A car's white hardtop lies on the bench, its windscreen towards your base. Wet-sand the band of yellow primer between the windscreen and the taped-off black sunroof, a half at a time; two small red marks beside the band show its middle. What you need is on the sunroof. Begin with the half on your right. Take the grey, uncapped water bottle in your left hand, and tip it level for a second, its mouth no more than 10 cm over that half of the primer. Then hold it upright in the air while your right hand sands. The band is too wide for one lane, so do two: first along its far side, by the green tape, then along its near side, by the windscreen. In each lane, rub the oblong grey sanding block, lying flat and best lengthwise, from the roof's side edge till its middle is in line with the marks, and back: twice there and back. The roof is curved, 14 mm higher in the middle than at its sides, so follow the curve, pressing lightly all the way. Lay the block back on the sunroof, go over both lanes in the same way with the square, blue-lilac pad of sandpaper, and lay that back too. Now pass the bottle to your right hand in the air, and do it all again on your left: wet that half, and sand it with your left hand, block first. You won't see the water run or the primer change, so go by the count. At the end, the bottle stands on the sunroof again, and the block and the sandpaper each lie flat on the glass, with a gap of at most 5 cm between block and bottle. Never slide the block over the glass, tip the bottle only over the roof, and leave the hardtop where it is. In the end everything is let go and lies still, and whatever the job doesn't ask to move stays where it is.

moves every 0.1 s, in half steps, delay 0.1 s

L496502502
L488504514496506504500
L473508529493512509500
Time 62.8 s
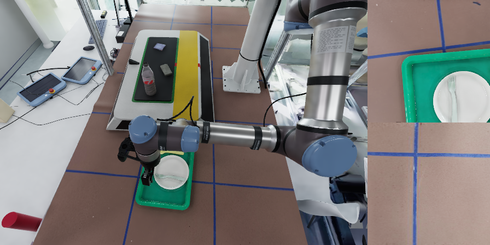C555 R509695737502600508506492600087 L468687318497600499520501598088

L456512554488520516500
L439516580484526522500
L424518610483534530500
L414518643484538538500
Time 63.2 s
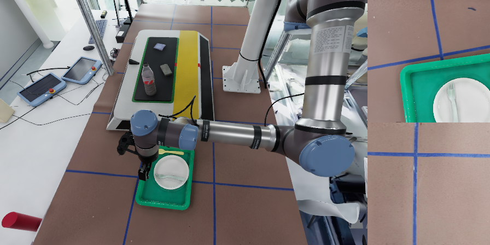C555 R509695737502600508506492600087 L464688324491600495526507596088

L408514680489544546500
L409510716496546553500
L419500751505548558500
L442498704507538545500
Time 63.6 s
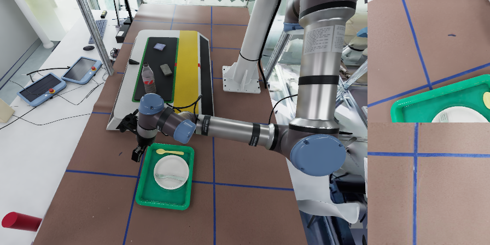C555 R509695737502600508506492600087 L453690343473596493540518590088

L458488726518538546500
L475476747526538549500
L495464779538540552500
L502466725533532540500
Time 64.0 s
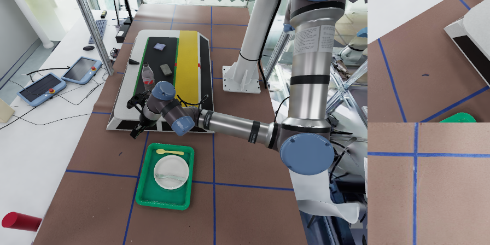C555 R509695737502600508506492600087 L446689371453588504551523583088

L522456737541532539500
L542444737549530537500
L561432747557530536500
L555442693545524527500
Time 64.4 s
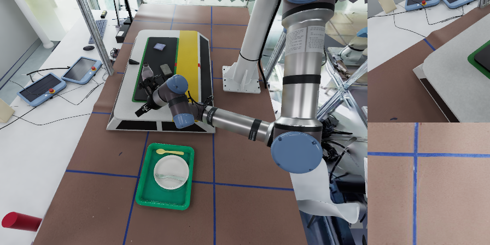C555 R509695737502600508506492600087 L448685400440576525558519579088

L566436684549522522500
L572434665548520518500
L574432652548520514500
L570436631544518513500
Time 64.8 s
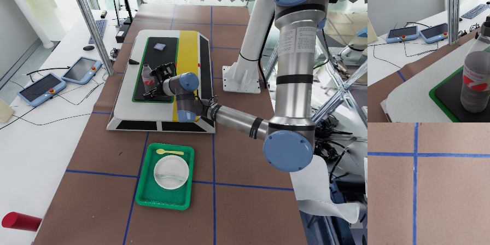C555 R509695737502600508506492600087 L455677423436562546564510576088

L556448598535514508500
L540464562523508505500
L524478535514504502500
L514488518508502501500
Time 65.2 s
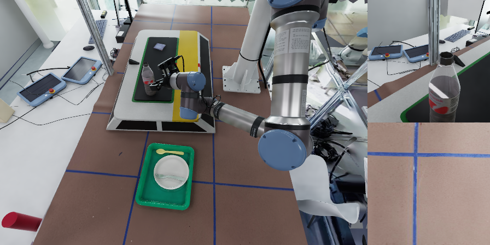C555 R509695737502600508506492600087 L462671436437552558569501573088

L507494509
L505496505
L502498504
hold
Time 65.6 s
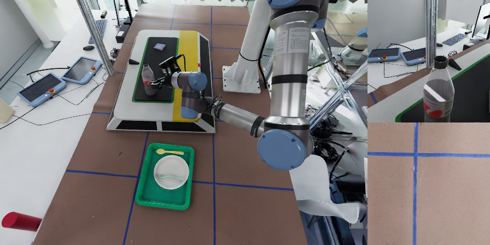C555 R509695737502600508506492600087 L463670438437550560569500572088

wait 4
L476518521
L424552575
L375584634
L363588653
L390570626
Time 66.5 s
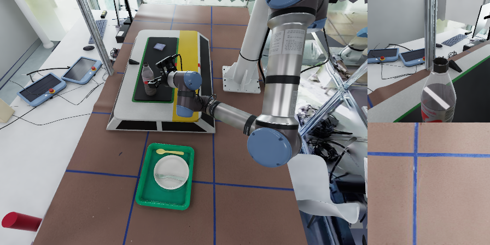C555 R509695737502600508506492600087 L456674445438550560569499572088

L428544587
L459526549
L481514524
L489508511
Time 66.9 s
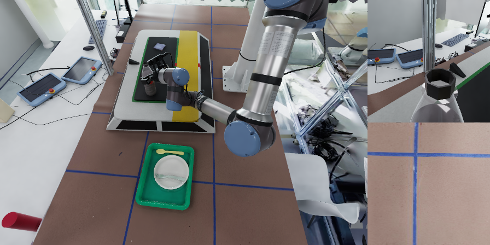C555 R509695737502600508506492600087 L446681458438550560569499572088

L495506505
L498504500
hold
hold
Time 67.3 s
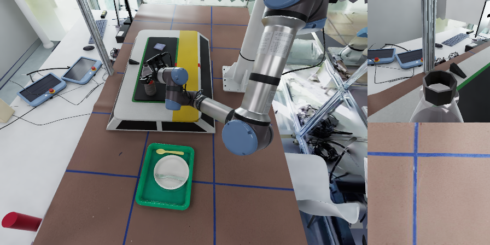C555 R509695737502600508506492600087 L445682459438550560569499572088

hold
hold
L502498498500500500460
L500498498500500500460
L500498500500500500460
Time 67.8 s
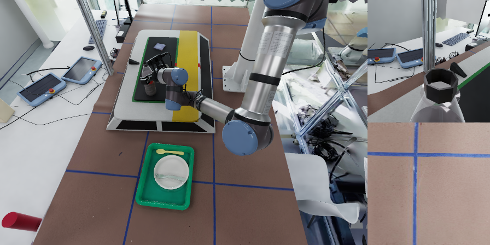C555 R509695737502600508506492600087 L445682459437550560569500572087

hold
L500498502500500500460
L500498500500500500460
L500500500500500500460
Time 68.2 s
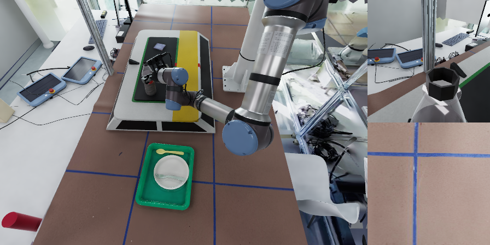C555 R509695737502600508506492600087 L445682459437550560569500572059

L500500500500500500460
L500480500500500500460
L500460500
L504428516493506507490
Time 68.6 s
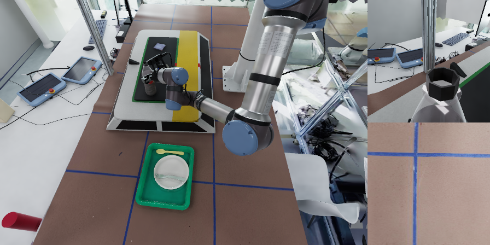C555 R509695737502600508506492600087 L445681459438550560569500572059

L508402531488510514490
L517392554479518523490
L525388572471524530490
L521414562475520525490
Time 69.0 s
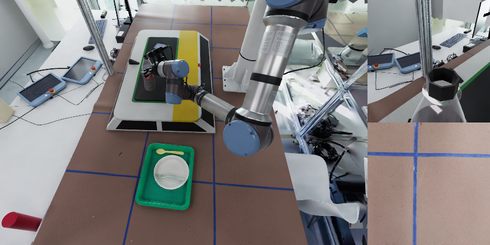C555 R509695737502600508506492600087 L446672462438550560572506570059

L515440545482514518490
L507466525489508511490
L504482514495504507490
L501490508
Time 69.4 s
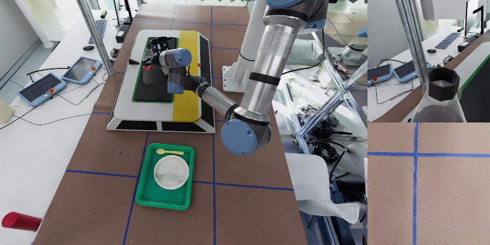C555 R509695737502600508506492600087 L448664468437550560575518563059

L501494506
L500496504
hold
hold
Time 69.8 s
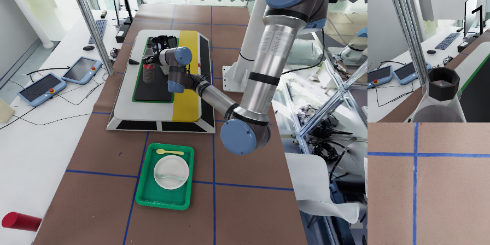C555 R509695737502600508506492600087 L448663468437550560575520563059

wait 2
L499506522
L502520582496504504490
L510536672489510509490
L530552770482514516490
L530544738484512514490
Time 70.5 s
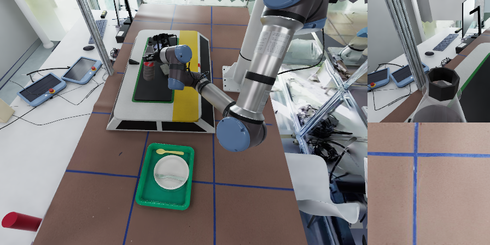C555 R509695737502600508506492600087 L448664478437550560576522561059

L564544801480516518490
L555532727484512514490
L594526783480514518490
L580516716486512514490
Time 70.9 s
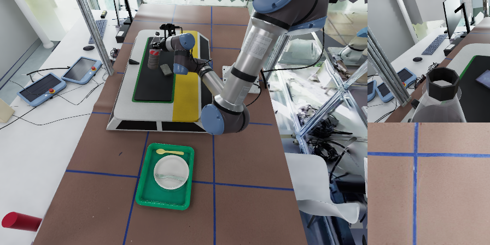C555 R509695737502600508506492600087 L454669510437550560578532555059

L618506762482514516490
L596500698485510512490
L625488725484512514490
L635478720484512514490
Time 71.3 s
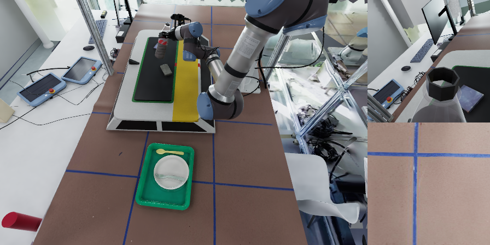C555 R509695737502600508506492600087 L466670539438550560578540548059

L609480670485510512490
L593480638489508509490
L560488585493506507490
L536494550495504505490
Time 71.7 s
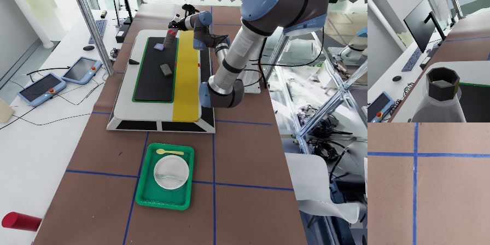C555 R509695737502600508506492600087 L479668561438550560578546542059

L519498526
L507500511
L503502506
hold
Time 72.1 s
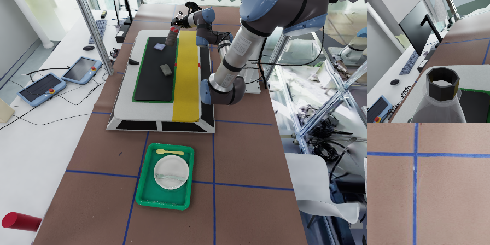C555 R509695737502600508506492600087 L483667566438550560578548541059

hold
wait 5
L500508498491508509490
L500516498480516518490
L500526498471524528490
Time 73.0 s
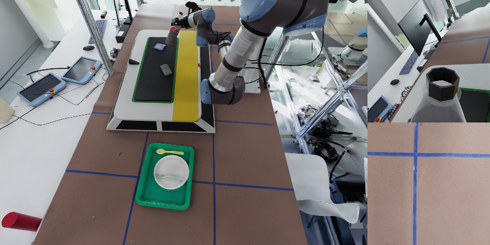C555 R509695737502600508506492600087 L483668566438550560577550539059

L500536498464528534490
L502542500460532537490
L500546500458532539490
L500538500467524530490
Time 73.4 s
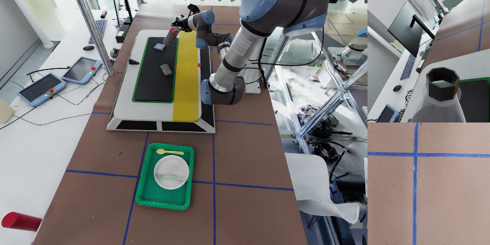C555 R509695737502600508506492600087 L483671566438550560573564523059

L500538498469524530490
L500540498469524530490
L502534498475522525490
L502538498473522527490
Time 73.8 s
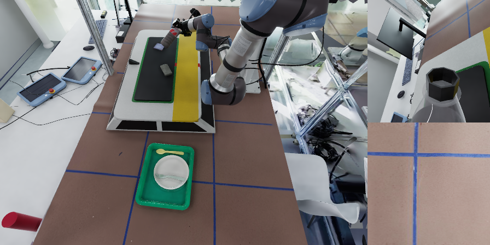C555 R509695737502600508506492600087 L483676566437550560566575505059

L502542498471524528490
L500538498473522525490
L500542498471522528490
L500542498469524530490
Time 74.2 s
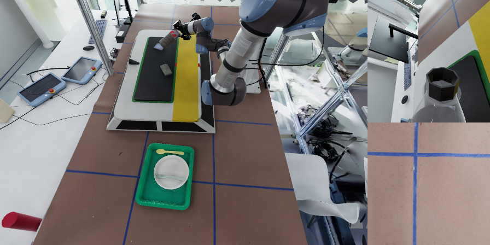C555 R509695737502600508506492600087 L483680566438550560557582490059

L500538498473522525490
L502540498473522527490
L502544498471524528490
L502540500473522525490
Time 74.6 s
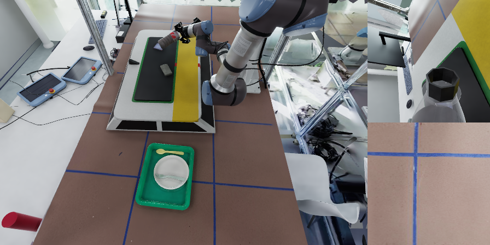C555 R509695737502600508506492600087 L483685566437550560545586475059

R497496494500504500500 L500544500473522527490
R497492488500506502500 L500544500471522528490
R494490485500508502500 L500542498473522525490
R491484477500512504500 L500542500473522527490
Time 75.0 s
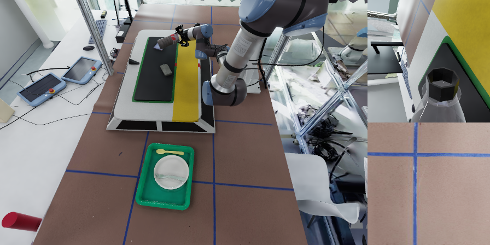C555 R509695737502600508507492599087 L483690566437550560533586462059

R491480471502514504500 L500544500471524528490
R491480471502514504500 L502540500473522525490
R490478469502516504500 L502532500471522528490
R490476467502518504500 L502524500471524528490
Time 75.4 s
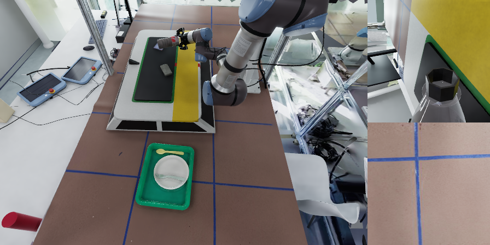C555 R508693733501600508512492599087 L482695566437551559519584449059

R490478469500518504500 L500516500473522527490
R490476465501518506500 L500510502480516520490
R488476463501518506500 L500504502488510514490
R488476465503518506500 L500502502493506507490
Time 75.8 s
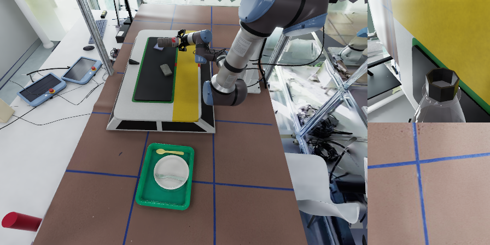C555 R507690730500600509520491598087 L482698566437550559505579439059

R490476465503518506500
R490476465502518504500
R490478467502518504500
R490476467502518504500
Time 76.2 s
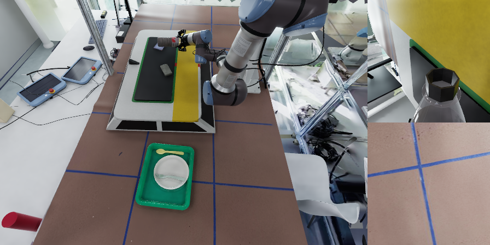C555 R506688725498600510527491596087 L482698566437550559503578437059

R486474463501518506500
R486476465501518506500
R486476465501518506500
R486474463503518506500
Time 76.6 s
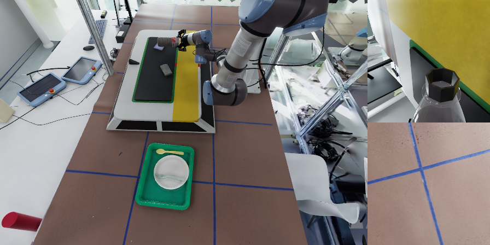C555 R504685721497599511535491593087 L483698566437551559502577437059

R488476467502516504500
R488474465502518504500
R488474463503518506500
R488476465501518506500
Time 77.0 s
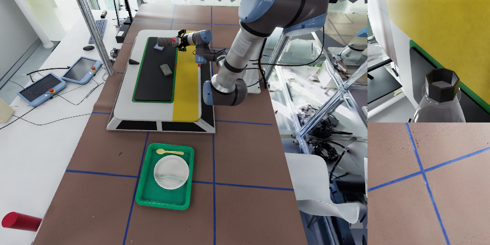C555 R503682718496599512542491590087 L483698566437551559502577437059

R486476463501518506500
R486474463501518506500
R488476465502516504500
R488474465502518504500
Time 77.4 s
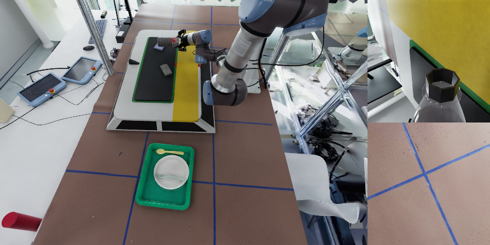C555 R502680713495599512549492587087 L483698566437551559503577437059

R488474463503518506500
R488476467503518506500
R488476465503518506500 L500496500509494493490
R486474463501518506500 L500494500516488484490
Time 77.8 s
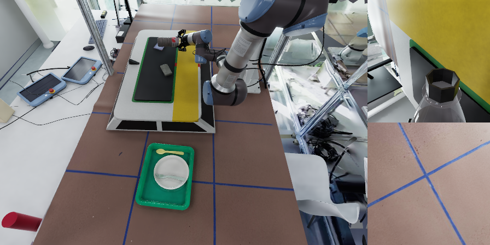C555 R500677709494599514555492583087 L483698566437551559503578437059

R488476465500516504500 L500492500520484482490
R485472461501518506500 L502478500527478475490
R485470457503522506500 L502464500533474470490
R484468454503524506500 L502452500538470465490
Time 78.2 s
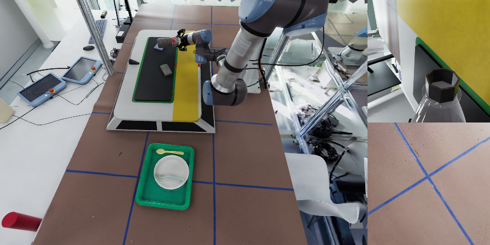C555 R499674705493599515561492579087 L482697566437550559512582444059

R482466452503526508500 L500444498540468461490
R482464450503526508500 L500442498542468461490
R482464450503526508500 L500440498541466459490
R482464448503526508500 L502440498541466459490
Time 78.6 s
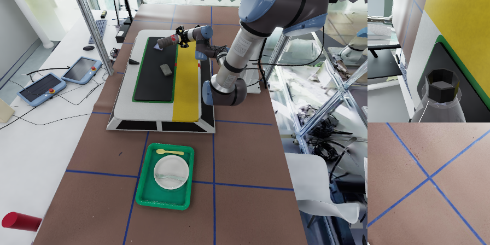C555 R497670700492598517570493571087 L482690566437550560531586460059

R482464448503526508500 L502440498543466459490
R482464448503526508500 L502440498543466459490
R484464448503526508500 L502440500543466459490
R484464448503526508500 L502442500543466459490
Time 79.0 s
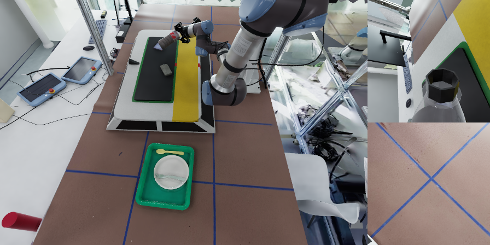C555 R495666694491598519577495563087 L482683566437550559550584482059

R484464448503526508500 L502442500541466459490
R484464448503526508500 L502444502544466461490
R482464448501528508500 L502446502544466461490
R482464448501528508500 L502448502544468461490
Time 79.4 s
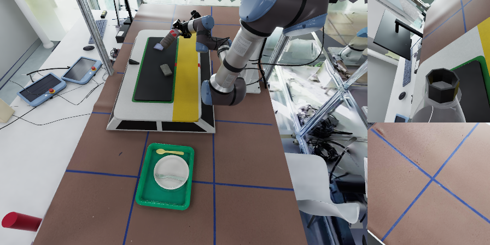C555 R493662688491597521584496554087 L483677566437550559565576505059

R482464448501528508500 L500450502543468459490
R484466454503524506500 L500454500543468459490
R487470457503522506500 L500456500543466459490
R490478469502514504500 L502468500532474468490
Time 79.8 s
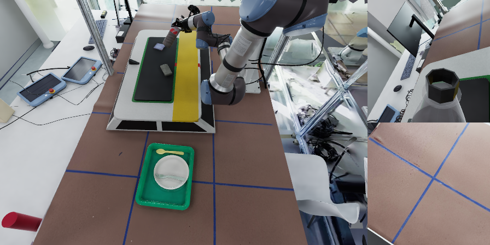C555 R491658682490597523590499544087 L482671566437550560575561527059

R493486479500510502500 L502478502522482479490
R497490488 L502486502513490488490
R497494494 L502492502505496495490
R498496496 L502496502
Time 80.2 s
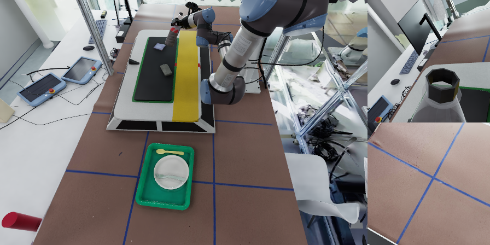C555 R490656679490597524592499540087 L483668566437550560577549540059

R498498496 L502496500
L502498500
hold
hold
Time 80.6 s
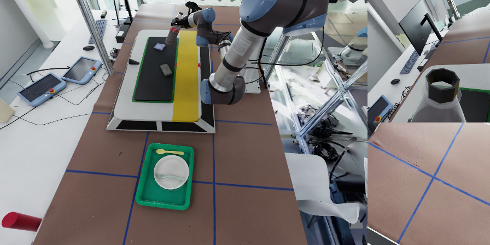C555 R490656678490597523592500539087 L483667566437550560577549541059

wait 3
L493506489502500498490
L471516457505500495490
L439530407511498489490
L401538343516496484490
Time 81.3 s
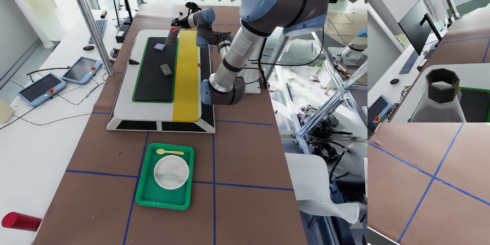C555 R490656678490597523592500539087 L482668564438550560578548541059

L375540273523496477490
L396530305520496482490
L392522255521496477490
L424512314516498484490
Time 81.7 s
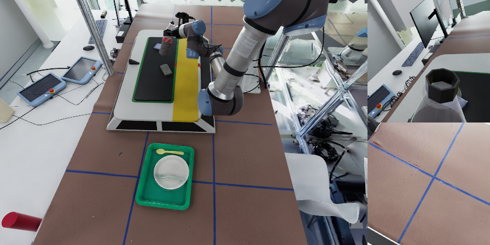C555 R490656678490597523592500539087 L469673543441550563581538545059

L423502253520498480490
L443498309516498484490
L448486244520498480490
L464486301514498484490
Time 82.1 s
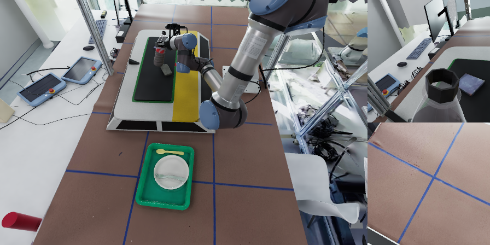C555 R490656678490597523592500539087 L460674517444550566583528548059

L477474239518498480490
L488476298512500484490
L506464246516500480490
L533452214515500476490
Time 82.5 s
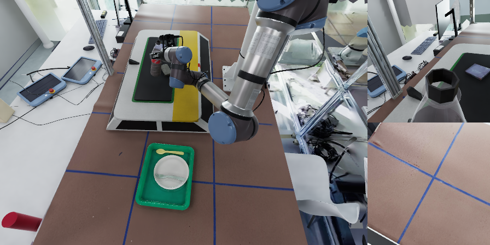C555 R490656678490597523592500539087 L457672490448549569584519550059

L533458265514500480490
L555452252514498478490
L571452266512498480490
L577454285510498483490
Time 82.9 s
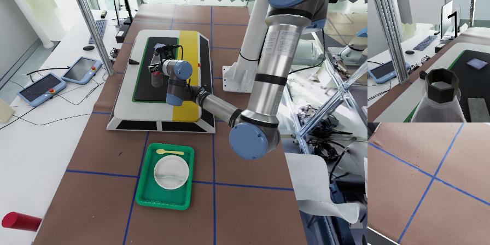C555 R490656678490597523592500539087 L460667459452550572586508551059

L570462327508498485490
L553474383505500489490
L532484432503500494490
L518492464
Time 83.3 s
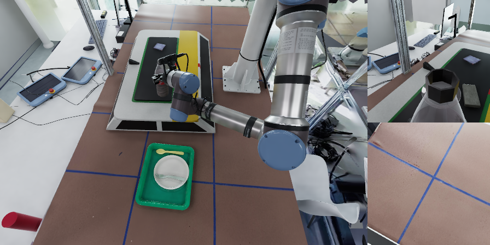C555 R490656678490597523592500539087 L468663438455550574586501552059

L508494483
L503496492
L501498494
hold
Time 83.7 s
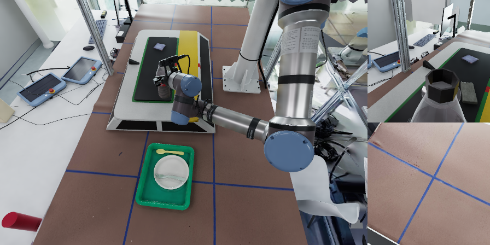C555 R490656678490597523592500539087 L470662435455550574586500552059

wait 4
R494502497
R474512483502500500500
R441528459506500499500
R404548425508500497500
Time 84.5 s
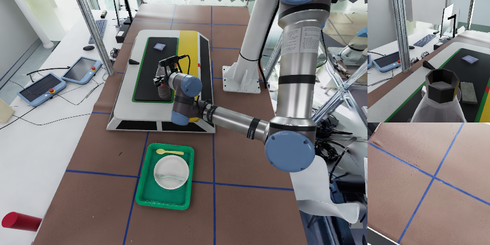C555 R489656678491597524592499539087 L470662434455550574586500552059

R368568385510502497500
R340588338512502497500
R371572360510502497500
R362586317512502497500
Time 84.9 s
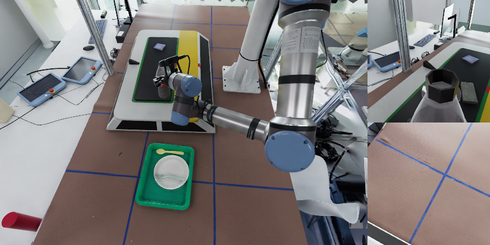C555 R475663666492596527592497538087 L470662434455550574585500552059

R358598269512500499500
R388580304510500499500
R386592248510500501500
R423568306508500501500
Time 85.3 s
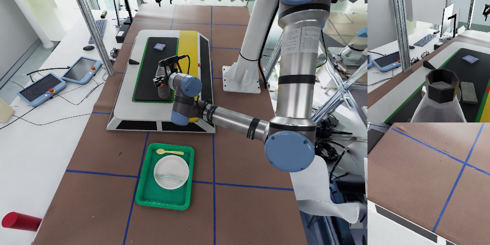C555 R459674643493594532592494538087 L470662434455550574586500552059

R423582243508500501500
R448562299506500501500
R454574228508498503500
R469556286506498503500
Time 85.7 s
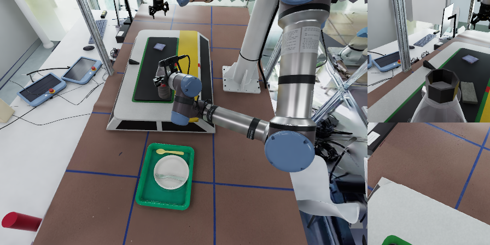C555 R449683616493593535592493537087 L470662434455550574586500552059

R483566216506498503500
R492548277
R512554211505498505500
R516538275
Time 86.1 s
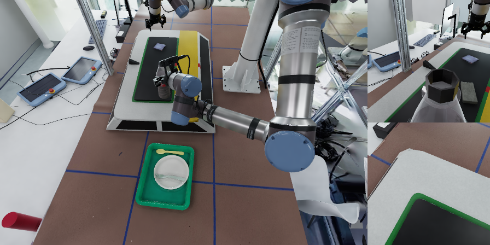C555 R446690587492592538592493538087 L470662434455550574586500552059

R539540215503498506500
R536528280
R561526229501498506500
R552518292
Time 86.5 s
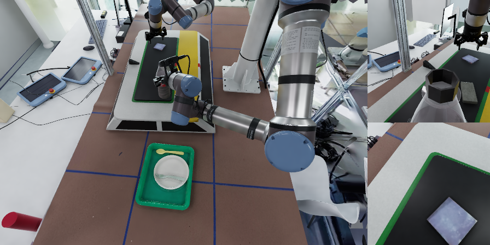C555 R449695557489591539592494538087 L470662434455550574586500552059

R577514249
R562508309
R585502279498498504500
R599494267497498506500
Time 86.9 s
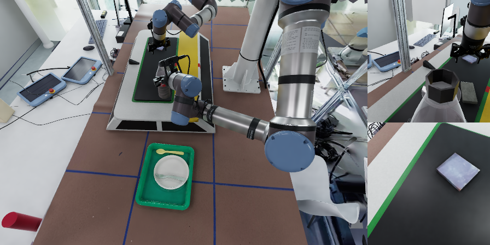C555 R457697530488591539592496539087 L470662434455550574586500552059

R585492313497498506500
R589486314497498506500
R584484341
R569486371
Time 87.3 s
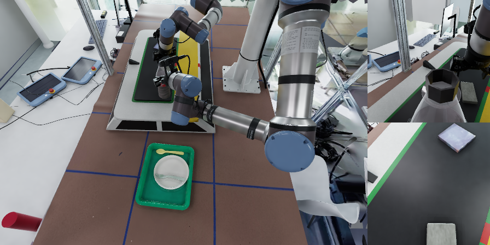C555 R467696506485591538592498539087 L470662434455550574586500552059

R550488410
R532492444
R517496470
R508498483
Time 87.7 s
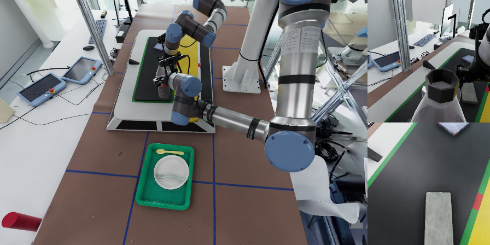C555 R474695494484591538592499540087 L470662434455550574586500552059

R503498492
hold
hold
R498500504
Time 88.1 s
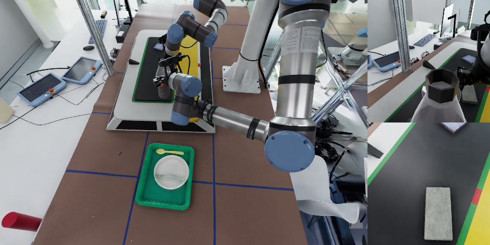C555 R475695491484591538592500540087 L470662434455550574586500552059

R498500504
R498500504
R498500504
R499502506
R497504506
R499504506
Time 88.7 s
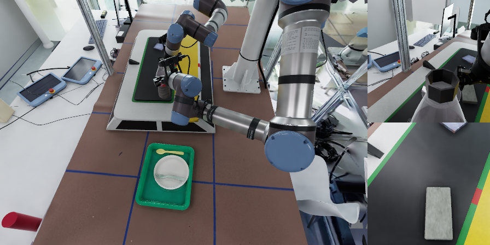C555 R475695491484591537592500540087 L470662434455550574586500552059

hold
hold
hold
hold
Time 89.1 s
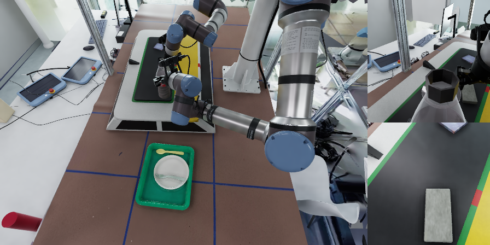C555 R475695492484591538592500540087 L470662434455550574586500552059

hold
R485534530
R459598593
R447628627
R453612614
R467580582
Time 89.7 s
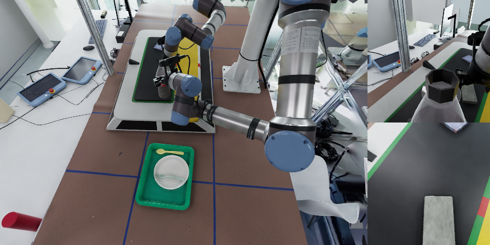C555 R471704500484591538592499540087 L470662434455550574586500552059

R482544548
R491522523
R495510511
R498504504
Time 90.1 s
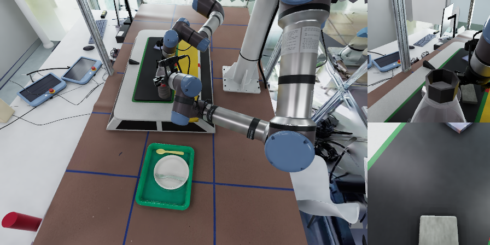C555 R468711508484591538592499540087 L470662434455550574586500552059

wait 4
R500500498
R500502498
R500504498
R500504498
R500506500
R500506498
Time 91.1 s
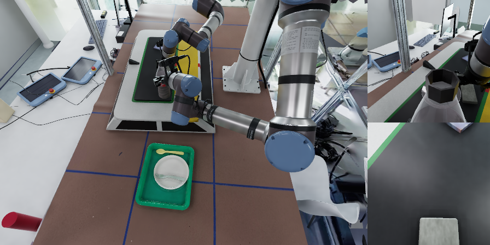C555 R468712509484591538592500540087 L470662434455550574586500552059

R502508498
R502508498
R502508498
R502508498
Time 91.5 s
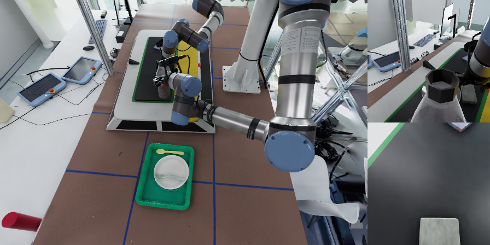C555 R468712509484591538592500540087 L470662434455550574586500552059

R502508500
R502508500
R502508500
R502510500
R502510500
R504510500
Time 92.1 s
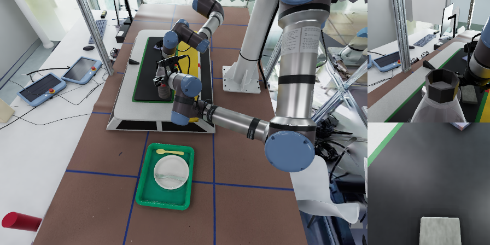C555 R468713509484591537592500540087 L470662434455550574586500552059

R504510500
R504510500
R502512500
R502510502
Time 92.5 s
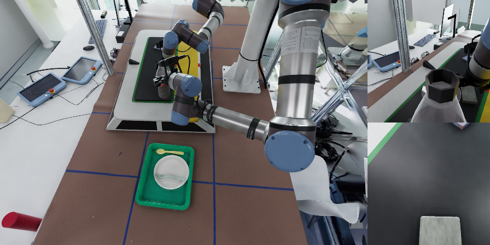C555 R468714508484591537592500540087 L470662434455550574586500552059

R502510502
R502510502
R502510502
R502510502
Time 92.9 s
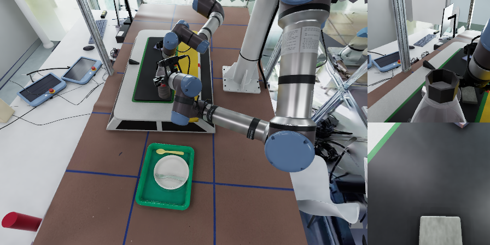C555 R468715508484591537592500540087 L470662434455550574586500552059

R502510502
R502510502
R504510500
R504510500
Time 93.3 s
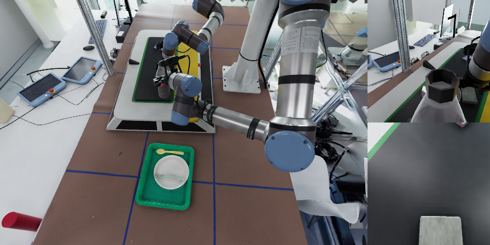C555 R468715508484591537592500540087 L470662434455550574586500552059

R504510500
R502510500
R502510502
R502510502
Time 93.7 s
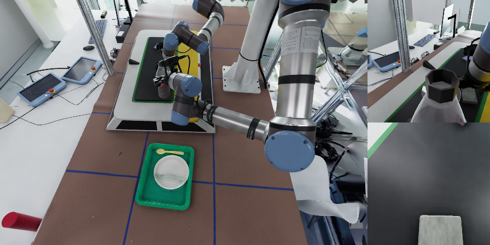C555 R468716508484591537592500540087 L470662434455550574586500552059

R502510502
R502510502
R502510502
R502510500
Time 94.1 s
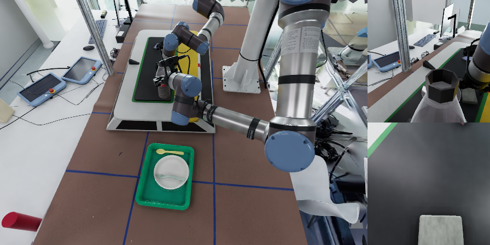C555 R468716508484591537592500540087 L470662434455550574586500552059

R504510500
R504510500
R504510500
R500500500
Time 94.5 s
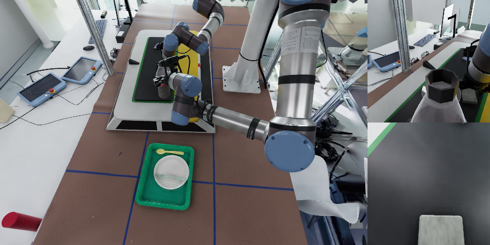C555 R468717509484591537592500540087 L470662434455550574586500552059

hold
R500498500
R502496500
R502494502
R502494502
R502496500
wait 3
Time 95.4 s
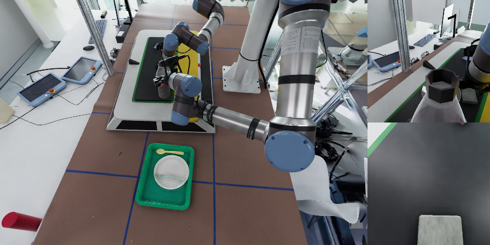C555 R468716509484591538592500540087 L470662434455550574586500552059

R500492500
R502480500
R502474500
R502478500
R500484498
R500490498
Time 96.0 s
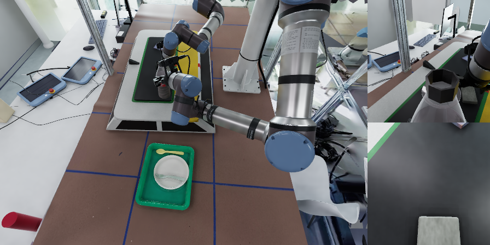C555 R468714509484591538592499540087 L470662434455550574586500552059

R500494498
R500496498
R500496498
R500496498
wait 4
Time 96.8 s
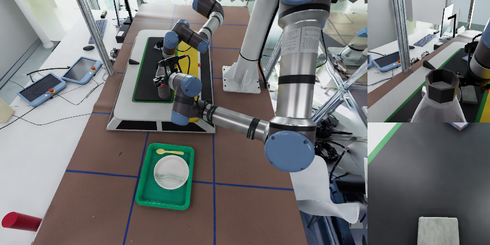C555 R468713509484591538592500540087 L470662434455550574586500552059

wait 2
R500502500500500500460
R500502500500500500460
R500502500500500500460
hold
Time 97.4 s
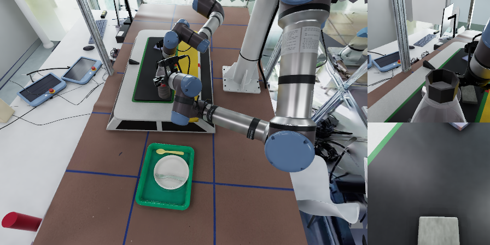C555 R468713509484591538592500540081 L470662434455550574586500552059

R500502500500500500460
R500502500500500500460
R500502500500500500460
R500502500500500500460
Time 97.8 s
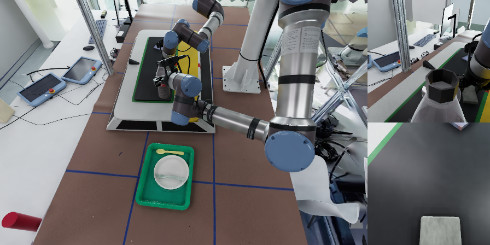C555 R468713508484591537592500540052 L470662434455550574586500552059

R500480500500500500460
R500460500
R504430518500506500490
R508402533498514500490
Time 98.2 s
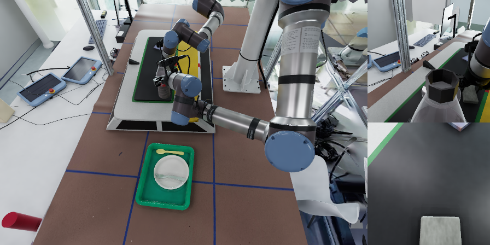C555 R468712509484591538592500540052 L470662434455550574586500552059

R516384565496524500490
R523376592496532500490
R530378621496538498490
R535380639496542498490
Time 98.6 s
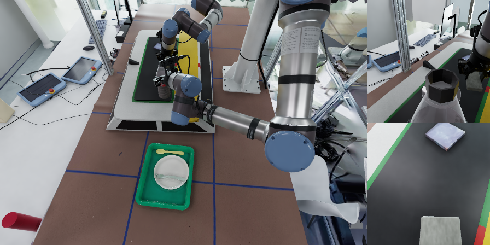C555 R470698514487592537595500532052 L470662434455550574586500552059

R530412613496534498490
R530414619496534498490
R533414625496536498490
R533412629496538498490
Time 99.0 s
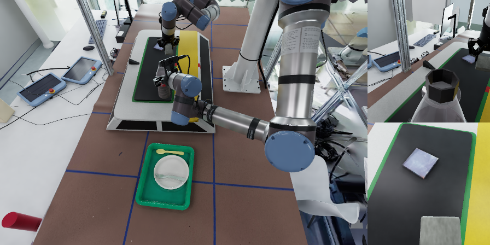C555 R473686529493593537598500517052 L470662434455550574586500552059

R534410631496542498490
R526432600496534498490
R518456568498524500490
R511476541498514500490
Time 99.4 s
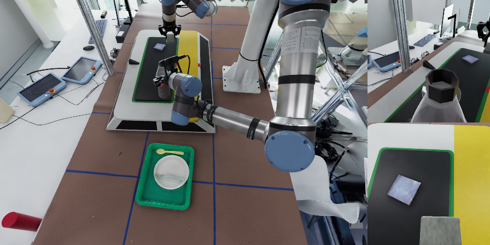C555 R477676543499593536600500502052 L470662434455550574586500552059

R507488523500506500490
R504496514
R503498508
R501500506
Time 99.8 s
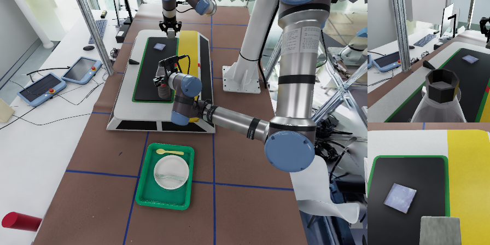C555 R478673546501594535600500498052 L470662434455550574586500552059

hold
hold
hold
hold
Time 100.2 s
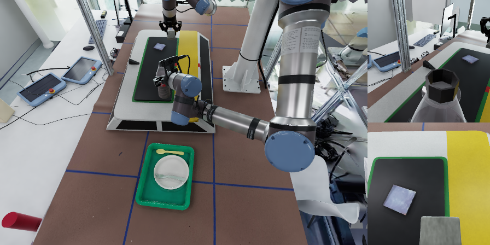C555 R478673547501593536600500497052 L470662434455550574586500552059

hold
R499508506
R498530530
R496560571
R496592619
R502620667
R511638712
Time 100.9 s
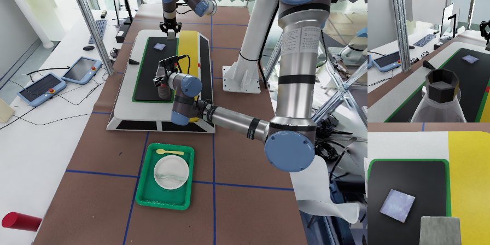C555 R477680554501593536600500498052 L470662434455550574586500552059

R513610676
R526612700
R540608723
R537584681
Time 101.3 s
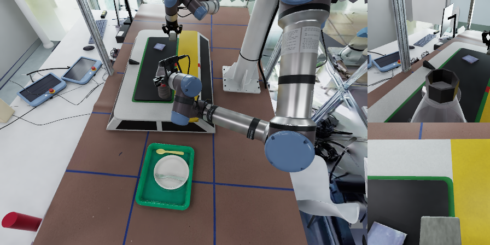C555 R479695578501593536600500498052 L470662434455550574586500552059

R552582705
R566572718
R582564732
R568546683
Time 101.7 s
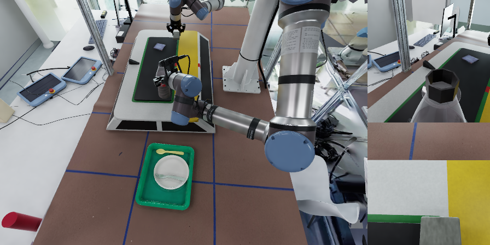C555 R485706603501593536600500498052 L470662434455550574586500552059

R575534674
R573522657
R571514641
R557508610
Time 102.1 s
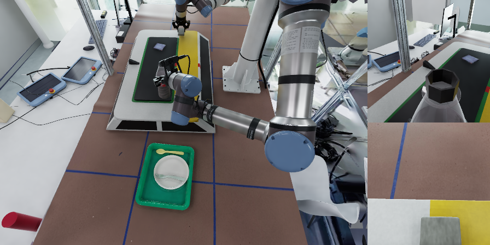C555 R493711626501593536600500498052 L470662434455550574586500552059

R541504574
R525502541
R513500521
R505500509
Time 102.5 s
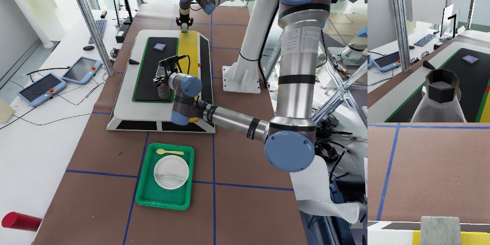C555 R499712636501593536600500498052 L470662434455550574586500552059

hold
hold
hold
hold
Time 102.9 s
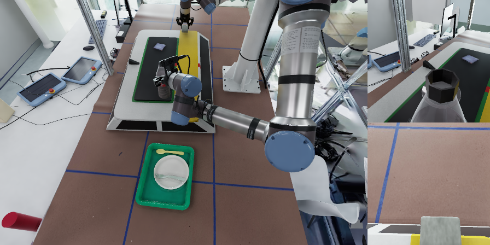C555 R500712637501593536600500498052 L470662434455550574586500552059

hold
R500502498
R500504498
R500506498
R500506498
R500508498
R500510498
R500510500
R500510500
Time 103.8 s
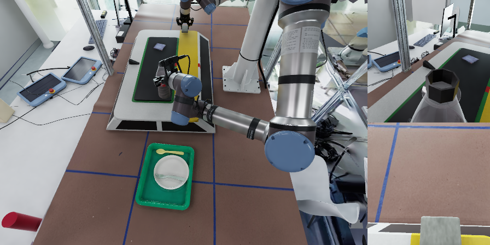C555 R500712637501593535600500498052 L470662434455550574586500552059

R500510500
R502510500
R502510500
R502510502
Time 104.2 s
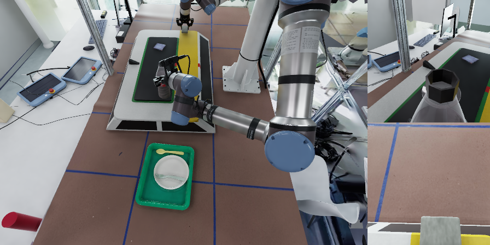C555 R499713637501594535600500498052 L470662434455550574586500552059

R502510502
R500512502
R500512502
R500512502
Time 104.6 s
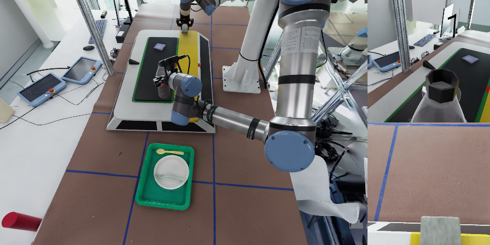C555 R499714637501594535600500498052 L470662434455550574586500552059

R502510502
R502510502
R502510504
R502510504
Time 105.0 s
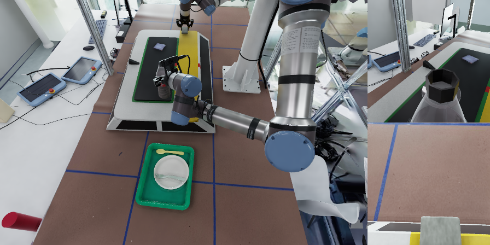C555 R499715637501594535600500498052 L470662434455550574586500552059

R502510504
R502510504
R502508502
R500508502
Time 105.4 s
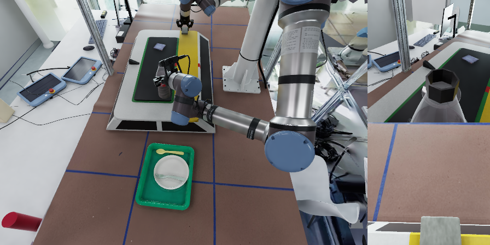C555 R499716637501594535600500498052 L470662434455550574586500552059

R500508502
R500508502
R502508502
R502508502
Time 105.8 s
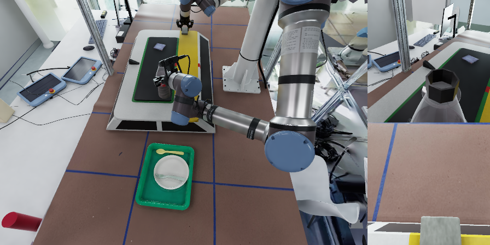C555 R499716637501594535600500498052 L470662434455550574586500552059

R502508502
R502508502
R502508502
R500500500
hold
R500498500
R502496500
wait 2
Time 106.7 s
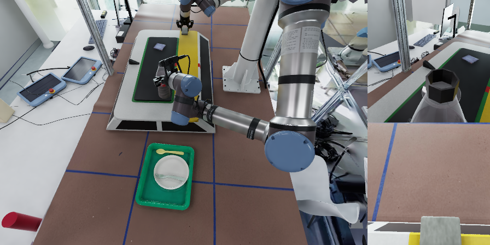C555 R499716637501593536600500498052 L470662434455550574586500552059

hold
hold
hold
hold
hold
R500502502
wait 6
R499500494516502500490
R498498486532502498490
R499496472532502498490
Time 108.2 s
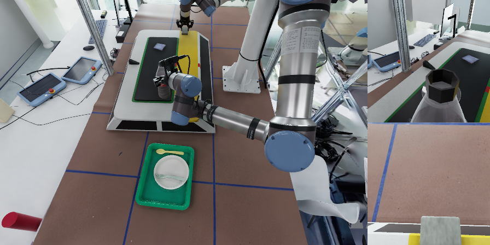C555 R500716637501593537600500497052 L470662434455550574586500552059

R499496460526500499490
R501494454518500500490
R500496450512500501490
R500496448508500499490
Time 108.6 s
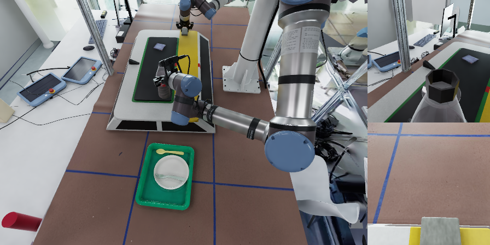C555 R499716633502588548600500497052 L470662434455550574586500552059

R500496448506500499490
R500496448
R500496448506500499490
R499496456
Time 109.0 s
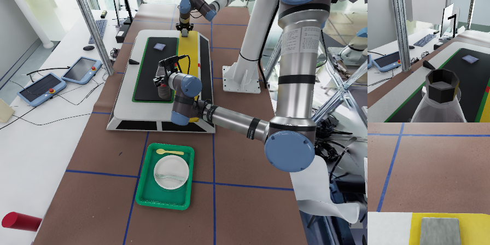C555 R499715628502586550600500497052 L470662434455550574586500552059

R499496456
R499496454504500500490
R498496452
R500496450504500500490
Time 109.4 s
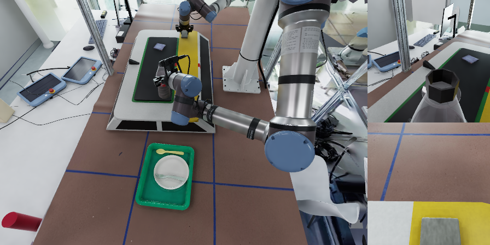C555 R499715623502585552600500497052 L470662434455550574586500552059

R500496448504500502490
R500498448506500501490
R500498448
R500496446506500499490
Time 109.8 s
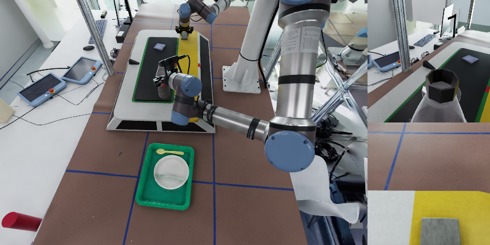C555 R499715617502584554600500497052 L470662434455550574586500552059

R499496456
R499496456
R499496456504498500490
R500498452
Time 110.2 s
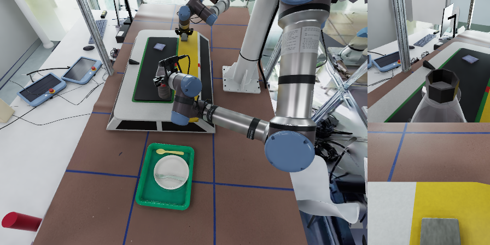C555 R499714611502583555600500497052 L470662434455550574586500552059

R500496450504498500490
R500496448504500500490
R500496446506500499490
R500496446
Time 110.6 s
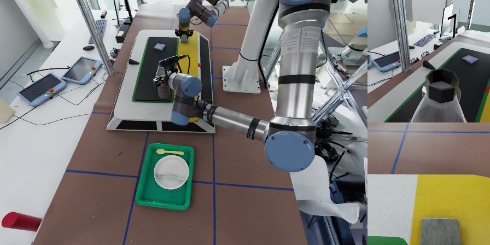C555 R499714606502582557600500497052 L470662434455550574586500552059

R500496446
R501498456504500500490
R501498456
R501498456504500502490
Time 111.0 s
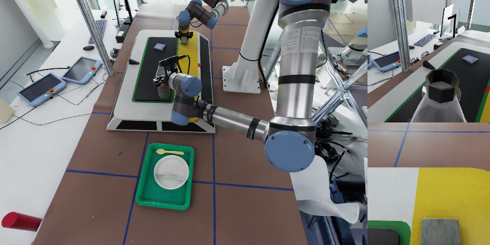C555 R498714600502581559600500497052 L470662434455550574586500552059

R500496452
R500496450506500501490
R500496448
R500496448
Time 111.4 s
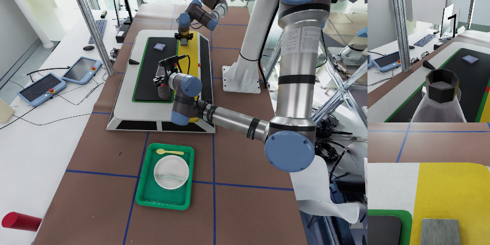C555 R498714595502580560600500497052 L470662434455550574586500552059

R500496446506500499490
R500496446
R499496456
R499496456
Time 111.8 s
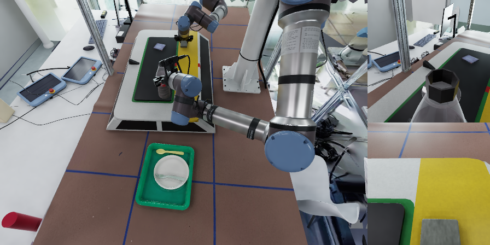C555 R498713589502579562600500497052 L470662434455550574586500552059

R499496454504500500490
R500496452
R500496450506500499490
R500496448
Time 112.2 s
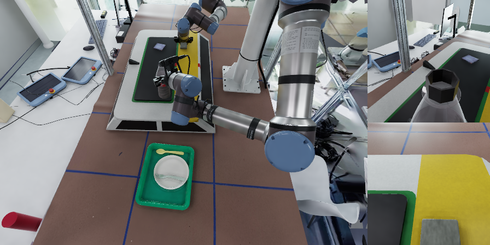C555 R498713584502578563600500497052 L470662434455550574586500552059

R500496448
R500496446504500500490
R500496446506500499490
R501498454
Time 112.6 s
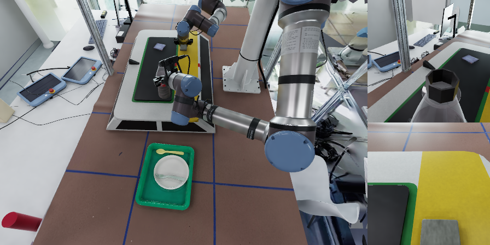C555 R498713579502576565600500497052 L470662434455550574586500552059

R501498454
R501498454504498500490
R500496452
R500496450504500500490
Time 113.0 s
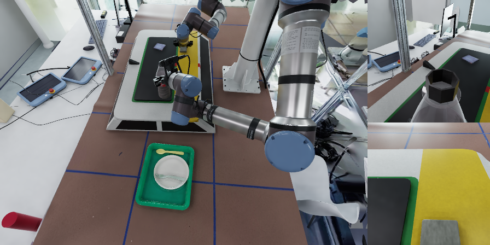C555 R497713573502575566600500497052 L470662434455550574586500552059

R500496448504500502490
R502496447
R502496445506500501490
R502496445
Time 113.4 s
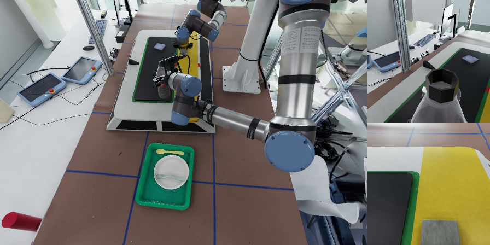C555 R497713568502574567600500497052 L470662434455550574586500552059

R501496454
R501496454
R501496454504500500490
R500496452
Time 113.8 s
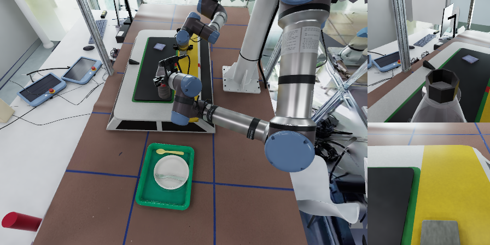C555 R497713562502572569600500497052 L470662434455550574586500552059

R500496450506500499490
R500496448
R500496448
R500496446504500500490
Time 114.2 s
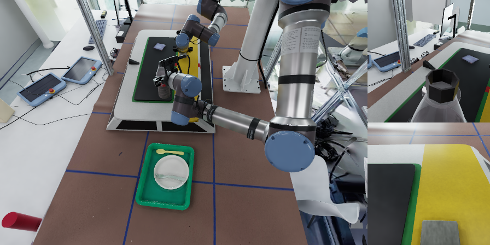C555 R497712557502571570600500497052 L470662434455550574586500552059

R502496445504500500490
R501496454
R501496454504498500490
R501496454
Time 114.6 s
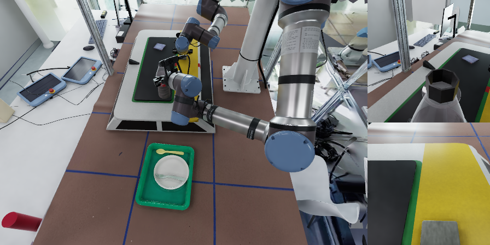C555 R497712551502570572600500497052 L470662434455550574586500552059

R500496450504498500490
R500496448504500500490
R500496446504500500490
R500496446504500500490
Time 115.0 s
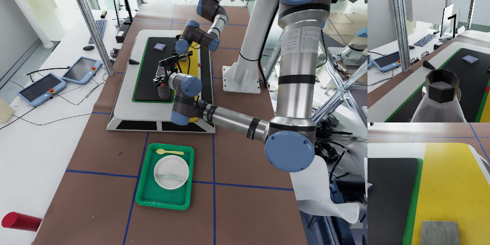C555 R497712546502568573600500497052 L470662434455550574586500552059

R502496445504500502490
R502496445504500502490
R501496454
R501496456504500500490
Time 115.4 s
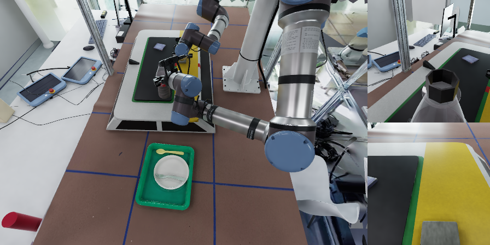C555 R496712540502567574600500497052 L470662434455550574586500552059

R501496458
R501496458
R501496460504500500490
R501496462
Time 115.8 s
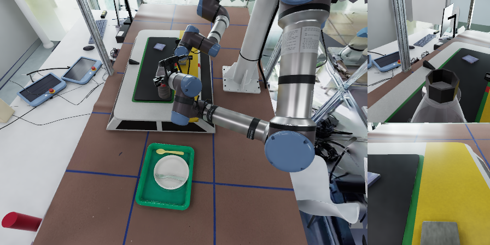C555 R496712536503566575600500497052 L470662434455550574586500552059

R502496466
R500496468
R500496470
R501496472502500500490
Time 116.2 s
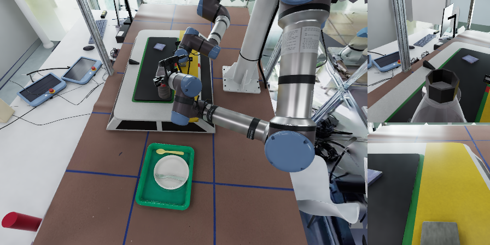C555 R496712532503565576600500497052 L470662434455550574586500552059

R501496474
R501496476
R501496478
R502498480
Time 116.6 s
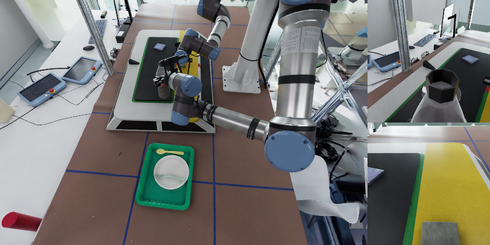C555 R496712530503564577600500497052 L470662434455550574586500552059

R502498482
R502496484
R502496484500498500490
R502496484
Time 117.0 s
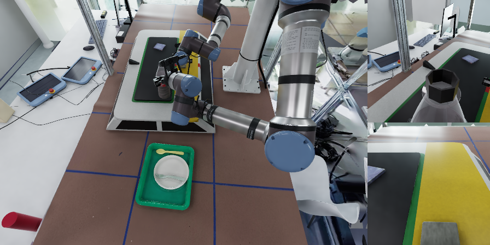C555 R496712528503564577600500497052 L470662434455550574586500552059

R502496486
R502496486
R502496486
R502496486502500500490
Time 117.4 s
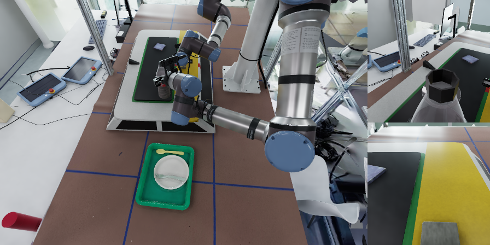C555 R496712527502563577600500497052 L470662434455550574586500552059

R502496486
R502496486
R502496486
R502498486
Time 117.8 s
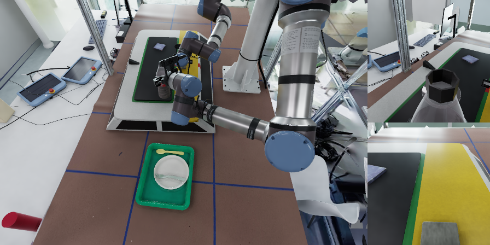C555 R496712526503563578600500497052 L470662434455550574586500552059

R502498486
R503498488
R503498490
R503496492
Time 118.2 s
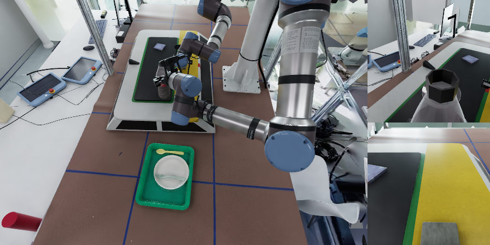C555 R496712525503562578600500497052 L470662434455550574586500552059

R503496494
R501496494
R501496494
R502496496
hold
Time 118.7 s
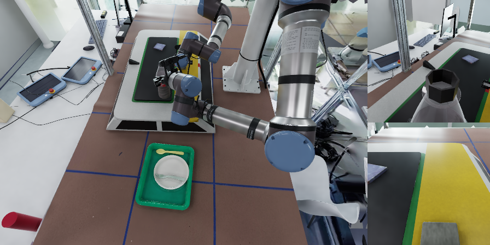C555 R496712525502563578600500497052 L470662434455550574586500552059

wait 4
R500502500
R500504500
R500504500
R500506500
R498506502
R498506502
R500506500
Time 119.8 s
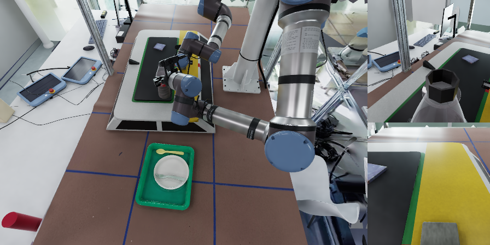C555 R496712524502563578600500497052 L470662434455550574586500552059

R500506502
R500506502
R500506500
R500506502
R500508502
R500500500
hold
R500498500
hold
hold
hold
R500498500
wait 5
R501500508484500502490
R500502516468500502490
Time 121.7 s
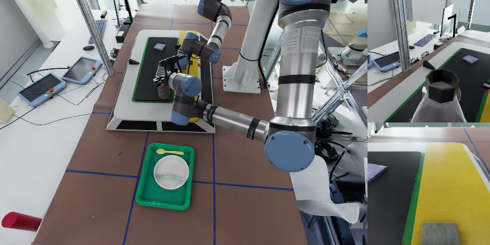C555 R496712524502563578600500497052 L470662434455550574586500552059

R500504532468500502490
R499504544474500501490
R500504550482500500490
R500504554490500499490
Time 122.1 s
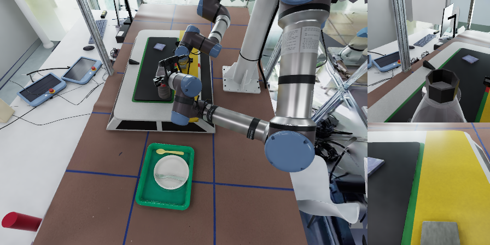C555 R497712526502572569600500497052 L470662434455550574586500552059

R500504554492500501490
R500504554
R500504554
R501504556496500500490
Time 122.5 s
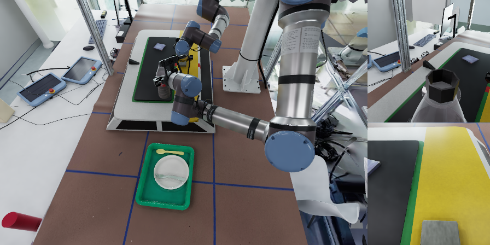C555 R497712532502575566600500498052 L470662434455550574586500552059

R499504546
R499504546496502498490
R499502546
R500502550496502500490
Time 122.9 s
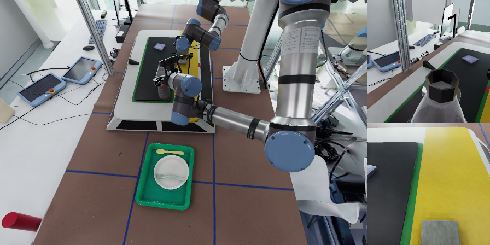C555 R497712537502576565600500498052 L470662434455550574586500552059

R500502552
R500504554496500500490
R500504554
R500504554496500500490
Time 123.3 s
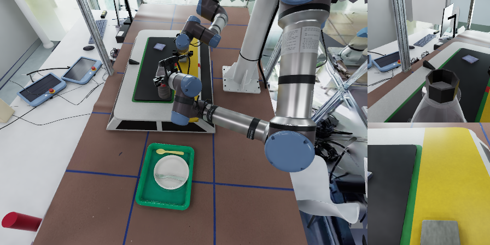C555 R497712543502577564600500497052 L470662434455550574586500552059

R501504556496500500490
R499504546
R499502546496500500490
R499502546
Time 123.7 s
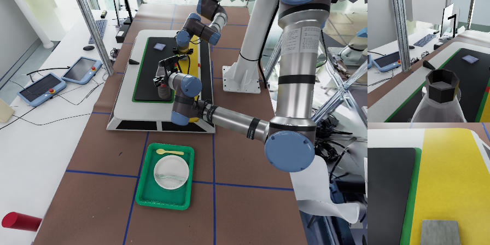C555 R497712549501578562600500497052 L470662434455550574586500552059

R500502550496500498490
R500504552496500498490
R500504554494502499490
R500504554
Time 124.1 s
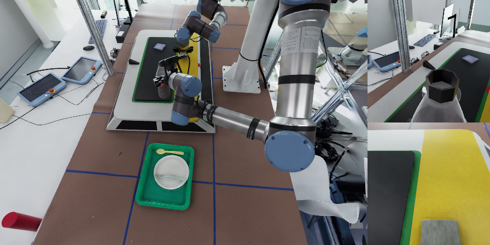C555 R498712554502579561600500498052 L470662434455550574586500552059

R500504554
R500504554496500500490
R499502544
R499502544496500500490
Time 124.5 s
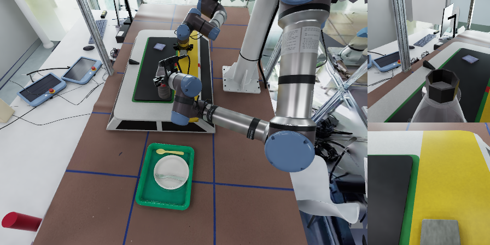C555 R498713560502581559600500497052 L470662434455550574586500552059

R499502544
R500504548496500500490
R500504550494500501490
R500504552
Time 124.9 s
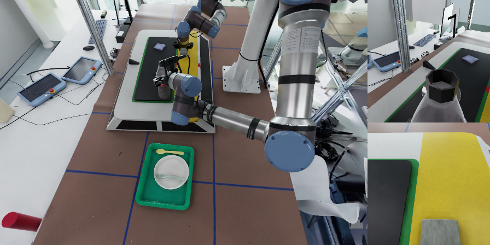C555 R498713565502582558600500497052 L470662434455550574586500552059

R500504554
R500504554496500500490
R500504554496500500490
R499502544
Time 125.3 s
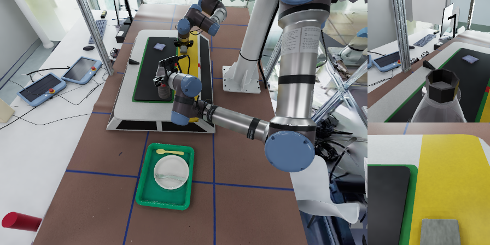C555 R498713571502583556600500498052 L470662434455550574586500552059

R499502544496502500490
R499502546
R500502548494502501490
R500504550
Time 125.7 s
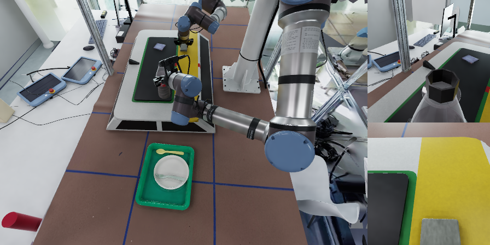C555 R498713576502584555600500497052 L470662434455550574586500552059

R500504552
R500504552496500500490
R500504554496500500490
R500504554494500501490
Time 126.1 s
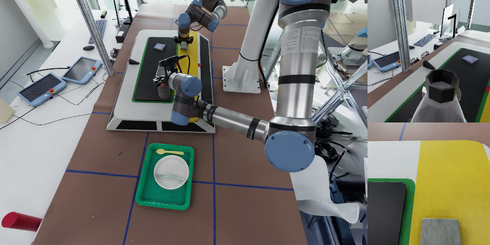C555 R498713581502585553600500497052 L470662434455550574586500552059

R499502544
R499502544
R501502544496500500490
R502504548
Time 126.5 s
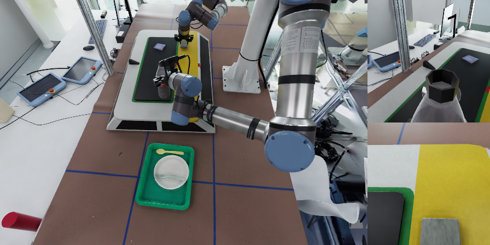C555 R498713587501586551600500497052 L470662434455550574586500552059

R500504550496500500490
R500504552496500498490
R500504552494500499490
R500504554
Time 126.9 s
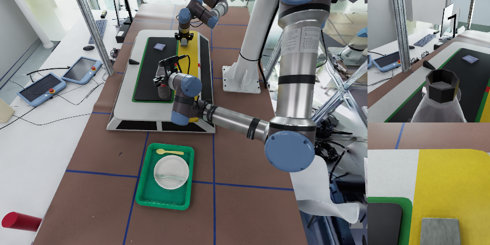C555 R499714592501587550600500497052 L470662434455550574586500552059

R500502554
R501502544
R501502544496500500490
R501502544
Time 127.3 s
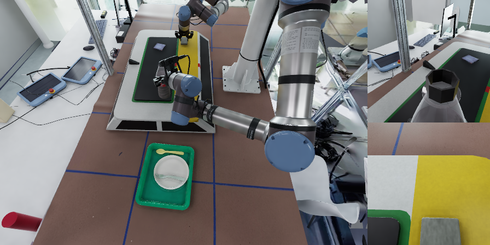C555 R499714598502588548600500497052 L470662434455550574586500552059

R500504548494500501490
R500504550
R500504552
R500504552496502500490
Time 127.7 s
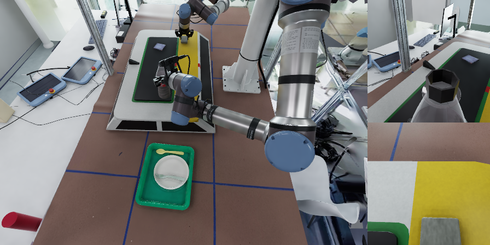C555 R499714603501589546600500498052 L470662434455550574586500552059

R500504554496502500490
R500504554494502501490
R501502544
R501502544
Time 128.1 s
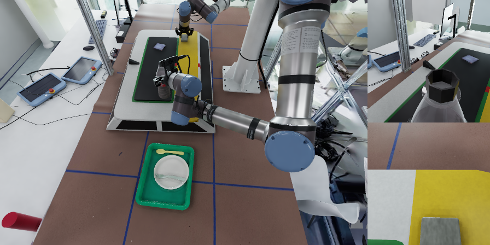C555 R499715609501590544600500497052 L470662434455550574586500552059

R501502544496500500490
R502502548
R502504550496500500490
R500504552
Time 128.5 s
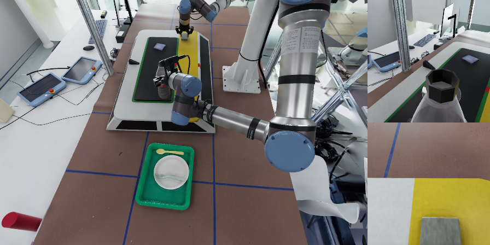C555 R499715614501590543600500497052 L470662434455550574586500552059

R500504552494500501490
R500504552
R500504552
R501502544496500500490
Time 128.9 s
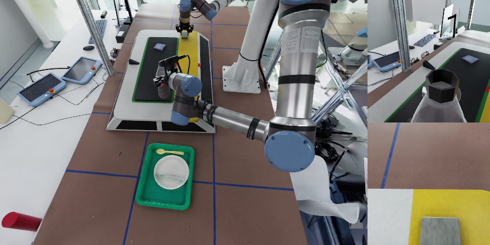C555 R499715620501591541600500497052 L470662434455550574586500552059

R501502544
R501502546496500500490
R502504548494500499490
R502504550
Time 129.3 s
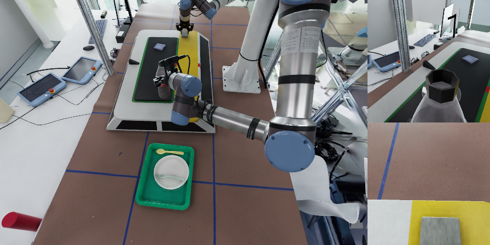C555 R499715625501592540600500497052 L470662434455550574586500552059

R502504552
R502504552496500500490
R502504552496502500490
R500504552494502501490
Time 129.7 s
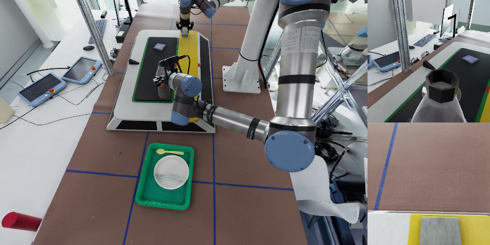C555 R500716631501593538600500498052 L470662434455550574586500552059

R501502544
R501500526512500501490
R501498506530500498490
R499498488532500500490
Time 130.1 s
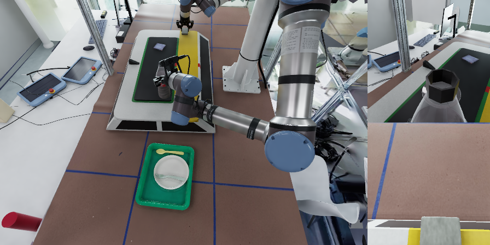C555 R500716635501593537600500497052 L470662434455550574586500552059

R498498470528500499490
R500498462520500500490
R499498458512500501490
R499498454508500499490
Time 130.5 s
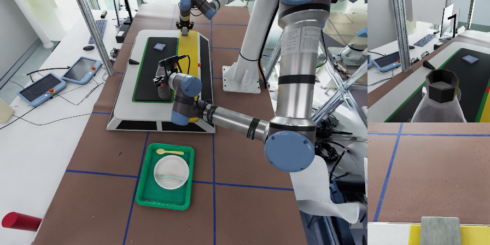C555 R500716633501588548600500497052 L470662434455550574586500552059

R499500454506500499490
R499500454506500499490
R499500454506500499490
R500500462
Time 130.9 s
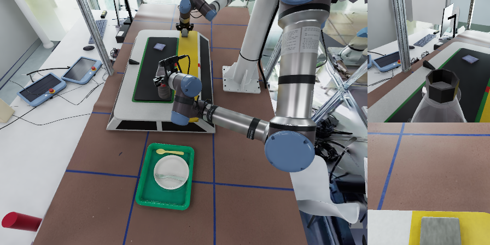C555 R499715627501586550600500497052 L470662434455550574586500552059

R500500462
R500500462506500499490
R499500458
R499500456506502499490
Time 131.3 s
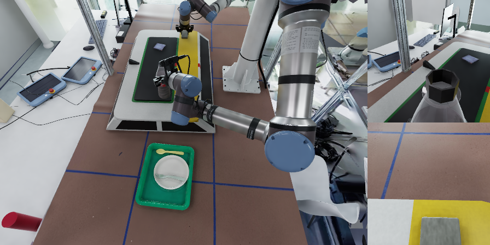C555 R499715622502586552600500498052 L470662434455550574586500552059

R499500454506502501490
R499500454506502501490
R498500452506500501490
R498500452
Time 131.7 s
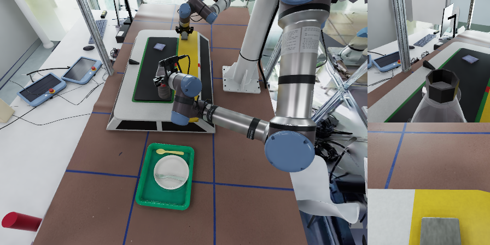C555 R499715616502584554600500497052 L470662434455550574586500552059

R500500462
R500500462504500500490
R500500462506500499490
R499500458506500499490
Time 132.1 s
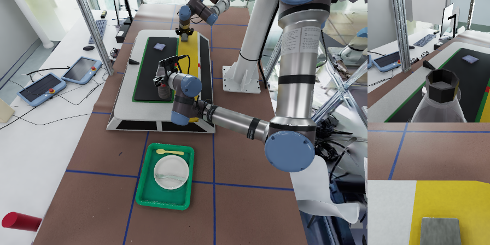C555 R499714611501584555600500497052 L470662434455550574586500552059

R499500456506500499490
R499500454
R498500452506502499490
R498498452
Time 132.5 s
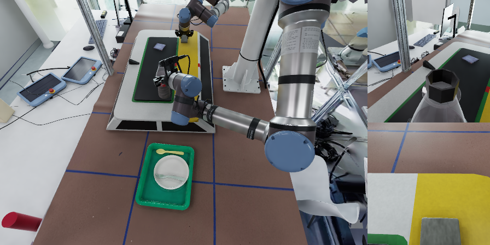C555 R499714605501582557600500498052 L470662434455550574586500552059

R498498452506502499490
R500500462
R500500462506500499490
R499500460
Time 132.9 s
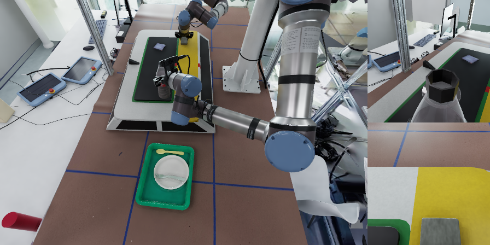C555 R499714600502581558600500497052 L470662434455550574586500552059

R499500458
R499500454506500501490
R499500454
R498500452506500501490
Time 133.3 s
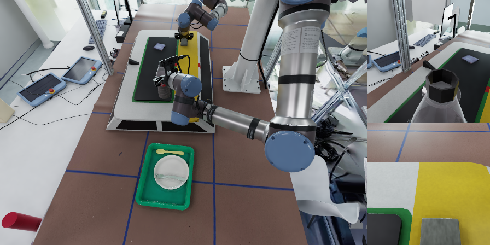C555 R499713595502580560600500497052 L470662434455550574586500552059

R498500452506500499490
R498500452
R497500460
R498500462504500500490
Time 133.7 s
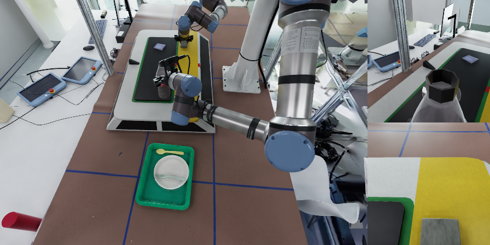C555 R498713589502579561600500497052 L470662434455550574586500552059

R497500460506500501490
R499500458506500501490
R499500454506500501490
R499500454
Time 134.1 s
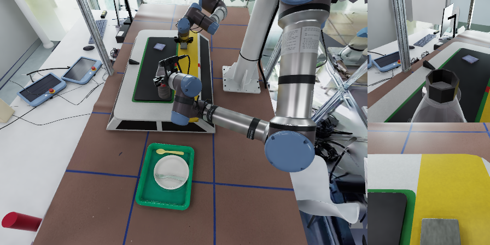C555 R498713584502578563600500497052 L470662434455550574586500552059

R498500452506500499490
R498500452
R498500452506500499490
R499500460
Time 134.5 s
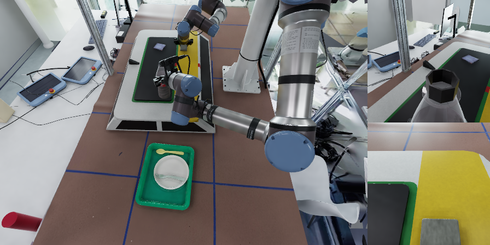C555 R498713578502576564600500497052 L470662434455550574586500552059

R499500460
R499502460506500499490
R499502458
R499502454506500499490
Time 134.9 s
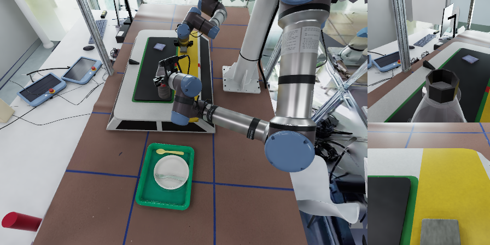C555 R498713573502575566600500498052 L470662434455550574586500552059

R499500454
R498500452506500501490
R498500452
R498500452506502501490
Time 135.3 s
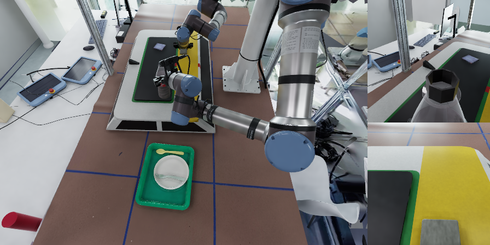C555 R498713567502574567600500498052 L470662434455550574586500552059

R499500460
R499500460
R499500460506500499490
R499500456
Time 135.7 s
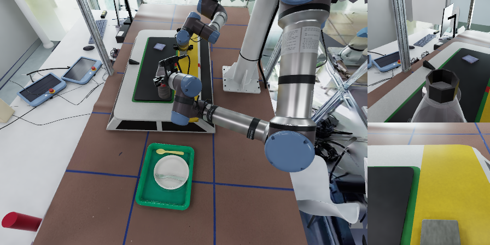C555 R497712562502573569600500497052 L470662434455550574586500552059

R499500454
R498500452506500499490
R498500452
R498502452506500501490
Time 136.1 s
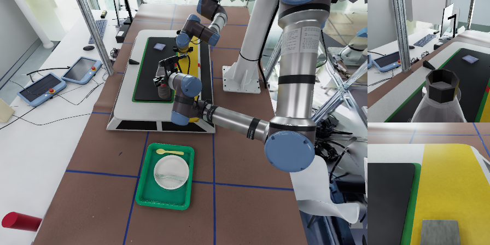C555 R497712556502571570600500497052 L470662434455550574586500552059

R498502452
R499502460
R499502460504500500490
R499500458
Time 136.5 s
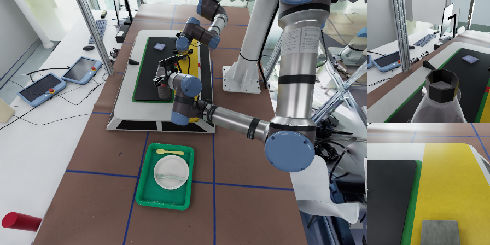C555 R497712551502570572600500497052 L470662434455550574586500552059

R499500456506500499490
R499500454
R498500452506500501490
R498500452
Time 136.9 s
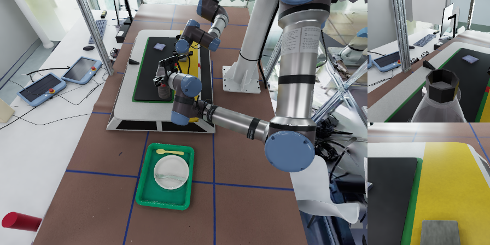C555 R497712546502569573600500497052 L470662434455550574586500552059

R498502450506500501490
R498502450
R497502458
R498502462504500500490
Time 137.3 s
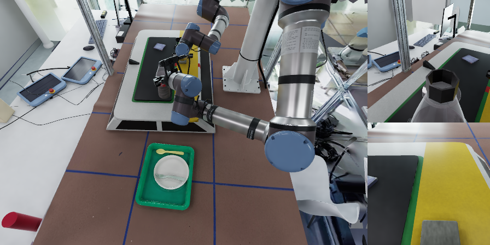C555 R497712540502567574600500497052 L470662434455550574586500552059

R498500464
R500500464504500500490
R500500466
R500502468
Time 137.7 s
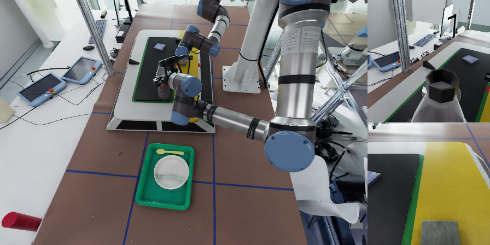C555 R497712535502566575600500497052 L470662434455550574586500552059

R498502470504500500490
R499502474
R499502476
R499502478
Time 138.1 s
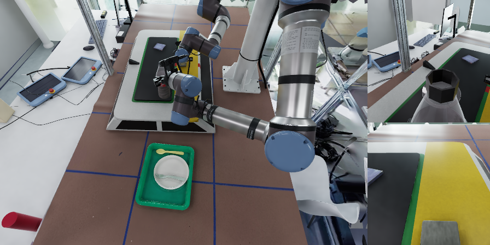C555 R497712532502565576600500497052 L470662434455550574586500552059

R500502480
R500502482502500502490
R500502484
R498500486
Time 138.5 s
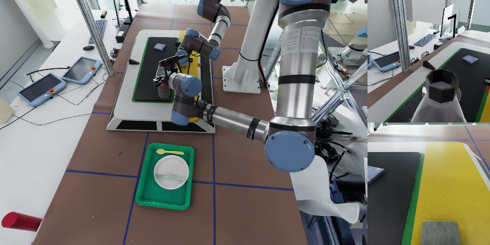C555 R497712529502564576600500497052 L470662434455550574586500552059

R499500488
R499500488
R499502490502500500490
R501502490
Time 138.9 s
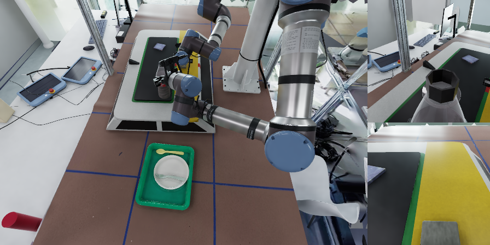C555 R496712528502564577600500497052 L470662434455550574586500552059

R501502490
R501502490
R499502490
R499502492
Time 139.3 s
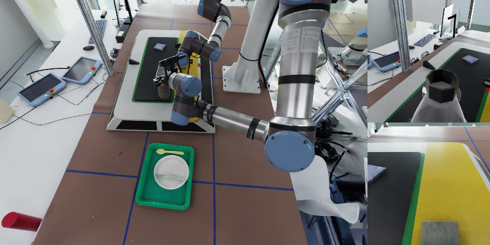C555 R496712526502564577600500497052 L470662434455550574586500552059

R499502492
R499502492
R501502492
R501502492502500500490
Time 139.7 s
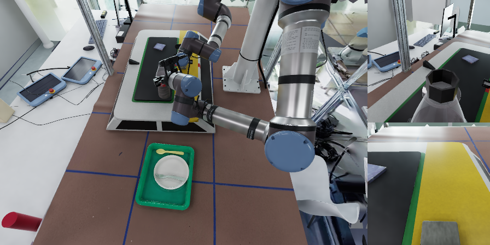C555 R496712526502563577600500497052 L470662434455550574586500552059

R501502492
R501502494
R500502496
hold
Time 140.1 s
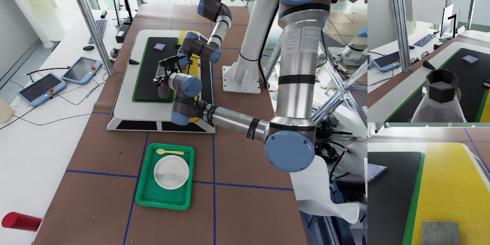C555 R496712525502563578600500497052 L470662434455550574586500552059

hold
hold
hold
hold
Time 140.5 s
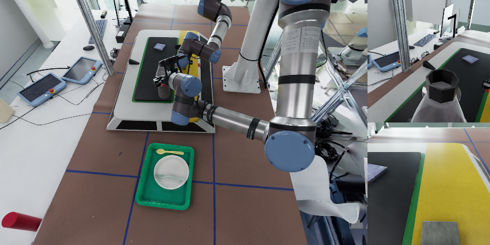C555 R496712525502563578600500497052 L470662434455550574586500552059

R501504508484500502490
R502504516468500502490
R502504530468500502490
R499504542474500501490
R500502548482500500490
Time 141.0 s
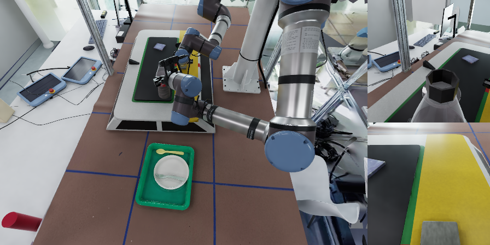C555 R497712525502570572600500497052 L470662434455550574586500552059

R500502552488500499490
R500502554492500499490
R501502556494502501490
R501502556
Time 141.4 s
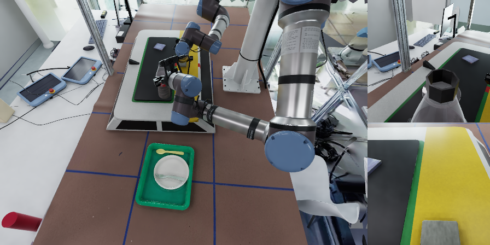C555 R497712530502574567600500498052 L470662434455550574586500552059

R501502556496502500490
R500502548
R500502548496500500490
R500502548
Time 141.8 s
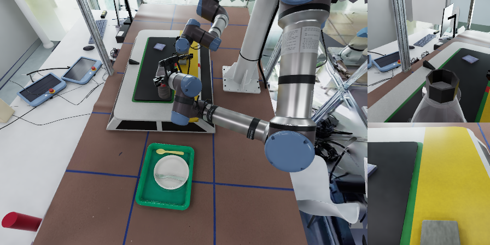C555 R497712536502576565600500497052 L470662434455550574586500552059

R500502550496500500490
R500504552
R500504554496500498490
R500502554
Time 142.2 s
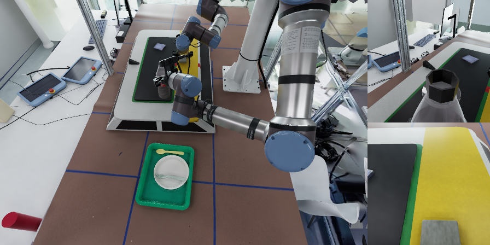C555 R497712541502577564600500497052 L470662434455550574586500552059

R501502556496500498490
R501502556494500501490
R500502548
R499502546
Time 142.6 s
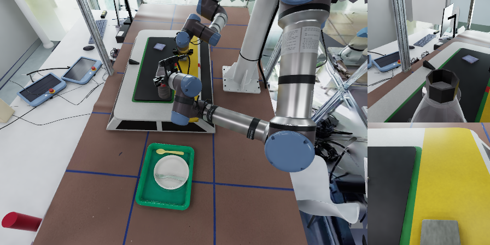C555 R497712547502578563600500498052 L470662434455550574586500552059

R499502546496502500490
R500502550
R500502552496500500490
R500502554496500500490
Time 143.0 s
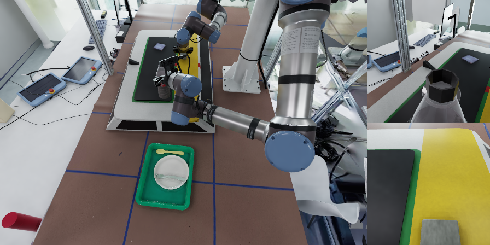C555 R497713552502579561600500497052 L470662434455550574586500552059

R500502554494500501490
R500502554
R500502554
R499502546
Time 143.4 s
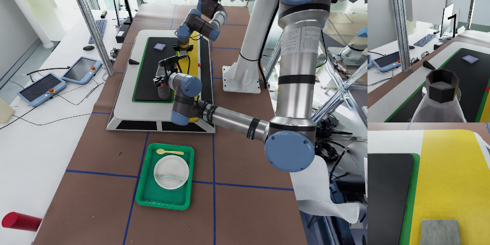C555 R498713558501580560600500497052 L470662434455550574586500552059

R499502546496500498490
R499502546
R500502550494500499490
R500502552
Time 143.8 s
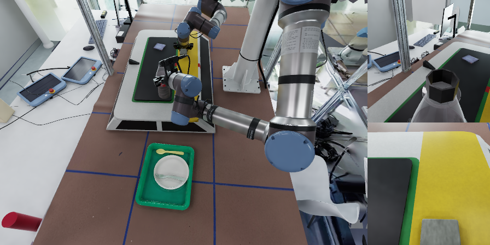C555 R498713563502581558600500497052 L470662434455550574586500552059

R500502554
R500502554496502500490
R500502554496502500490
R500502554494500501490
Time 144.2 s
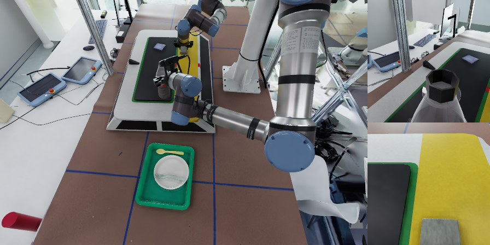C555 R498713569502582557600500497052 L470662434455550574586500552059

R499502546
R499502546
R499502546496500500490
R500502548
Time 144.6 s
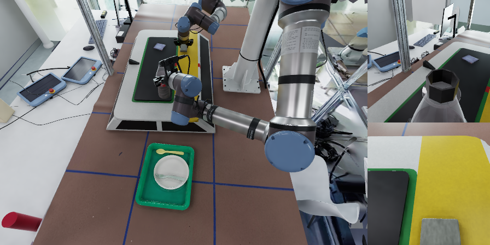C555 R498713574502584555600500498052 L470662434455550574586500552059

R500502552496502500490
R500502552496502500490
R500502554494500501490
R502502554
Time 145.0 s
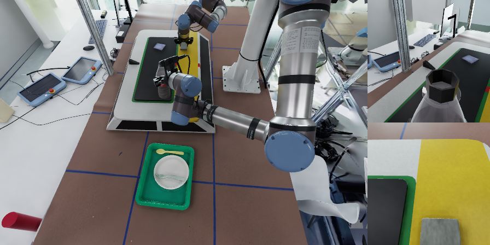C555 R498713580502585553600500497052 L470662434455550574586500552059

R502502554
R501502546496500500490
R501502546
R501502546496502500490
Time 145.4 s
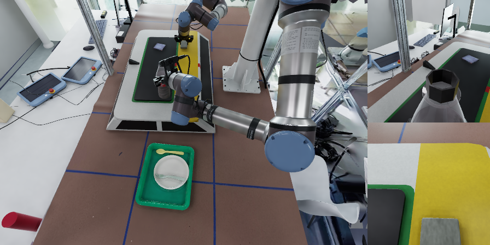C555 R498714586501586552600500498052 L470662434455550574586500552059

R500502548496502500490
R500502552494500501490
R500502552
R500502554494500501490
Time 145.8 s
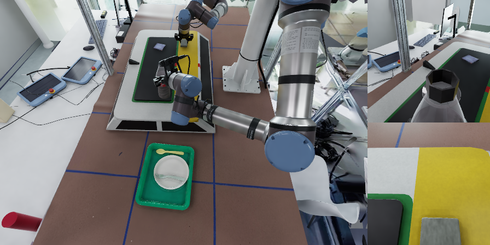C555 R498714591501587550600500497052 L470662434455550574586500552059

R502502554
R502502554496500498490
R501500546
R501500546496500498490
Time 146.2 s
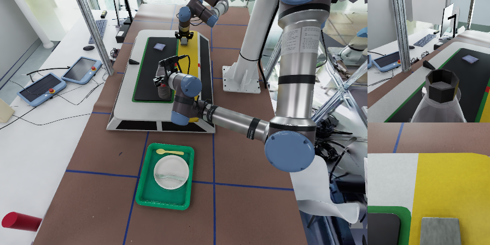C555 R499714597501588548600500497052 L470662434455550574586500552059

R501500546
R502502548494500501490
R500502550
R500502552
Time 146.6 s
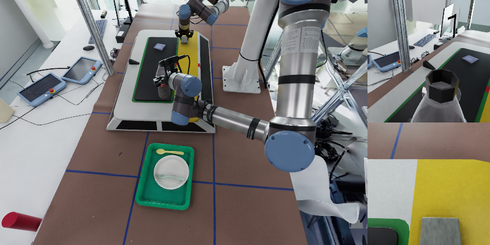C555 R499714602502588547600500498052 L470662434455550574586500552059

R500502554496502500490
R502502554496502500490
R502502554494502501490
R501500544
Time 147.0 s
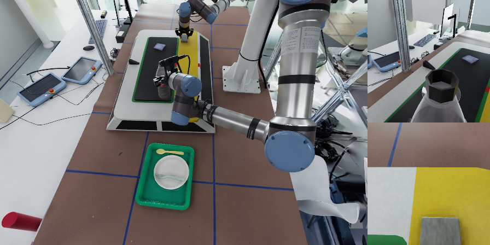C555 R499715608501589545600500497052 L470662434455550574586500552059

R501500544
R501500546496500500490
R502502548
R502502550496500500490
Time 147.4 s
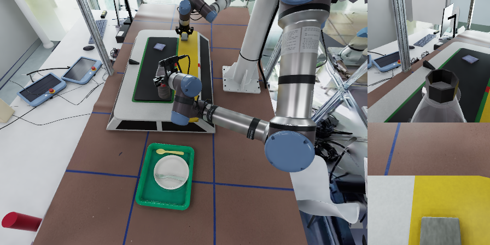C555 R499715613501590543600500497052 L470662434455550574586500552059

R502502552494500501490
R502502552
R502502554
R502502554494500501490
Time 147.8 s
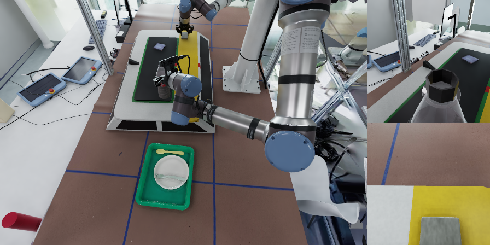C555 R499715618501591541600500497052 L470662434455550574586500552059

R501502544
R501502544
R501500546496500498490
R502502548
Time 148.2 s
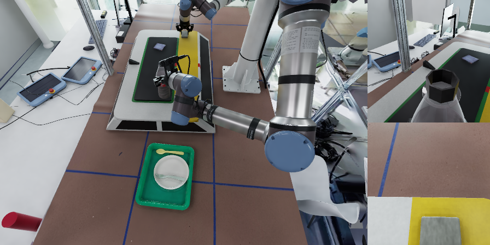C555 R499716624501592540600500497052 L470662434455550574586500552059

R502502550496500498490
R502502552494500501490
R502502552
R502502554
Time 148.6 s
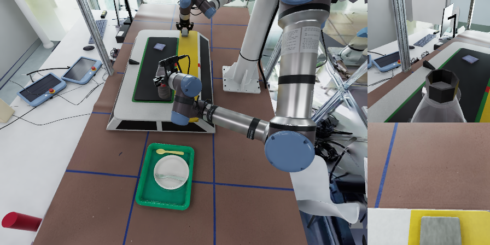C555 R499716629501592538600500497052 L470662434455550574586500552059

R502502554494500501490
R501500544
R514500533
R525498521
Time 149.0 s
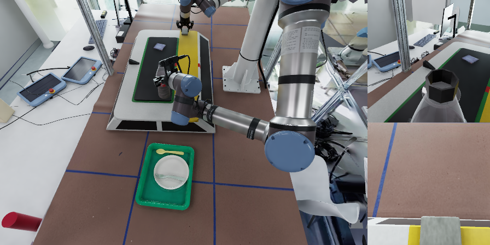C555 R500716635501593536600500497052 L470662434455550574586500552059

R536498512
R543498507
R549500502
R551500502
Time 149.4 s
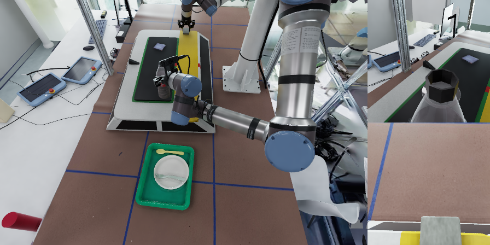C555 R503716636501594535600500498052 L470662434455550574586500552059

R542500501
R542500501
R544500501
R547500503
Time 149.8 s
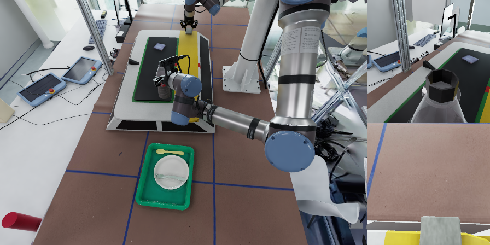C555 R508716636501594535600500498052 L470662434455550574586500552059

R549500502
R551500502
R551498502
R542498501
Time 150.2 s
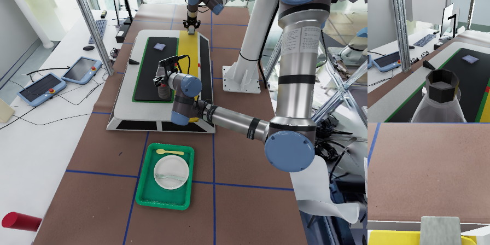C555 R514716636501594535600500498052 L470662434455550574586500552059

R532498494516500500490
R519496488532502498490
R511496477534502498490
R504494465528500499490
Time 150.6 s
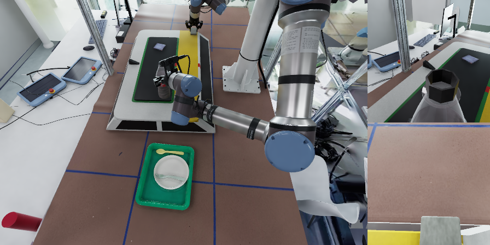C555 R518716635501592540600500497052 L470662434455550574586500552059

R501496462520500500490
R501496458512500501490
R501496456508500501490
R501498454508500499490
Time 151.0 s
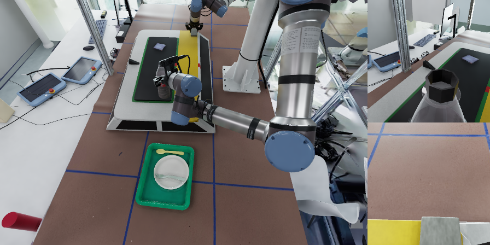C555 R518716631501587549600500497052 L470662434455550574586500552059

R501498454506500499490
R501498454506500499490
R500498462
R500498462
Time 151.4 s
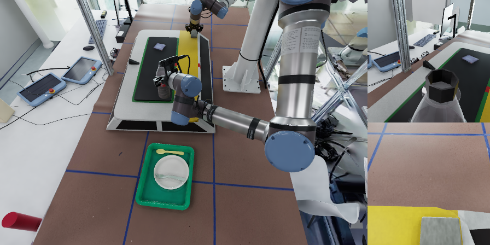C555 R518715625502586551600500497052 L470662434455550574586500552059

R500498462506500499490
R499498460
R499498458506500499490
R499498456506500501490
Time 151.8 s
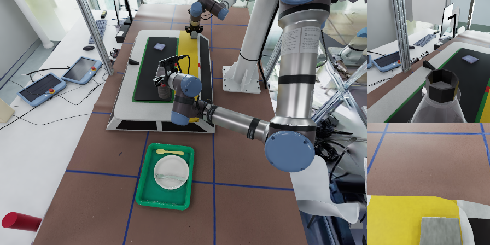C555 R518715620502585552600500498052 L470662434455550574586500552059

R499498454506502501490
R499498454506502501490
R499498454
R500498462
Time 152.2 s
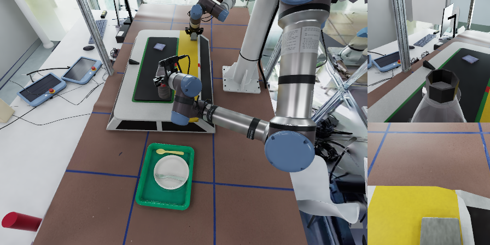C555 R518715614501584554600500497052 L470662434455550574586500552059

R500498462504500500490
R500498462
R499498458506500499490
R499498456506500499490
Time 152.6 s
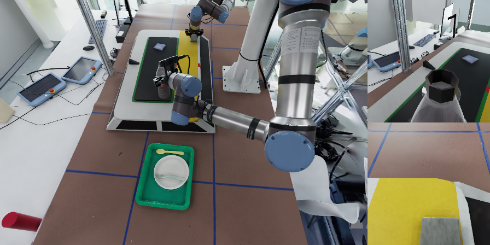C555 R518714609502583555600500497052 L470662434455550574586500552059

R499498454506500499490
R501498454506500499490
R501498454506500499490
R501498454506500499490
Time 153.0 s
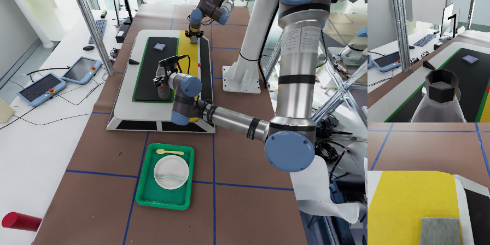C555 R518714603502582557600500497052 L470662434455550574586500552059

R500498462
R500498462
R500498462504500502490
R499498458506500501490
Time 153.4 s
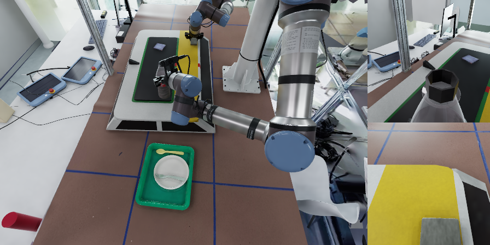C555 R518714598502581559600500497052 L470662434455550574586500552059

R499498456506500501490
R499498454506500499490
R499498454
R499498454506500499490
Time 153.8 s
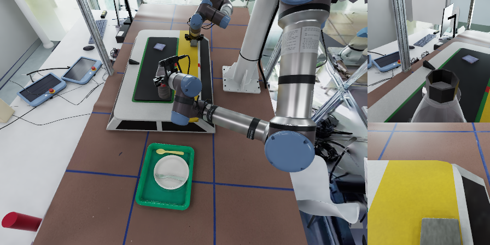C555 R517714592502580560600500497052 L470662434455550574586500552059

R499498454
R500498462
R500500462504500502490
R500500462506500501490
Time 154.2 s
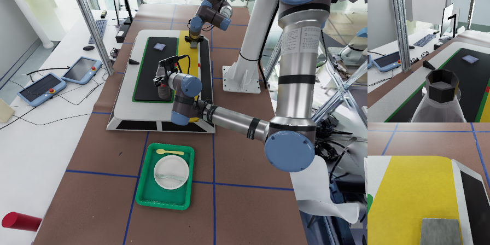C555 R517713587502579562600500498052 L470662434455550574586500552059

R499500458
R499498456
R499498454506502499490
R499498454
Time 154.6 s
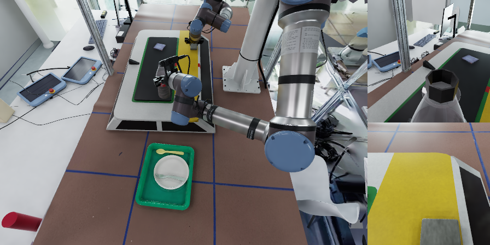C555 R517713582501577563600500498052 L470662434455550574586500552059

R498498452506502499490
R498498452
R500500462
R500500462504500500490
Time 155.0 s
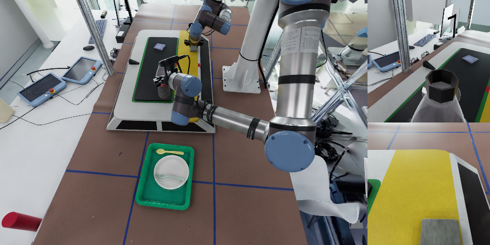C555 R517713576502576565600500497052 L470662434455550574586500552059

R500500462506500499490
R499500458
R499498456506500499490
R499498454
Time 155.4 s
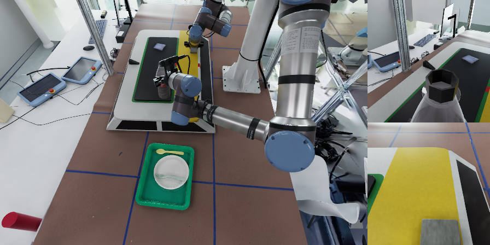C555 R517713571502575566600500497052 L470662434455550574586500552059

R499498454506500501490
R498498452
R498498452506500501490
R499500460
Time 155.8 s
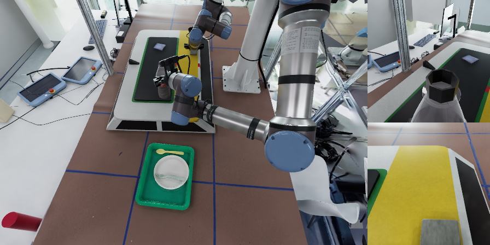C555 R517713565502574568600500497052 L470662434455550574586500552059

R500500462
R499500460504500500490
R499500458506500499490
R499500456
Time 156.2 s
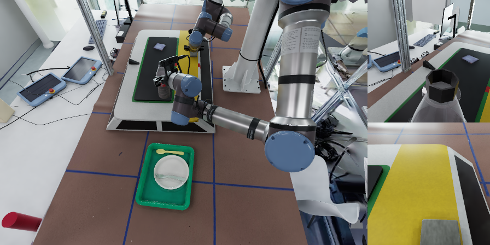C555 R517713560502572569600500497052 L470662434455550574586500552059

R499498454506500499490
R499498454
R498498452506500499490
R498500452
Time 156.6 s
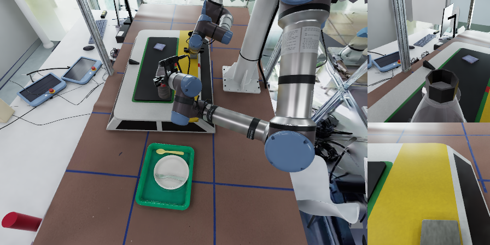C555 R516712554502571570600500497052 L470662434455550574586500552059

R497500460
R497500460504500502490
R497500460504500502490
R499500458506500501490
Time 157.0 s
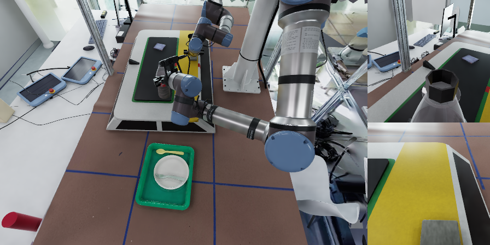C555 R516712549502570572600500497052 L470662434455550574586500552059

R499500454
R499500454
R498500452506500499490
R498500452
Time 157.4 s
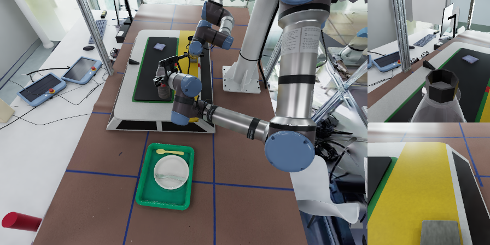C555 R516712543502568573600500497052 L470662434455550574586500552059

R498500452
R499500460504500500490
R500500462
R500500464504500500490
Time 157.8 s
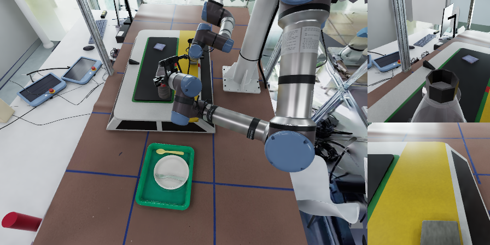C555 R516712538502567574600500497052 L470662434455550574586500552059

R498500466
R498500466504500502490
R498500468
R499500472
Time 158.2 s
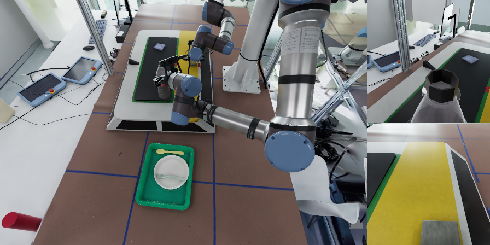C555 R516712533502566575600500497052 L470662434455550574586500552059

R499500474504500500490
R499500478
R500500480
R500500482
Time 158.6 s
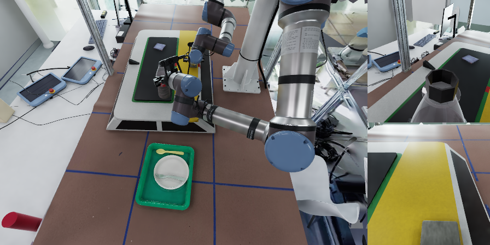C555 R516712530502565576600500497052 L470662434455550574586500552059

R500500482
R498500484
R498500486502500502490
R499500488
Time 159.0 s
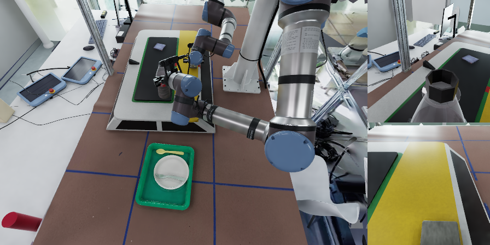C555 R516712528502564577600500497052 L470662434455550574586500552059

R499500488
R499500490
R499500490
R499500492
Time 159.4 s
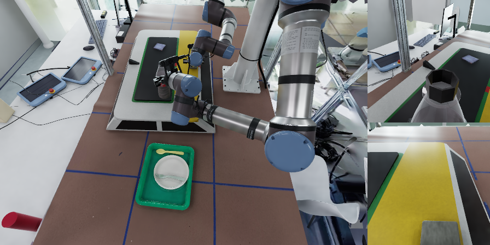C555 R515712527502564577600500497052 L470662434455550574586500552059

R499500492
R499502492
R501502492
R501502492502500500490
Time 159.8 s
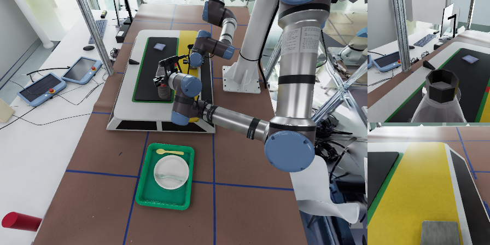C555 R515712526502564577600500497052 L470662434455550574586500552059

R501500492
R501500492
R499500492
R499500494
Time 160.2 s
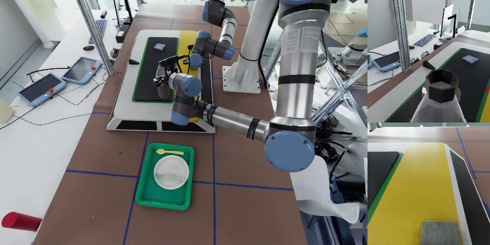C555 R515712525502563578600500497052 L470662434455550574586500552059

R500500496
hold
hold
hold
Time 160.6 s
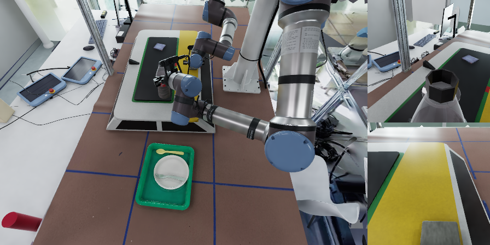C555 R515712524502563578600500497052 L470662434455550574586500552059

hold
R499502508484500500490
R500504516468500500490
R501504528468500500490
R499504542474500501490
R500502548482500500490
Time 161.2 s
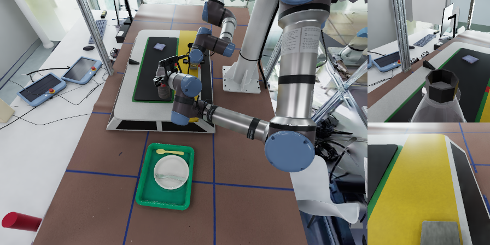C555 R516712525502570572600500497052 L470662434455550574586500552059

R500502552488500499490
R500502554492500501490
R500502554
R501502556496500500490
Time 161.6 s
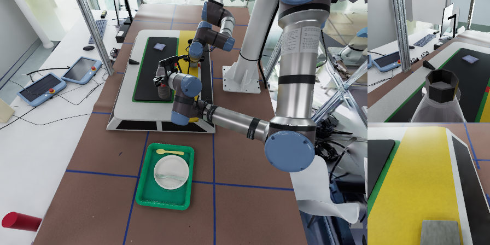C555 R516712530502574567600500497052 L470662434455550574586500552059

R501502556
R499502546496500498490
R499502546
R500502548496502498490
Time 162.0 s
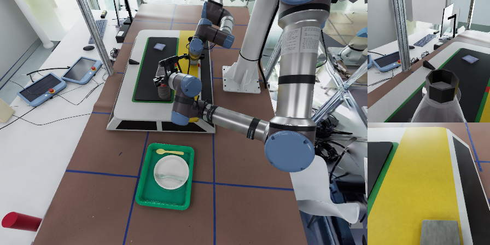C555 R516712536501575566600500498052 L470662434455550574586500552059

R500502550
R500502552496502500490
R500502554496500500490
R500502554494500501490
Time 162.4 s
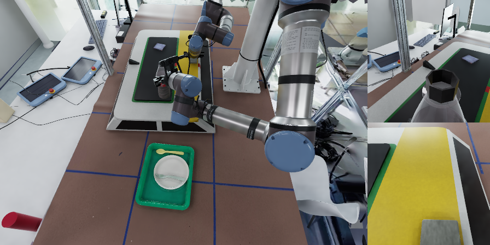C555 R516713541502577564600500497052 L470662434455550574586500552059

R501502556
R503502556
R501500546
R501500546496500498490
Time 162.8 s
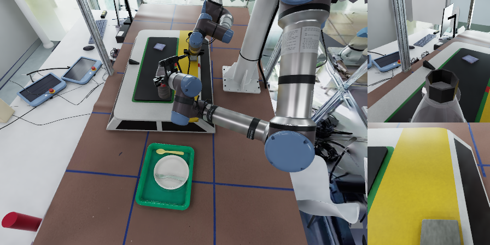C555 R516713547501578563600500497052 L470662434455550574586500552059

R501500546
R500500550496500498490
R500502552494500501490
R500502552
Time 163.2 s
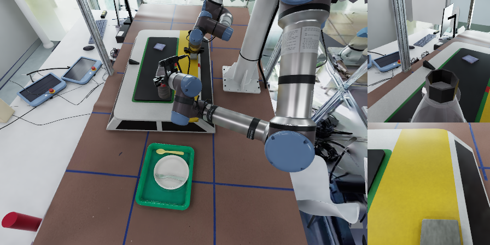C555 R516713552502579561600500497052 L470662434455550574586500552059

R500502554
R500502554494500501490
R500502554
R501502546
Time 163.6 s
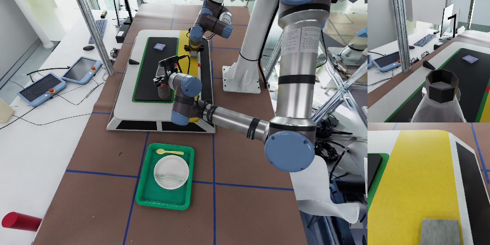C555 R516713558501580560600500497052 L470662434455550574586500552059

R501502546496500498490
R501500546
R502500548496500498490
R500500550
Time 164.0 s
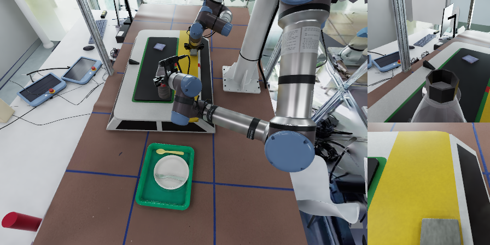C555 R517713563501581558600500498052 L470662434455550574586500552059

R500502552494500501490
R500502554
R500502554494502501490
R500502554
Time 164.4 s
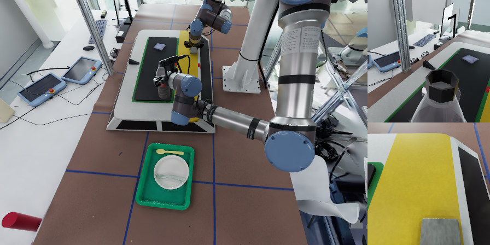C555 R517713569501582557600500498052 L470662434455550574586500552059

R501500546
R501500544496500498490
R501500546
R502500548496500498490
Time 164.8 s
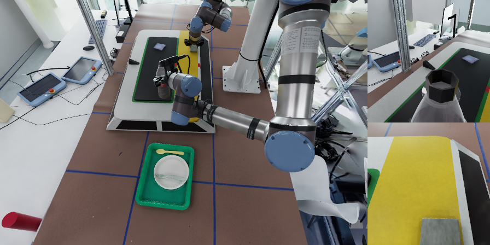C555 R517713574502583555600500497052 L470662434455550574586500552059

R502502550494500501490
R502502552
R500502554
R500502554494500501490
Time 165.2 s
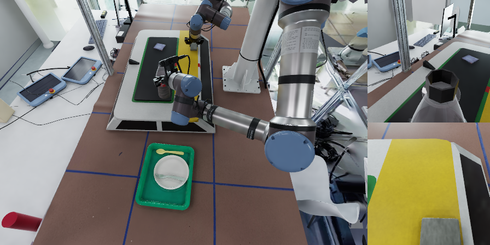C555 R517714579501585553600500497052 L470662434455550574586500552059

R500500554
R501500544
R501500544496500498490
R501500546
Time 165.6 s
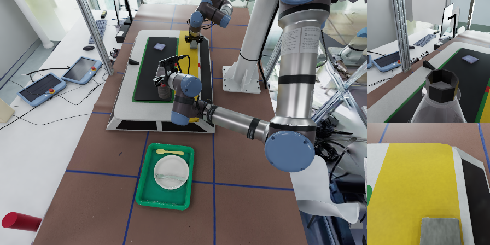C555 R517714585501586552600500497052 L470662434455550574586500552059

R502500548496500498490
R502502550494500501490
R502502552
R502502552
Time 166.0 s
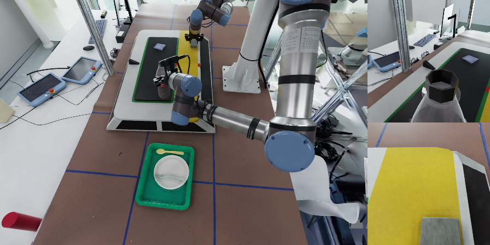C555 R517714590501586550600500497052 L470662434455550574586500552059

R502500554494500501490
R502500554
R501500544
R501500544496500498490
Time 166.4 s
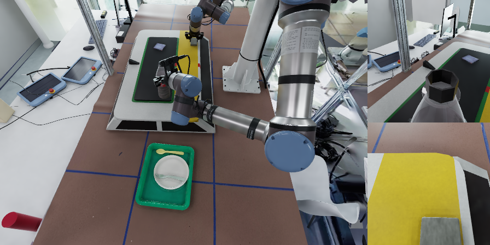C555 R518714596501588548600500497052 L470662434455550574586500552059

R501500546
R502500548496500498490
R502500550
R502502552494500501490
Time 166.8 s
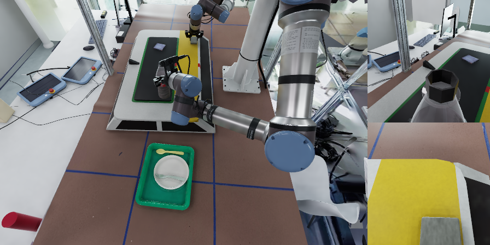C555 R518715601501588547600500497052 L470662434455550574586500552059

R502502552
R502502552494500501490
R502500554
R501500544
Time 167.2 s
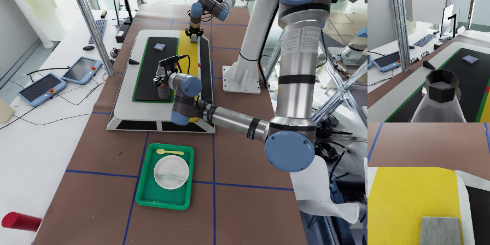C555 R518715607501589545600500497052 L470662434455550574586500552059

R501500544496500500490
R501500544496500500490
R502500548494500499490
R502500550
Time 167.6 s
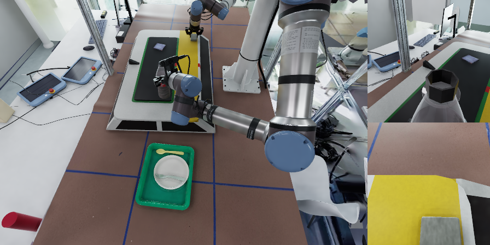C555 R518715612501590544600500497052 L470662434455550574586500552059

R502500552494500499490
R502500552
R502502552494500501490
R502502552
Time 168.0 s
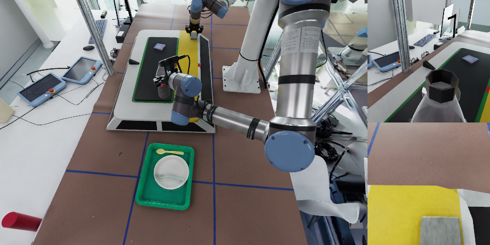C555 R518715618501591541600500497052 L470662434455550574586500552059

R503500544
R503500544496500500490
R503500544
R502500548496500500490
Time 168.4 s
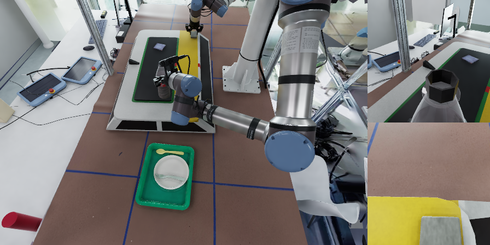C555 R518716623501592540600500497052 L470662434455550574586500552059

R502500550494500499490
R502502552
R502502552
R504502552494500501490
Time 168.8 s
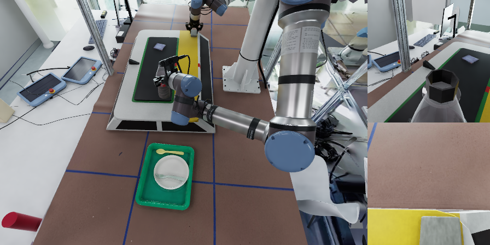C555 R518716629501592538600500497052 L470662434455550574586500552059

R504500552
R503500544
R503498524512500501490
R501496506530500498490
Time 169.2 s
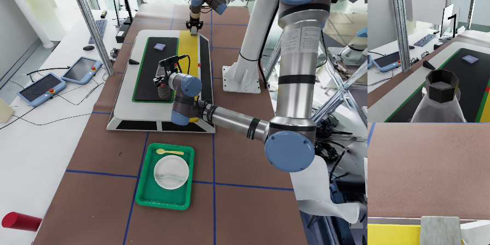C555 R519717634501593536600500497052 L470662434455550574586500552059

R500494486532500498490
R501496472528500499490
R501496462518500500490
R501496458512500499490
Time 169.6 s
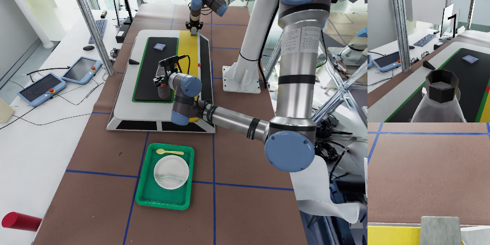C555 R518716633501589546600500497052 L470662434455550574586500552059

R501496456508500499490
R501496454506500499490
R501496454506500499490
R501496454
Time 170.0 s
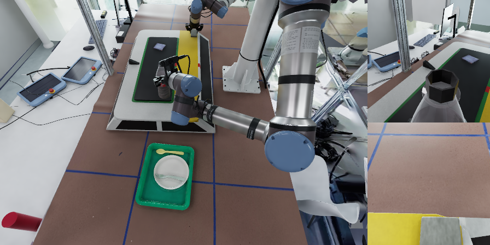C555 R518716628501587550600500498052 L470662434455550574586500552059

R500498462
R500498462504502500490
R500498462506502499490
R499498458
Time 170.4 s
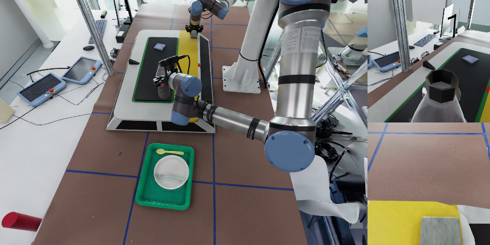C555 R518715622501586551600500497052 L470662434455550574586500552059

R501496456506500499490
R501496454
R501496454506500499490
R501498454
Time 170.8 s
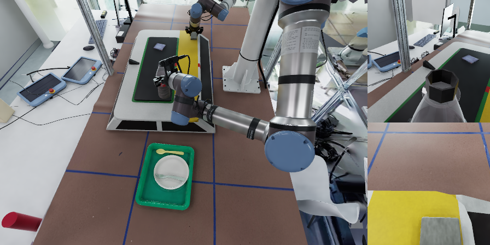C555 R518715617502585553600500497052 L470662434455550574586500552059

R499498454506500499490
R500498462
R500498462
R500498462504500500490
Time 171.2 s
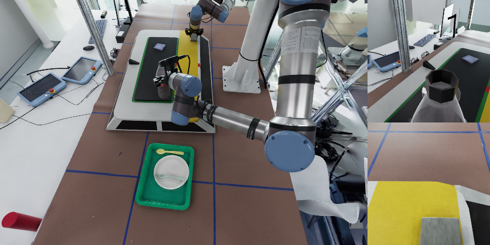C555 R518715611502584555600500497052 L470662434455550574586500552059

R499498458506500499490
R501498456
R501498454506500499490
R501496454
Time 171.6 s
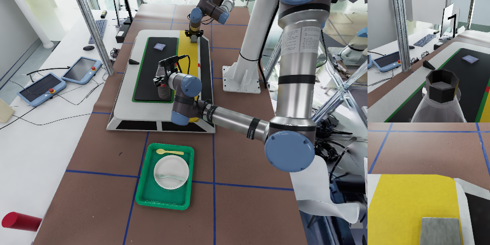C555 R518715606502583556600500497052 L470662434455550574586500552059

R501496454506500499490
R499496454
R500498462
R500498462504500502490
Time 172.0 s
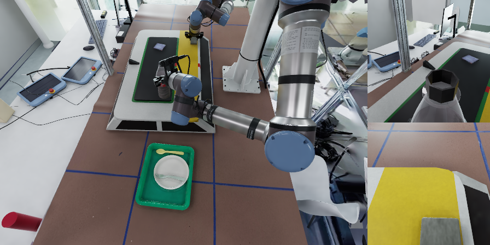C555 R518714600502581558600500497052 L470662434455550574586500552059

R500498462504500502490
R499498458506500499490
R501498456
R501498454506500499490
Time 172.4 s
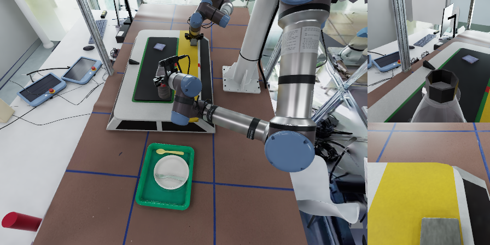C555 R517714595502580559600500497052 L470662434455550574586500552059

R501498454
R501498454506500499490
R498498452
R500498462
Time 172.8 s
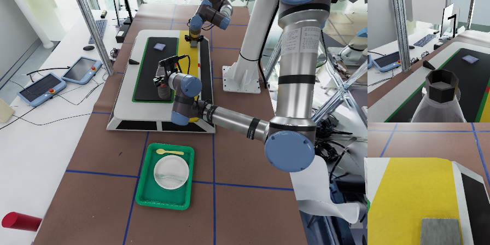C555 R517714589502579561600500497052 L470662434455550574586500552059

R500498462504500500490
R500498462506500499490
R499498458
R499498456
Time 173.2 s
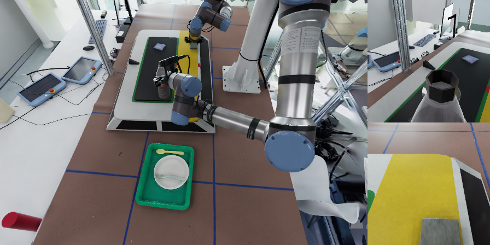C555 R517714584502578563600500497052 L470662434455550574586500552059

R499498454506500499490
R501498454
R500498452506500501490
R500498452
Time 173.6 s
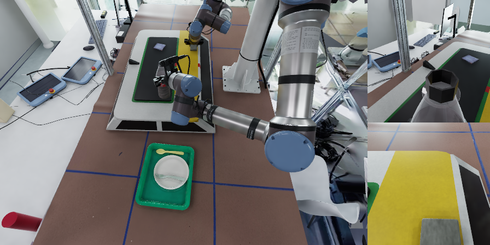C555 R517713579502577564600500497052 L470662434455550574586500552059

R500498462
R500498462504500500490
R500498462506500499490
R499498458
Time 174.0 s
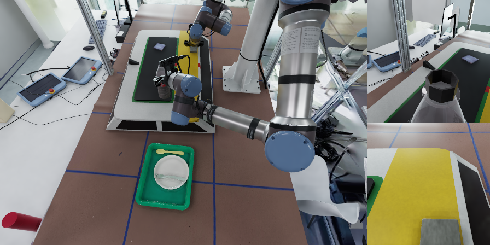C555 R517713573502576565600500497052 L470662434455550574586500552059

R499498456
R499498454506500499490
R498498452
R500498452
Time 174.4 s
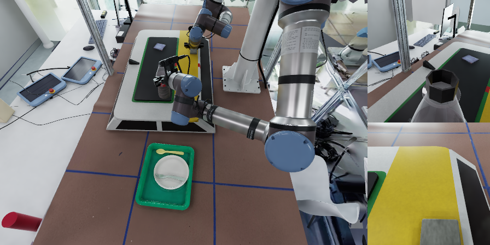C555 R517713568502574567600500497052 L470662434455550574586500552059

R500498452506500499490
R500500462
R500500462
R499500460506500499490
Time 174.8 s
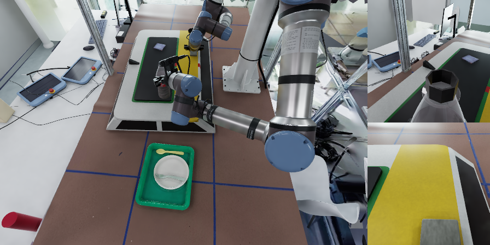C555 R516713562502573568600500497052 L470662434455550574586500552059

R499498458
R499498454
R501498454506500499490
R501498454
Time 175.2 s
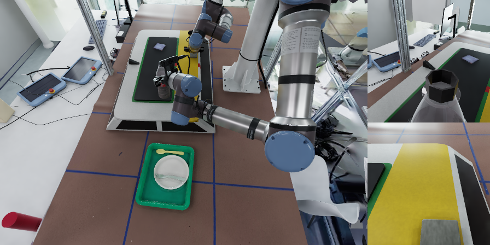C555 R516713557502572570600500498052 L470662434455550574586500552059

R500498452
R498498452506500499490
R499498460
R499500460
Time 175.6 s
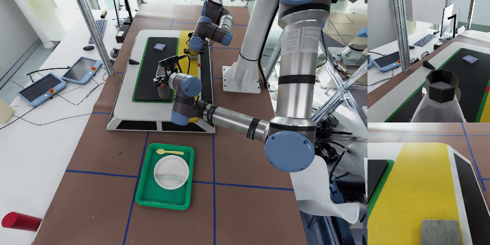C555 R516712551502570571600500498052 L470662434455550574586500552059

R499500460504500502490
R499500458504500502490
R499500454504500502490
R499498454506500499490
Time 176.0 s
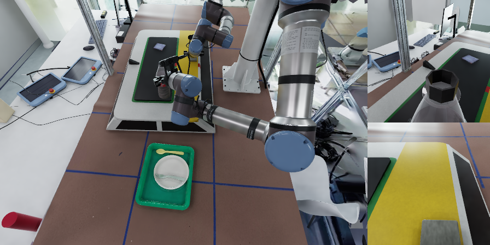C555 R516712546502569573600500497052 L470662434455550574586500552059

R498498452
R498498452506500499490
R498500452
R499500460
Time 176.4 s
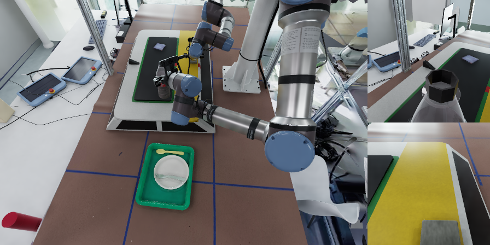C555 R516712540502567574600500497052 L470662434455550574586500552059

R499500460504500500490
R499500460
R499500456504500500490
R499498454506500499490
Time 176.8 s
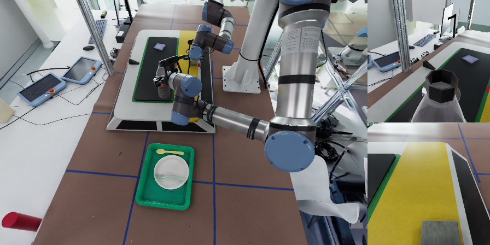C555 R516712535502566575600500497052 L470662434455550574586500552059

R498498452
R498498452
R500500452506500499490
R500500452
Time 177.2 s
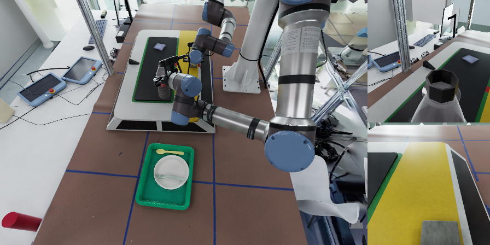C555 R515712530502564576600500497052 L470662434455550574586500552059

R499500460
R500502480486500502490
R500502498470500502490
R500502518470500502490
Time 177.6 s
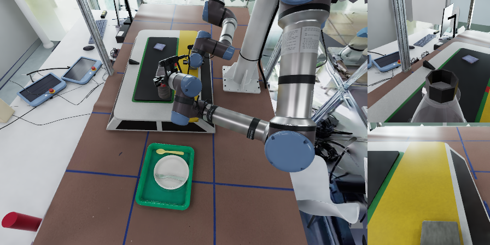C555 R515712525502565576600500498052 L470662434455550574586500552059

R500502536474502501490
R499502546482502500490
R500502552488502499490
R500502554492500499490
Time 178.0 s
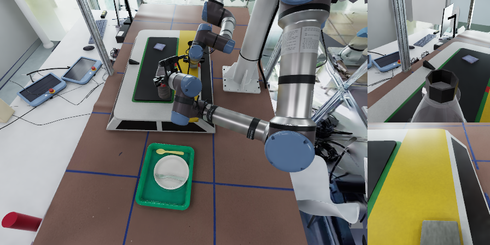C555 R516712527502573568600500497052 L470662434455550574586500552059

R500502554494500499490
R501502556
R500502554496500500490
R501502546
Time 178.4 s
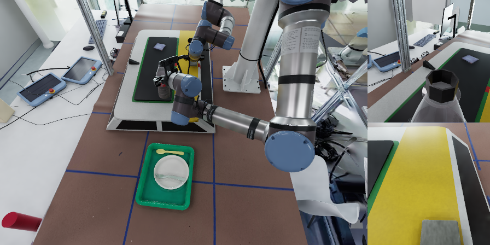C555 R516712533502575566600500497052 L470662434455550574586500552059

R501502546496500500490
R502502548
R500502550496500500490
R500502552
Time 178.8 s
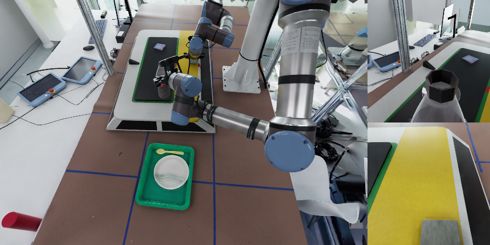C555 R516713538502576565600500497052 L470662434455550574586500552059

R500502554496500498490
R500500554496500498490
R501500556494500499490
R501500556
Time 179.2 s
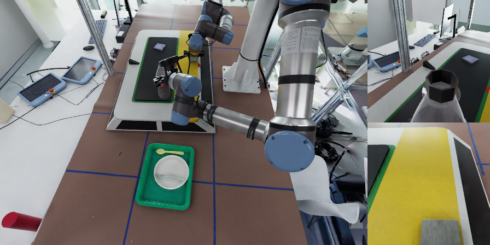C555 R516713544502577563600500498052 L470662434455550574586500552059

R499500546
R501502546496502500490
R501502546
R502502550496500500490
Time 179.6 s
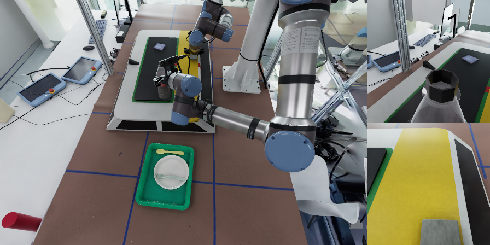C555 R516713549502578562600500497052 L470662434455550574586500552059

R500502552496500500490
R500502552494500501490
R500502554
R500502554
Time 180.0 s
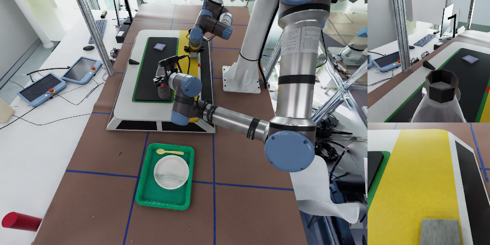C555 R516713555501580561600500497052 L470662434455550574586500552059

R500502554494500499490
R501500546
R501500546
R501500546
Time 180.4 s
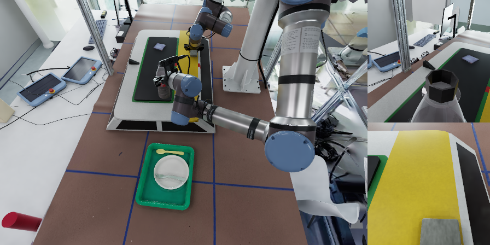C555 R517713560501581559600500497052 L470662434455550574586500552059

R500500548496500500490
R500502550
R500502552494500501490
R500502554
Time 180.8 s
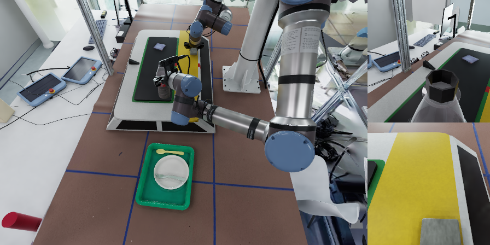C555 R517713566501582558600500497052 L470662434455550574586500552059

R500502554
R500502554494500499490
R501500544
R501500544
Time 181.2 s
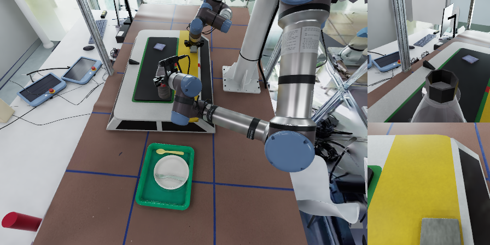C555 R517713572501583556600500498052 L470662434455550574586500552059

R501500546496500500490
R502500548
R502502552496502500490
R502502552494502501490
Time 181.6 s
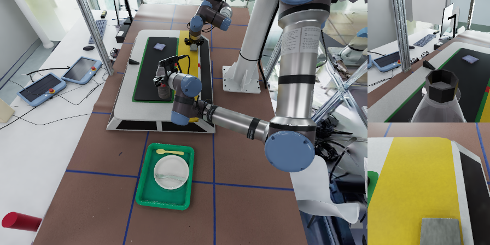C555 R517714576501584554600500498052 L470662434455550574586500552059

R502502554
R500502554
R500500554494500499490
R501500544
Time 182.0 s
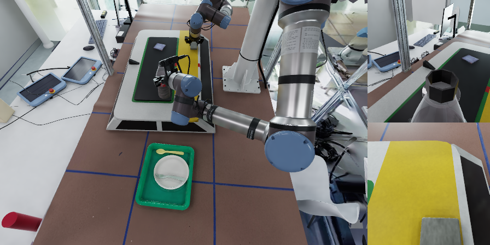C555 R517714582501585553600500497052 L470662434455550574586500552059

R501500544
R501500546
R502500548496500500490
R502502550
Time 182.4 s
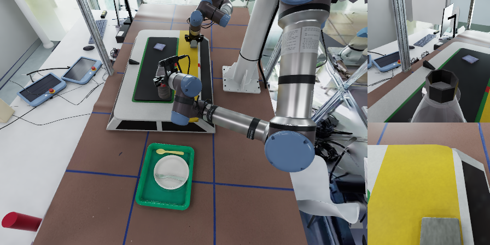C555 R517714587502586551600500497052 L470662434455550574586500552059

R502502552494500501490
R502502552
R502500554
R500500554494500501490
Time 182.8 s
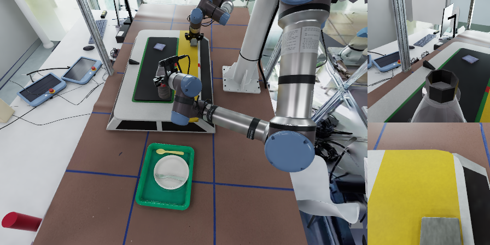C555 R517714593501587549600500497052 L470662434455550574586500552059

R501500544
R501500544
R501500546496500498490
R502500548
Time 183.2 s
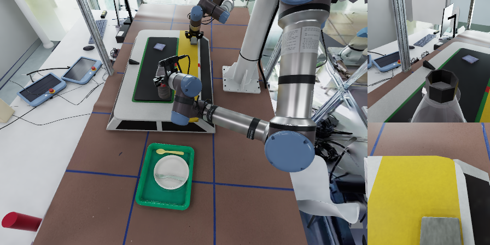C555 R518715599501588548600500497052 L470662434455550574586500552059

R502502550496500498490
R502502552494500501490
R502502552
R502500552494500501490
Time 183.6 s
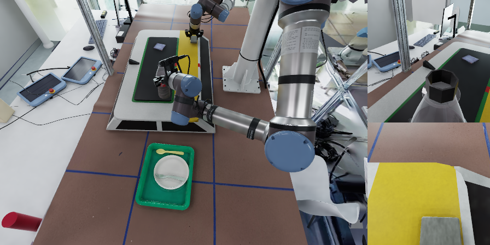C555 R518715604501589546600500497052 L470662434455550574586500552059

R502500554
R501500544
R501500544496500498490
R501500544
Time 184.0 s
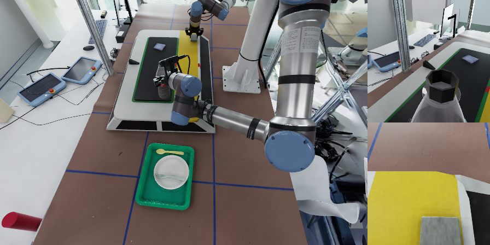C555 R518715610501590544600500497052 L470662434455550574586500552059

R502500548494500501490
R502500550
R502500552494500501490
R502502552
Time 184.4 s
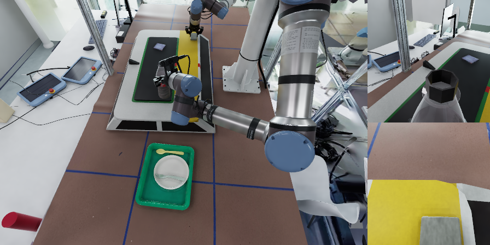C555 R518715615501591543600500497052 L470662434455550574586500552059

R502502552494500499490
R502502552
R503500544
R503500544496500500490
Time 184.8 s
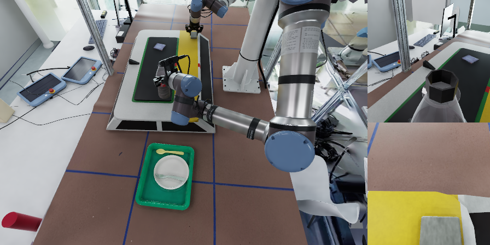C555 R518716621501591541600500497052 L470662434455550574586500552059

R503500544
R502500548496500500490
R502500550494500501490
R502500552
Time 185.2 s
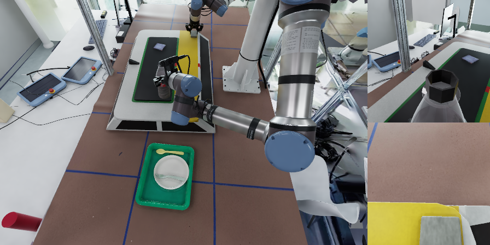C555 R518716626501592539600500497052 L470662434455550574586500552059

R502500552
R504502552494500499490
R504502552
R503500544
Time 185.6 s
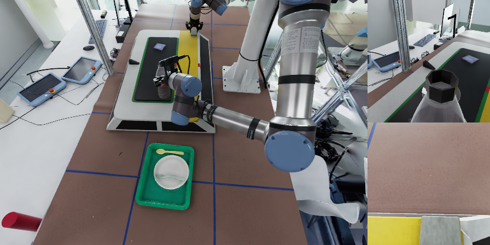C555 R518716632501593537600500497052 L470662434455550574586500552059

R502480532
R502458520
R496428496498490500490
R489404477500480502490
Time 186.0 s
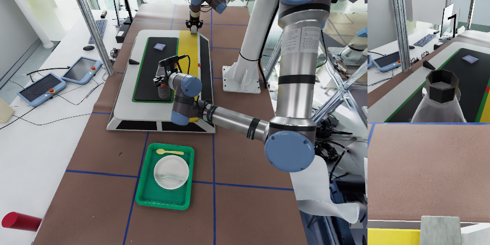C555 R518715635501593536600500497052 L470662434455550574586500552059

R475386445500466502490
R464374418502452502490
R456380402502444502490
R453388395502438502490
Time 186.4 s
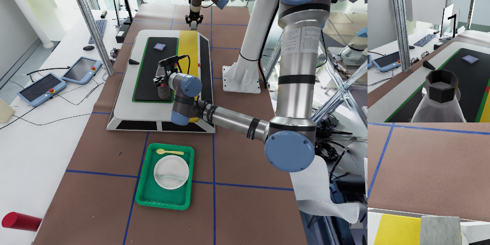C555 R516702630496593536600500510052 L470662434455550574586500552059

R464418420502452502490
R477446444502466502490
R488470469500482502490
R496484484500490500490
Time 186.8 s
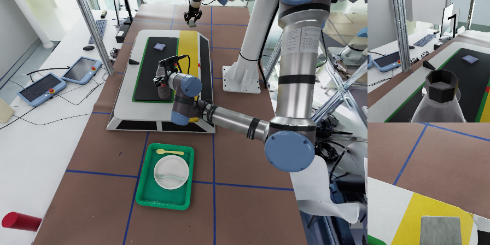C555 R511692619488593535595501530052 L470662434455550574586500552059

R499492494
R502496498
hold
hold
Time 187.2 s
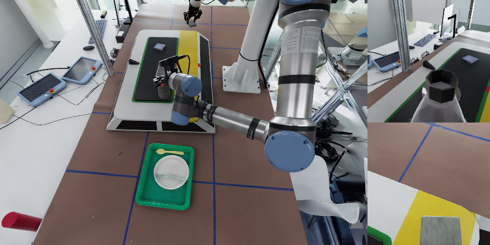C555 R511690618487593534594501533052 L470662434455550574586500552059

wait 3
R493506493500498500490
R472518465500488500490
R440536420498472498490
R406556366498452498490
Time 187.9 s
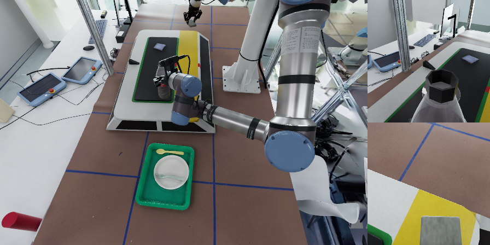C555 R510691617487593534594501535052 L470662434455550574586500552059

R375570309498432498490
R394558335498442498490
R379562297498432500490
R371562258498422500490
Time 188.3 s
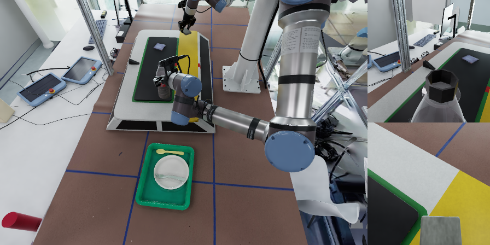C555 R498698599480594529583500555052 L470662434455550574586500552059

R396548299500436500490
R387546258500424502490
R420530318500444502490
R411528275500432504490
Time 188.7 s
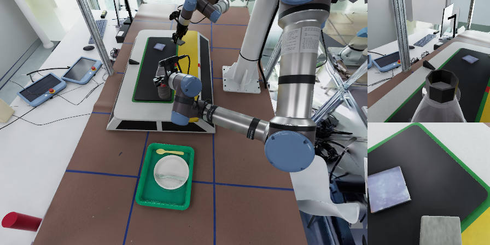C555 R484705573473594522564501577052 L470662434455550574586500552059

R409520241503424508490
R426514285503438506490
R427506261503432508490
R435498258503432510490
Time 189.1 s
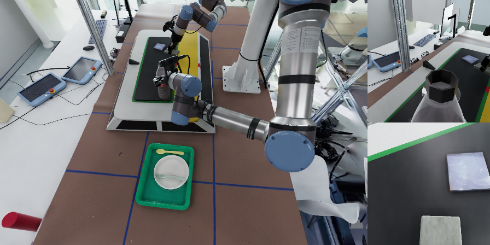C555 R474708546466593514540501592052 L470662434455550574586500552059

R441490257503432512490
R452484278503438512490
R465484327503452510490
R478486384503468506490
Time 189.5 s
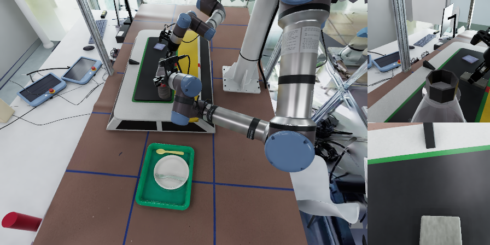C555 R467707518460591505514501599052 L470662434455550574586500552059

R488490431502482504490
R494494462502492502490
R496496480
R497498488
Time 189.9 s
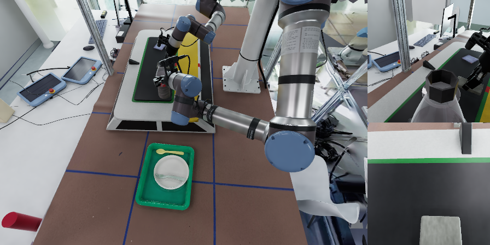C555 R465706508458591502504500600052 L470662434455550574586500552059

R499498492
R500498496
hold
hold
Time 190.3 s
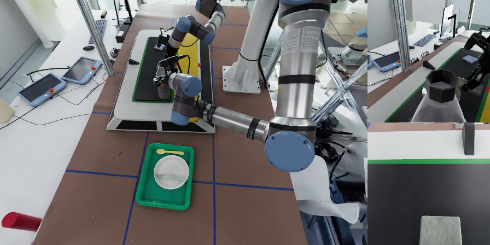C555 R464706506458591502503499600052 L470662434455550574586500552059

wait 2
R500516500
R500542500
R500556500
R500550502
R500540504
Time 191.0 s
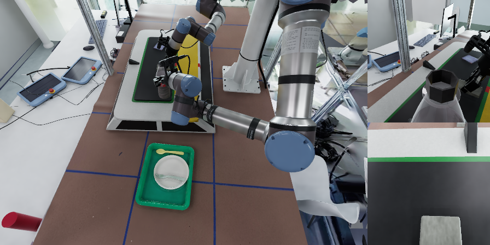C555 R464709506458591502503500600052 L470662434455550574586500552059

R500524504
R500514504
R498510504
R498508504
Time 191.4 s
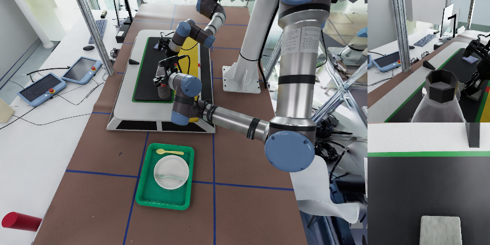C555 R464712506458591502503500600052 L470662434455550574586500552059

R498506504
R500504504
hold
hold
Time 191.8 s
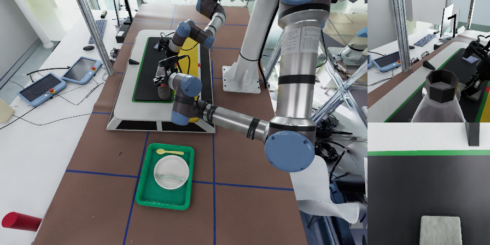C555 R464713506458591502503499600052 L470662434455550574586500552059

hold
hold
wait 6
R500500498500498500536
R500500498498498500536
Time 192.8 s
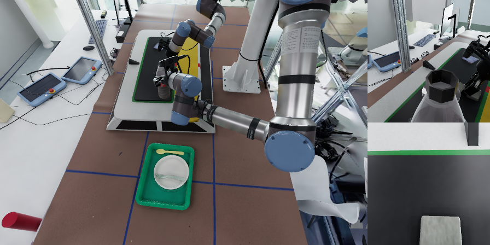C555 R464713507458591502503499600052 L470662434455550574586500552059

R500500498498498500536
R500500498498500500536
R498480502500500500532
R498460502500500500517
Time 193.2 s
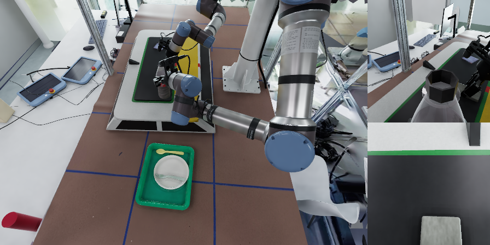C555 R465713506458591501503500600077 L470662434455550574586500552059

R498438516500510500500
R497420529500520500500
R497430525500520500500
R498448518500516500500
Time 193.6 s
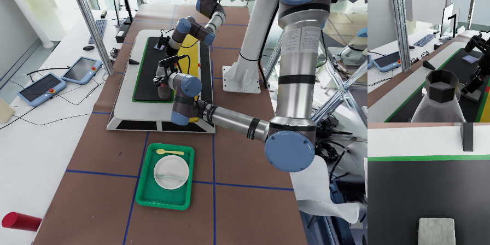C555 R465707508458591502506500600087 L470662434455550574586500552059

R497468510500510500500
R499482506
R498488502
R498492500
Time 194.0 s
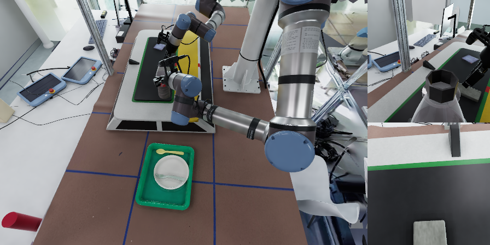C555 R465703510458591505511500599087 L470662434455550574586500552059

R498494500
R498496498
hold
hold
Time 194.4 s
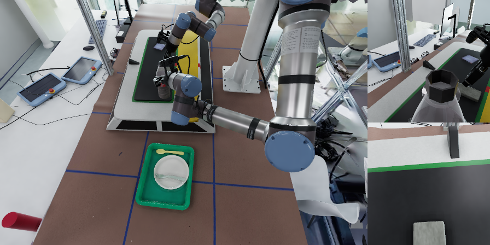C555 R464702510458591505511500599087 L470662434455550574586500552059

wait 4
R497504529500504500500
R493504595500512498500
R490500690500522498500
R497490780502534498500
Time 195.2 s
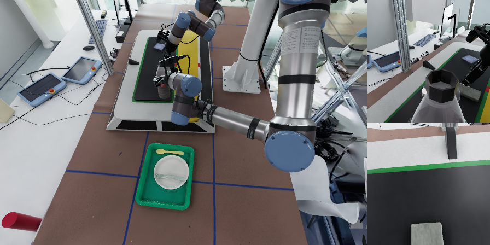C555 R464702513458591505513500599087 L470662434455550574586500552059

R501488746502530498500
R514476774500534498500
R516480702500524498500
R525472709500526498500
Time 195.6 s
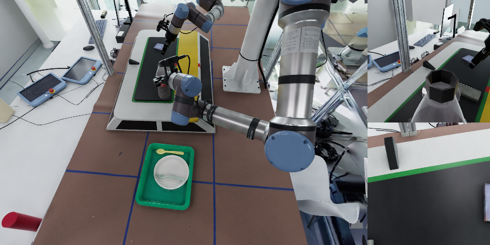C555 R463701543460591511525500597087 L470662434455550574586500552059

R527472676500522498500
R523478630500516498500
R516484585500512500500
R512492547500506500500
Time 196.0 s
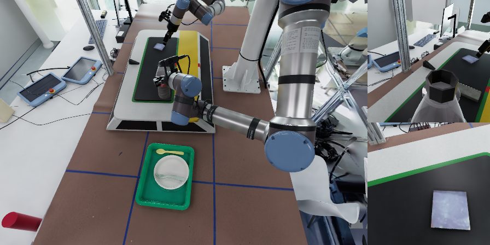C555 R466698564462591514534500594087 L470662434455550574586500552059

R507496525
R504498514
R503500508
R501500506
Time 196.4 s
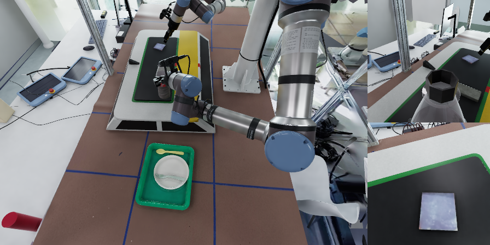C555 R467697568462591515536500593087 L470662434455550574586500552059

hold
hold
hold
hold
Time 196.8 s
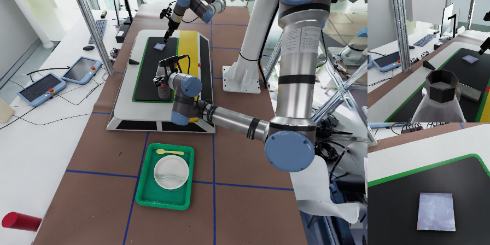C555 R467697569462591515536500593087 L470662434455550574586500552059

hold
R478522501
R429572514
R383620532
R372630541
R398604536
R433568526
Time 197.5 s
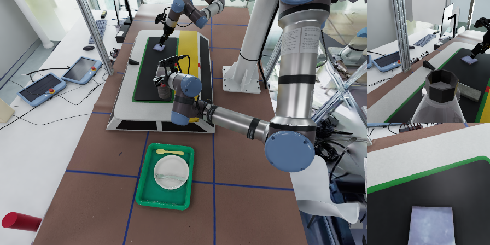C555 R456708572462591515536500593087 L470662434455550574586500552059

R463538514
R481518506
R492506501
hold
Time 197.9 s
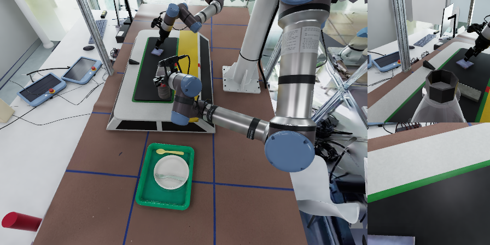C555 R449715575462591515536500593087 L470662434455550574586500552059

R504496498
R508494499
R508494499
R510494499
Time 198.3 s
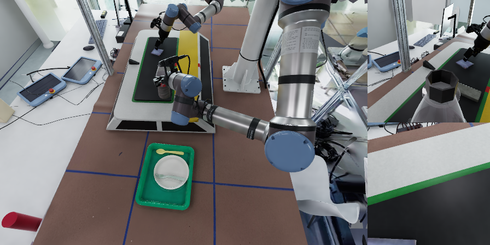C555 R449716575462591514536500593087 L470662434455550574586500552059

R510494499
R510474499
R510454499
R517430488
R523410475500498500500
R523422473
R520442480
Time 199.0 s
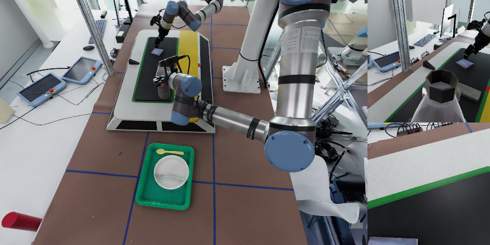C555 R449710574462591515536500593087 L470662434455550574586500552058

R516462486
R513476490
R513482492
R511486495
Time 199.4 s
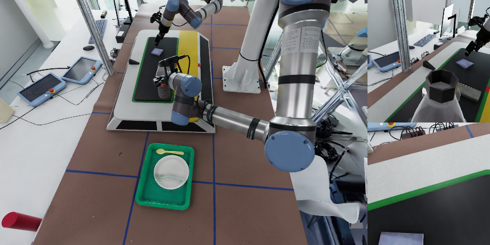C555 R450706573462591514535500594087 L470662434455550574586500552058

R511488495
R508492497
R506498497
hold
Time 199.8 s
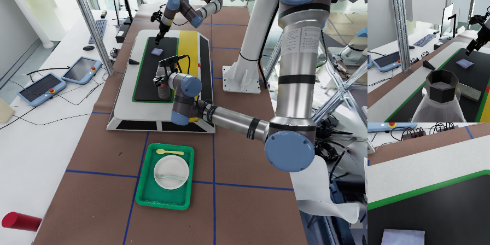C555 R451704572462591514535500594087 L470662434455550574586500552059

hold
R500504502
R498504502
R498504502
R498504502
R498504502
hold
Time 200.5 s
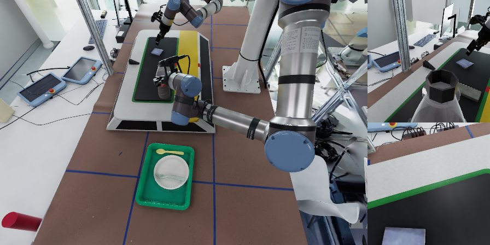C555 R451704572462591514535500594087 L470662434455550574586500552058

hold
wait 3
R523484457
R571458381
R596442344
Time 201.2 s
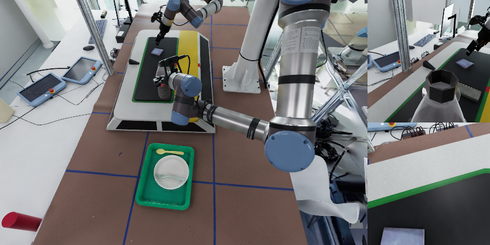C555 R452704571462591515535499594087 L470662434455550574586500552058

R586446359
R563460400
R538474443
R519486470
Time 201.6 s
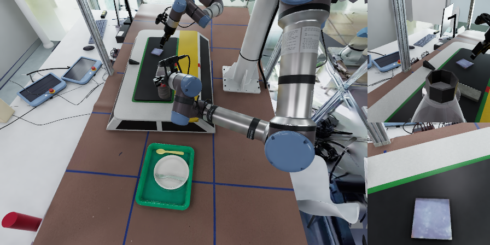C555 R462698555462591515535499594087 L470662434455550574586500552058

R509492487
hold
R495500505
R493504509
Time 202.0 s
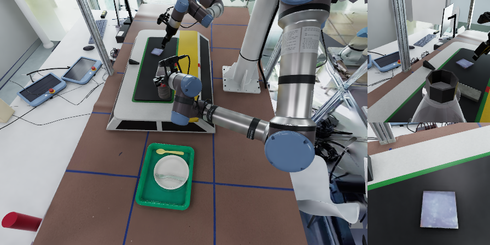C555 R464697551462591514535500594087 L470662434455550574586500552058

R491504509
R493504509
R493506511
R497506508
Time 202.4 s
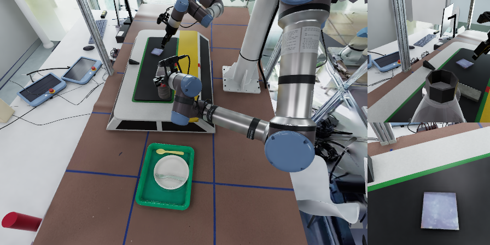C555 R464696552462591514535500594087 L470662434455550574586500552058

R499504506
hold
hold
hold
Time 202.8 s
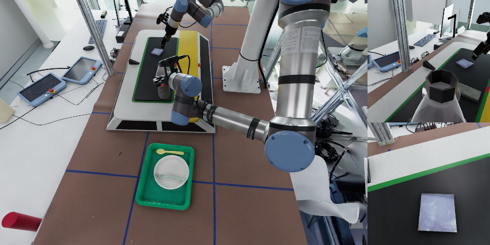C555 R463697553462591514535500594087 L470662434455550574586500552058

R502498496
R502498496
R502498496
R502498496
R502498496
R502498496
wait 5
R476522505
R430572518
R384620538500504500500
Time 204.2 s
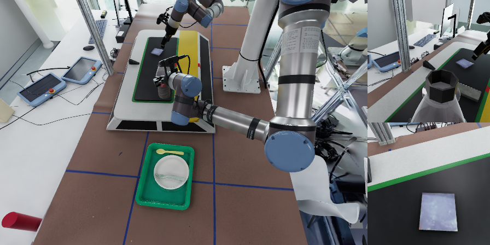C555 R463698552462591514535500594087 L470662434455550574586500552058

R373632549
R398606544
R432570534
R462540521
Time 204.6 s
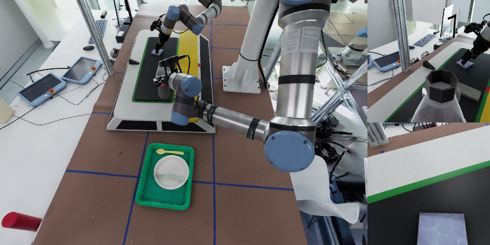C555 R450711556462591515536500593087 L470662434455550574586500552058

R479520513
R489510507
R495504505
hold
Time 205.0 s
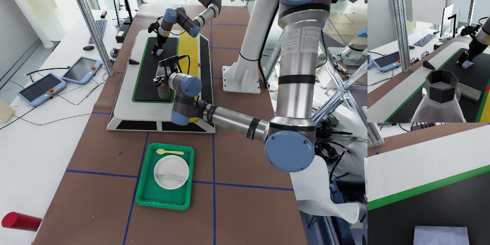C555 R446715558462591515536500593087 L470662434455550574586500552058

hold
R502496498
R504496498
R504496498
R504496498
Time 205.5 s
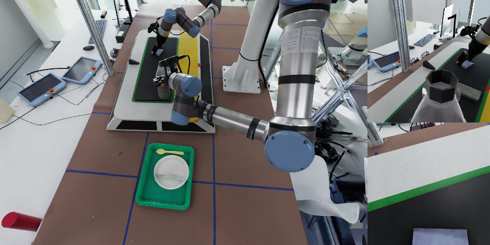C555 R446715559462591515537500593087 L470662434455550574586500552058

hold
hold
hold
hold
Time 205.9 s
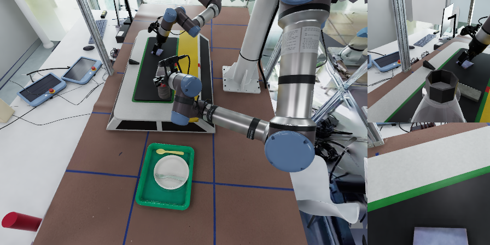C555 R446714558462591515536500593087 L470662434455550574586500552058

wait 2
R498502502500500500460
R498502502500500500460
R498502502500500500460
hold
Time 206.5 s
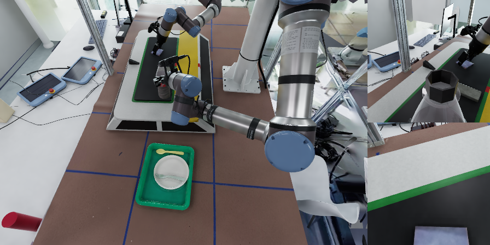C555 R447715558462591515536500593081 L470662434455550574586500552058

R498502502500500500460
R500502502500500500460
R500480502500500500460
R500460502500500500460
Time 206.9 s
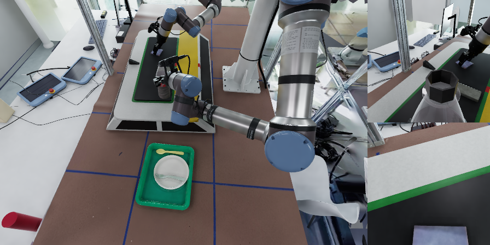C555 R446715558462591515536500593067 L470662434455550574586500552058

R510428517500510498490
R520402530500520498490
R537382554498534498490
R553372574498548498490
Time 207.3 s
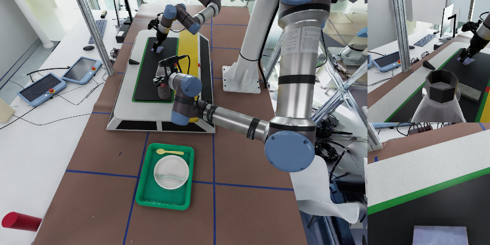C555 R447708560463592516540500592067 L470662434455550574586500552058

R563378587498556500490
R570390598498562498490
R555418576498548500490
R539446554498534500490
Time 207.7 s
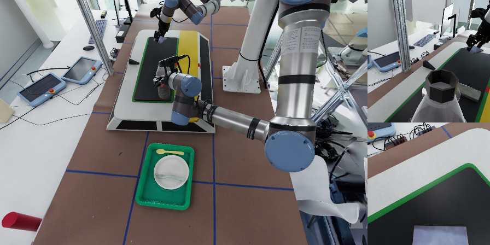C555 R454694570468592523558500581067 L470662434455550574586500552058

R522468532498520500490
R512482515500510500490
R505490507
R502494504
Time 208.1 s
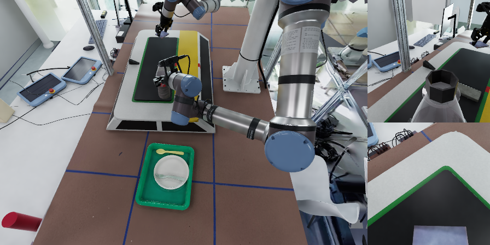C555 R458689575471592526567500574067 L470662434455550574586500552058

R500496500
hold
hold
hold
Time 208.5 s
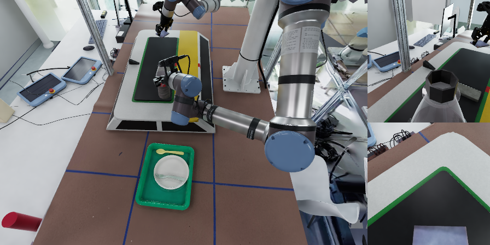C555 R458689575471592526568500574067 L470662434455550574586500552058

hold
hold
hold
hold
hold
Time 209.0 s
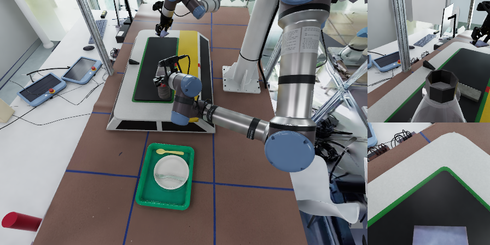C555 R458689575471592526567500574067 L470662434455550574586500552058

hold
R507508511498504500490
R521524540498514498490
R544550581496530496490
R574576630493548495490
R603594675493566495490
R630604710493580495490
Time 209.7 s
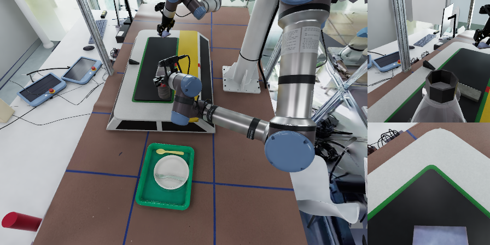C555 R462694583475593528575501567067 L470662434455550574586500552058

R609580672496566496490
R625576685496572496490
R637568689498576498490
R650562698500582498490
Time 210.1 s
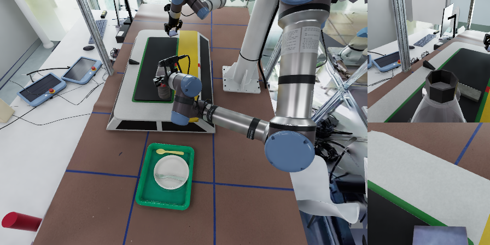C555 R476705606485594532591500541067 L470662434455550574586500552058

R621544655500564498490
R618534645502562500490
R605524623502554500490
R586516599502544500490
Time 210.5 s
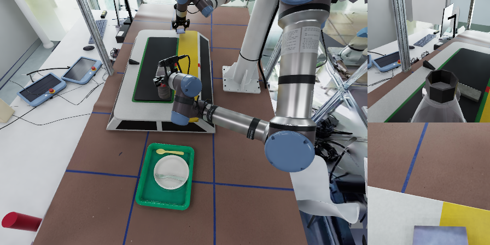C555 R492711626496594534599500513067 L470662434455550574586500552058

R563510569502530500490
R539504542502518500490
R523502521500510500490
R511500511
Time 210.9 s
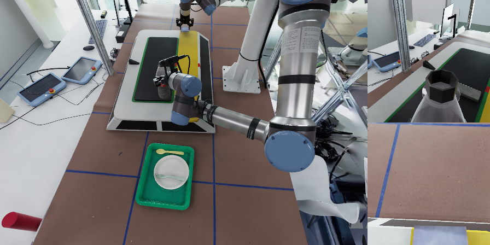C555 R500713636501593536600500499067 L470662434455550574586500552058

R507500505
R504498504
hold
hold
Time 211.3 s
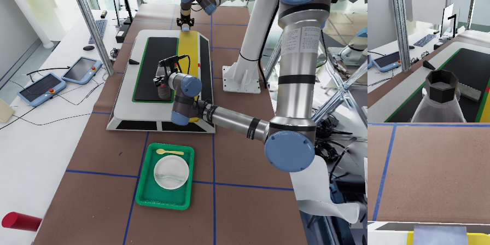C555 R501713637501594535600500497067 L470662434455550574586500552058

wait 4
R500504498
R500506498
R500508500
R500508500
R500510500
R500510500
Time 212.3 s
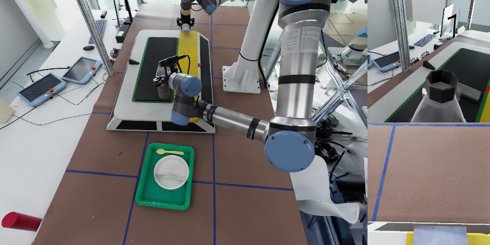C555 R501713637501594535600500497067 L470662434455550574586500552058

R500512500
R500510500
R500512500
R500510500
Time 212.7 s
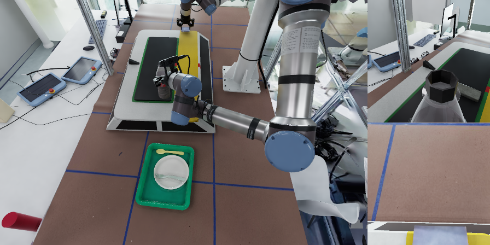C555 R501714636501594535600500497067 L470662434455550574586500552058

R500512500
R500510502
R500512502
R502512502
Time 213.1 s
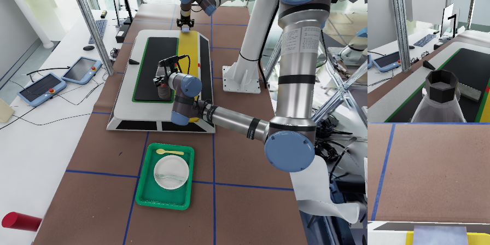C555 R501715636501594535600500497067 L470662434455550574586500552058

R502512502
R502510500
R500510500
R500510500
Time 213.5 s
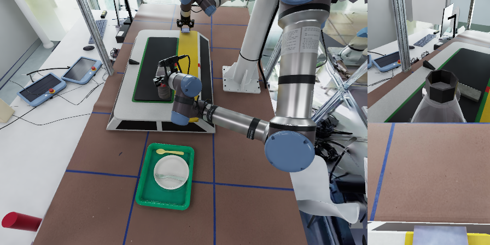C555 R501716637501594535600500497067 L470662434455550574586500552058

R500512500
R500510500
R500510500
R500508500
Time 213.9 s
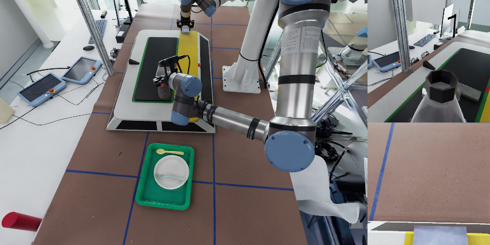C555 R501717636501594535600500497067 L470662434455550574586500552058

R502508500
R502508502
R502508502
R500508502
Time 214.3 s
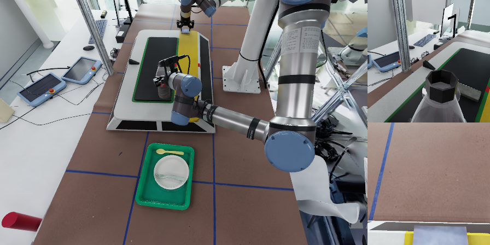C555 R501717636501594535600500497067 L470662434455550574586500552058

R500508500
R500508500
R500508500
R500508500
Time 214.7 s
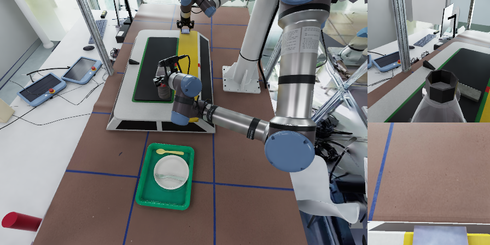C555 R501718637501594535600500497067 L470662434455550574586500552058

R500508500
R500508500
R500500500
hold
hold
R502496500
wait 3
R500498498
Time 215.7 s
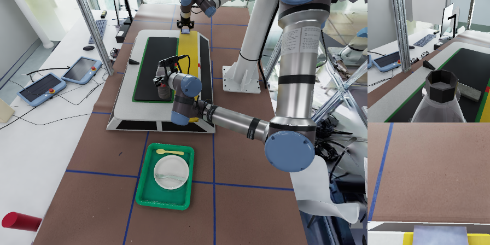C555 R501718636501594535600500497067 L470662434455550574586500552058

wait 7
R499500492516500500490
R500498486532500500490
R501498474532500500490
R500498466528500499490
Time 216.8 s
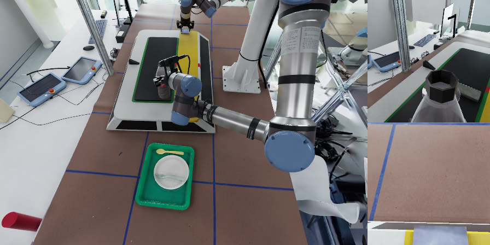C555 R501718636501592540600500497067 L470662434455550574586500552058

R501498458520500500490
R502500449512500499490
R502500447508500499490
R502500447
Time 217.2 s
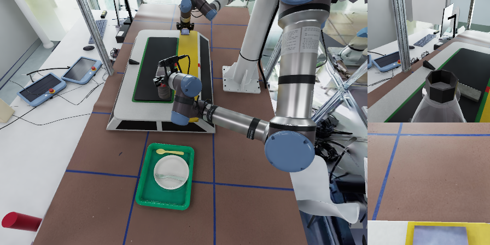C555 R500717632501587549600500497067 L470662434455550574586500552058

R502500445504500500490
R502500445
R503502453504500500490
R503502453
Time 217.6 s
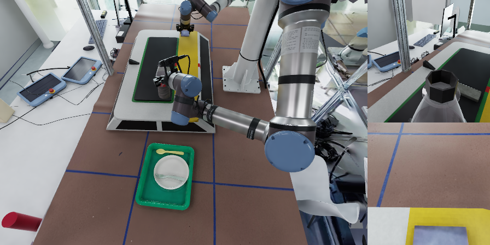C555 R500716626501586551600501497067 L470662434455550574586500552058

R503502453504500498490
R502502451
R502502449504500498490
R502500447
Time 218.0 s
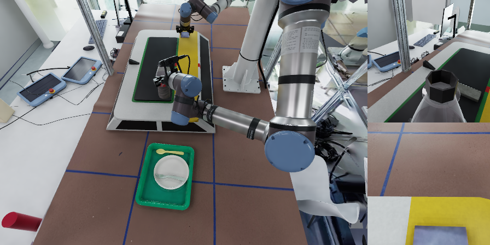C555 R500716621501585553600500497067 L470662434455550574586500552058

R500500448506500499490
R502500447
R502500447
R501502456
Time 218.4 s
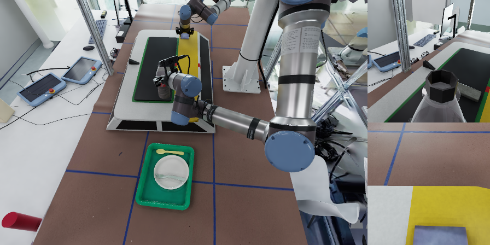C555 R500716615502584554600500497067 L470662434455550574586500552058

R501502456504500500490
R501502456
R502500451504500500490
R502500449504500500490
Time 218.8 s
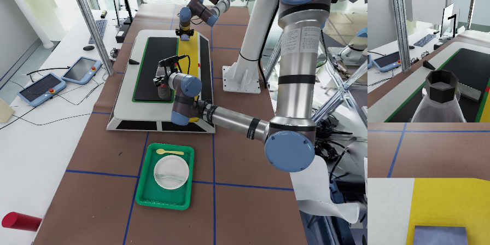C555 R500716610502583556600500497067 L470662434455550574586500552058

R502500447506500499490
R502500447
R502500447
R502500447504500500490
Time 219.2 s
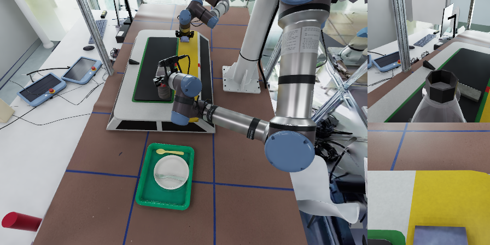C555 R500715604502582558600500497066 L470662434455550574586500552058

R501502456
R501502456504500500490
R501502456
R503502453504500500490
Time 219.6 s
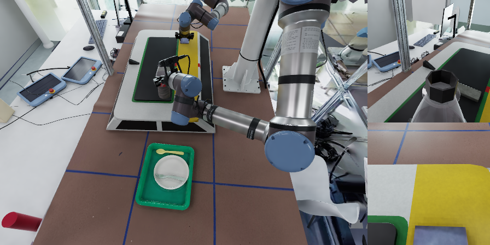C555 R499715599501581559600500497066 L470662434455550574586500552058

R502502449504500500490
R502500449506500499490
R502500447
R502500447
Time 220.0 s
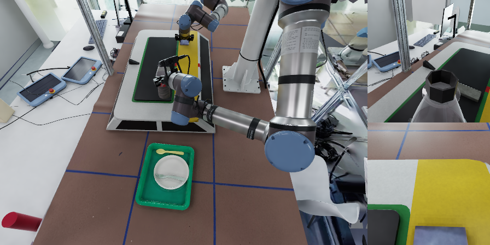C555 R499715593501580561600501497066 L470662434455550574586500552058

R502500447504500500490
R503502455
R503502455504500500490
R503502455
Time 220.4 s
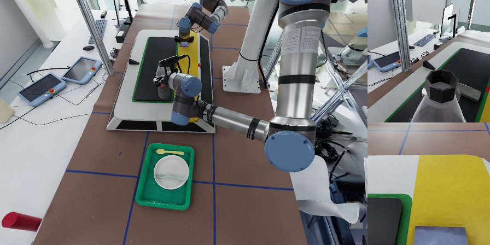C555 R499714587502578562600501497066 L470662434455550574586500552058

R503502453504500498490
R502502449506500497490
R502500449
R502500447506500499490
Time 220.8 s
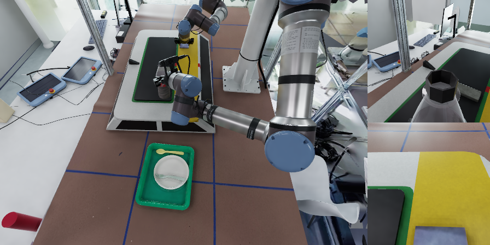C555 R499714582502577564600500497066 L470662434455550574586500552058

R502500447
R502502447
R501502456504500500490
R501502456
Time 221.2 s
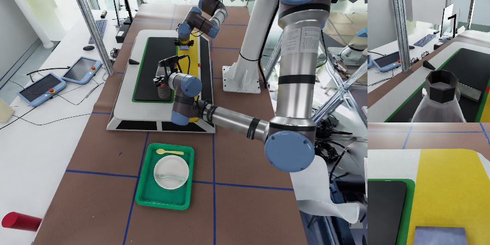C555 R499714576502576565600500497066 L470662434455550574586500552058

R503502455504500500490
R502502451
R502502449504498500490
R502502447
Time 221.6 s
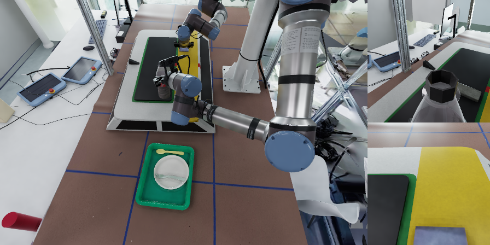C555 R499714572502575567600500497066 L470662434455550574586500552058

R502502447504500500490
R502502445506500499490
R502502445
R503502455
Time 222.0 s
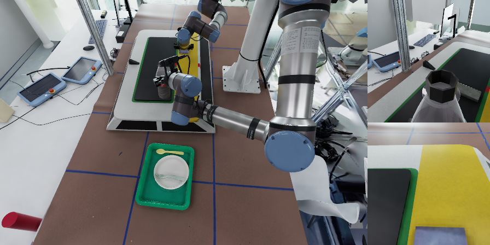C555 R498714566502573568600500497066 L470662434455550574586500552058

R503502455
R503502455504500500490
R503502453
R502500449504500500490
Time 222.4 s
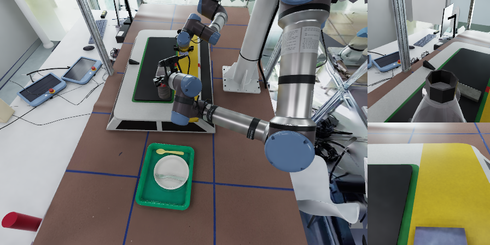C555 R498714561502572569600500497066 L470662434455550574586500552058

R504500447504500500490
R504500447506500499490
R502502447
R502502447
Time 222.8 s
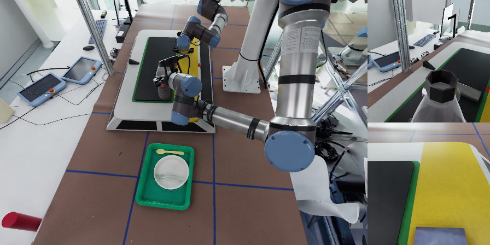C555 R498713555502571571600500497066 L470662434455550574586500552058

R503502455
R503502455504500500490
R503502453
R502502451504500500490
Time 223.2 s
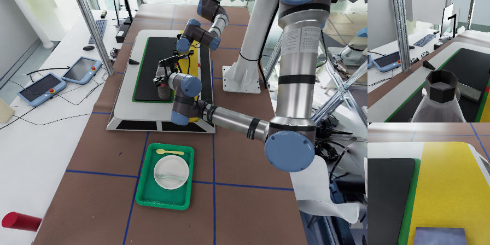C555 R498713549502569572600500497066 L470662434455550574586500552058

R502502449
R502502447504500500490
R502502447
R502502447504500500490
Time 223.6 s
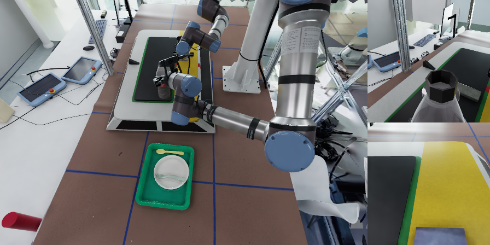C555 R498713544502568573600500497066 L470662434455550574586500552058

R502502445504500500490
R503502455
R503502455504500500490
R503504453
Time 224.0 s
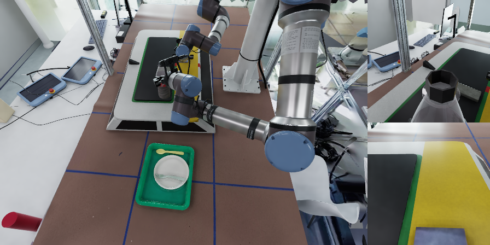C555 R498713538502566575600500497066 L470662434455550574586500552058

R502504451504500500490
R502504449504498500490
R502502447504498500490
R502502445
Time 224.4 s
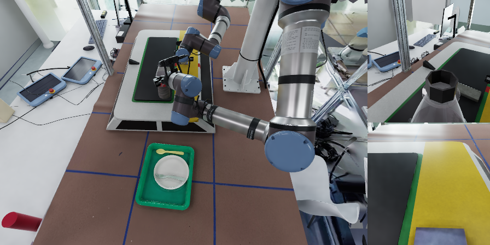C555 R498713534502565576600500497066 L470662434455550574586500552058

R503502441504500500490
R504502445
R503502455
R503504475486500500490
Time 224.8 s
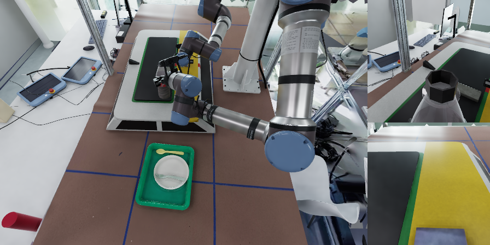C555 R497713527502563577600500497066 L470662434455550574586500552058

R504506496470500500490
R504506516468500500490
R502506536474500501490
R501504546482500500490
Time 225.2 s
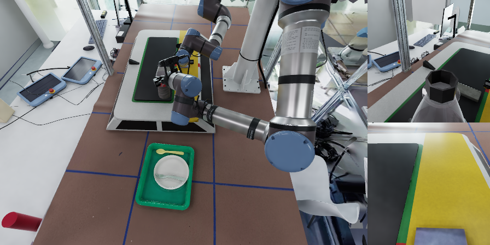C555 R498713525502570572600500497066 L470662434455550574586500552058

R502502548488500501490
R502502552492500501490
R502502552
R502502554496500500490
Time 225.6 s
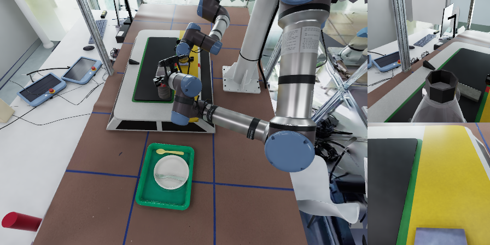C555 R498713530502574567600500497066 L470662434455550574586500552058

R502504554496500498490
R501504544
R501504544496500498490
R501502544
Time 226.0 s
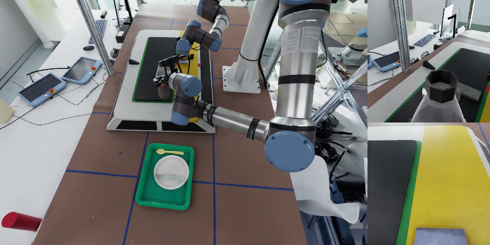C555 R498713536502576566600500498066 L470662434455550574586500552058

R502502548496500500490
R502502550496500500490
R502502552494502501490
R502504554
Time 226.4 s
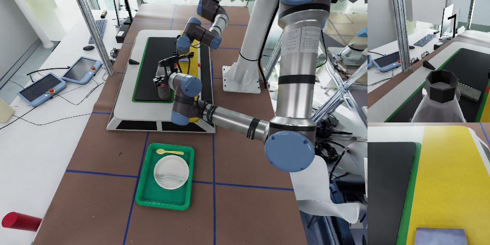C555 R498713541501577564600500498066 L470662434455550574586500552058

R502504554
R502504554496500500490
R503502544
R503504546496500498490
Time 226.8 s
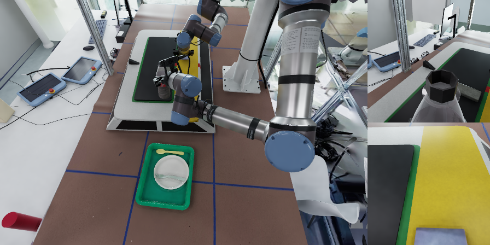C555 R498714547501578562600500497066 L470662434455550574586500552058

R503504546
R502504550496500498490
R502504552
R502504554496500500490
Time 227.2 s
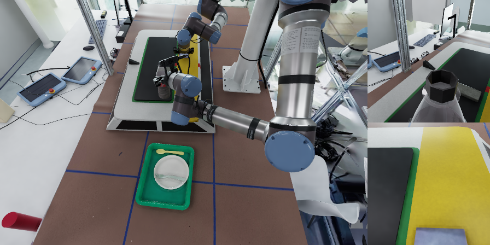C555 R498714552501579561600500498066 L470662434455550574586500552058

R502504554496502500490
R502506554496502500490
R502506554496502498490
R503506546
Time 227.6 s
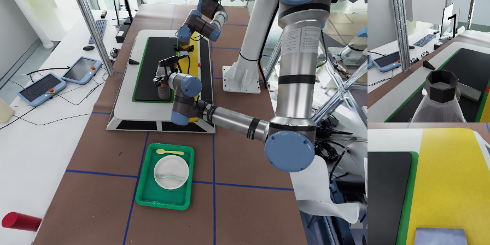C555 R499714558501580560600500498066 L470662434455550574586500552058

R503504546496500498490
R504504548
R502504550496500500490
R502504552
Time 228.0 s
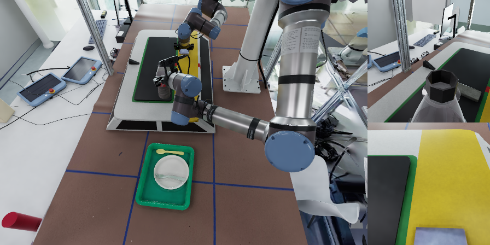C555 R499714563501581558600500498066 L470662434455550574586500552058

R502504554496500500490
R502506554496500500490
R503506556494500499490
R502506554
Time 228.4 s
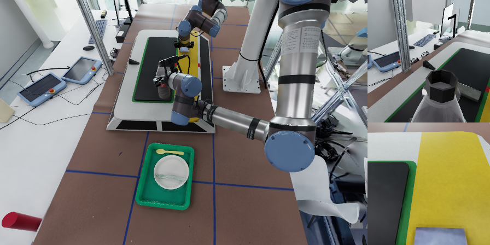C555 R499714568501582557600500498066 L470662434455550574586500552058

R503504546
R503504546496502498490
R503504546
R504504550496502500490
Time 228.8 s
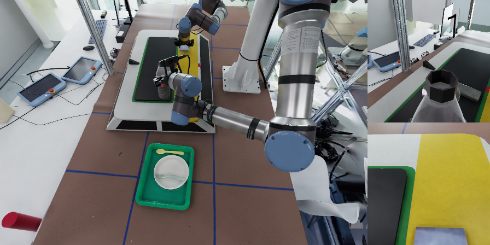C555 R499714574501584555600500498066 L470662434455550574586500552058

R502504552
R502504554496500500490
R502504554
R502504554496500498490
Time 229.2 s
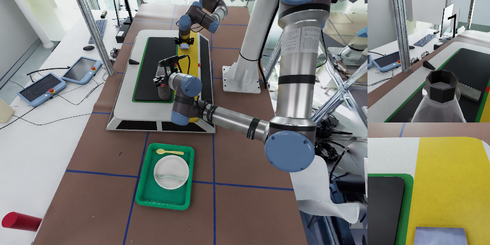C555 R499714579501585553600500497066 L470662434455550574586500552058

R504504554496500498490
R503504546
R503504546496502500490
R503506546496502500490
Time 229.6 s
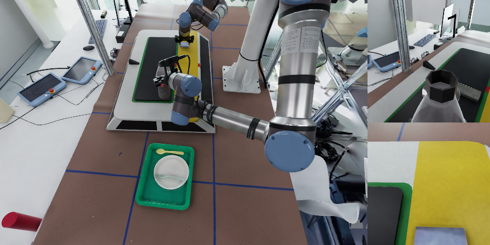C555 R499715585501586552600500498066 L470662434455550574586500552058

R504506550
R504506552496500500490
R502504554496500498490
R502504554494500499490
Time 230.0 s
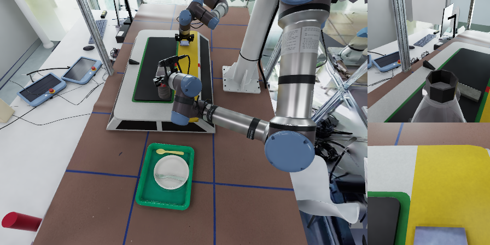C555 R499715590501587550600500497066 L470662434455550574586500552058

R502504554
R502504554
R503504546
R503504546496500500490
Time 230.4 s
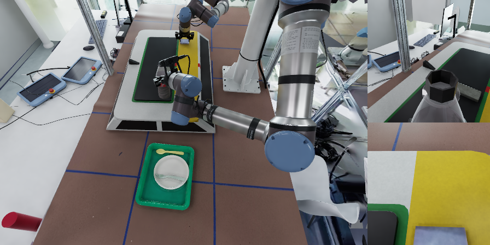C555 R499715596501588548600500498066 L470662434455550574586500552058

R503504546
R504504548496500500490
R504504552496502498490
R504506552496502498490
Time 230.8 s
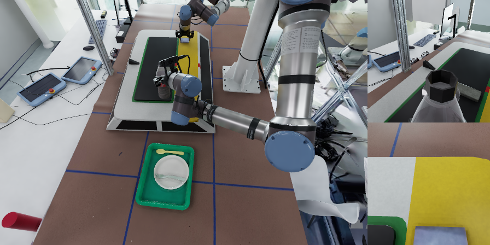C555 R500715601501588547600500498066 L470662434455550574586500552058

R504506554496502498490
R504506554496500498490
R504504554496500500490
R503504546
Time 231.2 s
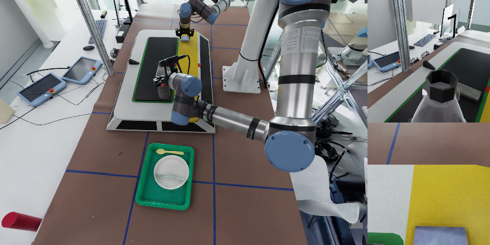C555 R500716607501589545600500497066 L470662434455550574586500552058

R503504546496500500490
R503504546
R504504548496500498490
R504504552496502498490
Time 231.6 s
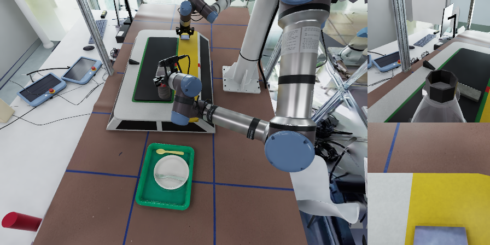C555 R500716612501590543600500498066 L470662434455550574586500552058

R502504552494502499490
R502504554
R502504554
R504504554496500500490
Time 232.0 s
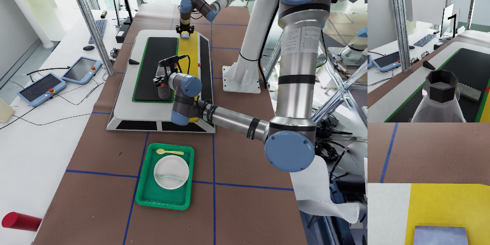C555 R500716618501591541600500497066 L470662434455550574586500552058

R503504544
R503504544496500500490
R503504546
R504506548496500498490
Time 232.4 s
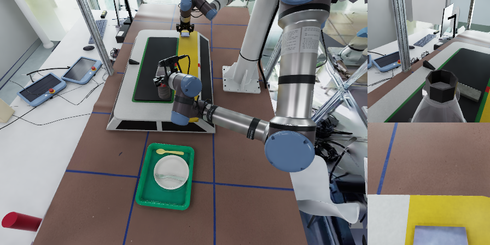C555 R500717623501592540600500497066 L470662434455550574586500552058

R504506552
R504506554496500498490
R504506554496500498490
R504504554494502501490
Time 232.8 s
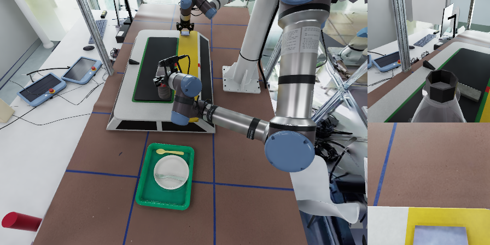C555 R500717628501593538600500498066 L470662434455550574586500552058

R504504554
R505504546
R503502526514500498490
R503500508530500498490
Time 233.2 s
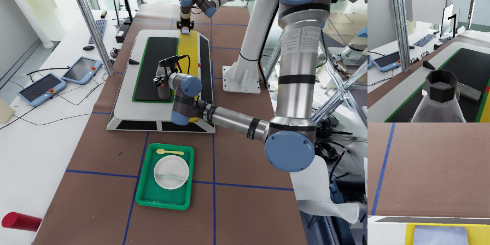C555 R500718634501593536600500497066 L470662434455550574586500552058

R503500488532500498490
R500500470526500499490
R501498460518500500490
R501498456512500499490
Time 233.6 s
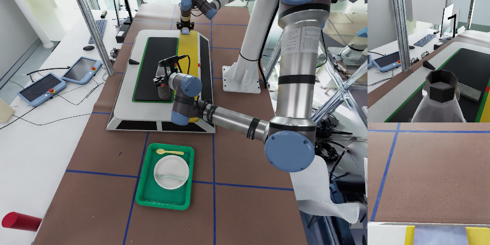C555 R501717634501589546600500497066 L470662434455550574586500552058

R501498454508500499490
R500498452508500499490
R500498452506500499490
R500500452
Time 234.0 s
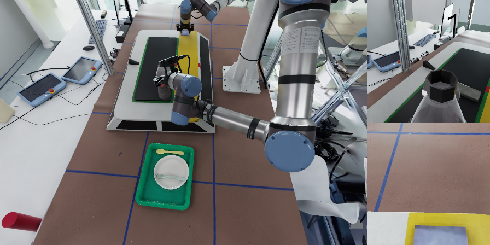C555 R500717628501587550600500497066 L470662434455550574586500552058

R501500460
R501500460504500500490
R501500458
R501500456506500499490
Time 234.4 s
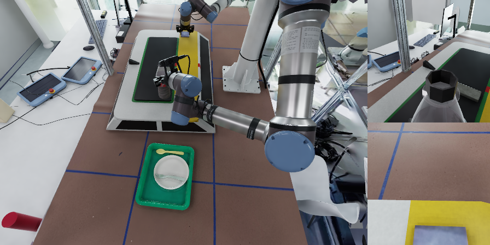C555 R500716623501586551600500498066 L470662434455550574586500552058

R500500452
R500500450506500499490
R502500447
R500500450506500499490
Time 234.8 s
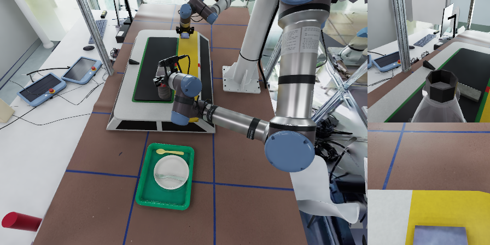C555 R500716617501585553600500498066 L470662434455550574586500552058

R500500450
R501500460
R501500460504502500490
R501500458
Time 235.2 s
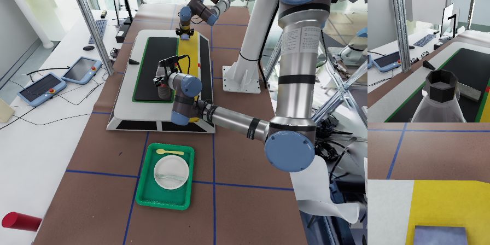C555 R500716612501584555600500498066 L470662434455550574586500552058

R501500456506500499490
R500500452
R500500452
R500500450506500499490
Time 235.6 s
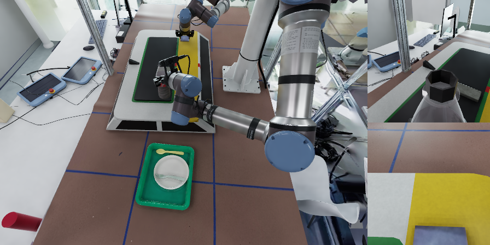C555 R500716606501583556600500497066 L470662434455550574586500552058

R500500450
R500500450
R501500460504500500490
R501500460
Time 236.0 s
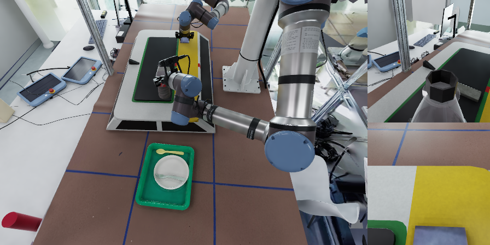C555 R500715601502581558600500497066 L470662434455550574586500552058

R501500458506500499490
R501500456
R500500452
R500500452506500499490
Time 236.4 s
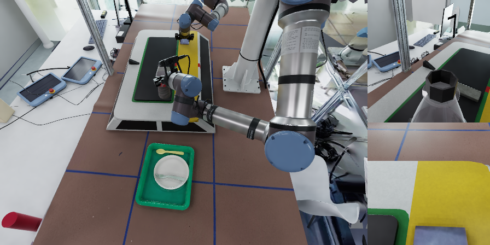C555 R499715596502580560600500498066 L470662434455550574586500552058

R502500449
R502500449506500499490
R502500449
R501500460
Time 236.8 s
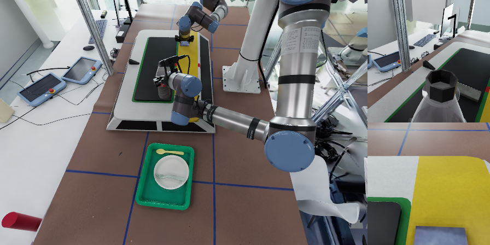C555 R499715590502579561600500498066 L470662434455550574586500552058

R501500460504500500490
R501500458504500500490
R501500456506500501490
R500500452
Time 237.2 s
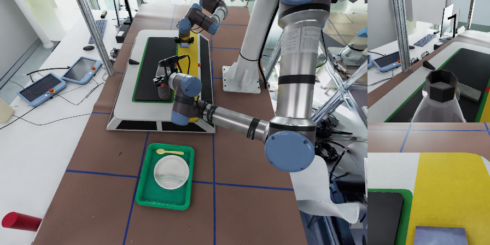C555 R499715585502578562600500498066 L470662434455550574586500552058

R500500452506502499490
R500500450
R500500450506500499490
R500500450
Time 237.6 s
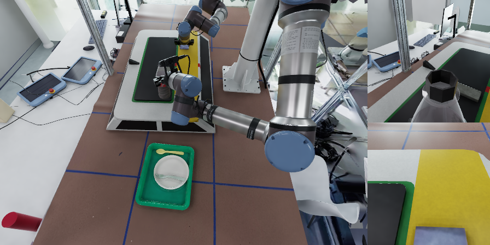C555 R499714579502577564600500497066 L470662434455550574586500552058

R501500458
R501500458504500500490
R501500458
R501500456506500499490
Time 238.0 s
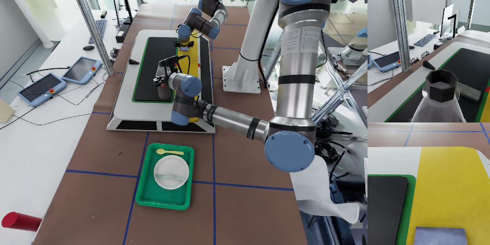C555 R499714574502576566600500498066 L470662434455550574586500552058

R501500454
R500500452
R500500450506500499490
R502500449
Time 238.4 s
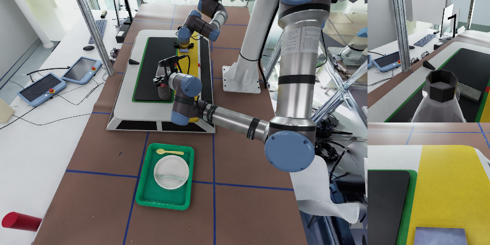C555 R499714568502574567600500498066 L470662434455550574586500552058

R502500449506500499490
R501500458
R501500458
R501500458504500500490
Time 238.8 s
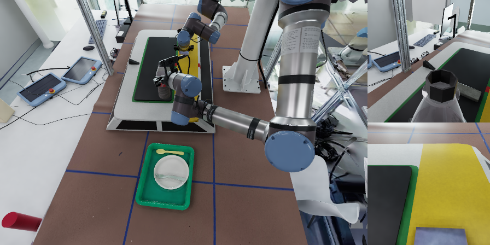C555 R499714563502573569600500498066 L470662434455550574586500552058

R501500454
R500502452504500502490
R500502450506500501490
R500502450
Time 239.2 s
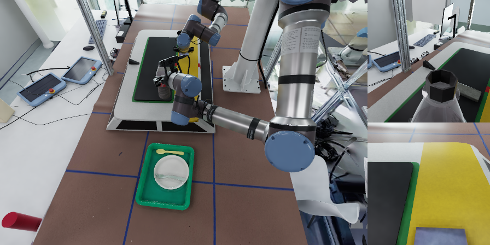C555 R498714558502572570600500498066 L470662434455550574586500552058

R502500447
R502500447504500500490
R501500458
R501500458504500500490
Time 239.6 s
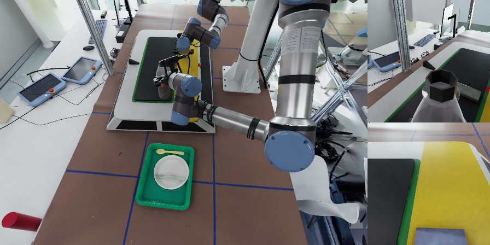C555 R498714552502570571600500498066 L470662434455550574586500552058

R501500458
R501500454506500499490
R500500452
R500500450
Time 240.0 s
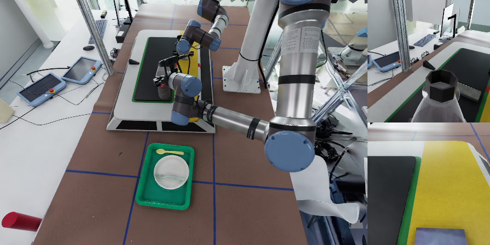C555 R498713547502569572600500498066 L470662434455550574586500552058

R500502450506500499490
R502502449
R502502449
R503502457504500500490
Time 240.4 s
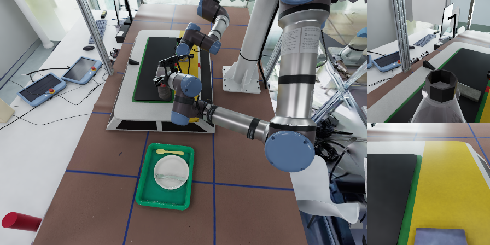C555 R498713541502567574600500498066 L470662434455550574586500552058

R501502460
R501500462504500500490
R501500462
R502500464504500502490
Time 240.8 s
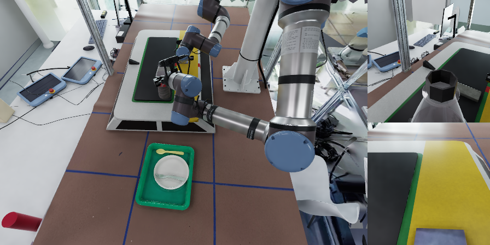C555 R498713536502566575600500498066 L470662434455550574586500552058

R500500466
R500500470
R501502472
R501502474502500500490
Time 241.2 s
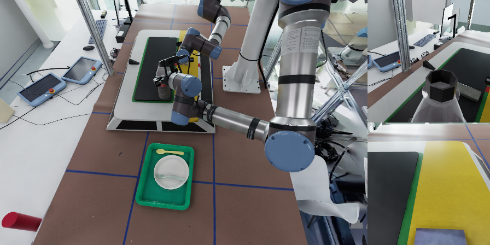C555 R498713532502565576600500498066 L470662434455550574586500552058

R501502476
R501502478
R502502480
R504502481502500500490
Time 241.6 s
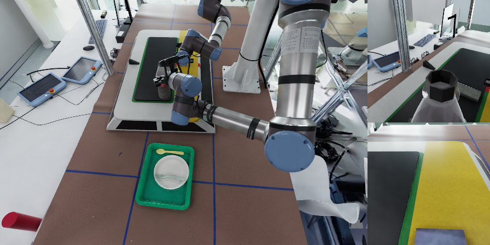C555 R497713530502564577600500498066 L470662434455550574586500552058

R504502481
R504502483
R502502486
R502502486
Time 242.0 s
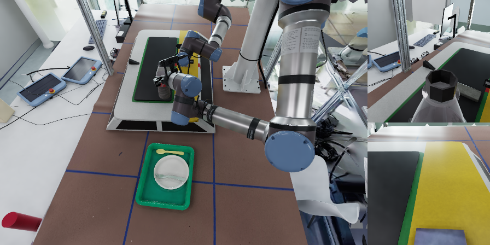C555 R498713528502564577600500498066 L470662434455550574586500552058

R503502488
R503502488
R503502488
R503502488
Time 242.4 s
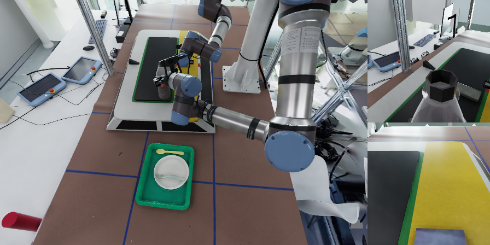C555 R497713527502563577600500498066 L470662434455550574586500552058

R503502488
R503502490502500500490
R503502490
R503502490
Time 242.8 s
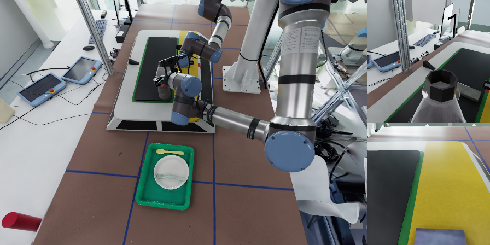C555 R497713526502563577600500498066 L470662434455550574586500552058

R503502488
R503502490
R503502492
R503502494
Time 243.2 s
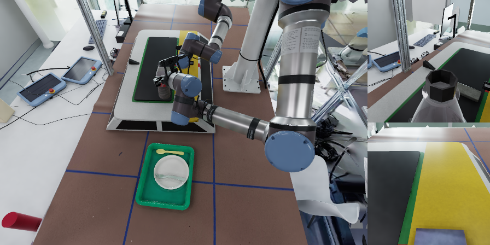C555 R497713525502563578600500498066 L470662434455550574586500552058

R504502496
R504502496
R502502498
R502502498
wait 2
R501502506484500500490
R502504516468502500490
R501504528468502500490
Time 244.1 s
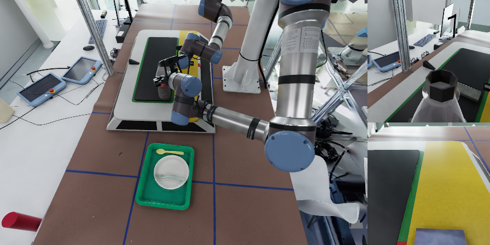C555 R498713524502564577600500498066 L470662434455550574586500552058

R497502545474502501490
R498500551482500500490
R498500555488500501490
R499502557492500501490
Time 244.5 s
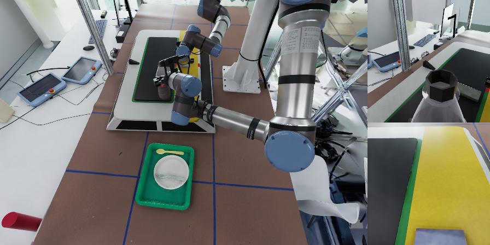C555 R498713527502573568600500497066 L470662434455550574586500552058

R499502559
R499502559
R499502561496500500490
R498502553
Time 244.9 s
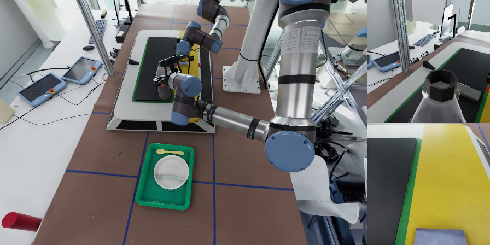C555 R498713532502575566600500497066 L470662434455550574586500552058

R498502553
R498502553
R498502555498500498490
R499502557496500498490
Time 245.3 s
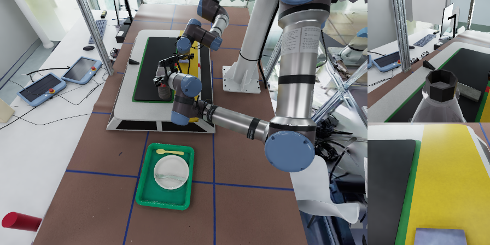C555 R498714538501576564600500498066 L470662434455550574586500552058

R499502559
R499502559
R501502558496502500490
R501502560
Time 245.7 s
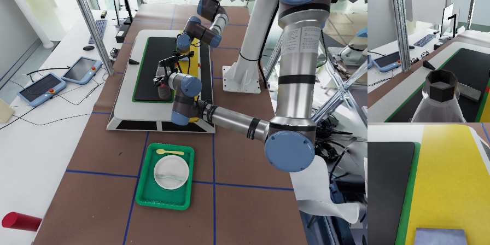C555 R499714543502578563600500498066 L470662434455550574586500552058

R500502550
R500502550498500500490
R498502551496500500490
R498502555
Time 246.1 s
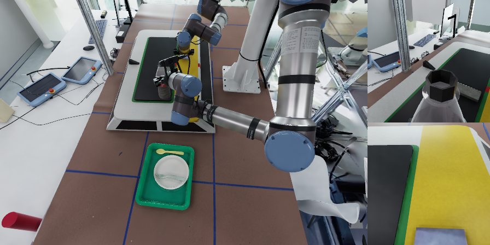C555 R499714549502579562600500497066 L470662434455550574586500552058

R499502557
R499502559496500500490
R499502559
R499502559496500500490
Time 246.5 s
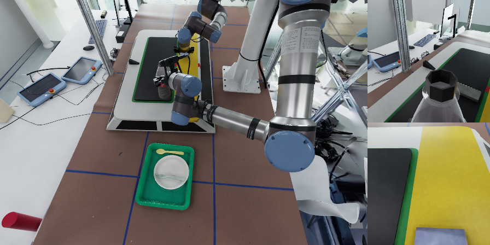C555 R499714554501580560600500498066 L470662434455550574586500552058

R499502559
R500502550496500498490
R500502550
R500502552
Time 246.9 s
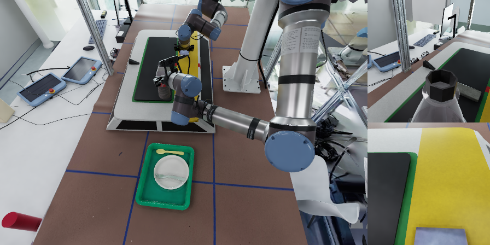C555 R499714560501581558600500498066 L470662434455550574586500552058

R500502554496502500490
R501502556
R501502558
R501502558496500500490
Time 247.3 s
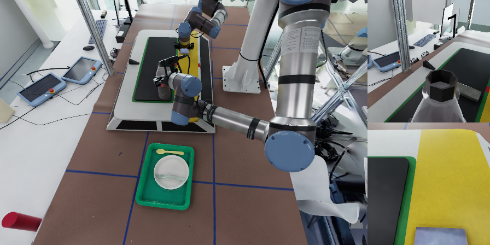C555 R499714565501582557600500497066 L470662434455550574586500552058

R499502559
R499502559496500498490
R500502550
R500502550496500500490
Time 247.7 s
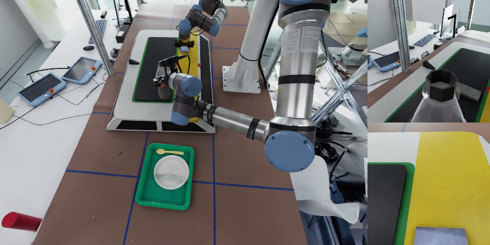C555 R499715571501583555600500498066 L470662434455550574586500552058

R500502550
R500502552496500500490
R500502554
R501502556496502500490
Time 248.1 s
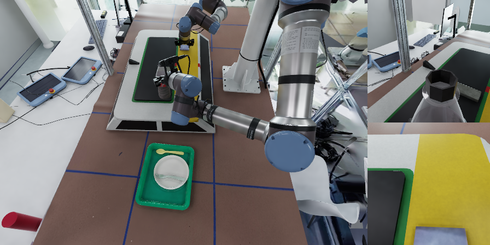C555 R499715576501584554600500498066 L470662434455550574586500552058

R501502558
R501502558496502500490
R499500559
R500500550496500498490
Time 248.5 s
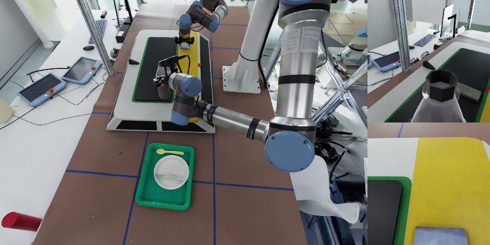C555 R500715582501585552600500497066 L470662434455550574586500552058

R500500550
R500500550
R500502552496500500490
R500502554
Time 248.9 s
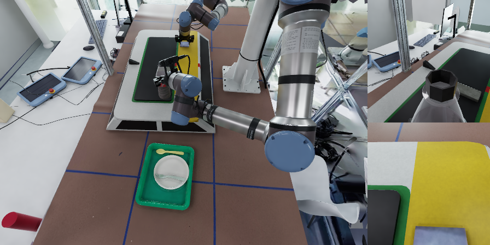C555 R500715587501586551600500497066 L470662434455550574586500552058

R501502556496500500490
R501502558
R501502558496500500490
R501502558
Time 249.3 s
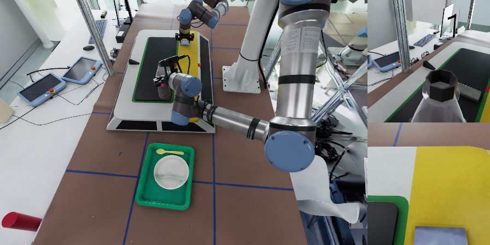C555 R500715593501587549600500498066 L470662434455550574586500552058

R502502550
R502502550496500500490
R502500550
R500500552496502498490
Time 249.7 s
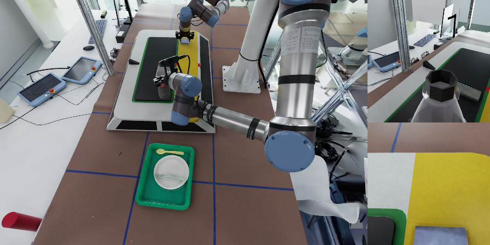C555 R500716598501588547600500498066 L470662434455550574586500552058

R500500554496502498490
R501500556
R501502556496500500490
R501502556
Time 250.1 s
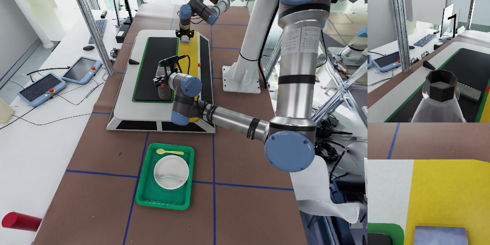C555 R500716604501589546600500497066 L470662434455550574586500552058

R501502556496500500490
R502502548
R502500550496500500490
R502500550
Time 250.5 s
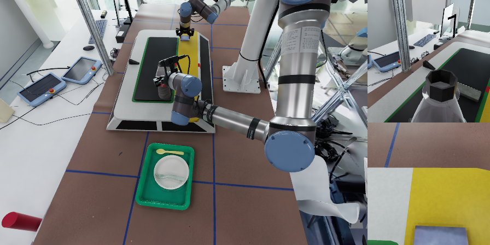C555 R500716609501590544600500498066 L470662434455550574586500552058

R502500552496500500490
R502502554
R503502556496500500490
R501502556496502500490
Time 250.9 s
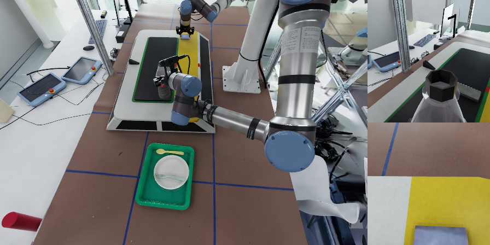C555 R500717614501591542600500498066 L470662434455550574586500552058

R501502556496502500490
R501502558496502498490
R502500548
R502500550496500498490
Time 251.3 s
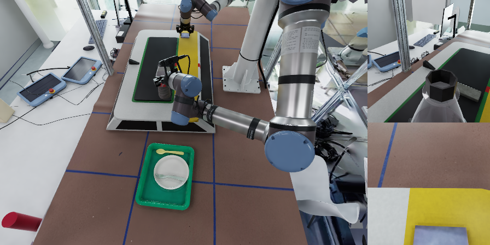C555 R500717620501592540600500497066 L470662434455550574586500552058

R502500550
R502502552496500500490
R502502554
R503502556496500500490
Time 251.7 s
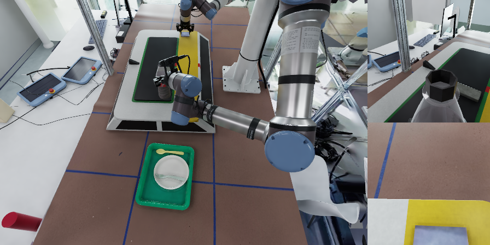C555 R500717625501592538600500497066 L470662434455550574586500552058

R503502556
R503502558496500500490
R503502558
R504502550496500500490
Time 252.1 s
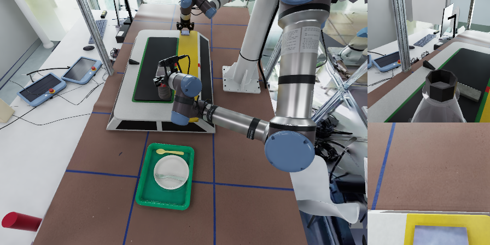C555 R501718631501593537600500498066 L470662434455550574586500552058

R514500537
R527500525
R538500516
R545498509
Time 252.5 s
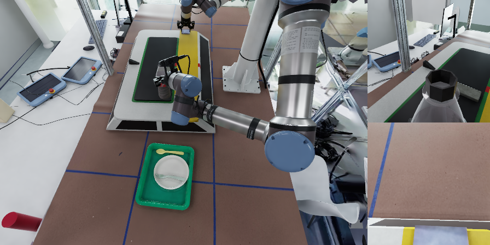C555 R502718635501594535600500498066 L470662434455550574586500552058

R549498504
R549498504
R549498504
R549498504
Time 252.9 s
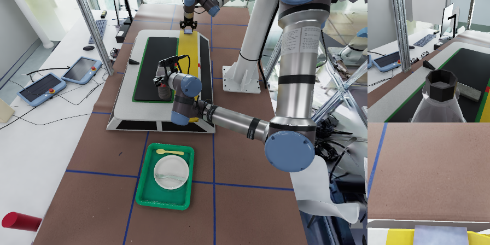C555 R507718636501594535600500498066 L470662434455550574586500552058

R549498504
R549498502
R551498502
R549498502
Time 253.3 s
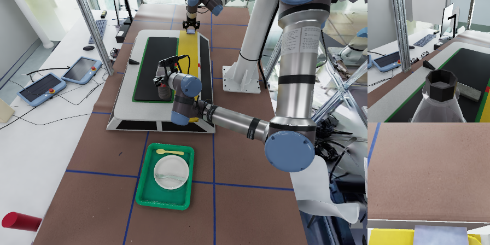C555 R513718636501594535600500498066 L470662434455550574586500552058

R536498496518502500490
R525496489534502498490
R514496478534502498490
R506494467528500499490
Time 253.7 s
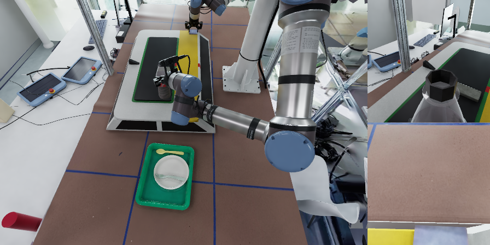C555 R517718635501591540600500497066 L470662434455550574586500552058

R505496459518500500490
R501494456512500501490
R501496456508500499490
R499496454506500499490
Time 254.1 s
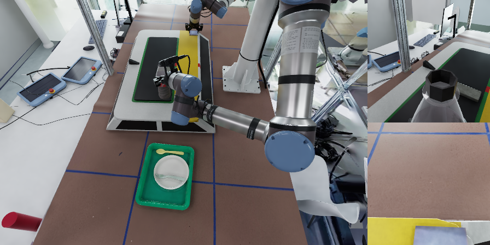C555 R518718630501587549600500497066 L470662434455550574586500552058

R499496456506500499490
R499496454506500499490
R500496464
R500496464
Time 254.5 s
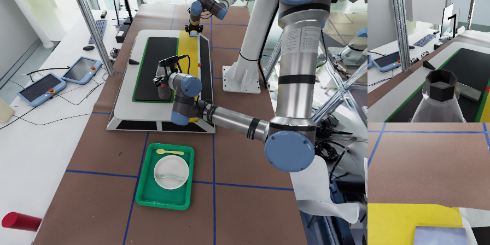C555 R518717624502586551600500497066 L470662434455550574586500552058

R500496462506500499490
R499496460
R499496458506500501490
R499496456506500501490
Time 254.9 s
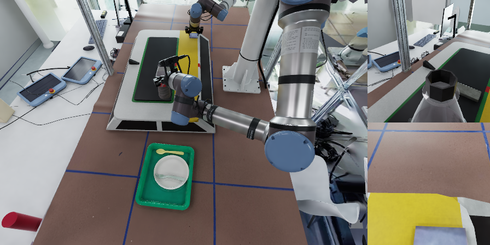C555 R518717619502585552600500497066 L470662434455550574586500552058

R499496456506500501490
R499496454506500499490
R499496454
R498496462
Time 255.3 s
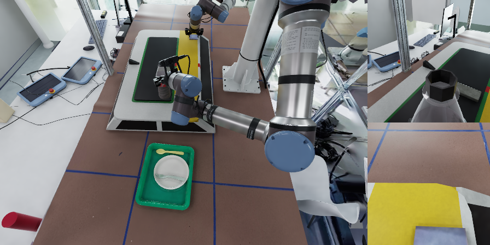C555 R518716613501584554600500497066 L470662434455550574586500552058

R498496464506500499490
R498496464
R499496460506500501490
R499496458506500501490
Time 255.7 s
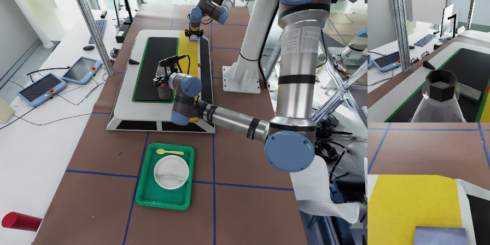C555 R518716608502583555600500497067 L470662434455550574586500552058

R499496456506500501490
R499496456506500499490
R499498454
R499498454506500499490
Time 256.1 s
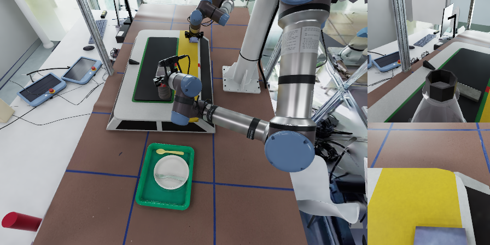C555 R518716603501582557600500497067 L470662434455550574586500552058

R498498462
R498498462
R500498462506500499490
R499496460
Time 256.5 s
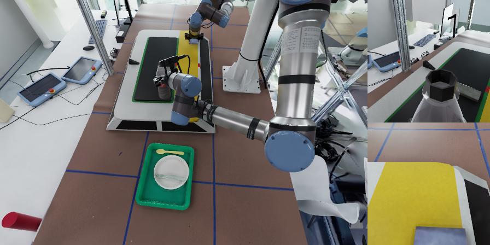C555 R517716597502581559600500497067 L470662434455550574586500552058

R499496456
R499496454506500501490
R499496454506500501490
R499496454506500501490
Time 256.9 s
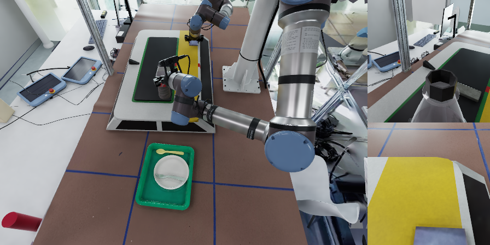C555 R517715592502580560600500497067 L470662434455550574586500552058

R499498454506500501490
R498498462
R498498464
R498498462504500500490
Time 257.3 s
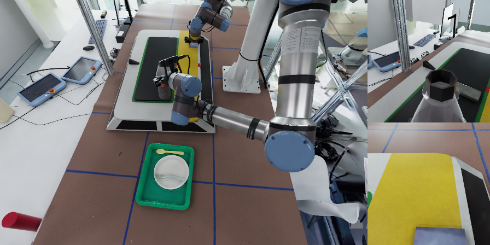C555 R517715586501579562600500497066 L470662434455550574586500552058

R497498460506500499490
R499496456506500499490
R499496456506500499490
R499496454
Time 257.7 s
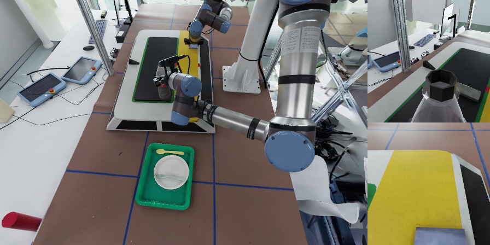C555 R517715581502577563600500497066 L470662434455550574586500552058

R499496454506500499490
R497498454506500499490
R498498462
R498498462
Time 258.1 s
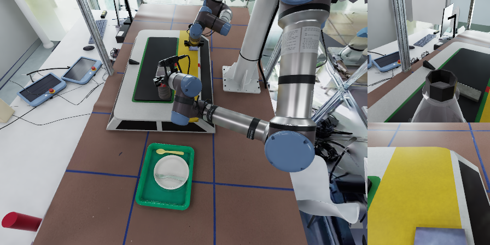C555 R517715575502576565600500498066 L470662434455550574586500552058

R498498462506500501490
R499498460
R499498456506500501490
R499498454
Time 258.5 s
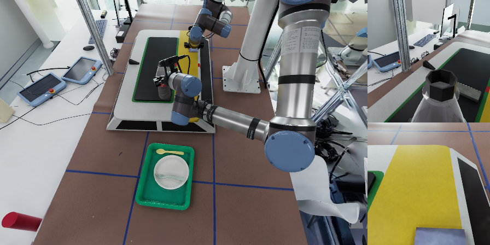C555 R517714570502575566600500497066 L470662434455550574586500552058

R499496454506500499490
R497496454
R497496454506500499490
R498498462
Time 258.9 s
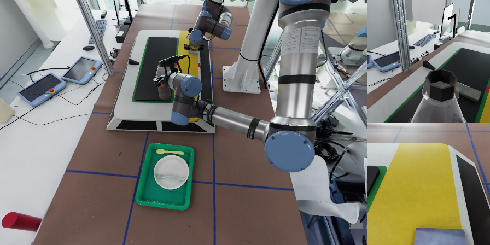C555 R517714564502574568600500498066 L470662434455550574586500552058

R498498462
R498498462506500499490
R497498458
R497498456506500499490
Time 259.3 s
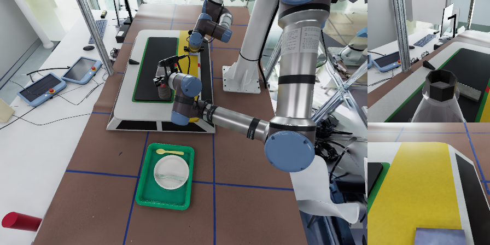C555 R516714559502572569600500497066 L470662434455550574586500552058

R499498454
R499498454506500501490
R499498454
R498498452506500501490
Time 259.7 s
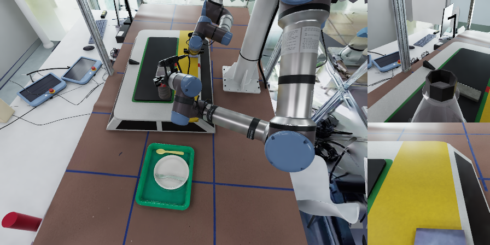C555 R516714554502571570600500497066 L470662434455550574586500552058

R498498462
R498498462
R497498460504500500490
R497498458
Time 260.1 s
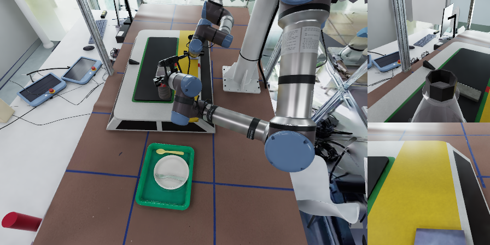C555 R516714548502569572600500497066 L470662434455550574586500552058

R497498454506500499490
R497498454
R496498452506500499490
R496498452
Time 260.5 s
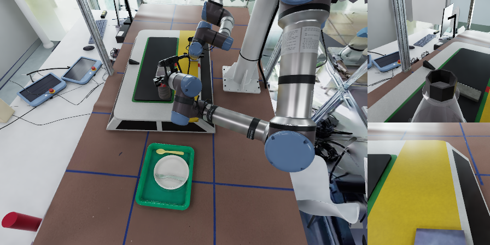C555 R516714543502568573600500497066 L470662434455550574586500552058

R496498452506500501490
R498498462
R498498464
R498498466
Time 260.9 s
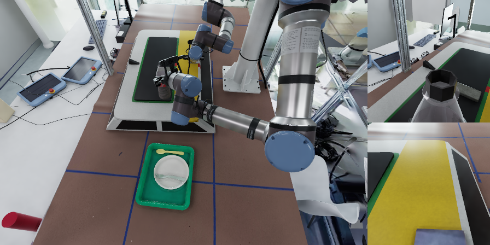C555 R516714537502567575600500497066 L470662434455550574586500552058

R498498466504500500490
R498498468
R496498470
R497498472
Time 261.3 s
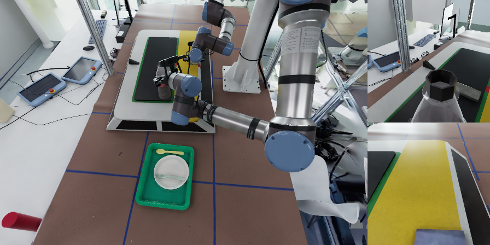C555 R516714533502566575600500497066 L470662434455550574586500552058

R497498476504500500490
R497498478
R498498480
R498498482
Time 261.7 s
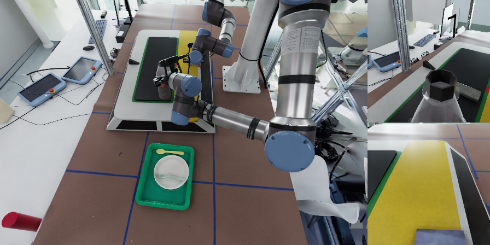C555 R516713530502565576600500497066 L470662434455550574586500552058

R498500484
R498500486
R498500486502500502490
R499500488
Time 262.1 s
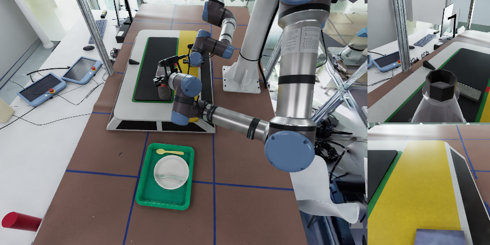C555 R516713528503564577600500497066 L470662434455550574586500552058

R499500488
R499500490
R499500490
R499500490
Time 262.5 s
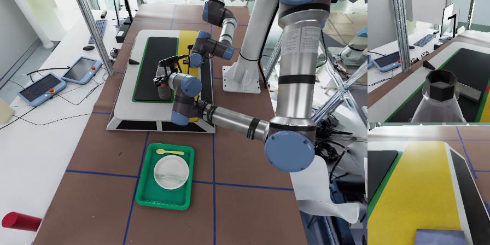C555 R516713526502564577600500497066 L470662434455550574586500552058

R499500490
R499500490
R499500492502500500490
R499500492
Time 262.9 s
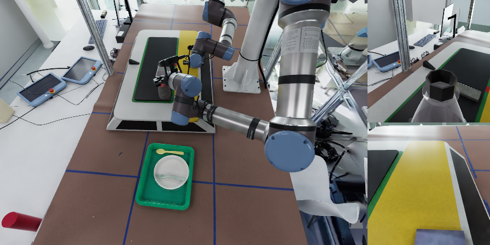C555 R516713525502564577600500497066 L470662434455550574586500552058

R499500492
R497500492
R497500492
R497500492
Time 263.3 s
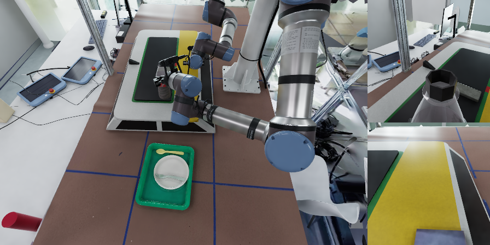C555 R516713524502563578600500497066 L470662434455550574586500552058

R497500494
hold
hold
hold
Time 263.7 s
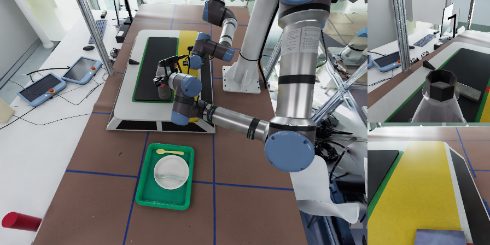C555 R515713523502563578600500497066 L470662434455550574586500552058

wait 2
R499500510484500500490
R500502518468500502490
R500502530468500500490
R499502544474500501490
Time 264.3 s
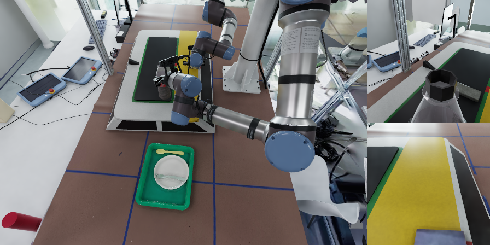C555 R516713523502567574600500497066 L470662434455550574586500552058

R500502550484500500490
R501504556490500499490
R501504556494500501490
R499502559
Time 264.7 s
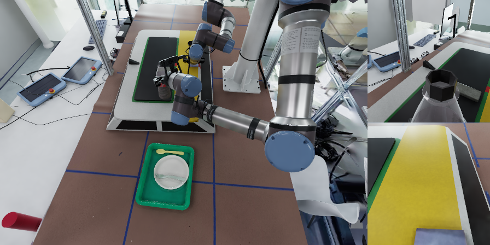C555 R516713528502574567600500497066 L470662434455550574586500552058

R499502559496500500490
R499502559
R500502550
R500502550496500498490
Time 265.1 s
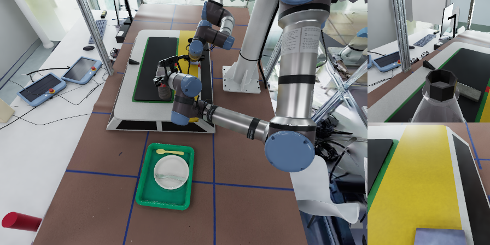C555 R516713534501575566600500497066 L470662434455550574586500552058

R500502550
R500502552
R500502554496500500490
R501502556
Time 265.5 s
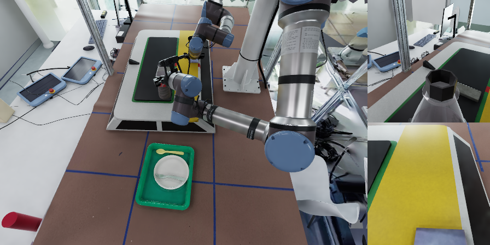C555 R516714539502577564600500498066 L470662434455550574586500552058

R501502556496502500490
R499502559
R499502559496502500490
R500502550
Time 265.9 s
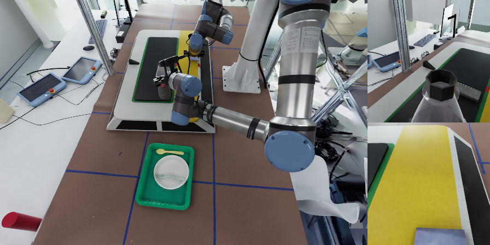C555 R516714544501578563600500497066 L470662434455550574586500552058

R500502550496500500490
R500502550
R500502552
R500504554496500498490
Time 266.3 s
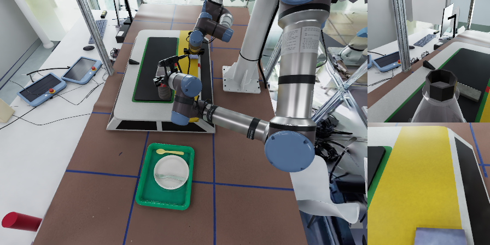C555 R516714550501579561600500497066 L470662434455550574586500552058

R501504556
R501504556496500498490
R501502558
R499502559496500500490
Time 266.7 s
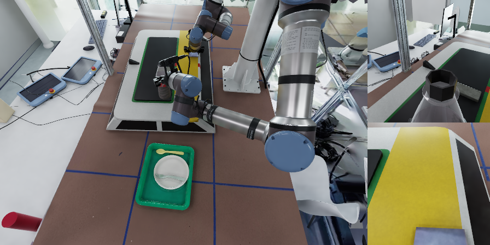C555 R516714555502580560600500497066 L470662434455550574586500552058

R500502548
R500502548
R500502548496500500490
R500502552
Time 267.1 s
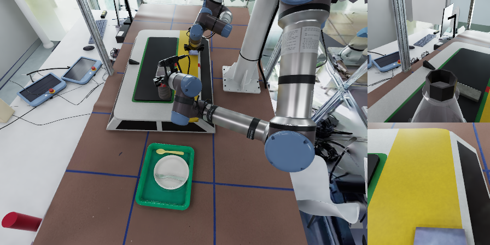C555 R516714561501581558600500498066 L470662434455550574586500552058

R501502556496500500490
R501502558
R501502558496502498490
R501502558
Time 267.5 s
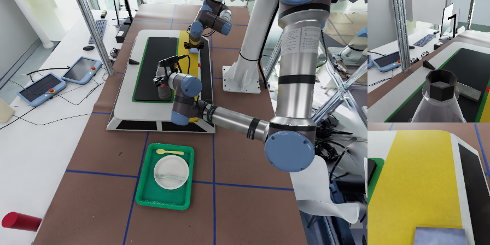C555 R517714566501582557600500498066 L470662434455550574586500552058

R501502556496502498490
R500502548
R500502548496500500490
R500502548
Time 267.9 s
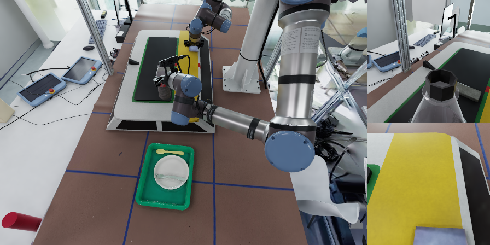C555 R517714572502584555600500497066 L470662434455550574586500552058

R500502552496500500490
R500502554
R501502556496500500490
R501502556
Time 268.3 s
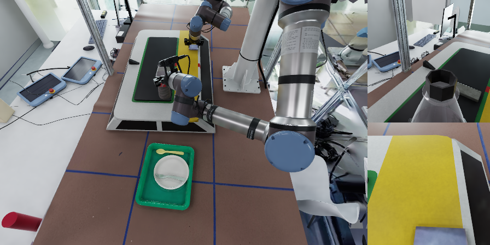C555 R517715577501585553600500497066 L470662434455550574586500552058

R501502556496500500490
R501502556
R502502548496500500490
R502502548
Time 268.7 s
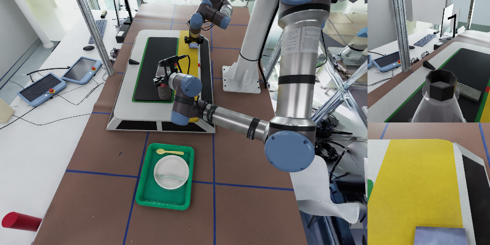C555 R517715583501586552600500498066 L470662434455550574586500552058

R502502550496500498490
R502502552
R503502556496500498490
R501502556
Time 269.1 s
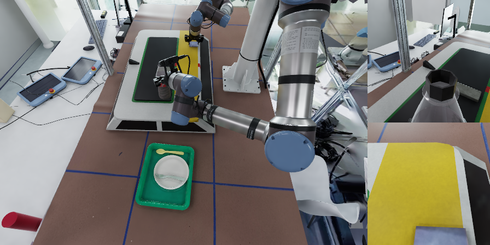C555 R517715588501587550600500498066 L470662434455550574586500552058

R501502556496502500490
R501502556
R501502556496502500490
R502502548
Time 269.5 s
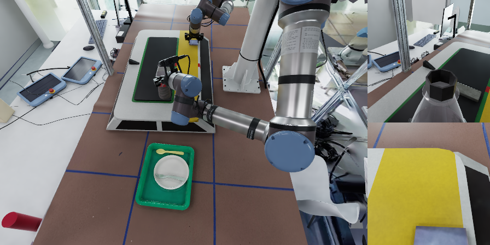C555 R517716594501587548600500497066 L470662434455550574586500552058

R502500548496500500490
R502502550
R502502552496500500490
R502502554
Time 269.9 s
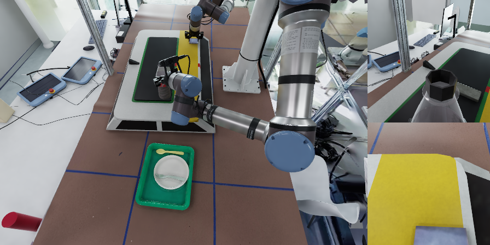C555 R517716599501588547600500497066 L470662434455550574586500552058

R503502556496500498490
R503502556
R501502556496500498490
R501502556
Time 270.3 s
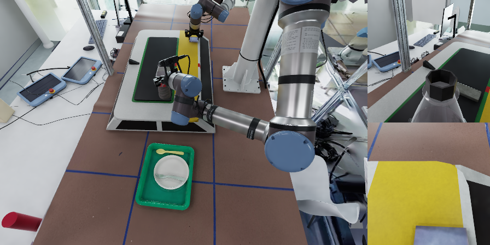C555 R518716605501589545600500497066 L470662434455550574586500552058

R502502548
R502502548496500500490
R502502550
R502502552
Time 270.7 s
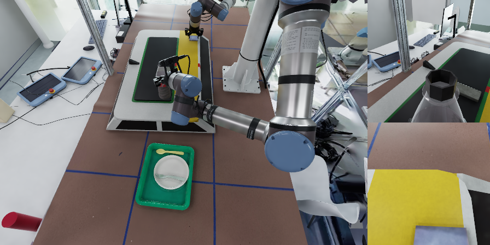C555 R518716610501590543600500498066 L470662434455550574586500552058

R503502556496502500490
R503502556
R503502556496502500490
R503502556496500498490
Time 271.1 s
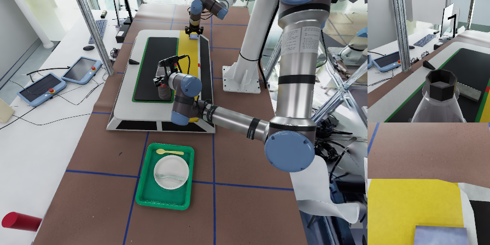C555 R518717615501591542600500497066 L470662434455550574586500552058

R503502556
R502500548496500498490
R502500548
R502500550
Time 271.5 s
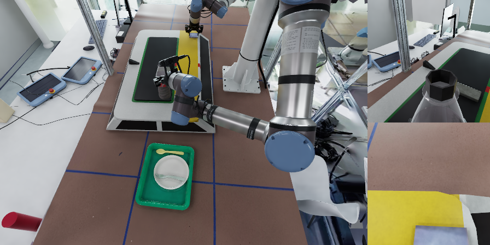C555 R518717621501592540600500497066 L470662434455550574586500552058

R502502552496500500490
R502502554
R502502554496500500490
R503502556
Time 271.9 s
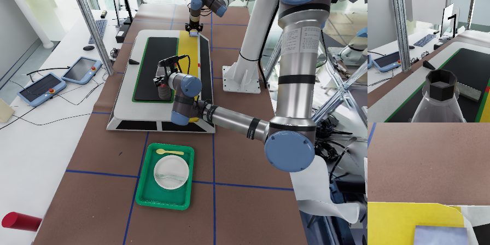C555 R518717626501592538600500498066 L470662434455550574586500552058

R503502556496500500490
R503502556496500500490
R504502548
R504500530514502498490
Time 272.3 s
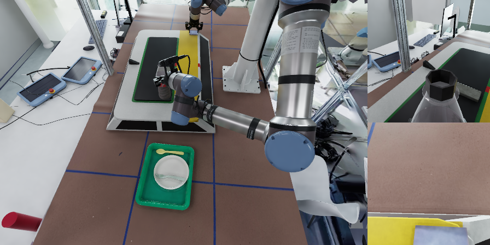C555 R518718632501593536600500498066 L470662434455550574586500552058

R503498510530502498490
R501496492532502498490
R501496472526500499490
R500496462518500500490
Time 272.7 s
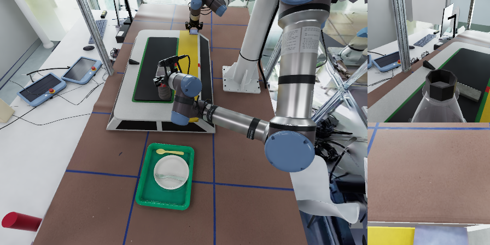C555 R518718634501590544600500497066 L470662434455550574586500552058

R501496454512500501490
R500496452508500499490
R500496452506500499490
R500498450
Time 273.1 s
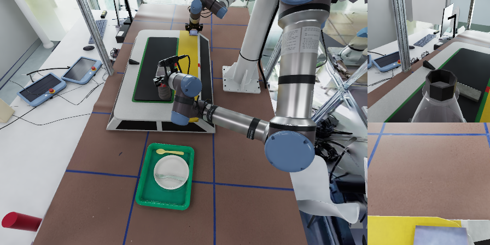C555 R518717629501587550600500497066 L470662434455550574586500552058

R500496452506500499490
R500498462
R500498462
R500498462506500499490
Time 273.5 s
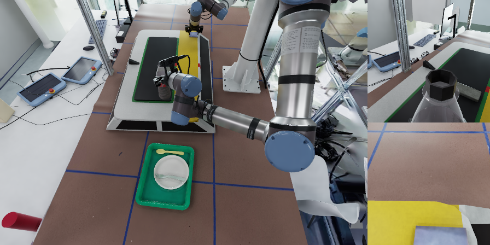C555 R518717623501586551600500497066 L470662434455550574586500552058

R499498458
R501496456
R501496454506500499490
R501496454506500499490
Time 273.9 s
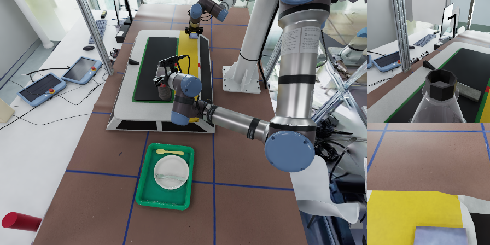C555 R518717618502585553600500497066 L470662434455550574586500552058

R499496454506500499490
R499496454506500501490
R500498464
R500498464506500499490
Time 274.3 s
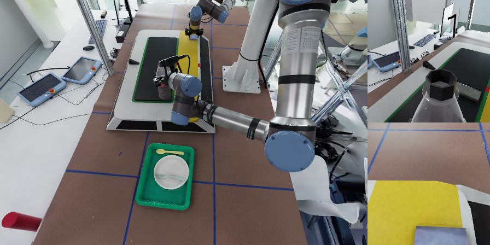C555 R518716612502584554600500497066 L470662434455550574586500552058

R500498464
R499498458
R499498456506500499490
R499498454
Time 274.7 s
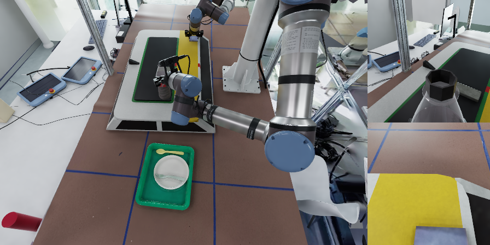C555 R517716607502583556600500497066 L470662434455550574586500552058

R499496454506500501490
R500496452
R501496454506500499490
R500498462
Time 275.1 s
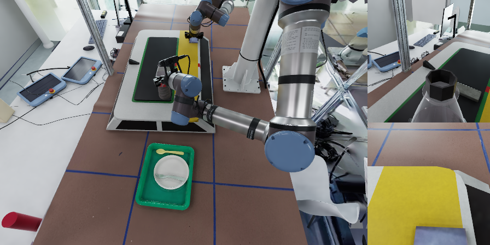C555 R517716601501582558600500498066 L470662434455550574586500552058

R500498462
R500498462506500499490
R499498460
R499498456
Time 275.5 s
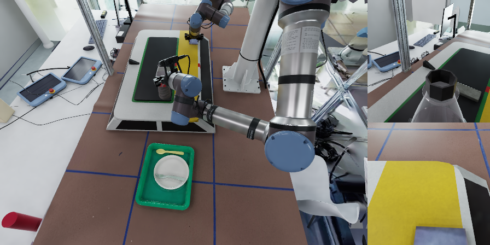C555 R517715596502581559600500498066 L470662434455550574586500552058

R499498454506500501490
R499496454506500501490
R499496454506500501490
R499496454506500499490
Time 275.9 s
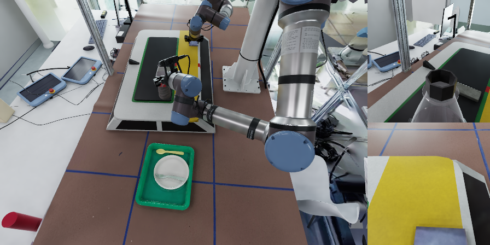C555 R517715590501580561600500498066 L470662434455550574586500552058

R500498462
R500498462
R500498462506502499490
R499498458
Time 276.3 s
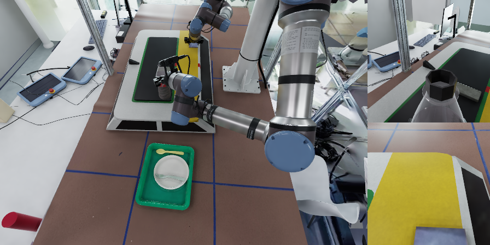C555 R517715585502578562600500498066 L470662434455550574586500552058

R499498456
R499498454506500499490
R499498454
R499498454506500499490
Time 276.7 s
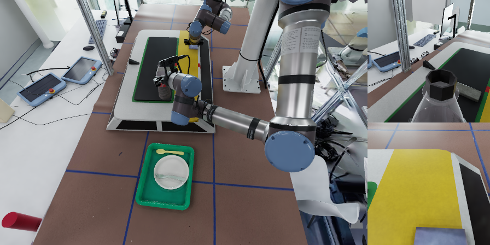C555 R517715580502577564600500497066 L470662434455550574586500552058

R499498454506500501490
R500498462
R500498462
R500498462504500500490
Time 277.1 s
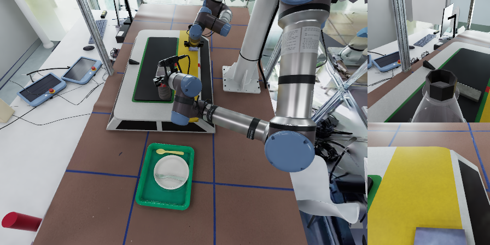C555 R517715574502576565600500497066 L470662434455550574586500552058

R499498458506500499490
R499498456
R499498454506500499490
R499498454
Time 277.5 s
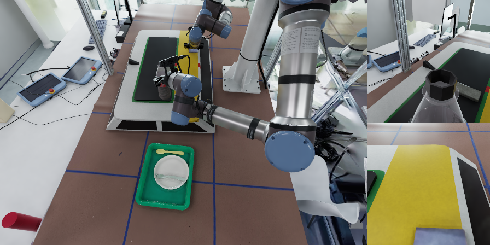C555 R516714569502575567600500497066 L470662434455550574586500552058

R498498452506500499490
R498498452
R500498462
R500498462504500500490
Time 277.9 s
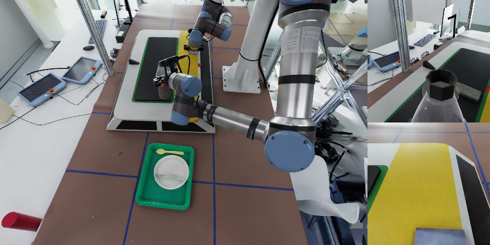C555 R516714563502573568600500497066 L470662434455550574586500552058

R500498462506500499490
R499498458
R499498454
R498498452506500501490
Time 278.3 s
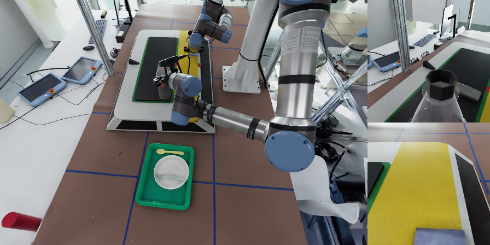C555 R516714558502572569600500497066 L470662434455550574586500552058

R498498452
R498498452
R498498452506500499490
R500498462
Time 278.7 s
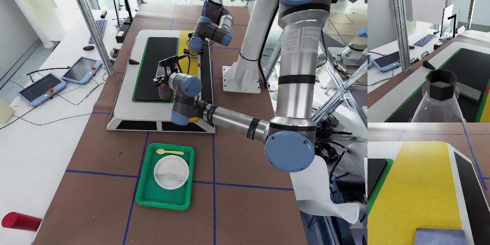C555 R516714552502571571600500497066 L470662434455550574586500552058

R500498462
R499498460504500500490
R499498458506500499490
R499498454
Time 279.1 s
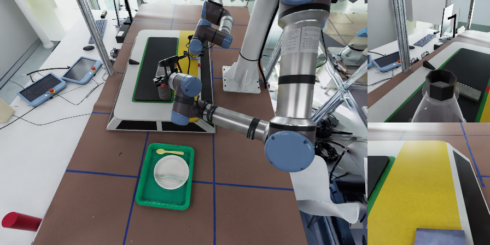C555 R516714547502569572600500497066 L470662434455550574586500552058

R499498454
R498500452506500501490
R498500452
R496500452
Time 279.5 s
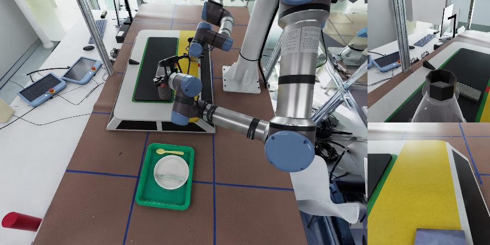C555 R516714541502568574600500497066 L470662434455550574586500552058

R497500460504500500490
R497498460
R497498460506500499490
R499498458
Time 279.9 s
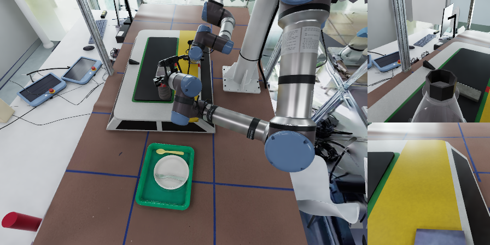C555 R516714536502567575600500497066 L470662434455550574586500552058

R499498456506500499490
R499498454
R498498452506500501490
R498498452
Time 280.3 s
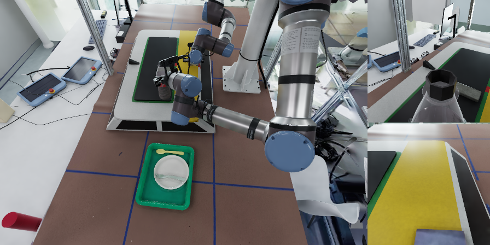C555 R516713531502565576600500497066 L470662434455550574586500552058

R498498452
R497500460504500500490
R500500480488500499490
R500502500470500500490
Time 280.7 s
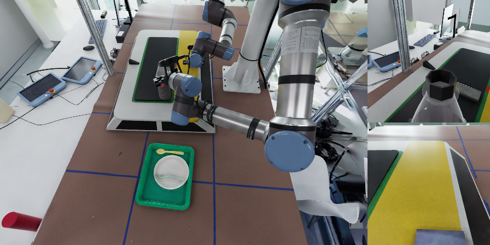C555 R515713525502564577600500497066 L470662434455550574586500552058

R500502520470500500490
R499502538474500501490
R498502549482500500490
R500502554490500501490
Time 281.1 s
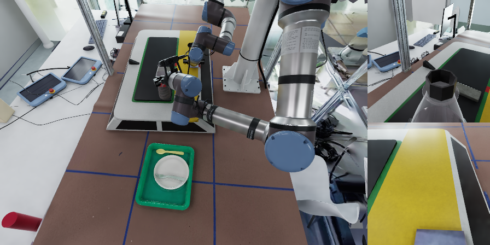C555 R516713525502572569600500497066 L470662434455550574586500552058

R501504556494500501490
R501502558
R499502559496500500490
R499502559
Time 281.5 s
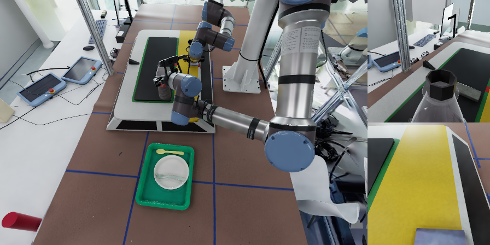C555 R516713531502575566600500498066 L470662434455550574586500552058

R500502550
R500502550496500500490
R500502550
R500502552496500498490
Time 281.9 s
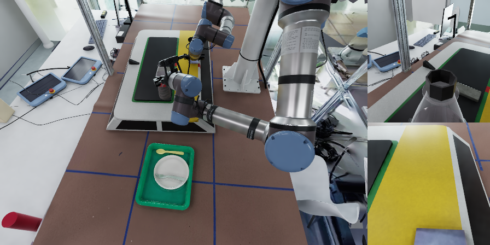C555 R516713536501576565600500498066 L470662434455550574586500552058

R500504554
R499504557496502498490
R499504559
R499502559496502500490
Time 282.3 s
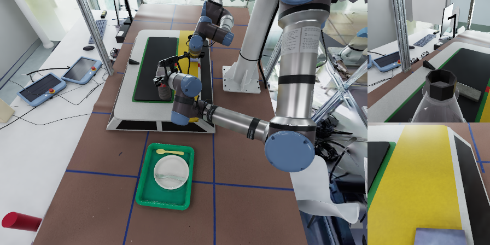C555 R516714542501577563600500498066 L470662434455550574586500552058

R501502558
R500502550
R500502550496500500490
R500502550
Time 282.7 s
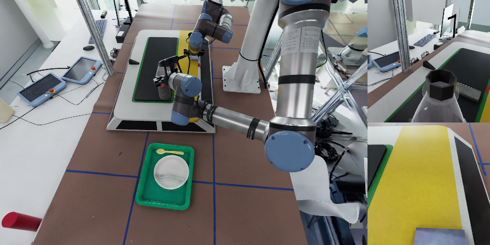C555 R516714547502579562600500497066 L470662434455550574586500552058

R500502552
R500502554496500500490
R501502556
R501502558496500498490
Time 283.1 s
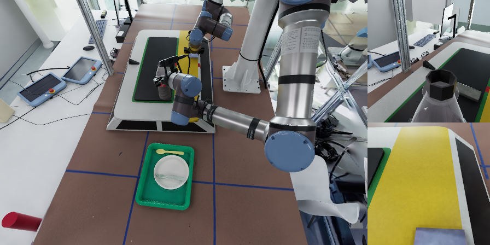C555 R516714552501580560600500497066 L470662434455550574586500552058

R501502558
R501504558496500498490
R500504548
R500502548
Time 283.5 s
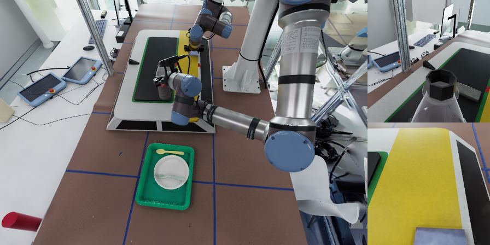C555 R516714558501581559600500498066 L470662434455550574586500552058

R500502550496500500490
R500502552
R500502554
R500502554496500500490
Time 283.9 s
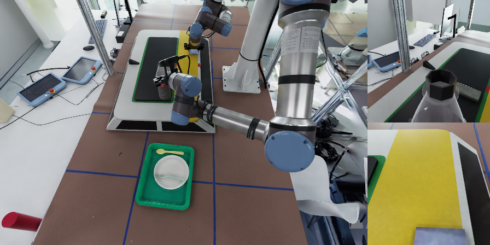C555 R517714563501582557600500498066 L470662434455550574586500552058

R501502556
R501502556496502500490
R501502556496502500490
R500502548
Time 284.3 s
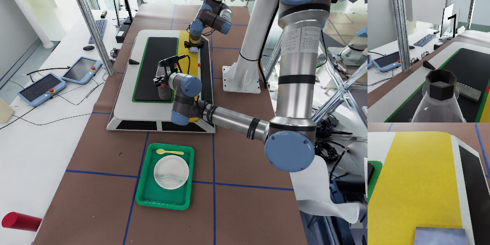C555 R517714569501583556600500498066 L470662434455550574586500552058

R500502548496500498490
R500502550
R500502552496500498490
R500502554
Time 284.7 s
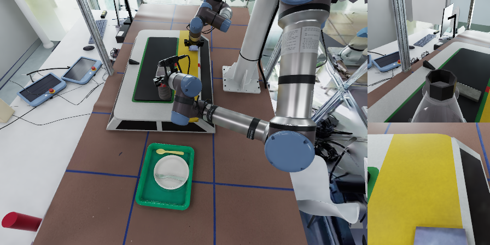C555 R517715574501584554600500497066 L470662434455550574586500552058

R501502556496500500490
R501502556
R501502556496500500490
R501502556
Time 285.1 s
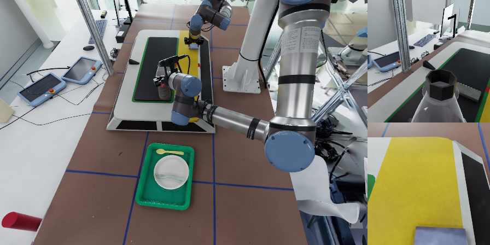C555 R517715580501585553600500498066 L470662434455550574586500552058

R502502548496500500490
R502502548
R502500548496500500490
R502500552
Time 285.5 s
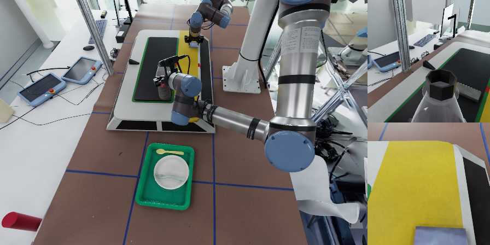C555 R517715585501586551600500498066 L470662434455550574586500552058

R500502554496502500490
R501502556496502498490
R501502556
R501502558496500498490
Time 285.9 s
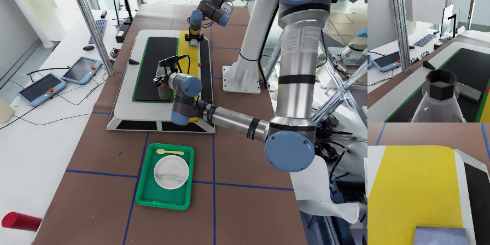C555 R517715591501587549600500497066 L470662434455550574586500552058

R503502558
R502502548496500500490
R502502548
R502502548496500500490
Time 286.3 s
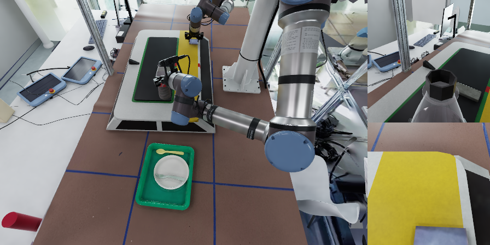C555 R517716597501588548600500498066 L470662434455550574586500552058

R502502552
R502502554496500500490
R502500554
R501502556496500500490
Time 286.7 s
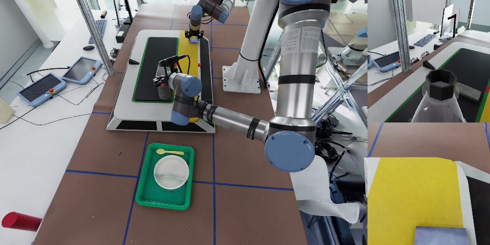C555 R517716602501589546600500498066 L470662434455550574586500552058

R501502556496502500490
R501502556496502498490
R502502548
R502502548496500498490
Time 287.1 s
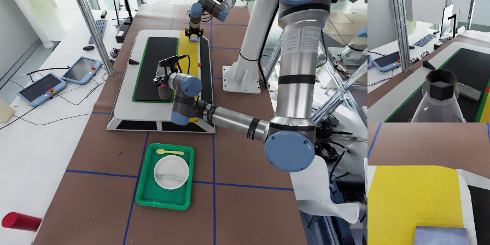C555 R517716607501590544600500497066 L470662434455550574586500552058

R502502550
R502502552496500500490
R503502556
R503502556496500500490
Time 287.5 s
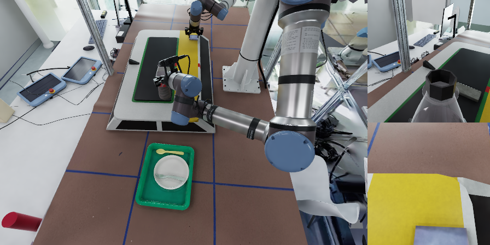C555 R518717612501591542600500498066 L470662434455550574586500552058

R503502558
R503502556496500500490
R503502556
R502500548
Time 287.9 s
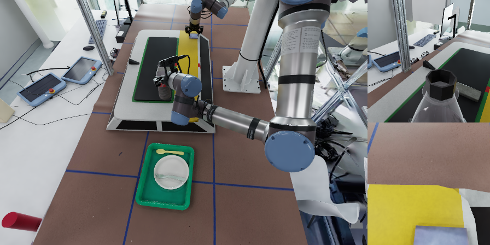C555 R518717618501591541600500498066 L470662434455550574586500552058

R504502548496502498490
R502502550
R502502552
R502502554496500500490
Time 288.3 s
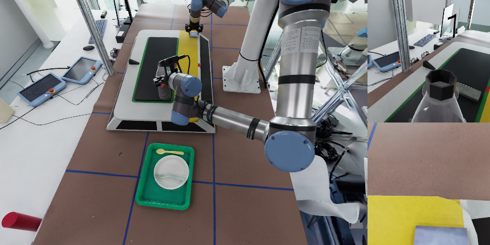C555 R518717623501592539600500497066 L470662434455550574586500552058

R503502556
R503502556496500500490
R503502556
R503502558496500498490
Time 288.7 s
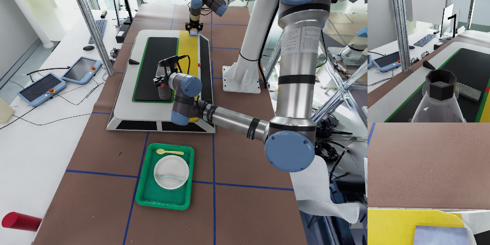C555 R518718629501593537600500498066 L470662434455550574586500552058

R504502550
R504480538
R503460526
R490428503500492500490
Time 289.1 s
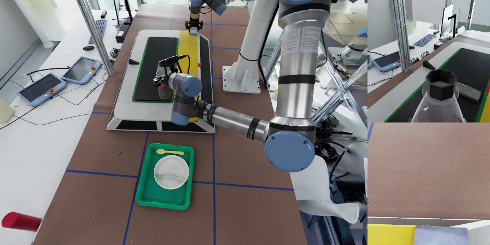C555 R518717634501593536600500498066 L470662434455550574586500552058

R478404484500482502490
R462394464502466502490
R448390448502452504490
R457416457502460502490
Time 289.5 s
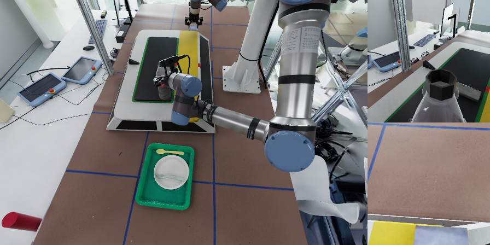C555 R516708633498593536600500505066 L470662434455550574586500552058

R468442470502470502490
R482466484502482502490
R491482493500492500490
R496490498
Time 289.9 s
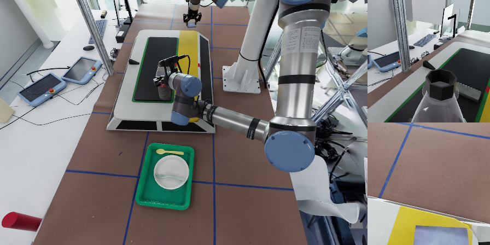C555 R512700628493593536598501519066 L470662434455550574586500552058

R498494502
R500496502
hold
hold
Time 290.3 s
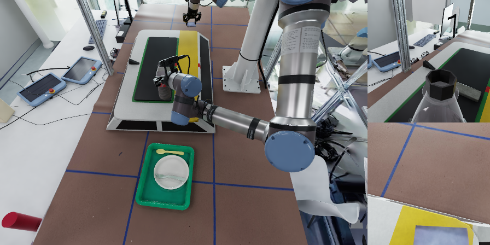C555 R511699628492593535598501520066 L470662434455550574586500552058

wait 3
R496504496500498500490
R482508486500490500490
R464516466498478500490
R437526443496464498490
R414534418494450499490
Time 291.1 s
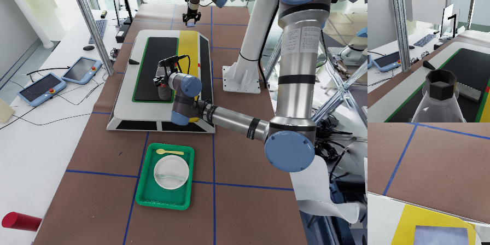C555 R509699627491593535597501523066 L470662434455550574586500552058

R391540394494438497490
R372544372494426499490
R356542354496418498490
R344538339496410502490
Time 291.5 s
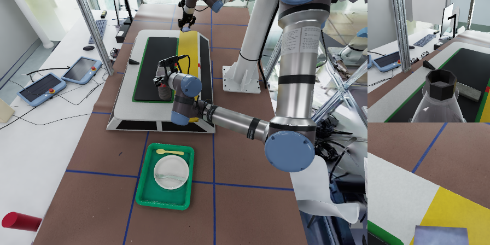C555 R498704615485594529589500546066 L470662434455550574586500552058

R337532328498404504490
R336526320501402506490
R337516318503402508490
R344508319505404511490
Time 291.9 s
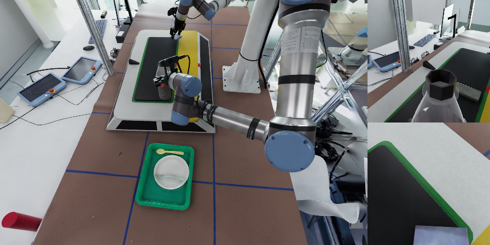C555 R479709595474595520565502576066 L470662434455550574586500552058

R352500324506408513490
R366492335508414515490
R379488349508422515490
R398484369508434513490
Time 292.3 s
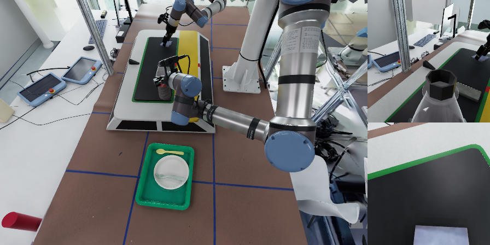C555 R461709574464593510531502595066 L470662434455550574586500552058

R419484393507446511490
R440486420505460509490
R462490448503474506490
R476494469502486504490
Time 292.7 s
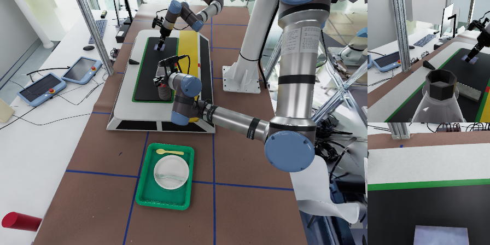C555 R451708561458591503508500600066 L470662434455550574586500552058

R486496484500492502490
R493498491
R495498495
R496498496
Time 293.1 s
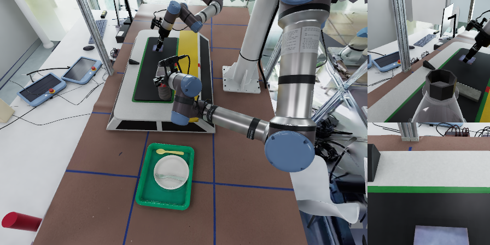C555 R449708558457590501503500600066 L470662434455550574586500552058

R498498496
hold
hold
hold
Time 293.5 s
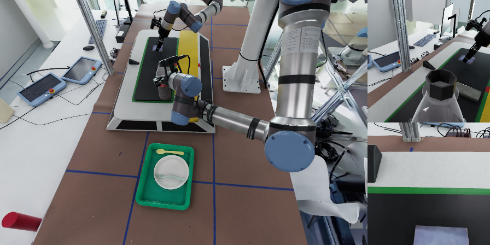C555 R448707558457590501503500600066 L470662434455550574586500552058

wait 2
R500514502
R500542502
R500556502
R502552502
R504540504
R504526502
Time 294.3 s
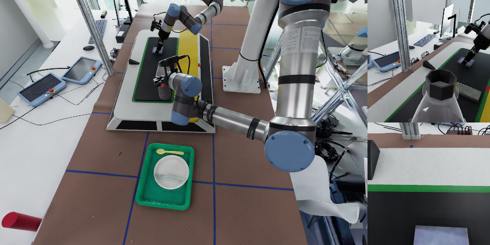C555 R448712558457590501503500600066 L470662434455550574586500552058

R504516502
R502510502
R502508502
R502506502
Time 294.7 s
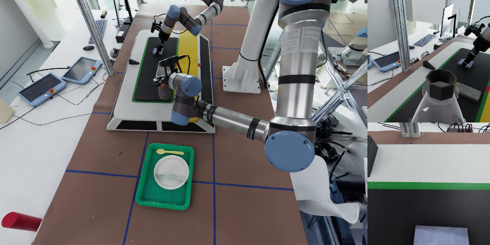C555 R448714558457590501503500600066 L470662434455550574586500552058

R502504502
hold
hold
hold
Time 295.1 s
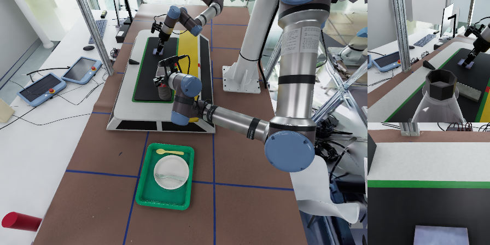C555 R448714558457590501503500600066 L470662434455550574586500552058

hold
hold
R500498500500500500521
R500498500500500500521
R500498500500500500521
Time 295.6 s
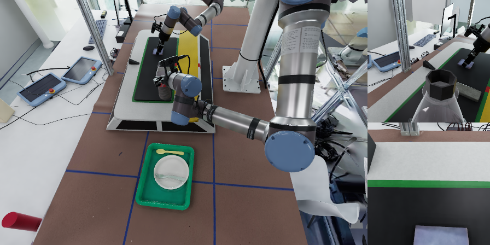C555 R448714558457590501503500600066 L470662434455550574586500552058

R500498500500500500521
R500482500500500500519
R500466500
R509456495498492504500
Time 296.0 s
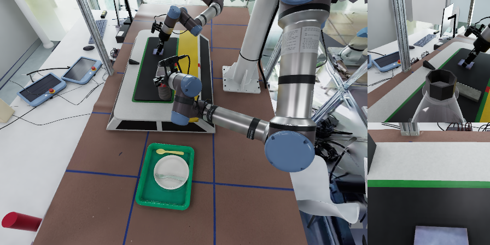C555 R449714558457590501503500600087 L470662434455550574586500552058

R517452492495484507500
R534444484491470513500
R548440482488460516500
R560434477486452520500
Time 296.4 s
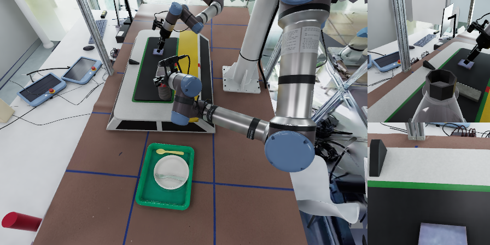C555 R450708557455589497497502600087 L470662434455550574586500552058

R567432472484446520500
R571430471484444520500
R573428469482442522500
R573428469482442522500
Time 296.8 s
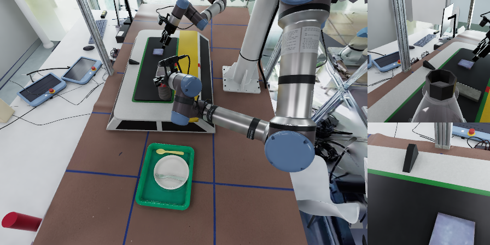C555 R458700554450585481475507597087 L470662434455550574586500552058

R575426469482442522500
R575426469482442522500
R575426471482442522500
R575426471482442522500
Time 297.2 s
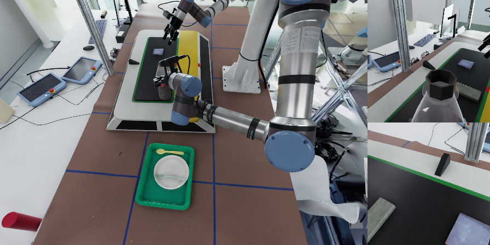C555 R467691550449578463452510587087 L470662434455550574586500552058

R575426471482442522500
R573426473482442522500
R573426473482442522500
R573426473484444522500
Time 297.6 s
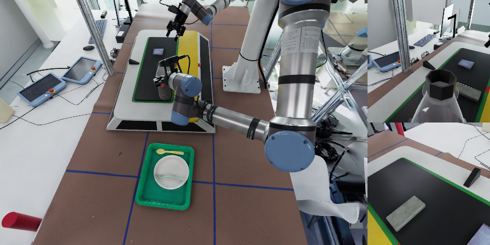C555 R476683547454570446432511572087 L470662434455550574586500552058

R573424473484444522500
R575424473482444522500
R575424473482442522500
R576426475482442522500
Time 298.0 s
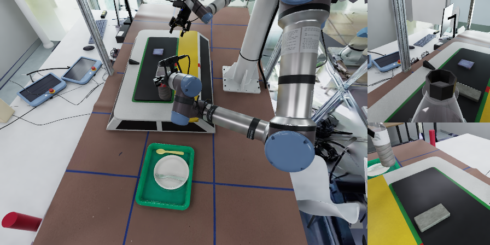C555 R484674543463562431416509553087 L470662434455550574586500552058

R576428475482442522500
R566436478484448520500
R560442479486454518500
R541458485489468513500
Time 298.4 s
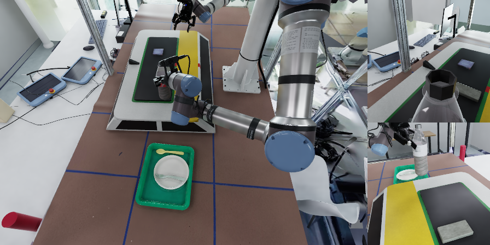C555 R494665540476554419405504531087 L470662434455550574586500552058

R525474491495478509500
R514486496497488506500
R506494497498494504500
hold
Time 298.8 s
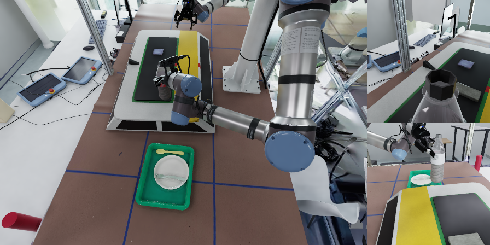C555 R498661539482550415402501521087 L470662434455550574586500552058

hold
hold
hold
L497502527500502500490
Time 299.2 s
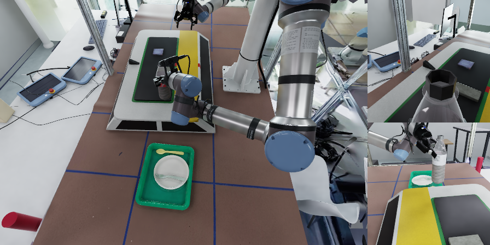C555 R498661538483550415402500520087 L470662434455550574586500552058

L497508595498512500490
L503514695498524500490
L522516804496538500490
L524512767498534500490
L524506703498524500490
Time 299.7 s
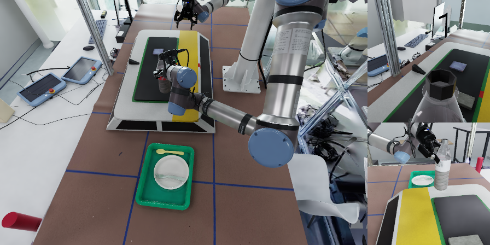C555 R498661538483550415402500520087 L470664453462551577590500545058

L549498748500530500490
L585488806500536500490
L578488767502532500490
L566488702502524500490
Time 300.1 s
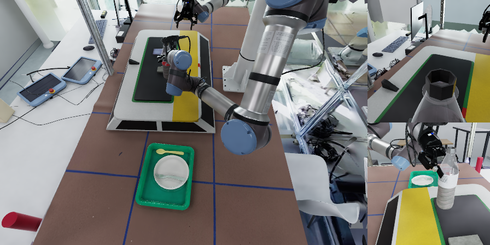C555 R498661538482550415402500520087 L475664484472551581595500533058

L588478715502528500490
L603470721502528500490
L588472683502524500490
L579472656502520500490
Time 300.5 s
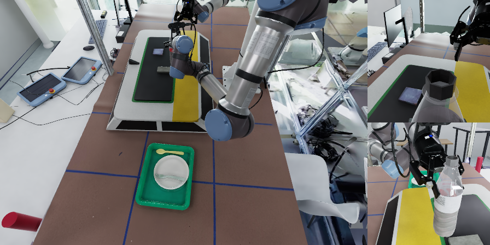C555 R498661538482550415402500520087 L485662511482551584598500521058

L554480600502512500490
L533486561502508500490
L520492534
L510494517
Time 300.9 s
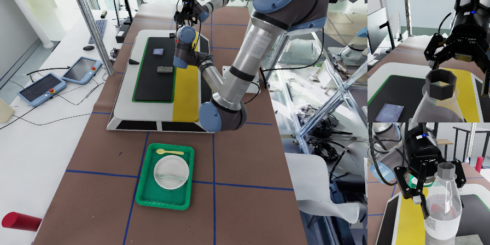C555 R498661538482550415402500520087 L492660525487550586599500515058

L505498509
L503500506
hold
hold
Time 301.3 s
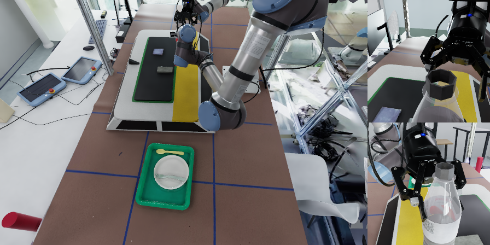C555 R498661538482550415402500520087 L493659527488550586599500514058

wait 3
R487526461
R470574387
R464598345
R470586363
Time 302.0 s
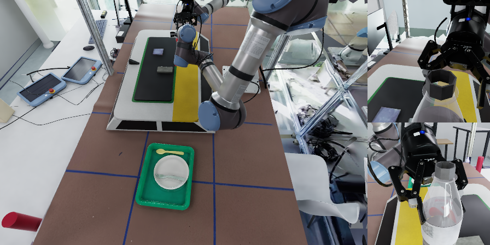C555 R496664534483550415402500520087 L493659527488550586599500514058

R480562400
R491536441
R494518470
R498508484
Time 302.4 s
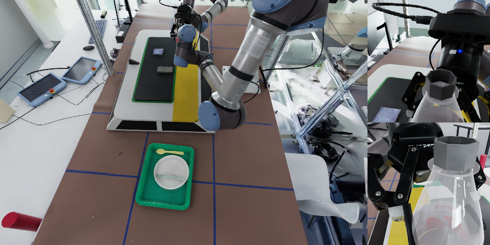C555 R494672520483550415402500520087 L493659527488550586599500514058

R497504492
R500502496
hold
hold
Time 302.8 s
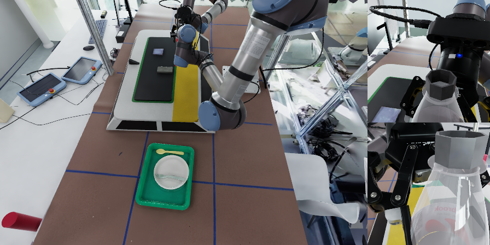C555 R494673519483550415402500520087 L493659527488550586599500514058

hold
hold
R500498502500500498460
R500498502500500498460
R500498502500500498460
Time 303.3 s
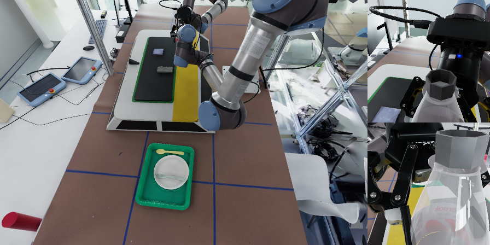C555 R494673519483550415402500520087 L493659527488550586599500514058

hold
R498498502500500500460
R500500500500500500460
R500500500500500500460
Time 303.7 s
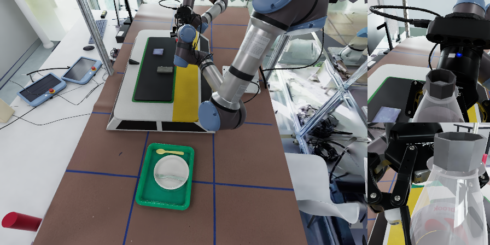C555 R493673519483550415402500520059 L493659527488550586599500514058

R500500500500500500460
R500500500500500500460
hold
L500498500500500500529
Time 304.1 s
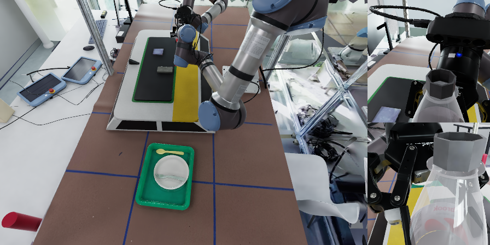C555 R493673519483550415402500520059 L493659527488550586599500514058

L500498500500500500529
L500498500500500500529
L500498500500500500529
L502490484498500500524
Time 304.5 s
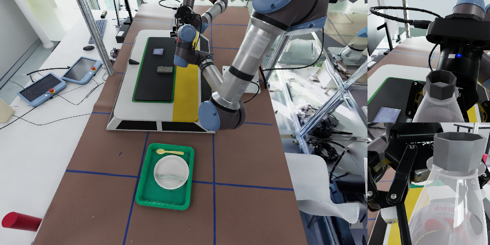C555 R494673519483550415402500520059 L493659527488550586599500514071

L506480467498500500508
L510460434
L513442408
L517428387
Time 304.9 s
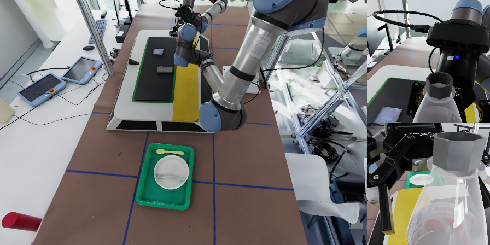C555 R494673519483550415402500520059 L494656524488550586599500514087

L519418375
L515436402
L512456430
L507478461
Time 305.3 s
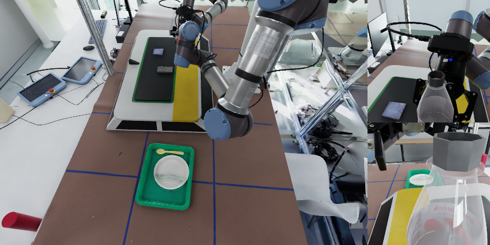C555 R493673519483550415402500520059 L495647511488550586599500514087

L504492479
L503498490
L501502494
L500502496
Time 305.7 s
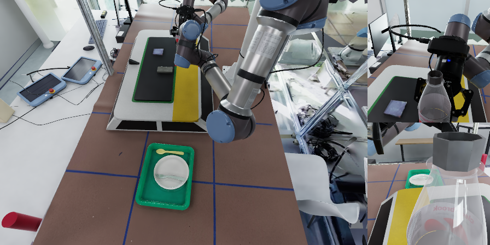C555 R493673519483550415402500520059 L496644507488550586599500514087

hold
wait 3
L492508487498492496500
L475526445491474489500
L451550379481448478500
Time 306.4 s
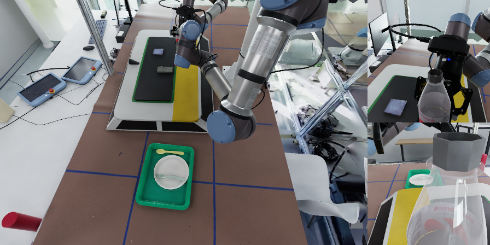C555 R493673519483550415402500520059 L496645506487551585599500515087

L434568302470418467500
L425580225461392460500
L442564265468408468500
L453558222464396470500
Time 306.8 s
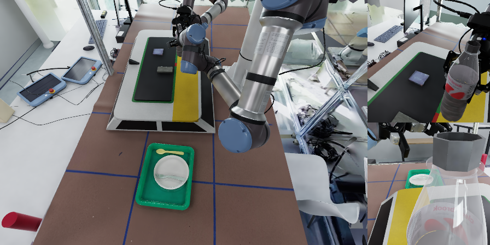C555 R493673519483550415402500520059 L489653486471562573589491544087

L474538294473424479500
L483530254470412481500
L499518232468408484500
L502510282474426487500
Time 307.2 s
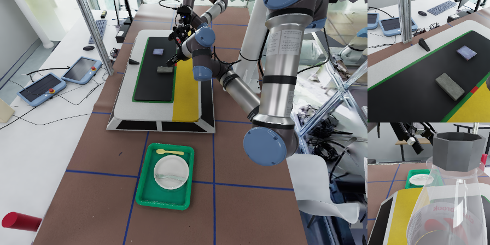C555 R493673519483550415402500520059 L484659457455575549566490575087

L511500287475428491500
L515496333479444494500
L512494384485462496500
L509494426490476499500
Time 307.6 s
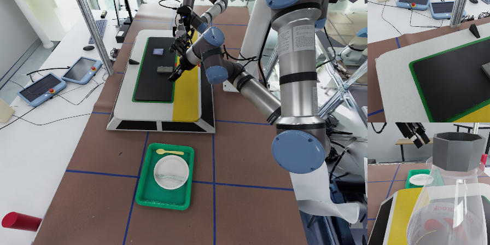C555 R493673519483550415402500520059 L485660431447581525540497592087

L505496461496488498500
L504496481498494500500
L501496492
L502498498
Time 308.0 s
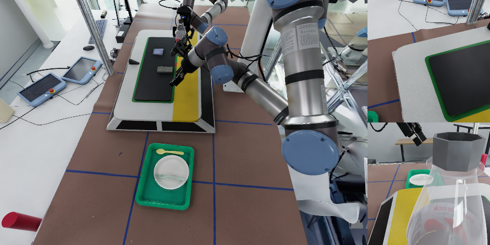C555 R493673519483550415402500520059 L485660424446582519532500595087

hold
hold
hold
hold
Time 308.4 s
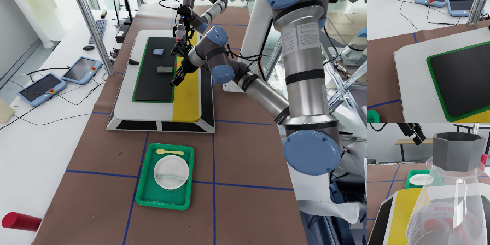C555 R493673519483550415402500520059 L486659424446582518532500595087

hold
R495502493500502502490
R479506474503508506490
R457514447505516511490
R433520413508524519490
R414524387511532527490
R402528369516538534490
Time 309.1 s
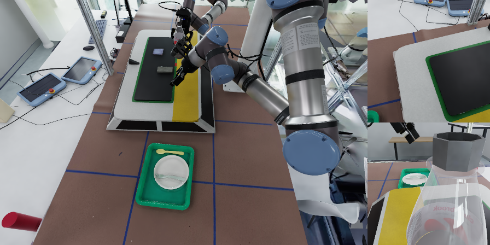C555 R489675514476551417403496526059 L486659424446582519532500595087

R399528359523542540490
R405524360527544543490
R418516367531544545490
R436508381533540544490
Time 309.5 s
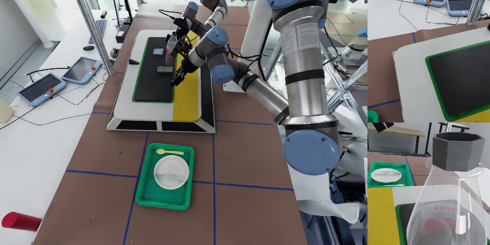C555 R477679497455552427411479540059 L486659424446582519532500595087

R452498397533536540490
R468492417530528535490
R481490440523522525490
R489490461516514516490
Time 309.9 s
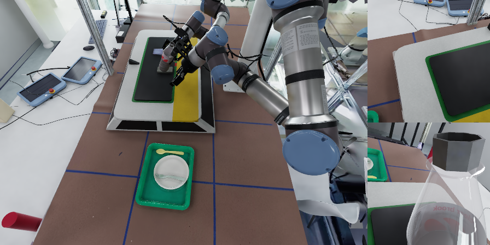C555 R470680485436551443423459549059 L486659424446582519532500595087

R493492477509508511490
R496494486505504505490
R497494492
R500494496
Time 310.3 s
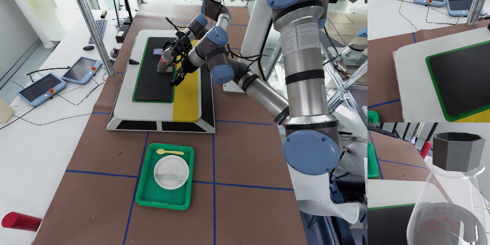C555 R469679481431551449428452550059 L486659424446582519532500595087

R500494496
R500496498
hold
hold
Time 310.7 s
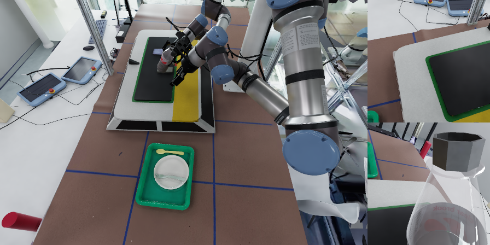C555 R469679481430551449428452550059 L486659424446582519532500595087

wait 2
R500506500511492509490
R500512500522484518490
R500518500533476524490
R500524500540470530490
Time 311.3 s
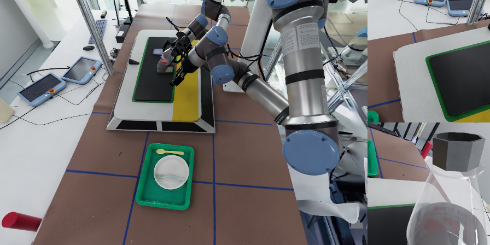C555 R469679481430550449428448546059 L486659424446582519532500595087

R500530502544468533490
R500532502546466533490
R500536502546466535490
R500540504548466535490
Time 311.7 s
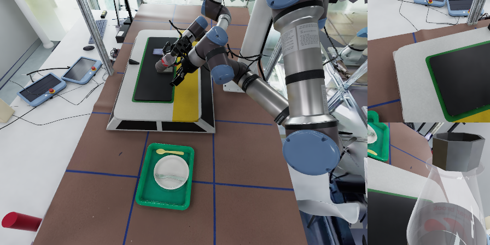C555 R469681480430550449432432526059 L486659424446582519532500595087

R500544504548466535490
R500546504548466535490
R500546504548466535490
R500546504548466535490
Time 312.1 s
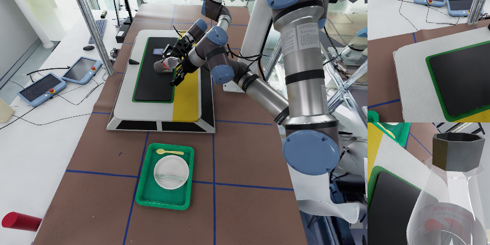C555 R469686480430550448441420502059 L486659424446582519532500595087

R498546504548468535490
R498546504548468535490
R498548504548468535490
R500548504548466535490
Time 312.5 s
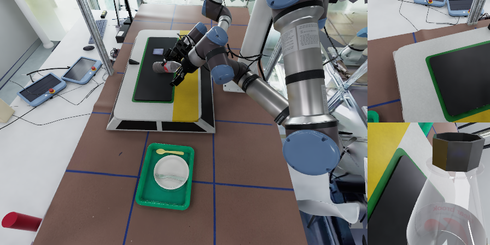C555 R469691480430550449454414478059 L486659424446582519532500595087

R500548502548466535490
R500548502548466535490
R500536502546466535490
R500524502546466535490
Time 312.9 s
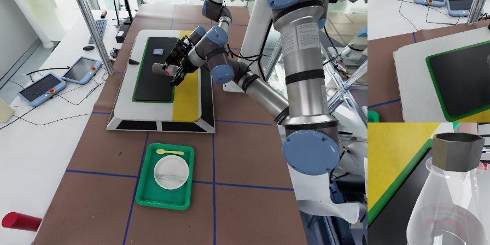C555 R469696481430550449472415455059 L486659424446582519532500595087

R500514502535474526490
R500508502524482517490
R500504502515490510490
R500504502507496505490
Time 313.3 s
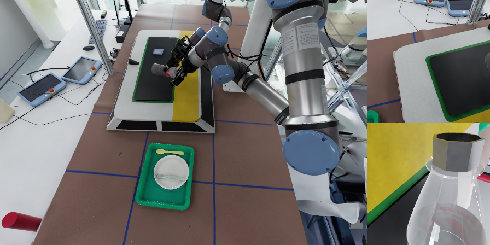C555 R469698481430550449487421440059 L486659424446582519532500595087

hold
hold
hold
hold
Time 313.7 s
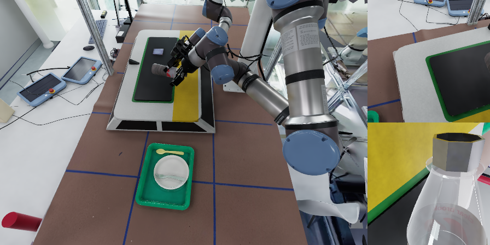C555 R469698481430550449490422438059 L486659424446582519532500595087

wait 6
R500500500489508491490
R500502500478516482490
R500490500467522476490
R500480500460528470490
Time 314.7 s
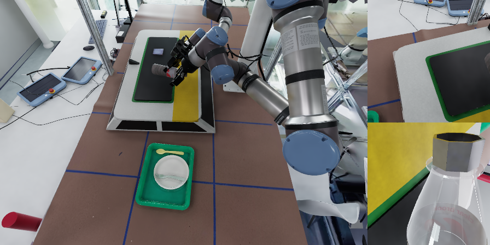C555 R469699481430550449485420442059 L486659424446582519532500595087

R498468500456530467490
R498458500454532467490
R498454500454534465490
R498454500454534465490
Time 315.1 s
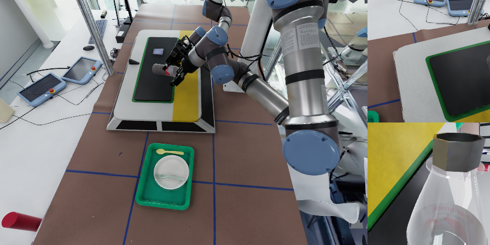C555 R470696481431550449468414459059 L486659424446582519532500595087

R498454500454534465490
R498456500454534465490
R498456500452534465490
R498454500452534465490
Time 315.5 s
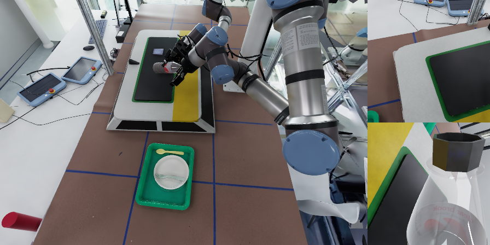C555 R470691481431551449451415482059 L486659424446582519532500595087

R498456500452534465490
R498456500454534465490
R498458500454534465490
R498458500454534465490
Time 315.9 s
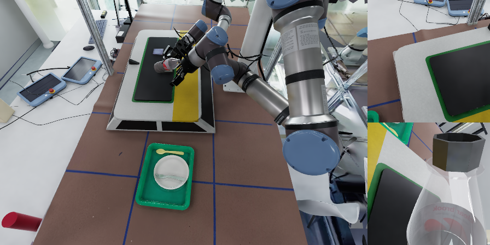C555 R470686481431551449438422507059 L486659424446582519532500595087

R498460500452534467490
R498460498452534467490
R498462498452534467490
R498464498452534465490
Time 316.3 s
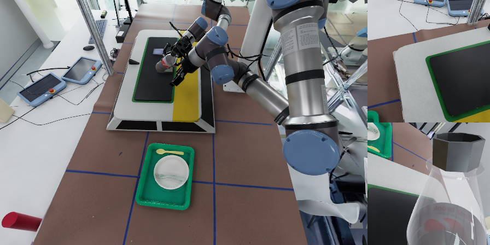C555 R470683481431551449430435530059 L486659424446582519532500595087

R498472498465526474490
R498478498476518483490
R498484496485510490490
R498486496491504495490
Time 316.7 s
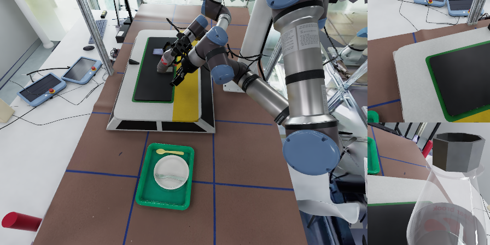C555 R470680481430551449428449548059 L486659424446582519532500595087

R498488496
R498488496
R498490496
R500492498
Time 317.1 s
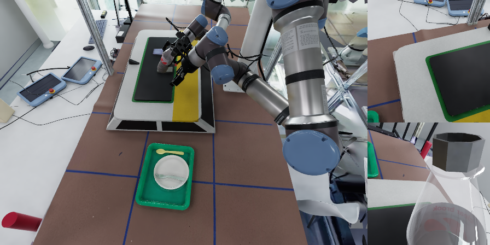C555 R469679481431551449428452550059 L486659424446582519532500595087

R500496498
hold
hold
hold
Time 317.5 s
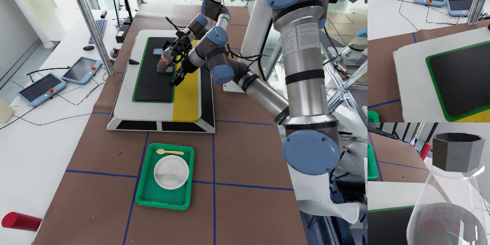C555 R469678481431550448428452550059 L486659424446582519532500595087

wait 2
R492506519
R468512566493502495490
R436518640485504490490
R409520732474506483490
R422516707476504485490
R418504776470504481490
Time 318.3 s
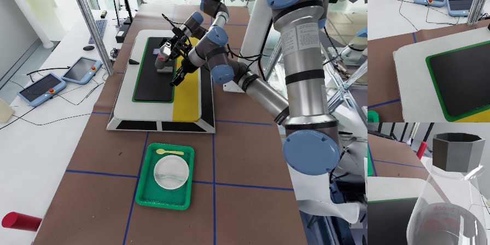C555 R463680494432549446427457553059 L486659424446582519532500595087

R445500714478502486490
R449484788472502481490
R468484725478502484490
R485464800474502481490
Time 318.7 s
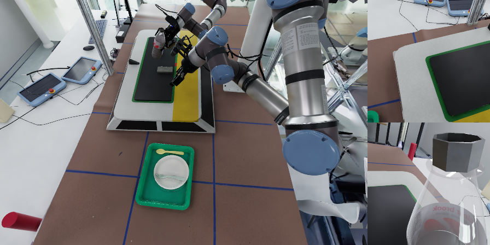C555 R454680524434548442425468558059 L486659424446582519532500595087

R495470732480502484490
R523450799476500481490
R525460731482500484490
R559442781478500480490
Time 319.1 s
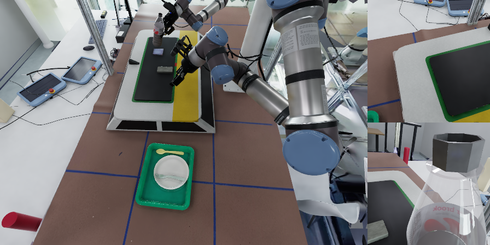C555 R453676555437546437424480561059 L486659424446582519532500595087

R553454713484500486490
R586442748482500482490
R572456685486500488490
R594450702486500486490
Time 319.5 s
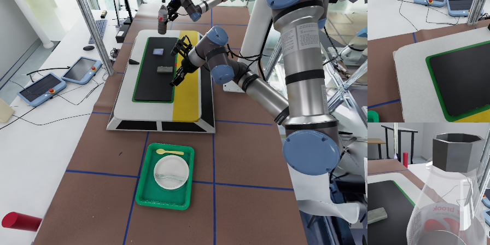C555 R459670585441545434422490562059 L486659424446582519532500595087

R605452691488500485490
R598458662490500487490
R574470616493500489490
R549482571495500493490
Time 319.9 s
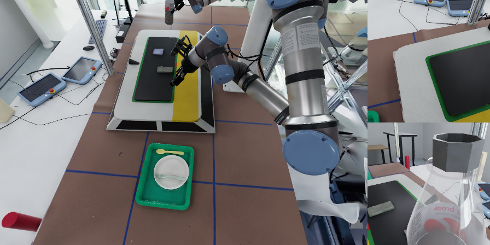C555 R470664607443545431422497563059 L486659424446582519532500595087

R527492537
R514498518
R507500509
R505500505
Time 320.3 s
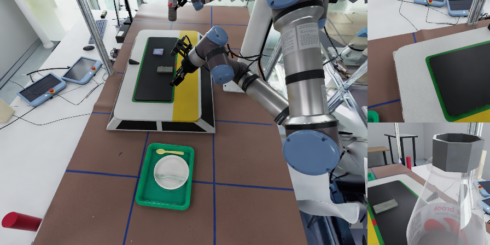C555 R475662613444545430422500562059 L486659424446582519532500595087

R502500504
hold
hold
hold
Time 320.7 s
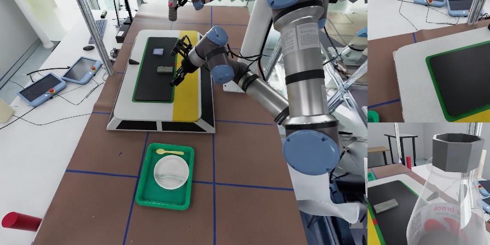C555 R475662614444545430422500563059 L486659424446582519532500595087

hold
L495506505
L484522520500496498500
L471548546499492494500
L455580578499486490500
L443606617500482486500
L440628658500478484500
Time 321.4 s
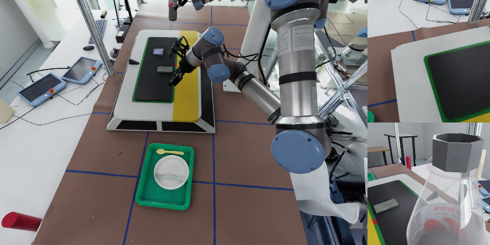C555 R475662614444545430422501563059 L483664429447583517530499596087

L443638696498476482500
L455638731498474482500
L472604687498480486500
L486594705496480486500
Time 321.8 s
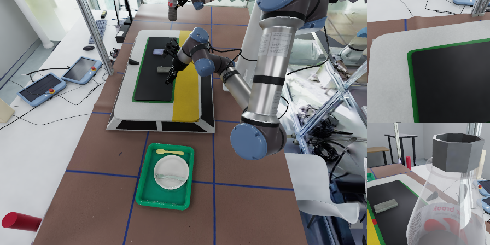C555 R475662614444545430422500563059 L476680450452587512520498598087

L504582719496478486500
L518572740494478487500
L521552693497482490500
L532538689497484492500
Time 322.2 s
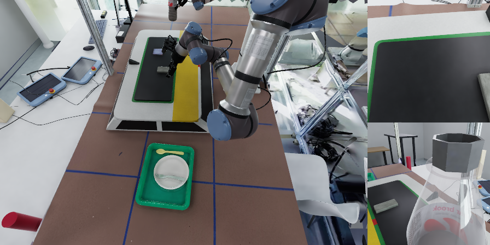C555 R475662613444545430422500563059 L475691476456589507511498599087

L539526677497486492500
L541518660495486495500
L535510629497490494500
L526506587498492496500
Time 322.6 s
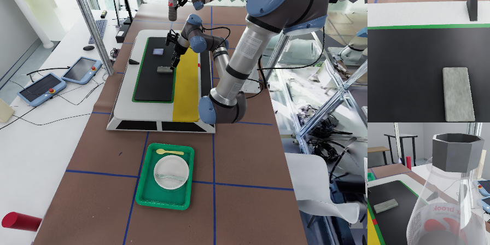C555 R475662613444545430422500563059 L479695497458591503505499600087

L516502552
L507502527
L504502514
L501502506
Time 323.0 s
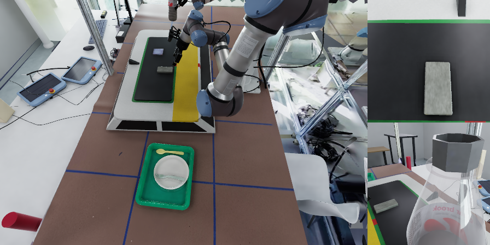C555 R475662613444545430422500563059 L482695505460591502503500600087

hold
hold
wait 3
L478520505
L431564512500502500500
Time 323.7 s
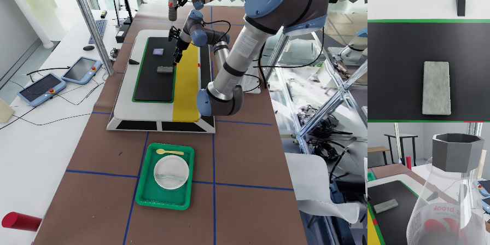C555 R475662613444545430422500563059 L482695506460592501502500600087

L383606514
L368616510
L392592505
L428560501
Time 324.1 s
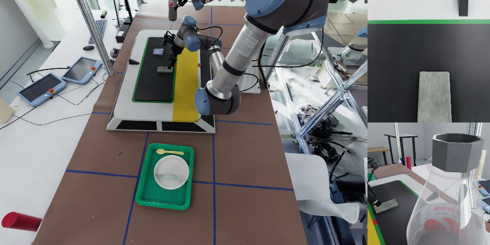C555 R475662613444545430422500563059 L471706508460592501503500600087

L458532499
L478514499
L490504499
hold
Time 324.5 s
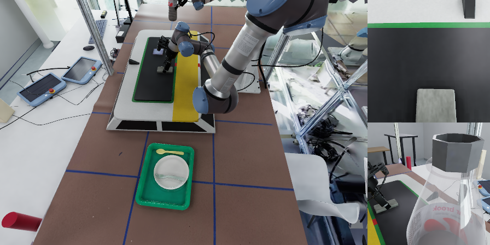C555 R475662613444545430422500563059 L464712508460592501503500600087

L504494500
L506492499
L508492499
L508494499
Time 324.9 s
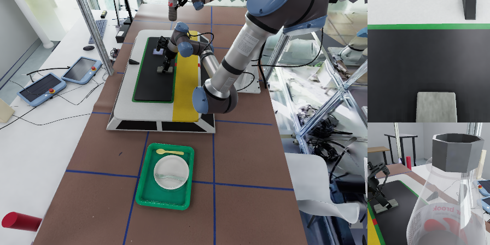C555 R475662613444545430422500563059 L463712508460591502503500600087

L506498499
L504500500
L502504500
L502504500
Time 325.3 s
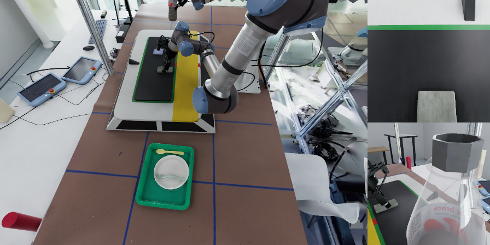C555 R475662613444545430422500563059 L464711508460591502503500600087

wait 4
L498504500
L498504500
L498506500
L500504500
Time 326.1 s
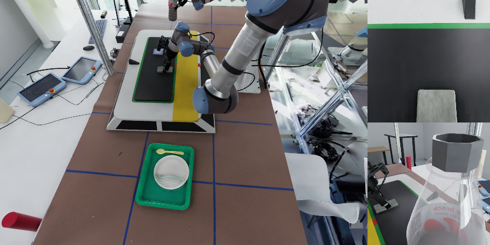C555 R475662613444545430422500563059 L464712508460591501503500600087

L500504500
L500504502
L500506502
L500504500
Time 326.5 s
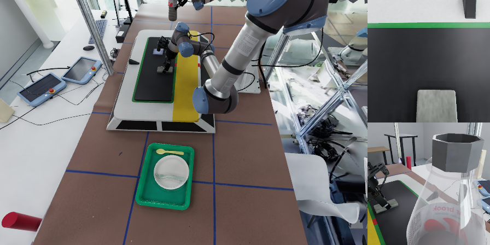C555 R475662613444545430422500563059 L464712508460592502503500600087

L502504500
L502504500
L502506500
L500504500
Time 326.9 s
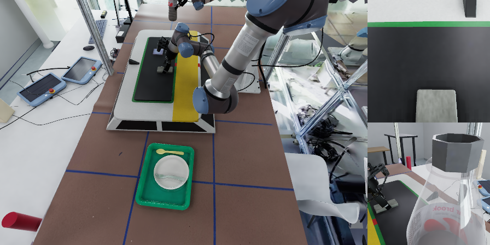C555 R475662613444545430422500563059 L464713508460592502503500600087

L500504500
L500504500
L500506500
L502504500
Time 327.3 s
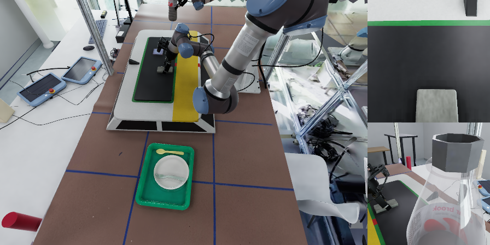C555 R475662613444545430422500563059 L464714508460592502503500600087

L502504500
L502506500
L500506500
L500504500
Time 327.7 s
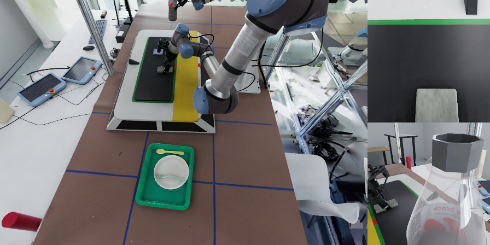C555 R475662613444545430422500563059 L464715508460592502503500600087

L500504500
L500504500
hold
L502504500
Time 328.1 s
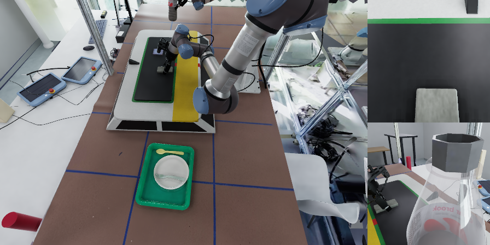C555 R475662613444545430422500563059 L464715508460592502503500600087

L502504500
L502504500
L500504500
L500504500
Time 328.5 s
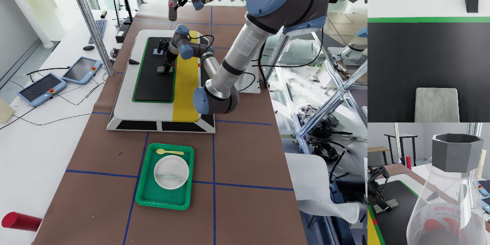C555 R475662613444545430422500563059 L464716508460591502503500600087

L500504500
L500504500
L500504500
L500504500
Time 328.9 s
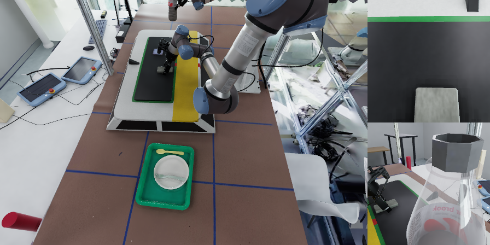C555 R475662614444545430422500563059 L464716508460591502503500600087

L502506500
L500500500
hold
L502498500
L502496498
L502494498
L502492498
L502490498
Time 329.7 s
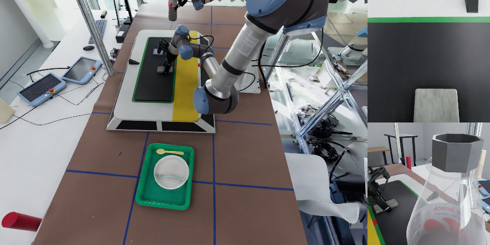C555 R475662614444545430422500563059 L464716508459591502503500600087

L500492500
L498492500
L498492500
L498492500
L498488500
L500478500
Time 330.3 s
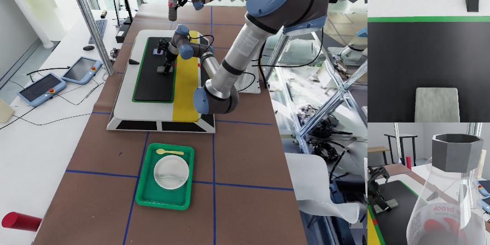C555 R475662614444545430422500563059 L464716508460592501503500600087

L500476500
L502480500
L500486500
L500492500
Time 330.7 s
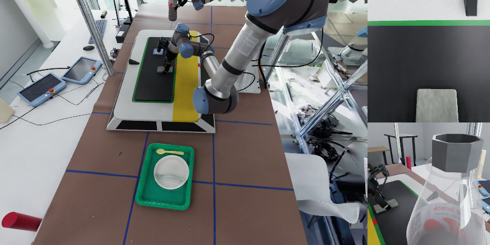C555 R475662614444545430422500563059 L464713508460592501503500600087

L500496500
hold
hold
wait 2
L500500502500502500460
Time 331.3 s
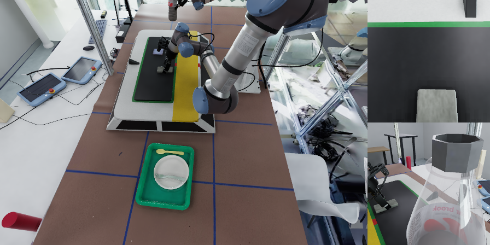C555 R475662614444545430422500563059 L464713508460592501503500600087

L500500502500500500460
L500500502500500500460
hold
L500500500500500500460
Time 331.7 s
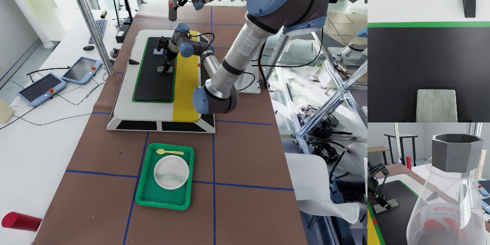C555 R475662614444545430422500563059 L464713508460592502503500600066

L500500500500500500460
L500502498500500500460
L500502498500500500460
L500482498500500500460
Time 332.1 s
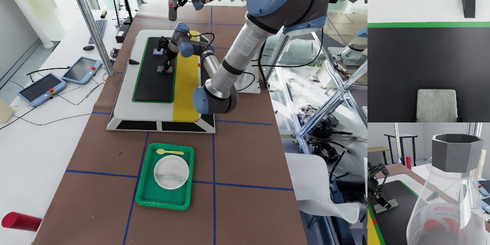C555 R475662614444545430422500563059 L464712508460591502503500600052

L500462498
L504430481500490500490
L508404467500480500490
L519384435500466500490
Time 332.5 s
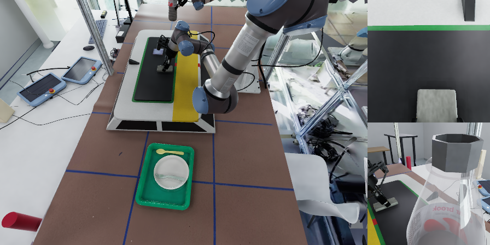C555 R475662614444545430422500563059 L464709507460592501502500600052

L526374410502452500490
L531380392502444498490
L534392381502438498490
L527422406502452498490
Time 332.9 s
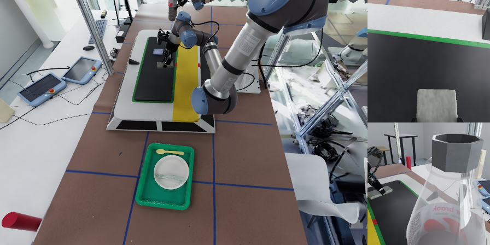C555 R475662614444545430422500563059 L467695498460592495485499599052

L519450435500466500490
L510472463500480500490
L506486479500490500490
L503492490
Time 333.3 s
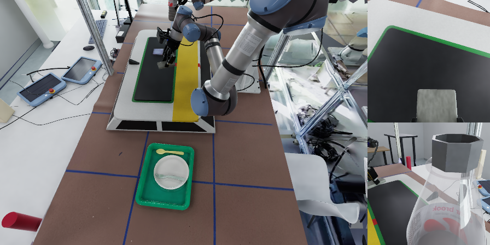C555 R475662614444545430422500563059 L469687489462592489469499595052

L501496494
L500498496
hold
hold
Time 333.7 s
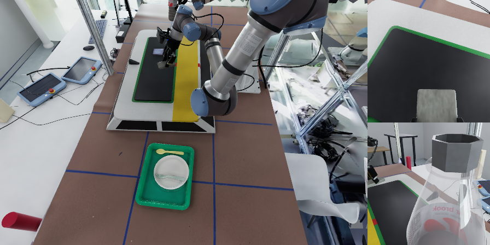C555 R475662614444545430422500563059 L470686488462592488467499594052

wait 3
L501506494500498500490
L505518471502488498490
L508536435502474496490
L514554394503456494490
L523568350505438491490
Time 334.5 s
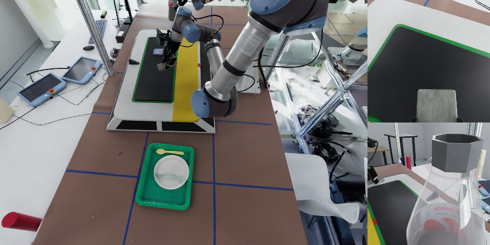C555 R475662614444545430422500563059 L470688485464592487463499593052

L532580313507422491490
L543586281507408491490
L556586260505398493490
L546564311504418496490
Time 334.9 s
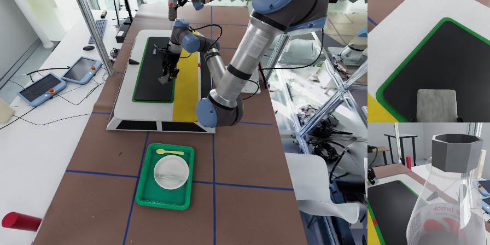C555 R475662614444545430422500563059 L473698464472594479437499578052

L556558308502416496490
L564550305500412498490
L573546296498408498490
L579540297496406500490
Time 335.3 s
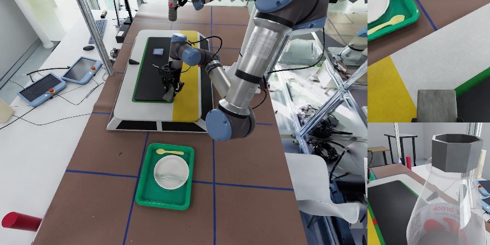C555 R475662614444545430422500563059 L480706439484595472413500550052

L577532314494412501490
L568524345494424503490
L553516385496444502490
L536508427496464502490
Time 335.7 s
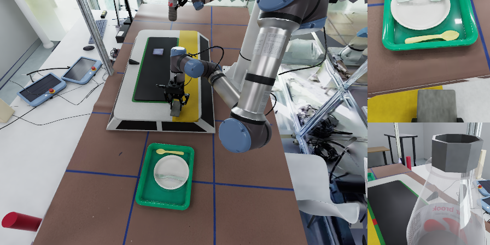C555 R475662614444545430422500563059 L488710416495594466401500515052

L521504459498478500490
L512502478500488500490
L507500491
L504500496
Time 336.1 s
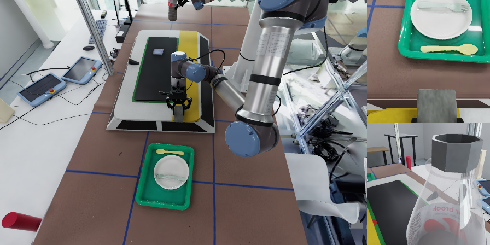C555 R475662614444545430422500563059 L492711410499594465400500503052

hold
hold
hold
hold
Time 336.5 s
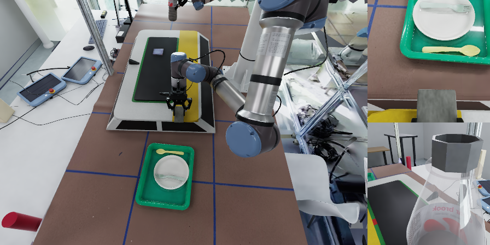C555 R475662614444545430422500563059 L492711409499594465400500502052

L500502500
L500504500
L500506500
L500506500
L500508500
L500510498
L502512498
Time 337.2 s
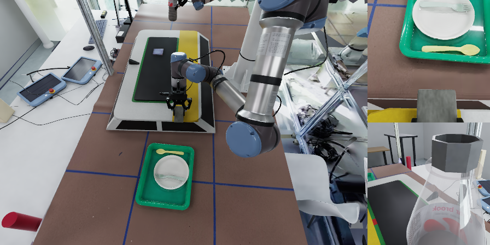C555 R475662614444545430422500563059 L492711409499594465400500502052

L502512500
L502512500
L502512500
L502510498
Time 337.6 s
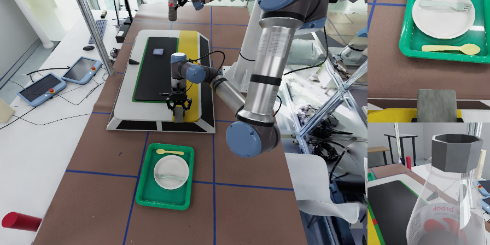C555 R475662614444545430422500563059 L492712409499594465400500502052

L502510498
L502510498
L500512498
L500512498
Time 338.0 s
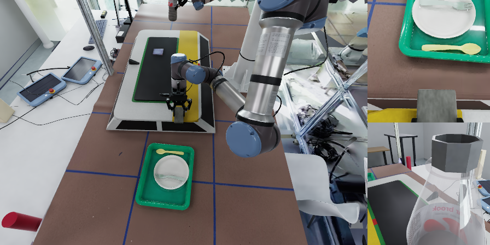C555 R475662614444545430422500563059 L492713409499594465400500502052

L500512500
L502512500
L502510500
L502510500
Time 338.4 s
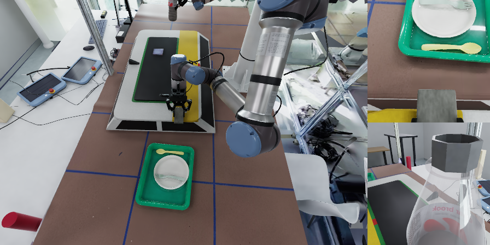C555 R475662614444545430422500563059 L492714409499594465400500502052

L502510500
L502510498
L502510498
L502508498
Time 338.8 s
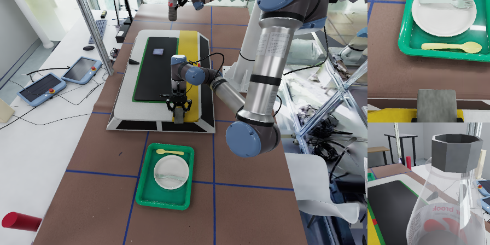C555 R475662614444545430422500563059 L492715409499594465400500502052

L502508498
L502508498
L500508500
L500508500
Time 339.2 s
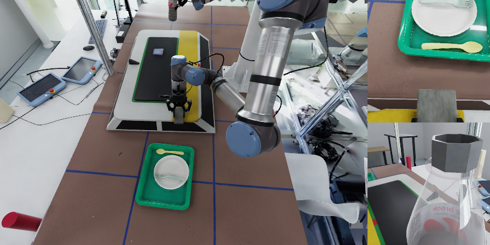C555 R475662614444545430422500563059 L492716409499594465400500502052

L500506500
L500506500
L500504500
L500504502
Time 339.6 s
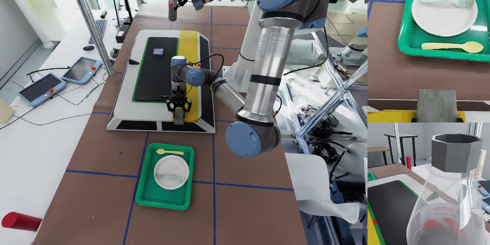C555 R475662614444545430422500563059 L492716409499594465400500502052

L500504502
L500500500
hold
L500498500
L502496500
L502494500
L502492500
L502492500
L502494500
L502496500
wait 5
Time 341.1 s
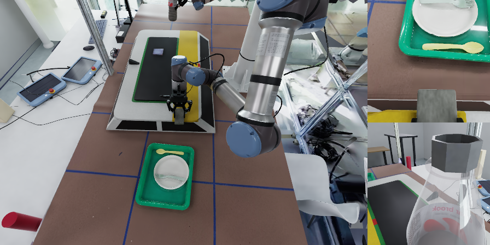C555 R475662614444545430422500563059 L492716409499594465400500502052

hold
L498502500
L496504502
L496504504
L496504504
L496504504
L498504502
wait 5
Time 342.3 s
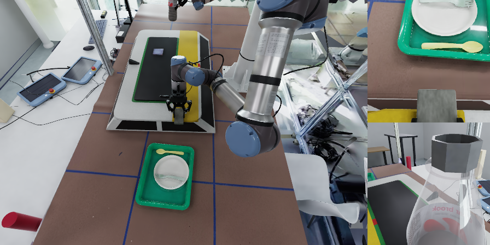C555 R475662614444545430422500563059 L492716409499594465400500502052

L501498508484502500490
L502496516468502500490
L501494526466500500490
L502494536472500501490
L503494542480500500490
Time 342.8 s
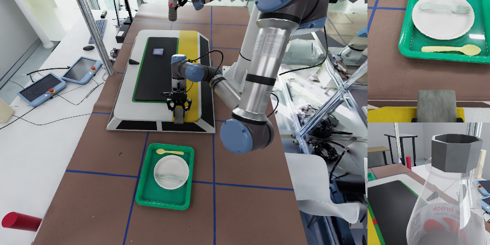C555 R475662614444545430422500563059 L492716411499590456400500503052

L503494544488500501490
L501496546492500501490
L502496548494500501490
L502496548494500501490
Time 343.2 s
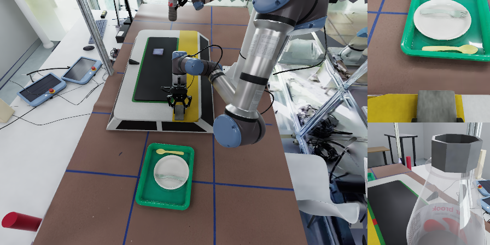C555 R475662614444545430422500563059 L492716416498587451400500503052

L502496548494500501490
L503496540
L503496540
L501496540496500498490
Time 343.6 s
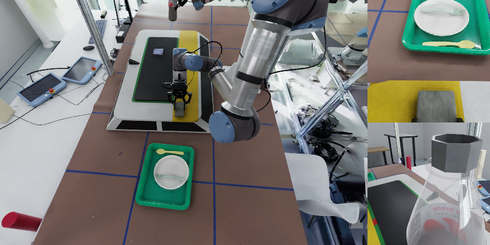C555 R475662614444545430422500563059 L492715422498586449400499503052

L501496542494500499490
L501496544
L501496546494500501490
L502496548
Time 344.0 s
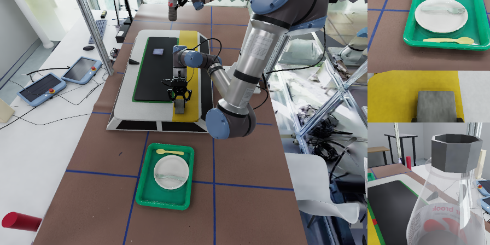C555 R475662614444545430422500563058 L492715427498585447400500503052

L502496548494500501490
L502496548
L501496540
L501496540496500500490
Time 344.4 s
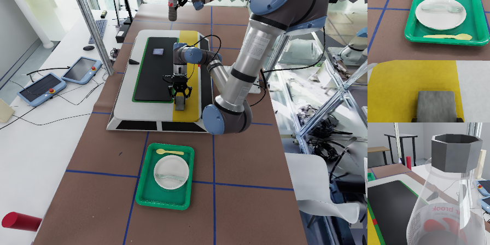C555 R475662614444545430422500563058 L493714433498584446400500503052

L501496540496500500490
L501496542494500501490
L501496544
L501496546494500499490
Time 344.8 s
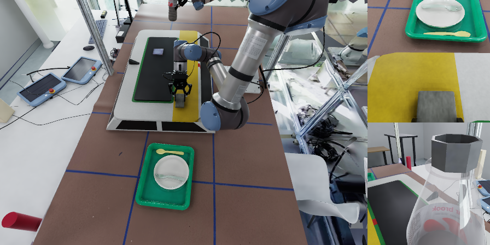C555 R475662614444545430422500563058 L493714438498583444400499503052

L502496548
L502496548494500499490
L502498548
L503498540
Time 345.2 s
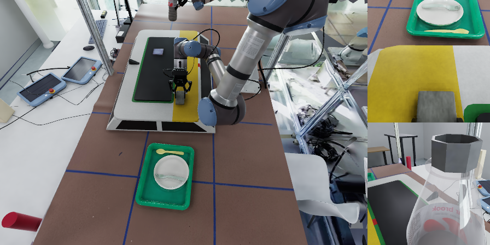C555 R475662614444545430422500563058 L493714444498582442400500503052

L503498540496500500490
L503498540
L501496542494500501490
L501496546
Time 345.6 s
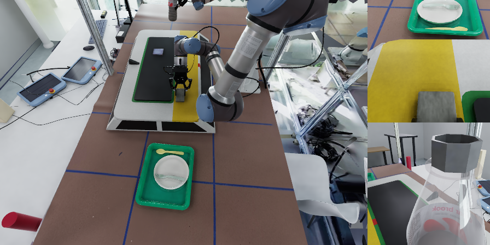C555 R475662614444545430422500563058 L493714449498581441400500503052

L501496546494500501490
L502496548494500501490
L502496548
L502496548494500501490
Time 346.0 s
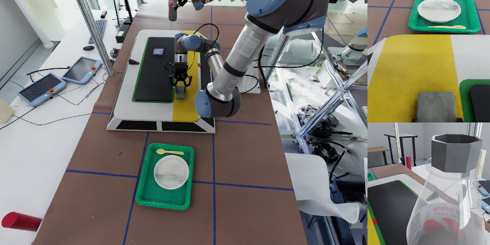C555 R475662614444545430422500563058 L493713455498580439400500503052

L501498540
L501498540
L501498540496500498490
L501496542494500499490
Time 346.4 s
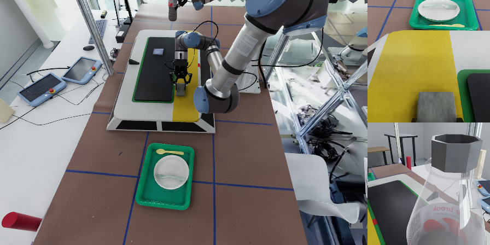C555 R475662614444545430422500563058 L493713460498578438400499503052

L501496546
L502496548
L502496548494500501490
L502496548
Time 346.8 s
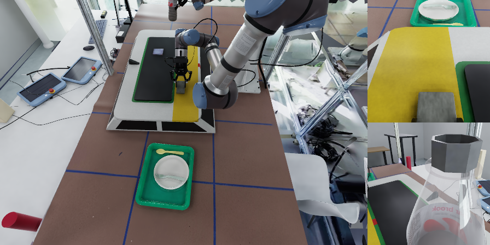C555 R475662614444545430422500563058 L493713466498577436400500503052

L502496548
L501498540496500500490
L501498540
L501498540494500501490
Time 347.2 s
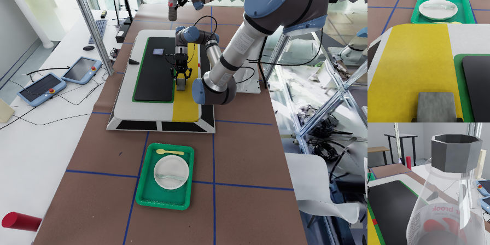C555 R475662614444545430422500563058 L494713471498576435400500503052

L501498542
L501496546494500501490
L502496548
L502496548494500499490
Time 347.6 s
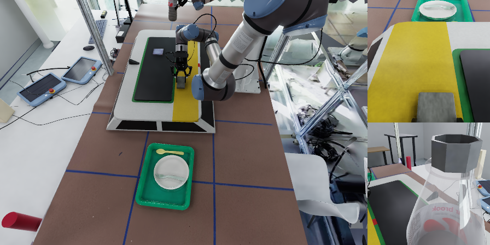C555 R475662614444545430422500563058 L494712476498575434400499503052

L502496548
L502496548494500499490
L503498540
L503498540
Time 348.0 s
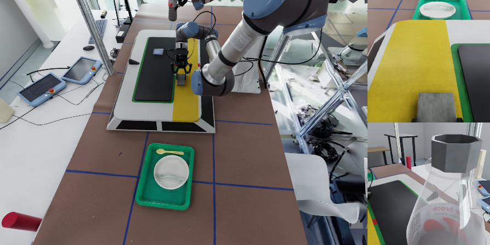C555 R475662614444545430422500563058 L494712482498573432400500503052

L503498540496500500490
L501498544
L501496546494500501490
L502496548
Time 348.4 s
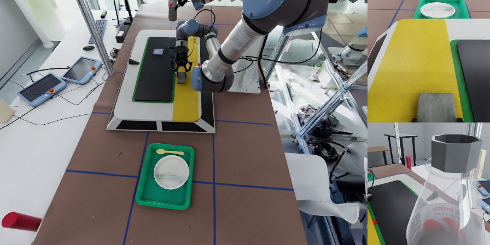C555 R475662614444545430422500563058 L494712487498572431400500503052

L502496548494500501490
L502496548
L502498548494500501490
L501498540
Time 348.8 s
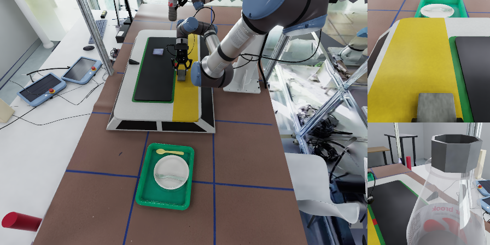C555 R475662614444545430422500563058 L494712493498571429400500503052

L501498542
L501498542496500500490
L501498546
L502498548494500501490
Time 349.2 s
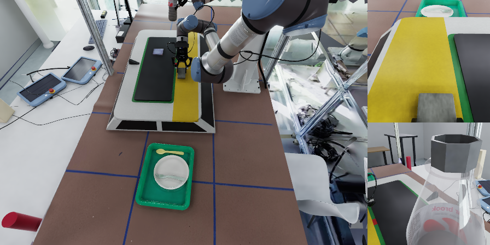C555 R475662614444545430422500563059 L494712498498569428400500503052

L502498548
L500498548
L500498550494500499490
L500496550
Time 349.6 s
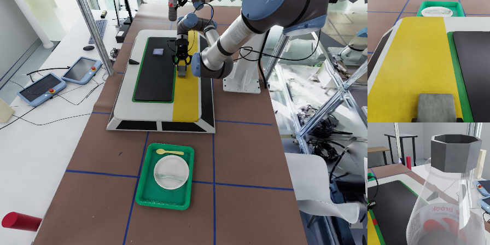C555 R475662614444545430422500563059 L495712504498568426400499503052

L501496542
L501496540
L502498536496500500490
L500498536
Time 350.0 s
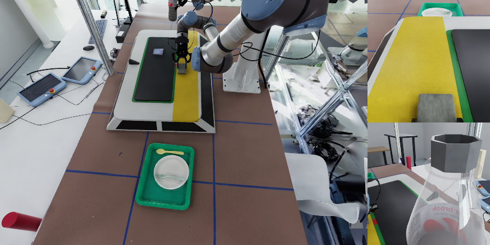C555 R475662614444545430422500563059 L495712509498566425400500502052

L500498534
L500498532496500500490
L502498530
L501498528
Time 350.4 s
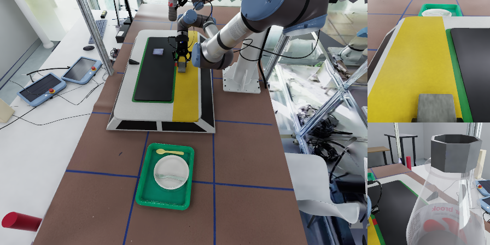C555 R475662614444545430422500563059 L495711513498565424400500502052

L501498524
L501498522
L500498520498500500490
L500498518
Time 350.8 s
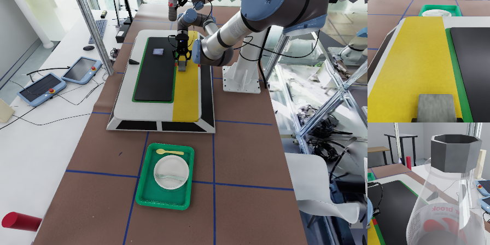C555 R475662614444545430422500563059 L495711516498565424400500502052

L500498516
L500498516
L500498514
L500498514
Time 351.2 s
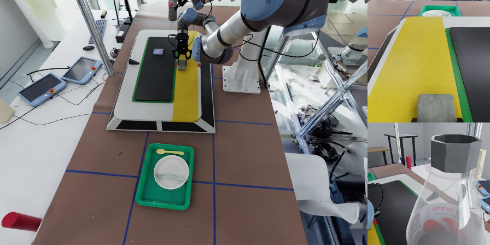C555 R475662614444545430422500563059 L495711518498564423400500502052

L499498512498502500490
L501498510
L501498510
L501498510
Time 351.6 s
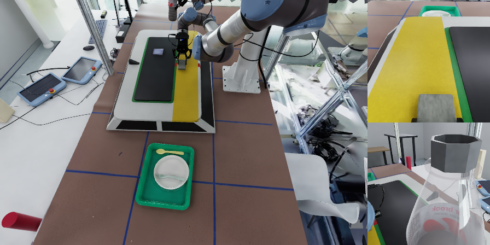C555 R475662614444545430422500563059 L495711519498564423400500503052

L501500510
L499500510
L499500510
L499498510
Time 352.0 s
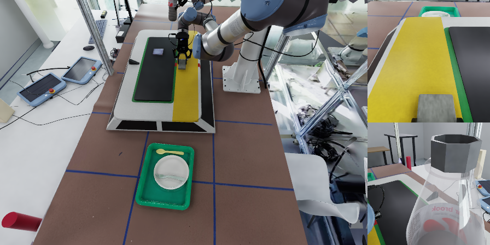C555 R475662614444545430422500563059 L495711520497563423400500503052

L501498510
L501498508
L501498508
L501498506
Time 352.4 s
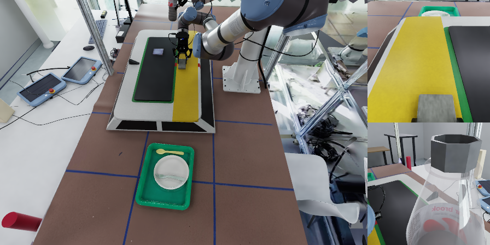C555 R475662614444545430422500563059 L495711521497563423400500503052

L500498504
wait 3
L500500500
L500502500
hold
L500504500
L500504500
L500504500
L500504500
L500506500
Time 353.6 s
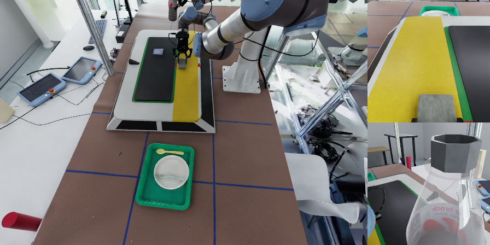C555 R475662614444545430422500563059 L495712522497563423400500503052

L500506500
L500506500
L500506500
L500506500
L500500500
hold
L500498500
L502496498
hold
L502498496
L502500496
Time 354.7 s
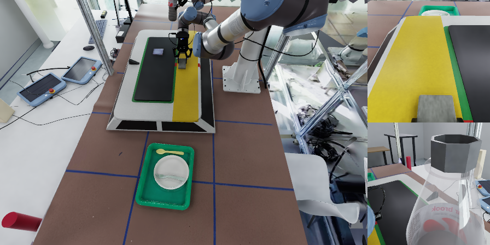C555 R475662614444545430422500563059 L495711522497564423400500503052

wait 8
L498500502
L498500502498500500490
hold
L498500504
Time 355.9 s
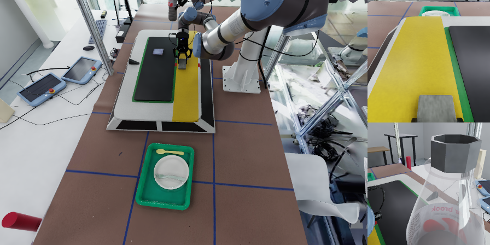C555 R475662614444545430422500563059 L495712521498563422400500503052

L498498504
hold
hold
hold
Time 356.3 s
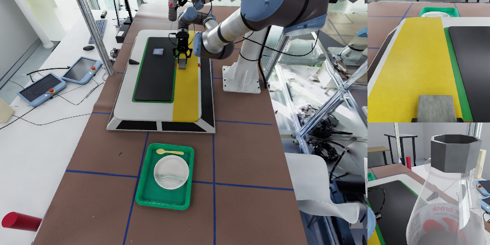C555 R475662614444545430422500563059 L495712522497563422400500503052

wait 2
L499502492516500498490
L500504484532500498490
L498504470532498498490
L495502458528498499490
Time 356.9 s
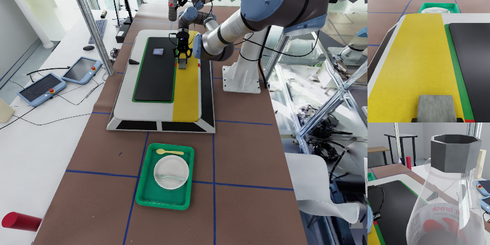C555 R475662614444545430422500563059 L495712522497567426400500503052

L496502450518498500490
L496500448512500501490
L496500446508500499490
L496500446506500499490
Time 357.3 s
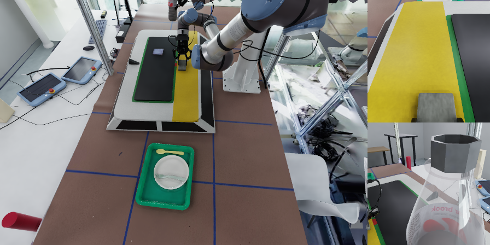C555 R475662614444545430422500563059 L495712517498574432400500503052

L496500446
L495500444504500500490
L497500454
L497500454504498500490
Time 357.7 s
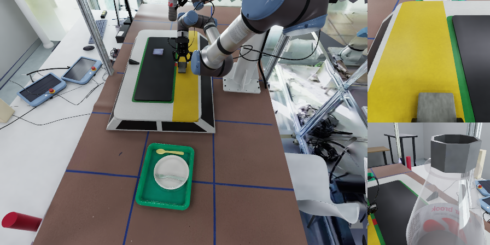C555 R475662614444545430422500563059 L495712511498575434400500503052

L497500454
L496500450504498500490
L496500448506500499490
L496500446
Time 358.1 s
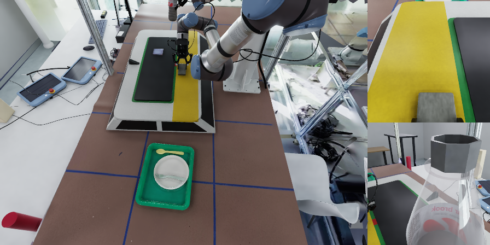C555 R475662614444545430422500563059 L495712506498576435400500503052

L496500446
L496500446504500500490
L496500446504498502490
L497500454
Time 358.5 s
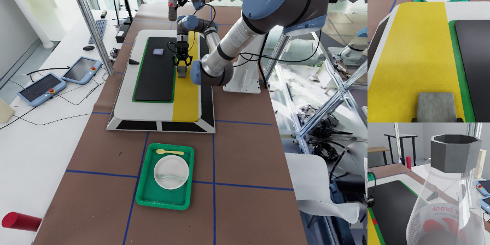C555 R475662614444545430422500563059 L495712500498578437400500503052

L497500454504498500490
L497500454504500500490
L496500450504500500490
L496502448506500499490
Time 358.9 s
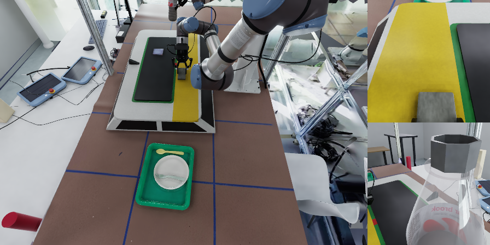C555 R475662614444545430422500563059 L495712495498579438400500503052

L496502446
L496502446
L496500446506500499490
L496500446
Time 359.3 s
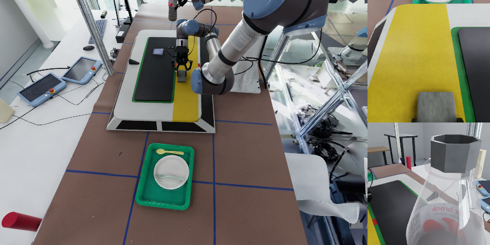C555 R475662614444545430422500563059 L495712489498580440400500503052

L495500456
L495500456504498502490
L497500456
L496500452504498502490
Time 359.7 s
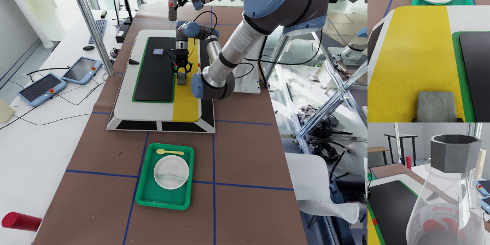C555 R475662614444545430422500563059 L494713484498581442400500503052

L496500450506500499490
L496500448
L496500448
L496502448506500499490
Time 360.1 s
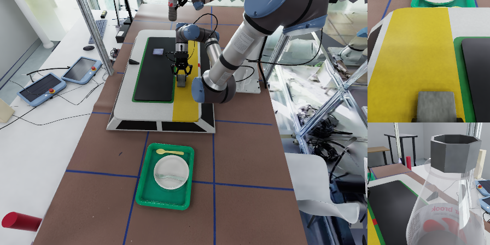C555 R475662614444545430422500563059 L494713479498582443400500503052

L496502446
L497500456
L497500456504498500490
L497500454504500500490
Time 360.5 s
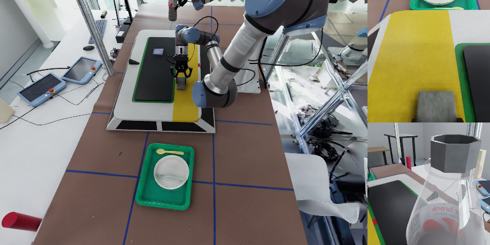C555 R475662614444545430422500563059 L494713473498583445400500503052

L496500452504500500490
L496500450506500501490
L496500448
L496500448
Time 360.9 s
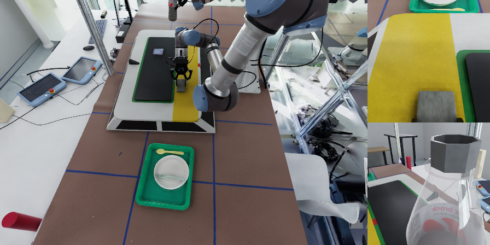C555 R475662614444545430422500563059 L494713468498584446400500503052

L498500448506498499490
L498502448
L497500456
L497500456504500500490
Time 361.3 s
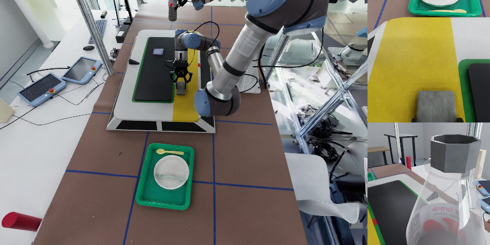C555 R475662614444545430422500563059 L494713462498585448400500503052

L497500454
L496500452504500502490
L496502450506500501490
L496502448
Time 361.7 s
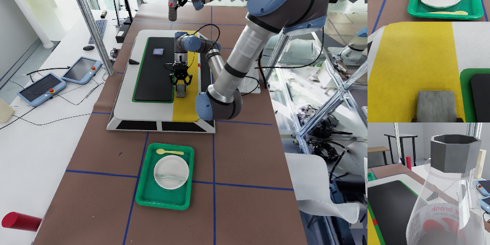C555 R475662614444545430422500563059 L494714457498586449400500503052

L498502448
L498500448506500499490
L498500448
L497500456
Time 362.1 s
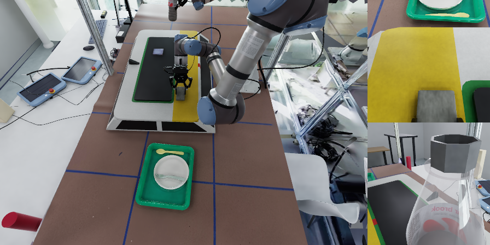C555 R475662614444545430422500563059 L493714451498587451400500503052

L497500456504500500490
L497500456
L496500452506500499490
L498500450
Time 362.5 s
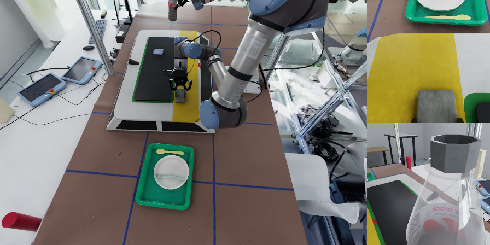C555 R475662614444545430422500563059 L493714446498588453400500503052

L498500448506500499490
L498502448
L498502448506498499490
L496502448
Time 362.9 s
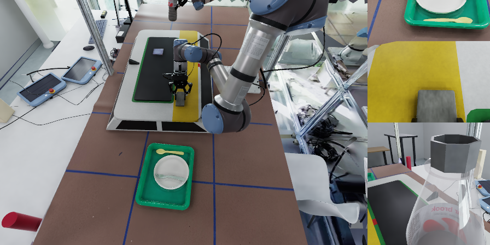C555 R475662614444545430422500563059 L493714440499589455400500503052

L497500456
L497500456504500502490
L497500456
L499500454506500501490
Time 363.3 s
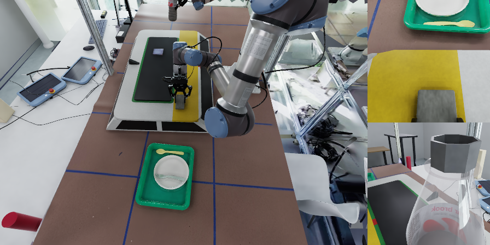C555 R475662614444545430422500563059 L493715435499590456400500503052

L498500452
L498500450
L498500448506500499490
L498502448
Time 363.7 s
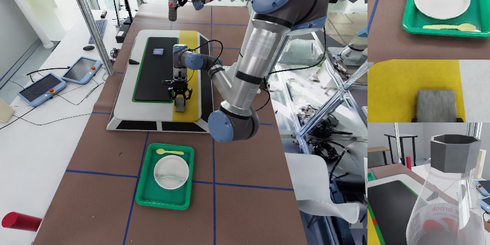C555 R475662614444545430422500563059 L493715429498591458400500503052

L498502448
L497500456504500500490
L497500456
L497500456506500499490
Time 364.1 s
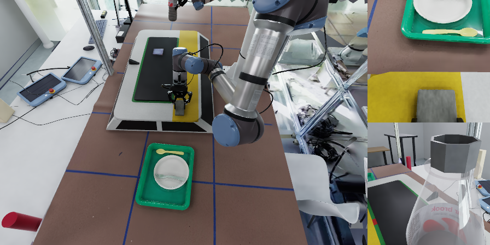C555 R475662614444545430422500563059 L493715424499591460400500503052

L499500454
L498502452506500499490
L498502450
L498502450506500499490
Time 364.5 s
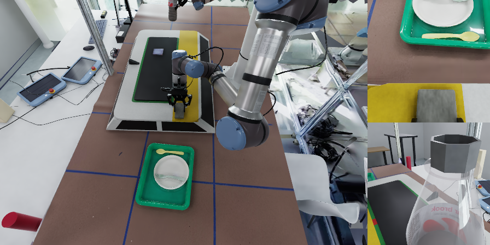C555 R475662614444545430422500563059 L492716419499592462400500503052

L498502448
L498500448506498501490
L499500456
L499498476488498501490
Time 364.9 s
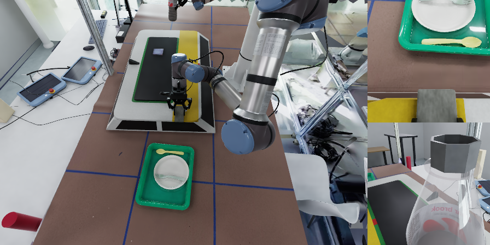C555 R475662614444545430422500563059 L492716413499593463400500503052

L499496494470500502490
L500494514468500502490
L502496530472500499490
L502496538480500500490
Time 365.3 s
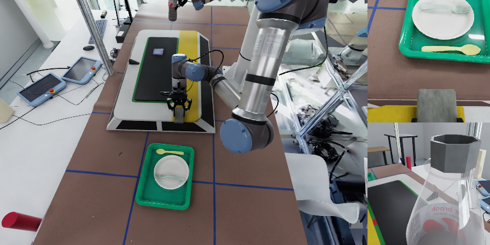C555 R475662614444545430422500563059 L492716411498590456400500503052

L503496544488500499490
L501498546492500499490
L501498546494500499490
L501498546
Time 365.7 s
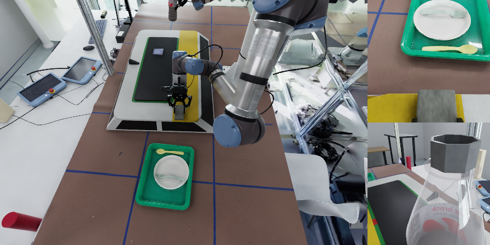C555 R475662614444545430422500563059 L492715417498587451400500503052

L501498546494500501490
L502498538
L502498538
L502498538494500501490
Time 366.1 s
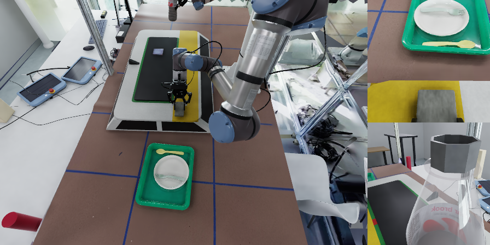C555 R475662614444545430422500563059 L492715422498586449400500503052

L503498542
L501498544
L501498546494500499490
L501498546
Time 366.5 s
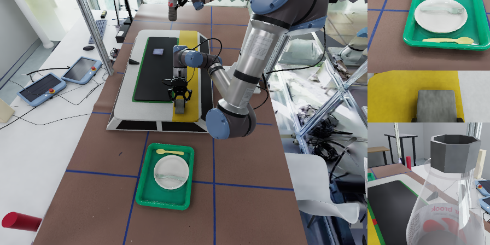C555 R475662614444545430422500563059 L492715427498585447400500503052

L501498546494500499490
L501498546
L502498538
L502498538496498500490
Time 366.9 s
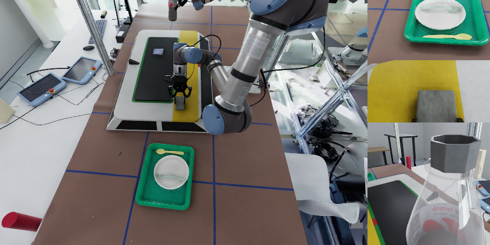C555 R475662614444545430422500563059 L493714433498584446400500503052

L503498540494498501490
L501498542
L501498544494500501490
L501498546
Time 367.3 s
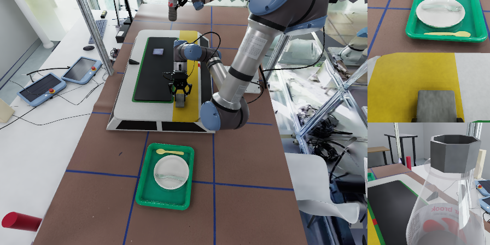C555 R475662614444545430422500563059 L493714438498583444400500503052

L501498546494500501490
L501498546
L502498548494500499490
L502498538
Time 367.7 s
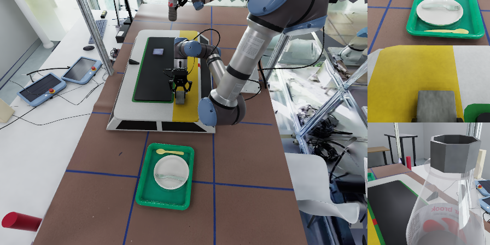C555 R475662614444545430422500563059 L493714444498582443400500503052

L502498538
L503498540496500500490
L501498542494500501490
L501500544
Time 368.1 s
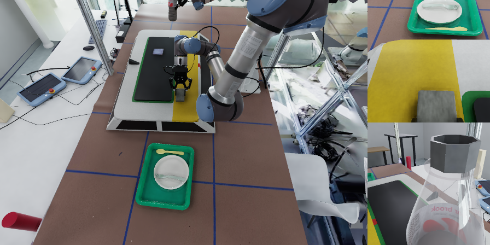C555 R475662614444545430422500563059 L493713449498581441400500503052

L501500546494500501490
L501500546
L502498548494500501490
L502498548
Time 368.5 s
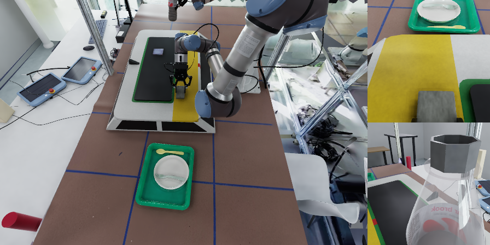C555 R475662614444545430422500563059 L493713455498580439400500503052

L501498540
L502498538496500498490
L503498540494498499490
L501498542494498499490
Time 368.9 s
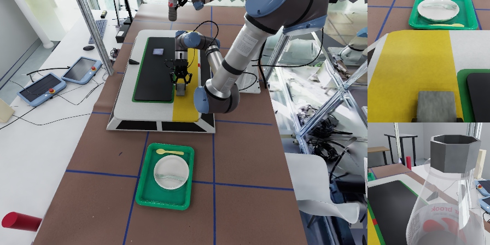C555 R475662614444545430422500563059 L493713460498578438400500503052

L501498544494498499490
L501500546
L501500546494500501490
L502500548
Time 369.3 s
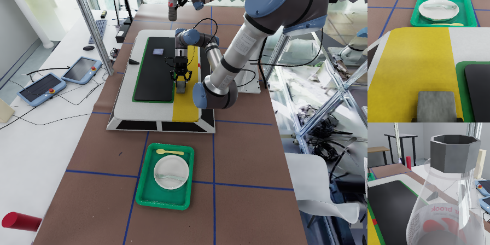C555 R475662614444545430422500563059 L493713466498577436400500503052

L502498548
L503498540496500500490
L502498538
L503498540494500501490
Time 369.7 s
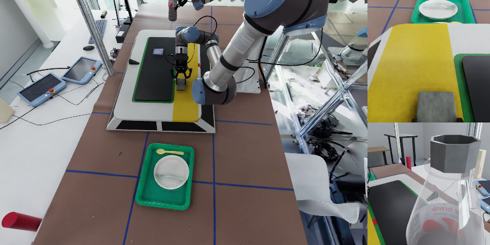C555 R475662614444545430422500563059 L494713471498576435400500503052

L501500542
L501500544494500499490
L501500546494500499490
L501498546494500499490
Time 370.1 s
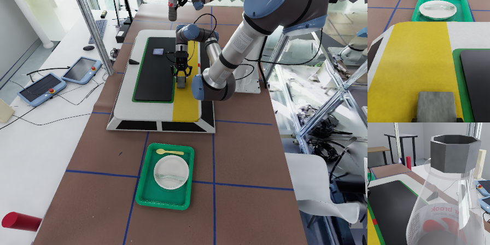C555 R475662614444545430422500563058 L494712476498575434400500503052

L502498548
L502498548494500501490
L501498540
L501500540
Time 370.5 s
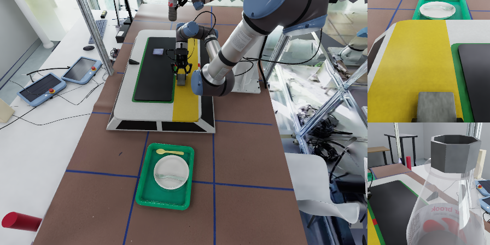C555 R475662614444545430422500563058 L494712482498573432400500503052

L501500540496500500490
L501500542494500501490
L501500544
L501498546
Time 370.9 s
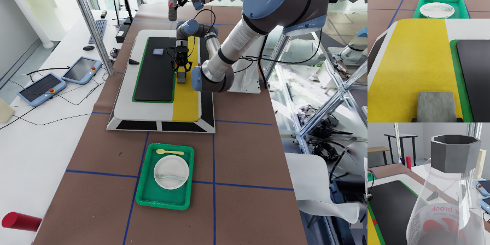C555 R475662614444545430422500563058 L494712487498572431400500503052

L502498548494500499490
L502498548
L502498548
L503500540496500500490
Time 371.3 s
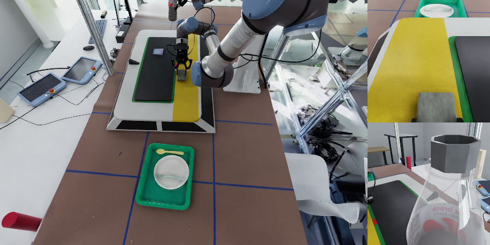C555 R475662614444545430422500563058 L494712493498571429400500503052

L503500540496500500490
L501500540
L501500544494500501490
L501500546
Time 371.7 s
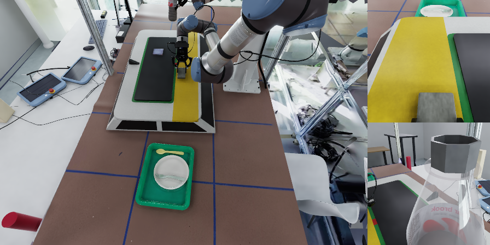C555 R475662614444545430422500563058 L494712498498569428400500503052

L502500548
L502500548494500501490
L502500548
L502500548494500499490
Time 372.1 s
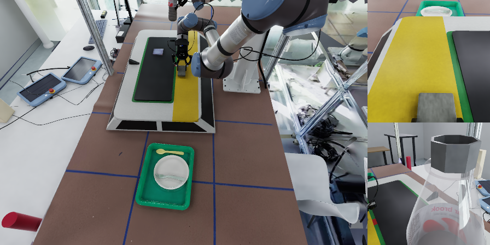C555 R475662614444545430422500563058 L495712504497568427400500503052

L501500540
L500500538
L500500536496500500490
L502500536
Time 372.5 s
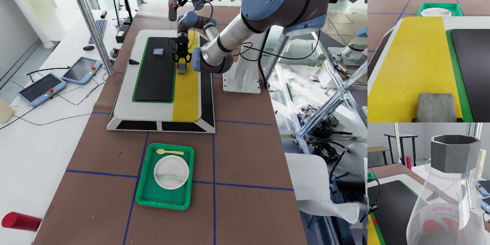C555 R475662614444545430422500563058 L495712509498566425400500503052

L502500534
L502500532496500500490
L501500528
L501500526
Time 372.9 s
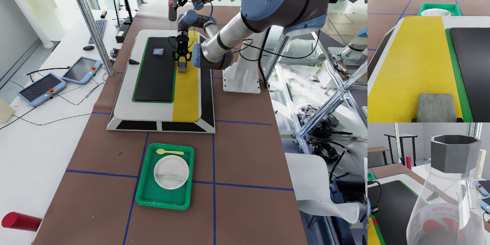C555 R475662614444545430422500563058 L495712513497565424400500503052

L501500524
L501500522
L500500520498500500490
L500500518
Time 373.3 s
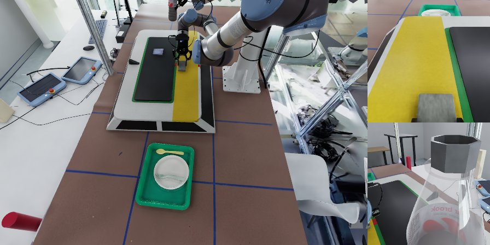C555 R475662614444545430422500563058 L495712516497565424400500503052

L500500516
L500500514
L499500512
L499500510498500500490
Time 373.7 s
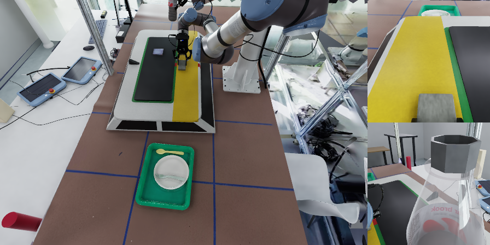C555 R475662614444545430422500563058 L495712518497564423400500503052

L501500510
L501500510
L501500508
L501500508
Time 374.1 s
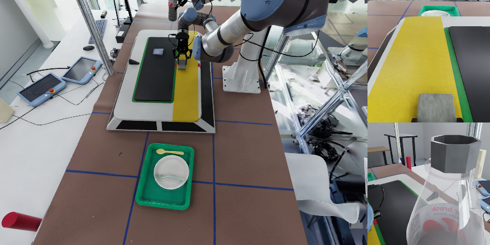C555 R475662614444545430422500563058 L495712519497564423400500503052

L501500508
L499500508
L499500508498500500490
L499500508
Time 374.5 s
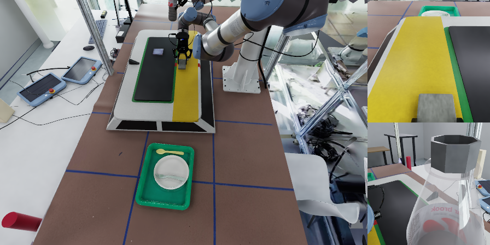C555 R475662614444545430422500563058 L495711520497564423400500503052

L501500508
L501500508
L501500508
L501500506
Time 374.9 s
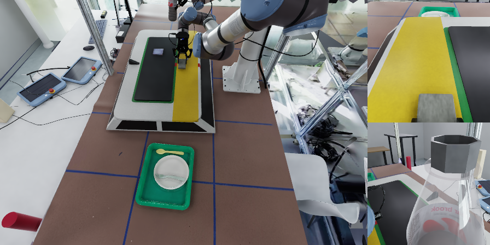C555 R475662614444545430422500563058 L495711521497563422400499503052

hold
hold
hold
hold
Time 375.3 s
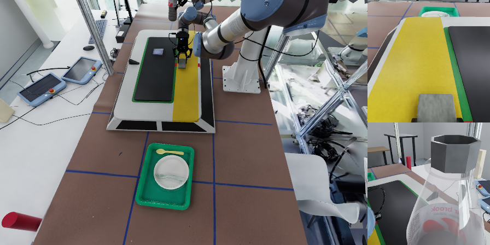C555 R475662614444545430422500563058 L495711522497563422400499503052

hold
L499502490516498498490
L500504482532500498490
L498504470532498498490
L495502458526500499490
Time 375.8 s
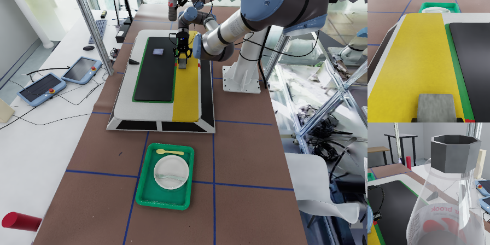C555 R475662614444545430422500563058 L496712522498567426400500503052

L496500452518500500490
L496500448512500499490
L496500446508500499490
L495500444506500499490
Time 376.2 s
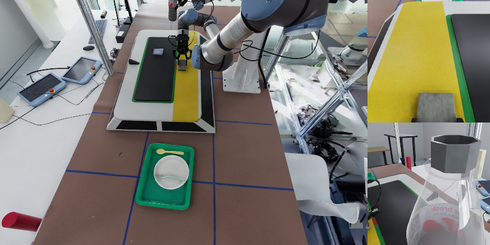C555 R475662614444545430422500563058 L495712517498574432400500503052

L495500444
L495500444504498500490
L497500454
L497500454504498500490
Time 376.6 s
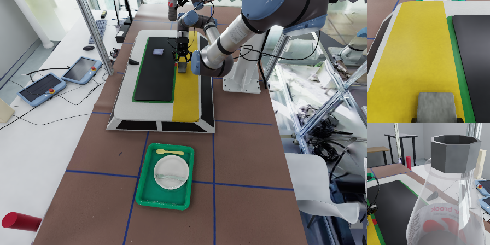C555 R475662614444545430422500563058 L495712511498575434400500503052

L497500454
L496500450506500501490
L496500448
L496500446
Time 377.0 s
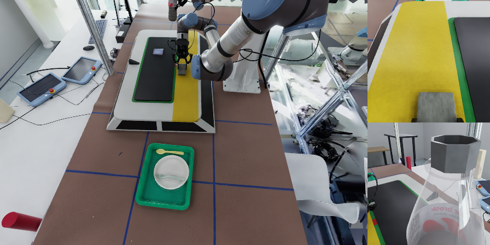C555 R475662614444545430422500563058 L495712506498576435400500503052

L496500446504500500490
L495500444504500500490
L495500444506500499490
L497500454
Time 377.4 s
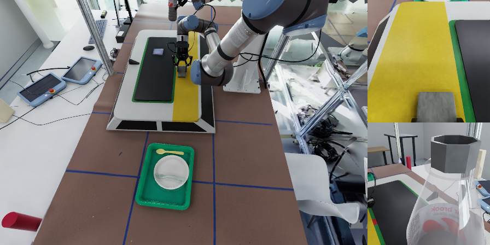C555 R475662614444545430422500563058 L495712500498578437400500503052

L497500454
L497500454504498500490
L496500452
L496500448504498500490
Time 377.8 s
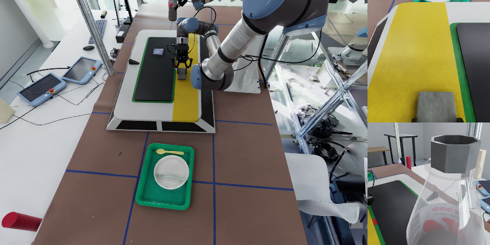C555 R475662614444545430422500563058 L495713495498579438400500503052

L496500446506500499490
L496500446
L496500446
L496500446506500501490
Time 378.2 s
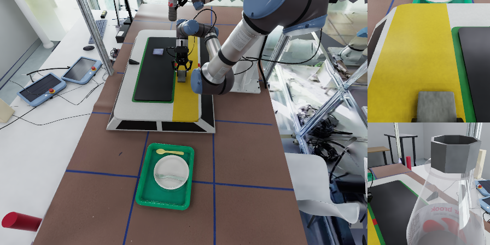C555 R475662614444545430422500563058 L495713489498580440400500503052

L497498456
L497498456
L497498454504500500490
L496500452
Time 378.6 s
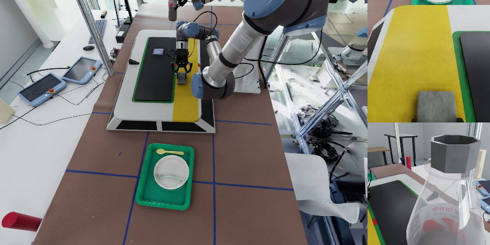C555 R475662614444545430422500563058 L494713484498581442400500503052

L496500448504500500490
L496500448506500499490
L496500446
L496500446506498499490
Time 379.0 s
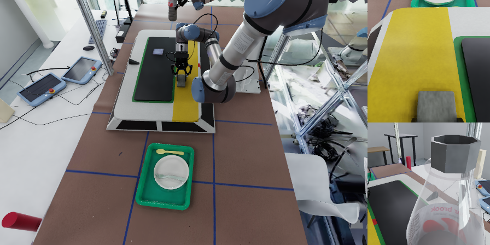C555 R475662614444545430422500563058 L494713479498582443400500503052

L496500446
L497500456
L497500456504500502490
L497500454
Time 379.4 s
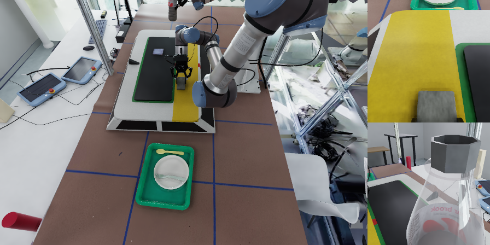C555 R475662614444545430422500563058 L494713473499583445400500503052

L496500452506500501490
L496500448
L496500448
L496498448506500499490
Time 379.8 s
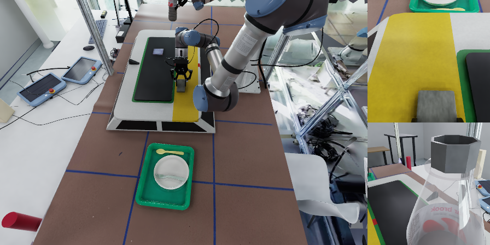C555 R475662614444545430422500563058 L494713468498584446400500503052

L498498448
L498498446506500499490
L497500456
L497500456
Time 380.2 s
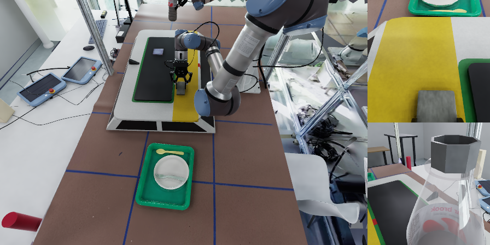C555 R475662614444545430422500563058 L494714462498585448400500503052

L497500454504500500490
L496500452504500500490
L498500448506500499490
L498500448
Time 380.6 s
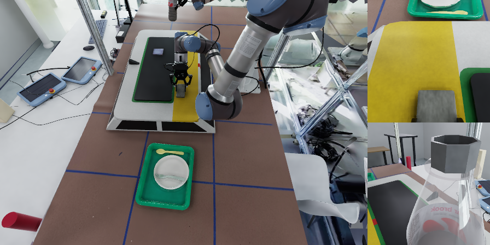C555 R475662614444545430422500563058 L493714457499586449400500503052

L498500448506500501490
L498500448
L498500448506500501490
L497498456
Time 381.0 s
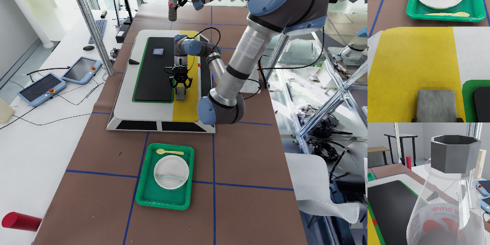C555 R475662614444545430422500563058 L493714451498587451400500503052

L497498456
L497498454504498500490
L496500452
L498500450506498499490
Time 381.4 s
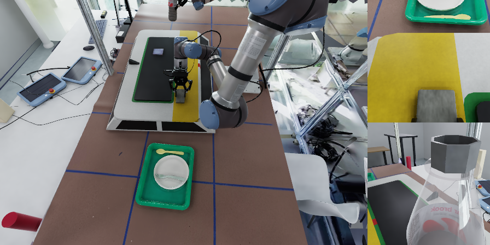C555 R475662614444545430422500563058 L493714446498588453400500503052

L498500448
L498500448
L498500448506500499490
L498500448
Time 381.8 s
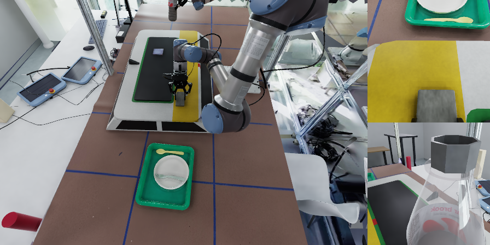C555 R475662614444545430422500563058 L493715440499589455400500502052

L497500456
L499500456504500500490
L499500456504500502490
L498500452506500501490
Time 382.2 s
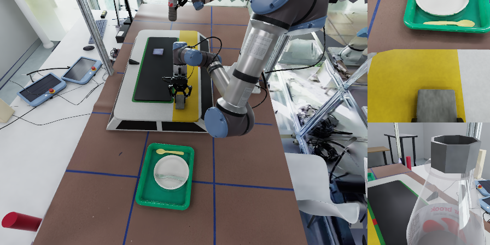C555 R475662614444545430422500563058 L493715435499590456400500503052

L498500450
L498498448
L498498448506500499490
L498498448
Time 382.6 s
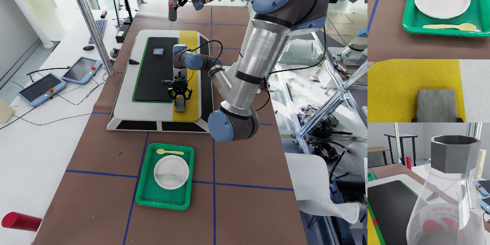C555 R475662614444545430422500563058 L493715429499591458400500503052

L498500448
L497500456504500500490
L497500456
L499500456506500499490
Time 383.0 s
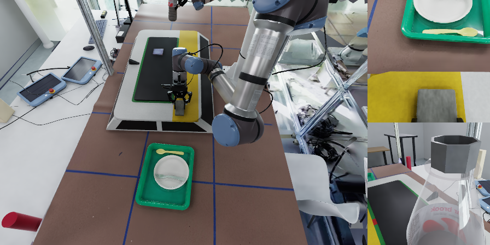C555 R475662614444545430422500563058 L493716424499591460400500503052

L499500454
L498500452506500501490
L498500450
L498500448506500501490
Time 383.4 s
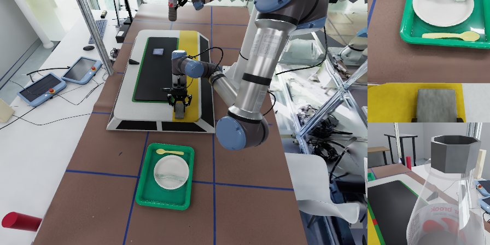C555 R475662614444545430422500563058 L492716419499592462400500503052

L498500448
L498500448
L499498456504500500490
L512498468
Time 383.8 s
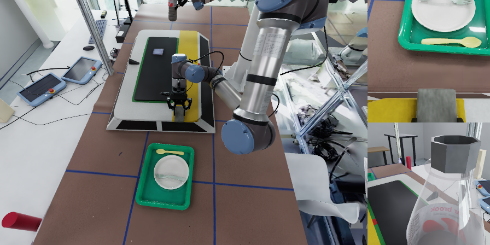C555 R475662614444545430422500563058 L492716413499593463400500503052

L524498479
L535496488
L543498493
L548498496
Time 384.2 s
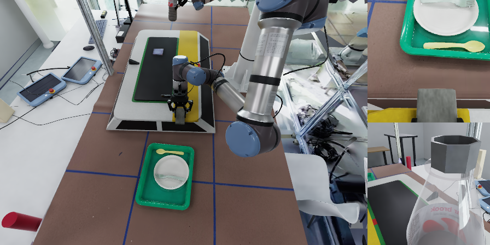C555 R475662614444545430422500563058 L494716410499593464400500503052

L550498496
L542498497
L542498497
L544498497
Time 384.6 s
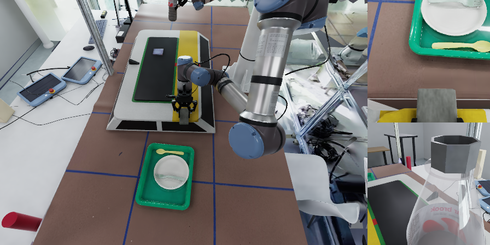C555 R475662614444545430422500563058 L500716409499593464400500503052

L546498497
L548498496
L550498496
L550498498
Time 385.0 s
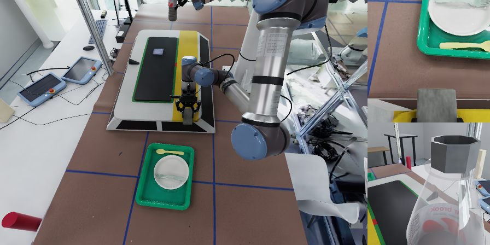C555 R475662614444545430422500563058 L505716409499593464400500503052

L542498497
L531496504484500500490
L520494514468500502490
L513494525468500502490
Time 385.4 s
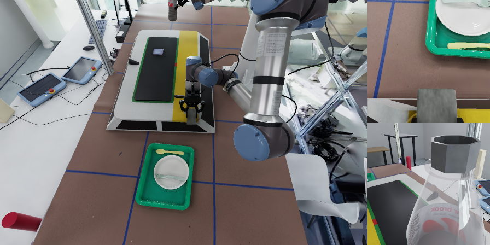C555 R475662614444545430422500563058 L510717409499593463400500503052

L508492535474500501490
L505494540482500500490
L503494544488500499490
L503496544492500499490
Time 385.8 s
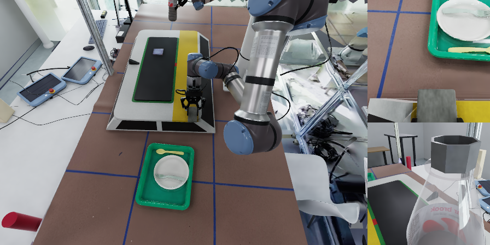C555 R475662614444545430422500563058 L511716413498588452400500503052

L501496546492500501490
L501496546494500501490
L501496546494500501490
L502496538
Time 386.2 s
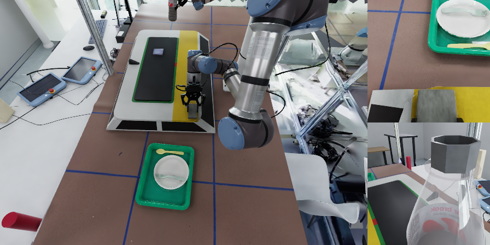C555 R475662614444545430422500563058 L511715419498586450400500503052

L502496538
L502498538496500500490
L503498540494500501490
L501498544494498501490
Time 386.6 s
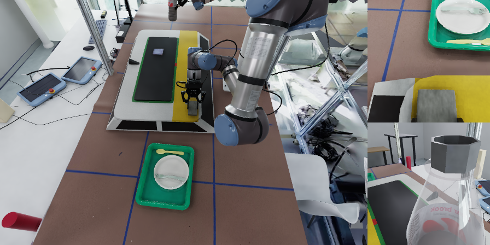C555 R475662614444545430422500563058 L511715424498586448400500503052

L501496544494498499490
L501496546
L501496546494500499490
L501496546
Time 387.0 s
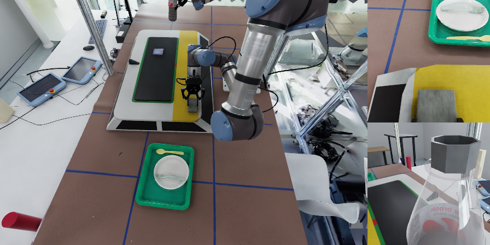C555 R475662614444545430422500563058 L511715430498584446400500503052

L502496538
L502498538496500500490
L502498538494500501490
L503498542
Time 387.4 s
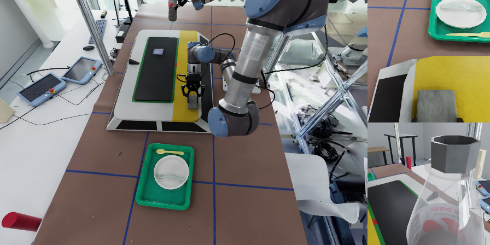C555 R475662614444545430422500563058 L512714435498584445400500503052

L501498544
L501496546494500501490
L501496546
L501496546494500501490
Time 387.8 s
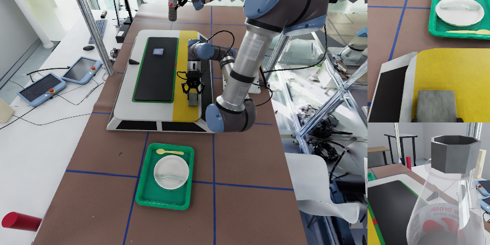C555 R475662614444545430422500563058 L512714441498582443400500503052

L501496546
L502498538
L502498538496500500490
L502498538494500501490
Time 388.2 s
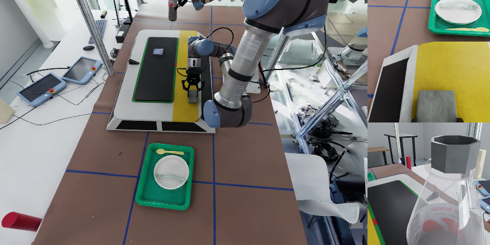C555 R475662614444545430422500563058 L512714446498581442400500503052

L501498540494500499490
L501498544494500499490
L501496546
L501496546494500501490
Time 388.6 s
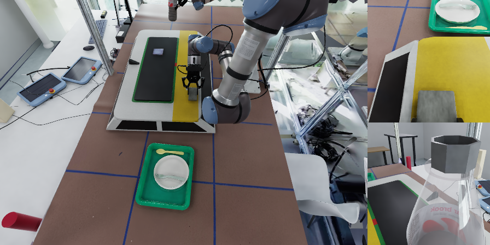C555 R475662614444545430422500563058 L512714451498580440400500503052

L501496546
L501498546494500501490
L502498538
L502498538
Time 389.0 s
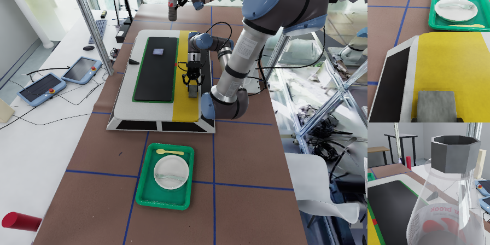C555 R475662614444545430422500563058 L512713457498579439400500503052

L503498540496500500490
L501498542494500501490
L501498544
L501498546494500501490
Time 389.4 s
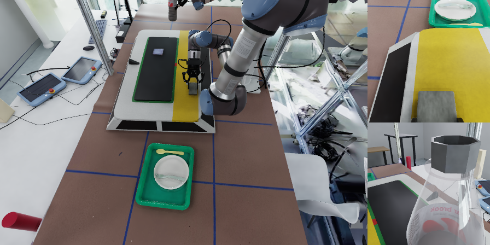C555 R475662614444545430422500563058 L512713462498578437400500503052

L501498546
L501498546494500499490
L501498546
L500498538
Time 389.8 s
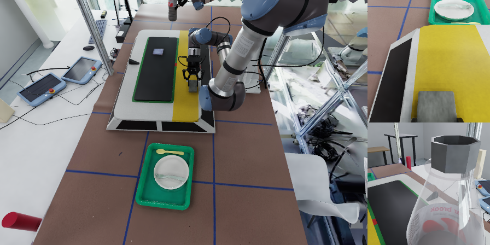C555 R475662614444545430422500563058 L513713468498576436400500503052

L502498538496498500490
L500498538496498500490
L501498542494500501490
L501498544
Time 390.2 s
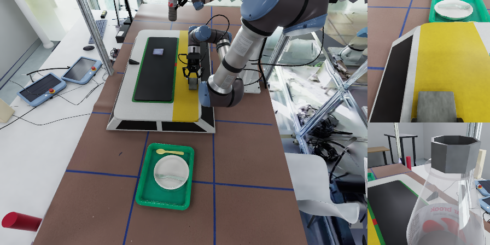C555 R475662614444545430422500563058 L513713473498575434400500503052

L501498546494500501490
L501498546
L501498546494500501490
L501498546
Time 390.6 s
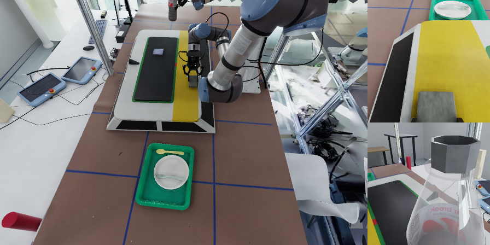C555 R475662614444545430422500563058 L513713479498574433400500503052

L502498538
L502498538496500498490
L503498540494500499490
L501498542
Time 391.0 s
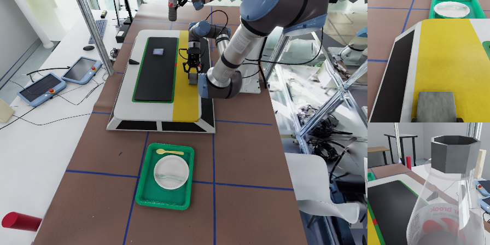C555 R475662614444545430422500563058 L513712484498573432400500503052

L501498546
L501498546494500501490
L501498546
L501498546494500501490
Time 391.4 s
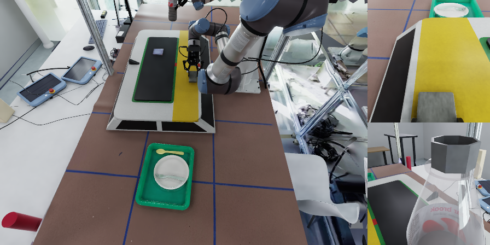C555 R475662614444545430422500563058 L513712490498571430400500503052

L501498546
L500498538
L501498540496500500490
L501498540496500500490
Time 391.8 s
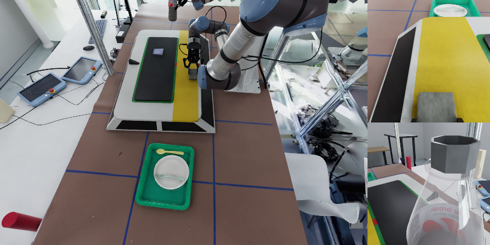C555 R475662614444545430422500563058 L513712495498570429400500503052

L501498544494500501490
L501498546
L502500548
L502500548494500501490
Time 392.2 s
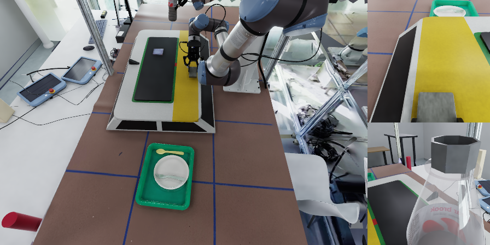C555 R475662614444545430422500563058 L513712500498569427400500503052

L502500548
L502498548494500499490
L501498540
L500498538
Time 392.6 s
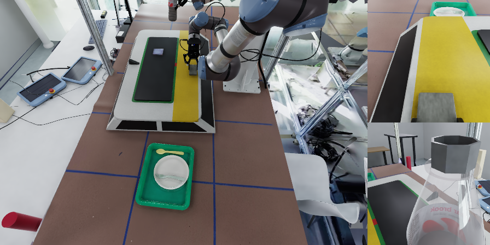C555 R475662614444545430422500563058 L514712506498567426400500503052

L500500534496500500490
L500500534
L502500532
L502500530496500500490
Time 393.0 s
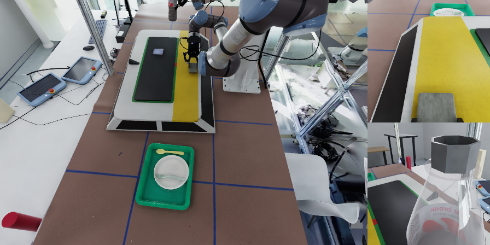C555 R475662614444545430422500563058 L514712511498566425400500503052

L501500528
L501500526
L501500524
L501500522
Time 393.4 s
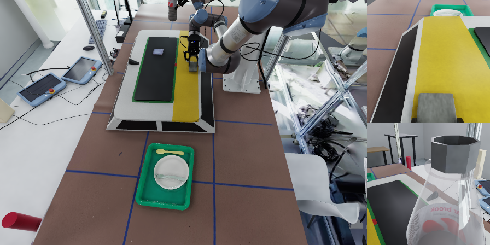C555 R475662614444545430422500563058 L514712514498565424400500503052

L500500520
L500500516498500500490
L500500514
L500500514
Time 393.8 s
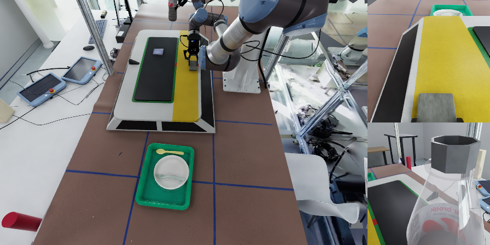C555 R475662614444545430422500563058 L514712517498564424400500503052

L499500512
L499500512
L499500510
L501500508
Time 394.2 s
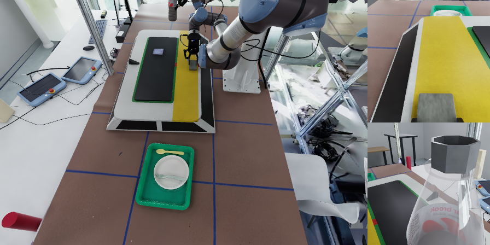C555 R475662614444545430422500563058 L514712518498564423400500503052

L501500508
L501498508498500500490
L501498508
L499500508
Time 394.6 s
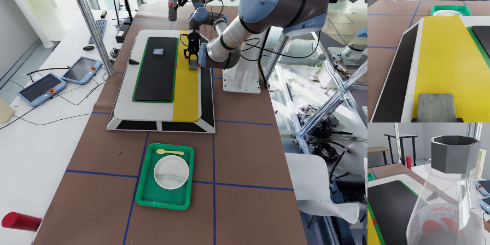C555 R475662614444545430422500563058 L514712519498564423400500503052

L499500508
L499500508
L501500508
L501500508
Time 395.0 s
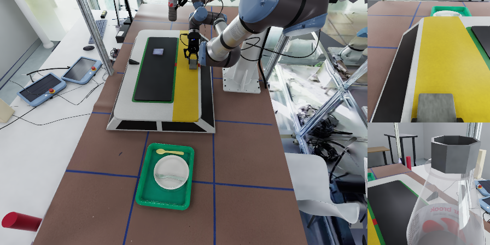C555 R475662614444545430422500563058 L514712520498563423400500503052

L501500506
hold
hold
hold
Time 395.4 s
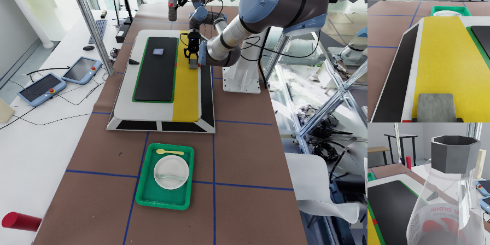C555 R475662614444545430422500563058 L514712521498563423400500503052

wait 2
L499502492514500500490
L498504484530500498490
L499504472532500498490
L495502460526500499490
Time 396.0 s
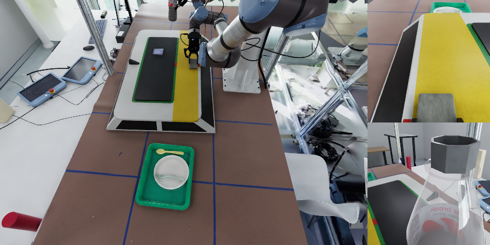C555 R475662614444545430422500563058 L514712521497567426400500503052

L496500452518500500490
L496500448512500499490
L496500446508500499490
L496500446506498499490
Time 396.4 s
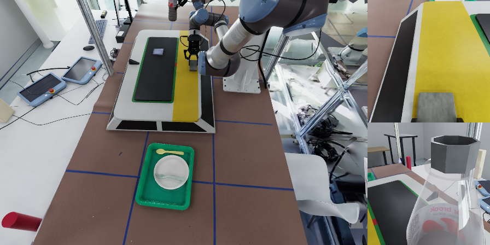C555 R475662614444545430422500563058 L514712517498574432400500503052

L496500446
L496500446504498500490
L497500454
L497500454504500500490
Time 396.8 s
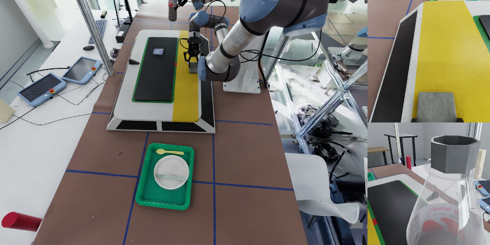C555 R475662614444545430422500563058 L514712511498575434400500503052

L497500454
L496500450504500500490
L496500448506500501490
L496500446
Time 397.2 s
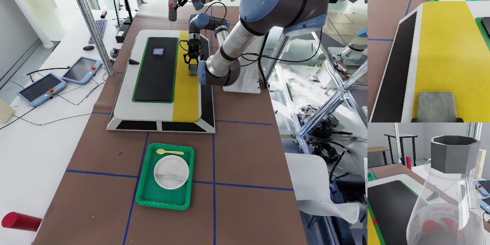C555 R475662614444545430422500563058 L514712506498576435400500503052

L496500446
L496500446506500499490
L496500446
L497500454
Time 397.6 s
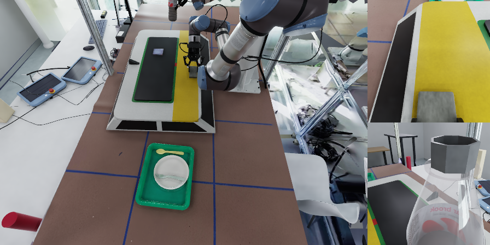C555 R475662614444545430422500563058 L514712500498578437400500503052

L497500454
L497500454504500500490
L496500452
L496500450506498499490
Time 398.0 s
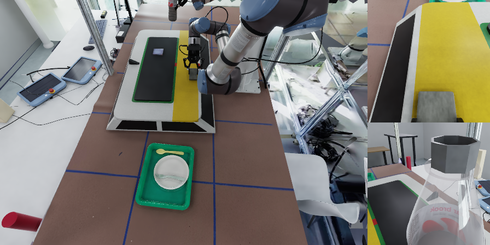C555 R475662614444545430422500563058 L514713495498579438400500503052

L496500448
L496500448506498501490
L496500446
L496500446506500501490
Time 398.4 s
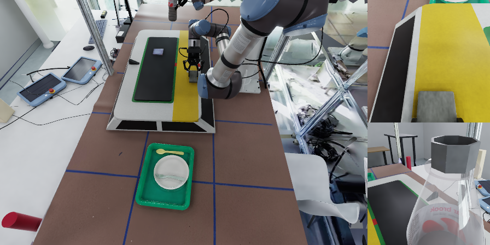C555 R475662614444545430422500563058 L513713489498580440400500503052

L497500456
L497500456
L497500456
L496500452504500500490
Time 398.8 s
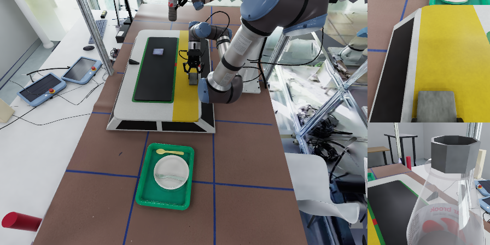C555 R475662614444545430422500563058 L513713483498581442400500503052

L496500450
L496500448506500499490
L496500448
L496500448506500499490
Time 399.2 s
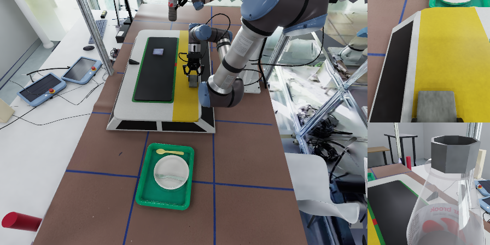C555 R475662614444545430422500563058 L513713478498582443400500503052

L496500448
L497500456
L497500456504500500490
L497500454504500500490
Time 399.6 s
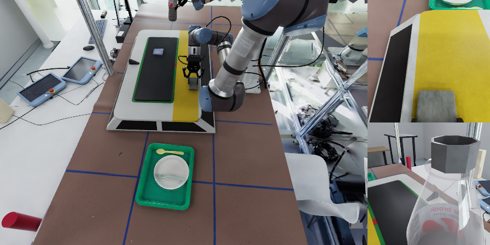C555 R475662614444545430422500563058 L513713472498583445400500503052

L496500452506500499490
L498500450
L498500448506498501490
L498500448
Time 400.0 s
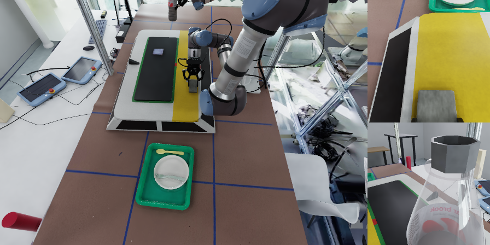C555 R475662614444545430422500563058 L513713467498584446400500503052

L496500448506498501490
L496500448
L497500456
L497500456504500500490
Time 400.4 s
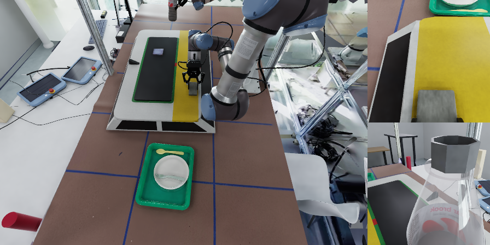C555 R475662614444545430422500563058 L513714461498585448400500503052

L497500456
L496500452504500500490
L498500450506500499490
L498500448
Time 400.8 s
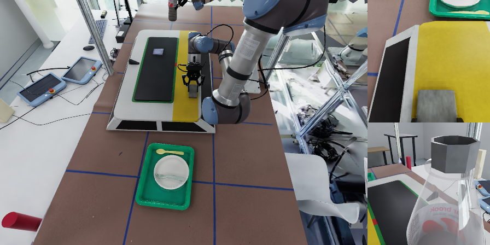C555 R475662614444545430422500563058 L512714456498586449400500503052

L498500448
L498500448506500499490
L498500448
L497500456
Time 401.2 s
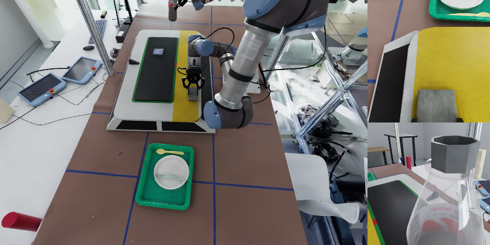C555 R475662614444545430422500563058 L512714450499587451400500503052

L497500456504500500490
L497500456504500500490
L497500454506500501490
L498500452
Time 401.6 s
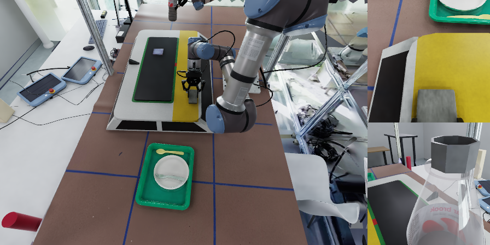C555 R475662614444545430422500563058 L512715445499588453400500503052

L498500450
L498500448506500499490
L498500448
L498500448
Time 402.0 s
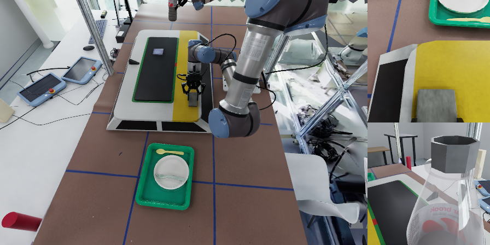C555 R475662614444545430422500563058 L512715440498589455400500503052

L497498456504500500490
L497498458
L497498456506500501490
L499500454
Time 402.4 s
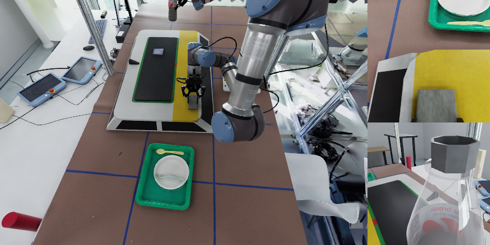C555 R475662614444545430422500563058 L512715434499590456400500503052

L498500452
L498500450506500499490
L498500448
L498500448506500499490
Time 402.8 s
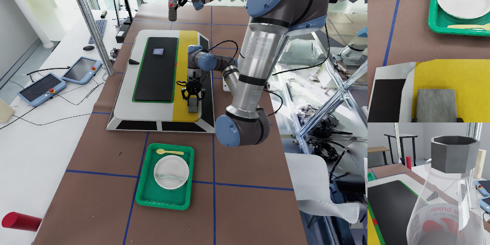C555 R475662614444545430422500563058 L512715429498591458400500503052

L498500448
L499500458
L499500458504500500490
L499500456504500500490
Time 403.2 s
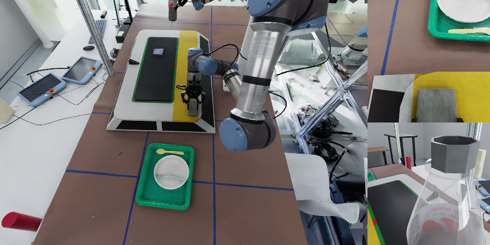C555 R475662614444545430422500563058 L512716423499592460400500503052

L499500454506500499490
L498500450
L498500450506498501490
L498500448
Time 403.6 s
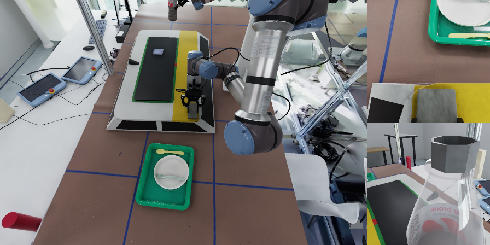C555 R475662614444545430422500563058 L511716418499592462400500503052

L498500448506498501490
L498500448
L499500458
L499498478486500500490
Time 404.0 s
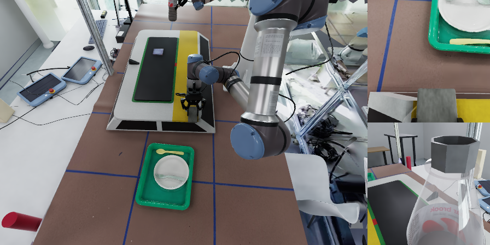C555 R475662614444545430422500563058 L511717412499593464400500502052

L500496496470500500490
L500494514468500500490
L501496528474500499490
L502494538482500500490
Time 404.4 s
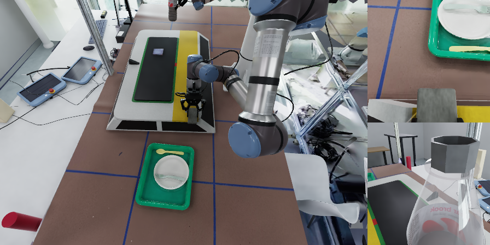C555 R475662614444545430422500563058 L511716411499590456400500502052

L503496544488500501490
L501496546492500501490
L501496546492500501490
L501496546494500501490
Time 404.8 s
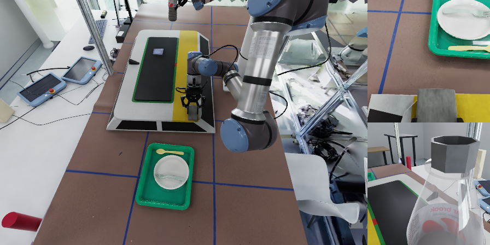C555 R475662614444545430422500563058 L511716416498587451400500502052

L501496546494500501490
L502496538
L502498538
L502498538496500498490
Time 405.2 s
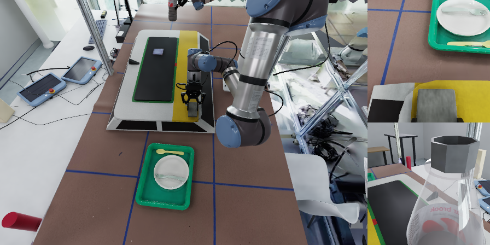C555 R475662614444545430422500563058 L511715422498586449400499503052

L503498540
L501496544494500499490
L501496546494500499490
L501496546494500501490
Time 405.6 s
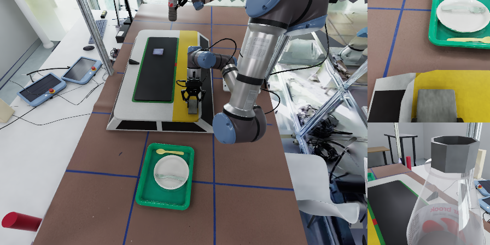C555 R475662614444545430422500563058 L511715427499585448400500503052

L501496546494500501490
L501498546
L502498538
L502498538494500501490
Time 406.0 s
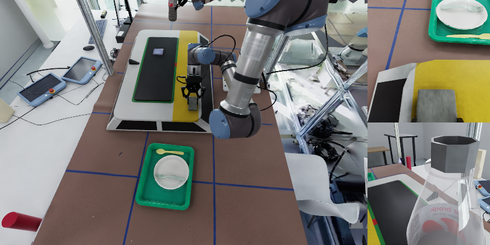C555 R475662614444545430422500563058 L512715433498584446400500503052

L502498538
L501498542494500501490
L501498544
L501498546494500499490
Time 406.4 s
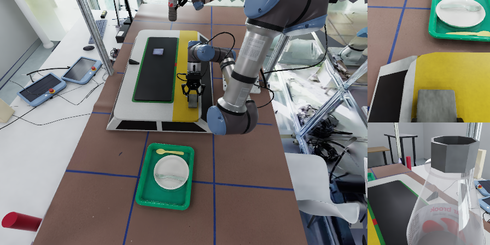C555 R475662614444545430422500563058 L512714438498583444400500503052

L501496546
L501496546494500499490
L502496548
L502498538
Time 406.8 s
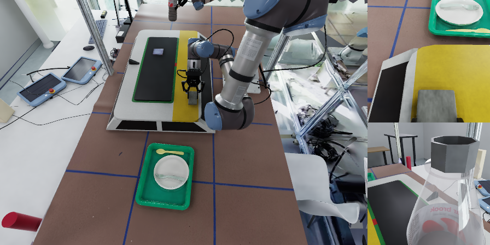C555 R475662614444545430422500563058 L512714444498582442400500503052

L502498538496500500490
L502498538494500501490
L501498542
L501498544494500501490
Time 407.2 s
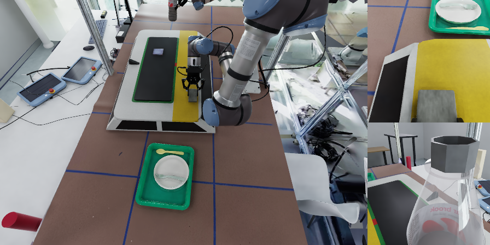C555 R475662614444545430422500563058 L512714449498581441400500503052

L501498546
L501498546494500501490
L502498548
L502496548494500501490
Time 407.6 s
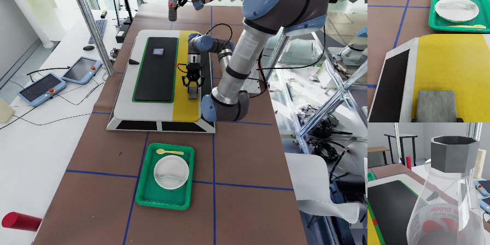C555 R475662614444545430422500563058 L512714454498580439400500503052

L502498538
L502498538
L502498538496500498490
L501498542494500499490
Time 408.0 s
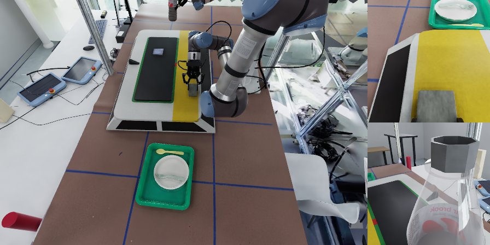C555 R475662614444545430422500563058 L512713460498578438400499503052

L501498544
L501498546494500501490
L501498546
L502498548494500501490
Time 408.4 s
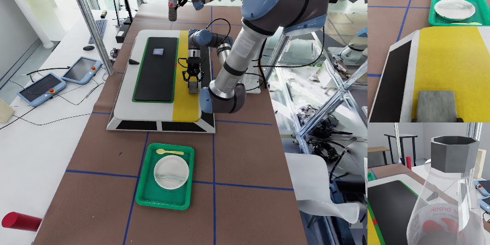C555 R475662614444545430422500563058 L512713465498577436400500503052

L502498548
L502498538
L502498538496500500490
L500498538494500501490
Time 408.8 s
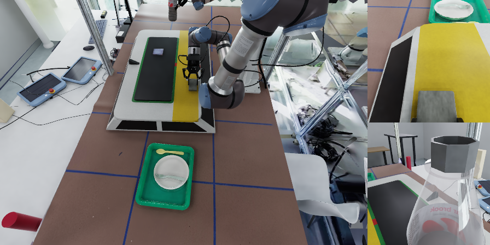C555 R475662614444545430422500563058 L513713471498576435400500503052

L501498542
L501498544494500499490
L501498546
L502498548494498499490
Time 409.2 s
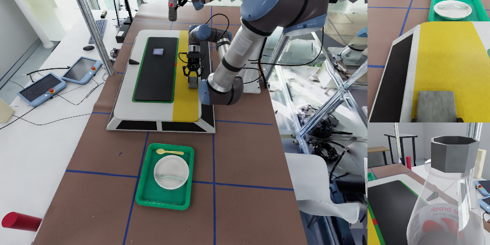C555 R475662614444545430422500563058 L513713476498575433400500503052

L502498548
L502498548494500501490
L502498538
L502498538
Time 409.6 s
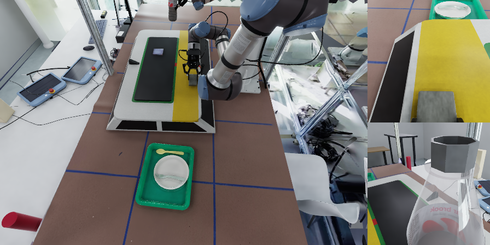C555 R475662614444545430422500563058 L513713482498573432400500503052

L503498540496500500490
L501498542
L501498544494500501490
L501498546494500501490
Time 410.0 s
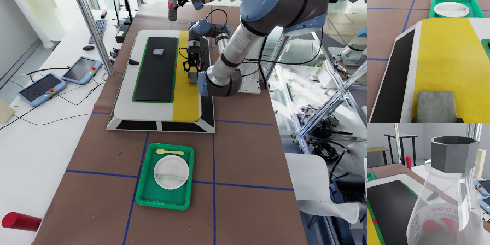C555 R475662614444545430422500563058 L513712487498572431400500503052

L501498546494500501490
L502498548494500499490
L502498548
L501498540
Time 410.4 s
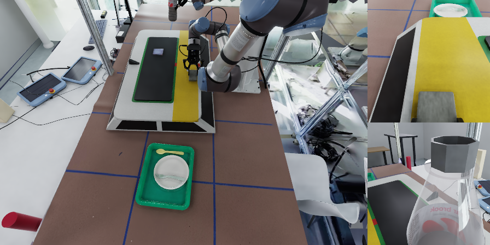C555 R475662614444545430422500563058 L513712493498571429400500503052

L501500540496500500490
L501500540496500500490
L501500542494500501490
L501500546
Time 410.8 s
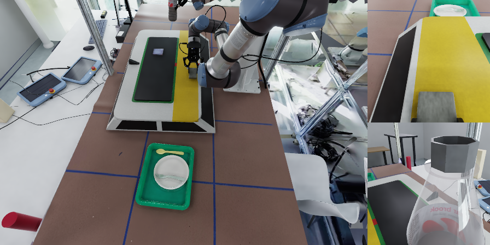C555 R475662614444545430422500563058 L513712498498569428400500503052

L501498546
L502498548494500501490
L502498548
L502498548
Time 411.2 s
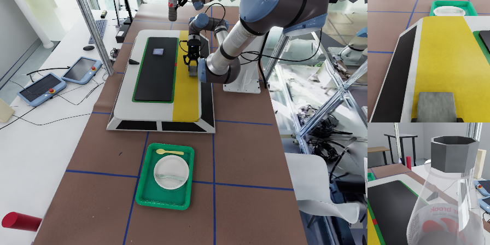C555 R475662614444545430422500563058 L513712503498568427400500503052

L501500540496500500490
L501500540
L501500540496500500490
L501500544494500501490
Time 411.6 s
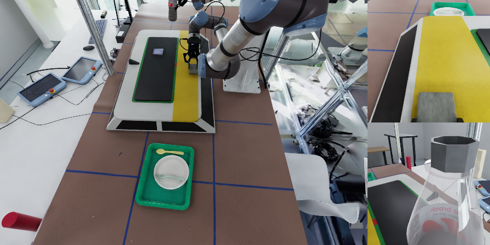C555 R475662614444545430422500563058 L514712509498567425400500503052

L501500546
L502500548494500499490
L502498548
L502498548494500499490
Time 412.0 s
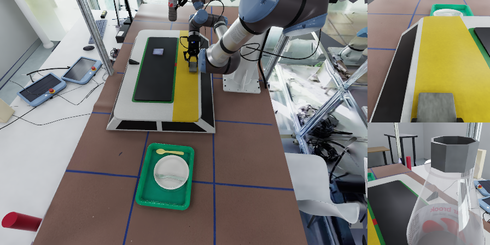C555 R475662614444545430422500563058 L514712514497565424400500503052

L502498548
L501500540
L500502520514500500490
L500502502530500500490
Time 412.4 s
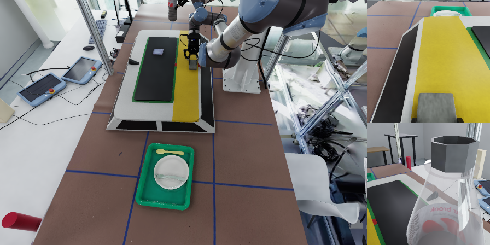C555 R475662614444545430422500563058 L514712520498563423400500503052

L500502482532500500490
L498502466526500499490
L495500454518500500490
L496500450512500499490
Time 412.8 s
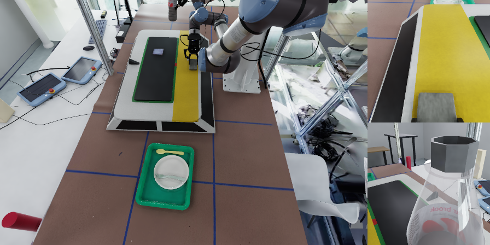C555 R475662614444545430422500563058 L514712519498572430400500503052

L496500448508498499490
L496500446506498499490
L496500446
L496500446504500500490
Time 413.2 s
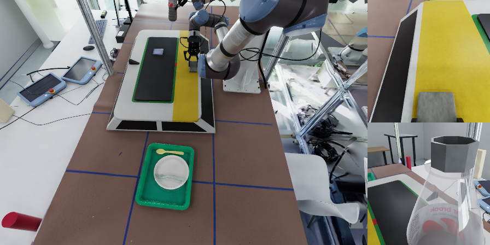C555 R475662614444545430422500563058 L514712514498575434400500503052

L497500454
L497500454504500500490
L497500454
L496500450504500500490
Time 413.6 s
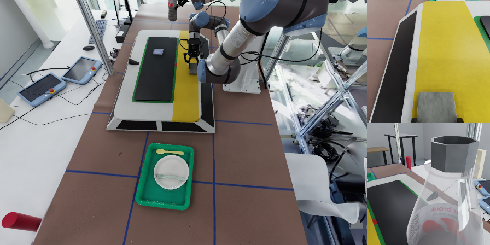C555 R475662614444545430422500563058 L514712508498576435400500503052

L496500448504500500490
L496500446506500501490
L496500446
L496500446
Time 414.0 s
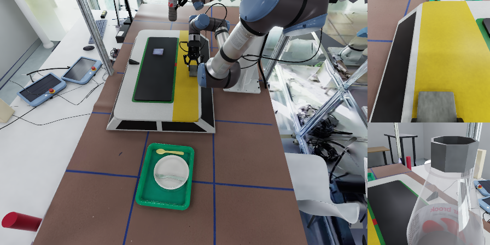C555 R475662614444545430422500563058 L514712503498577436400500503052

L496500446504498500490
L497500456
L497500454504498500490
L497500454
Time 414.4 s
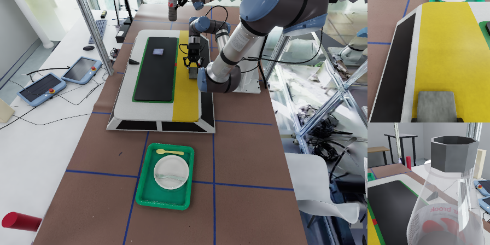C555 R475662614444545430422500563058 L514713497498578438400500503052

L496500452504500500490
L496500450506500499490
L496500448
L496500448
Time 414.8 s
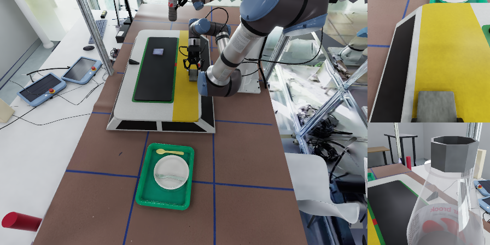C555 R475662614444545430422500563058 L514713492498579439400500503052

L496500446506500499490
L496500446
L497500456
L497500456504500502490
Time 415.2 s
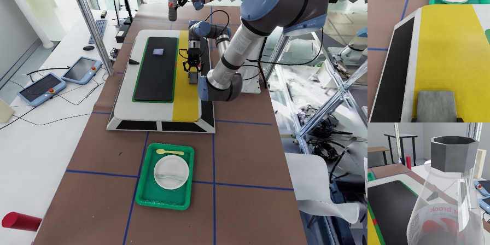C555 R475662614444545430422500563058 L513713486498581441400500503052

L497500456
L496500452506500501490
L496500450
L496500448
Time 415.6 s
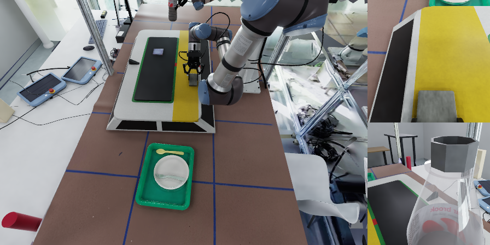C555 R475662614444545430422500563058 L513713481498582442400500503052

L496500448506500499490
L496500446
L496500446506500499490
L497500456
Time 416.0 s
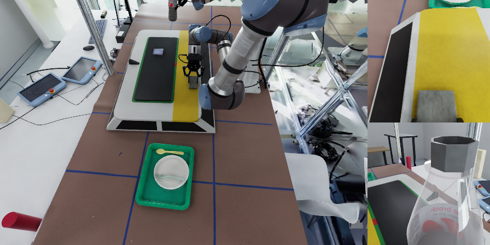C555 R475662614444545430422500563058 L513713475498583444400500503052

L497500456
L497500456504498500490
L496500452
L496500450506498499490
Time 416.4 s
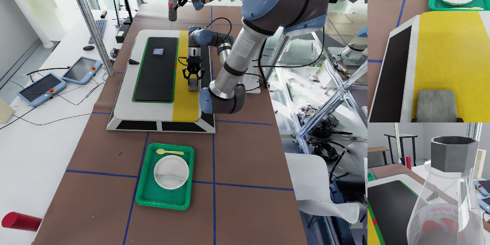C555 R475662614444545430422500563058 L513713470498584445400500503052

L498500448
L498500448
L498500448506500499490
L498500448
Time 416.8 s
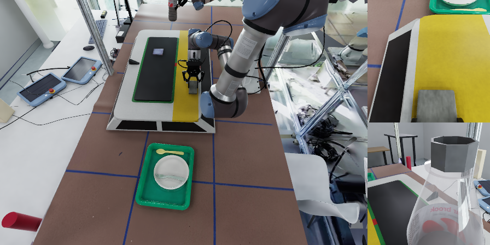C555 R475662614444545430422500563058 L513714464499585447400500503052

L497500456
L497500456504500502490
L497500456
L496500452506500501490
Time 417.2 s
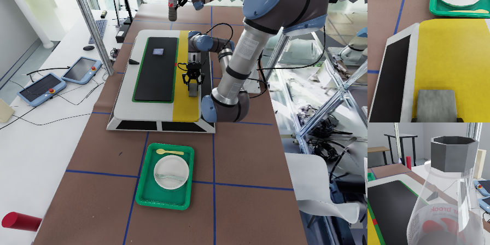C555 R475662614444545430422500563058 L513714459499586449400500503052

L496500450
L498500448
L498500448506500499490
L498500448
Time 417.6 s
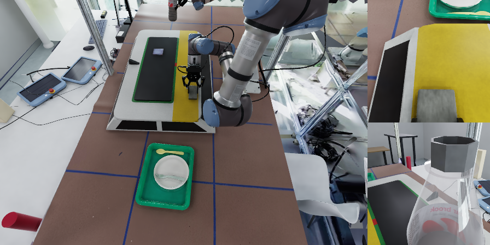C555 R475662614444545430422500563058 L512714453498587450400500503052

L498500448
L497500456504500500490
L497500456
L497500456506500499490
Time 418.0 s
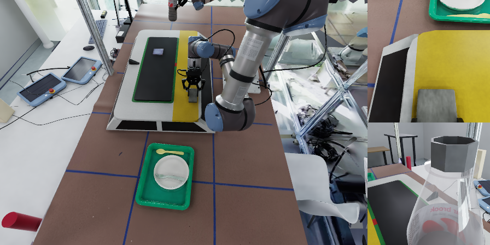C555 R475662614444545430422500563058 L512714448499588452400500503052

L497500454
L498500452
L498500450506500499490
L498500448
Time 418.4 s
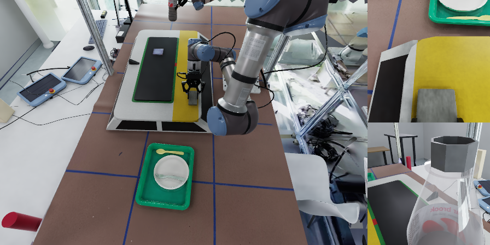C555 R475662614444545430422500563058 L512715443499589454400500503052

L498500448506500501490
L498500448
L497498456
L497498456504500500490
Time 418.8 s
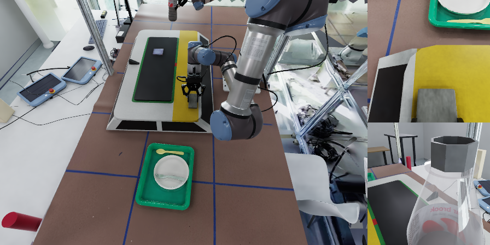C555 R475662614444545430422500563058 L512715437499590456400500503052

L497498456504500500490
L499500454506500499490
L498500452
L498500450506498499490
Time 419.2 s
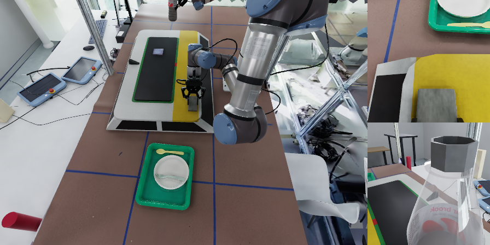C555 R475662614444545430422500563058 L512715432499590457400500503052

L498500450
L498500448506498499490
L498500448
L499500456
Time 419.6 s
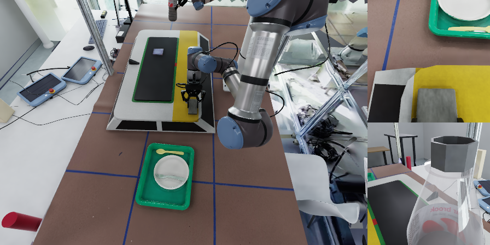C555 R475662614444545430422500563058 L512716426499591459400500503052

L499500456504500502490
L499500456
L499500454506500501490
L498500452
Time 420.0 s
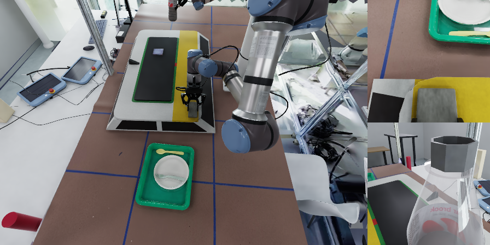C555 R475662614444545430422500563058 L511716421499592461400500502052

L498500450
L498500450506500499490
L498500450
L498500448
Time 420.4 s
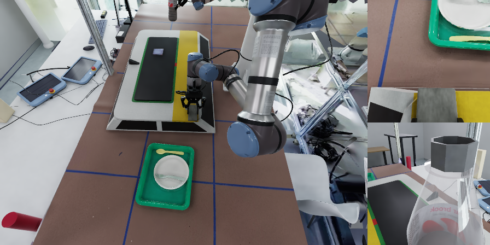C555 R475662614444545430422500563058 L511716415499593462400500503052

L499500458504500500490
L498478468
L500458480
L490426503502510500490
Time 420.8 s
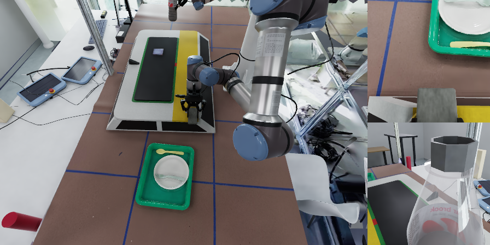C555 R475662614444545430422500563058 L511716410499593464400500503052

L485402524500520500490
L470384554500536502490
L457374582498548502490
L451380596498556504490
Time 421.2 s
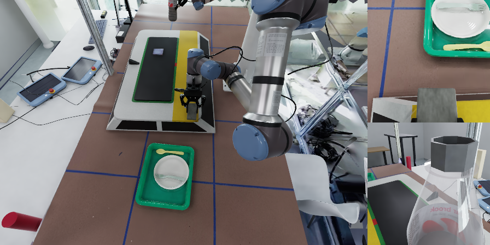C555 R475662614444545430422500563058 L509706413496593465401500510052

L446388603496560502490
L459418579498548502490
L472446554498532502490
L483468528498518502490
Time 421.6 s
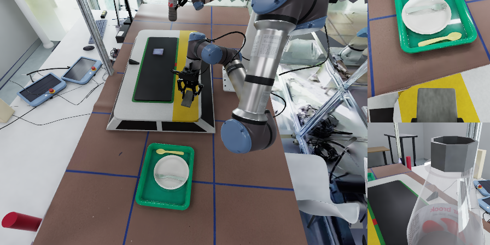C555 R475662614444545430422500563058 L504693424487593466405499533052

L491482513500510500490
L496490504
L498494500
L498496498
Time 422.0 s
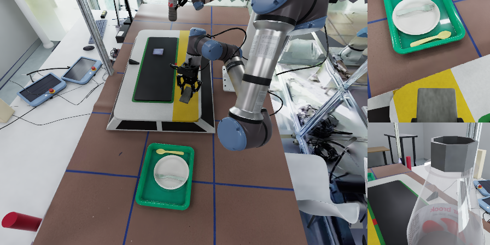C555 R475662614444545430422500563058 L502691427485593466408499538052

hold
hold
hold
hold
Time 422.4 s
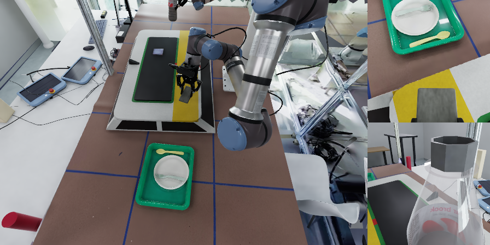C555 R475662614444545430422500563058 L502690427485593467408499539052

hold
L497504506500502500490
L485512524500512500490
L464524555502526500490
L442538589502542498490
L420550626504560498490
L402558661504574498490
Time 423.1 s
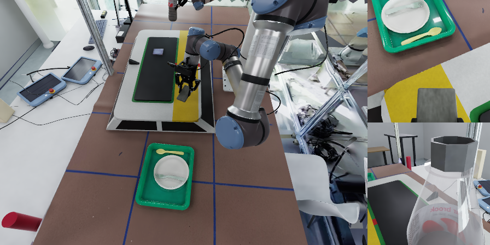C555 R475662614444545430422500563058 L498692432482593469412499547052

L390562690504588500490
L382562715502596500490
L383556733500602504490
L411542684500578504490
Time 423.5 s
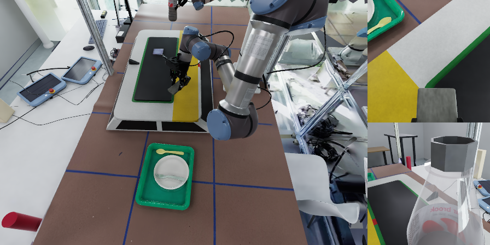C555 R475662614444545430422500563058 L485699453474594478432499574052

L415534687499580506490
L420528691497580506490
L419522701495582509490
L423518702493582511490
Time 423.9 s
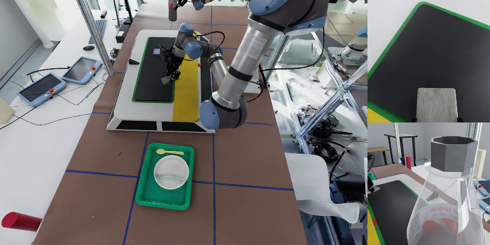C555 R475662614444545430422500563058 L474704477466593488462498592052

L434512687493574513490
L446506659495562511490
L462504621495546509490
L477502579497530506490
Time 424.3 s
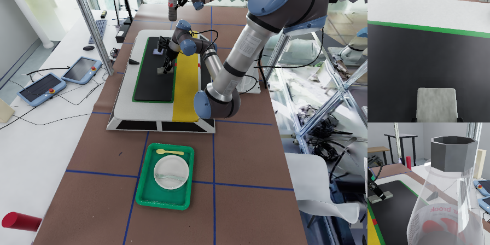C555 R475662614444545430422500563058 L465705499459591498492499600052

L488502548498518504490
L495502527500510502490
L500502514
L501502510
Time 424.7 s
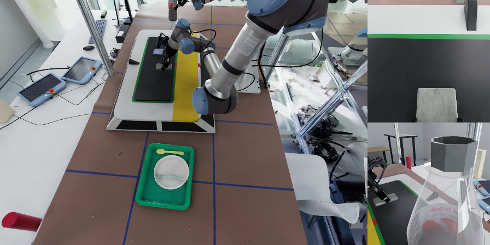C555 R475662614444545430422500563058 L463705506457591501502500600052

L503502506
L503502506
L502502504
hold
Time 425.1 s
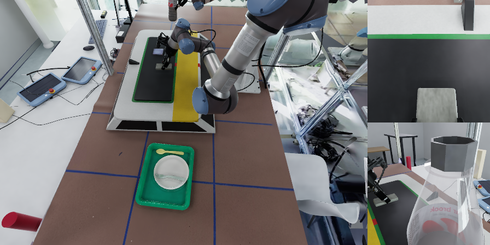C555 R475662614444545430422500563058 L463706507457590502503499600052

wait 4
L500514498
L500540498
L500554498
L500548496
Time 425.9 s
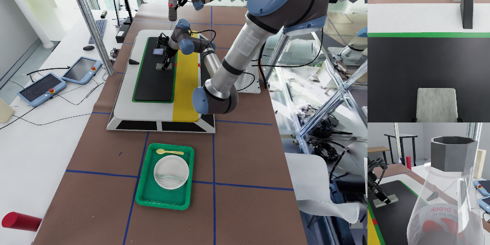C555 R475662614444545430422500563058 L463707507458591502503499600052

L500536496
L500522496
L500512498
L500506498
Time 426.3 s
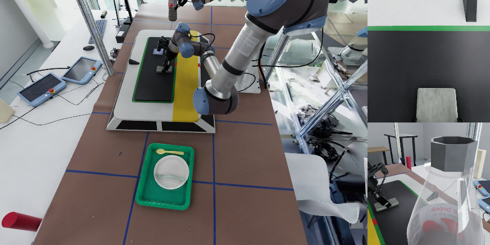C555 R475662614444545430422500563058 L463712507458591502503499600052

L500504498
hold
hold
hold
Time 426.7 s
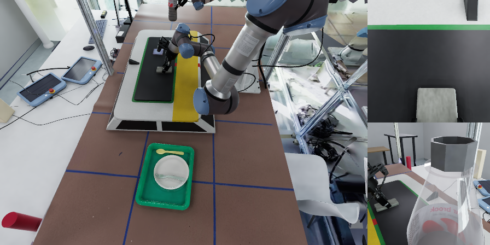C555 R475662614444545430422500563058 L463713507458591502503499600052

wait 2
L500500500500500500536
L500500500500500500536
L500500500500500500536
L500500500500500500536
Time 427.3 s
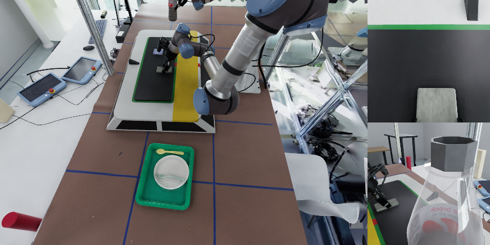C555 R475662614444545430422500563058 L463713507457590502503499600055

L500478500500500500530
L500458500500500500515
L499436512500500498500
L499416526500500496500
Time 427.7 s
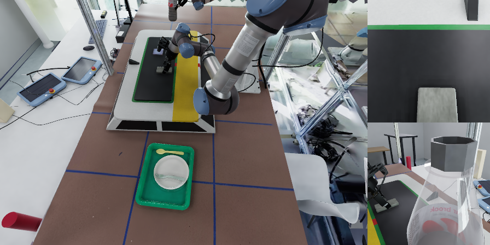C555 R475662614444545430422500563058 L464711506458591501503500600087

L499430526
L499448522
L498466514
L497480508
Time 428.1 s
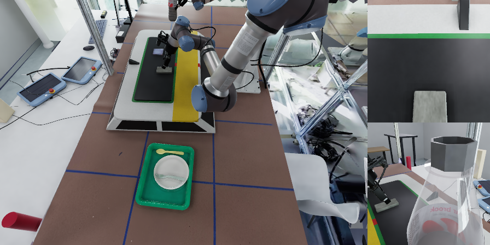C555 R475662614444545430422500563058 L464704509459591501503500600087

L496488504
L498490502
L498494502
L498496500
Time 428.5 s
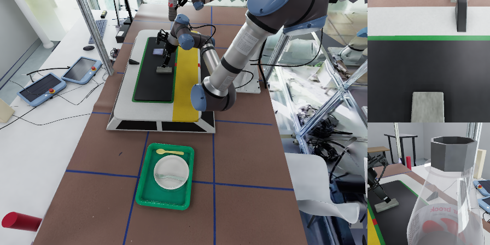C555 R475662614444545430422500563058 L464702510459591501503500600087

hold
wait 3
L499502522
L497504577
L496500654
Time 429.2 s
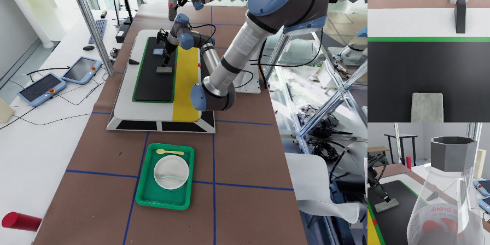C555 R475662614444545430422500563058 L463701510459591501503500600087

L502494725
L512480772
L514480722
L523470709
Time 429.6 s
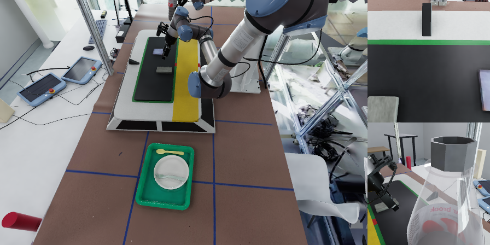C555 R475662614444545430422500563058 L463701533459591502503500600087

L523470664
L520478614
L515486573
L511494539
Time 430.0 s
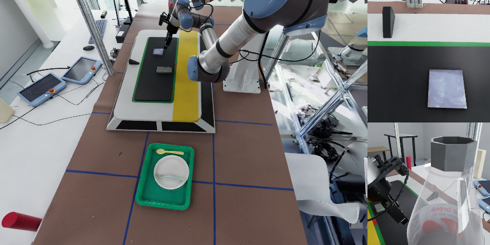C555 R475662614444545430422500563058 L465697554459591502503500600087

L508498519
L505502509
L504502504
L502504500
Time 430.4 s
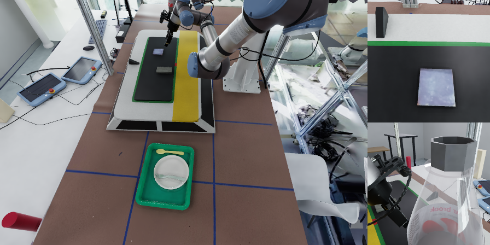C555 R475662614444545430422500563058 L465696558459591501503500600087

hold
hold
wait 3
L488510501
L463536508
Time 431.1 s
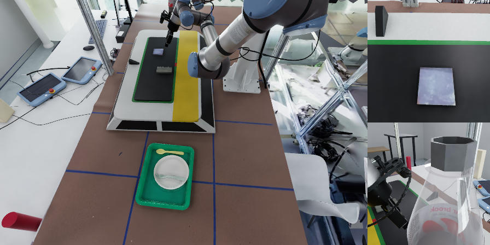C555 R475662614444545430422500563058 L466697558459591501503500600087

L427570515500502500500
L395598514
L382606510
L396594504500504500500
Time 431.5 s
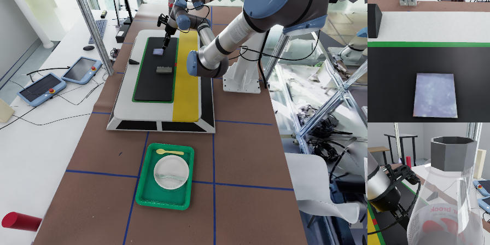C555 R475662614444545430422500563058 L459704559459591501503500600087

L423564499
L452538500
L474516499
L486506502
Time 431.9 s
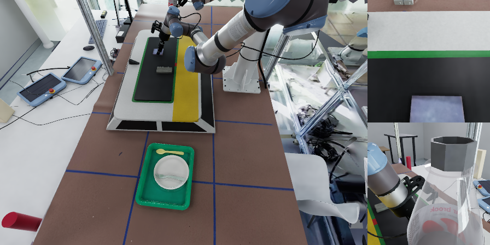C555 R475662614444545430422500563058 L449714559460591501504500600087

L492500501
L494496503
L494496503
L496496502
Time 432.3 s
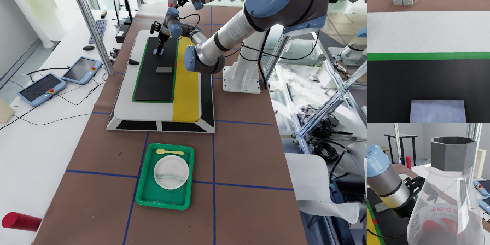C555 R475662614444545430422500563058 L448715559460591502505500600087

L498496502
hold
hold
hold
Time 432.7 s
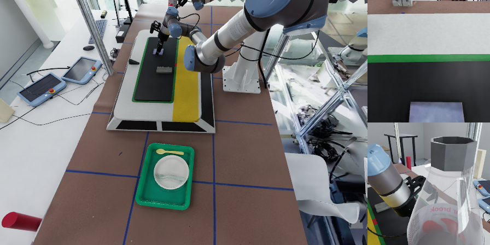C555 R475662614444545430422500563058 L448714559459591502505500600087

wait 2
L502500498500500500460
L502500500500498500460
L502502500500498500460
hold
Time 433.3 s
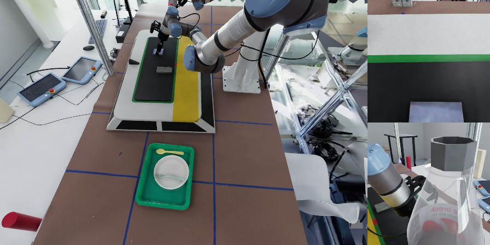C555 R475662614444545430422500563058 L448714560459591502505500600080

L500502498500500500460
L500502500500500500460
L500482500500500500460
L500462500500500500460
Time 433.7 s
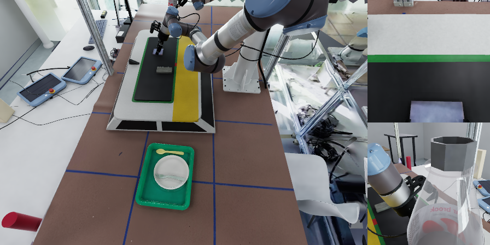C555 R475662614444545430422500563058 L448714559459591502504500600066

L506432483500490500490
L508404467502480500490
L516386434502466500490
L523376407502454498490
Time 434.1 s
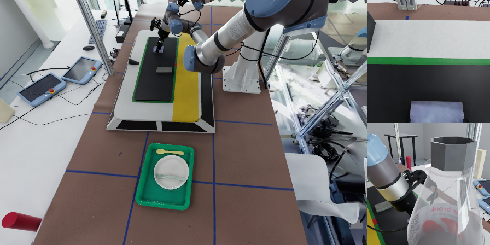C555 R475662614444545430422500563058 L449707558459591500501500600066

L532374381502444498490
L526404400502454498490
L531406388502452498490
L534406379502450498490
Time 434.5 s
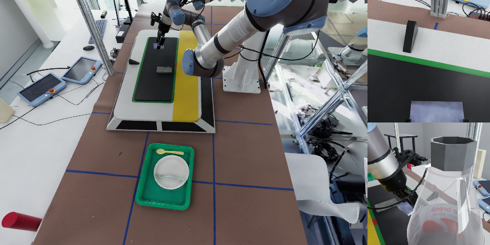C555 R475662614444545430422500563058 L452693547461592493481499598066

L538400365502444498490
L541392352502438500490
L533416383500452500490
L534414379500450500490
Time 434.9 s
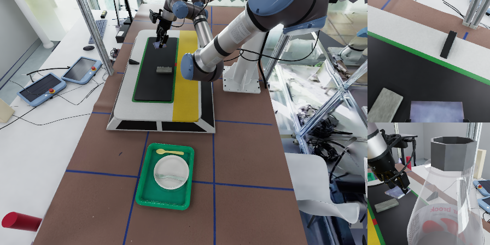C555 R475662614444545430422500563058 L456682532464592485459499591066

L533418385502448500490
L535414383502444498490
L525434408502454498490
L519454437502468500490
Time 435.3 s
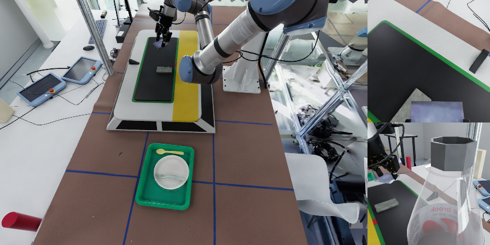C555 R475662614444545430422500563058 L460672518468592478441499581066

L510472463500482500490
L504486481500490500490
L501492490
L499496494
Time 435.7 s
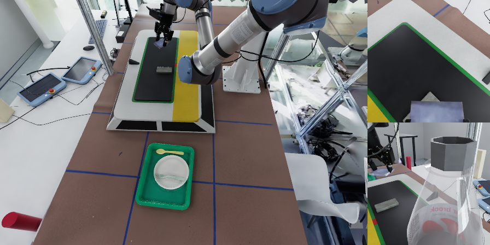C555 R475662614444545430422500563058 L462668512471592475433499574066

L498496498
hold
hold
hold
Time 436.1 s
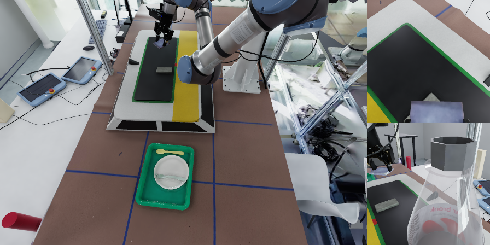C555 R475662614444545430422500563058 L462668512471592475432499573066

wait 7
L501510490
L503534461502492500490
L506570419502482498490
L512610364504470498490
L522642310504458496490
L517618337504464498490
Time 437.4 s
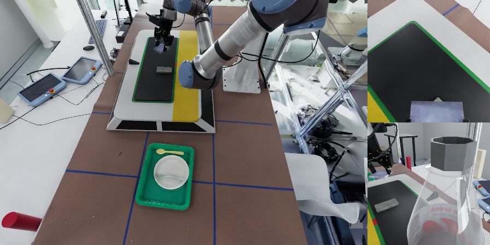C555 R475662614444545430422500563058 L463675504473593474428499569066

L531630299504456498490
L547636265504450498490
L541608306502458498490
L559612269502450498490
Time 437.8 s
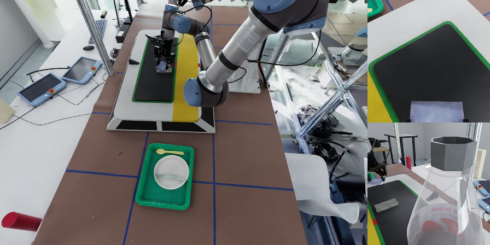C555 R475662614444545430422500563058 L466691480479593471417499555066

L577606245502444498490
L566582293502454498490
L582576271500450498490
L595564265500448498490
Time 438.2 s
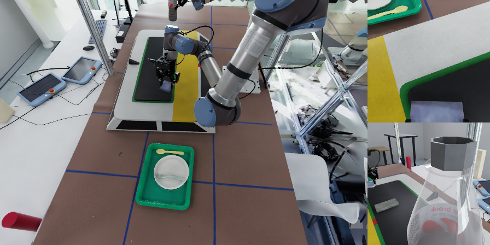C555 R475662614444545430422500563058 L473704453487594468407499537066

L579546315500458500490
L588536310500456500490
L590524324498458500490
L586516339498462500490
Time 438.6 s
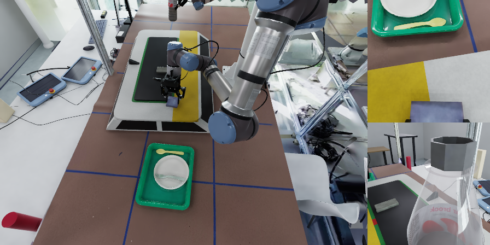C555 R475662614444545430422500563058 L483711428493594466402500518066

L571510371498468500490
L550504412498478500490
L530500448500486500490
L517498472500492500490
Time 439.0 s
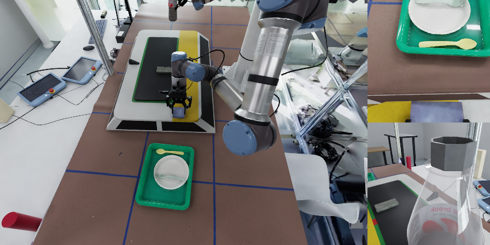C555 R475662614444545430422500563058 L492713412498593465400500505066

L509498487
L505498493
L504498498
hold
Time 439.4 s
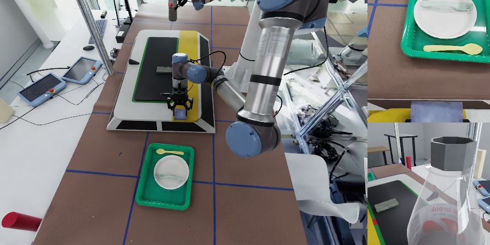C555 R475662614444545430422500563058 L493713409499593464400500503066

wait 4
L498502500
L498504500
L498506500
L498508500
L500510500
L500510500
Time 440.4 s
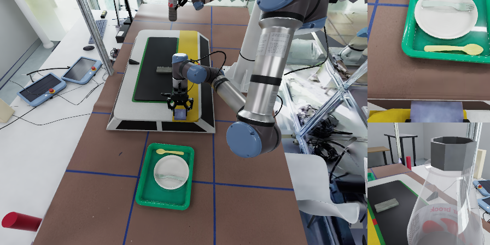C555 R475662614444545430422500563058 L493713409499594465400500502066

L500510500
L500510500
L500512500
L502512500
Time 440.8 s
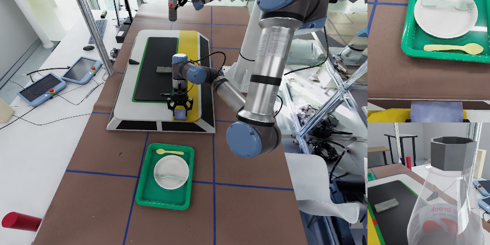C555 R475662614444545430422500563058 L493714409499594465400500502066

L502512500
L502510500
L502510500
L502512500
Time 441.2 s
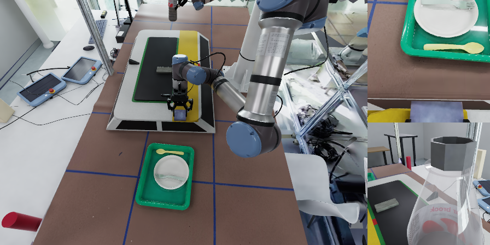C555 R475662614444545430422500563058 L493715409499594465400500502066

L502512498
L502512498
L502512498
L500510500
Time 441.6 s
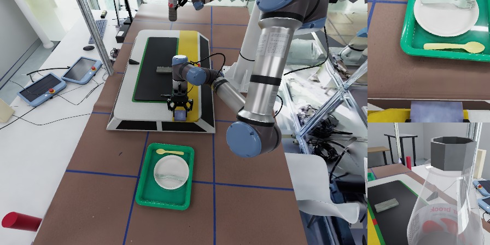C555 R475662614444545430422500563058 L493716409499594465400500502066

L500510500
L500510500
L500510500
L502510500
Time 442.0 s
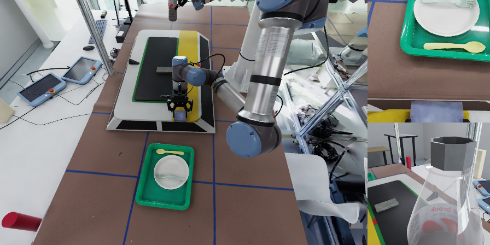C555 R475662614444545430422500563058 L493716409499594465400500502066

L502508500
L502508500
L502508500
L502508500
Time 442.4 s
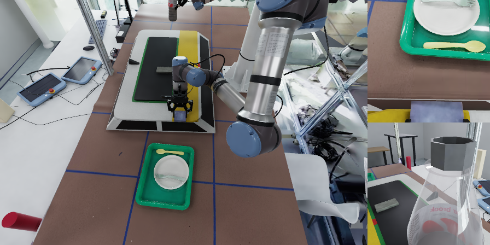C555 R475662614444545430422500563058 L493717409499594465400500502066

L502508500
L502508500
L500506500
L500506500
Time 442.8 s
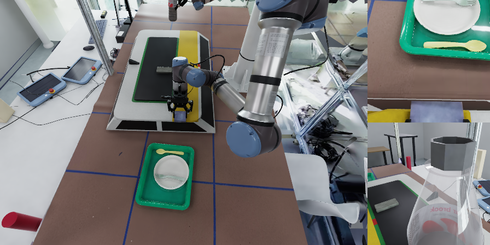C555 R475662614444545430422500563058 L493718409499594465400500502066

L500506500
L500506500
L500506500
L500500500
hold
L500498500
L502496500
L502494500
L502492500
L502492500
L502494500
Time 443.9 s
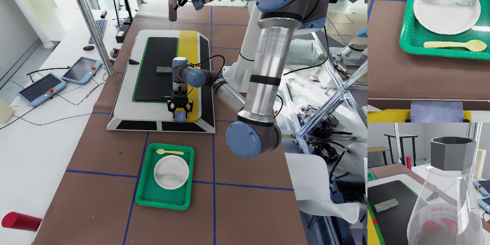C555 R475662614444545430422500563058 L493718409499594465400500502066

L502494500
L500496500
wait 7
L498504502
L498504502
L498504502
L498504502
hold
hold
hold
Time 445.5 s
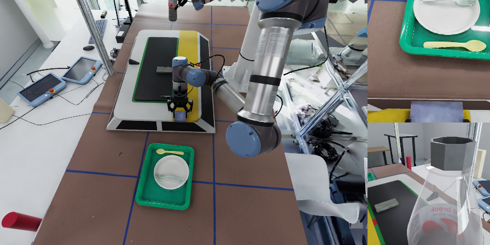C555 R475662614444545430422500563058 L493718410499594465400500502066

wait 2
L503500508484502500490
L502498514468502502490
L503496524468500500490
L502496536472500501490
L503494546482500500490
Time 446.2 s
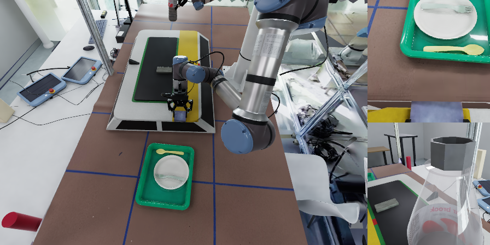C555 R475662614444545430422500563058 L493718411499590456400500502066

L504496550488500499490
L502496552492500499490
L502496550
L502496550
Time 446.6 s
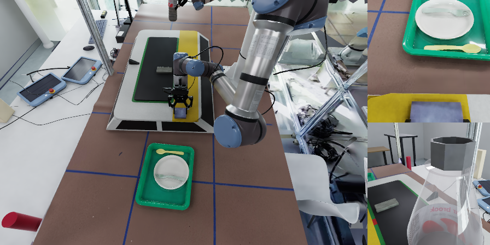C555 R475662614444545430422500563058 L494717416499587450400500502066

L502496550496500500490
L503496540
L503496540
L501496540496500500490
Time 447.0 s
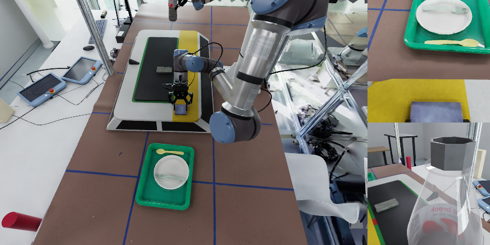C555 R475662614444545430422500563058 L494717422499586449400500502066

L501496542494500501490
L501496546494500501490
L502496548494500501490
L502496548
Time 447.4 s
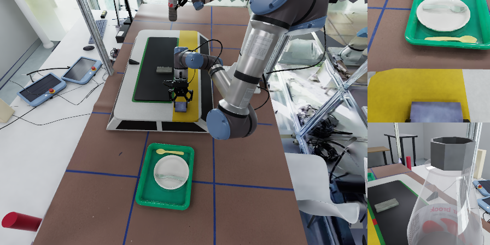C555 R475662614444545430422500563058 L494717427498585447400500502067

L502496548494500501490
L502496548
L501498540
L501498540496500498490
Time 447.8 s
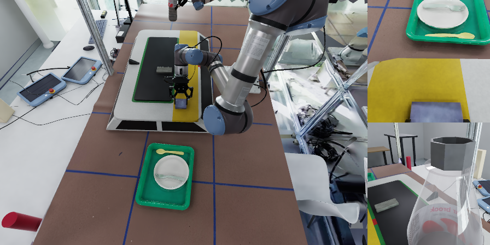C555 R475662614444545430422500563058 L494716433498584445400499503067

L501498540
L501498544496500498490
L502496548494500501490
L502496550
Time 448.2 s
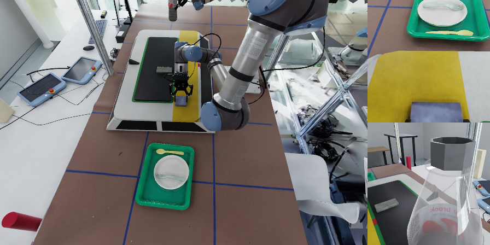C555 R475662614444545430422500563058 L494716438498583444400500502066

L504496550
L504496550496500500490
L502496548494500499490
L501498540
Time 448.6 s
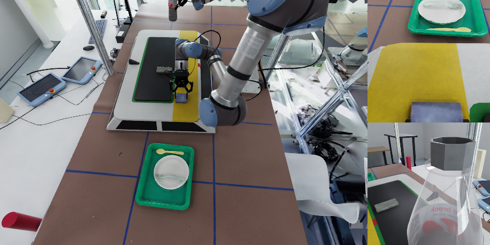C555 R475662614444545430422500563058 L494716444498582443400499503066

L501498540
L501498540496500500490
L501498544
L502498548496500500490
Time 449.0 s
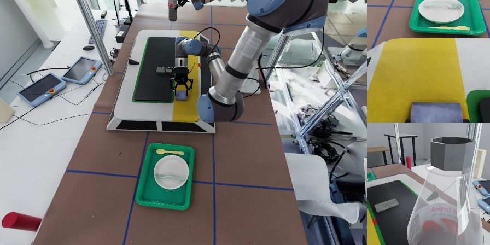C555 R475662614444545430422500563058 L494715449498581441400500502066

L502496550
L502496550494500501490
L502496550
L502496550494500501490
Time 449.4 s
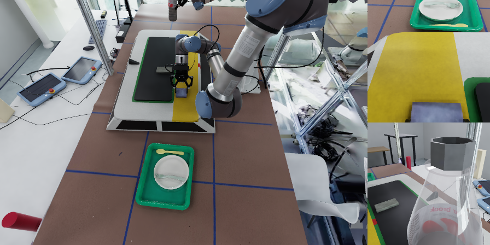C555 R475662614444545430422500563058 L495715455498580439400500502066

L503498540
L503498540
L503498540496500498490
L501498544
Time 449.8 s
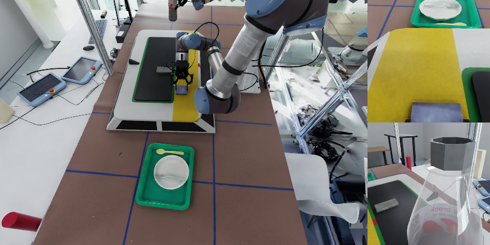C555 R475662614444545430422500563058 L495715460498578438400499503066

L502498548494500499490
L502498550
L502498550
L502498552496500500490
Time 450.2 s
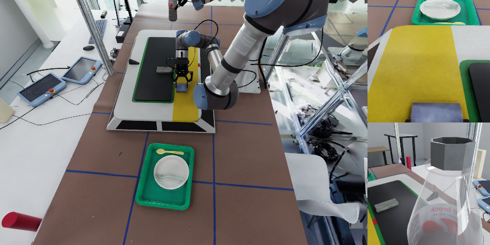C555 R475662614444545430422500563058 L495715465498577436400500502066

L502498552496500500490
L503498544
L503498544496500500490
L503498544
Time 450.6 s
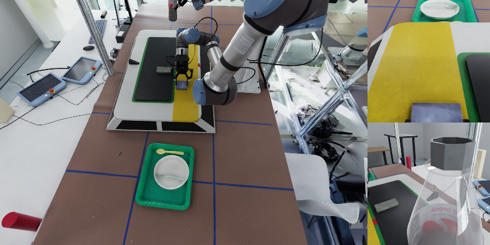C555 R475662614444545430422500563058 L495714471498576435400500502066

L503498546496500500490
L502498548496500500490
L502498550494500501490
L502498550
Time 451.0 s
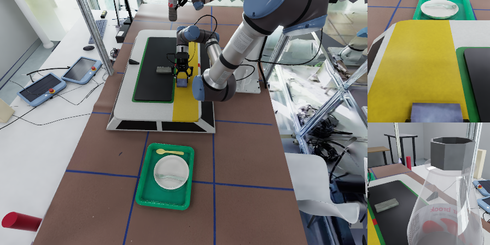C555 R475662614444545430422500563058 L495714476498575433400500502066

L502498550494500499490
L502498552
L503498542
L503498542496500500490
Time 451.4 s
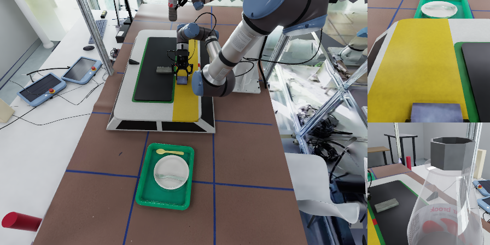C555 R475662614444545430422500563058 L495714482498573432400500502066

L503498542
L501498546496500500490
L502498548
L502498550496502500490
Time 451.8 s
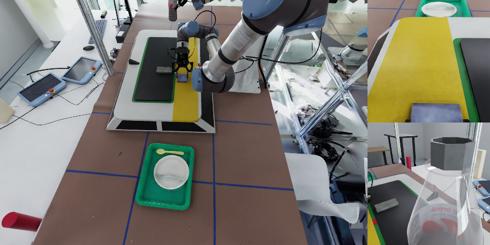C555 R475662614444545430422500563058 L496714487498572430400500502066

L502498550496502500490
L502498550494502501490
L502498550
L501498542
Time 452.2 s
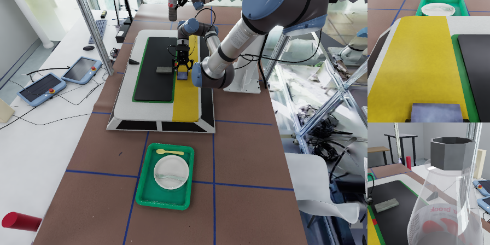C555 R475662614444545430422500563058 L496714493498570429400500503066

L501498542496500498490
L501498542
L501498546496500498490
L502498548
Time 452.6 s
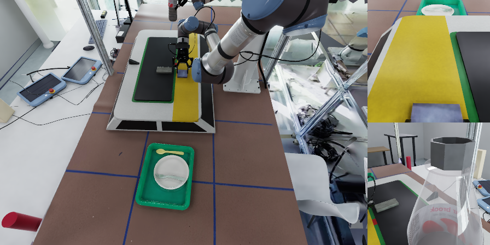C555 R475662614444545430422500563058 L496714498498569428400500503066

L502498550496500500490
L502498550
L502498552496500500490
L502498552494500501490
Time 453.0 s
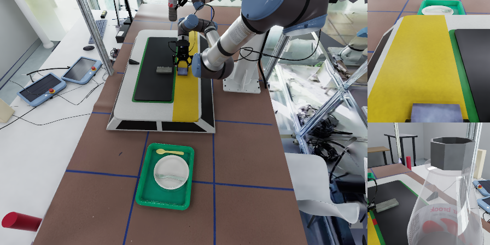C555 R475662614444545430422500563058 L496713503498568427400500503066

L501498542
L501498542
L501498542
L501498544496500500490
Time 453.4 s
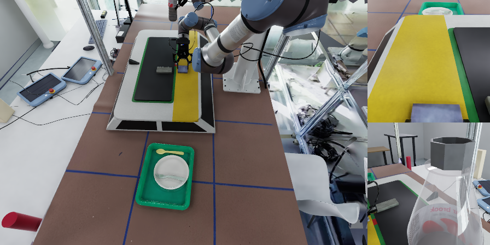C555 R475662614444545430422500563058 L496713509498566425400500503066

L502498548
L502498550494500501490
L502498550
L502498550
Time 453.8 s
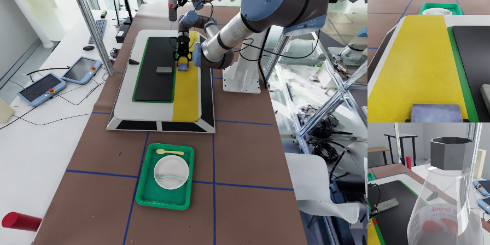C555 R475662614444545430422500563058 L496713514498565424400500503066

L502498550496500500490
L501498542
L501500522512500499490
L500500502530500498490
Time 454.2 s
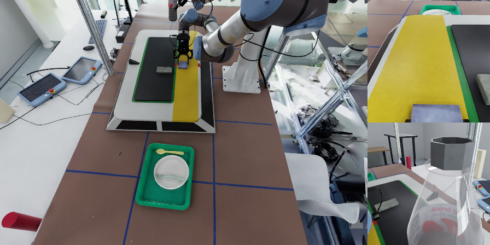C555 R475662614444545430422500563058 L496713520498564423400500503066

L500502482530500498490
L496502466528500499490
L497500456518500500490
L496500448512500499490
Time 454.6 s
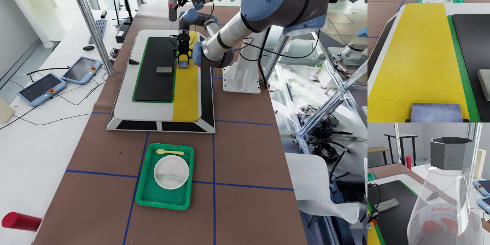C555 R475662614444545430422500563058 L497713520498572431400500503066

L496500446508500499490
L495500444
L495500444504498500490
L495500444
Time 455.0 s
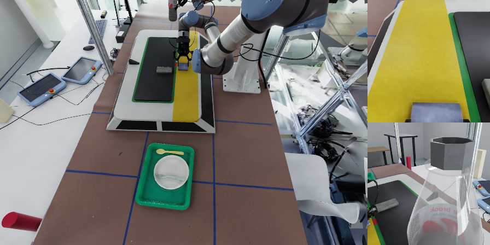C555 R475662614444545430422500563058 L497713514498575434400500503066

L496500452504498500490
L496500452
L496500452
L496500450504500500490
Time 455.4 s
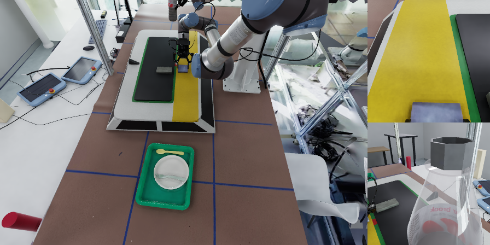C555 R475662614444545430422500563058 L496713509498576435400500503066

L496500446
L496500446504500500490
L495500444504500500490
L495500444504500500490
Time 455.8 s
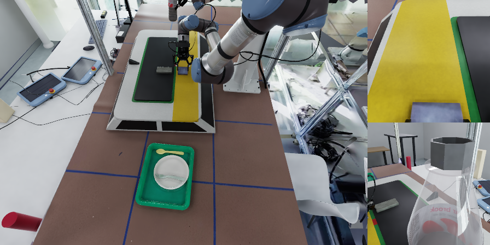C555 R475662614444545430422500563058 L496714503498577436400500503066

L495500444506500499490
L497500454
L497500454
L497500454504498502490
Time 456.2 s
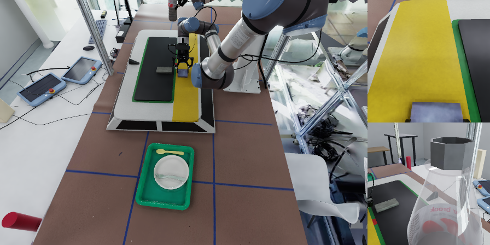C555 R475662614444545430422500563058 L496714498498578438400500503066

L496500450
L496500446504498502490
L496500446
L496502446504500500490
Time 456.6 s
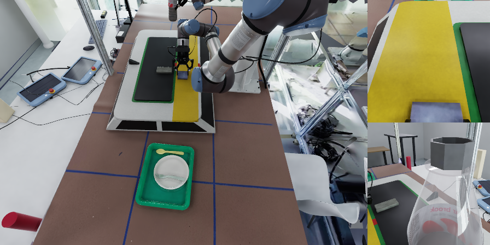C555 R475662614444545430422500563058 L496714493498580439400500503067

L496502446504500500490
L495502444506500499490
L496500452
L496500452
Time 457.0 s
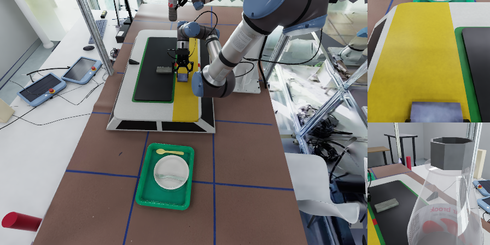C555 R475662614444545430422500563058 L496714487498581441400500503067

L497500454
L496500452504500500490
L496500448
L496500446506500499490
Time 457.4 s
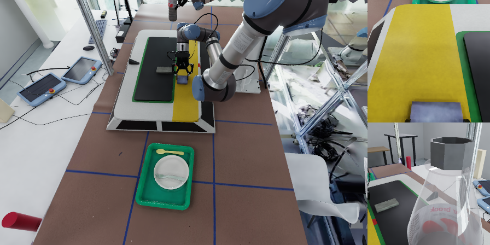C555 R475662614444545430422500563058 L496714482498582442400500503067

L496500446
L498500446
L497500444504500500490
L497500454
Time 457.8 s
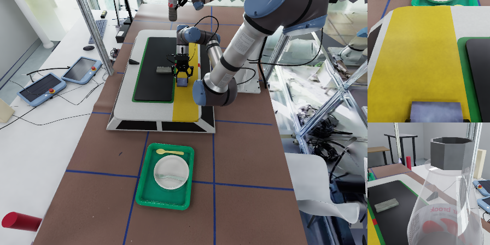C555 R475662614444545430422500563058 L495714476498583444400500503067

L497500454504498500490
L497500454
L496500450504498500490
L496500448506500499490
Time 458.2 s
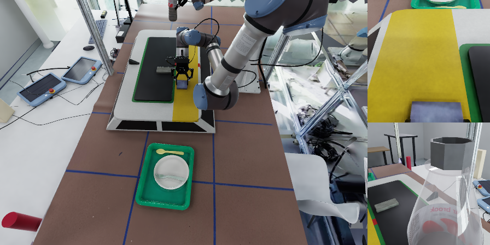C555 R475662614444545430422500563058 L495715471498584445400500503067

L496500446
L498502446506500501490
L498502446
L498500446
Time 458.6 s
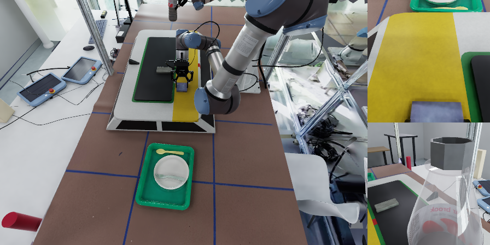C555 R475662614444545430422500563058 L495715465498585447400500503067

L497500454504500500490
L497500454
L497500454504500500490
L496500452
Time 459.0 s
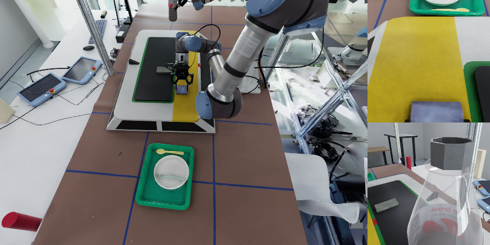C555 R475662614444545430422500563058 L495715459498586449400500503067

L496500450506500499490
L496500448
L498500448
L498500446506498499490
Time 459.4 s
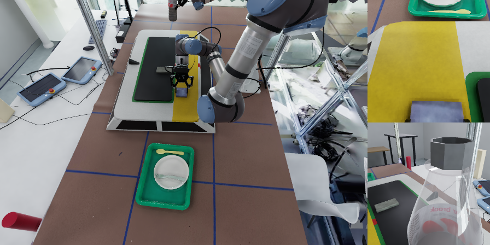C555 R475662614444545430422500563058 L495716454498587450400500503067

L498500446
L497500456
L497500456504500502490
L497500454
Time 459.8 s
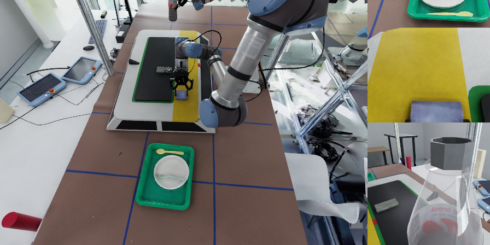C555 R475662614444545430422500563058 L495716448499588452400500503067

L498500452504500502490
L498500448
L498500448506500499490
L498500448
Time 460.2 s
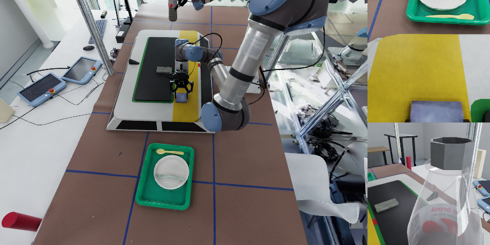C555 R475662614444545430422500563058 L495716443498589454400500503067

L498500448
L498500448506500499490
L497498456
L497498456
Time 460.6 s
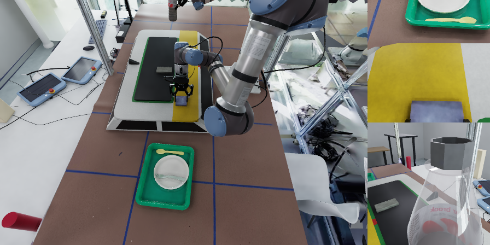C555 R475662614444545430422500563058 L494717437499590456400500503067

L497500456504500500490
L496500452504500500490
L496500450504500502490
L498500448506500501490
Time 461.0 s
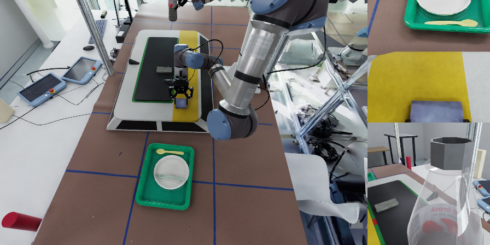C555 R475662614444545430422500563058 L494717432499590457400500503067

L498500448
L498500448
L498500448504498500490
L499500456
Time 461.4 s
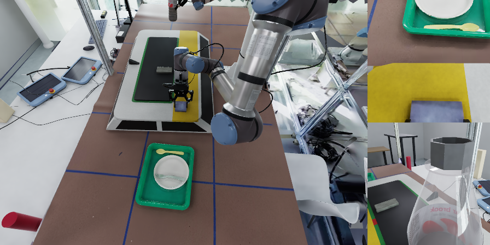C555 R475662614444545430422500563058 L494717427498591459400500503067

L499500454504498500490
L499500454
L498500452506500499490
L498500450
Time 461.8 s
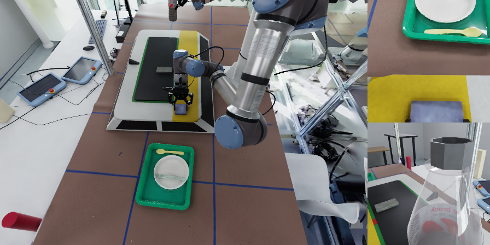C555 R475662614444545430422500563058 L494717422499592461400500503067

L498502448
L498502446504500500490
L498502446504500500490
L498500446506500499490
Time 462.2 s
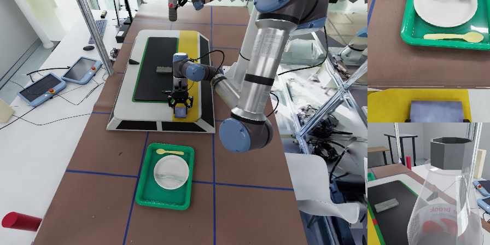C555 R475662614444545430422500563058 L494718416499593463400500503067

L499500454
L499498474488500501490
L499496494470500502490
L500494514468500502490
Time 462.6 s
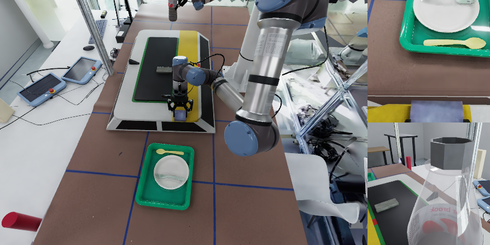C555 R475662614444545430422500563058 L493718411499593463400500503067

L502496530472500501490
L503496540482500500490
L503496546488500499490
L502496548492500501490
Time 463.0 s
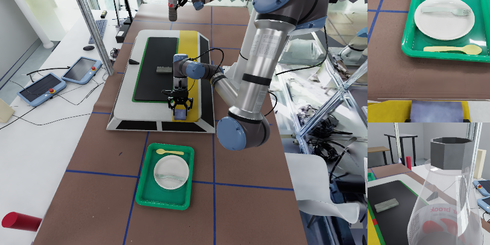C555 R475662614444545430422500563058 L493718414498588452400500503067

L502496548494500501490
L502496548494500501490
L502496548
L501496540
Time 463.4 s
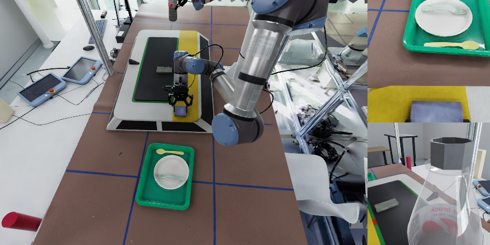C555 R475662614444545430422500563058 L494717419498586450400500503067

L501496540496500500490
L501496540494500501490
L501496542
L501496546
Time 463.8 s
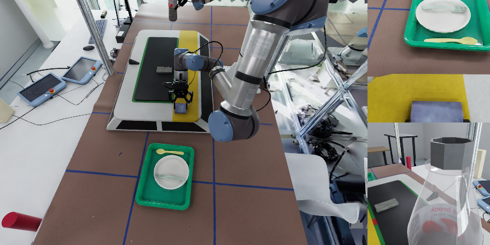C555 R475662614444545430422500563058 L494717424498586448400499503067

L502496548494500499490
L502496548
L502496548
L502496548494500501490
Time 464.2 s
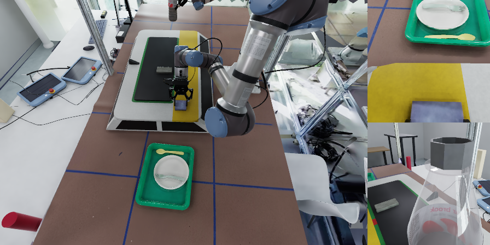C555 R475662614444545430422500563058 L494716430498584446400500503067

L503496540
L503496540
L503496540496500500490
L501498542496500500490
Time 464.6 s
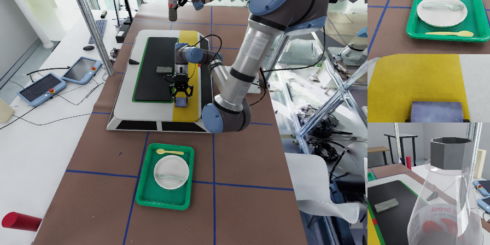C555 R475662614444545430422500563058 L494716436498583445400500503067

L501498544494500499490
L501498546
L502496548
L502496548494500501490
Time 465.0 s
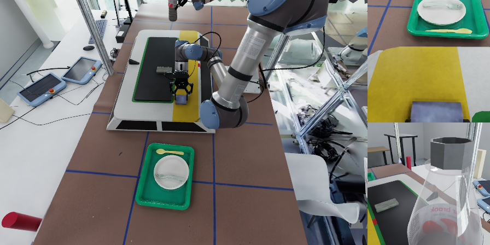C555 R475662614444545430422500563058 L494716441498582443400500503066

L502496548
L501496540
L501496540496500500490
L501496540496500500490
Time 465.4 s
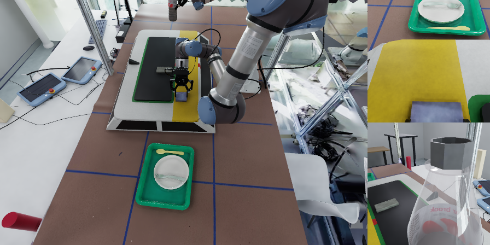C555 R475662614444545430422500563058 L494716447498581442400500503066

L501496544494500499490
L501498546
L502498548494500499490
L502498548
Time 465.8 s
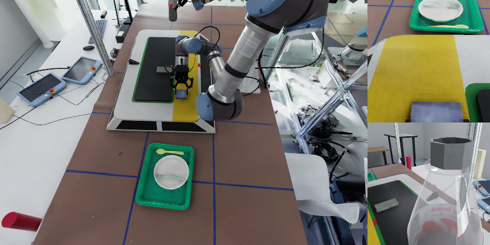C555 R475662614444545430422500563058 L495715452498580440400500503066

L502496548494500501490
L502496548
L501496540
L501496540496500500490
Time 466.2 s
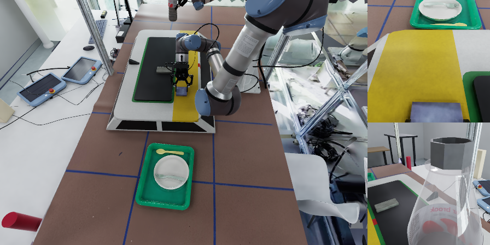C555 R475662614444545430422500563058 L495715458498579438400500503066

L501498540
L501498544494500501490
L501498546
L502498548
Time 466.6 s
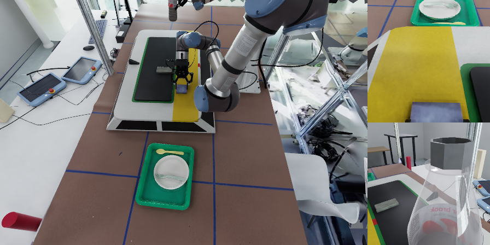C555 R475662614444545430422500563058 L495715462498578437400500503067

L502496548494500501490
L502496550
L502496550494500499490
L503498542
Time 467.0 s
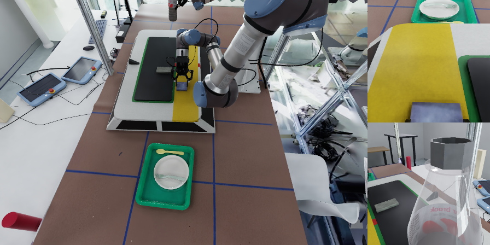C555 R475662614444545430422500563058 L495714468498576435400499503067

L501498540
L501498540496500500490
L501498544
L501498546496500500490
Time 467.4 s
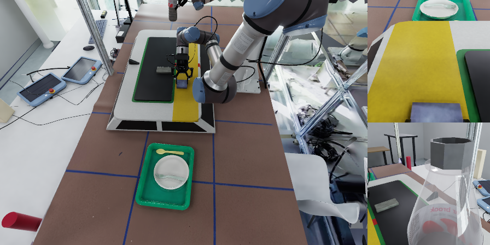C555 R475662614444545430422500563058 L495714473498575434400500503066

L502498548494500501490
L502498550
L502498550
L502498552496500500490
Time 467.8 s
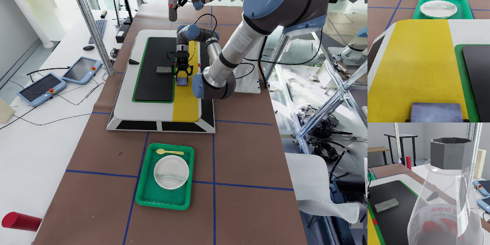C555 R475662614444545430422500563058 L495714479498574432400500503066

L503498542
L503498542496500500490
L503498542
L501498546496500498490
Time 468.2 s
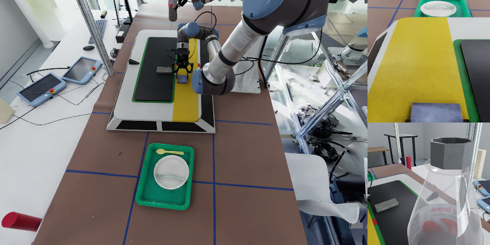C555 R475662614444545430422500563058 L495714484498573431400500503067

L502498548494500499490
L502498550
L502498550
L502498550496500500490
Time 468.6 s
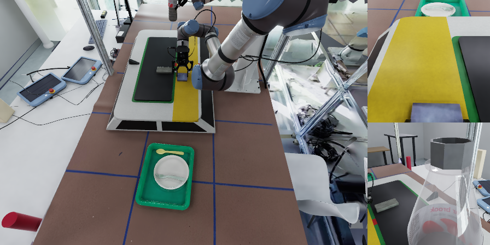C555 R475662614444545430422500563058 L496714490498571430400500503066

L502498550
L501498542496500500490
L501498542
L501498544496500500490
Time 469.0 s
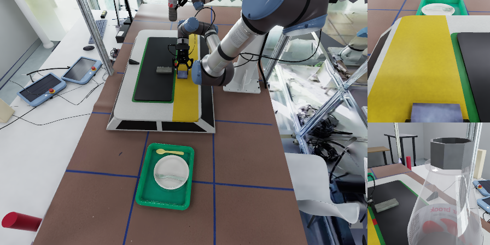C555 R475662614444545430422500563058 L496714495498570428400500503066

L501498546
L502498548494500501490
L502498550
L502498550
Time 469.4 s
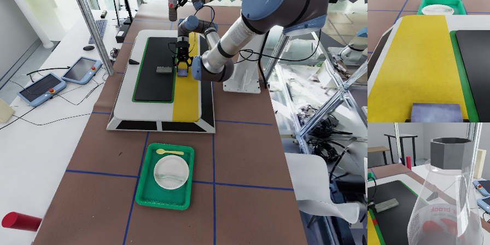C555 R475662614444545430422500563058 L496714501498568427400500503066

L502498552496500500490
L502498550496500500490
L501498542
L501498540496500500490
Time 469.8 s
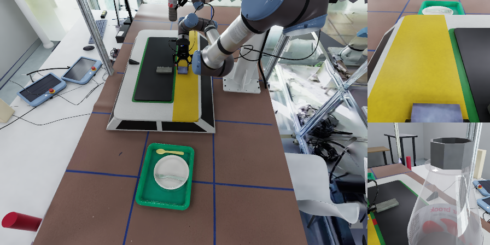C555 R475662614444545430422500563058 L496713506498567426400500503066

L500498538
L500498536496500500490
L500498536
L500498532
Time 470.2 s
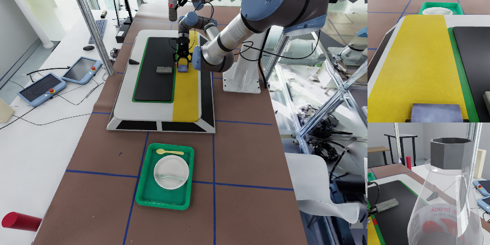C555 R475662614444545430422500563058 L496713511498566425400500503066

L502498530496500500490
L501498528
L501498526
L501498524
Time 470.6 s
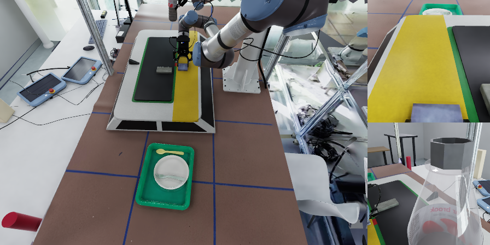C555 R475662614444545430422500563058 L496713515498565424400499503066

L500498520
L500500518
L500500516498500498490
L500500516
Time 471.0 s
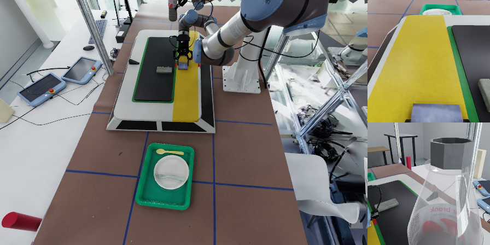C555 R475662614444545430422500563058 L496713517498564423400499503066

L500500516
L502500514
L502500514
L501500512
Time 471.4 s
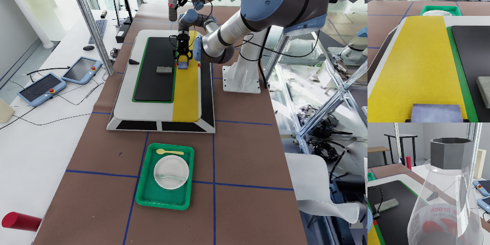C555 R475662614444545430422500563058 L496713518498563423400500502066

L501500512
L501500512
L501500512
L501500512
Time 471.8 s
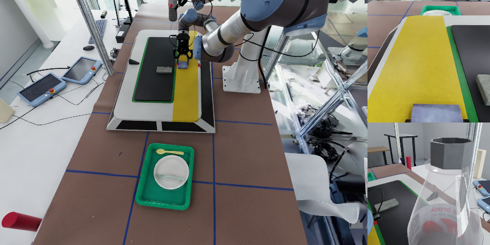C555 R475662614444545430422500563058 L496713519498563423400500503066

L501500512
L501500510
L501498510498500500490
L501498510
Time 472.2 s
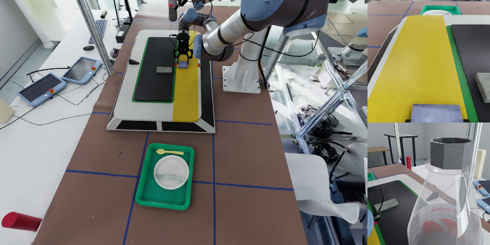C555 R475662614444545430422500563058 L496713521498563423400500503066

L501498510
L501500508
L501500506
hold
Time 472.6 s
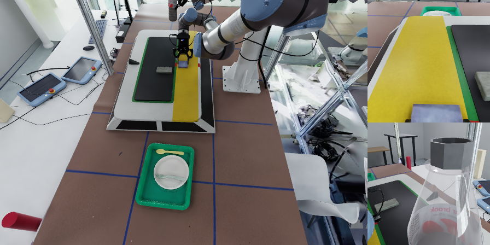C555 R475662614444545430422500563058 L496713521498563422400500502066

hold
hold
hold
L499500494518500500490
L500500484534500500490
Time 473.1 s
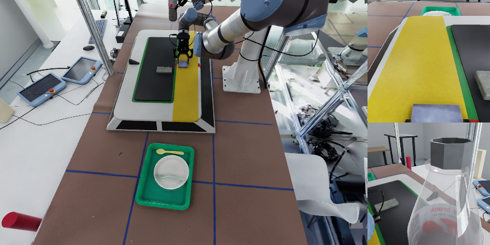C555 R475662614444545430422500563058 L496713522498563422400500503066

L499502472534500500490
L497502458528500499490
L496502448518500500490
L495502444510500499490
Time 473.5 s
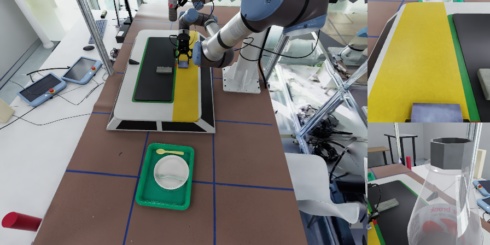C555 R475662614444545430422500563058 L497713520498572431400500503066

L495500444506500499490
L495500442
L495500442504500500490
L495500442
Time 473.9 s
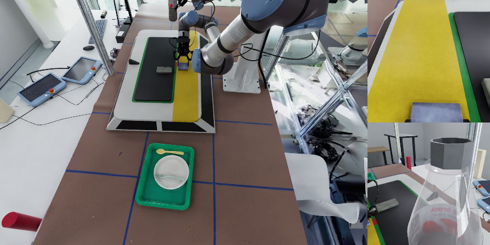C555 R475662614444545430422500563058 L497713514498575434400500503067

L496500450
L496502450504498500490
L496502450
L496502448504498500490
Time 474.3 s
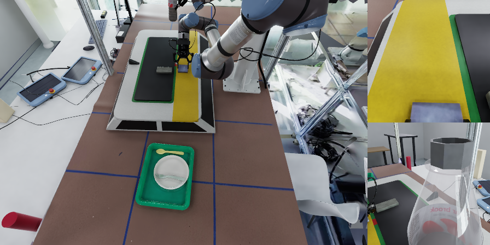C555 R475662614444545430422500563058 L496713509498576435400500503067

L496502446
L495500444504500500490
L495500442
L495500442504500500490
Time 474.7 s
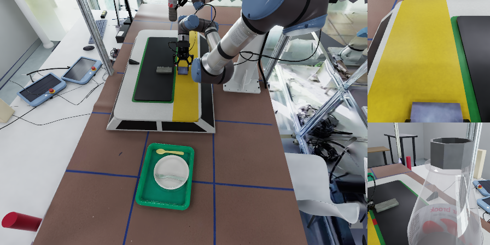C555 R475662614444545430422500563058 L496714504498577437400500503067

L495500442
L496500452504498500490
L496500452
L496500452504498500490
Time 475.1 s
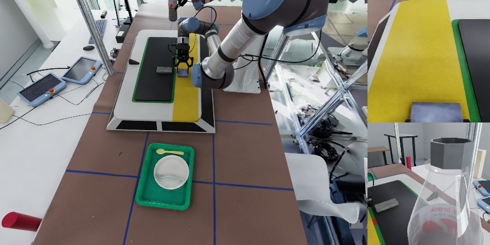C555 R475662614444545430422500563058 L496714498498578438400500503067

L496502448
L496502446504500500490
L495502444
L495502444504500500490
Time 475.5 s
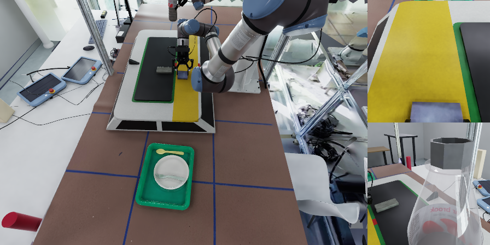C555 R475662614444545430422500563058 L496714493498580439400500503067

L497502442504500500490
L497500442506500501490
L496500452
L496500452
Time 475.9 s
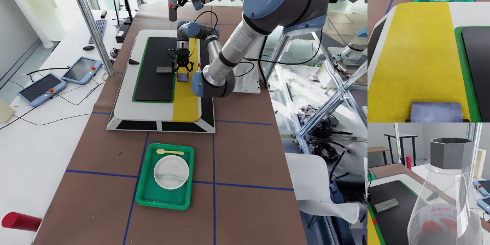C555 R475662614444545430422500563058 L496714487498581441400500503067

L496500452504498500490
L496500450
L496500446504498500490
L496500446
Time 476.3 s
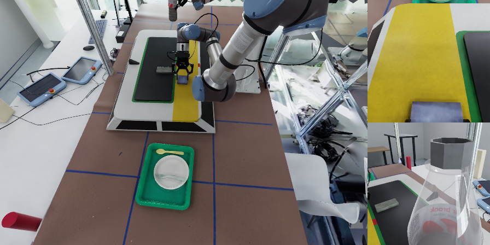C555 R475662614444545430422500563058 L496714482498582443400500503066

L495502444504500500490
L495502444
L495502444504500500490
L496500452
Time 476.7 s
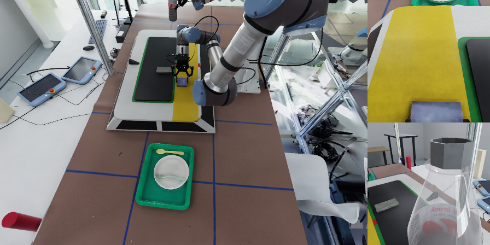C555 R475662614444545430422500563058 L496714476498583444400500503066

L496500452504500500490
L496500452
L496500450504500500490
L498500448504500500490
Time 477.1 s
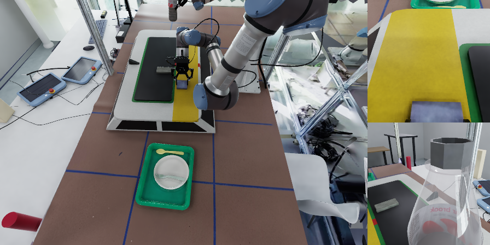C555 R475662614444545430422500563058 L495715471498584446400500503066

L498500446506498499490
L497502444
L497502444504498502490
L497502444504500502490
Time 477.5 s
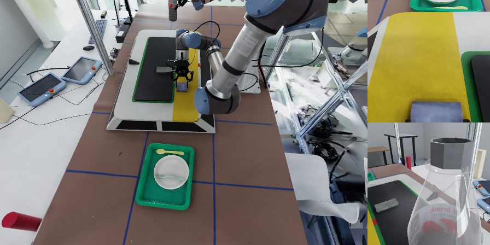C555 R475662614444545430422500563058 L495715465499585447400500503066

L496500452
L496500452504500500490
L496500452
L496500450504500500490
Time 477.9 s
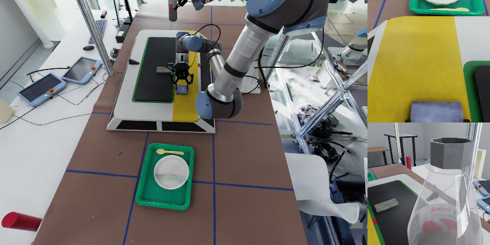C555 R475662614444545430422500563058 L495715460498586449400500503067

L498500446
L497502444504498500490
L497502444
L497502444504498500490
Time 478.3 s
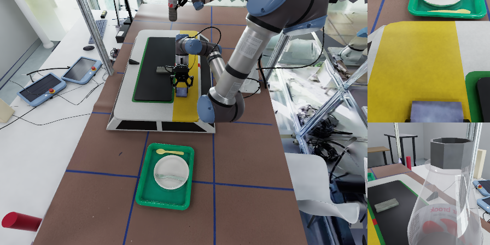C555 R475662614444545430422500563058 L495715454498587451400500503067

L497500444504500500490
L497500454
L496500452504500500490
L496500452
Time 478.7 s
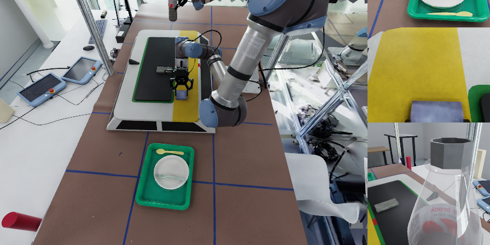C555 R475662614444545430422500563058 L495716449499588452400500503067

L498500450504500500490
L498500448504500500490
L498502446506498499490
L497502444
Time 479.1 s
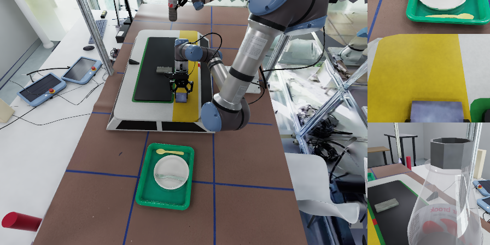C555 R475662614444545430422500563058 L494716444499589454400500503067

L497502444506498501490
L497502444
L499500454
L499500454
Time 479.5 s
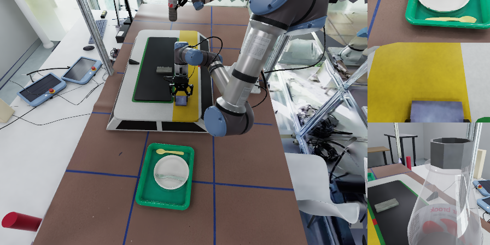C555 R475662614444545430422500563058 L494716438499590456400500503067

L499500454504500500490
L498500450
L498500448
L498500446504500500490
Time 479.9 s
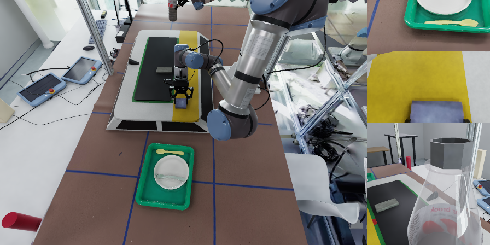C555 R475662614444545430422500563058 L494717433499590457400500503067

L498500446
L498500446506500499490
L498500446
L499500454
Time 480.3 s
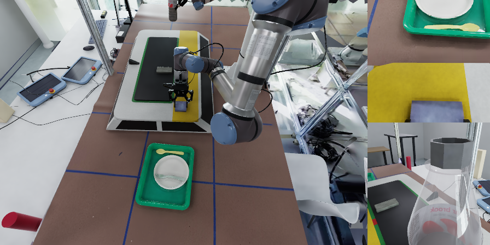C555 R475662614444545430422500563058 L494717427499591459400500503067

L499500454504500500490
L498502452
L498502450504500500490
L498502448504498500490
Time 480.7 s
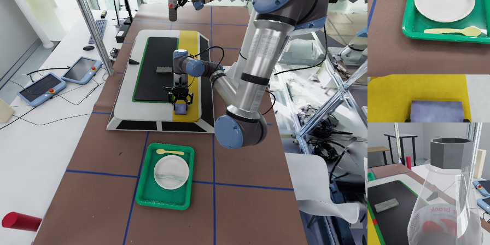C555 R475662614444545430422500563058 L494717422499592461400500503067

L498502446504498500490
L498500446504498500490
L499500444504500502490
L499500444504500502490
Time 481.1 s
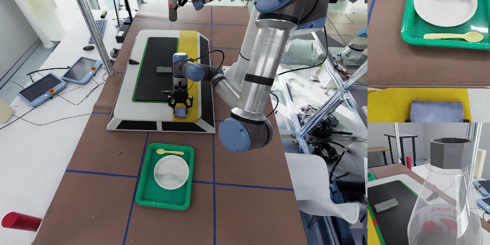C555 R475662614444545430422500563058 L494718416499593463400500503067

L499500454
L512500464
L523500477
L534498484
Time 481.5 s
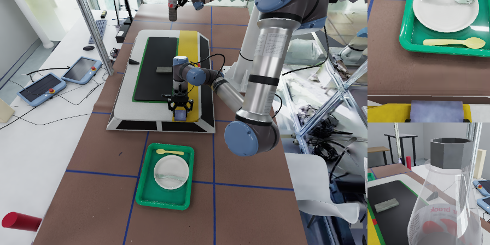C555 R475662614444545430422500563058 L494718411498593464400499503067

L543498493
L548498494
L548498496
L548498496
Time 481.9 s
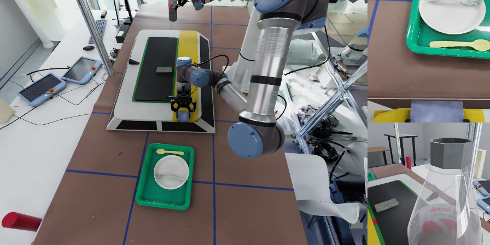C555 R475662614444545430422500563058 L498718410498593464400499503067

L548498496
L548498496
L550498496
L550498496
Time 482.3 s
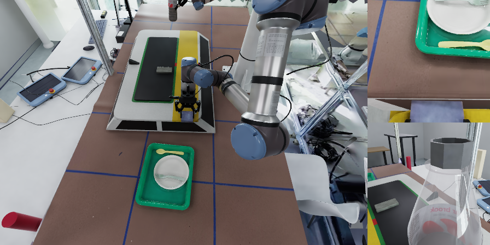C555 R475662614444545430422500563058 L504718409498593464400499503067

L548498496
L537496506484500500490
L524496513468500500490
L515494524468500500490
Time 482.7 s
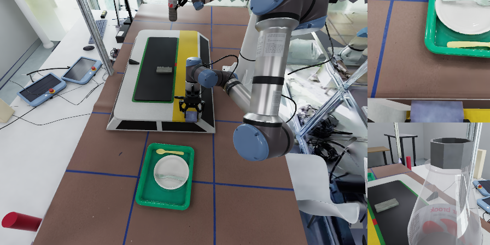C555 R475662614444545430422500563058 L510718409498593463400499503067

L508494533474500501490
L505494540482500500490
L503496544488500499490
L503496546492500499490
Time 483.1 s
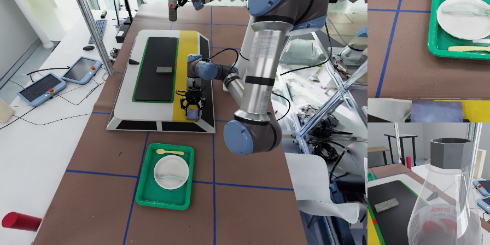C555 R475662614444545430422500563058 L511718413498588452400500503067

L501496546494500501490
L502496548494500501490
L501496546
L502496538
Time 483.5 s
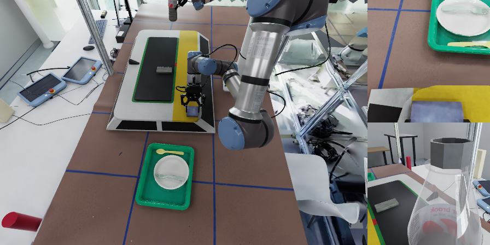C555 R475662614444545430422500563058 L511717419498586450400500503067

L502496538496500500490
L502496538494500501490
L501496540494498501490
L501496544494498499490
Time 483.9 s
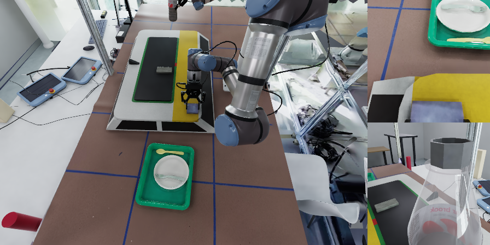C555 R475662614444545430422500563058 L511717424498586448400500503067

L501496546
L501496546494500499490
L501496546
L501496546494500501490
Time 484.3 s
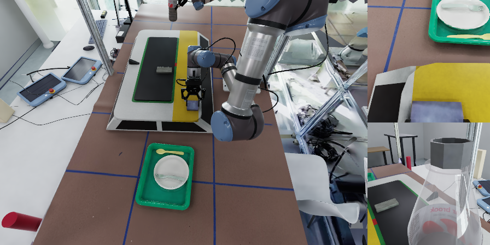C555 R475662614444545430422500563058 L512716430499585447400500503067

L500498538
L500498538
L500498538494500501490
L501498542
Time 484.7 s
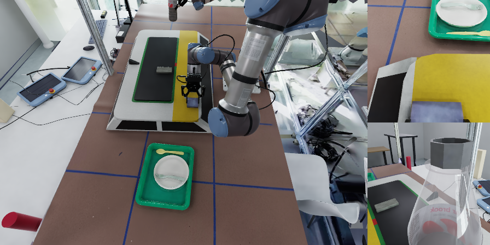C555 R475662614444545430422500563058 L512716435498584445400500503066

L501496544
L501496546494500501490
L501496546
L501496546494500501490
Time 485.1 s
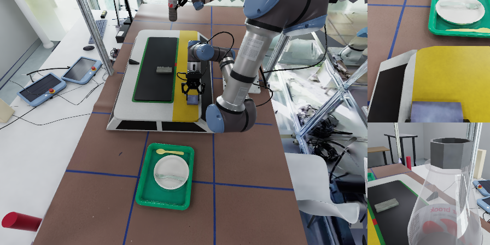C555 R475662614444545430422500563058 L512716441498582443400500503066

L501496546494500501490
L502498538
L500498538
L500498538494500499490
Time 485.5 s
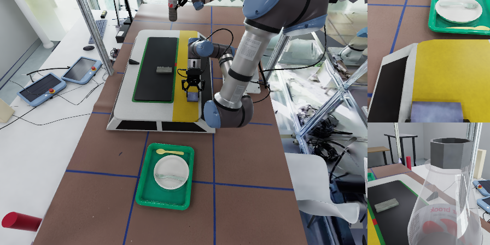C555 R475662614444545430422500563058 L512715446498581442400499503066

L501498542
L501496544
L501496546494500501490
L502496548
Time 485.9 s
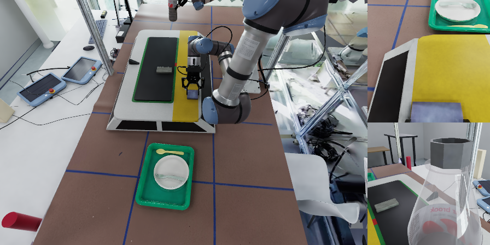C555 R475662614444545430422500563058 L512715451498580440400500503066

L501496546494500501490
L501496546494500501490
L500498538
L500498538
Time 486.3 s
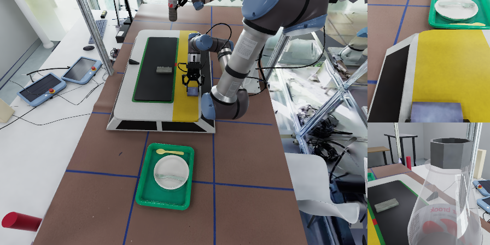C555 R475662614444545430422500563058 L512715457498579439400500503066

L500498538496500500490
L501498542494500501490
L501498544
L501498546494500499490
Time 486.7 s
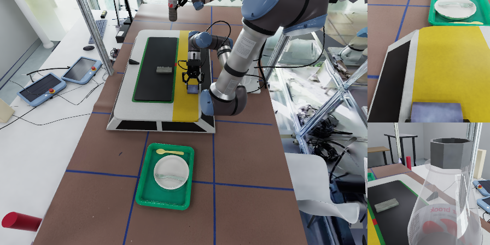C555 R475662614444545430422500563058 L512715462498578437400499503066

L502498548
L502498548494500499490
L502498550
L503498540
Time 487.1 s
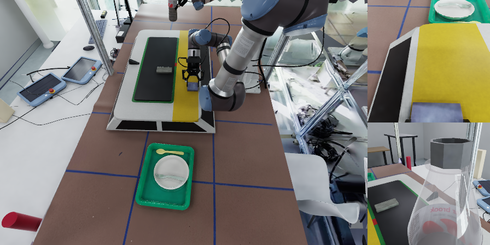C555 R475662614444545430422500563058 L512715468498576435400500503066

L503498540496500500490
L503498542
L501498544496500500490
L501498546494500501490
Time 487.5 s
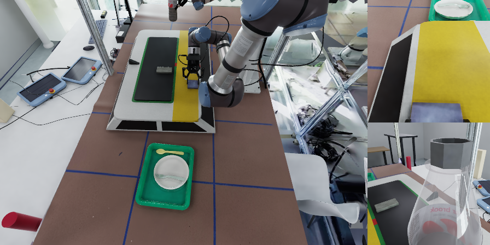C555 R475662614444545430422500563058 L513714473498575434400500503066

L502498548
L502498548
L502498548494500501490
L502498548
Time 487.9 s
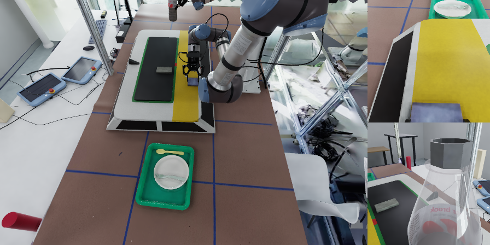C555 R475662614444545430422500563058 L513714479498574433400500503066

L501498540
L501498540496500500490
L501498540496500498490
L501498542494500499490
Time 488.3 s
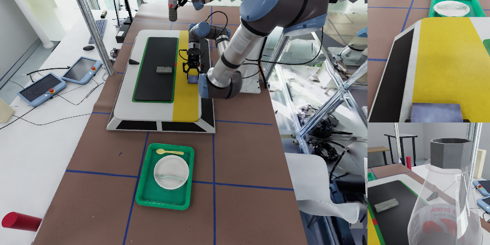C555 R475662614444545430422500563058 L513714484497573431400500503067

L501498546
L502498548
L502498548494500501490
L502498548
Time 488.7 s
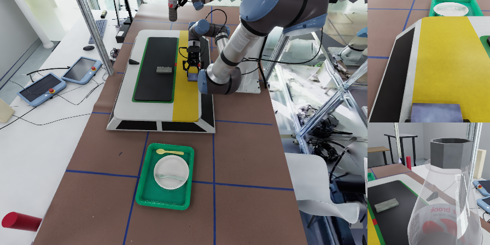C555 R475662614444545430422500563058 L513714489498571430400500503067

L502498548
L501498540
L501498540496500500490
L501498540
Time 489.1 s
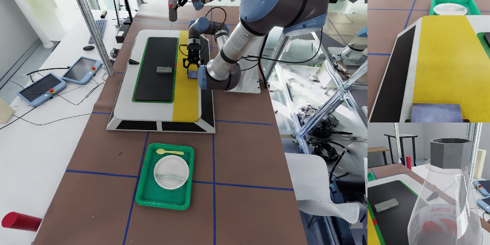C555 R475662614444545430422500563058 L513714495498570429400500503066

L501498544494500501490
L501498546
L502498548494500501490
L500498548
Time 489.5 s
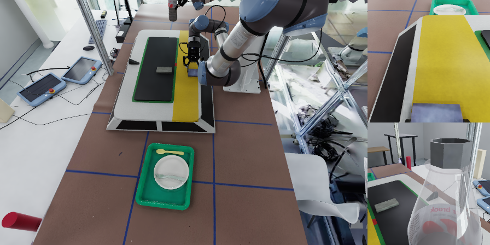C555 R475662614444545430422500563058 L513713500497569427400500503066

L500498548494500501490
L500498548
L501498540
L500500538496500500490
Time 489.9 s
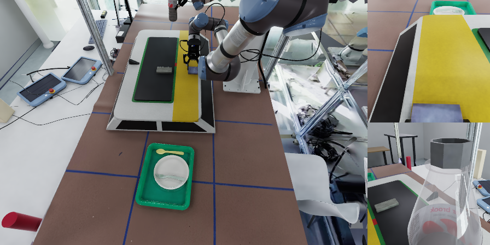C555 R475662614444545430422500563058 L514713506497567426400500503066

L500500534
L500500534496500498490
L500500534
L500498532
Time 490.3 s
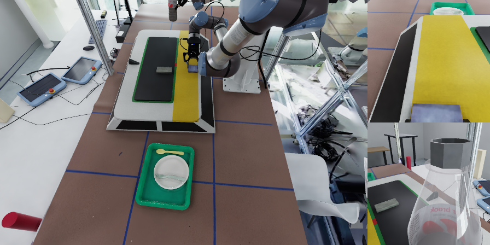C555 R475662614444545430422500563058 L514713511497566425400500503066

L502498530496500500490
L501498526
L501500524
L500500520
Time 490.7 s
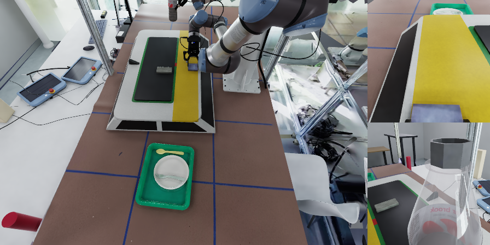C555 R475662614444545430422500563058 L514713514497565424400500503066

L500500518
L500500518
L500500516
L500500516498500500490
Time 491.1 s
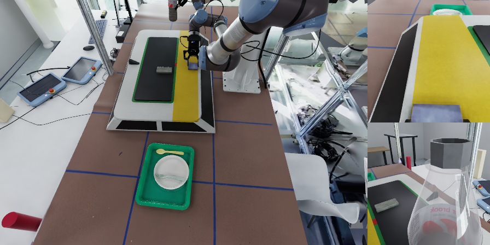C555 R475662614444545430422500563058 L514713517497564423400499503066

L500500514
L501500512
L501500510
L501500510
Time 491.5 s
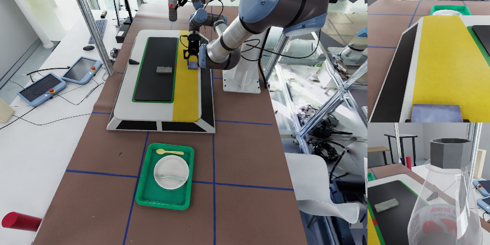C555 R475662614444545430422500563058 L514713518497564423400499503066

L501500510
L501500510
L499500510
L499500508
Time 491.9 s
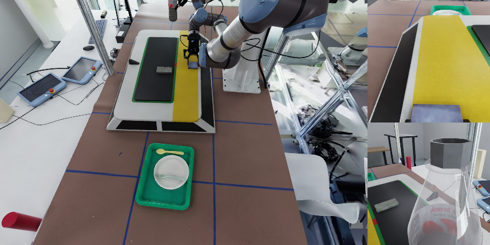C555 R475662614444545430422500563058 L514713519497563423400499503066

L499500508
L499500508498500500490
L501500508
L501500510
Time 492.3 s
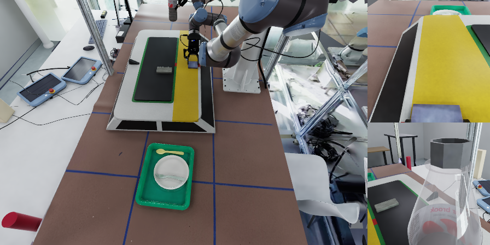C555 R475662614444545430422500563058 L514713520497563423400499503066

L501500508
L501500506
L500500504
hold
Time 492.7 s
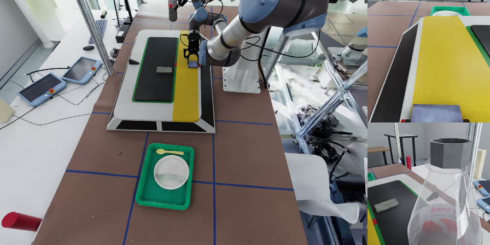C555 R475662614444545430422500563058 L514713521497563422400499503066

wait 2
L499502492516500498490
L498502484532500498490
L499502472532500498490
L495502458528498499490
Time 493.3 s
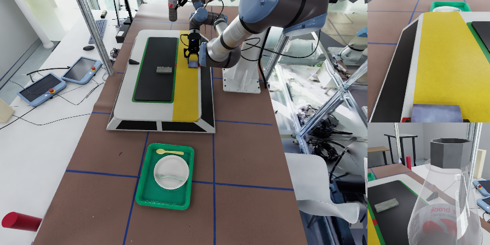C555 R475662614444545430422500563058 L514713521497567426400500503066

L496502450518498500490
L496502446512498499490
L495502444508500499490
L495502442
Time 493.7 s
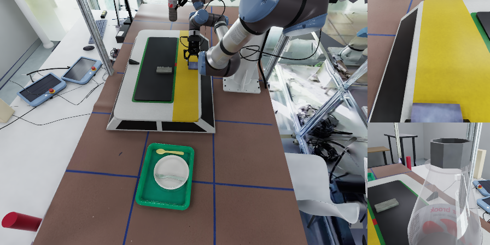C555 R475662614444545430422500563058 L514713517498574433400500503067

L495502442
L495502442504500500490
L496500450
L496500452
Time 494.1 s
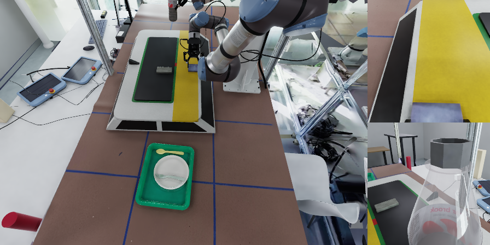C555 R475662614444545430422500563058 L514713511498576435400500503067

L496500450504498500490
L496500448
L496500446
L495502444504498500490
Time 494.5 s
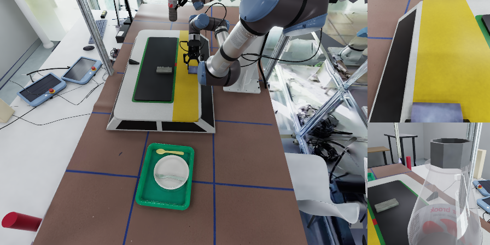C555 R475662614444545430422500563058 L514714506498577436400500503066

L495502444
L495502444504500500490
L495500444
L496500452504500500490
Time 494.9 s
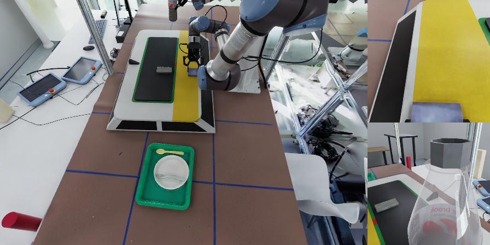C555 R475662614444545430422500563058 L514714500498578437400500503066

L496500452
L496500452504500502490
L496500450
L496502448504500502490
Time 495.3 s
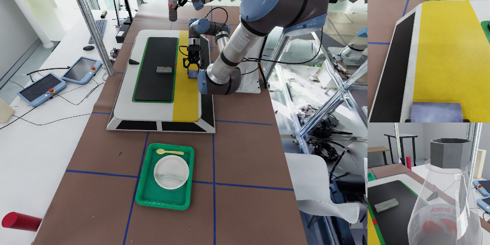C555 R475662614444545430422500563058 L514714495498579439400500503066

L496502446504500500490
L495502444504500500490
L495502444504498500490
L495500444504498500490
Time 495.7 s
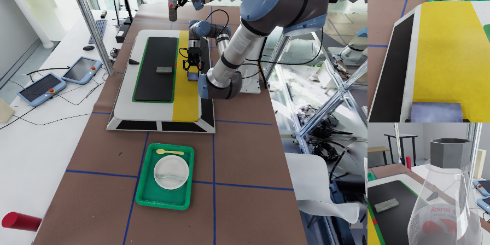C555 R475662614444545430422500563058 L513714489498580440400500503066

L496500452
L496500452504500500490
L496500452
L496502450504500500490
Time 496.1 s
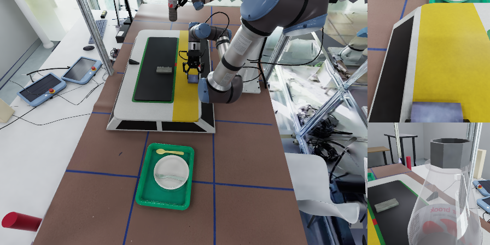C555 R475662614444545430422500563058 L513714484498581442400500503066

L496502446
L496502446504500500490
L497502444504500500490
L497500444504500500490
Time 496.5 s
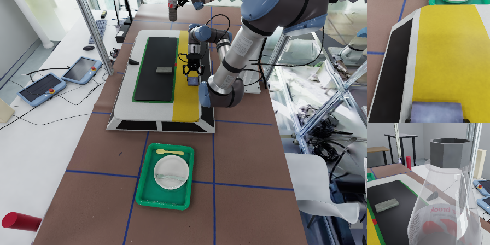C555 R475662614444545430422500563058 L513714478498582443400500503066

L497500444504498500490
L496500452
L496500452504498500490
L496500452
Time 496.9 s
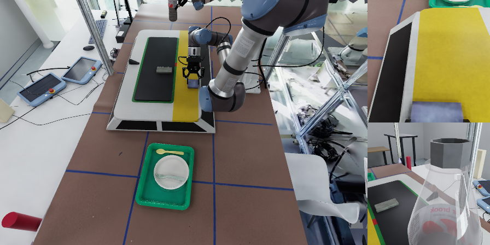C555 R475662614444545430422500563058 L513715473498583445400500503066

L496502450504500502490
L496502448504500502490
L498502446506500501490
L498502446
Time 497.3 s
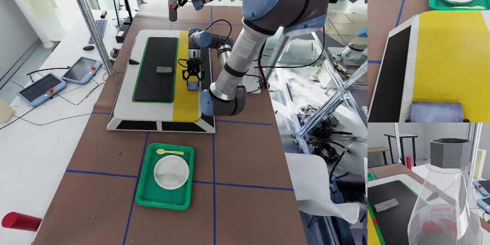C555 R475662614444545430422500563058 L513715468498584446400500503066

L497500444
L497500444504500500490
L497500454
L497500454
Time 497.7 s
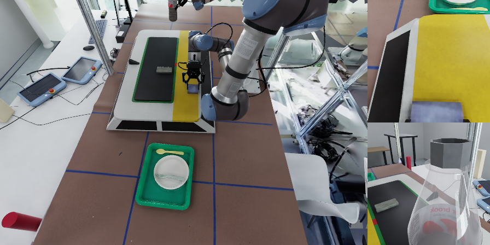C555 R475662614444545430422500563058 L513715462498586448400500503066

L497500454504500500490
L496500450
L496500448504500500490
L498502446504498500490
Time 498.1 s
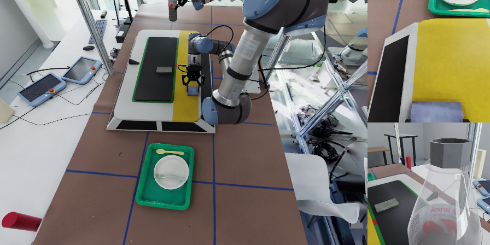C555 R475662614444545430422500563058 L512715457498586450400500503066

L497502444506498499490
L497502444
L497502444
L498500452
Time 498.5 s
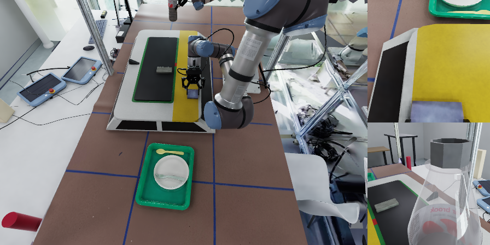C555 R475662614444545430422500563058 L512716451498588452400500503066

L498500452504500500490
L498500452
L498500450
L498500448504500500490
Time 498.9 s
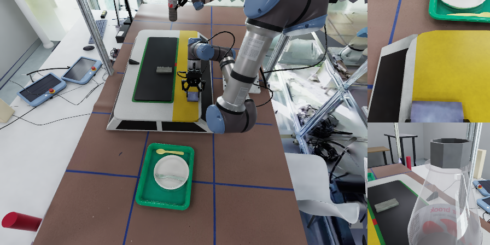C555 R475662614444545430422500563058 L512716446499588453400500503066

L498502446
L498502446504500500490
L497502444506500499490
L497502444
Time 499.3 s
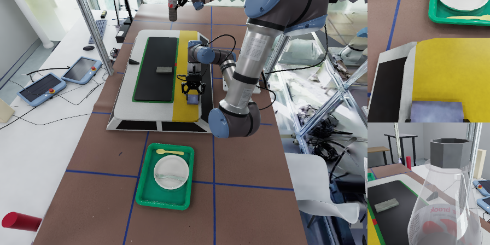C555 R475662614444545430422500563058 L512716440499589455400500503066

L498500452
L499500454504498500490
L498500452
L498500450504498502490
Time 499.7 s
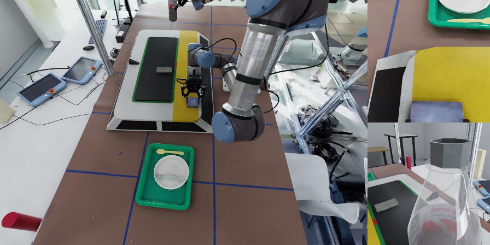C555 R475662614444545430422500563058 L512716435499590457400500503066

L498500448
L498502446504500502490
L498502446
L498502446504500500490
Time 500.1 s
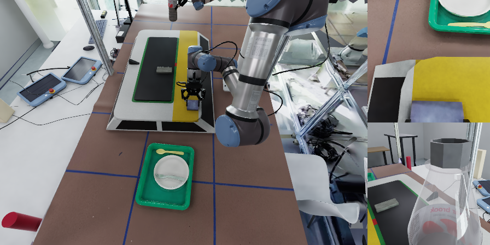C555 R475662614444545430422500563058 L512717429499591458400500503066

L498500446
L499500454504500500490
L499500454
L498500452504500500490
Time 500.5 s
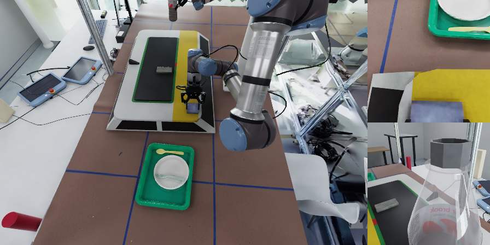C555 R475662614444545430422500563058 L511717424499592460400500503066

L498500450
L498502448504500500490
L498502446
L498502446504498500490
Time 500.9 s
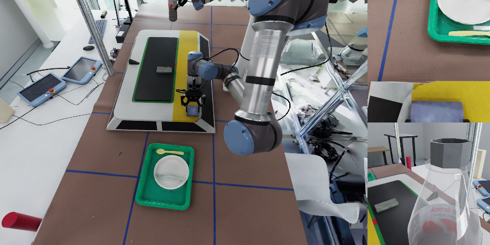C555 R475662614444545430422500563058 L511717419499592462400500503066

L499502444504498500490
L499502444504498500490
L500502452
L501500472486500500490
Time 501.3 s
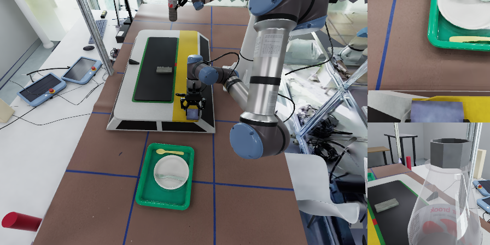C555 R475662614444545430422500563058 L511718413499593464400500503066

L501498490470500502490
L499496510468500502490
L501496528474500501490
L500494538482500500490
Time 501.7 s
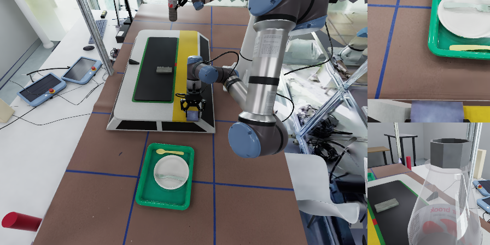C555 R475662614444545430422500563058 L511718411499590456400500503067

L501496546488500499490
L501494544492500499490
L501496546492500501490
L501496546494500501490
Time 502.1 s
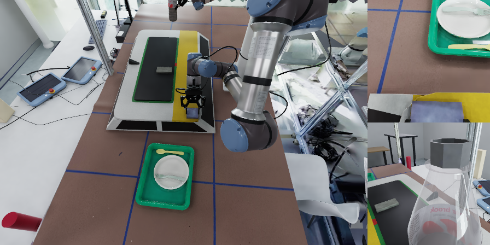C555 R475662614444545430422500563058 L511717416499587451400500503067

L501496546494500501490
L502496538
L502496538
L502496538496500500490
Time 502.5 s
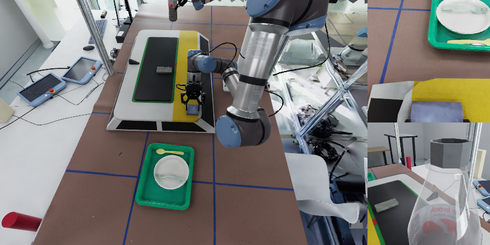C555 R475662614444545430422500563058 L511717422498586449400500503067

L503496540494500501490
L501496542494500501490
L501496544494500499490
L501498546494500499490
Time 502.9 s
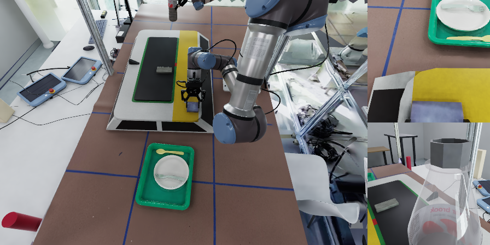C555 R475662614444545430422500563058 L511717427498585448400499503067

L501498546494500499490
L501498546
L500498538
L500496538496500500490
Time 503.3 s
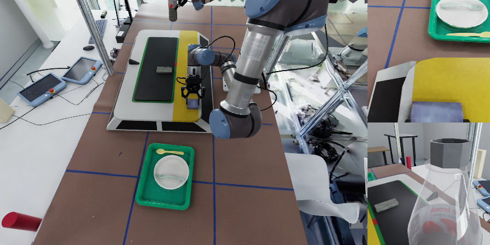C555 R475662614444545430422500563058 L512716433498584446400500503067

L502496538494500501490
L501496540494500501490
L501496542494500501490
L501498544494498501490
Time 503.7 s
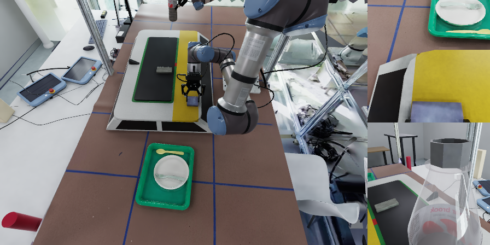C555 R475662614444545430422500563058 L512716438498583444400500503066

L501498546
L501498546494500501490
L502496548
L502498538
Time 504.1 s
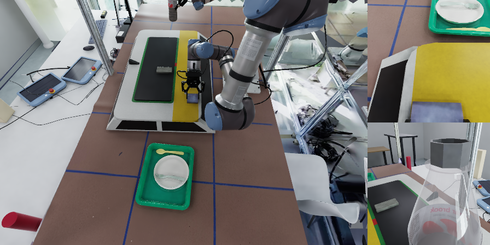C555 R475662614444545430422500563058 L512716444498582443400500503066

L502498538494500501490
L502498538
L501498540
L501496544494500499490
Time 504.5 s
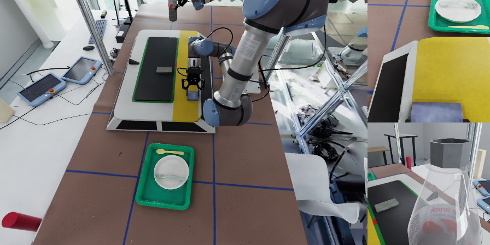C555 R475662614444545430422500563058 L512715449498581441400499503066

L501496546
L502496548494500499490
L501496546494500501490
L501498546494500501490
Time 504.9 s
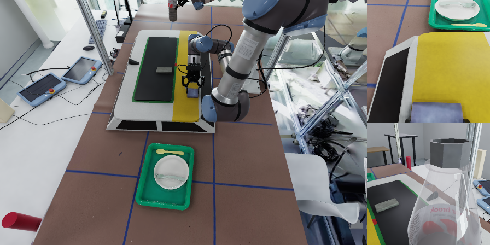C555 R475662614444545430422500563058 L512715454498580439400500503066

L500498538
L500498538
L500498538496500500490
L501498542494500501490
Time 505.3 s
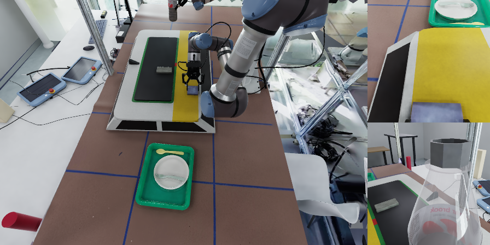C555 R475662614444545430422500563058 L512715460498578438400500503066

L501498544494500501490
L501498546494500501490
L501498546
L502498548494500499490
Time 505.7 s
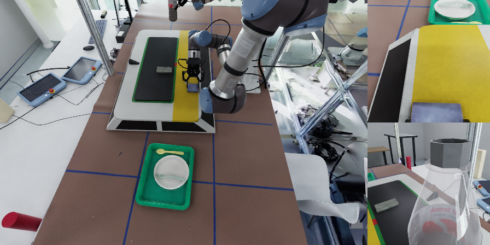C555 R475662614444545430422500563058 L512715465498577436400499503066

L502498548
L503498540
L503498540496500500490
L503498540
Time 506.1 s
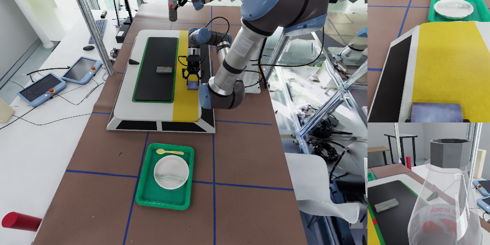C555 R475662614444545430422500563058 L512714471498576435400500503066

L501498544494500501490
L501498546
L501498546494498501490
L502498548
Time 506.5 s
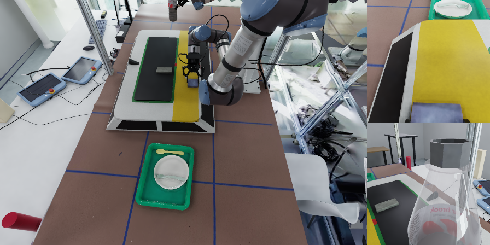C555 R475662614444545430422500563058 L513714476498575434400500503066

L502498548494500501490
L502498548
L500498538
L500498538496500498490
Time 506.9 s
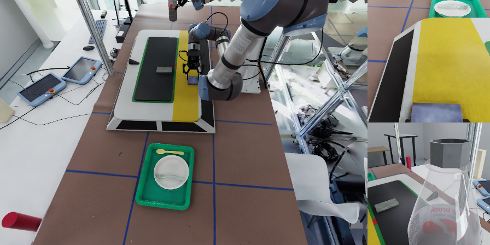C555 R475662614444545430422500563058 L513714482498573432400499503066

L500498538
L501498542494500499490
L501498544494500501490
L501498546494500501490
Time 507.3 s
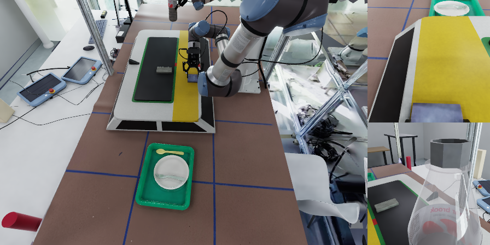C555 R475662614444545430422500563058 L513714487498572431400500503066

L502498548
L502498548494500501490
L502498548
L501498540
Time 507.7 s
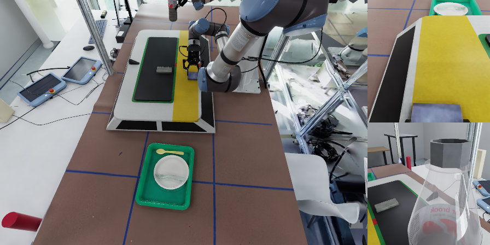C555 R475662614444545430422500563058 L513714493498571429400500503066

L500498538496500500490
L501498540496500500490
L501498542494500501490
L501498544
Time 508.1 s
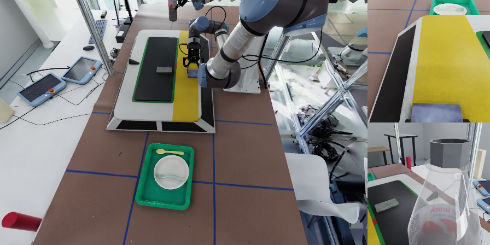C555 R475662614444545430422500563058 L513713498498569428400500503066

L501500546494500499490
L502500548
L502500548494500499490
L502498548
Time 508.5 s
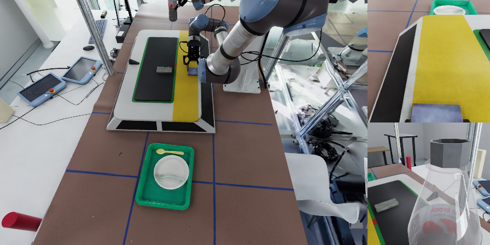C555 R475662614444545430422500563058 L513713503498568426400500503066

L501498540
L501500540496500500490
L501500542
L501500544494500501490
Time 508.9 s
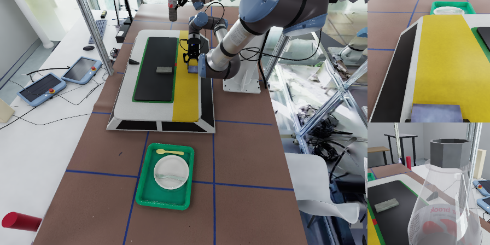C555 R475662614444545430422500563058 L514713509498566425400500503066

L501498546
L502498548
L502498548496500500490
L500498548494500501490
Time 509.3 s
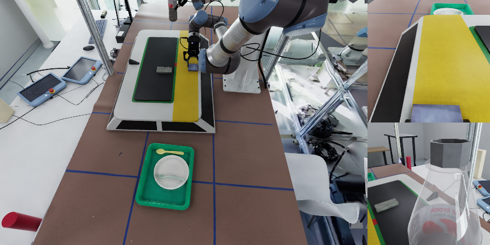C555 R475662614444545430422500563058 L514713514498565424400500503066

L500498548
L501500540
L500500520512500501490
L500502500530500498490
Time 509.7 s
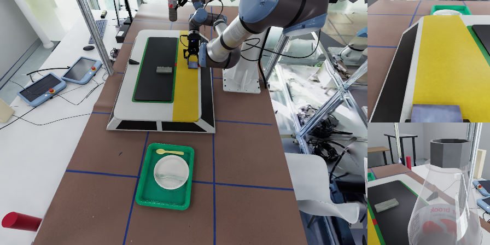C555 R475662614444545430422500563058 L514713520498564423400500503066

L500502480530500498490
L498502464526500499490
L496502452518500500490
L496502446512500499490
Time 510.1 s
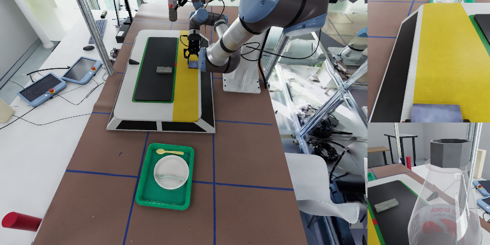C555 R475662614444545430422500563058 L514713519498572431400500503067

L495502444508498499490
L495502444
L495502444504498500490
L495502444
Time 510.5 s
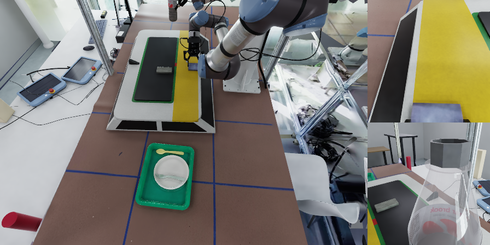C555 R475662614444545430422500563058 L514713514498575434400500503067

L496500452
L496500452504500500490
L496500450
L496500448
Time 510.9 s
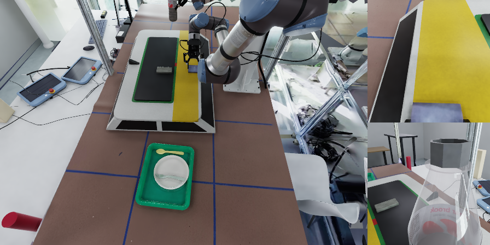C555 R475662614444545430422500563058 L514714508498576435400500503067

L496500446504500500490
L495500444
L495502444504500502490
L495502444504500502490
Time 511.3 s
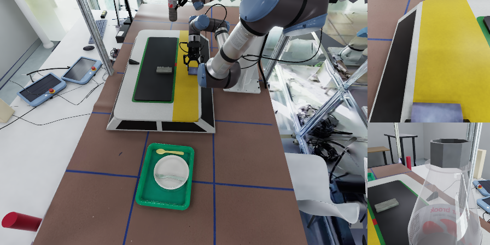C555 R475662614444545430422500563058 L514714503498577436400500503066

L495502444504500502490
L494500452
L494500452504498500490
L494500452
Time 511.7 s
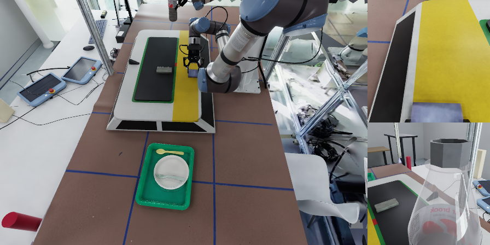C555 R475662614444545430422500563058 L514714497498578438400500503066

L496500450504498500490
L496500448
L496502446504500500490
L496502446506500499490
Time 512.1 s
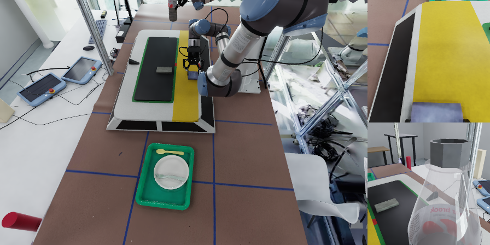C555 R475662614444545430422500563058 L514714492498579439400500503066

L495502444
L495502444
L496500452
L496500452504500500490
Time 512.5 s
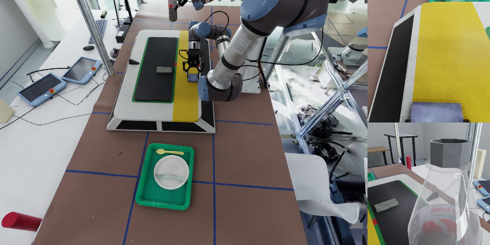C555 R475662614444545430422500563058 L513714486498581441400500503066

L496500452
L496500450504500500490
L496502448504500500490
L496502446504500500490
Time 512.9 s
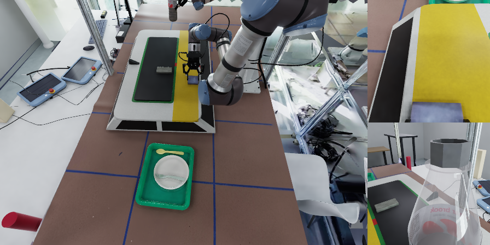C555 R475662614444545430422500563058 L513714481498582442400500503066

L497502444504498500490
L497502444504498502490
L497500444504498502490
L496500452
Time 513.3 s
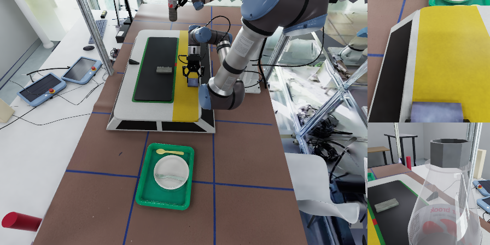C555 R475662614444545430422500563058 L513715475498583444400500503066

L496500452504500500490
L496500452
L496500450504500500490
L496500448
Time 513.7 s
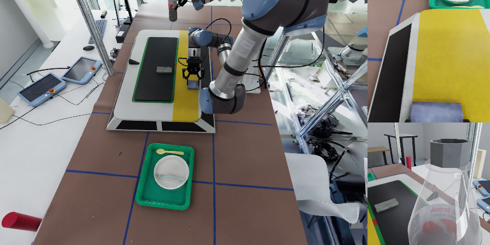C555 R475662614444545430422500563058 L513715470498584446400500503066

L498502446504500500490
L498502446504500500490
L497502444506500499490
L497502444
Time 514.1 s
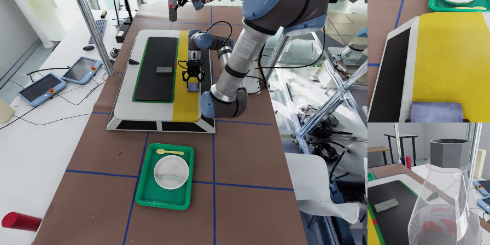C555 R475662614444545430422500563058 L513715465498585447400500503066

L496500452
L496500452504498500490
L496500452
L498500450504498500490
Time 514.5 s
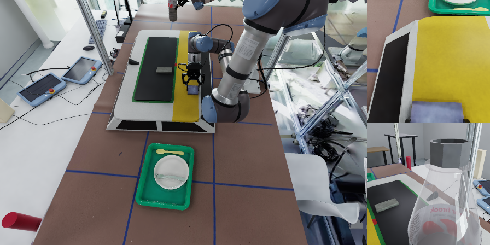C555 R475662614444545430422500563058 L512715459498586449400500503066

L498500448
L498502446504500500490
L498502446
L497502444504500502490
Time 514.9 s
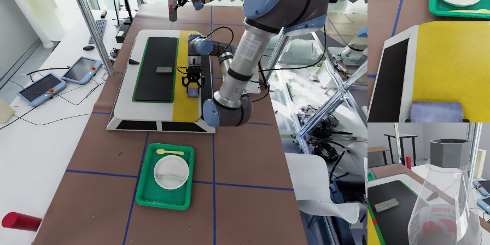C555 R475662614444545430422500563058 L512715454499587451400500503066

L497500444504500502490
L498500452
L496500452504500500490
L497500454
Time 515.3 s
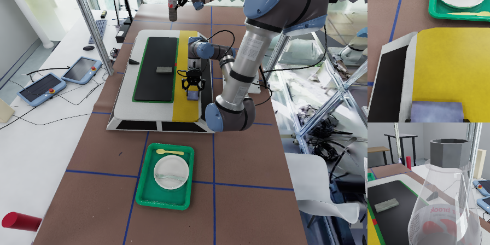C555 R475662614444545430422500563058 L512716448498588452400500503066

L496500450504500500490
L498500448
L498502446504498500490
L498502446504498500490
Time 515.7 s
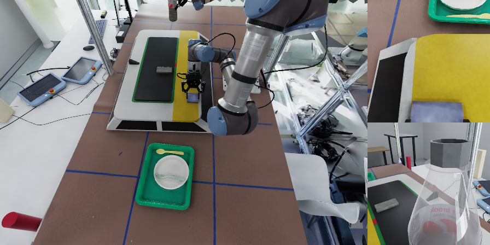C555 R475662614444545430422500563058 L512716443498589454400500503066

L498502446506498499490
L497502444
L499500454
L498500452504500500490
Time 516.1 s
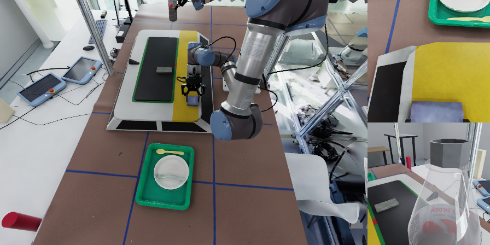C555 R475662614444545430422500563058 L512716437499590456400500503066

L498500452
L498500450504500500490
L498500448
L498502446504500500490
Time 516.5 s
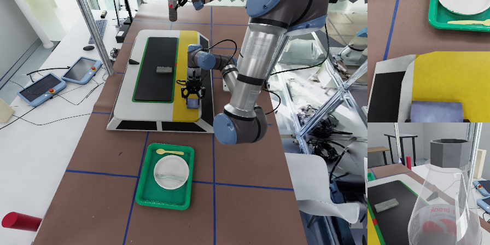C555 R475662614444545430422500563058 L512717432499591458400500503067

L498502446
L497502444504500500490
L499502444504500500490
L498500452
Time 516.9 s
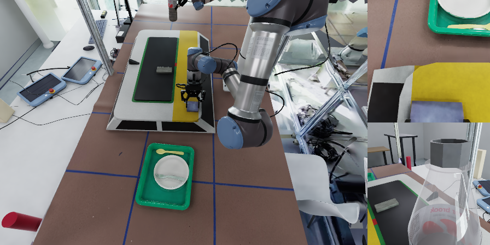C555 R475662614444545430422500563058 L511717426499591459400500503067

L499500454504498500490
L498500452
L498502450504498502490
L500502448
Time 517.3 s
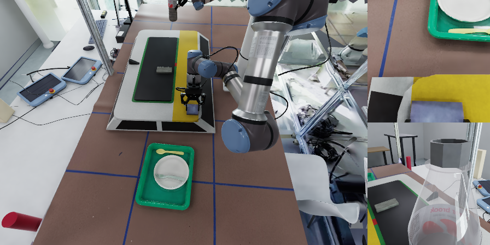C555 R475662614444545430422500563058 L511717421499592461400500503067

L500502446504500500490
L499502444504500500490
L499502444
L499502444504500500490
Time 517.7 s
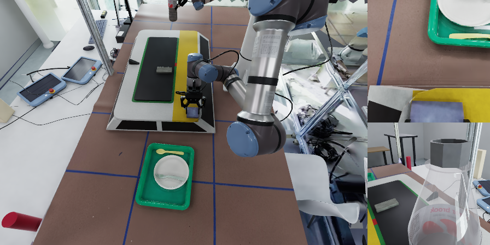C555 R475662614444545430422500563058 L511718416499593463400500503067

L498500452
L500480464
L499458476
L492428503502510500490
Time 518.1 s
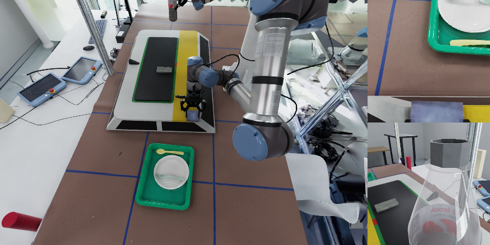C555 R475662614444545430422500563058 L511718410499593464400500503067

L487402524500520502490
L472384556498534502490
L461374581498546502490
L450372607498556502490
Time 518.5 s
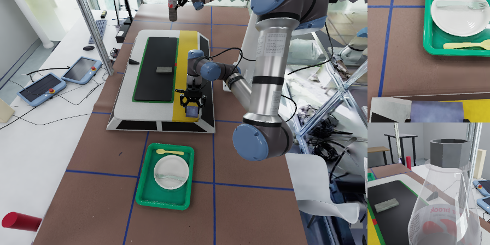C555 R475662614444545430422500563058 L510708413496593465401500510067

L444374623496560502490
L455404598498548502490
L452406604496548502490
L450406609498550504490
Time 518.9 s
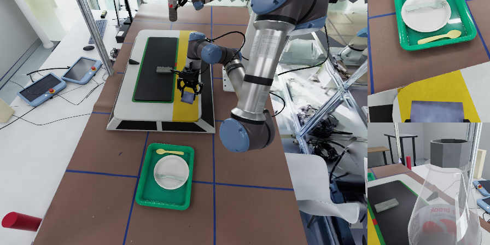C555 R475662614444545430422500563058 L504694426487593466406499533067

L447406613496556504490
L447404617496560504490
L460426587498548502490
L473448558498534502490
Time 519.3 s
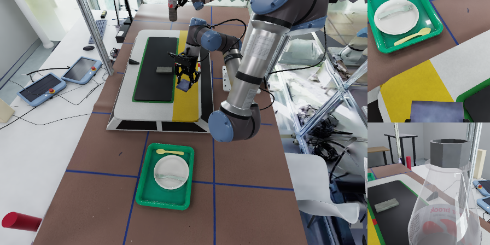C555 R475662614444545430422500563058 L498683440479593469415498553067

L485470530498518500490
L491484513498510500490
L495490505
L496494500
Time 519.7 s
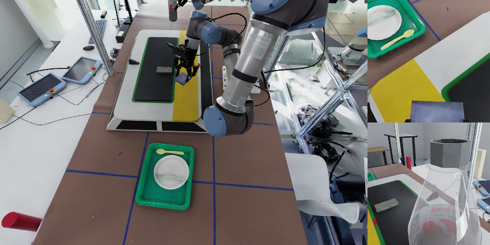C555 R475662614444545430422500563058 L495679446475592471421498562067

L498496496
L500498496
hold
hold
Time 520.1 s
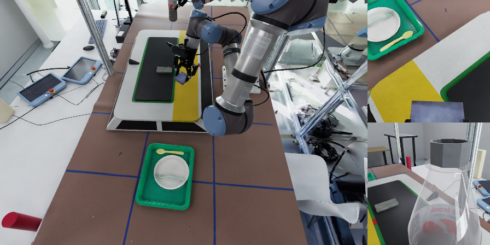C555 R475662614444545430422500563058 L495678446475592470422499563067

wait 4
L497504506
L485514526502504500490
L468526554502512500490
L446542589502520500490
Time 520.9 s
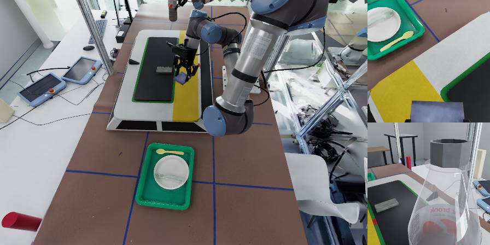C555 R475662614444545430422500563058 L495678446475592471422498563066

L426558626502530500490
L408572660502538498490
L394582690500544498490
L385588717500550498490
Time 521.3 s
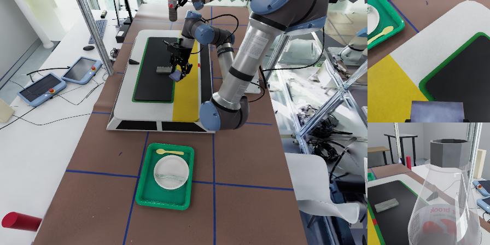C555 R475662614444545430422500563058 L486684459472592474429498571066

L410568674500540500490
L407568688500544500490
L405566705500546500490
L398568732498552502490
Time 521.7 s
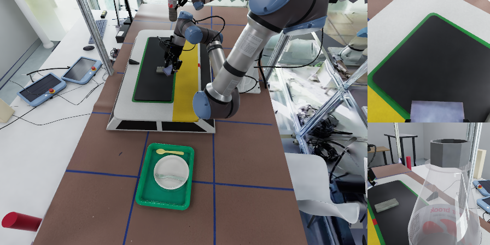C555 R475662614444545430422500563058 L474694482468593480443498582066

L419554687498542502490
L421550699498546502490
L423546704498548502490
L423544721498552504490
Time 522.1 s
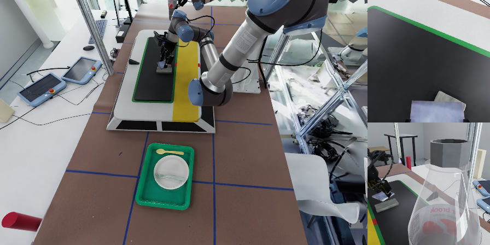C555 R475662614444545430422500563058 L463701507464592486460498592066

L425538730496554504490
L432530724497554506490
L442522708497550506490
L454514687497546506490
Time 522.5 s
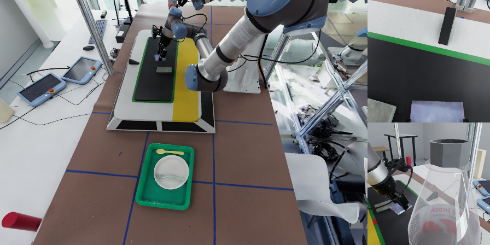C555 R475662614444545430422500563058 L453706533460591493481499598066

L464508659496538504490
L475504628498532504490
L483502593498522502490
L491500561498516502490
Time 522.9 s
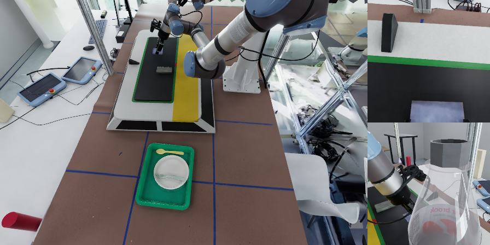C555 R475662614444545430422500563058 L448707552457590499497500600066

L496500537498510502490
L500500520
L501500512
L503500508
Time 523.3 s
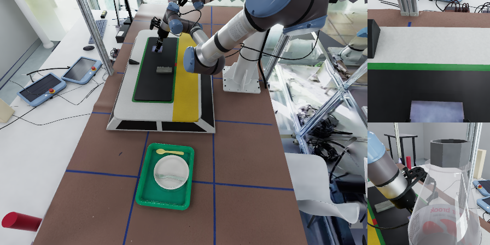C555 R475662614444545430422500563058 L447707558456590501502500600066

L503500506
L503500506
L502500504
hold
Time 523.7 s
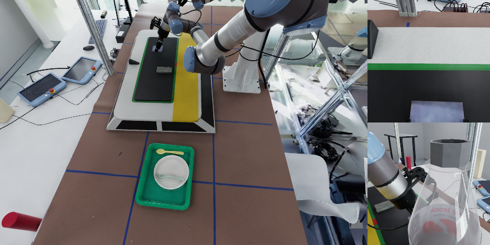C555 R475662614444545430422500563058 L447707558456590501503500600066

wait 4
L500516498
L500542498
L500556498
L500550498
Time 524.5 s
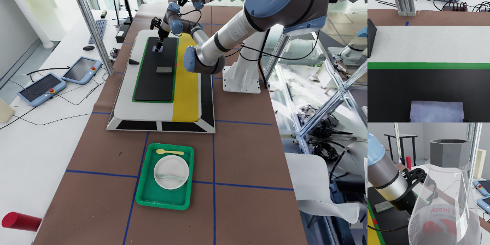C555 R475662614444545430422500563058 L447708559456590501503500600066

L500538498
L500522498
L500512498
L500506498
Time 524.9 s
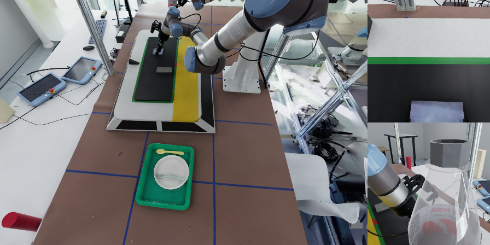C555 R475662614444545430422500563058 L447713559456590501503500600066

L500504498
hold
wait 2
L500502498500498500521
L500502498500498500521
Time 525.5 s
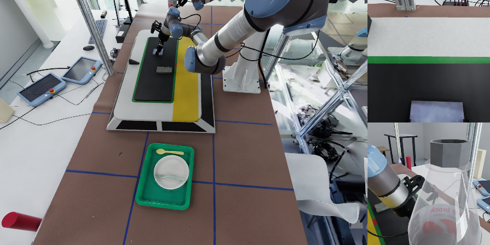C555 R475662614444545430422500563058 L447714559456590501503500600066

L500500500500498500521
L500500500500500500521
L500484500500500498517
L500466500
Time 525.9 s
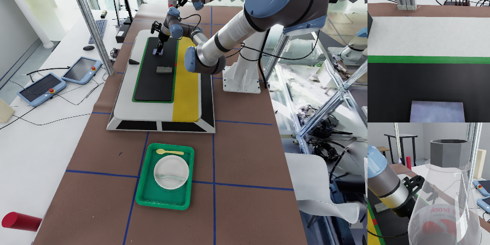C555 R475662614444545430422500563058 L447714558456590501502500600086

L508452483
L512438466
L521422435
L530412412
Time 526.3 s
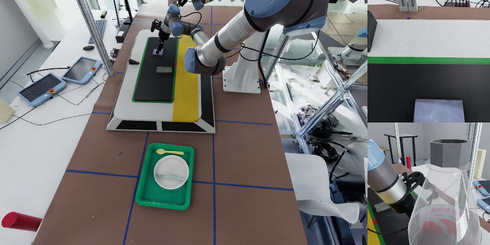C555 R475662614444545430422500563058 L449710557457590501502500600087

L536400395
L541394384
L544390380
L544388378
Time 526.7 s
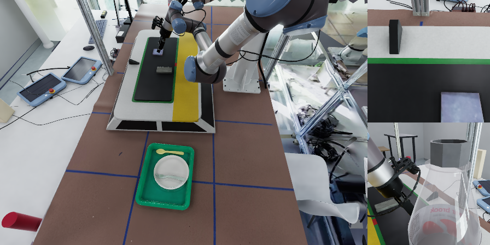C555 R475662614444545430422500563058 L453699545457590501502500600087

L546388376
L546388376
L541398386
L536408399
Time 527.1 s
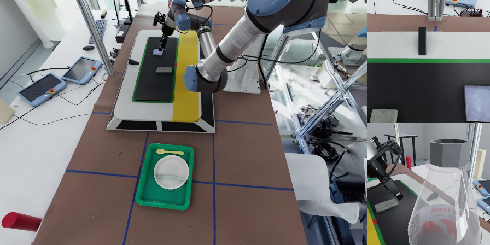C555 R475662614444545430422500563058 L459686531457590501502500600087

L526432426
L516454452
L507474473
L503484488
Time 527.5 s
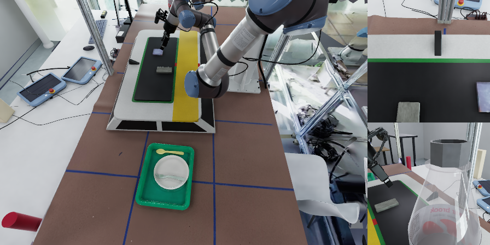C555 R475662614444545430422500563058 L462678521457590501502500600087

L499490494
L500494498
hold
hold
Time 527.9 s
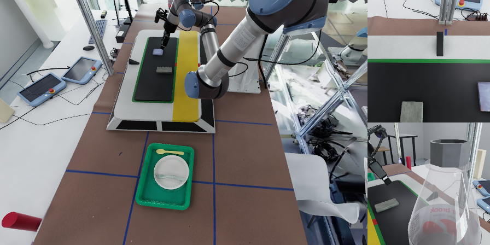C555 R475662614444545430422500563058 L463676520457590501502500600087

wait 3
L499502488
L496506450
L496508394
L500504329
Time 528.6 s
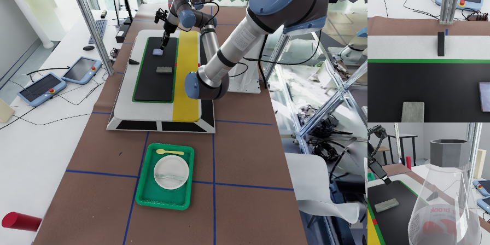C555 R475662614444545430422500563058 L462677518457590501502500600087

L509496269
L524482223
L524480276
L542464261
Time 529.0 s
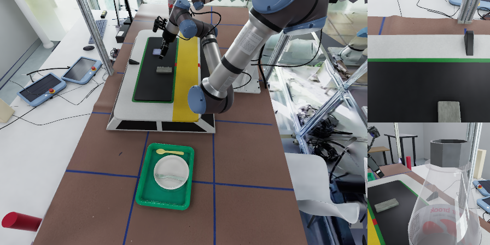C555 R475662614444545430422500563058 L463677493457590501502500600087

L558450260
L552456311
L566444307
L573438320
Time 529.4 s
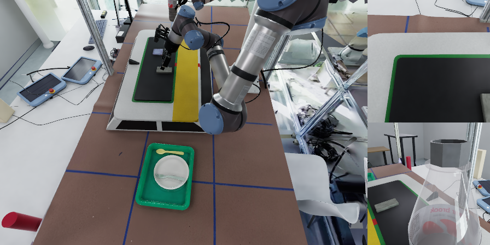C555 R475662614444545430422500563058 L468672466457590501502500600087

L575434336
L565442367
L546458412
L530474448
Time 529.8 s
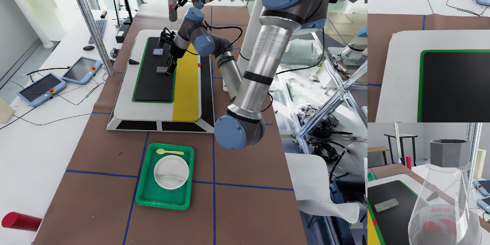C555 R475662614444545430422500563058 L476666446457590501502500600087

L517486474
L509492489
L505496495
L502496498
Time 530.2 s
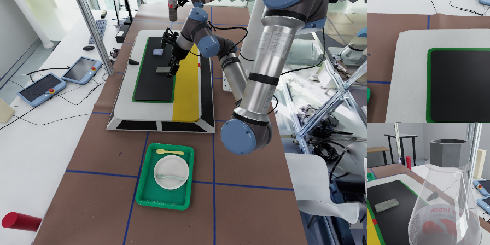C555 R475662614444545430422500563058 L479663441457590501502500600087

hold
hold
hold
hold
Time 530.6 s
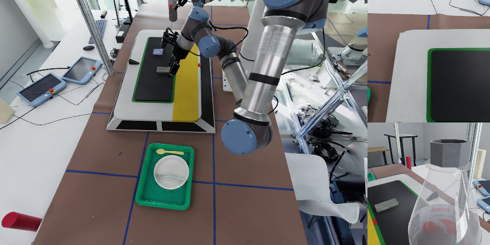C555 R475662614444545430422500563058 L479663441457590501503500600087

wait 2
R493504489
R473514459500504500490
R447532412498508500490
R420552354498514498490
R405574296496518498490
R423564324498516498490
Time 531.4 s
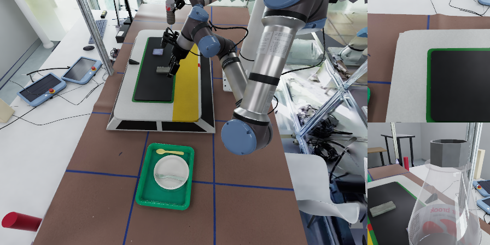C555 R469665604442545432424501565058 L479663441457590501503500600087

R430576285498518498490
R445586253498522498490
R462570295500518498490
R478576263500520500490
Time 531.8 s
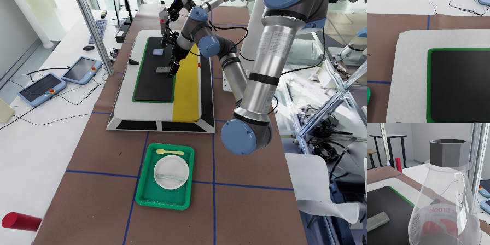C555 R460674579438545436429502571058 L479663441457590501503500600087

R500578246502520500490
R508562296502516500490
R527560283504516500490
R540552294504516502490
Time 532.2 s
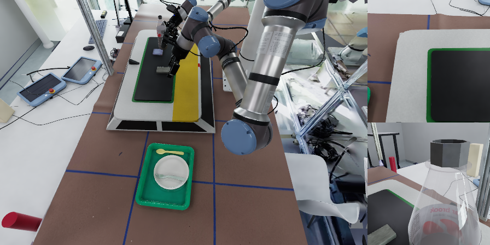C555 R458683551433545441435502576058 L479663441457590501502500600087

R549544305504514502490
R546534342504512502490
R535522391502508502490
R523512435
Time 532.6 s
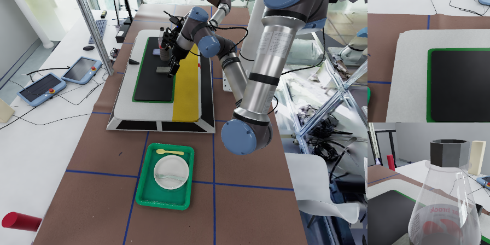C555 R463689529429546446440501580058 L479663441457590501502500600087

R512506466
R506504483
R503502492
R502502496
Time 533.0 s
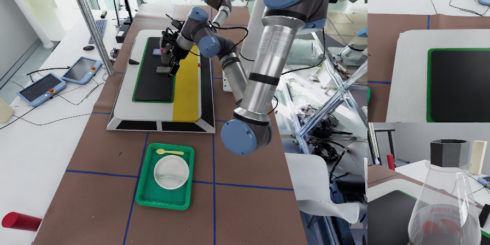C555 R465690523428545447441500581058 L479663441457590501502500600087

hold
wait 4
R498502502
R498504502
R498506502
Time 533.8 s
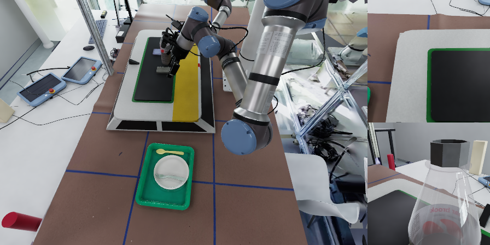C555 R466690522428545447441500581058 L479663441457590501502500600087

R498508502
R500508502
R500508502
R500508500
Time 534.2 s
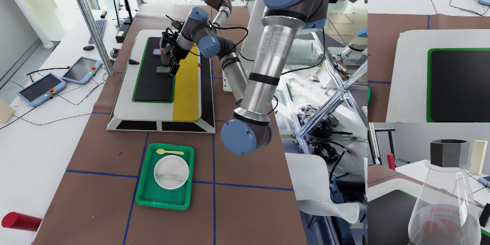C555 R465691522428545447441500581058 L479663441457590501502500600087

R500508500
R500510500
R502508500
R502508500
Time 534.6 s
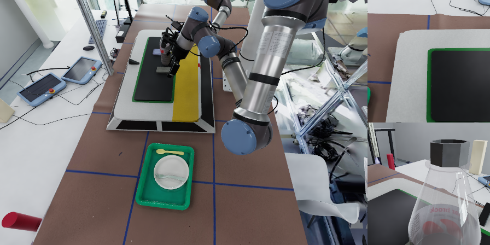C555 R465691523428545447441500581058 L479663441457590501502500600087

R502508500
R502508500
R502508500
R502508500
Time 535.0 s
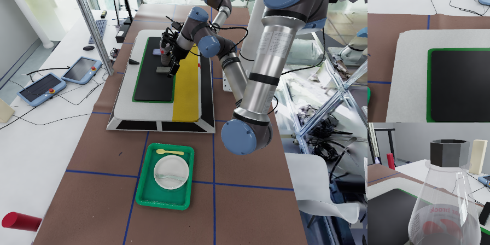C555 R465692523428545447441500581058 L479663441457590501502500600087

R502506500
R502506500
R502506498
R502508498
R502510498
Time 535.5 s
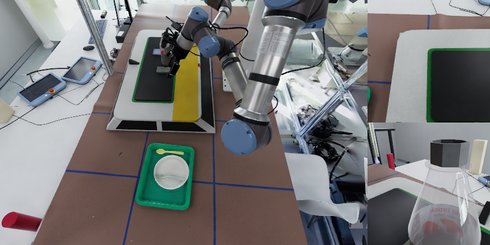C555 R465693523428545447441500581058 L479663441457590501502500600087

R500500500
hold
R500498502
hold
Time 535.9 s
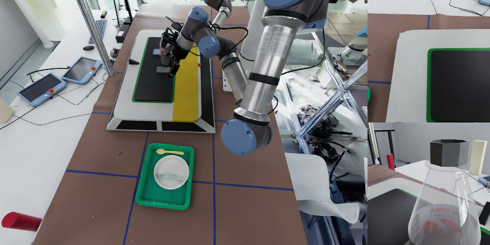C555 R465693523428545447441500581058 L479663441457590501502500600087

hold
hold
hold
hold
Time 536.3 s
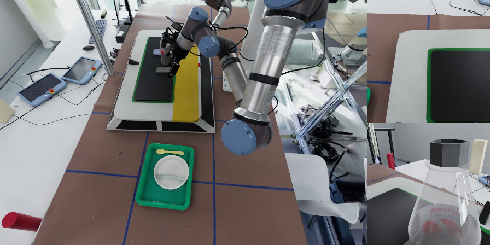C555 R465693523428545447441500581058 L479663441457590501502500600087

hold
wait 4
R500498498498500502529
R500498498498500502529
R500498498498500502529
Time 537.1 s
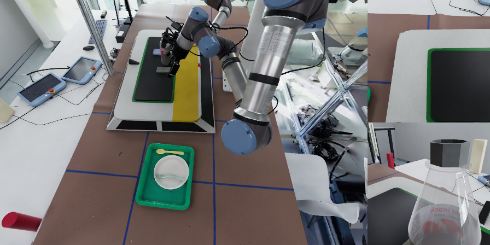C555 R465692523428545447441500581058 L479663441457590501502500600087

R502502498500500500529
R515494508500500500525
R530482517502500498511
R555458538
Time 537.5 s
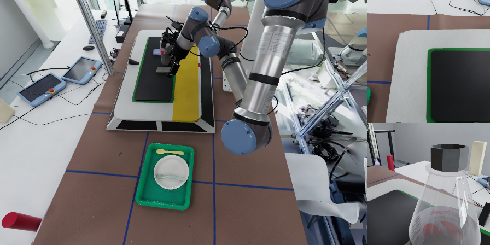C555 R465692523428544447441500581087 L479663441457590501502500600087

R577436557
R599418573
R615404585
R619400587
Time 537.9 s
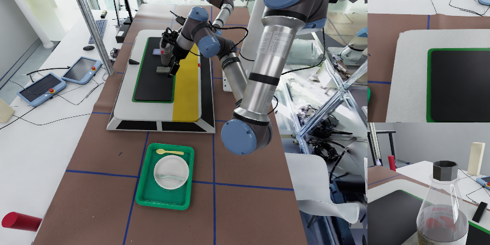C555 R474685529428545447441500581087 L479663441457590501502500600087

R619400587
R588424566
R560448545
R533470526
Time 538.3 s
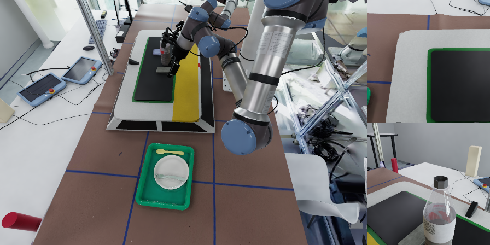C555 R487674538428545447441500581087 L479663441457590501502500600087

R518484514
R509494507
R504498504
hold
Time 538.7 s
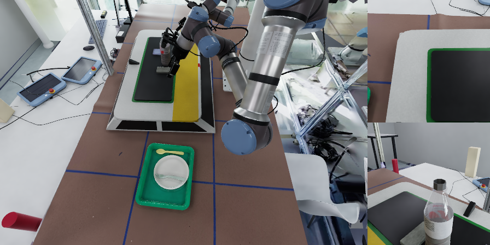C555 R490671541428545447441500581087 L479663441457590501502500600087

hold
R498502498
R496502496
R498502498
R498502498
hold
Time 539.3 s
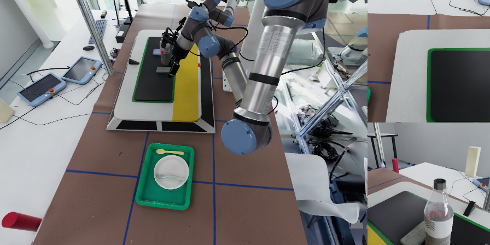C555 R490671541428545448441500581087 L479663441457590501502500600087

hold
hold
hold
hold
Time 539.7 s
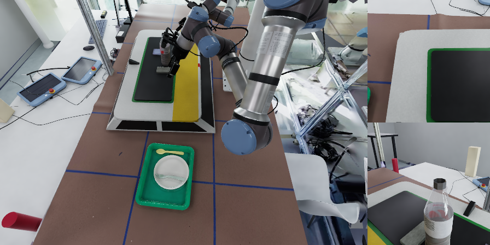C555 R490671541428545448441500581087 L479663441457590501502500600087

hold
hold
hold
hold
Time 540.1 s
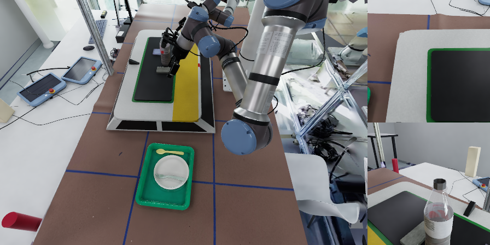C555 R490671541428545447441500581087 L479663441457590501502500600087

hold
hold
hold
hold
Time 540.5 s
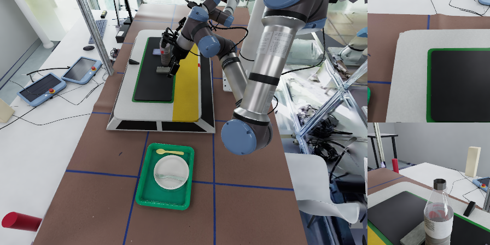C555 R490671541428545447441500581087 L479663441457590501502500600087

done
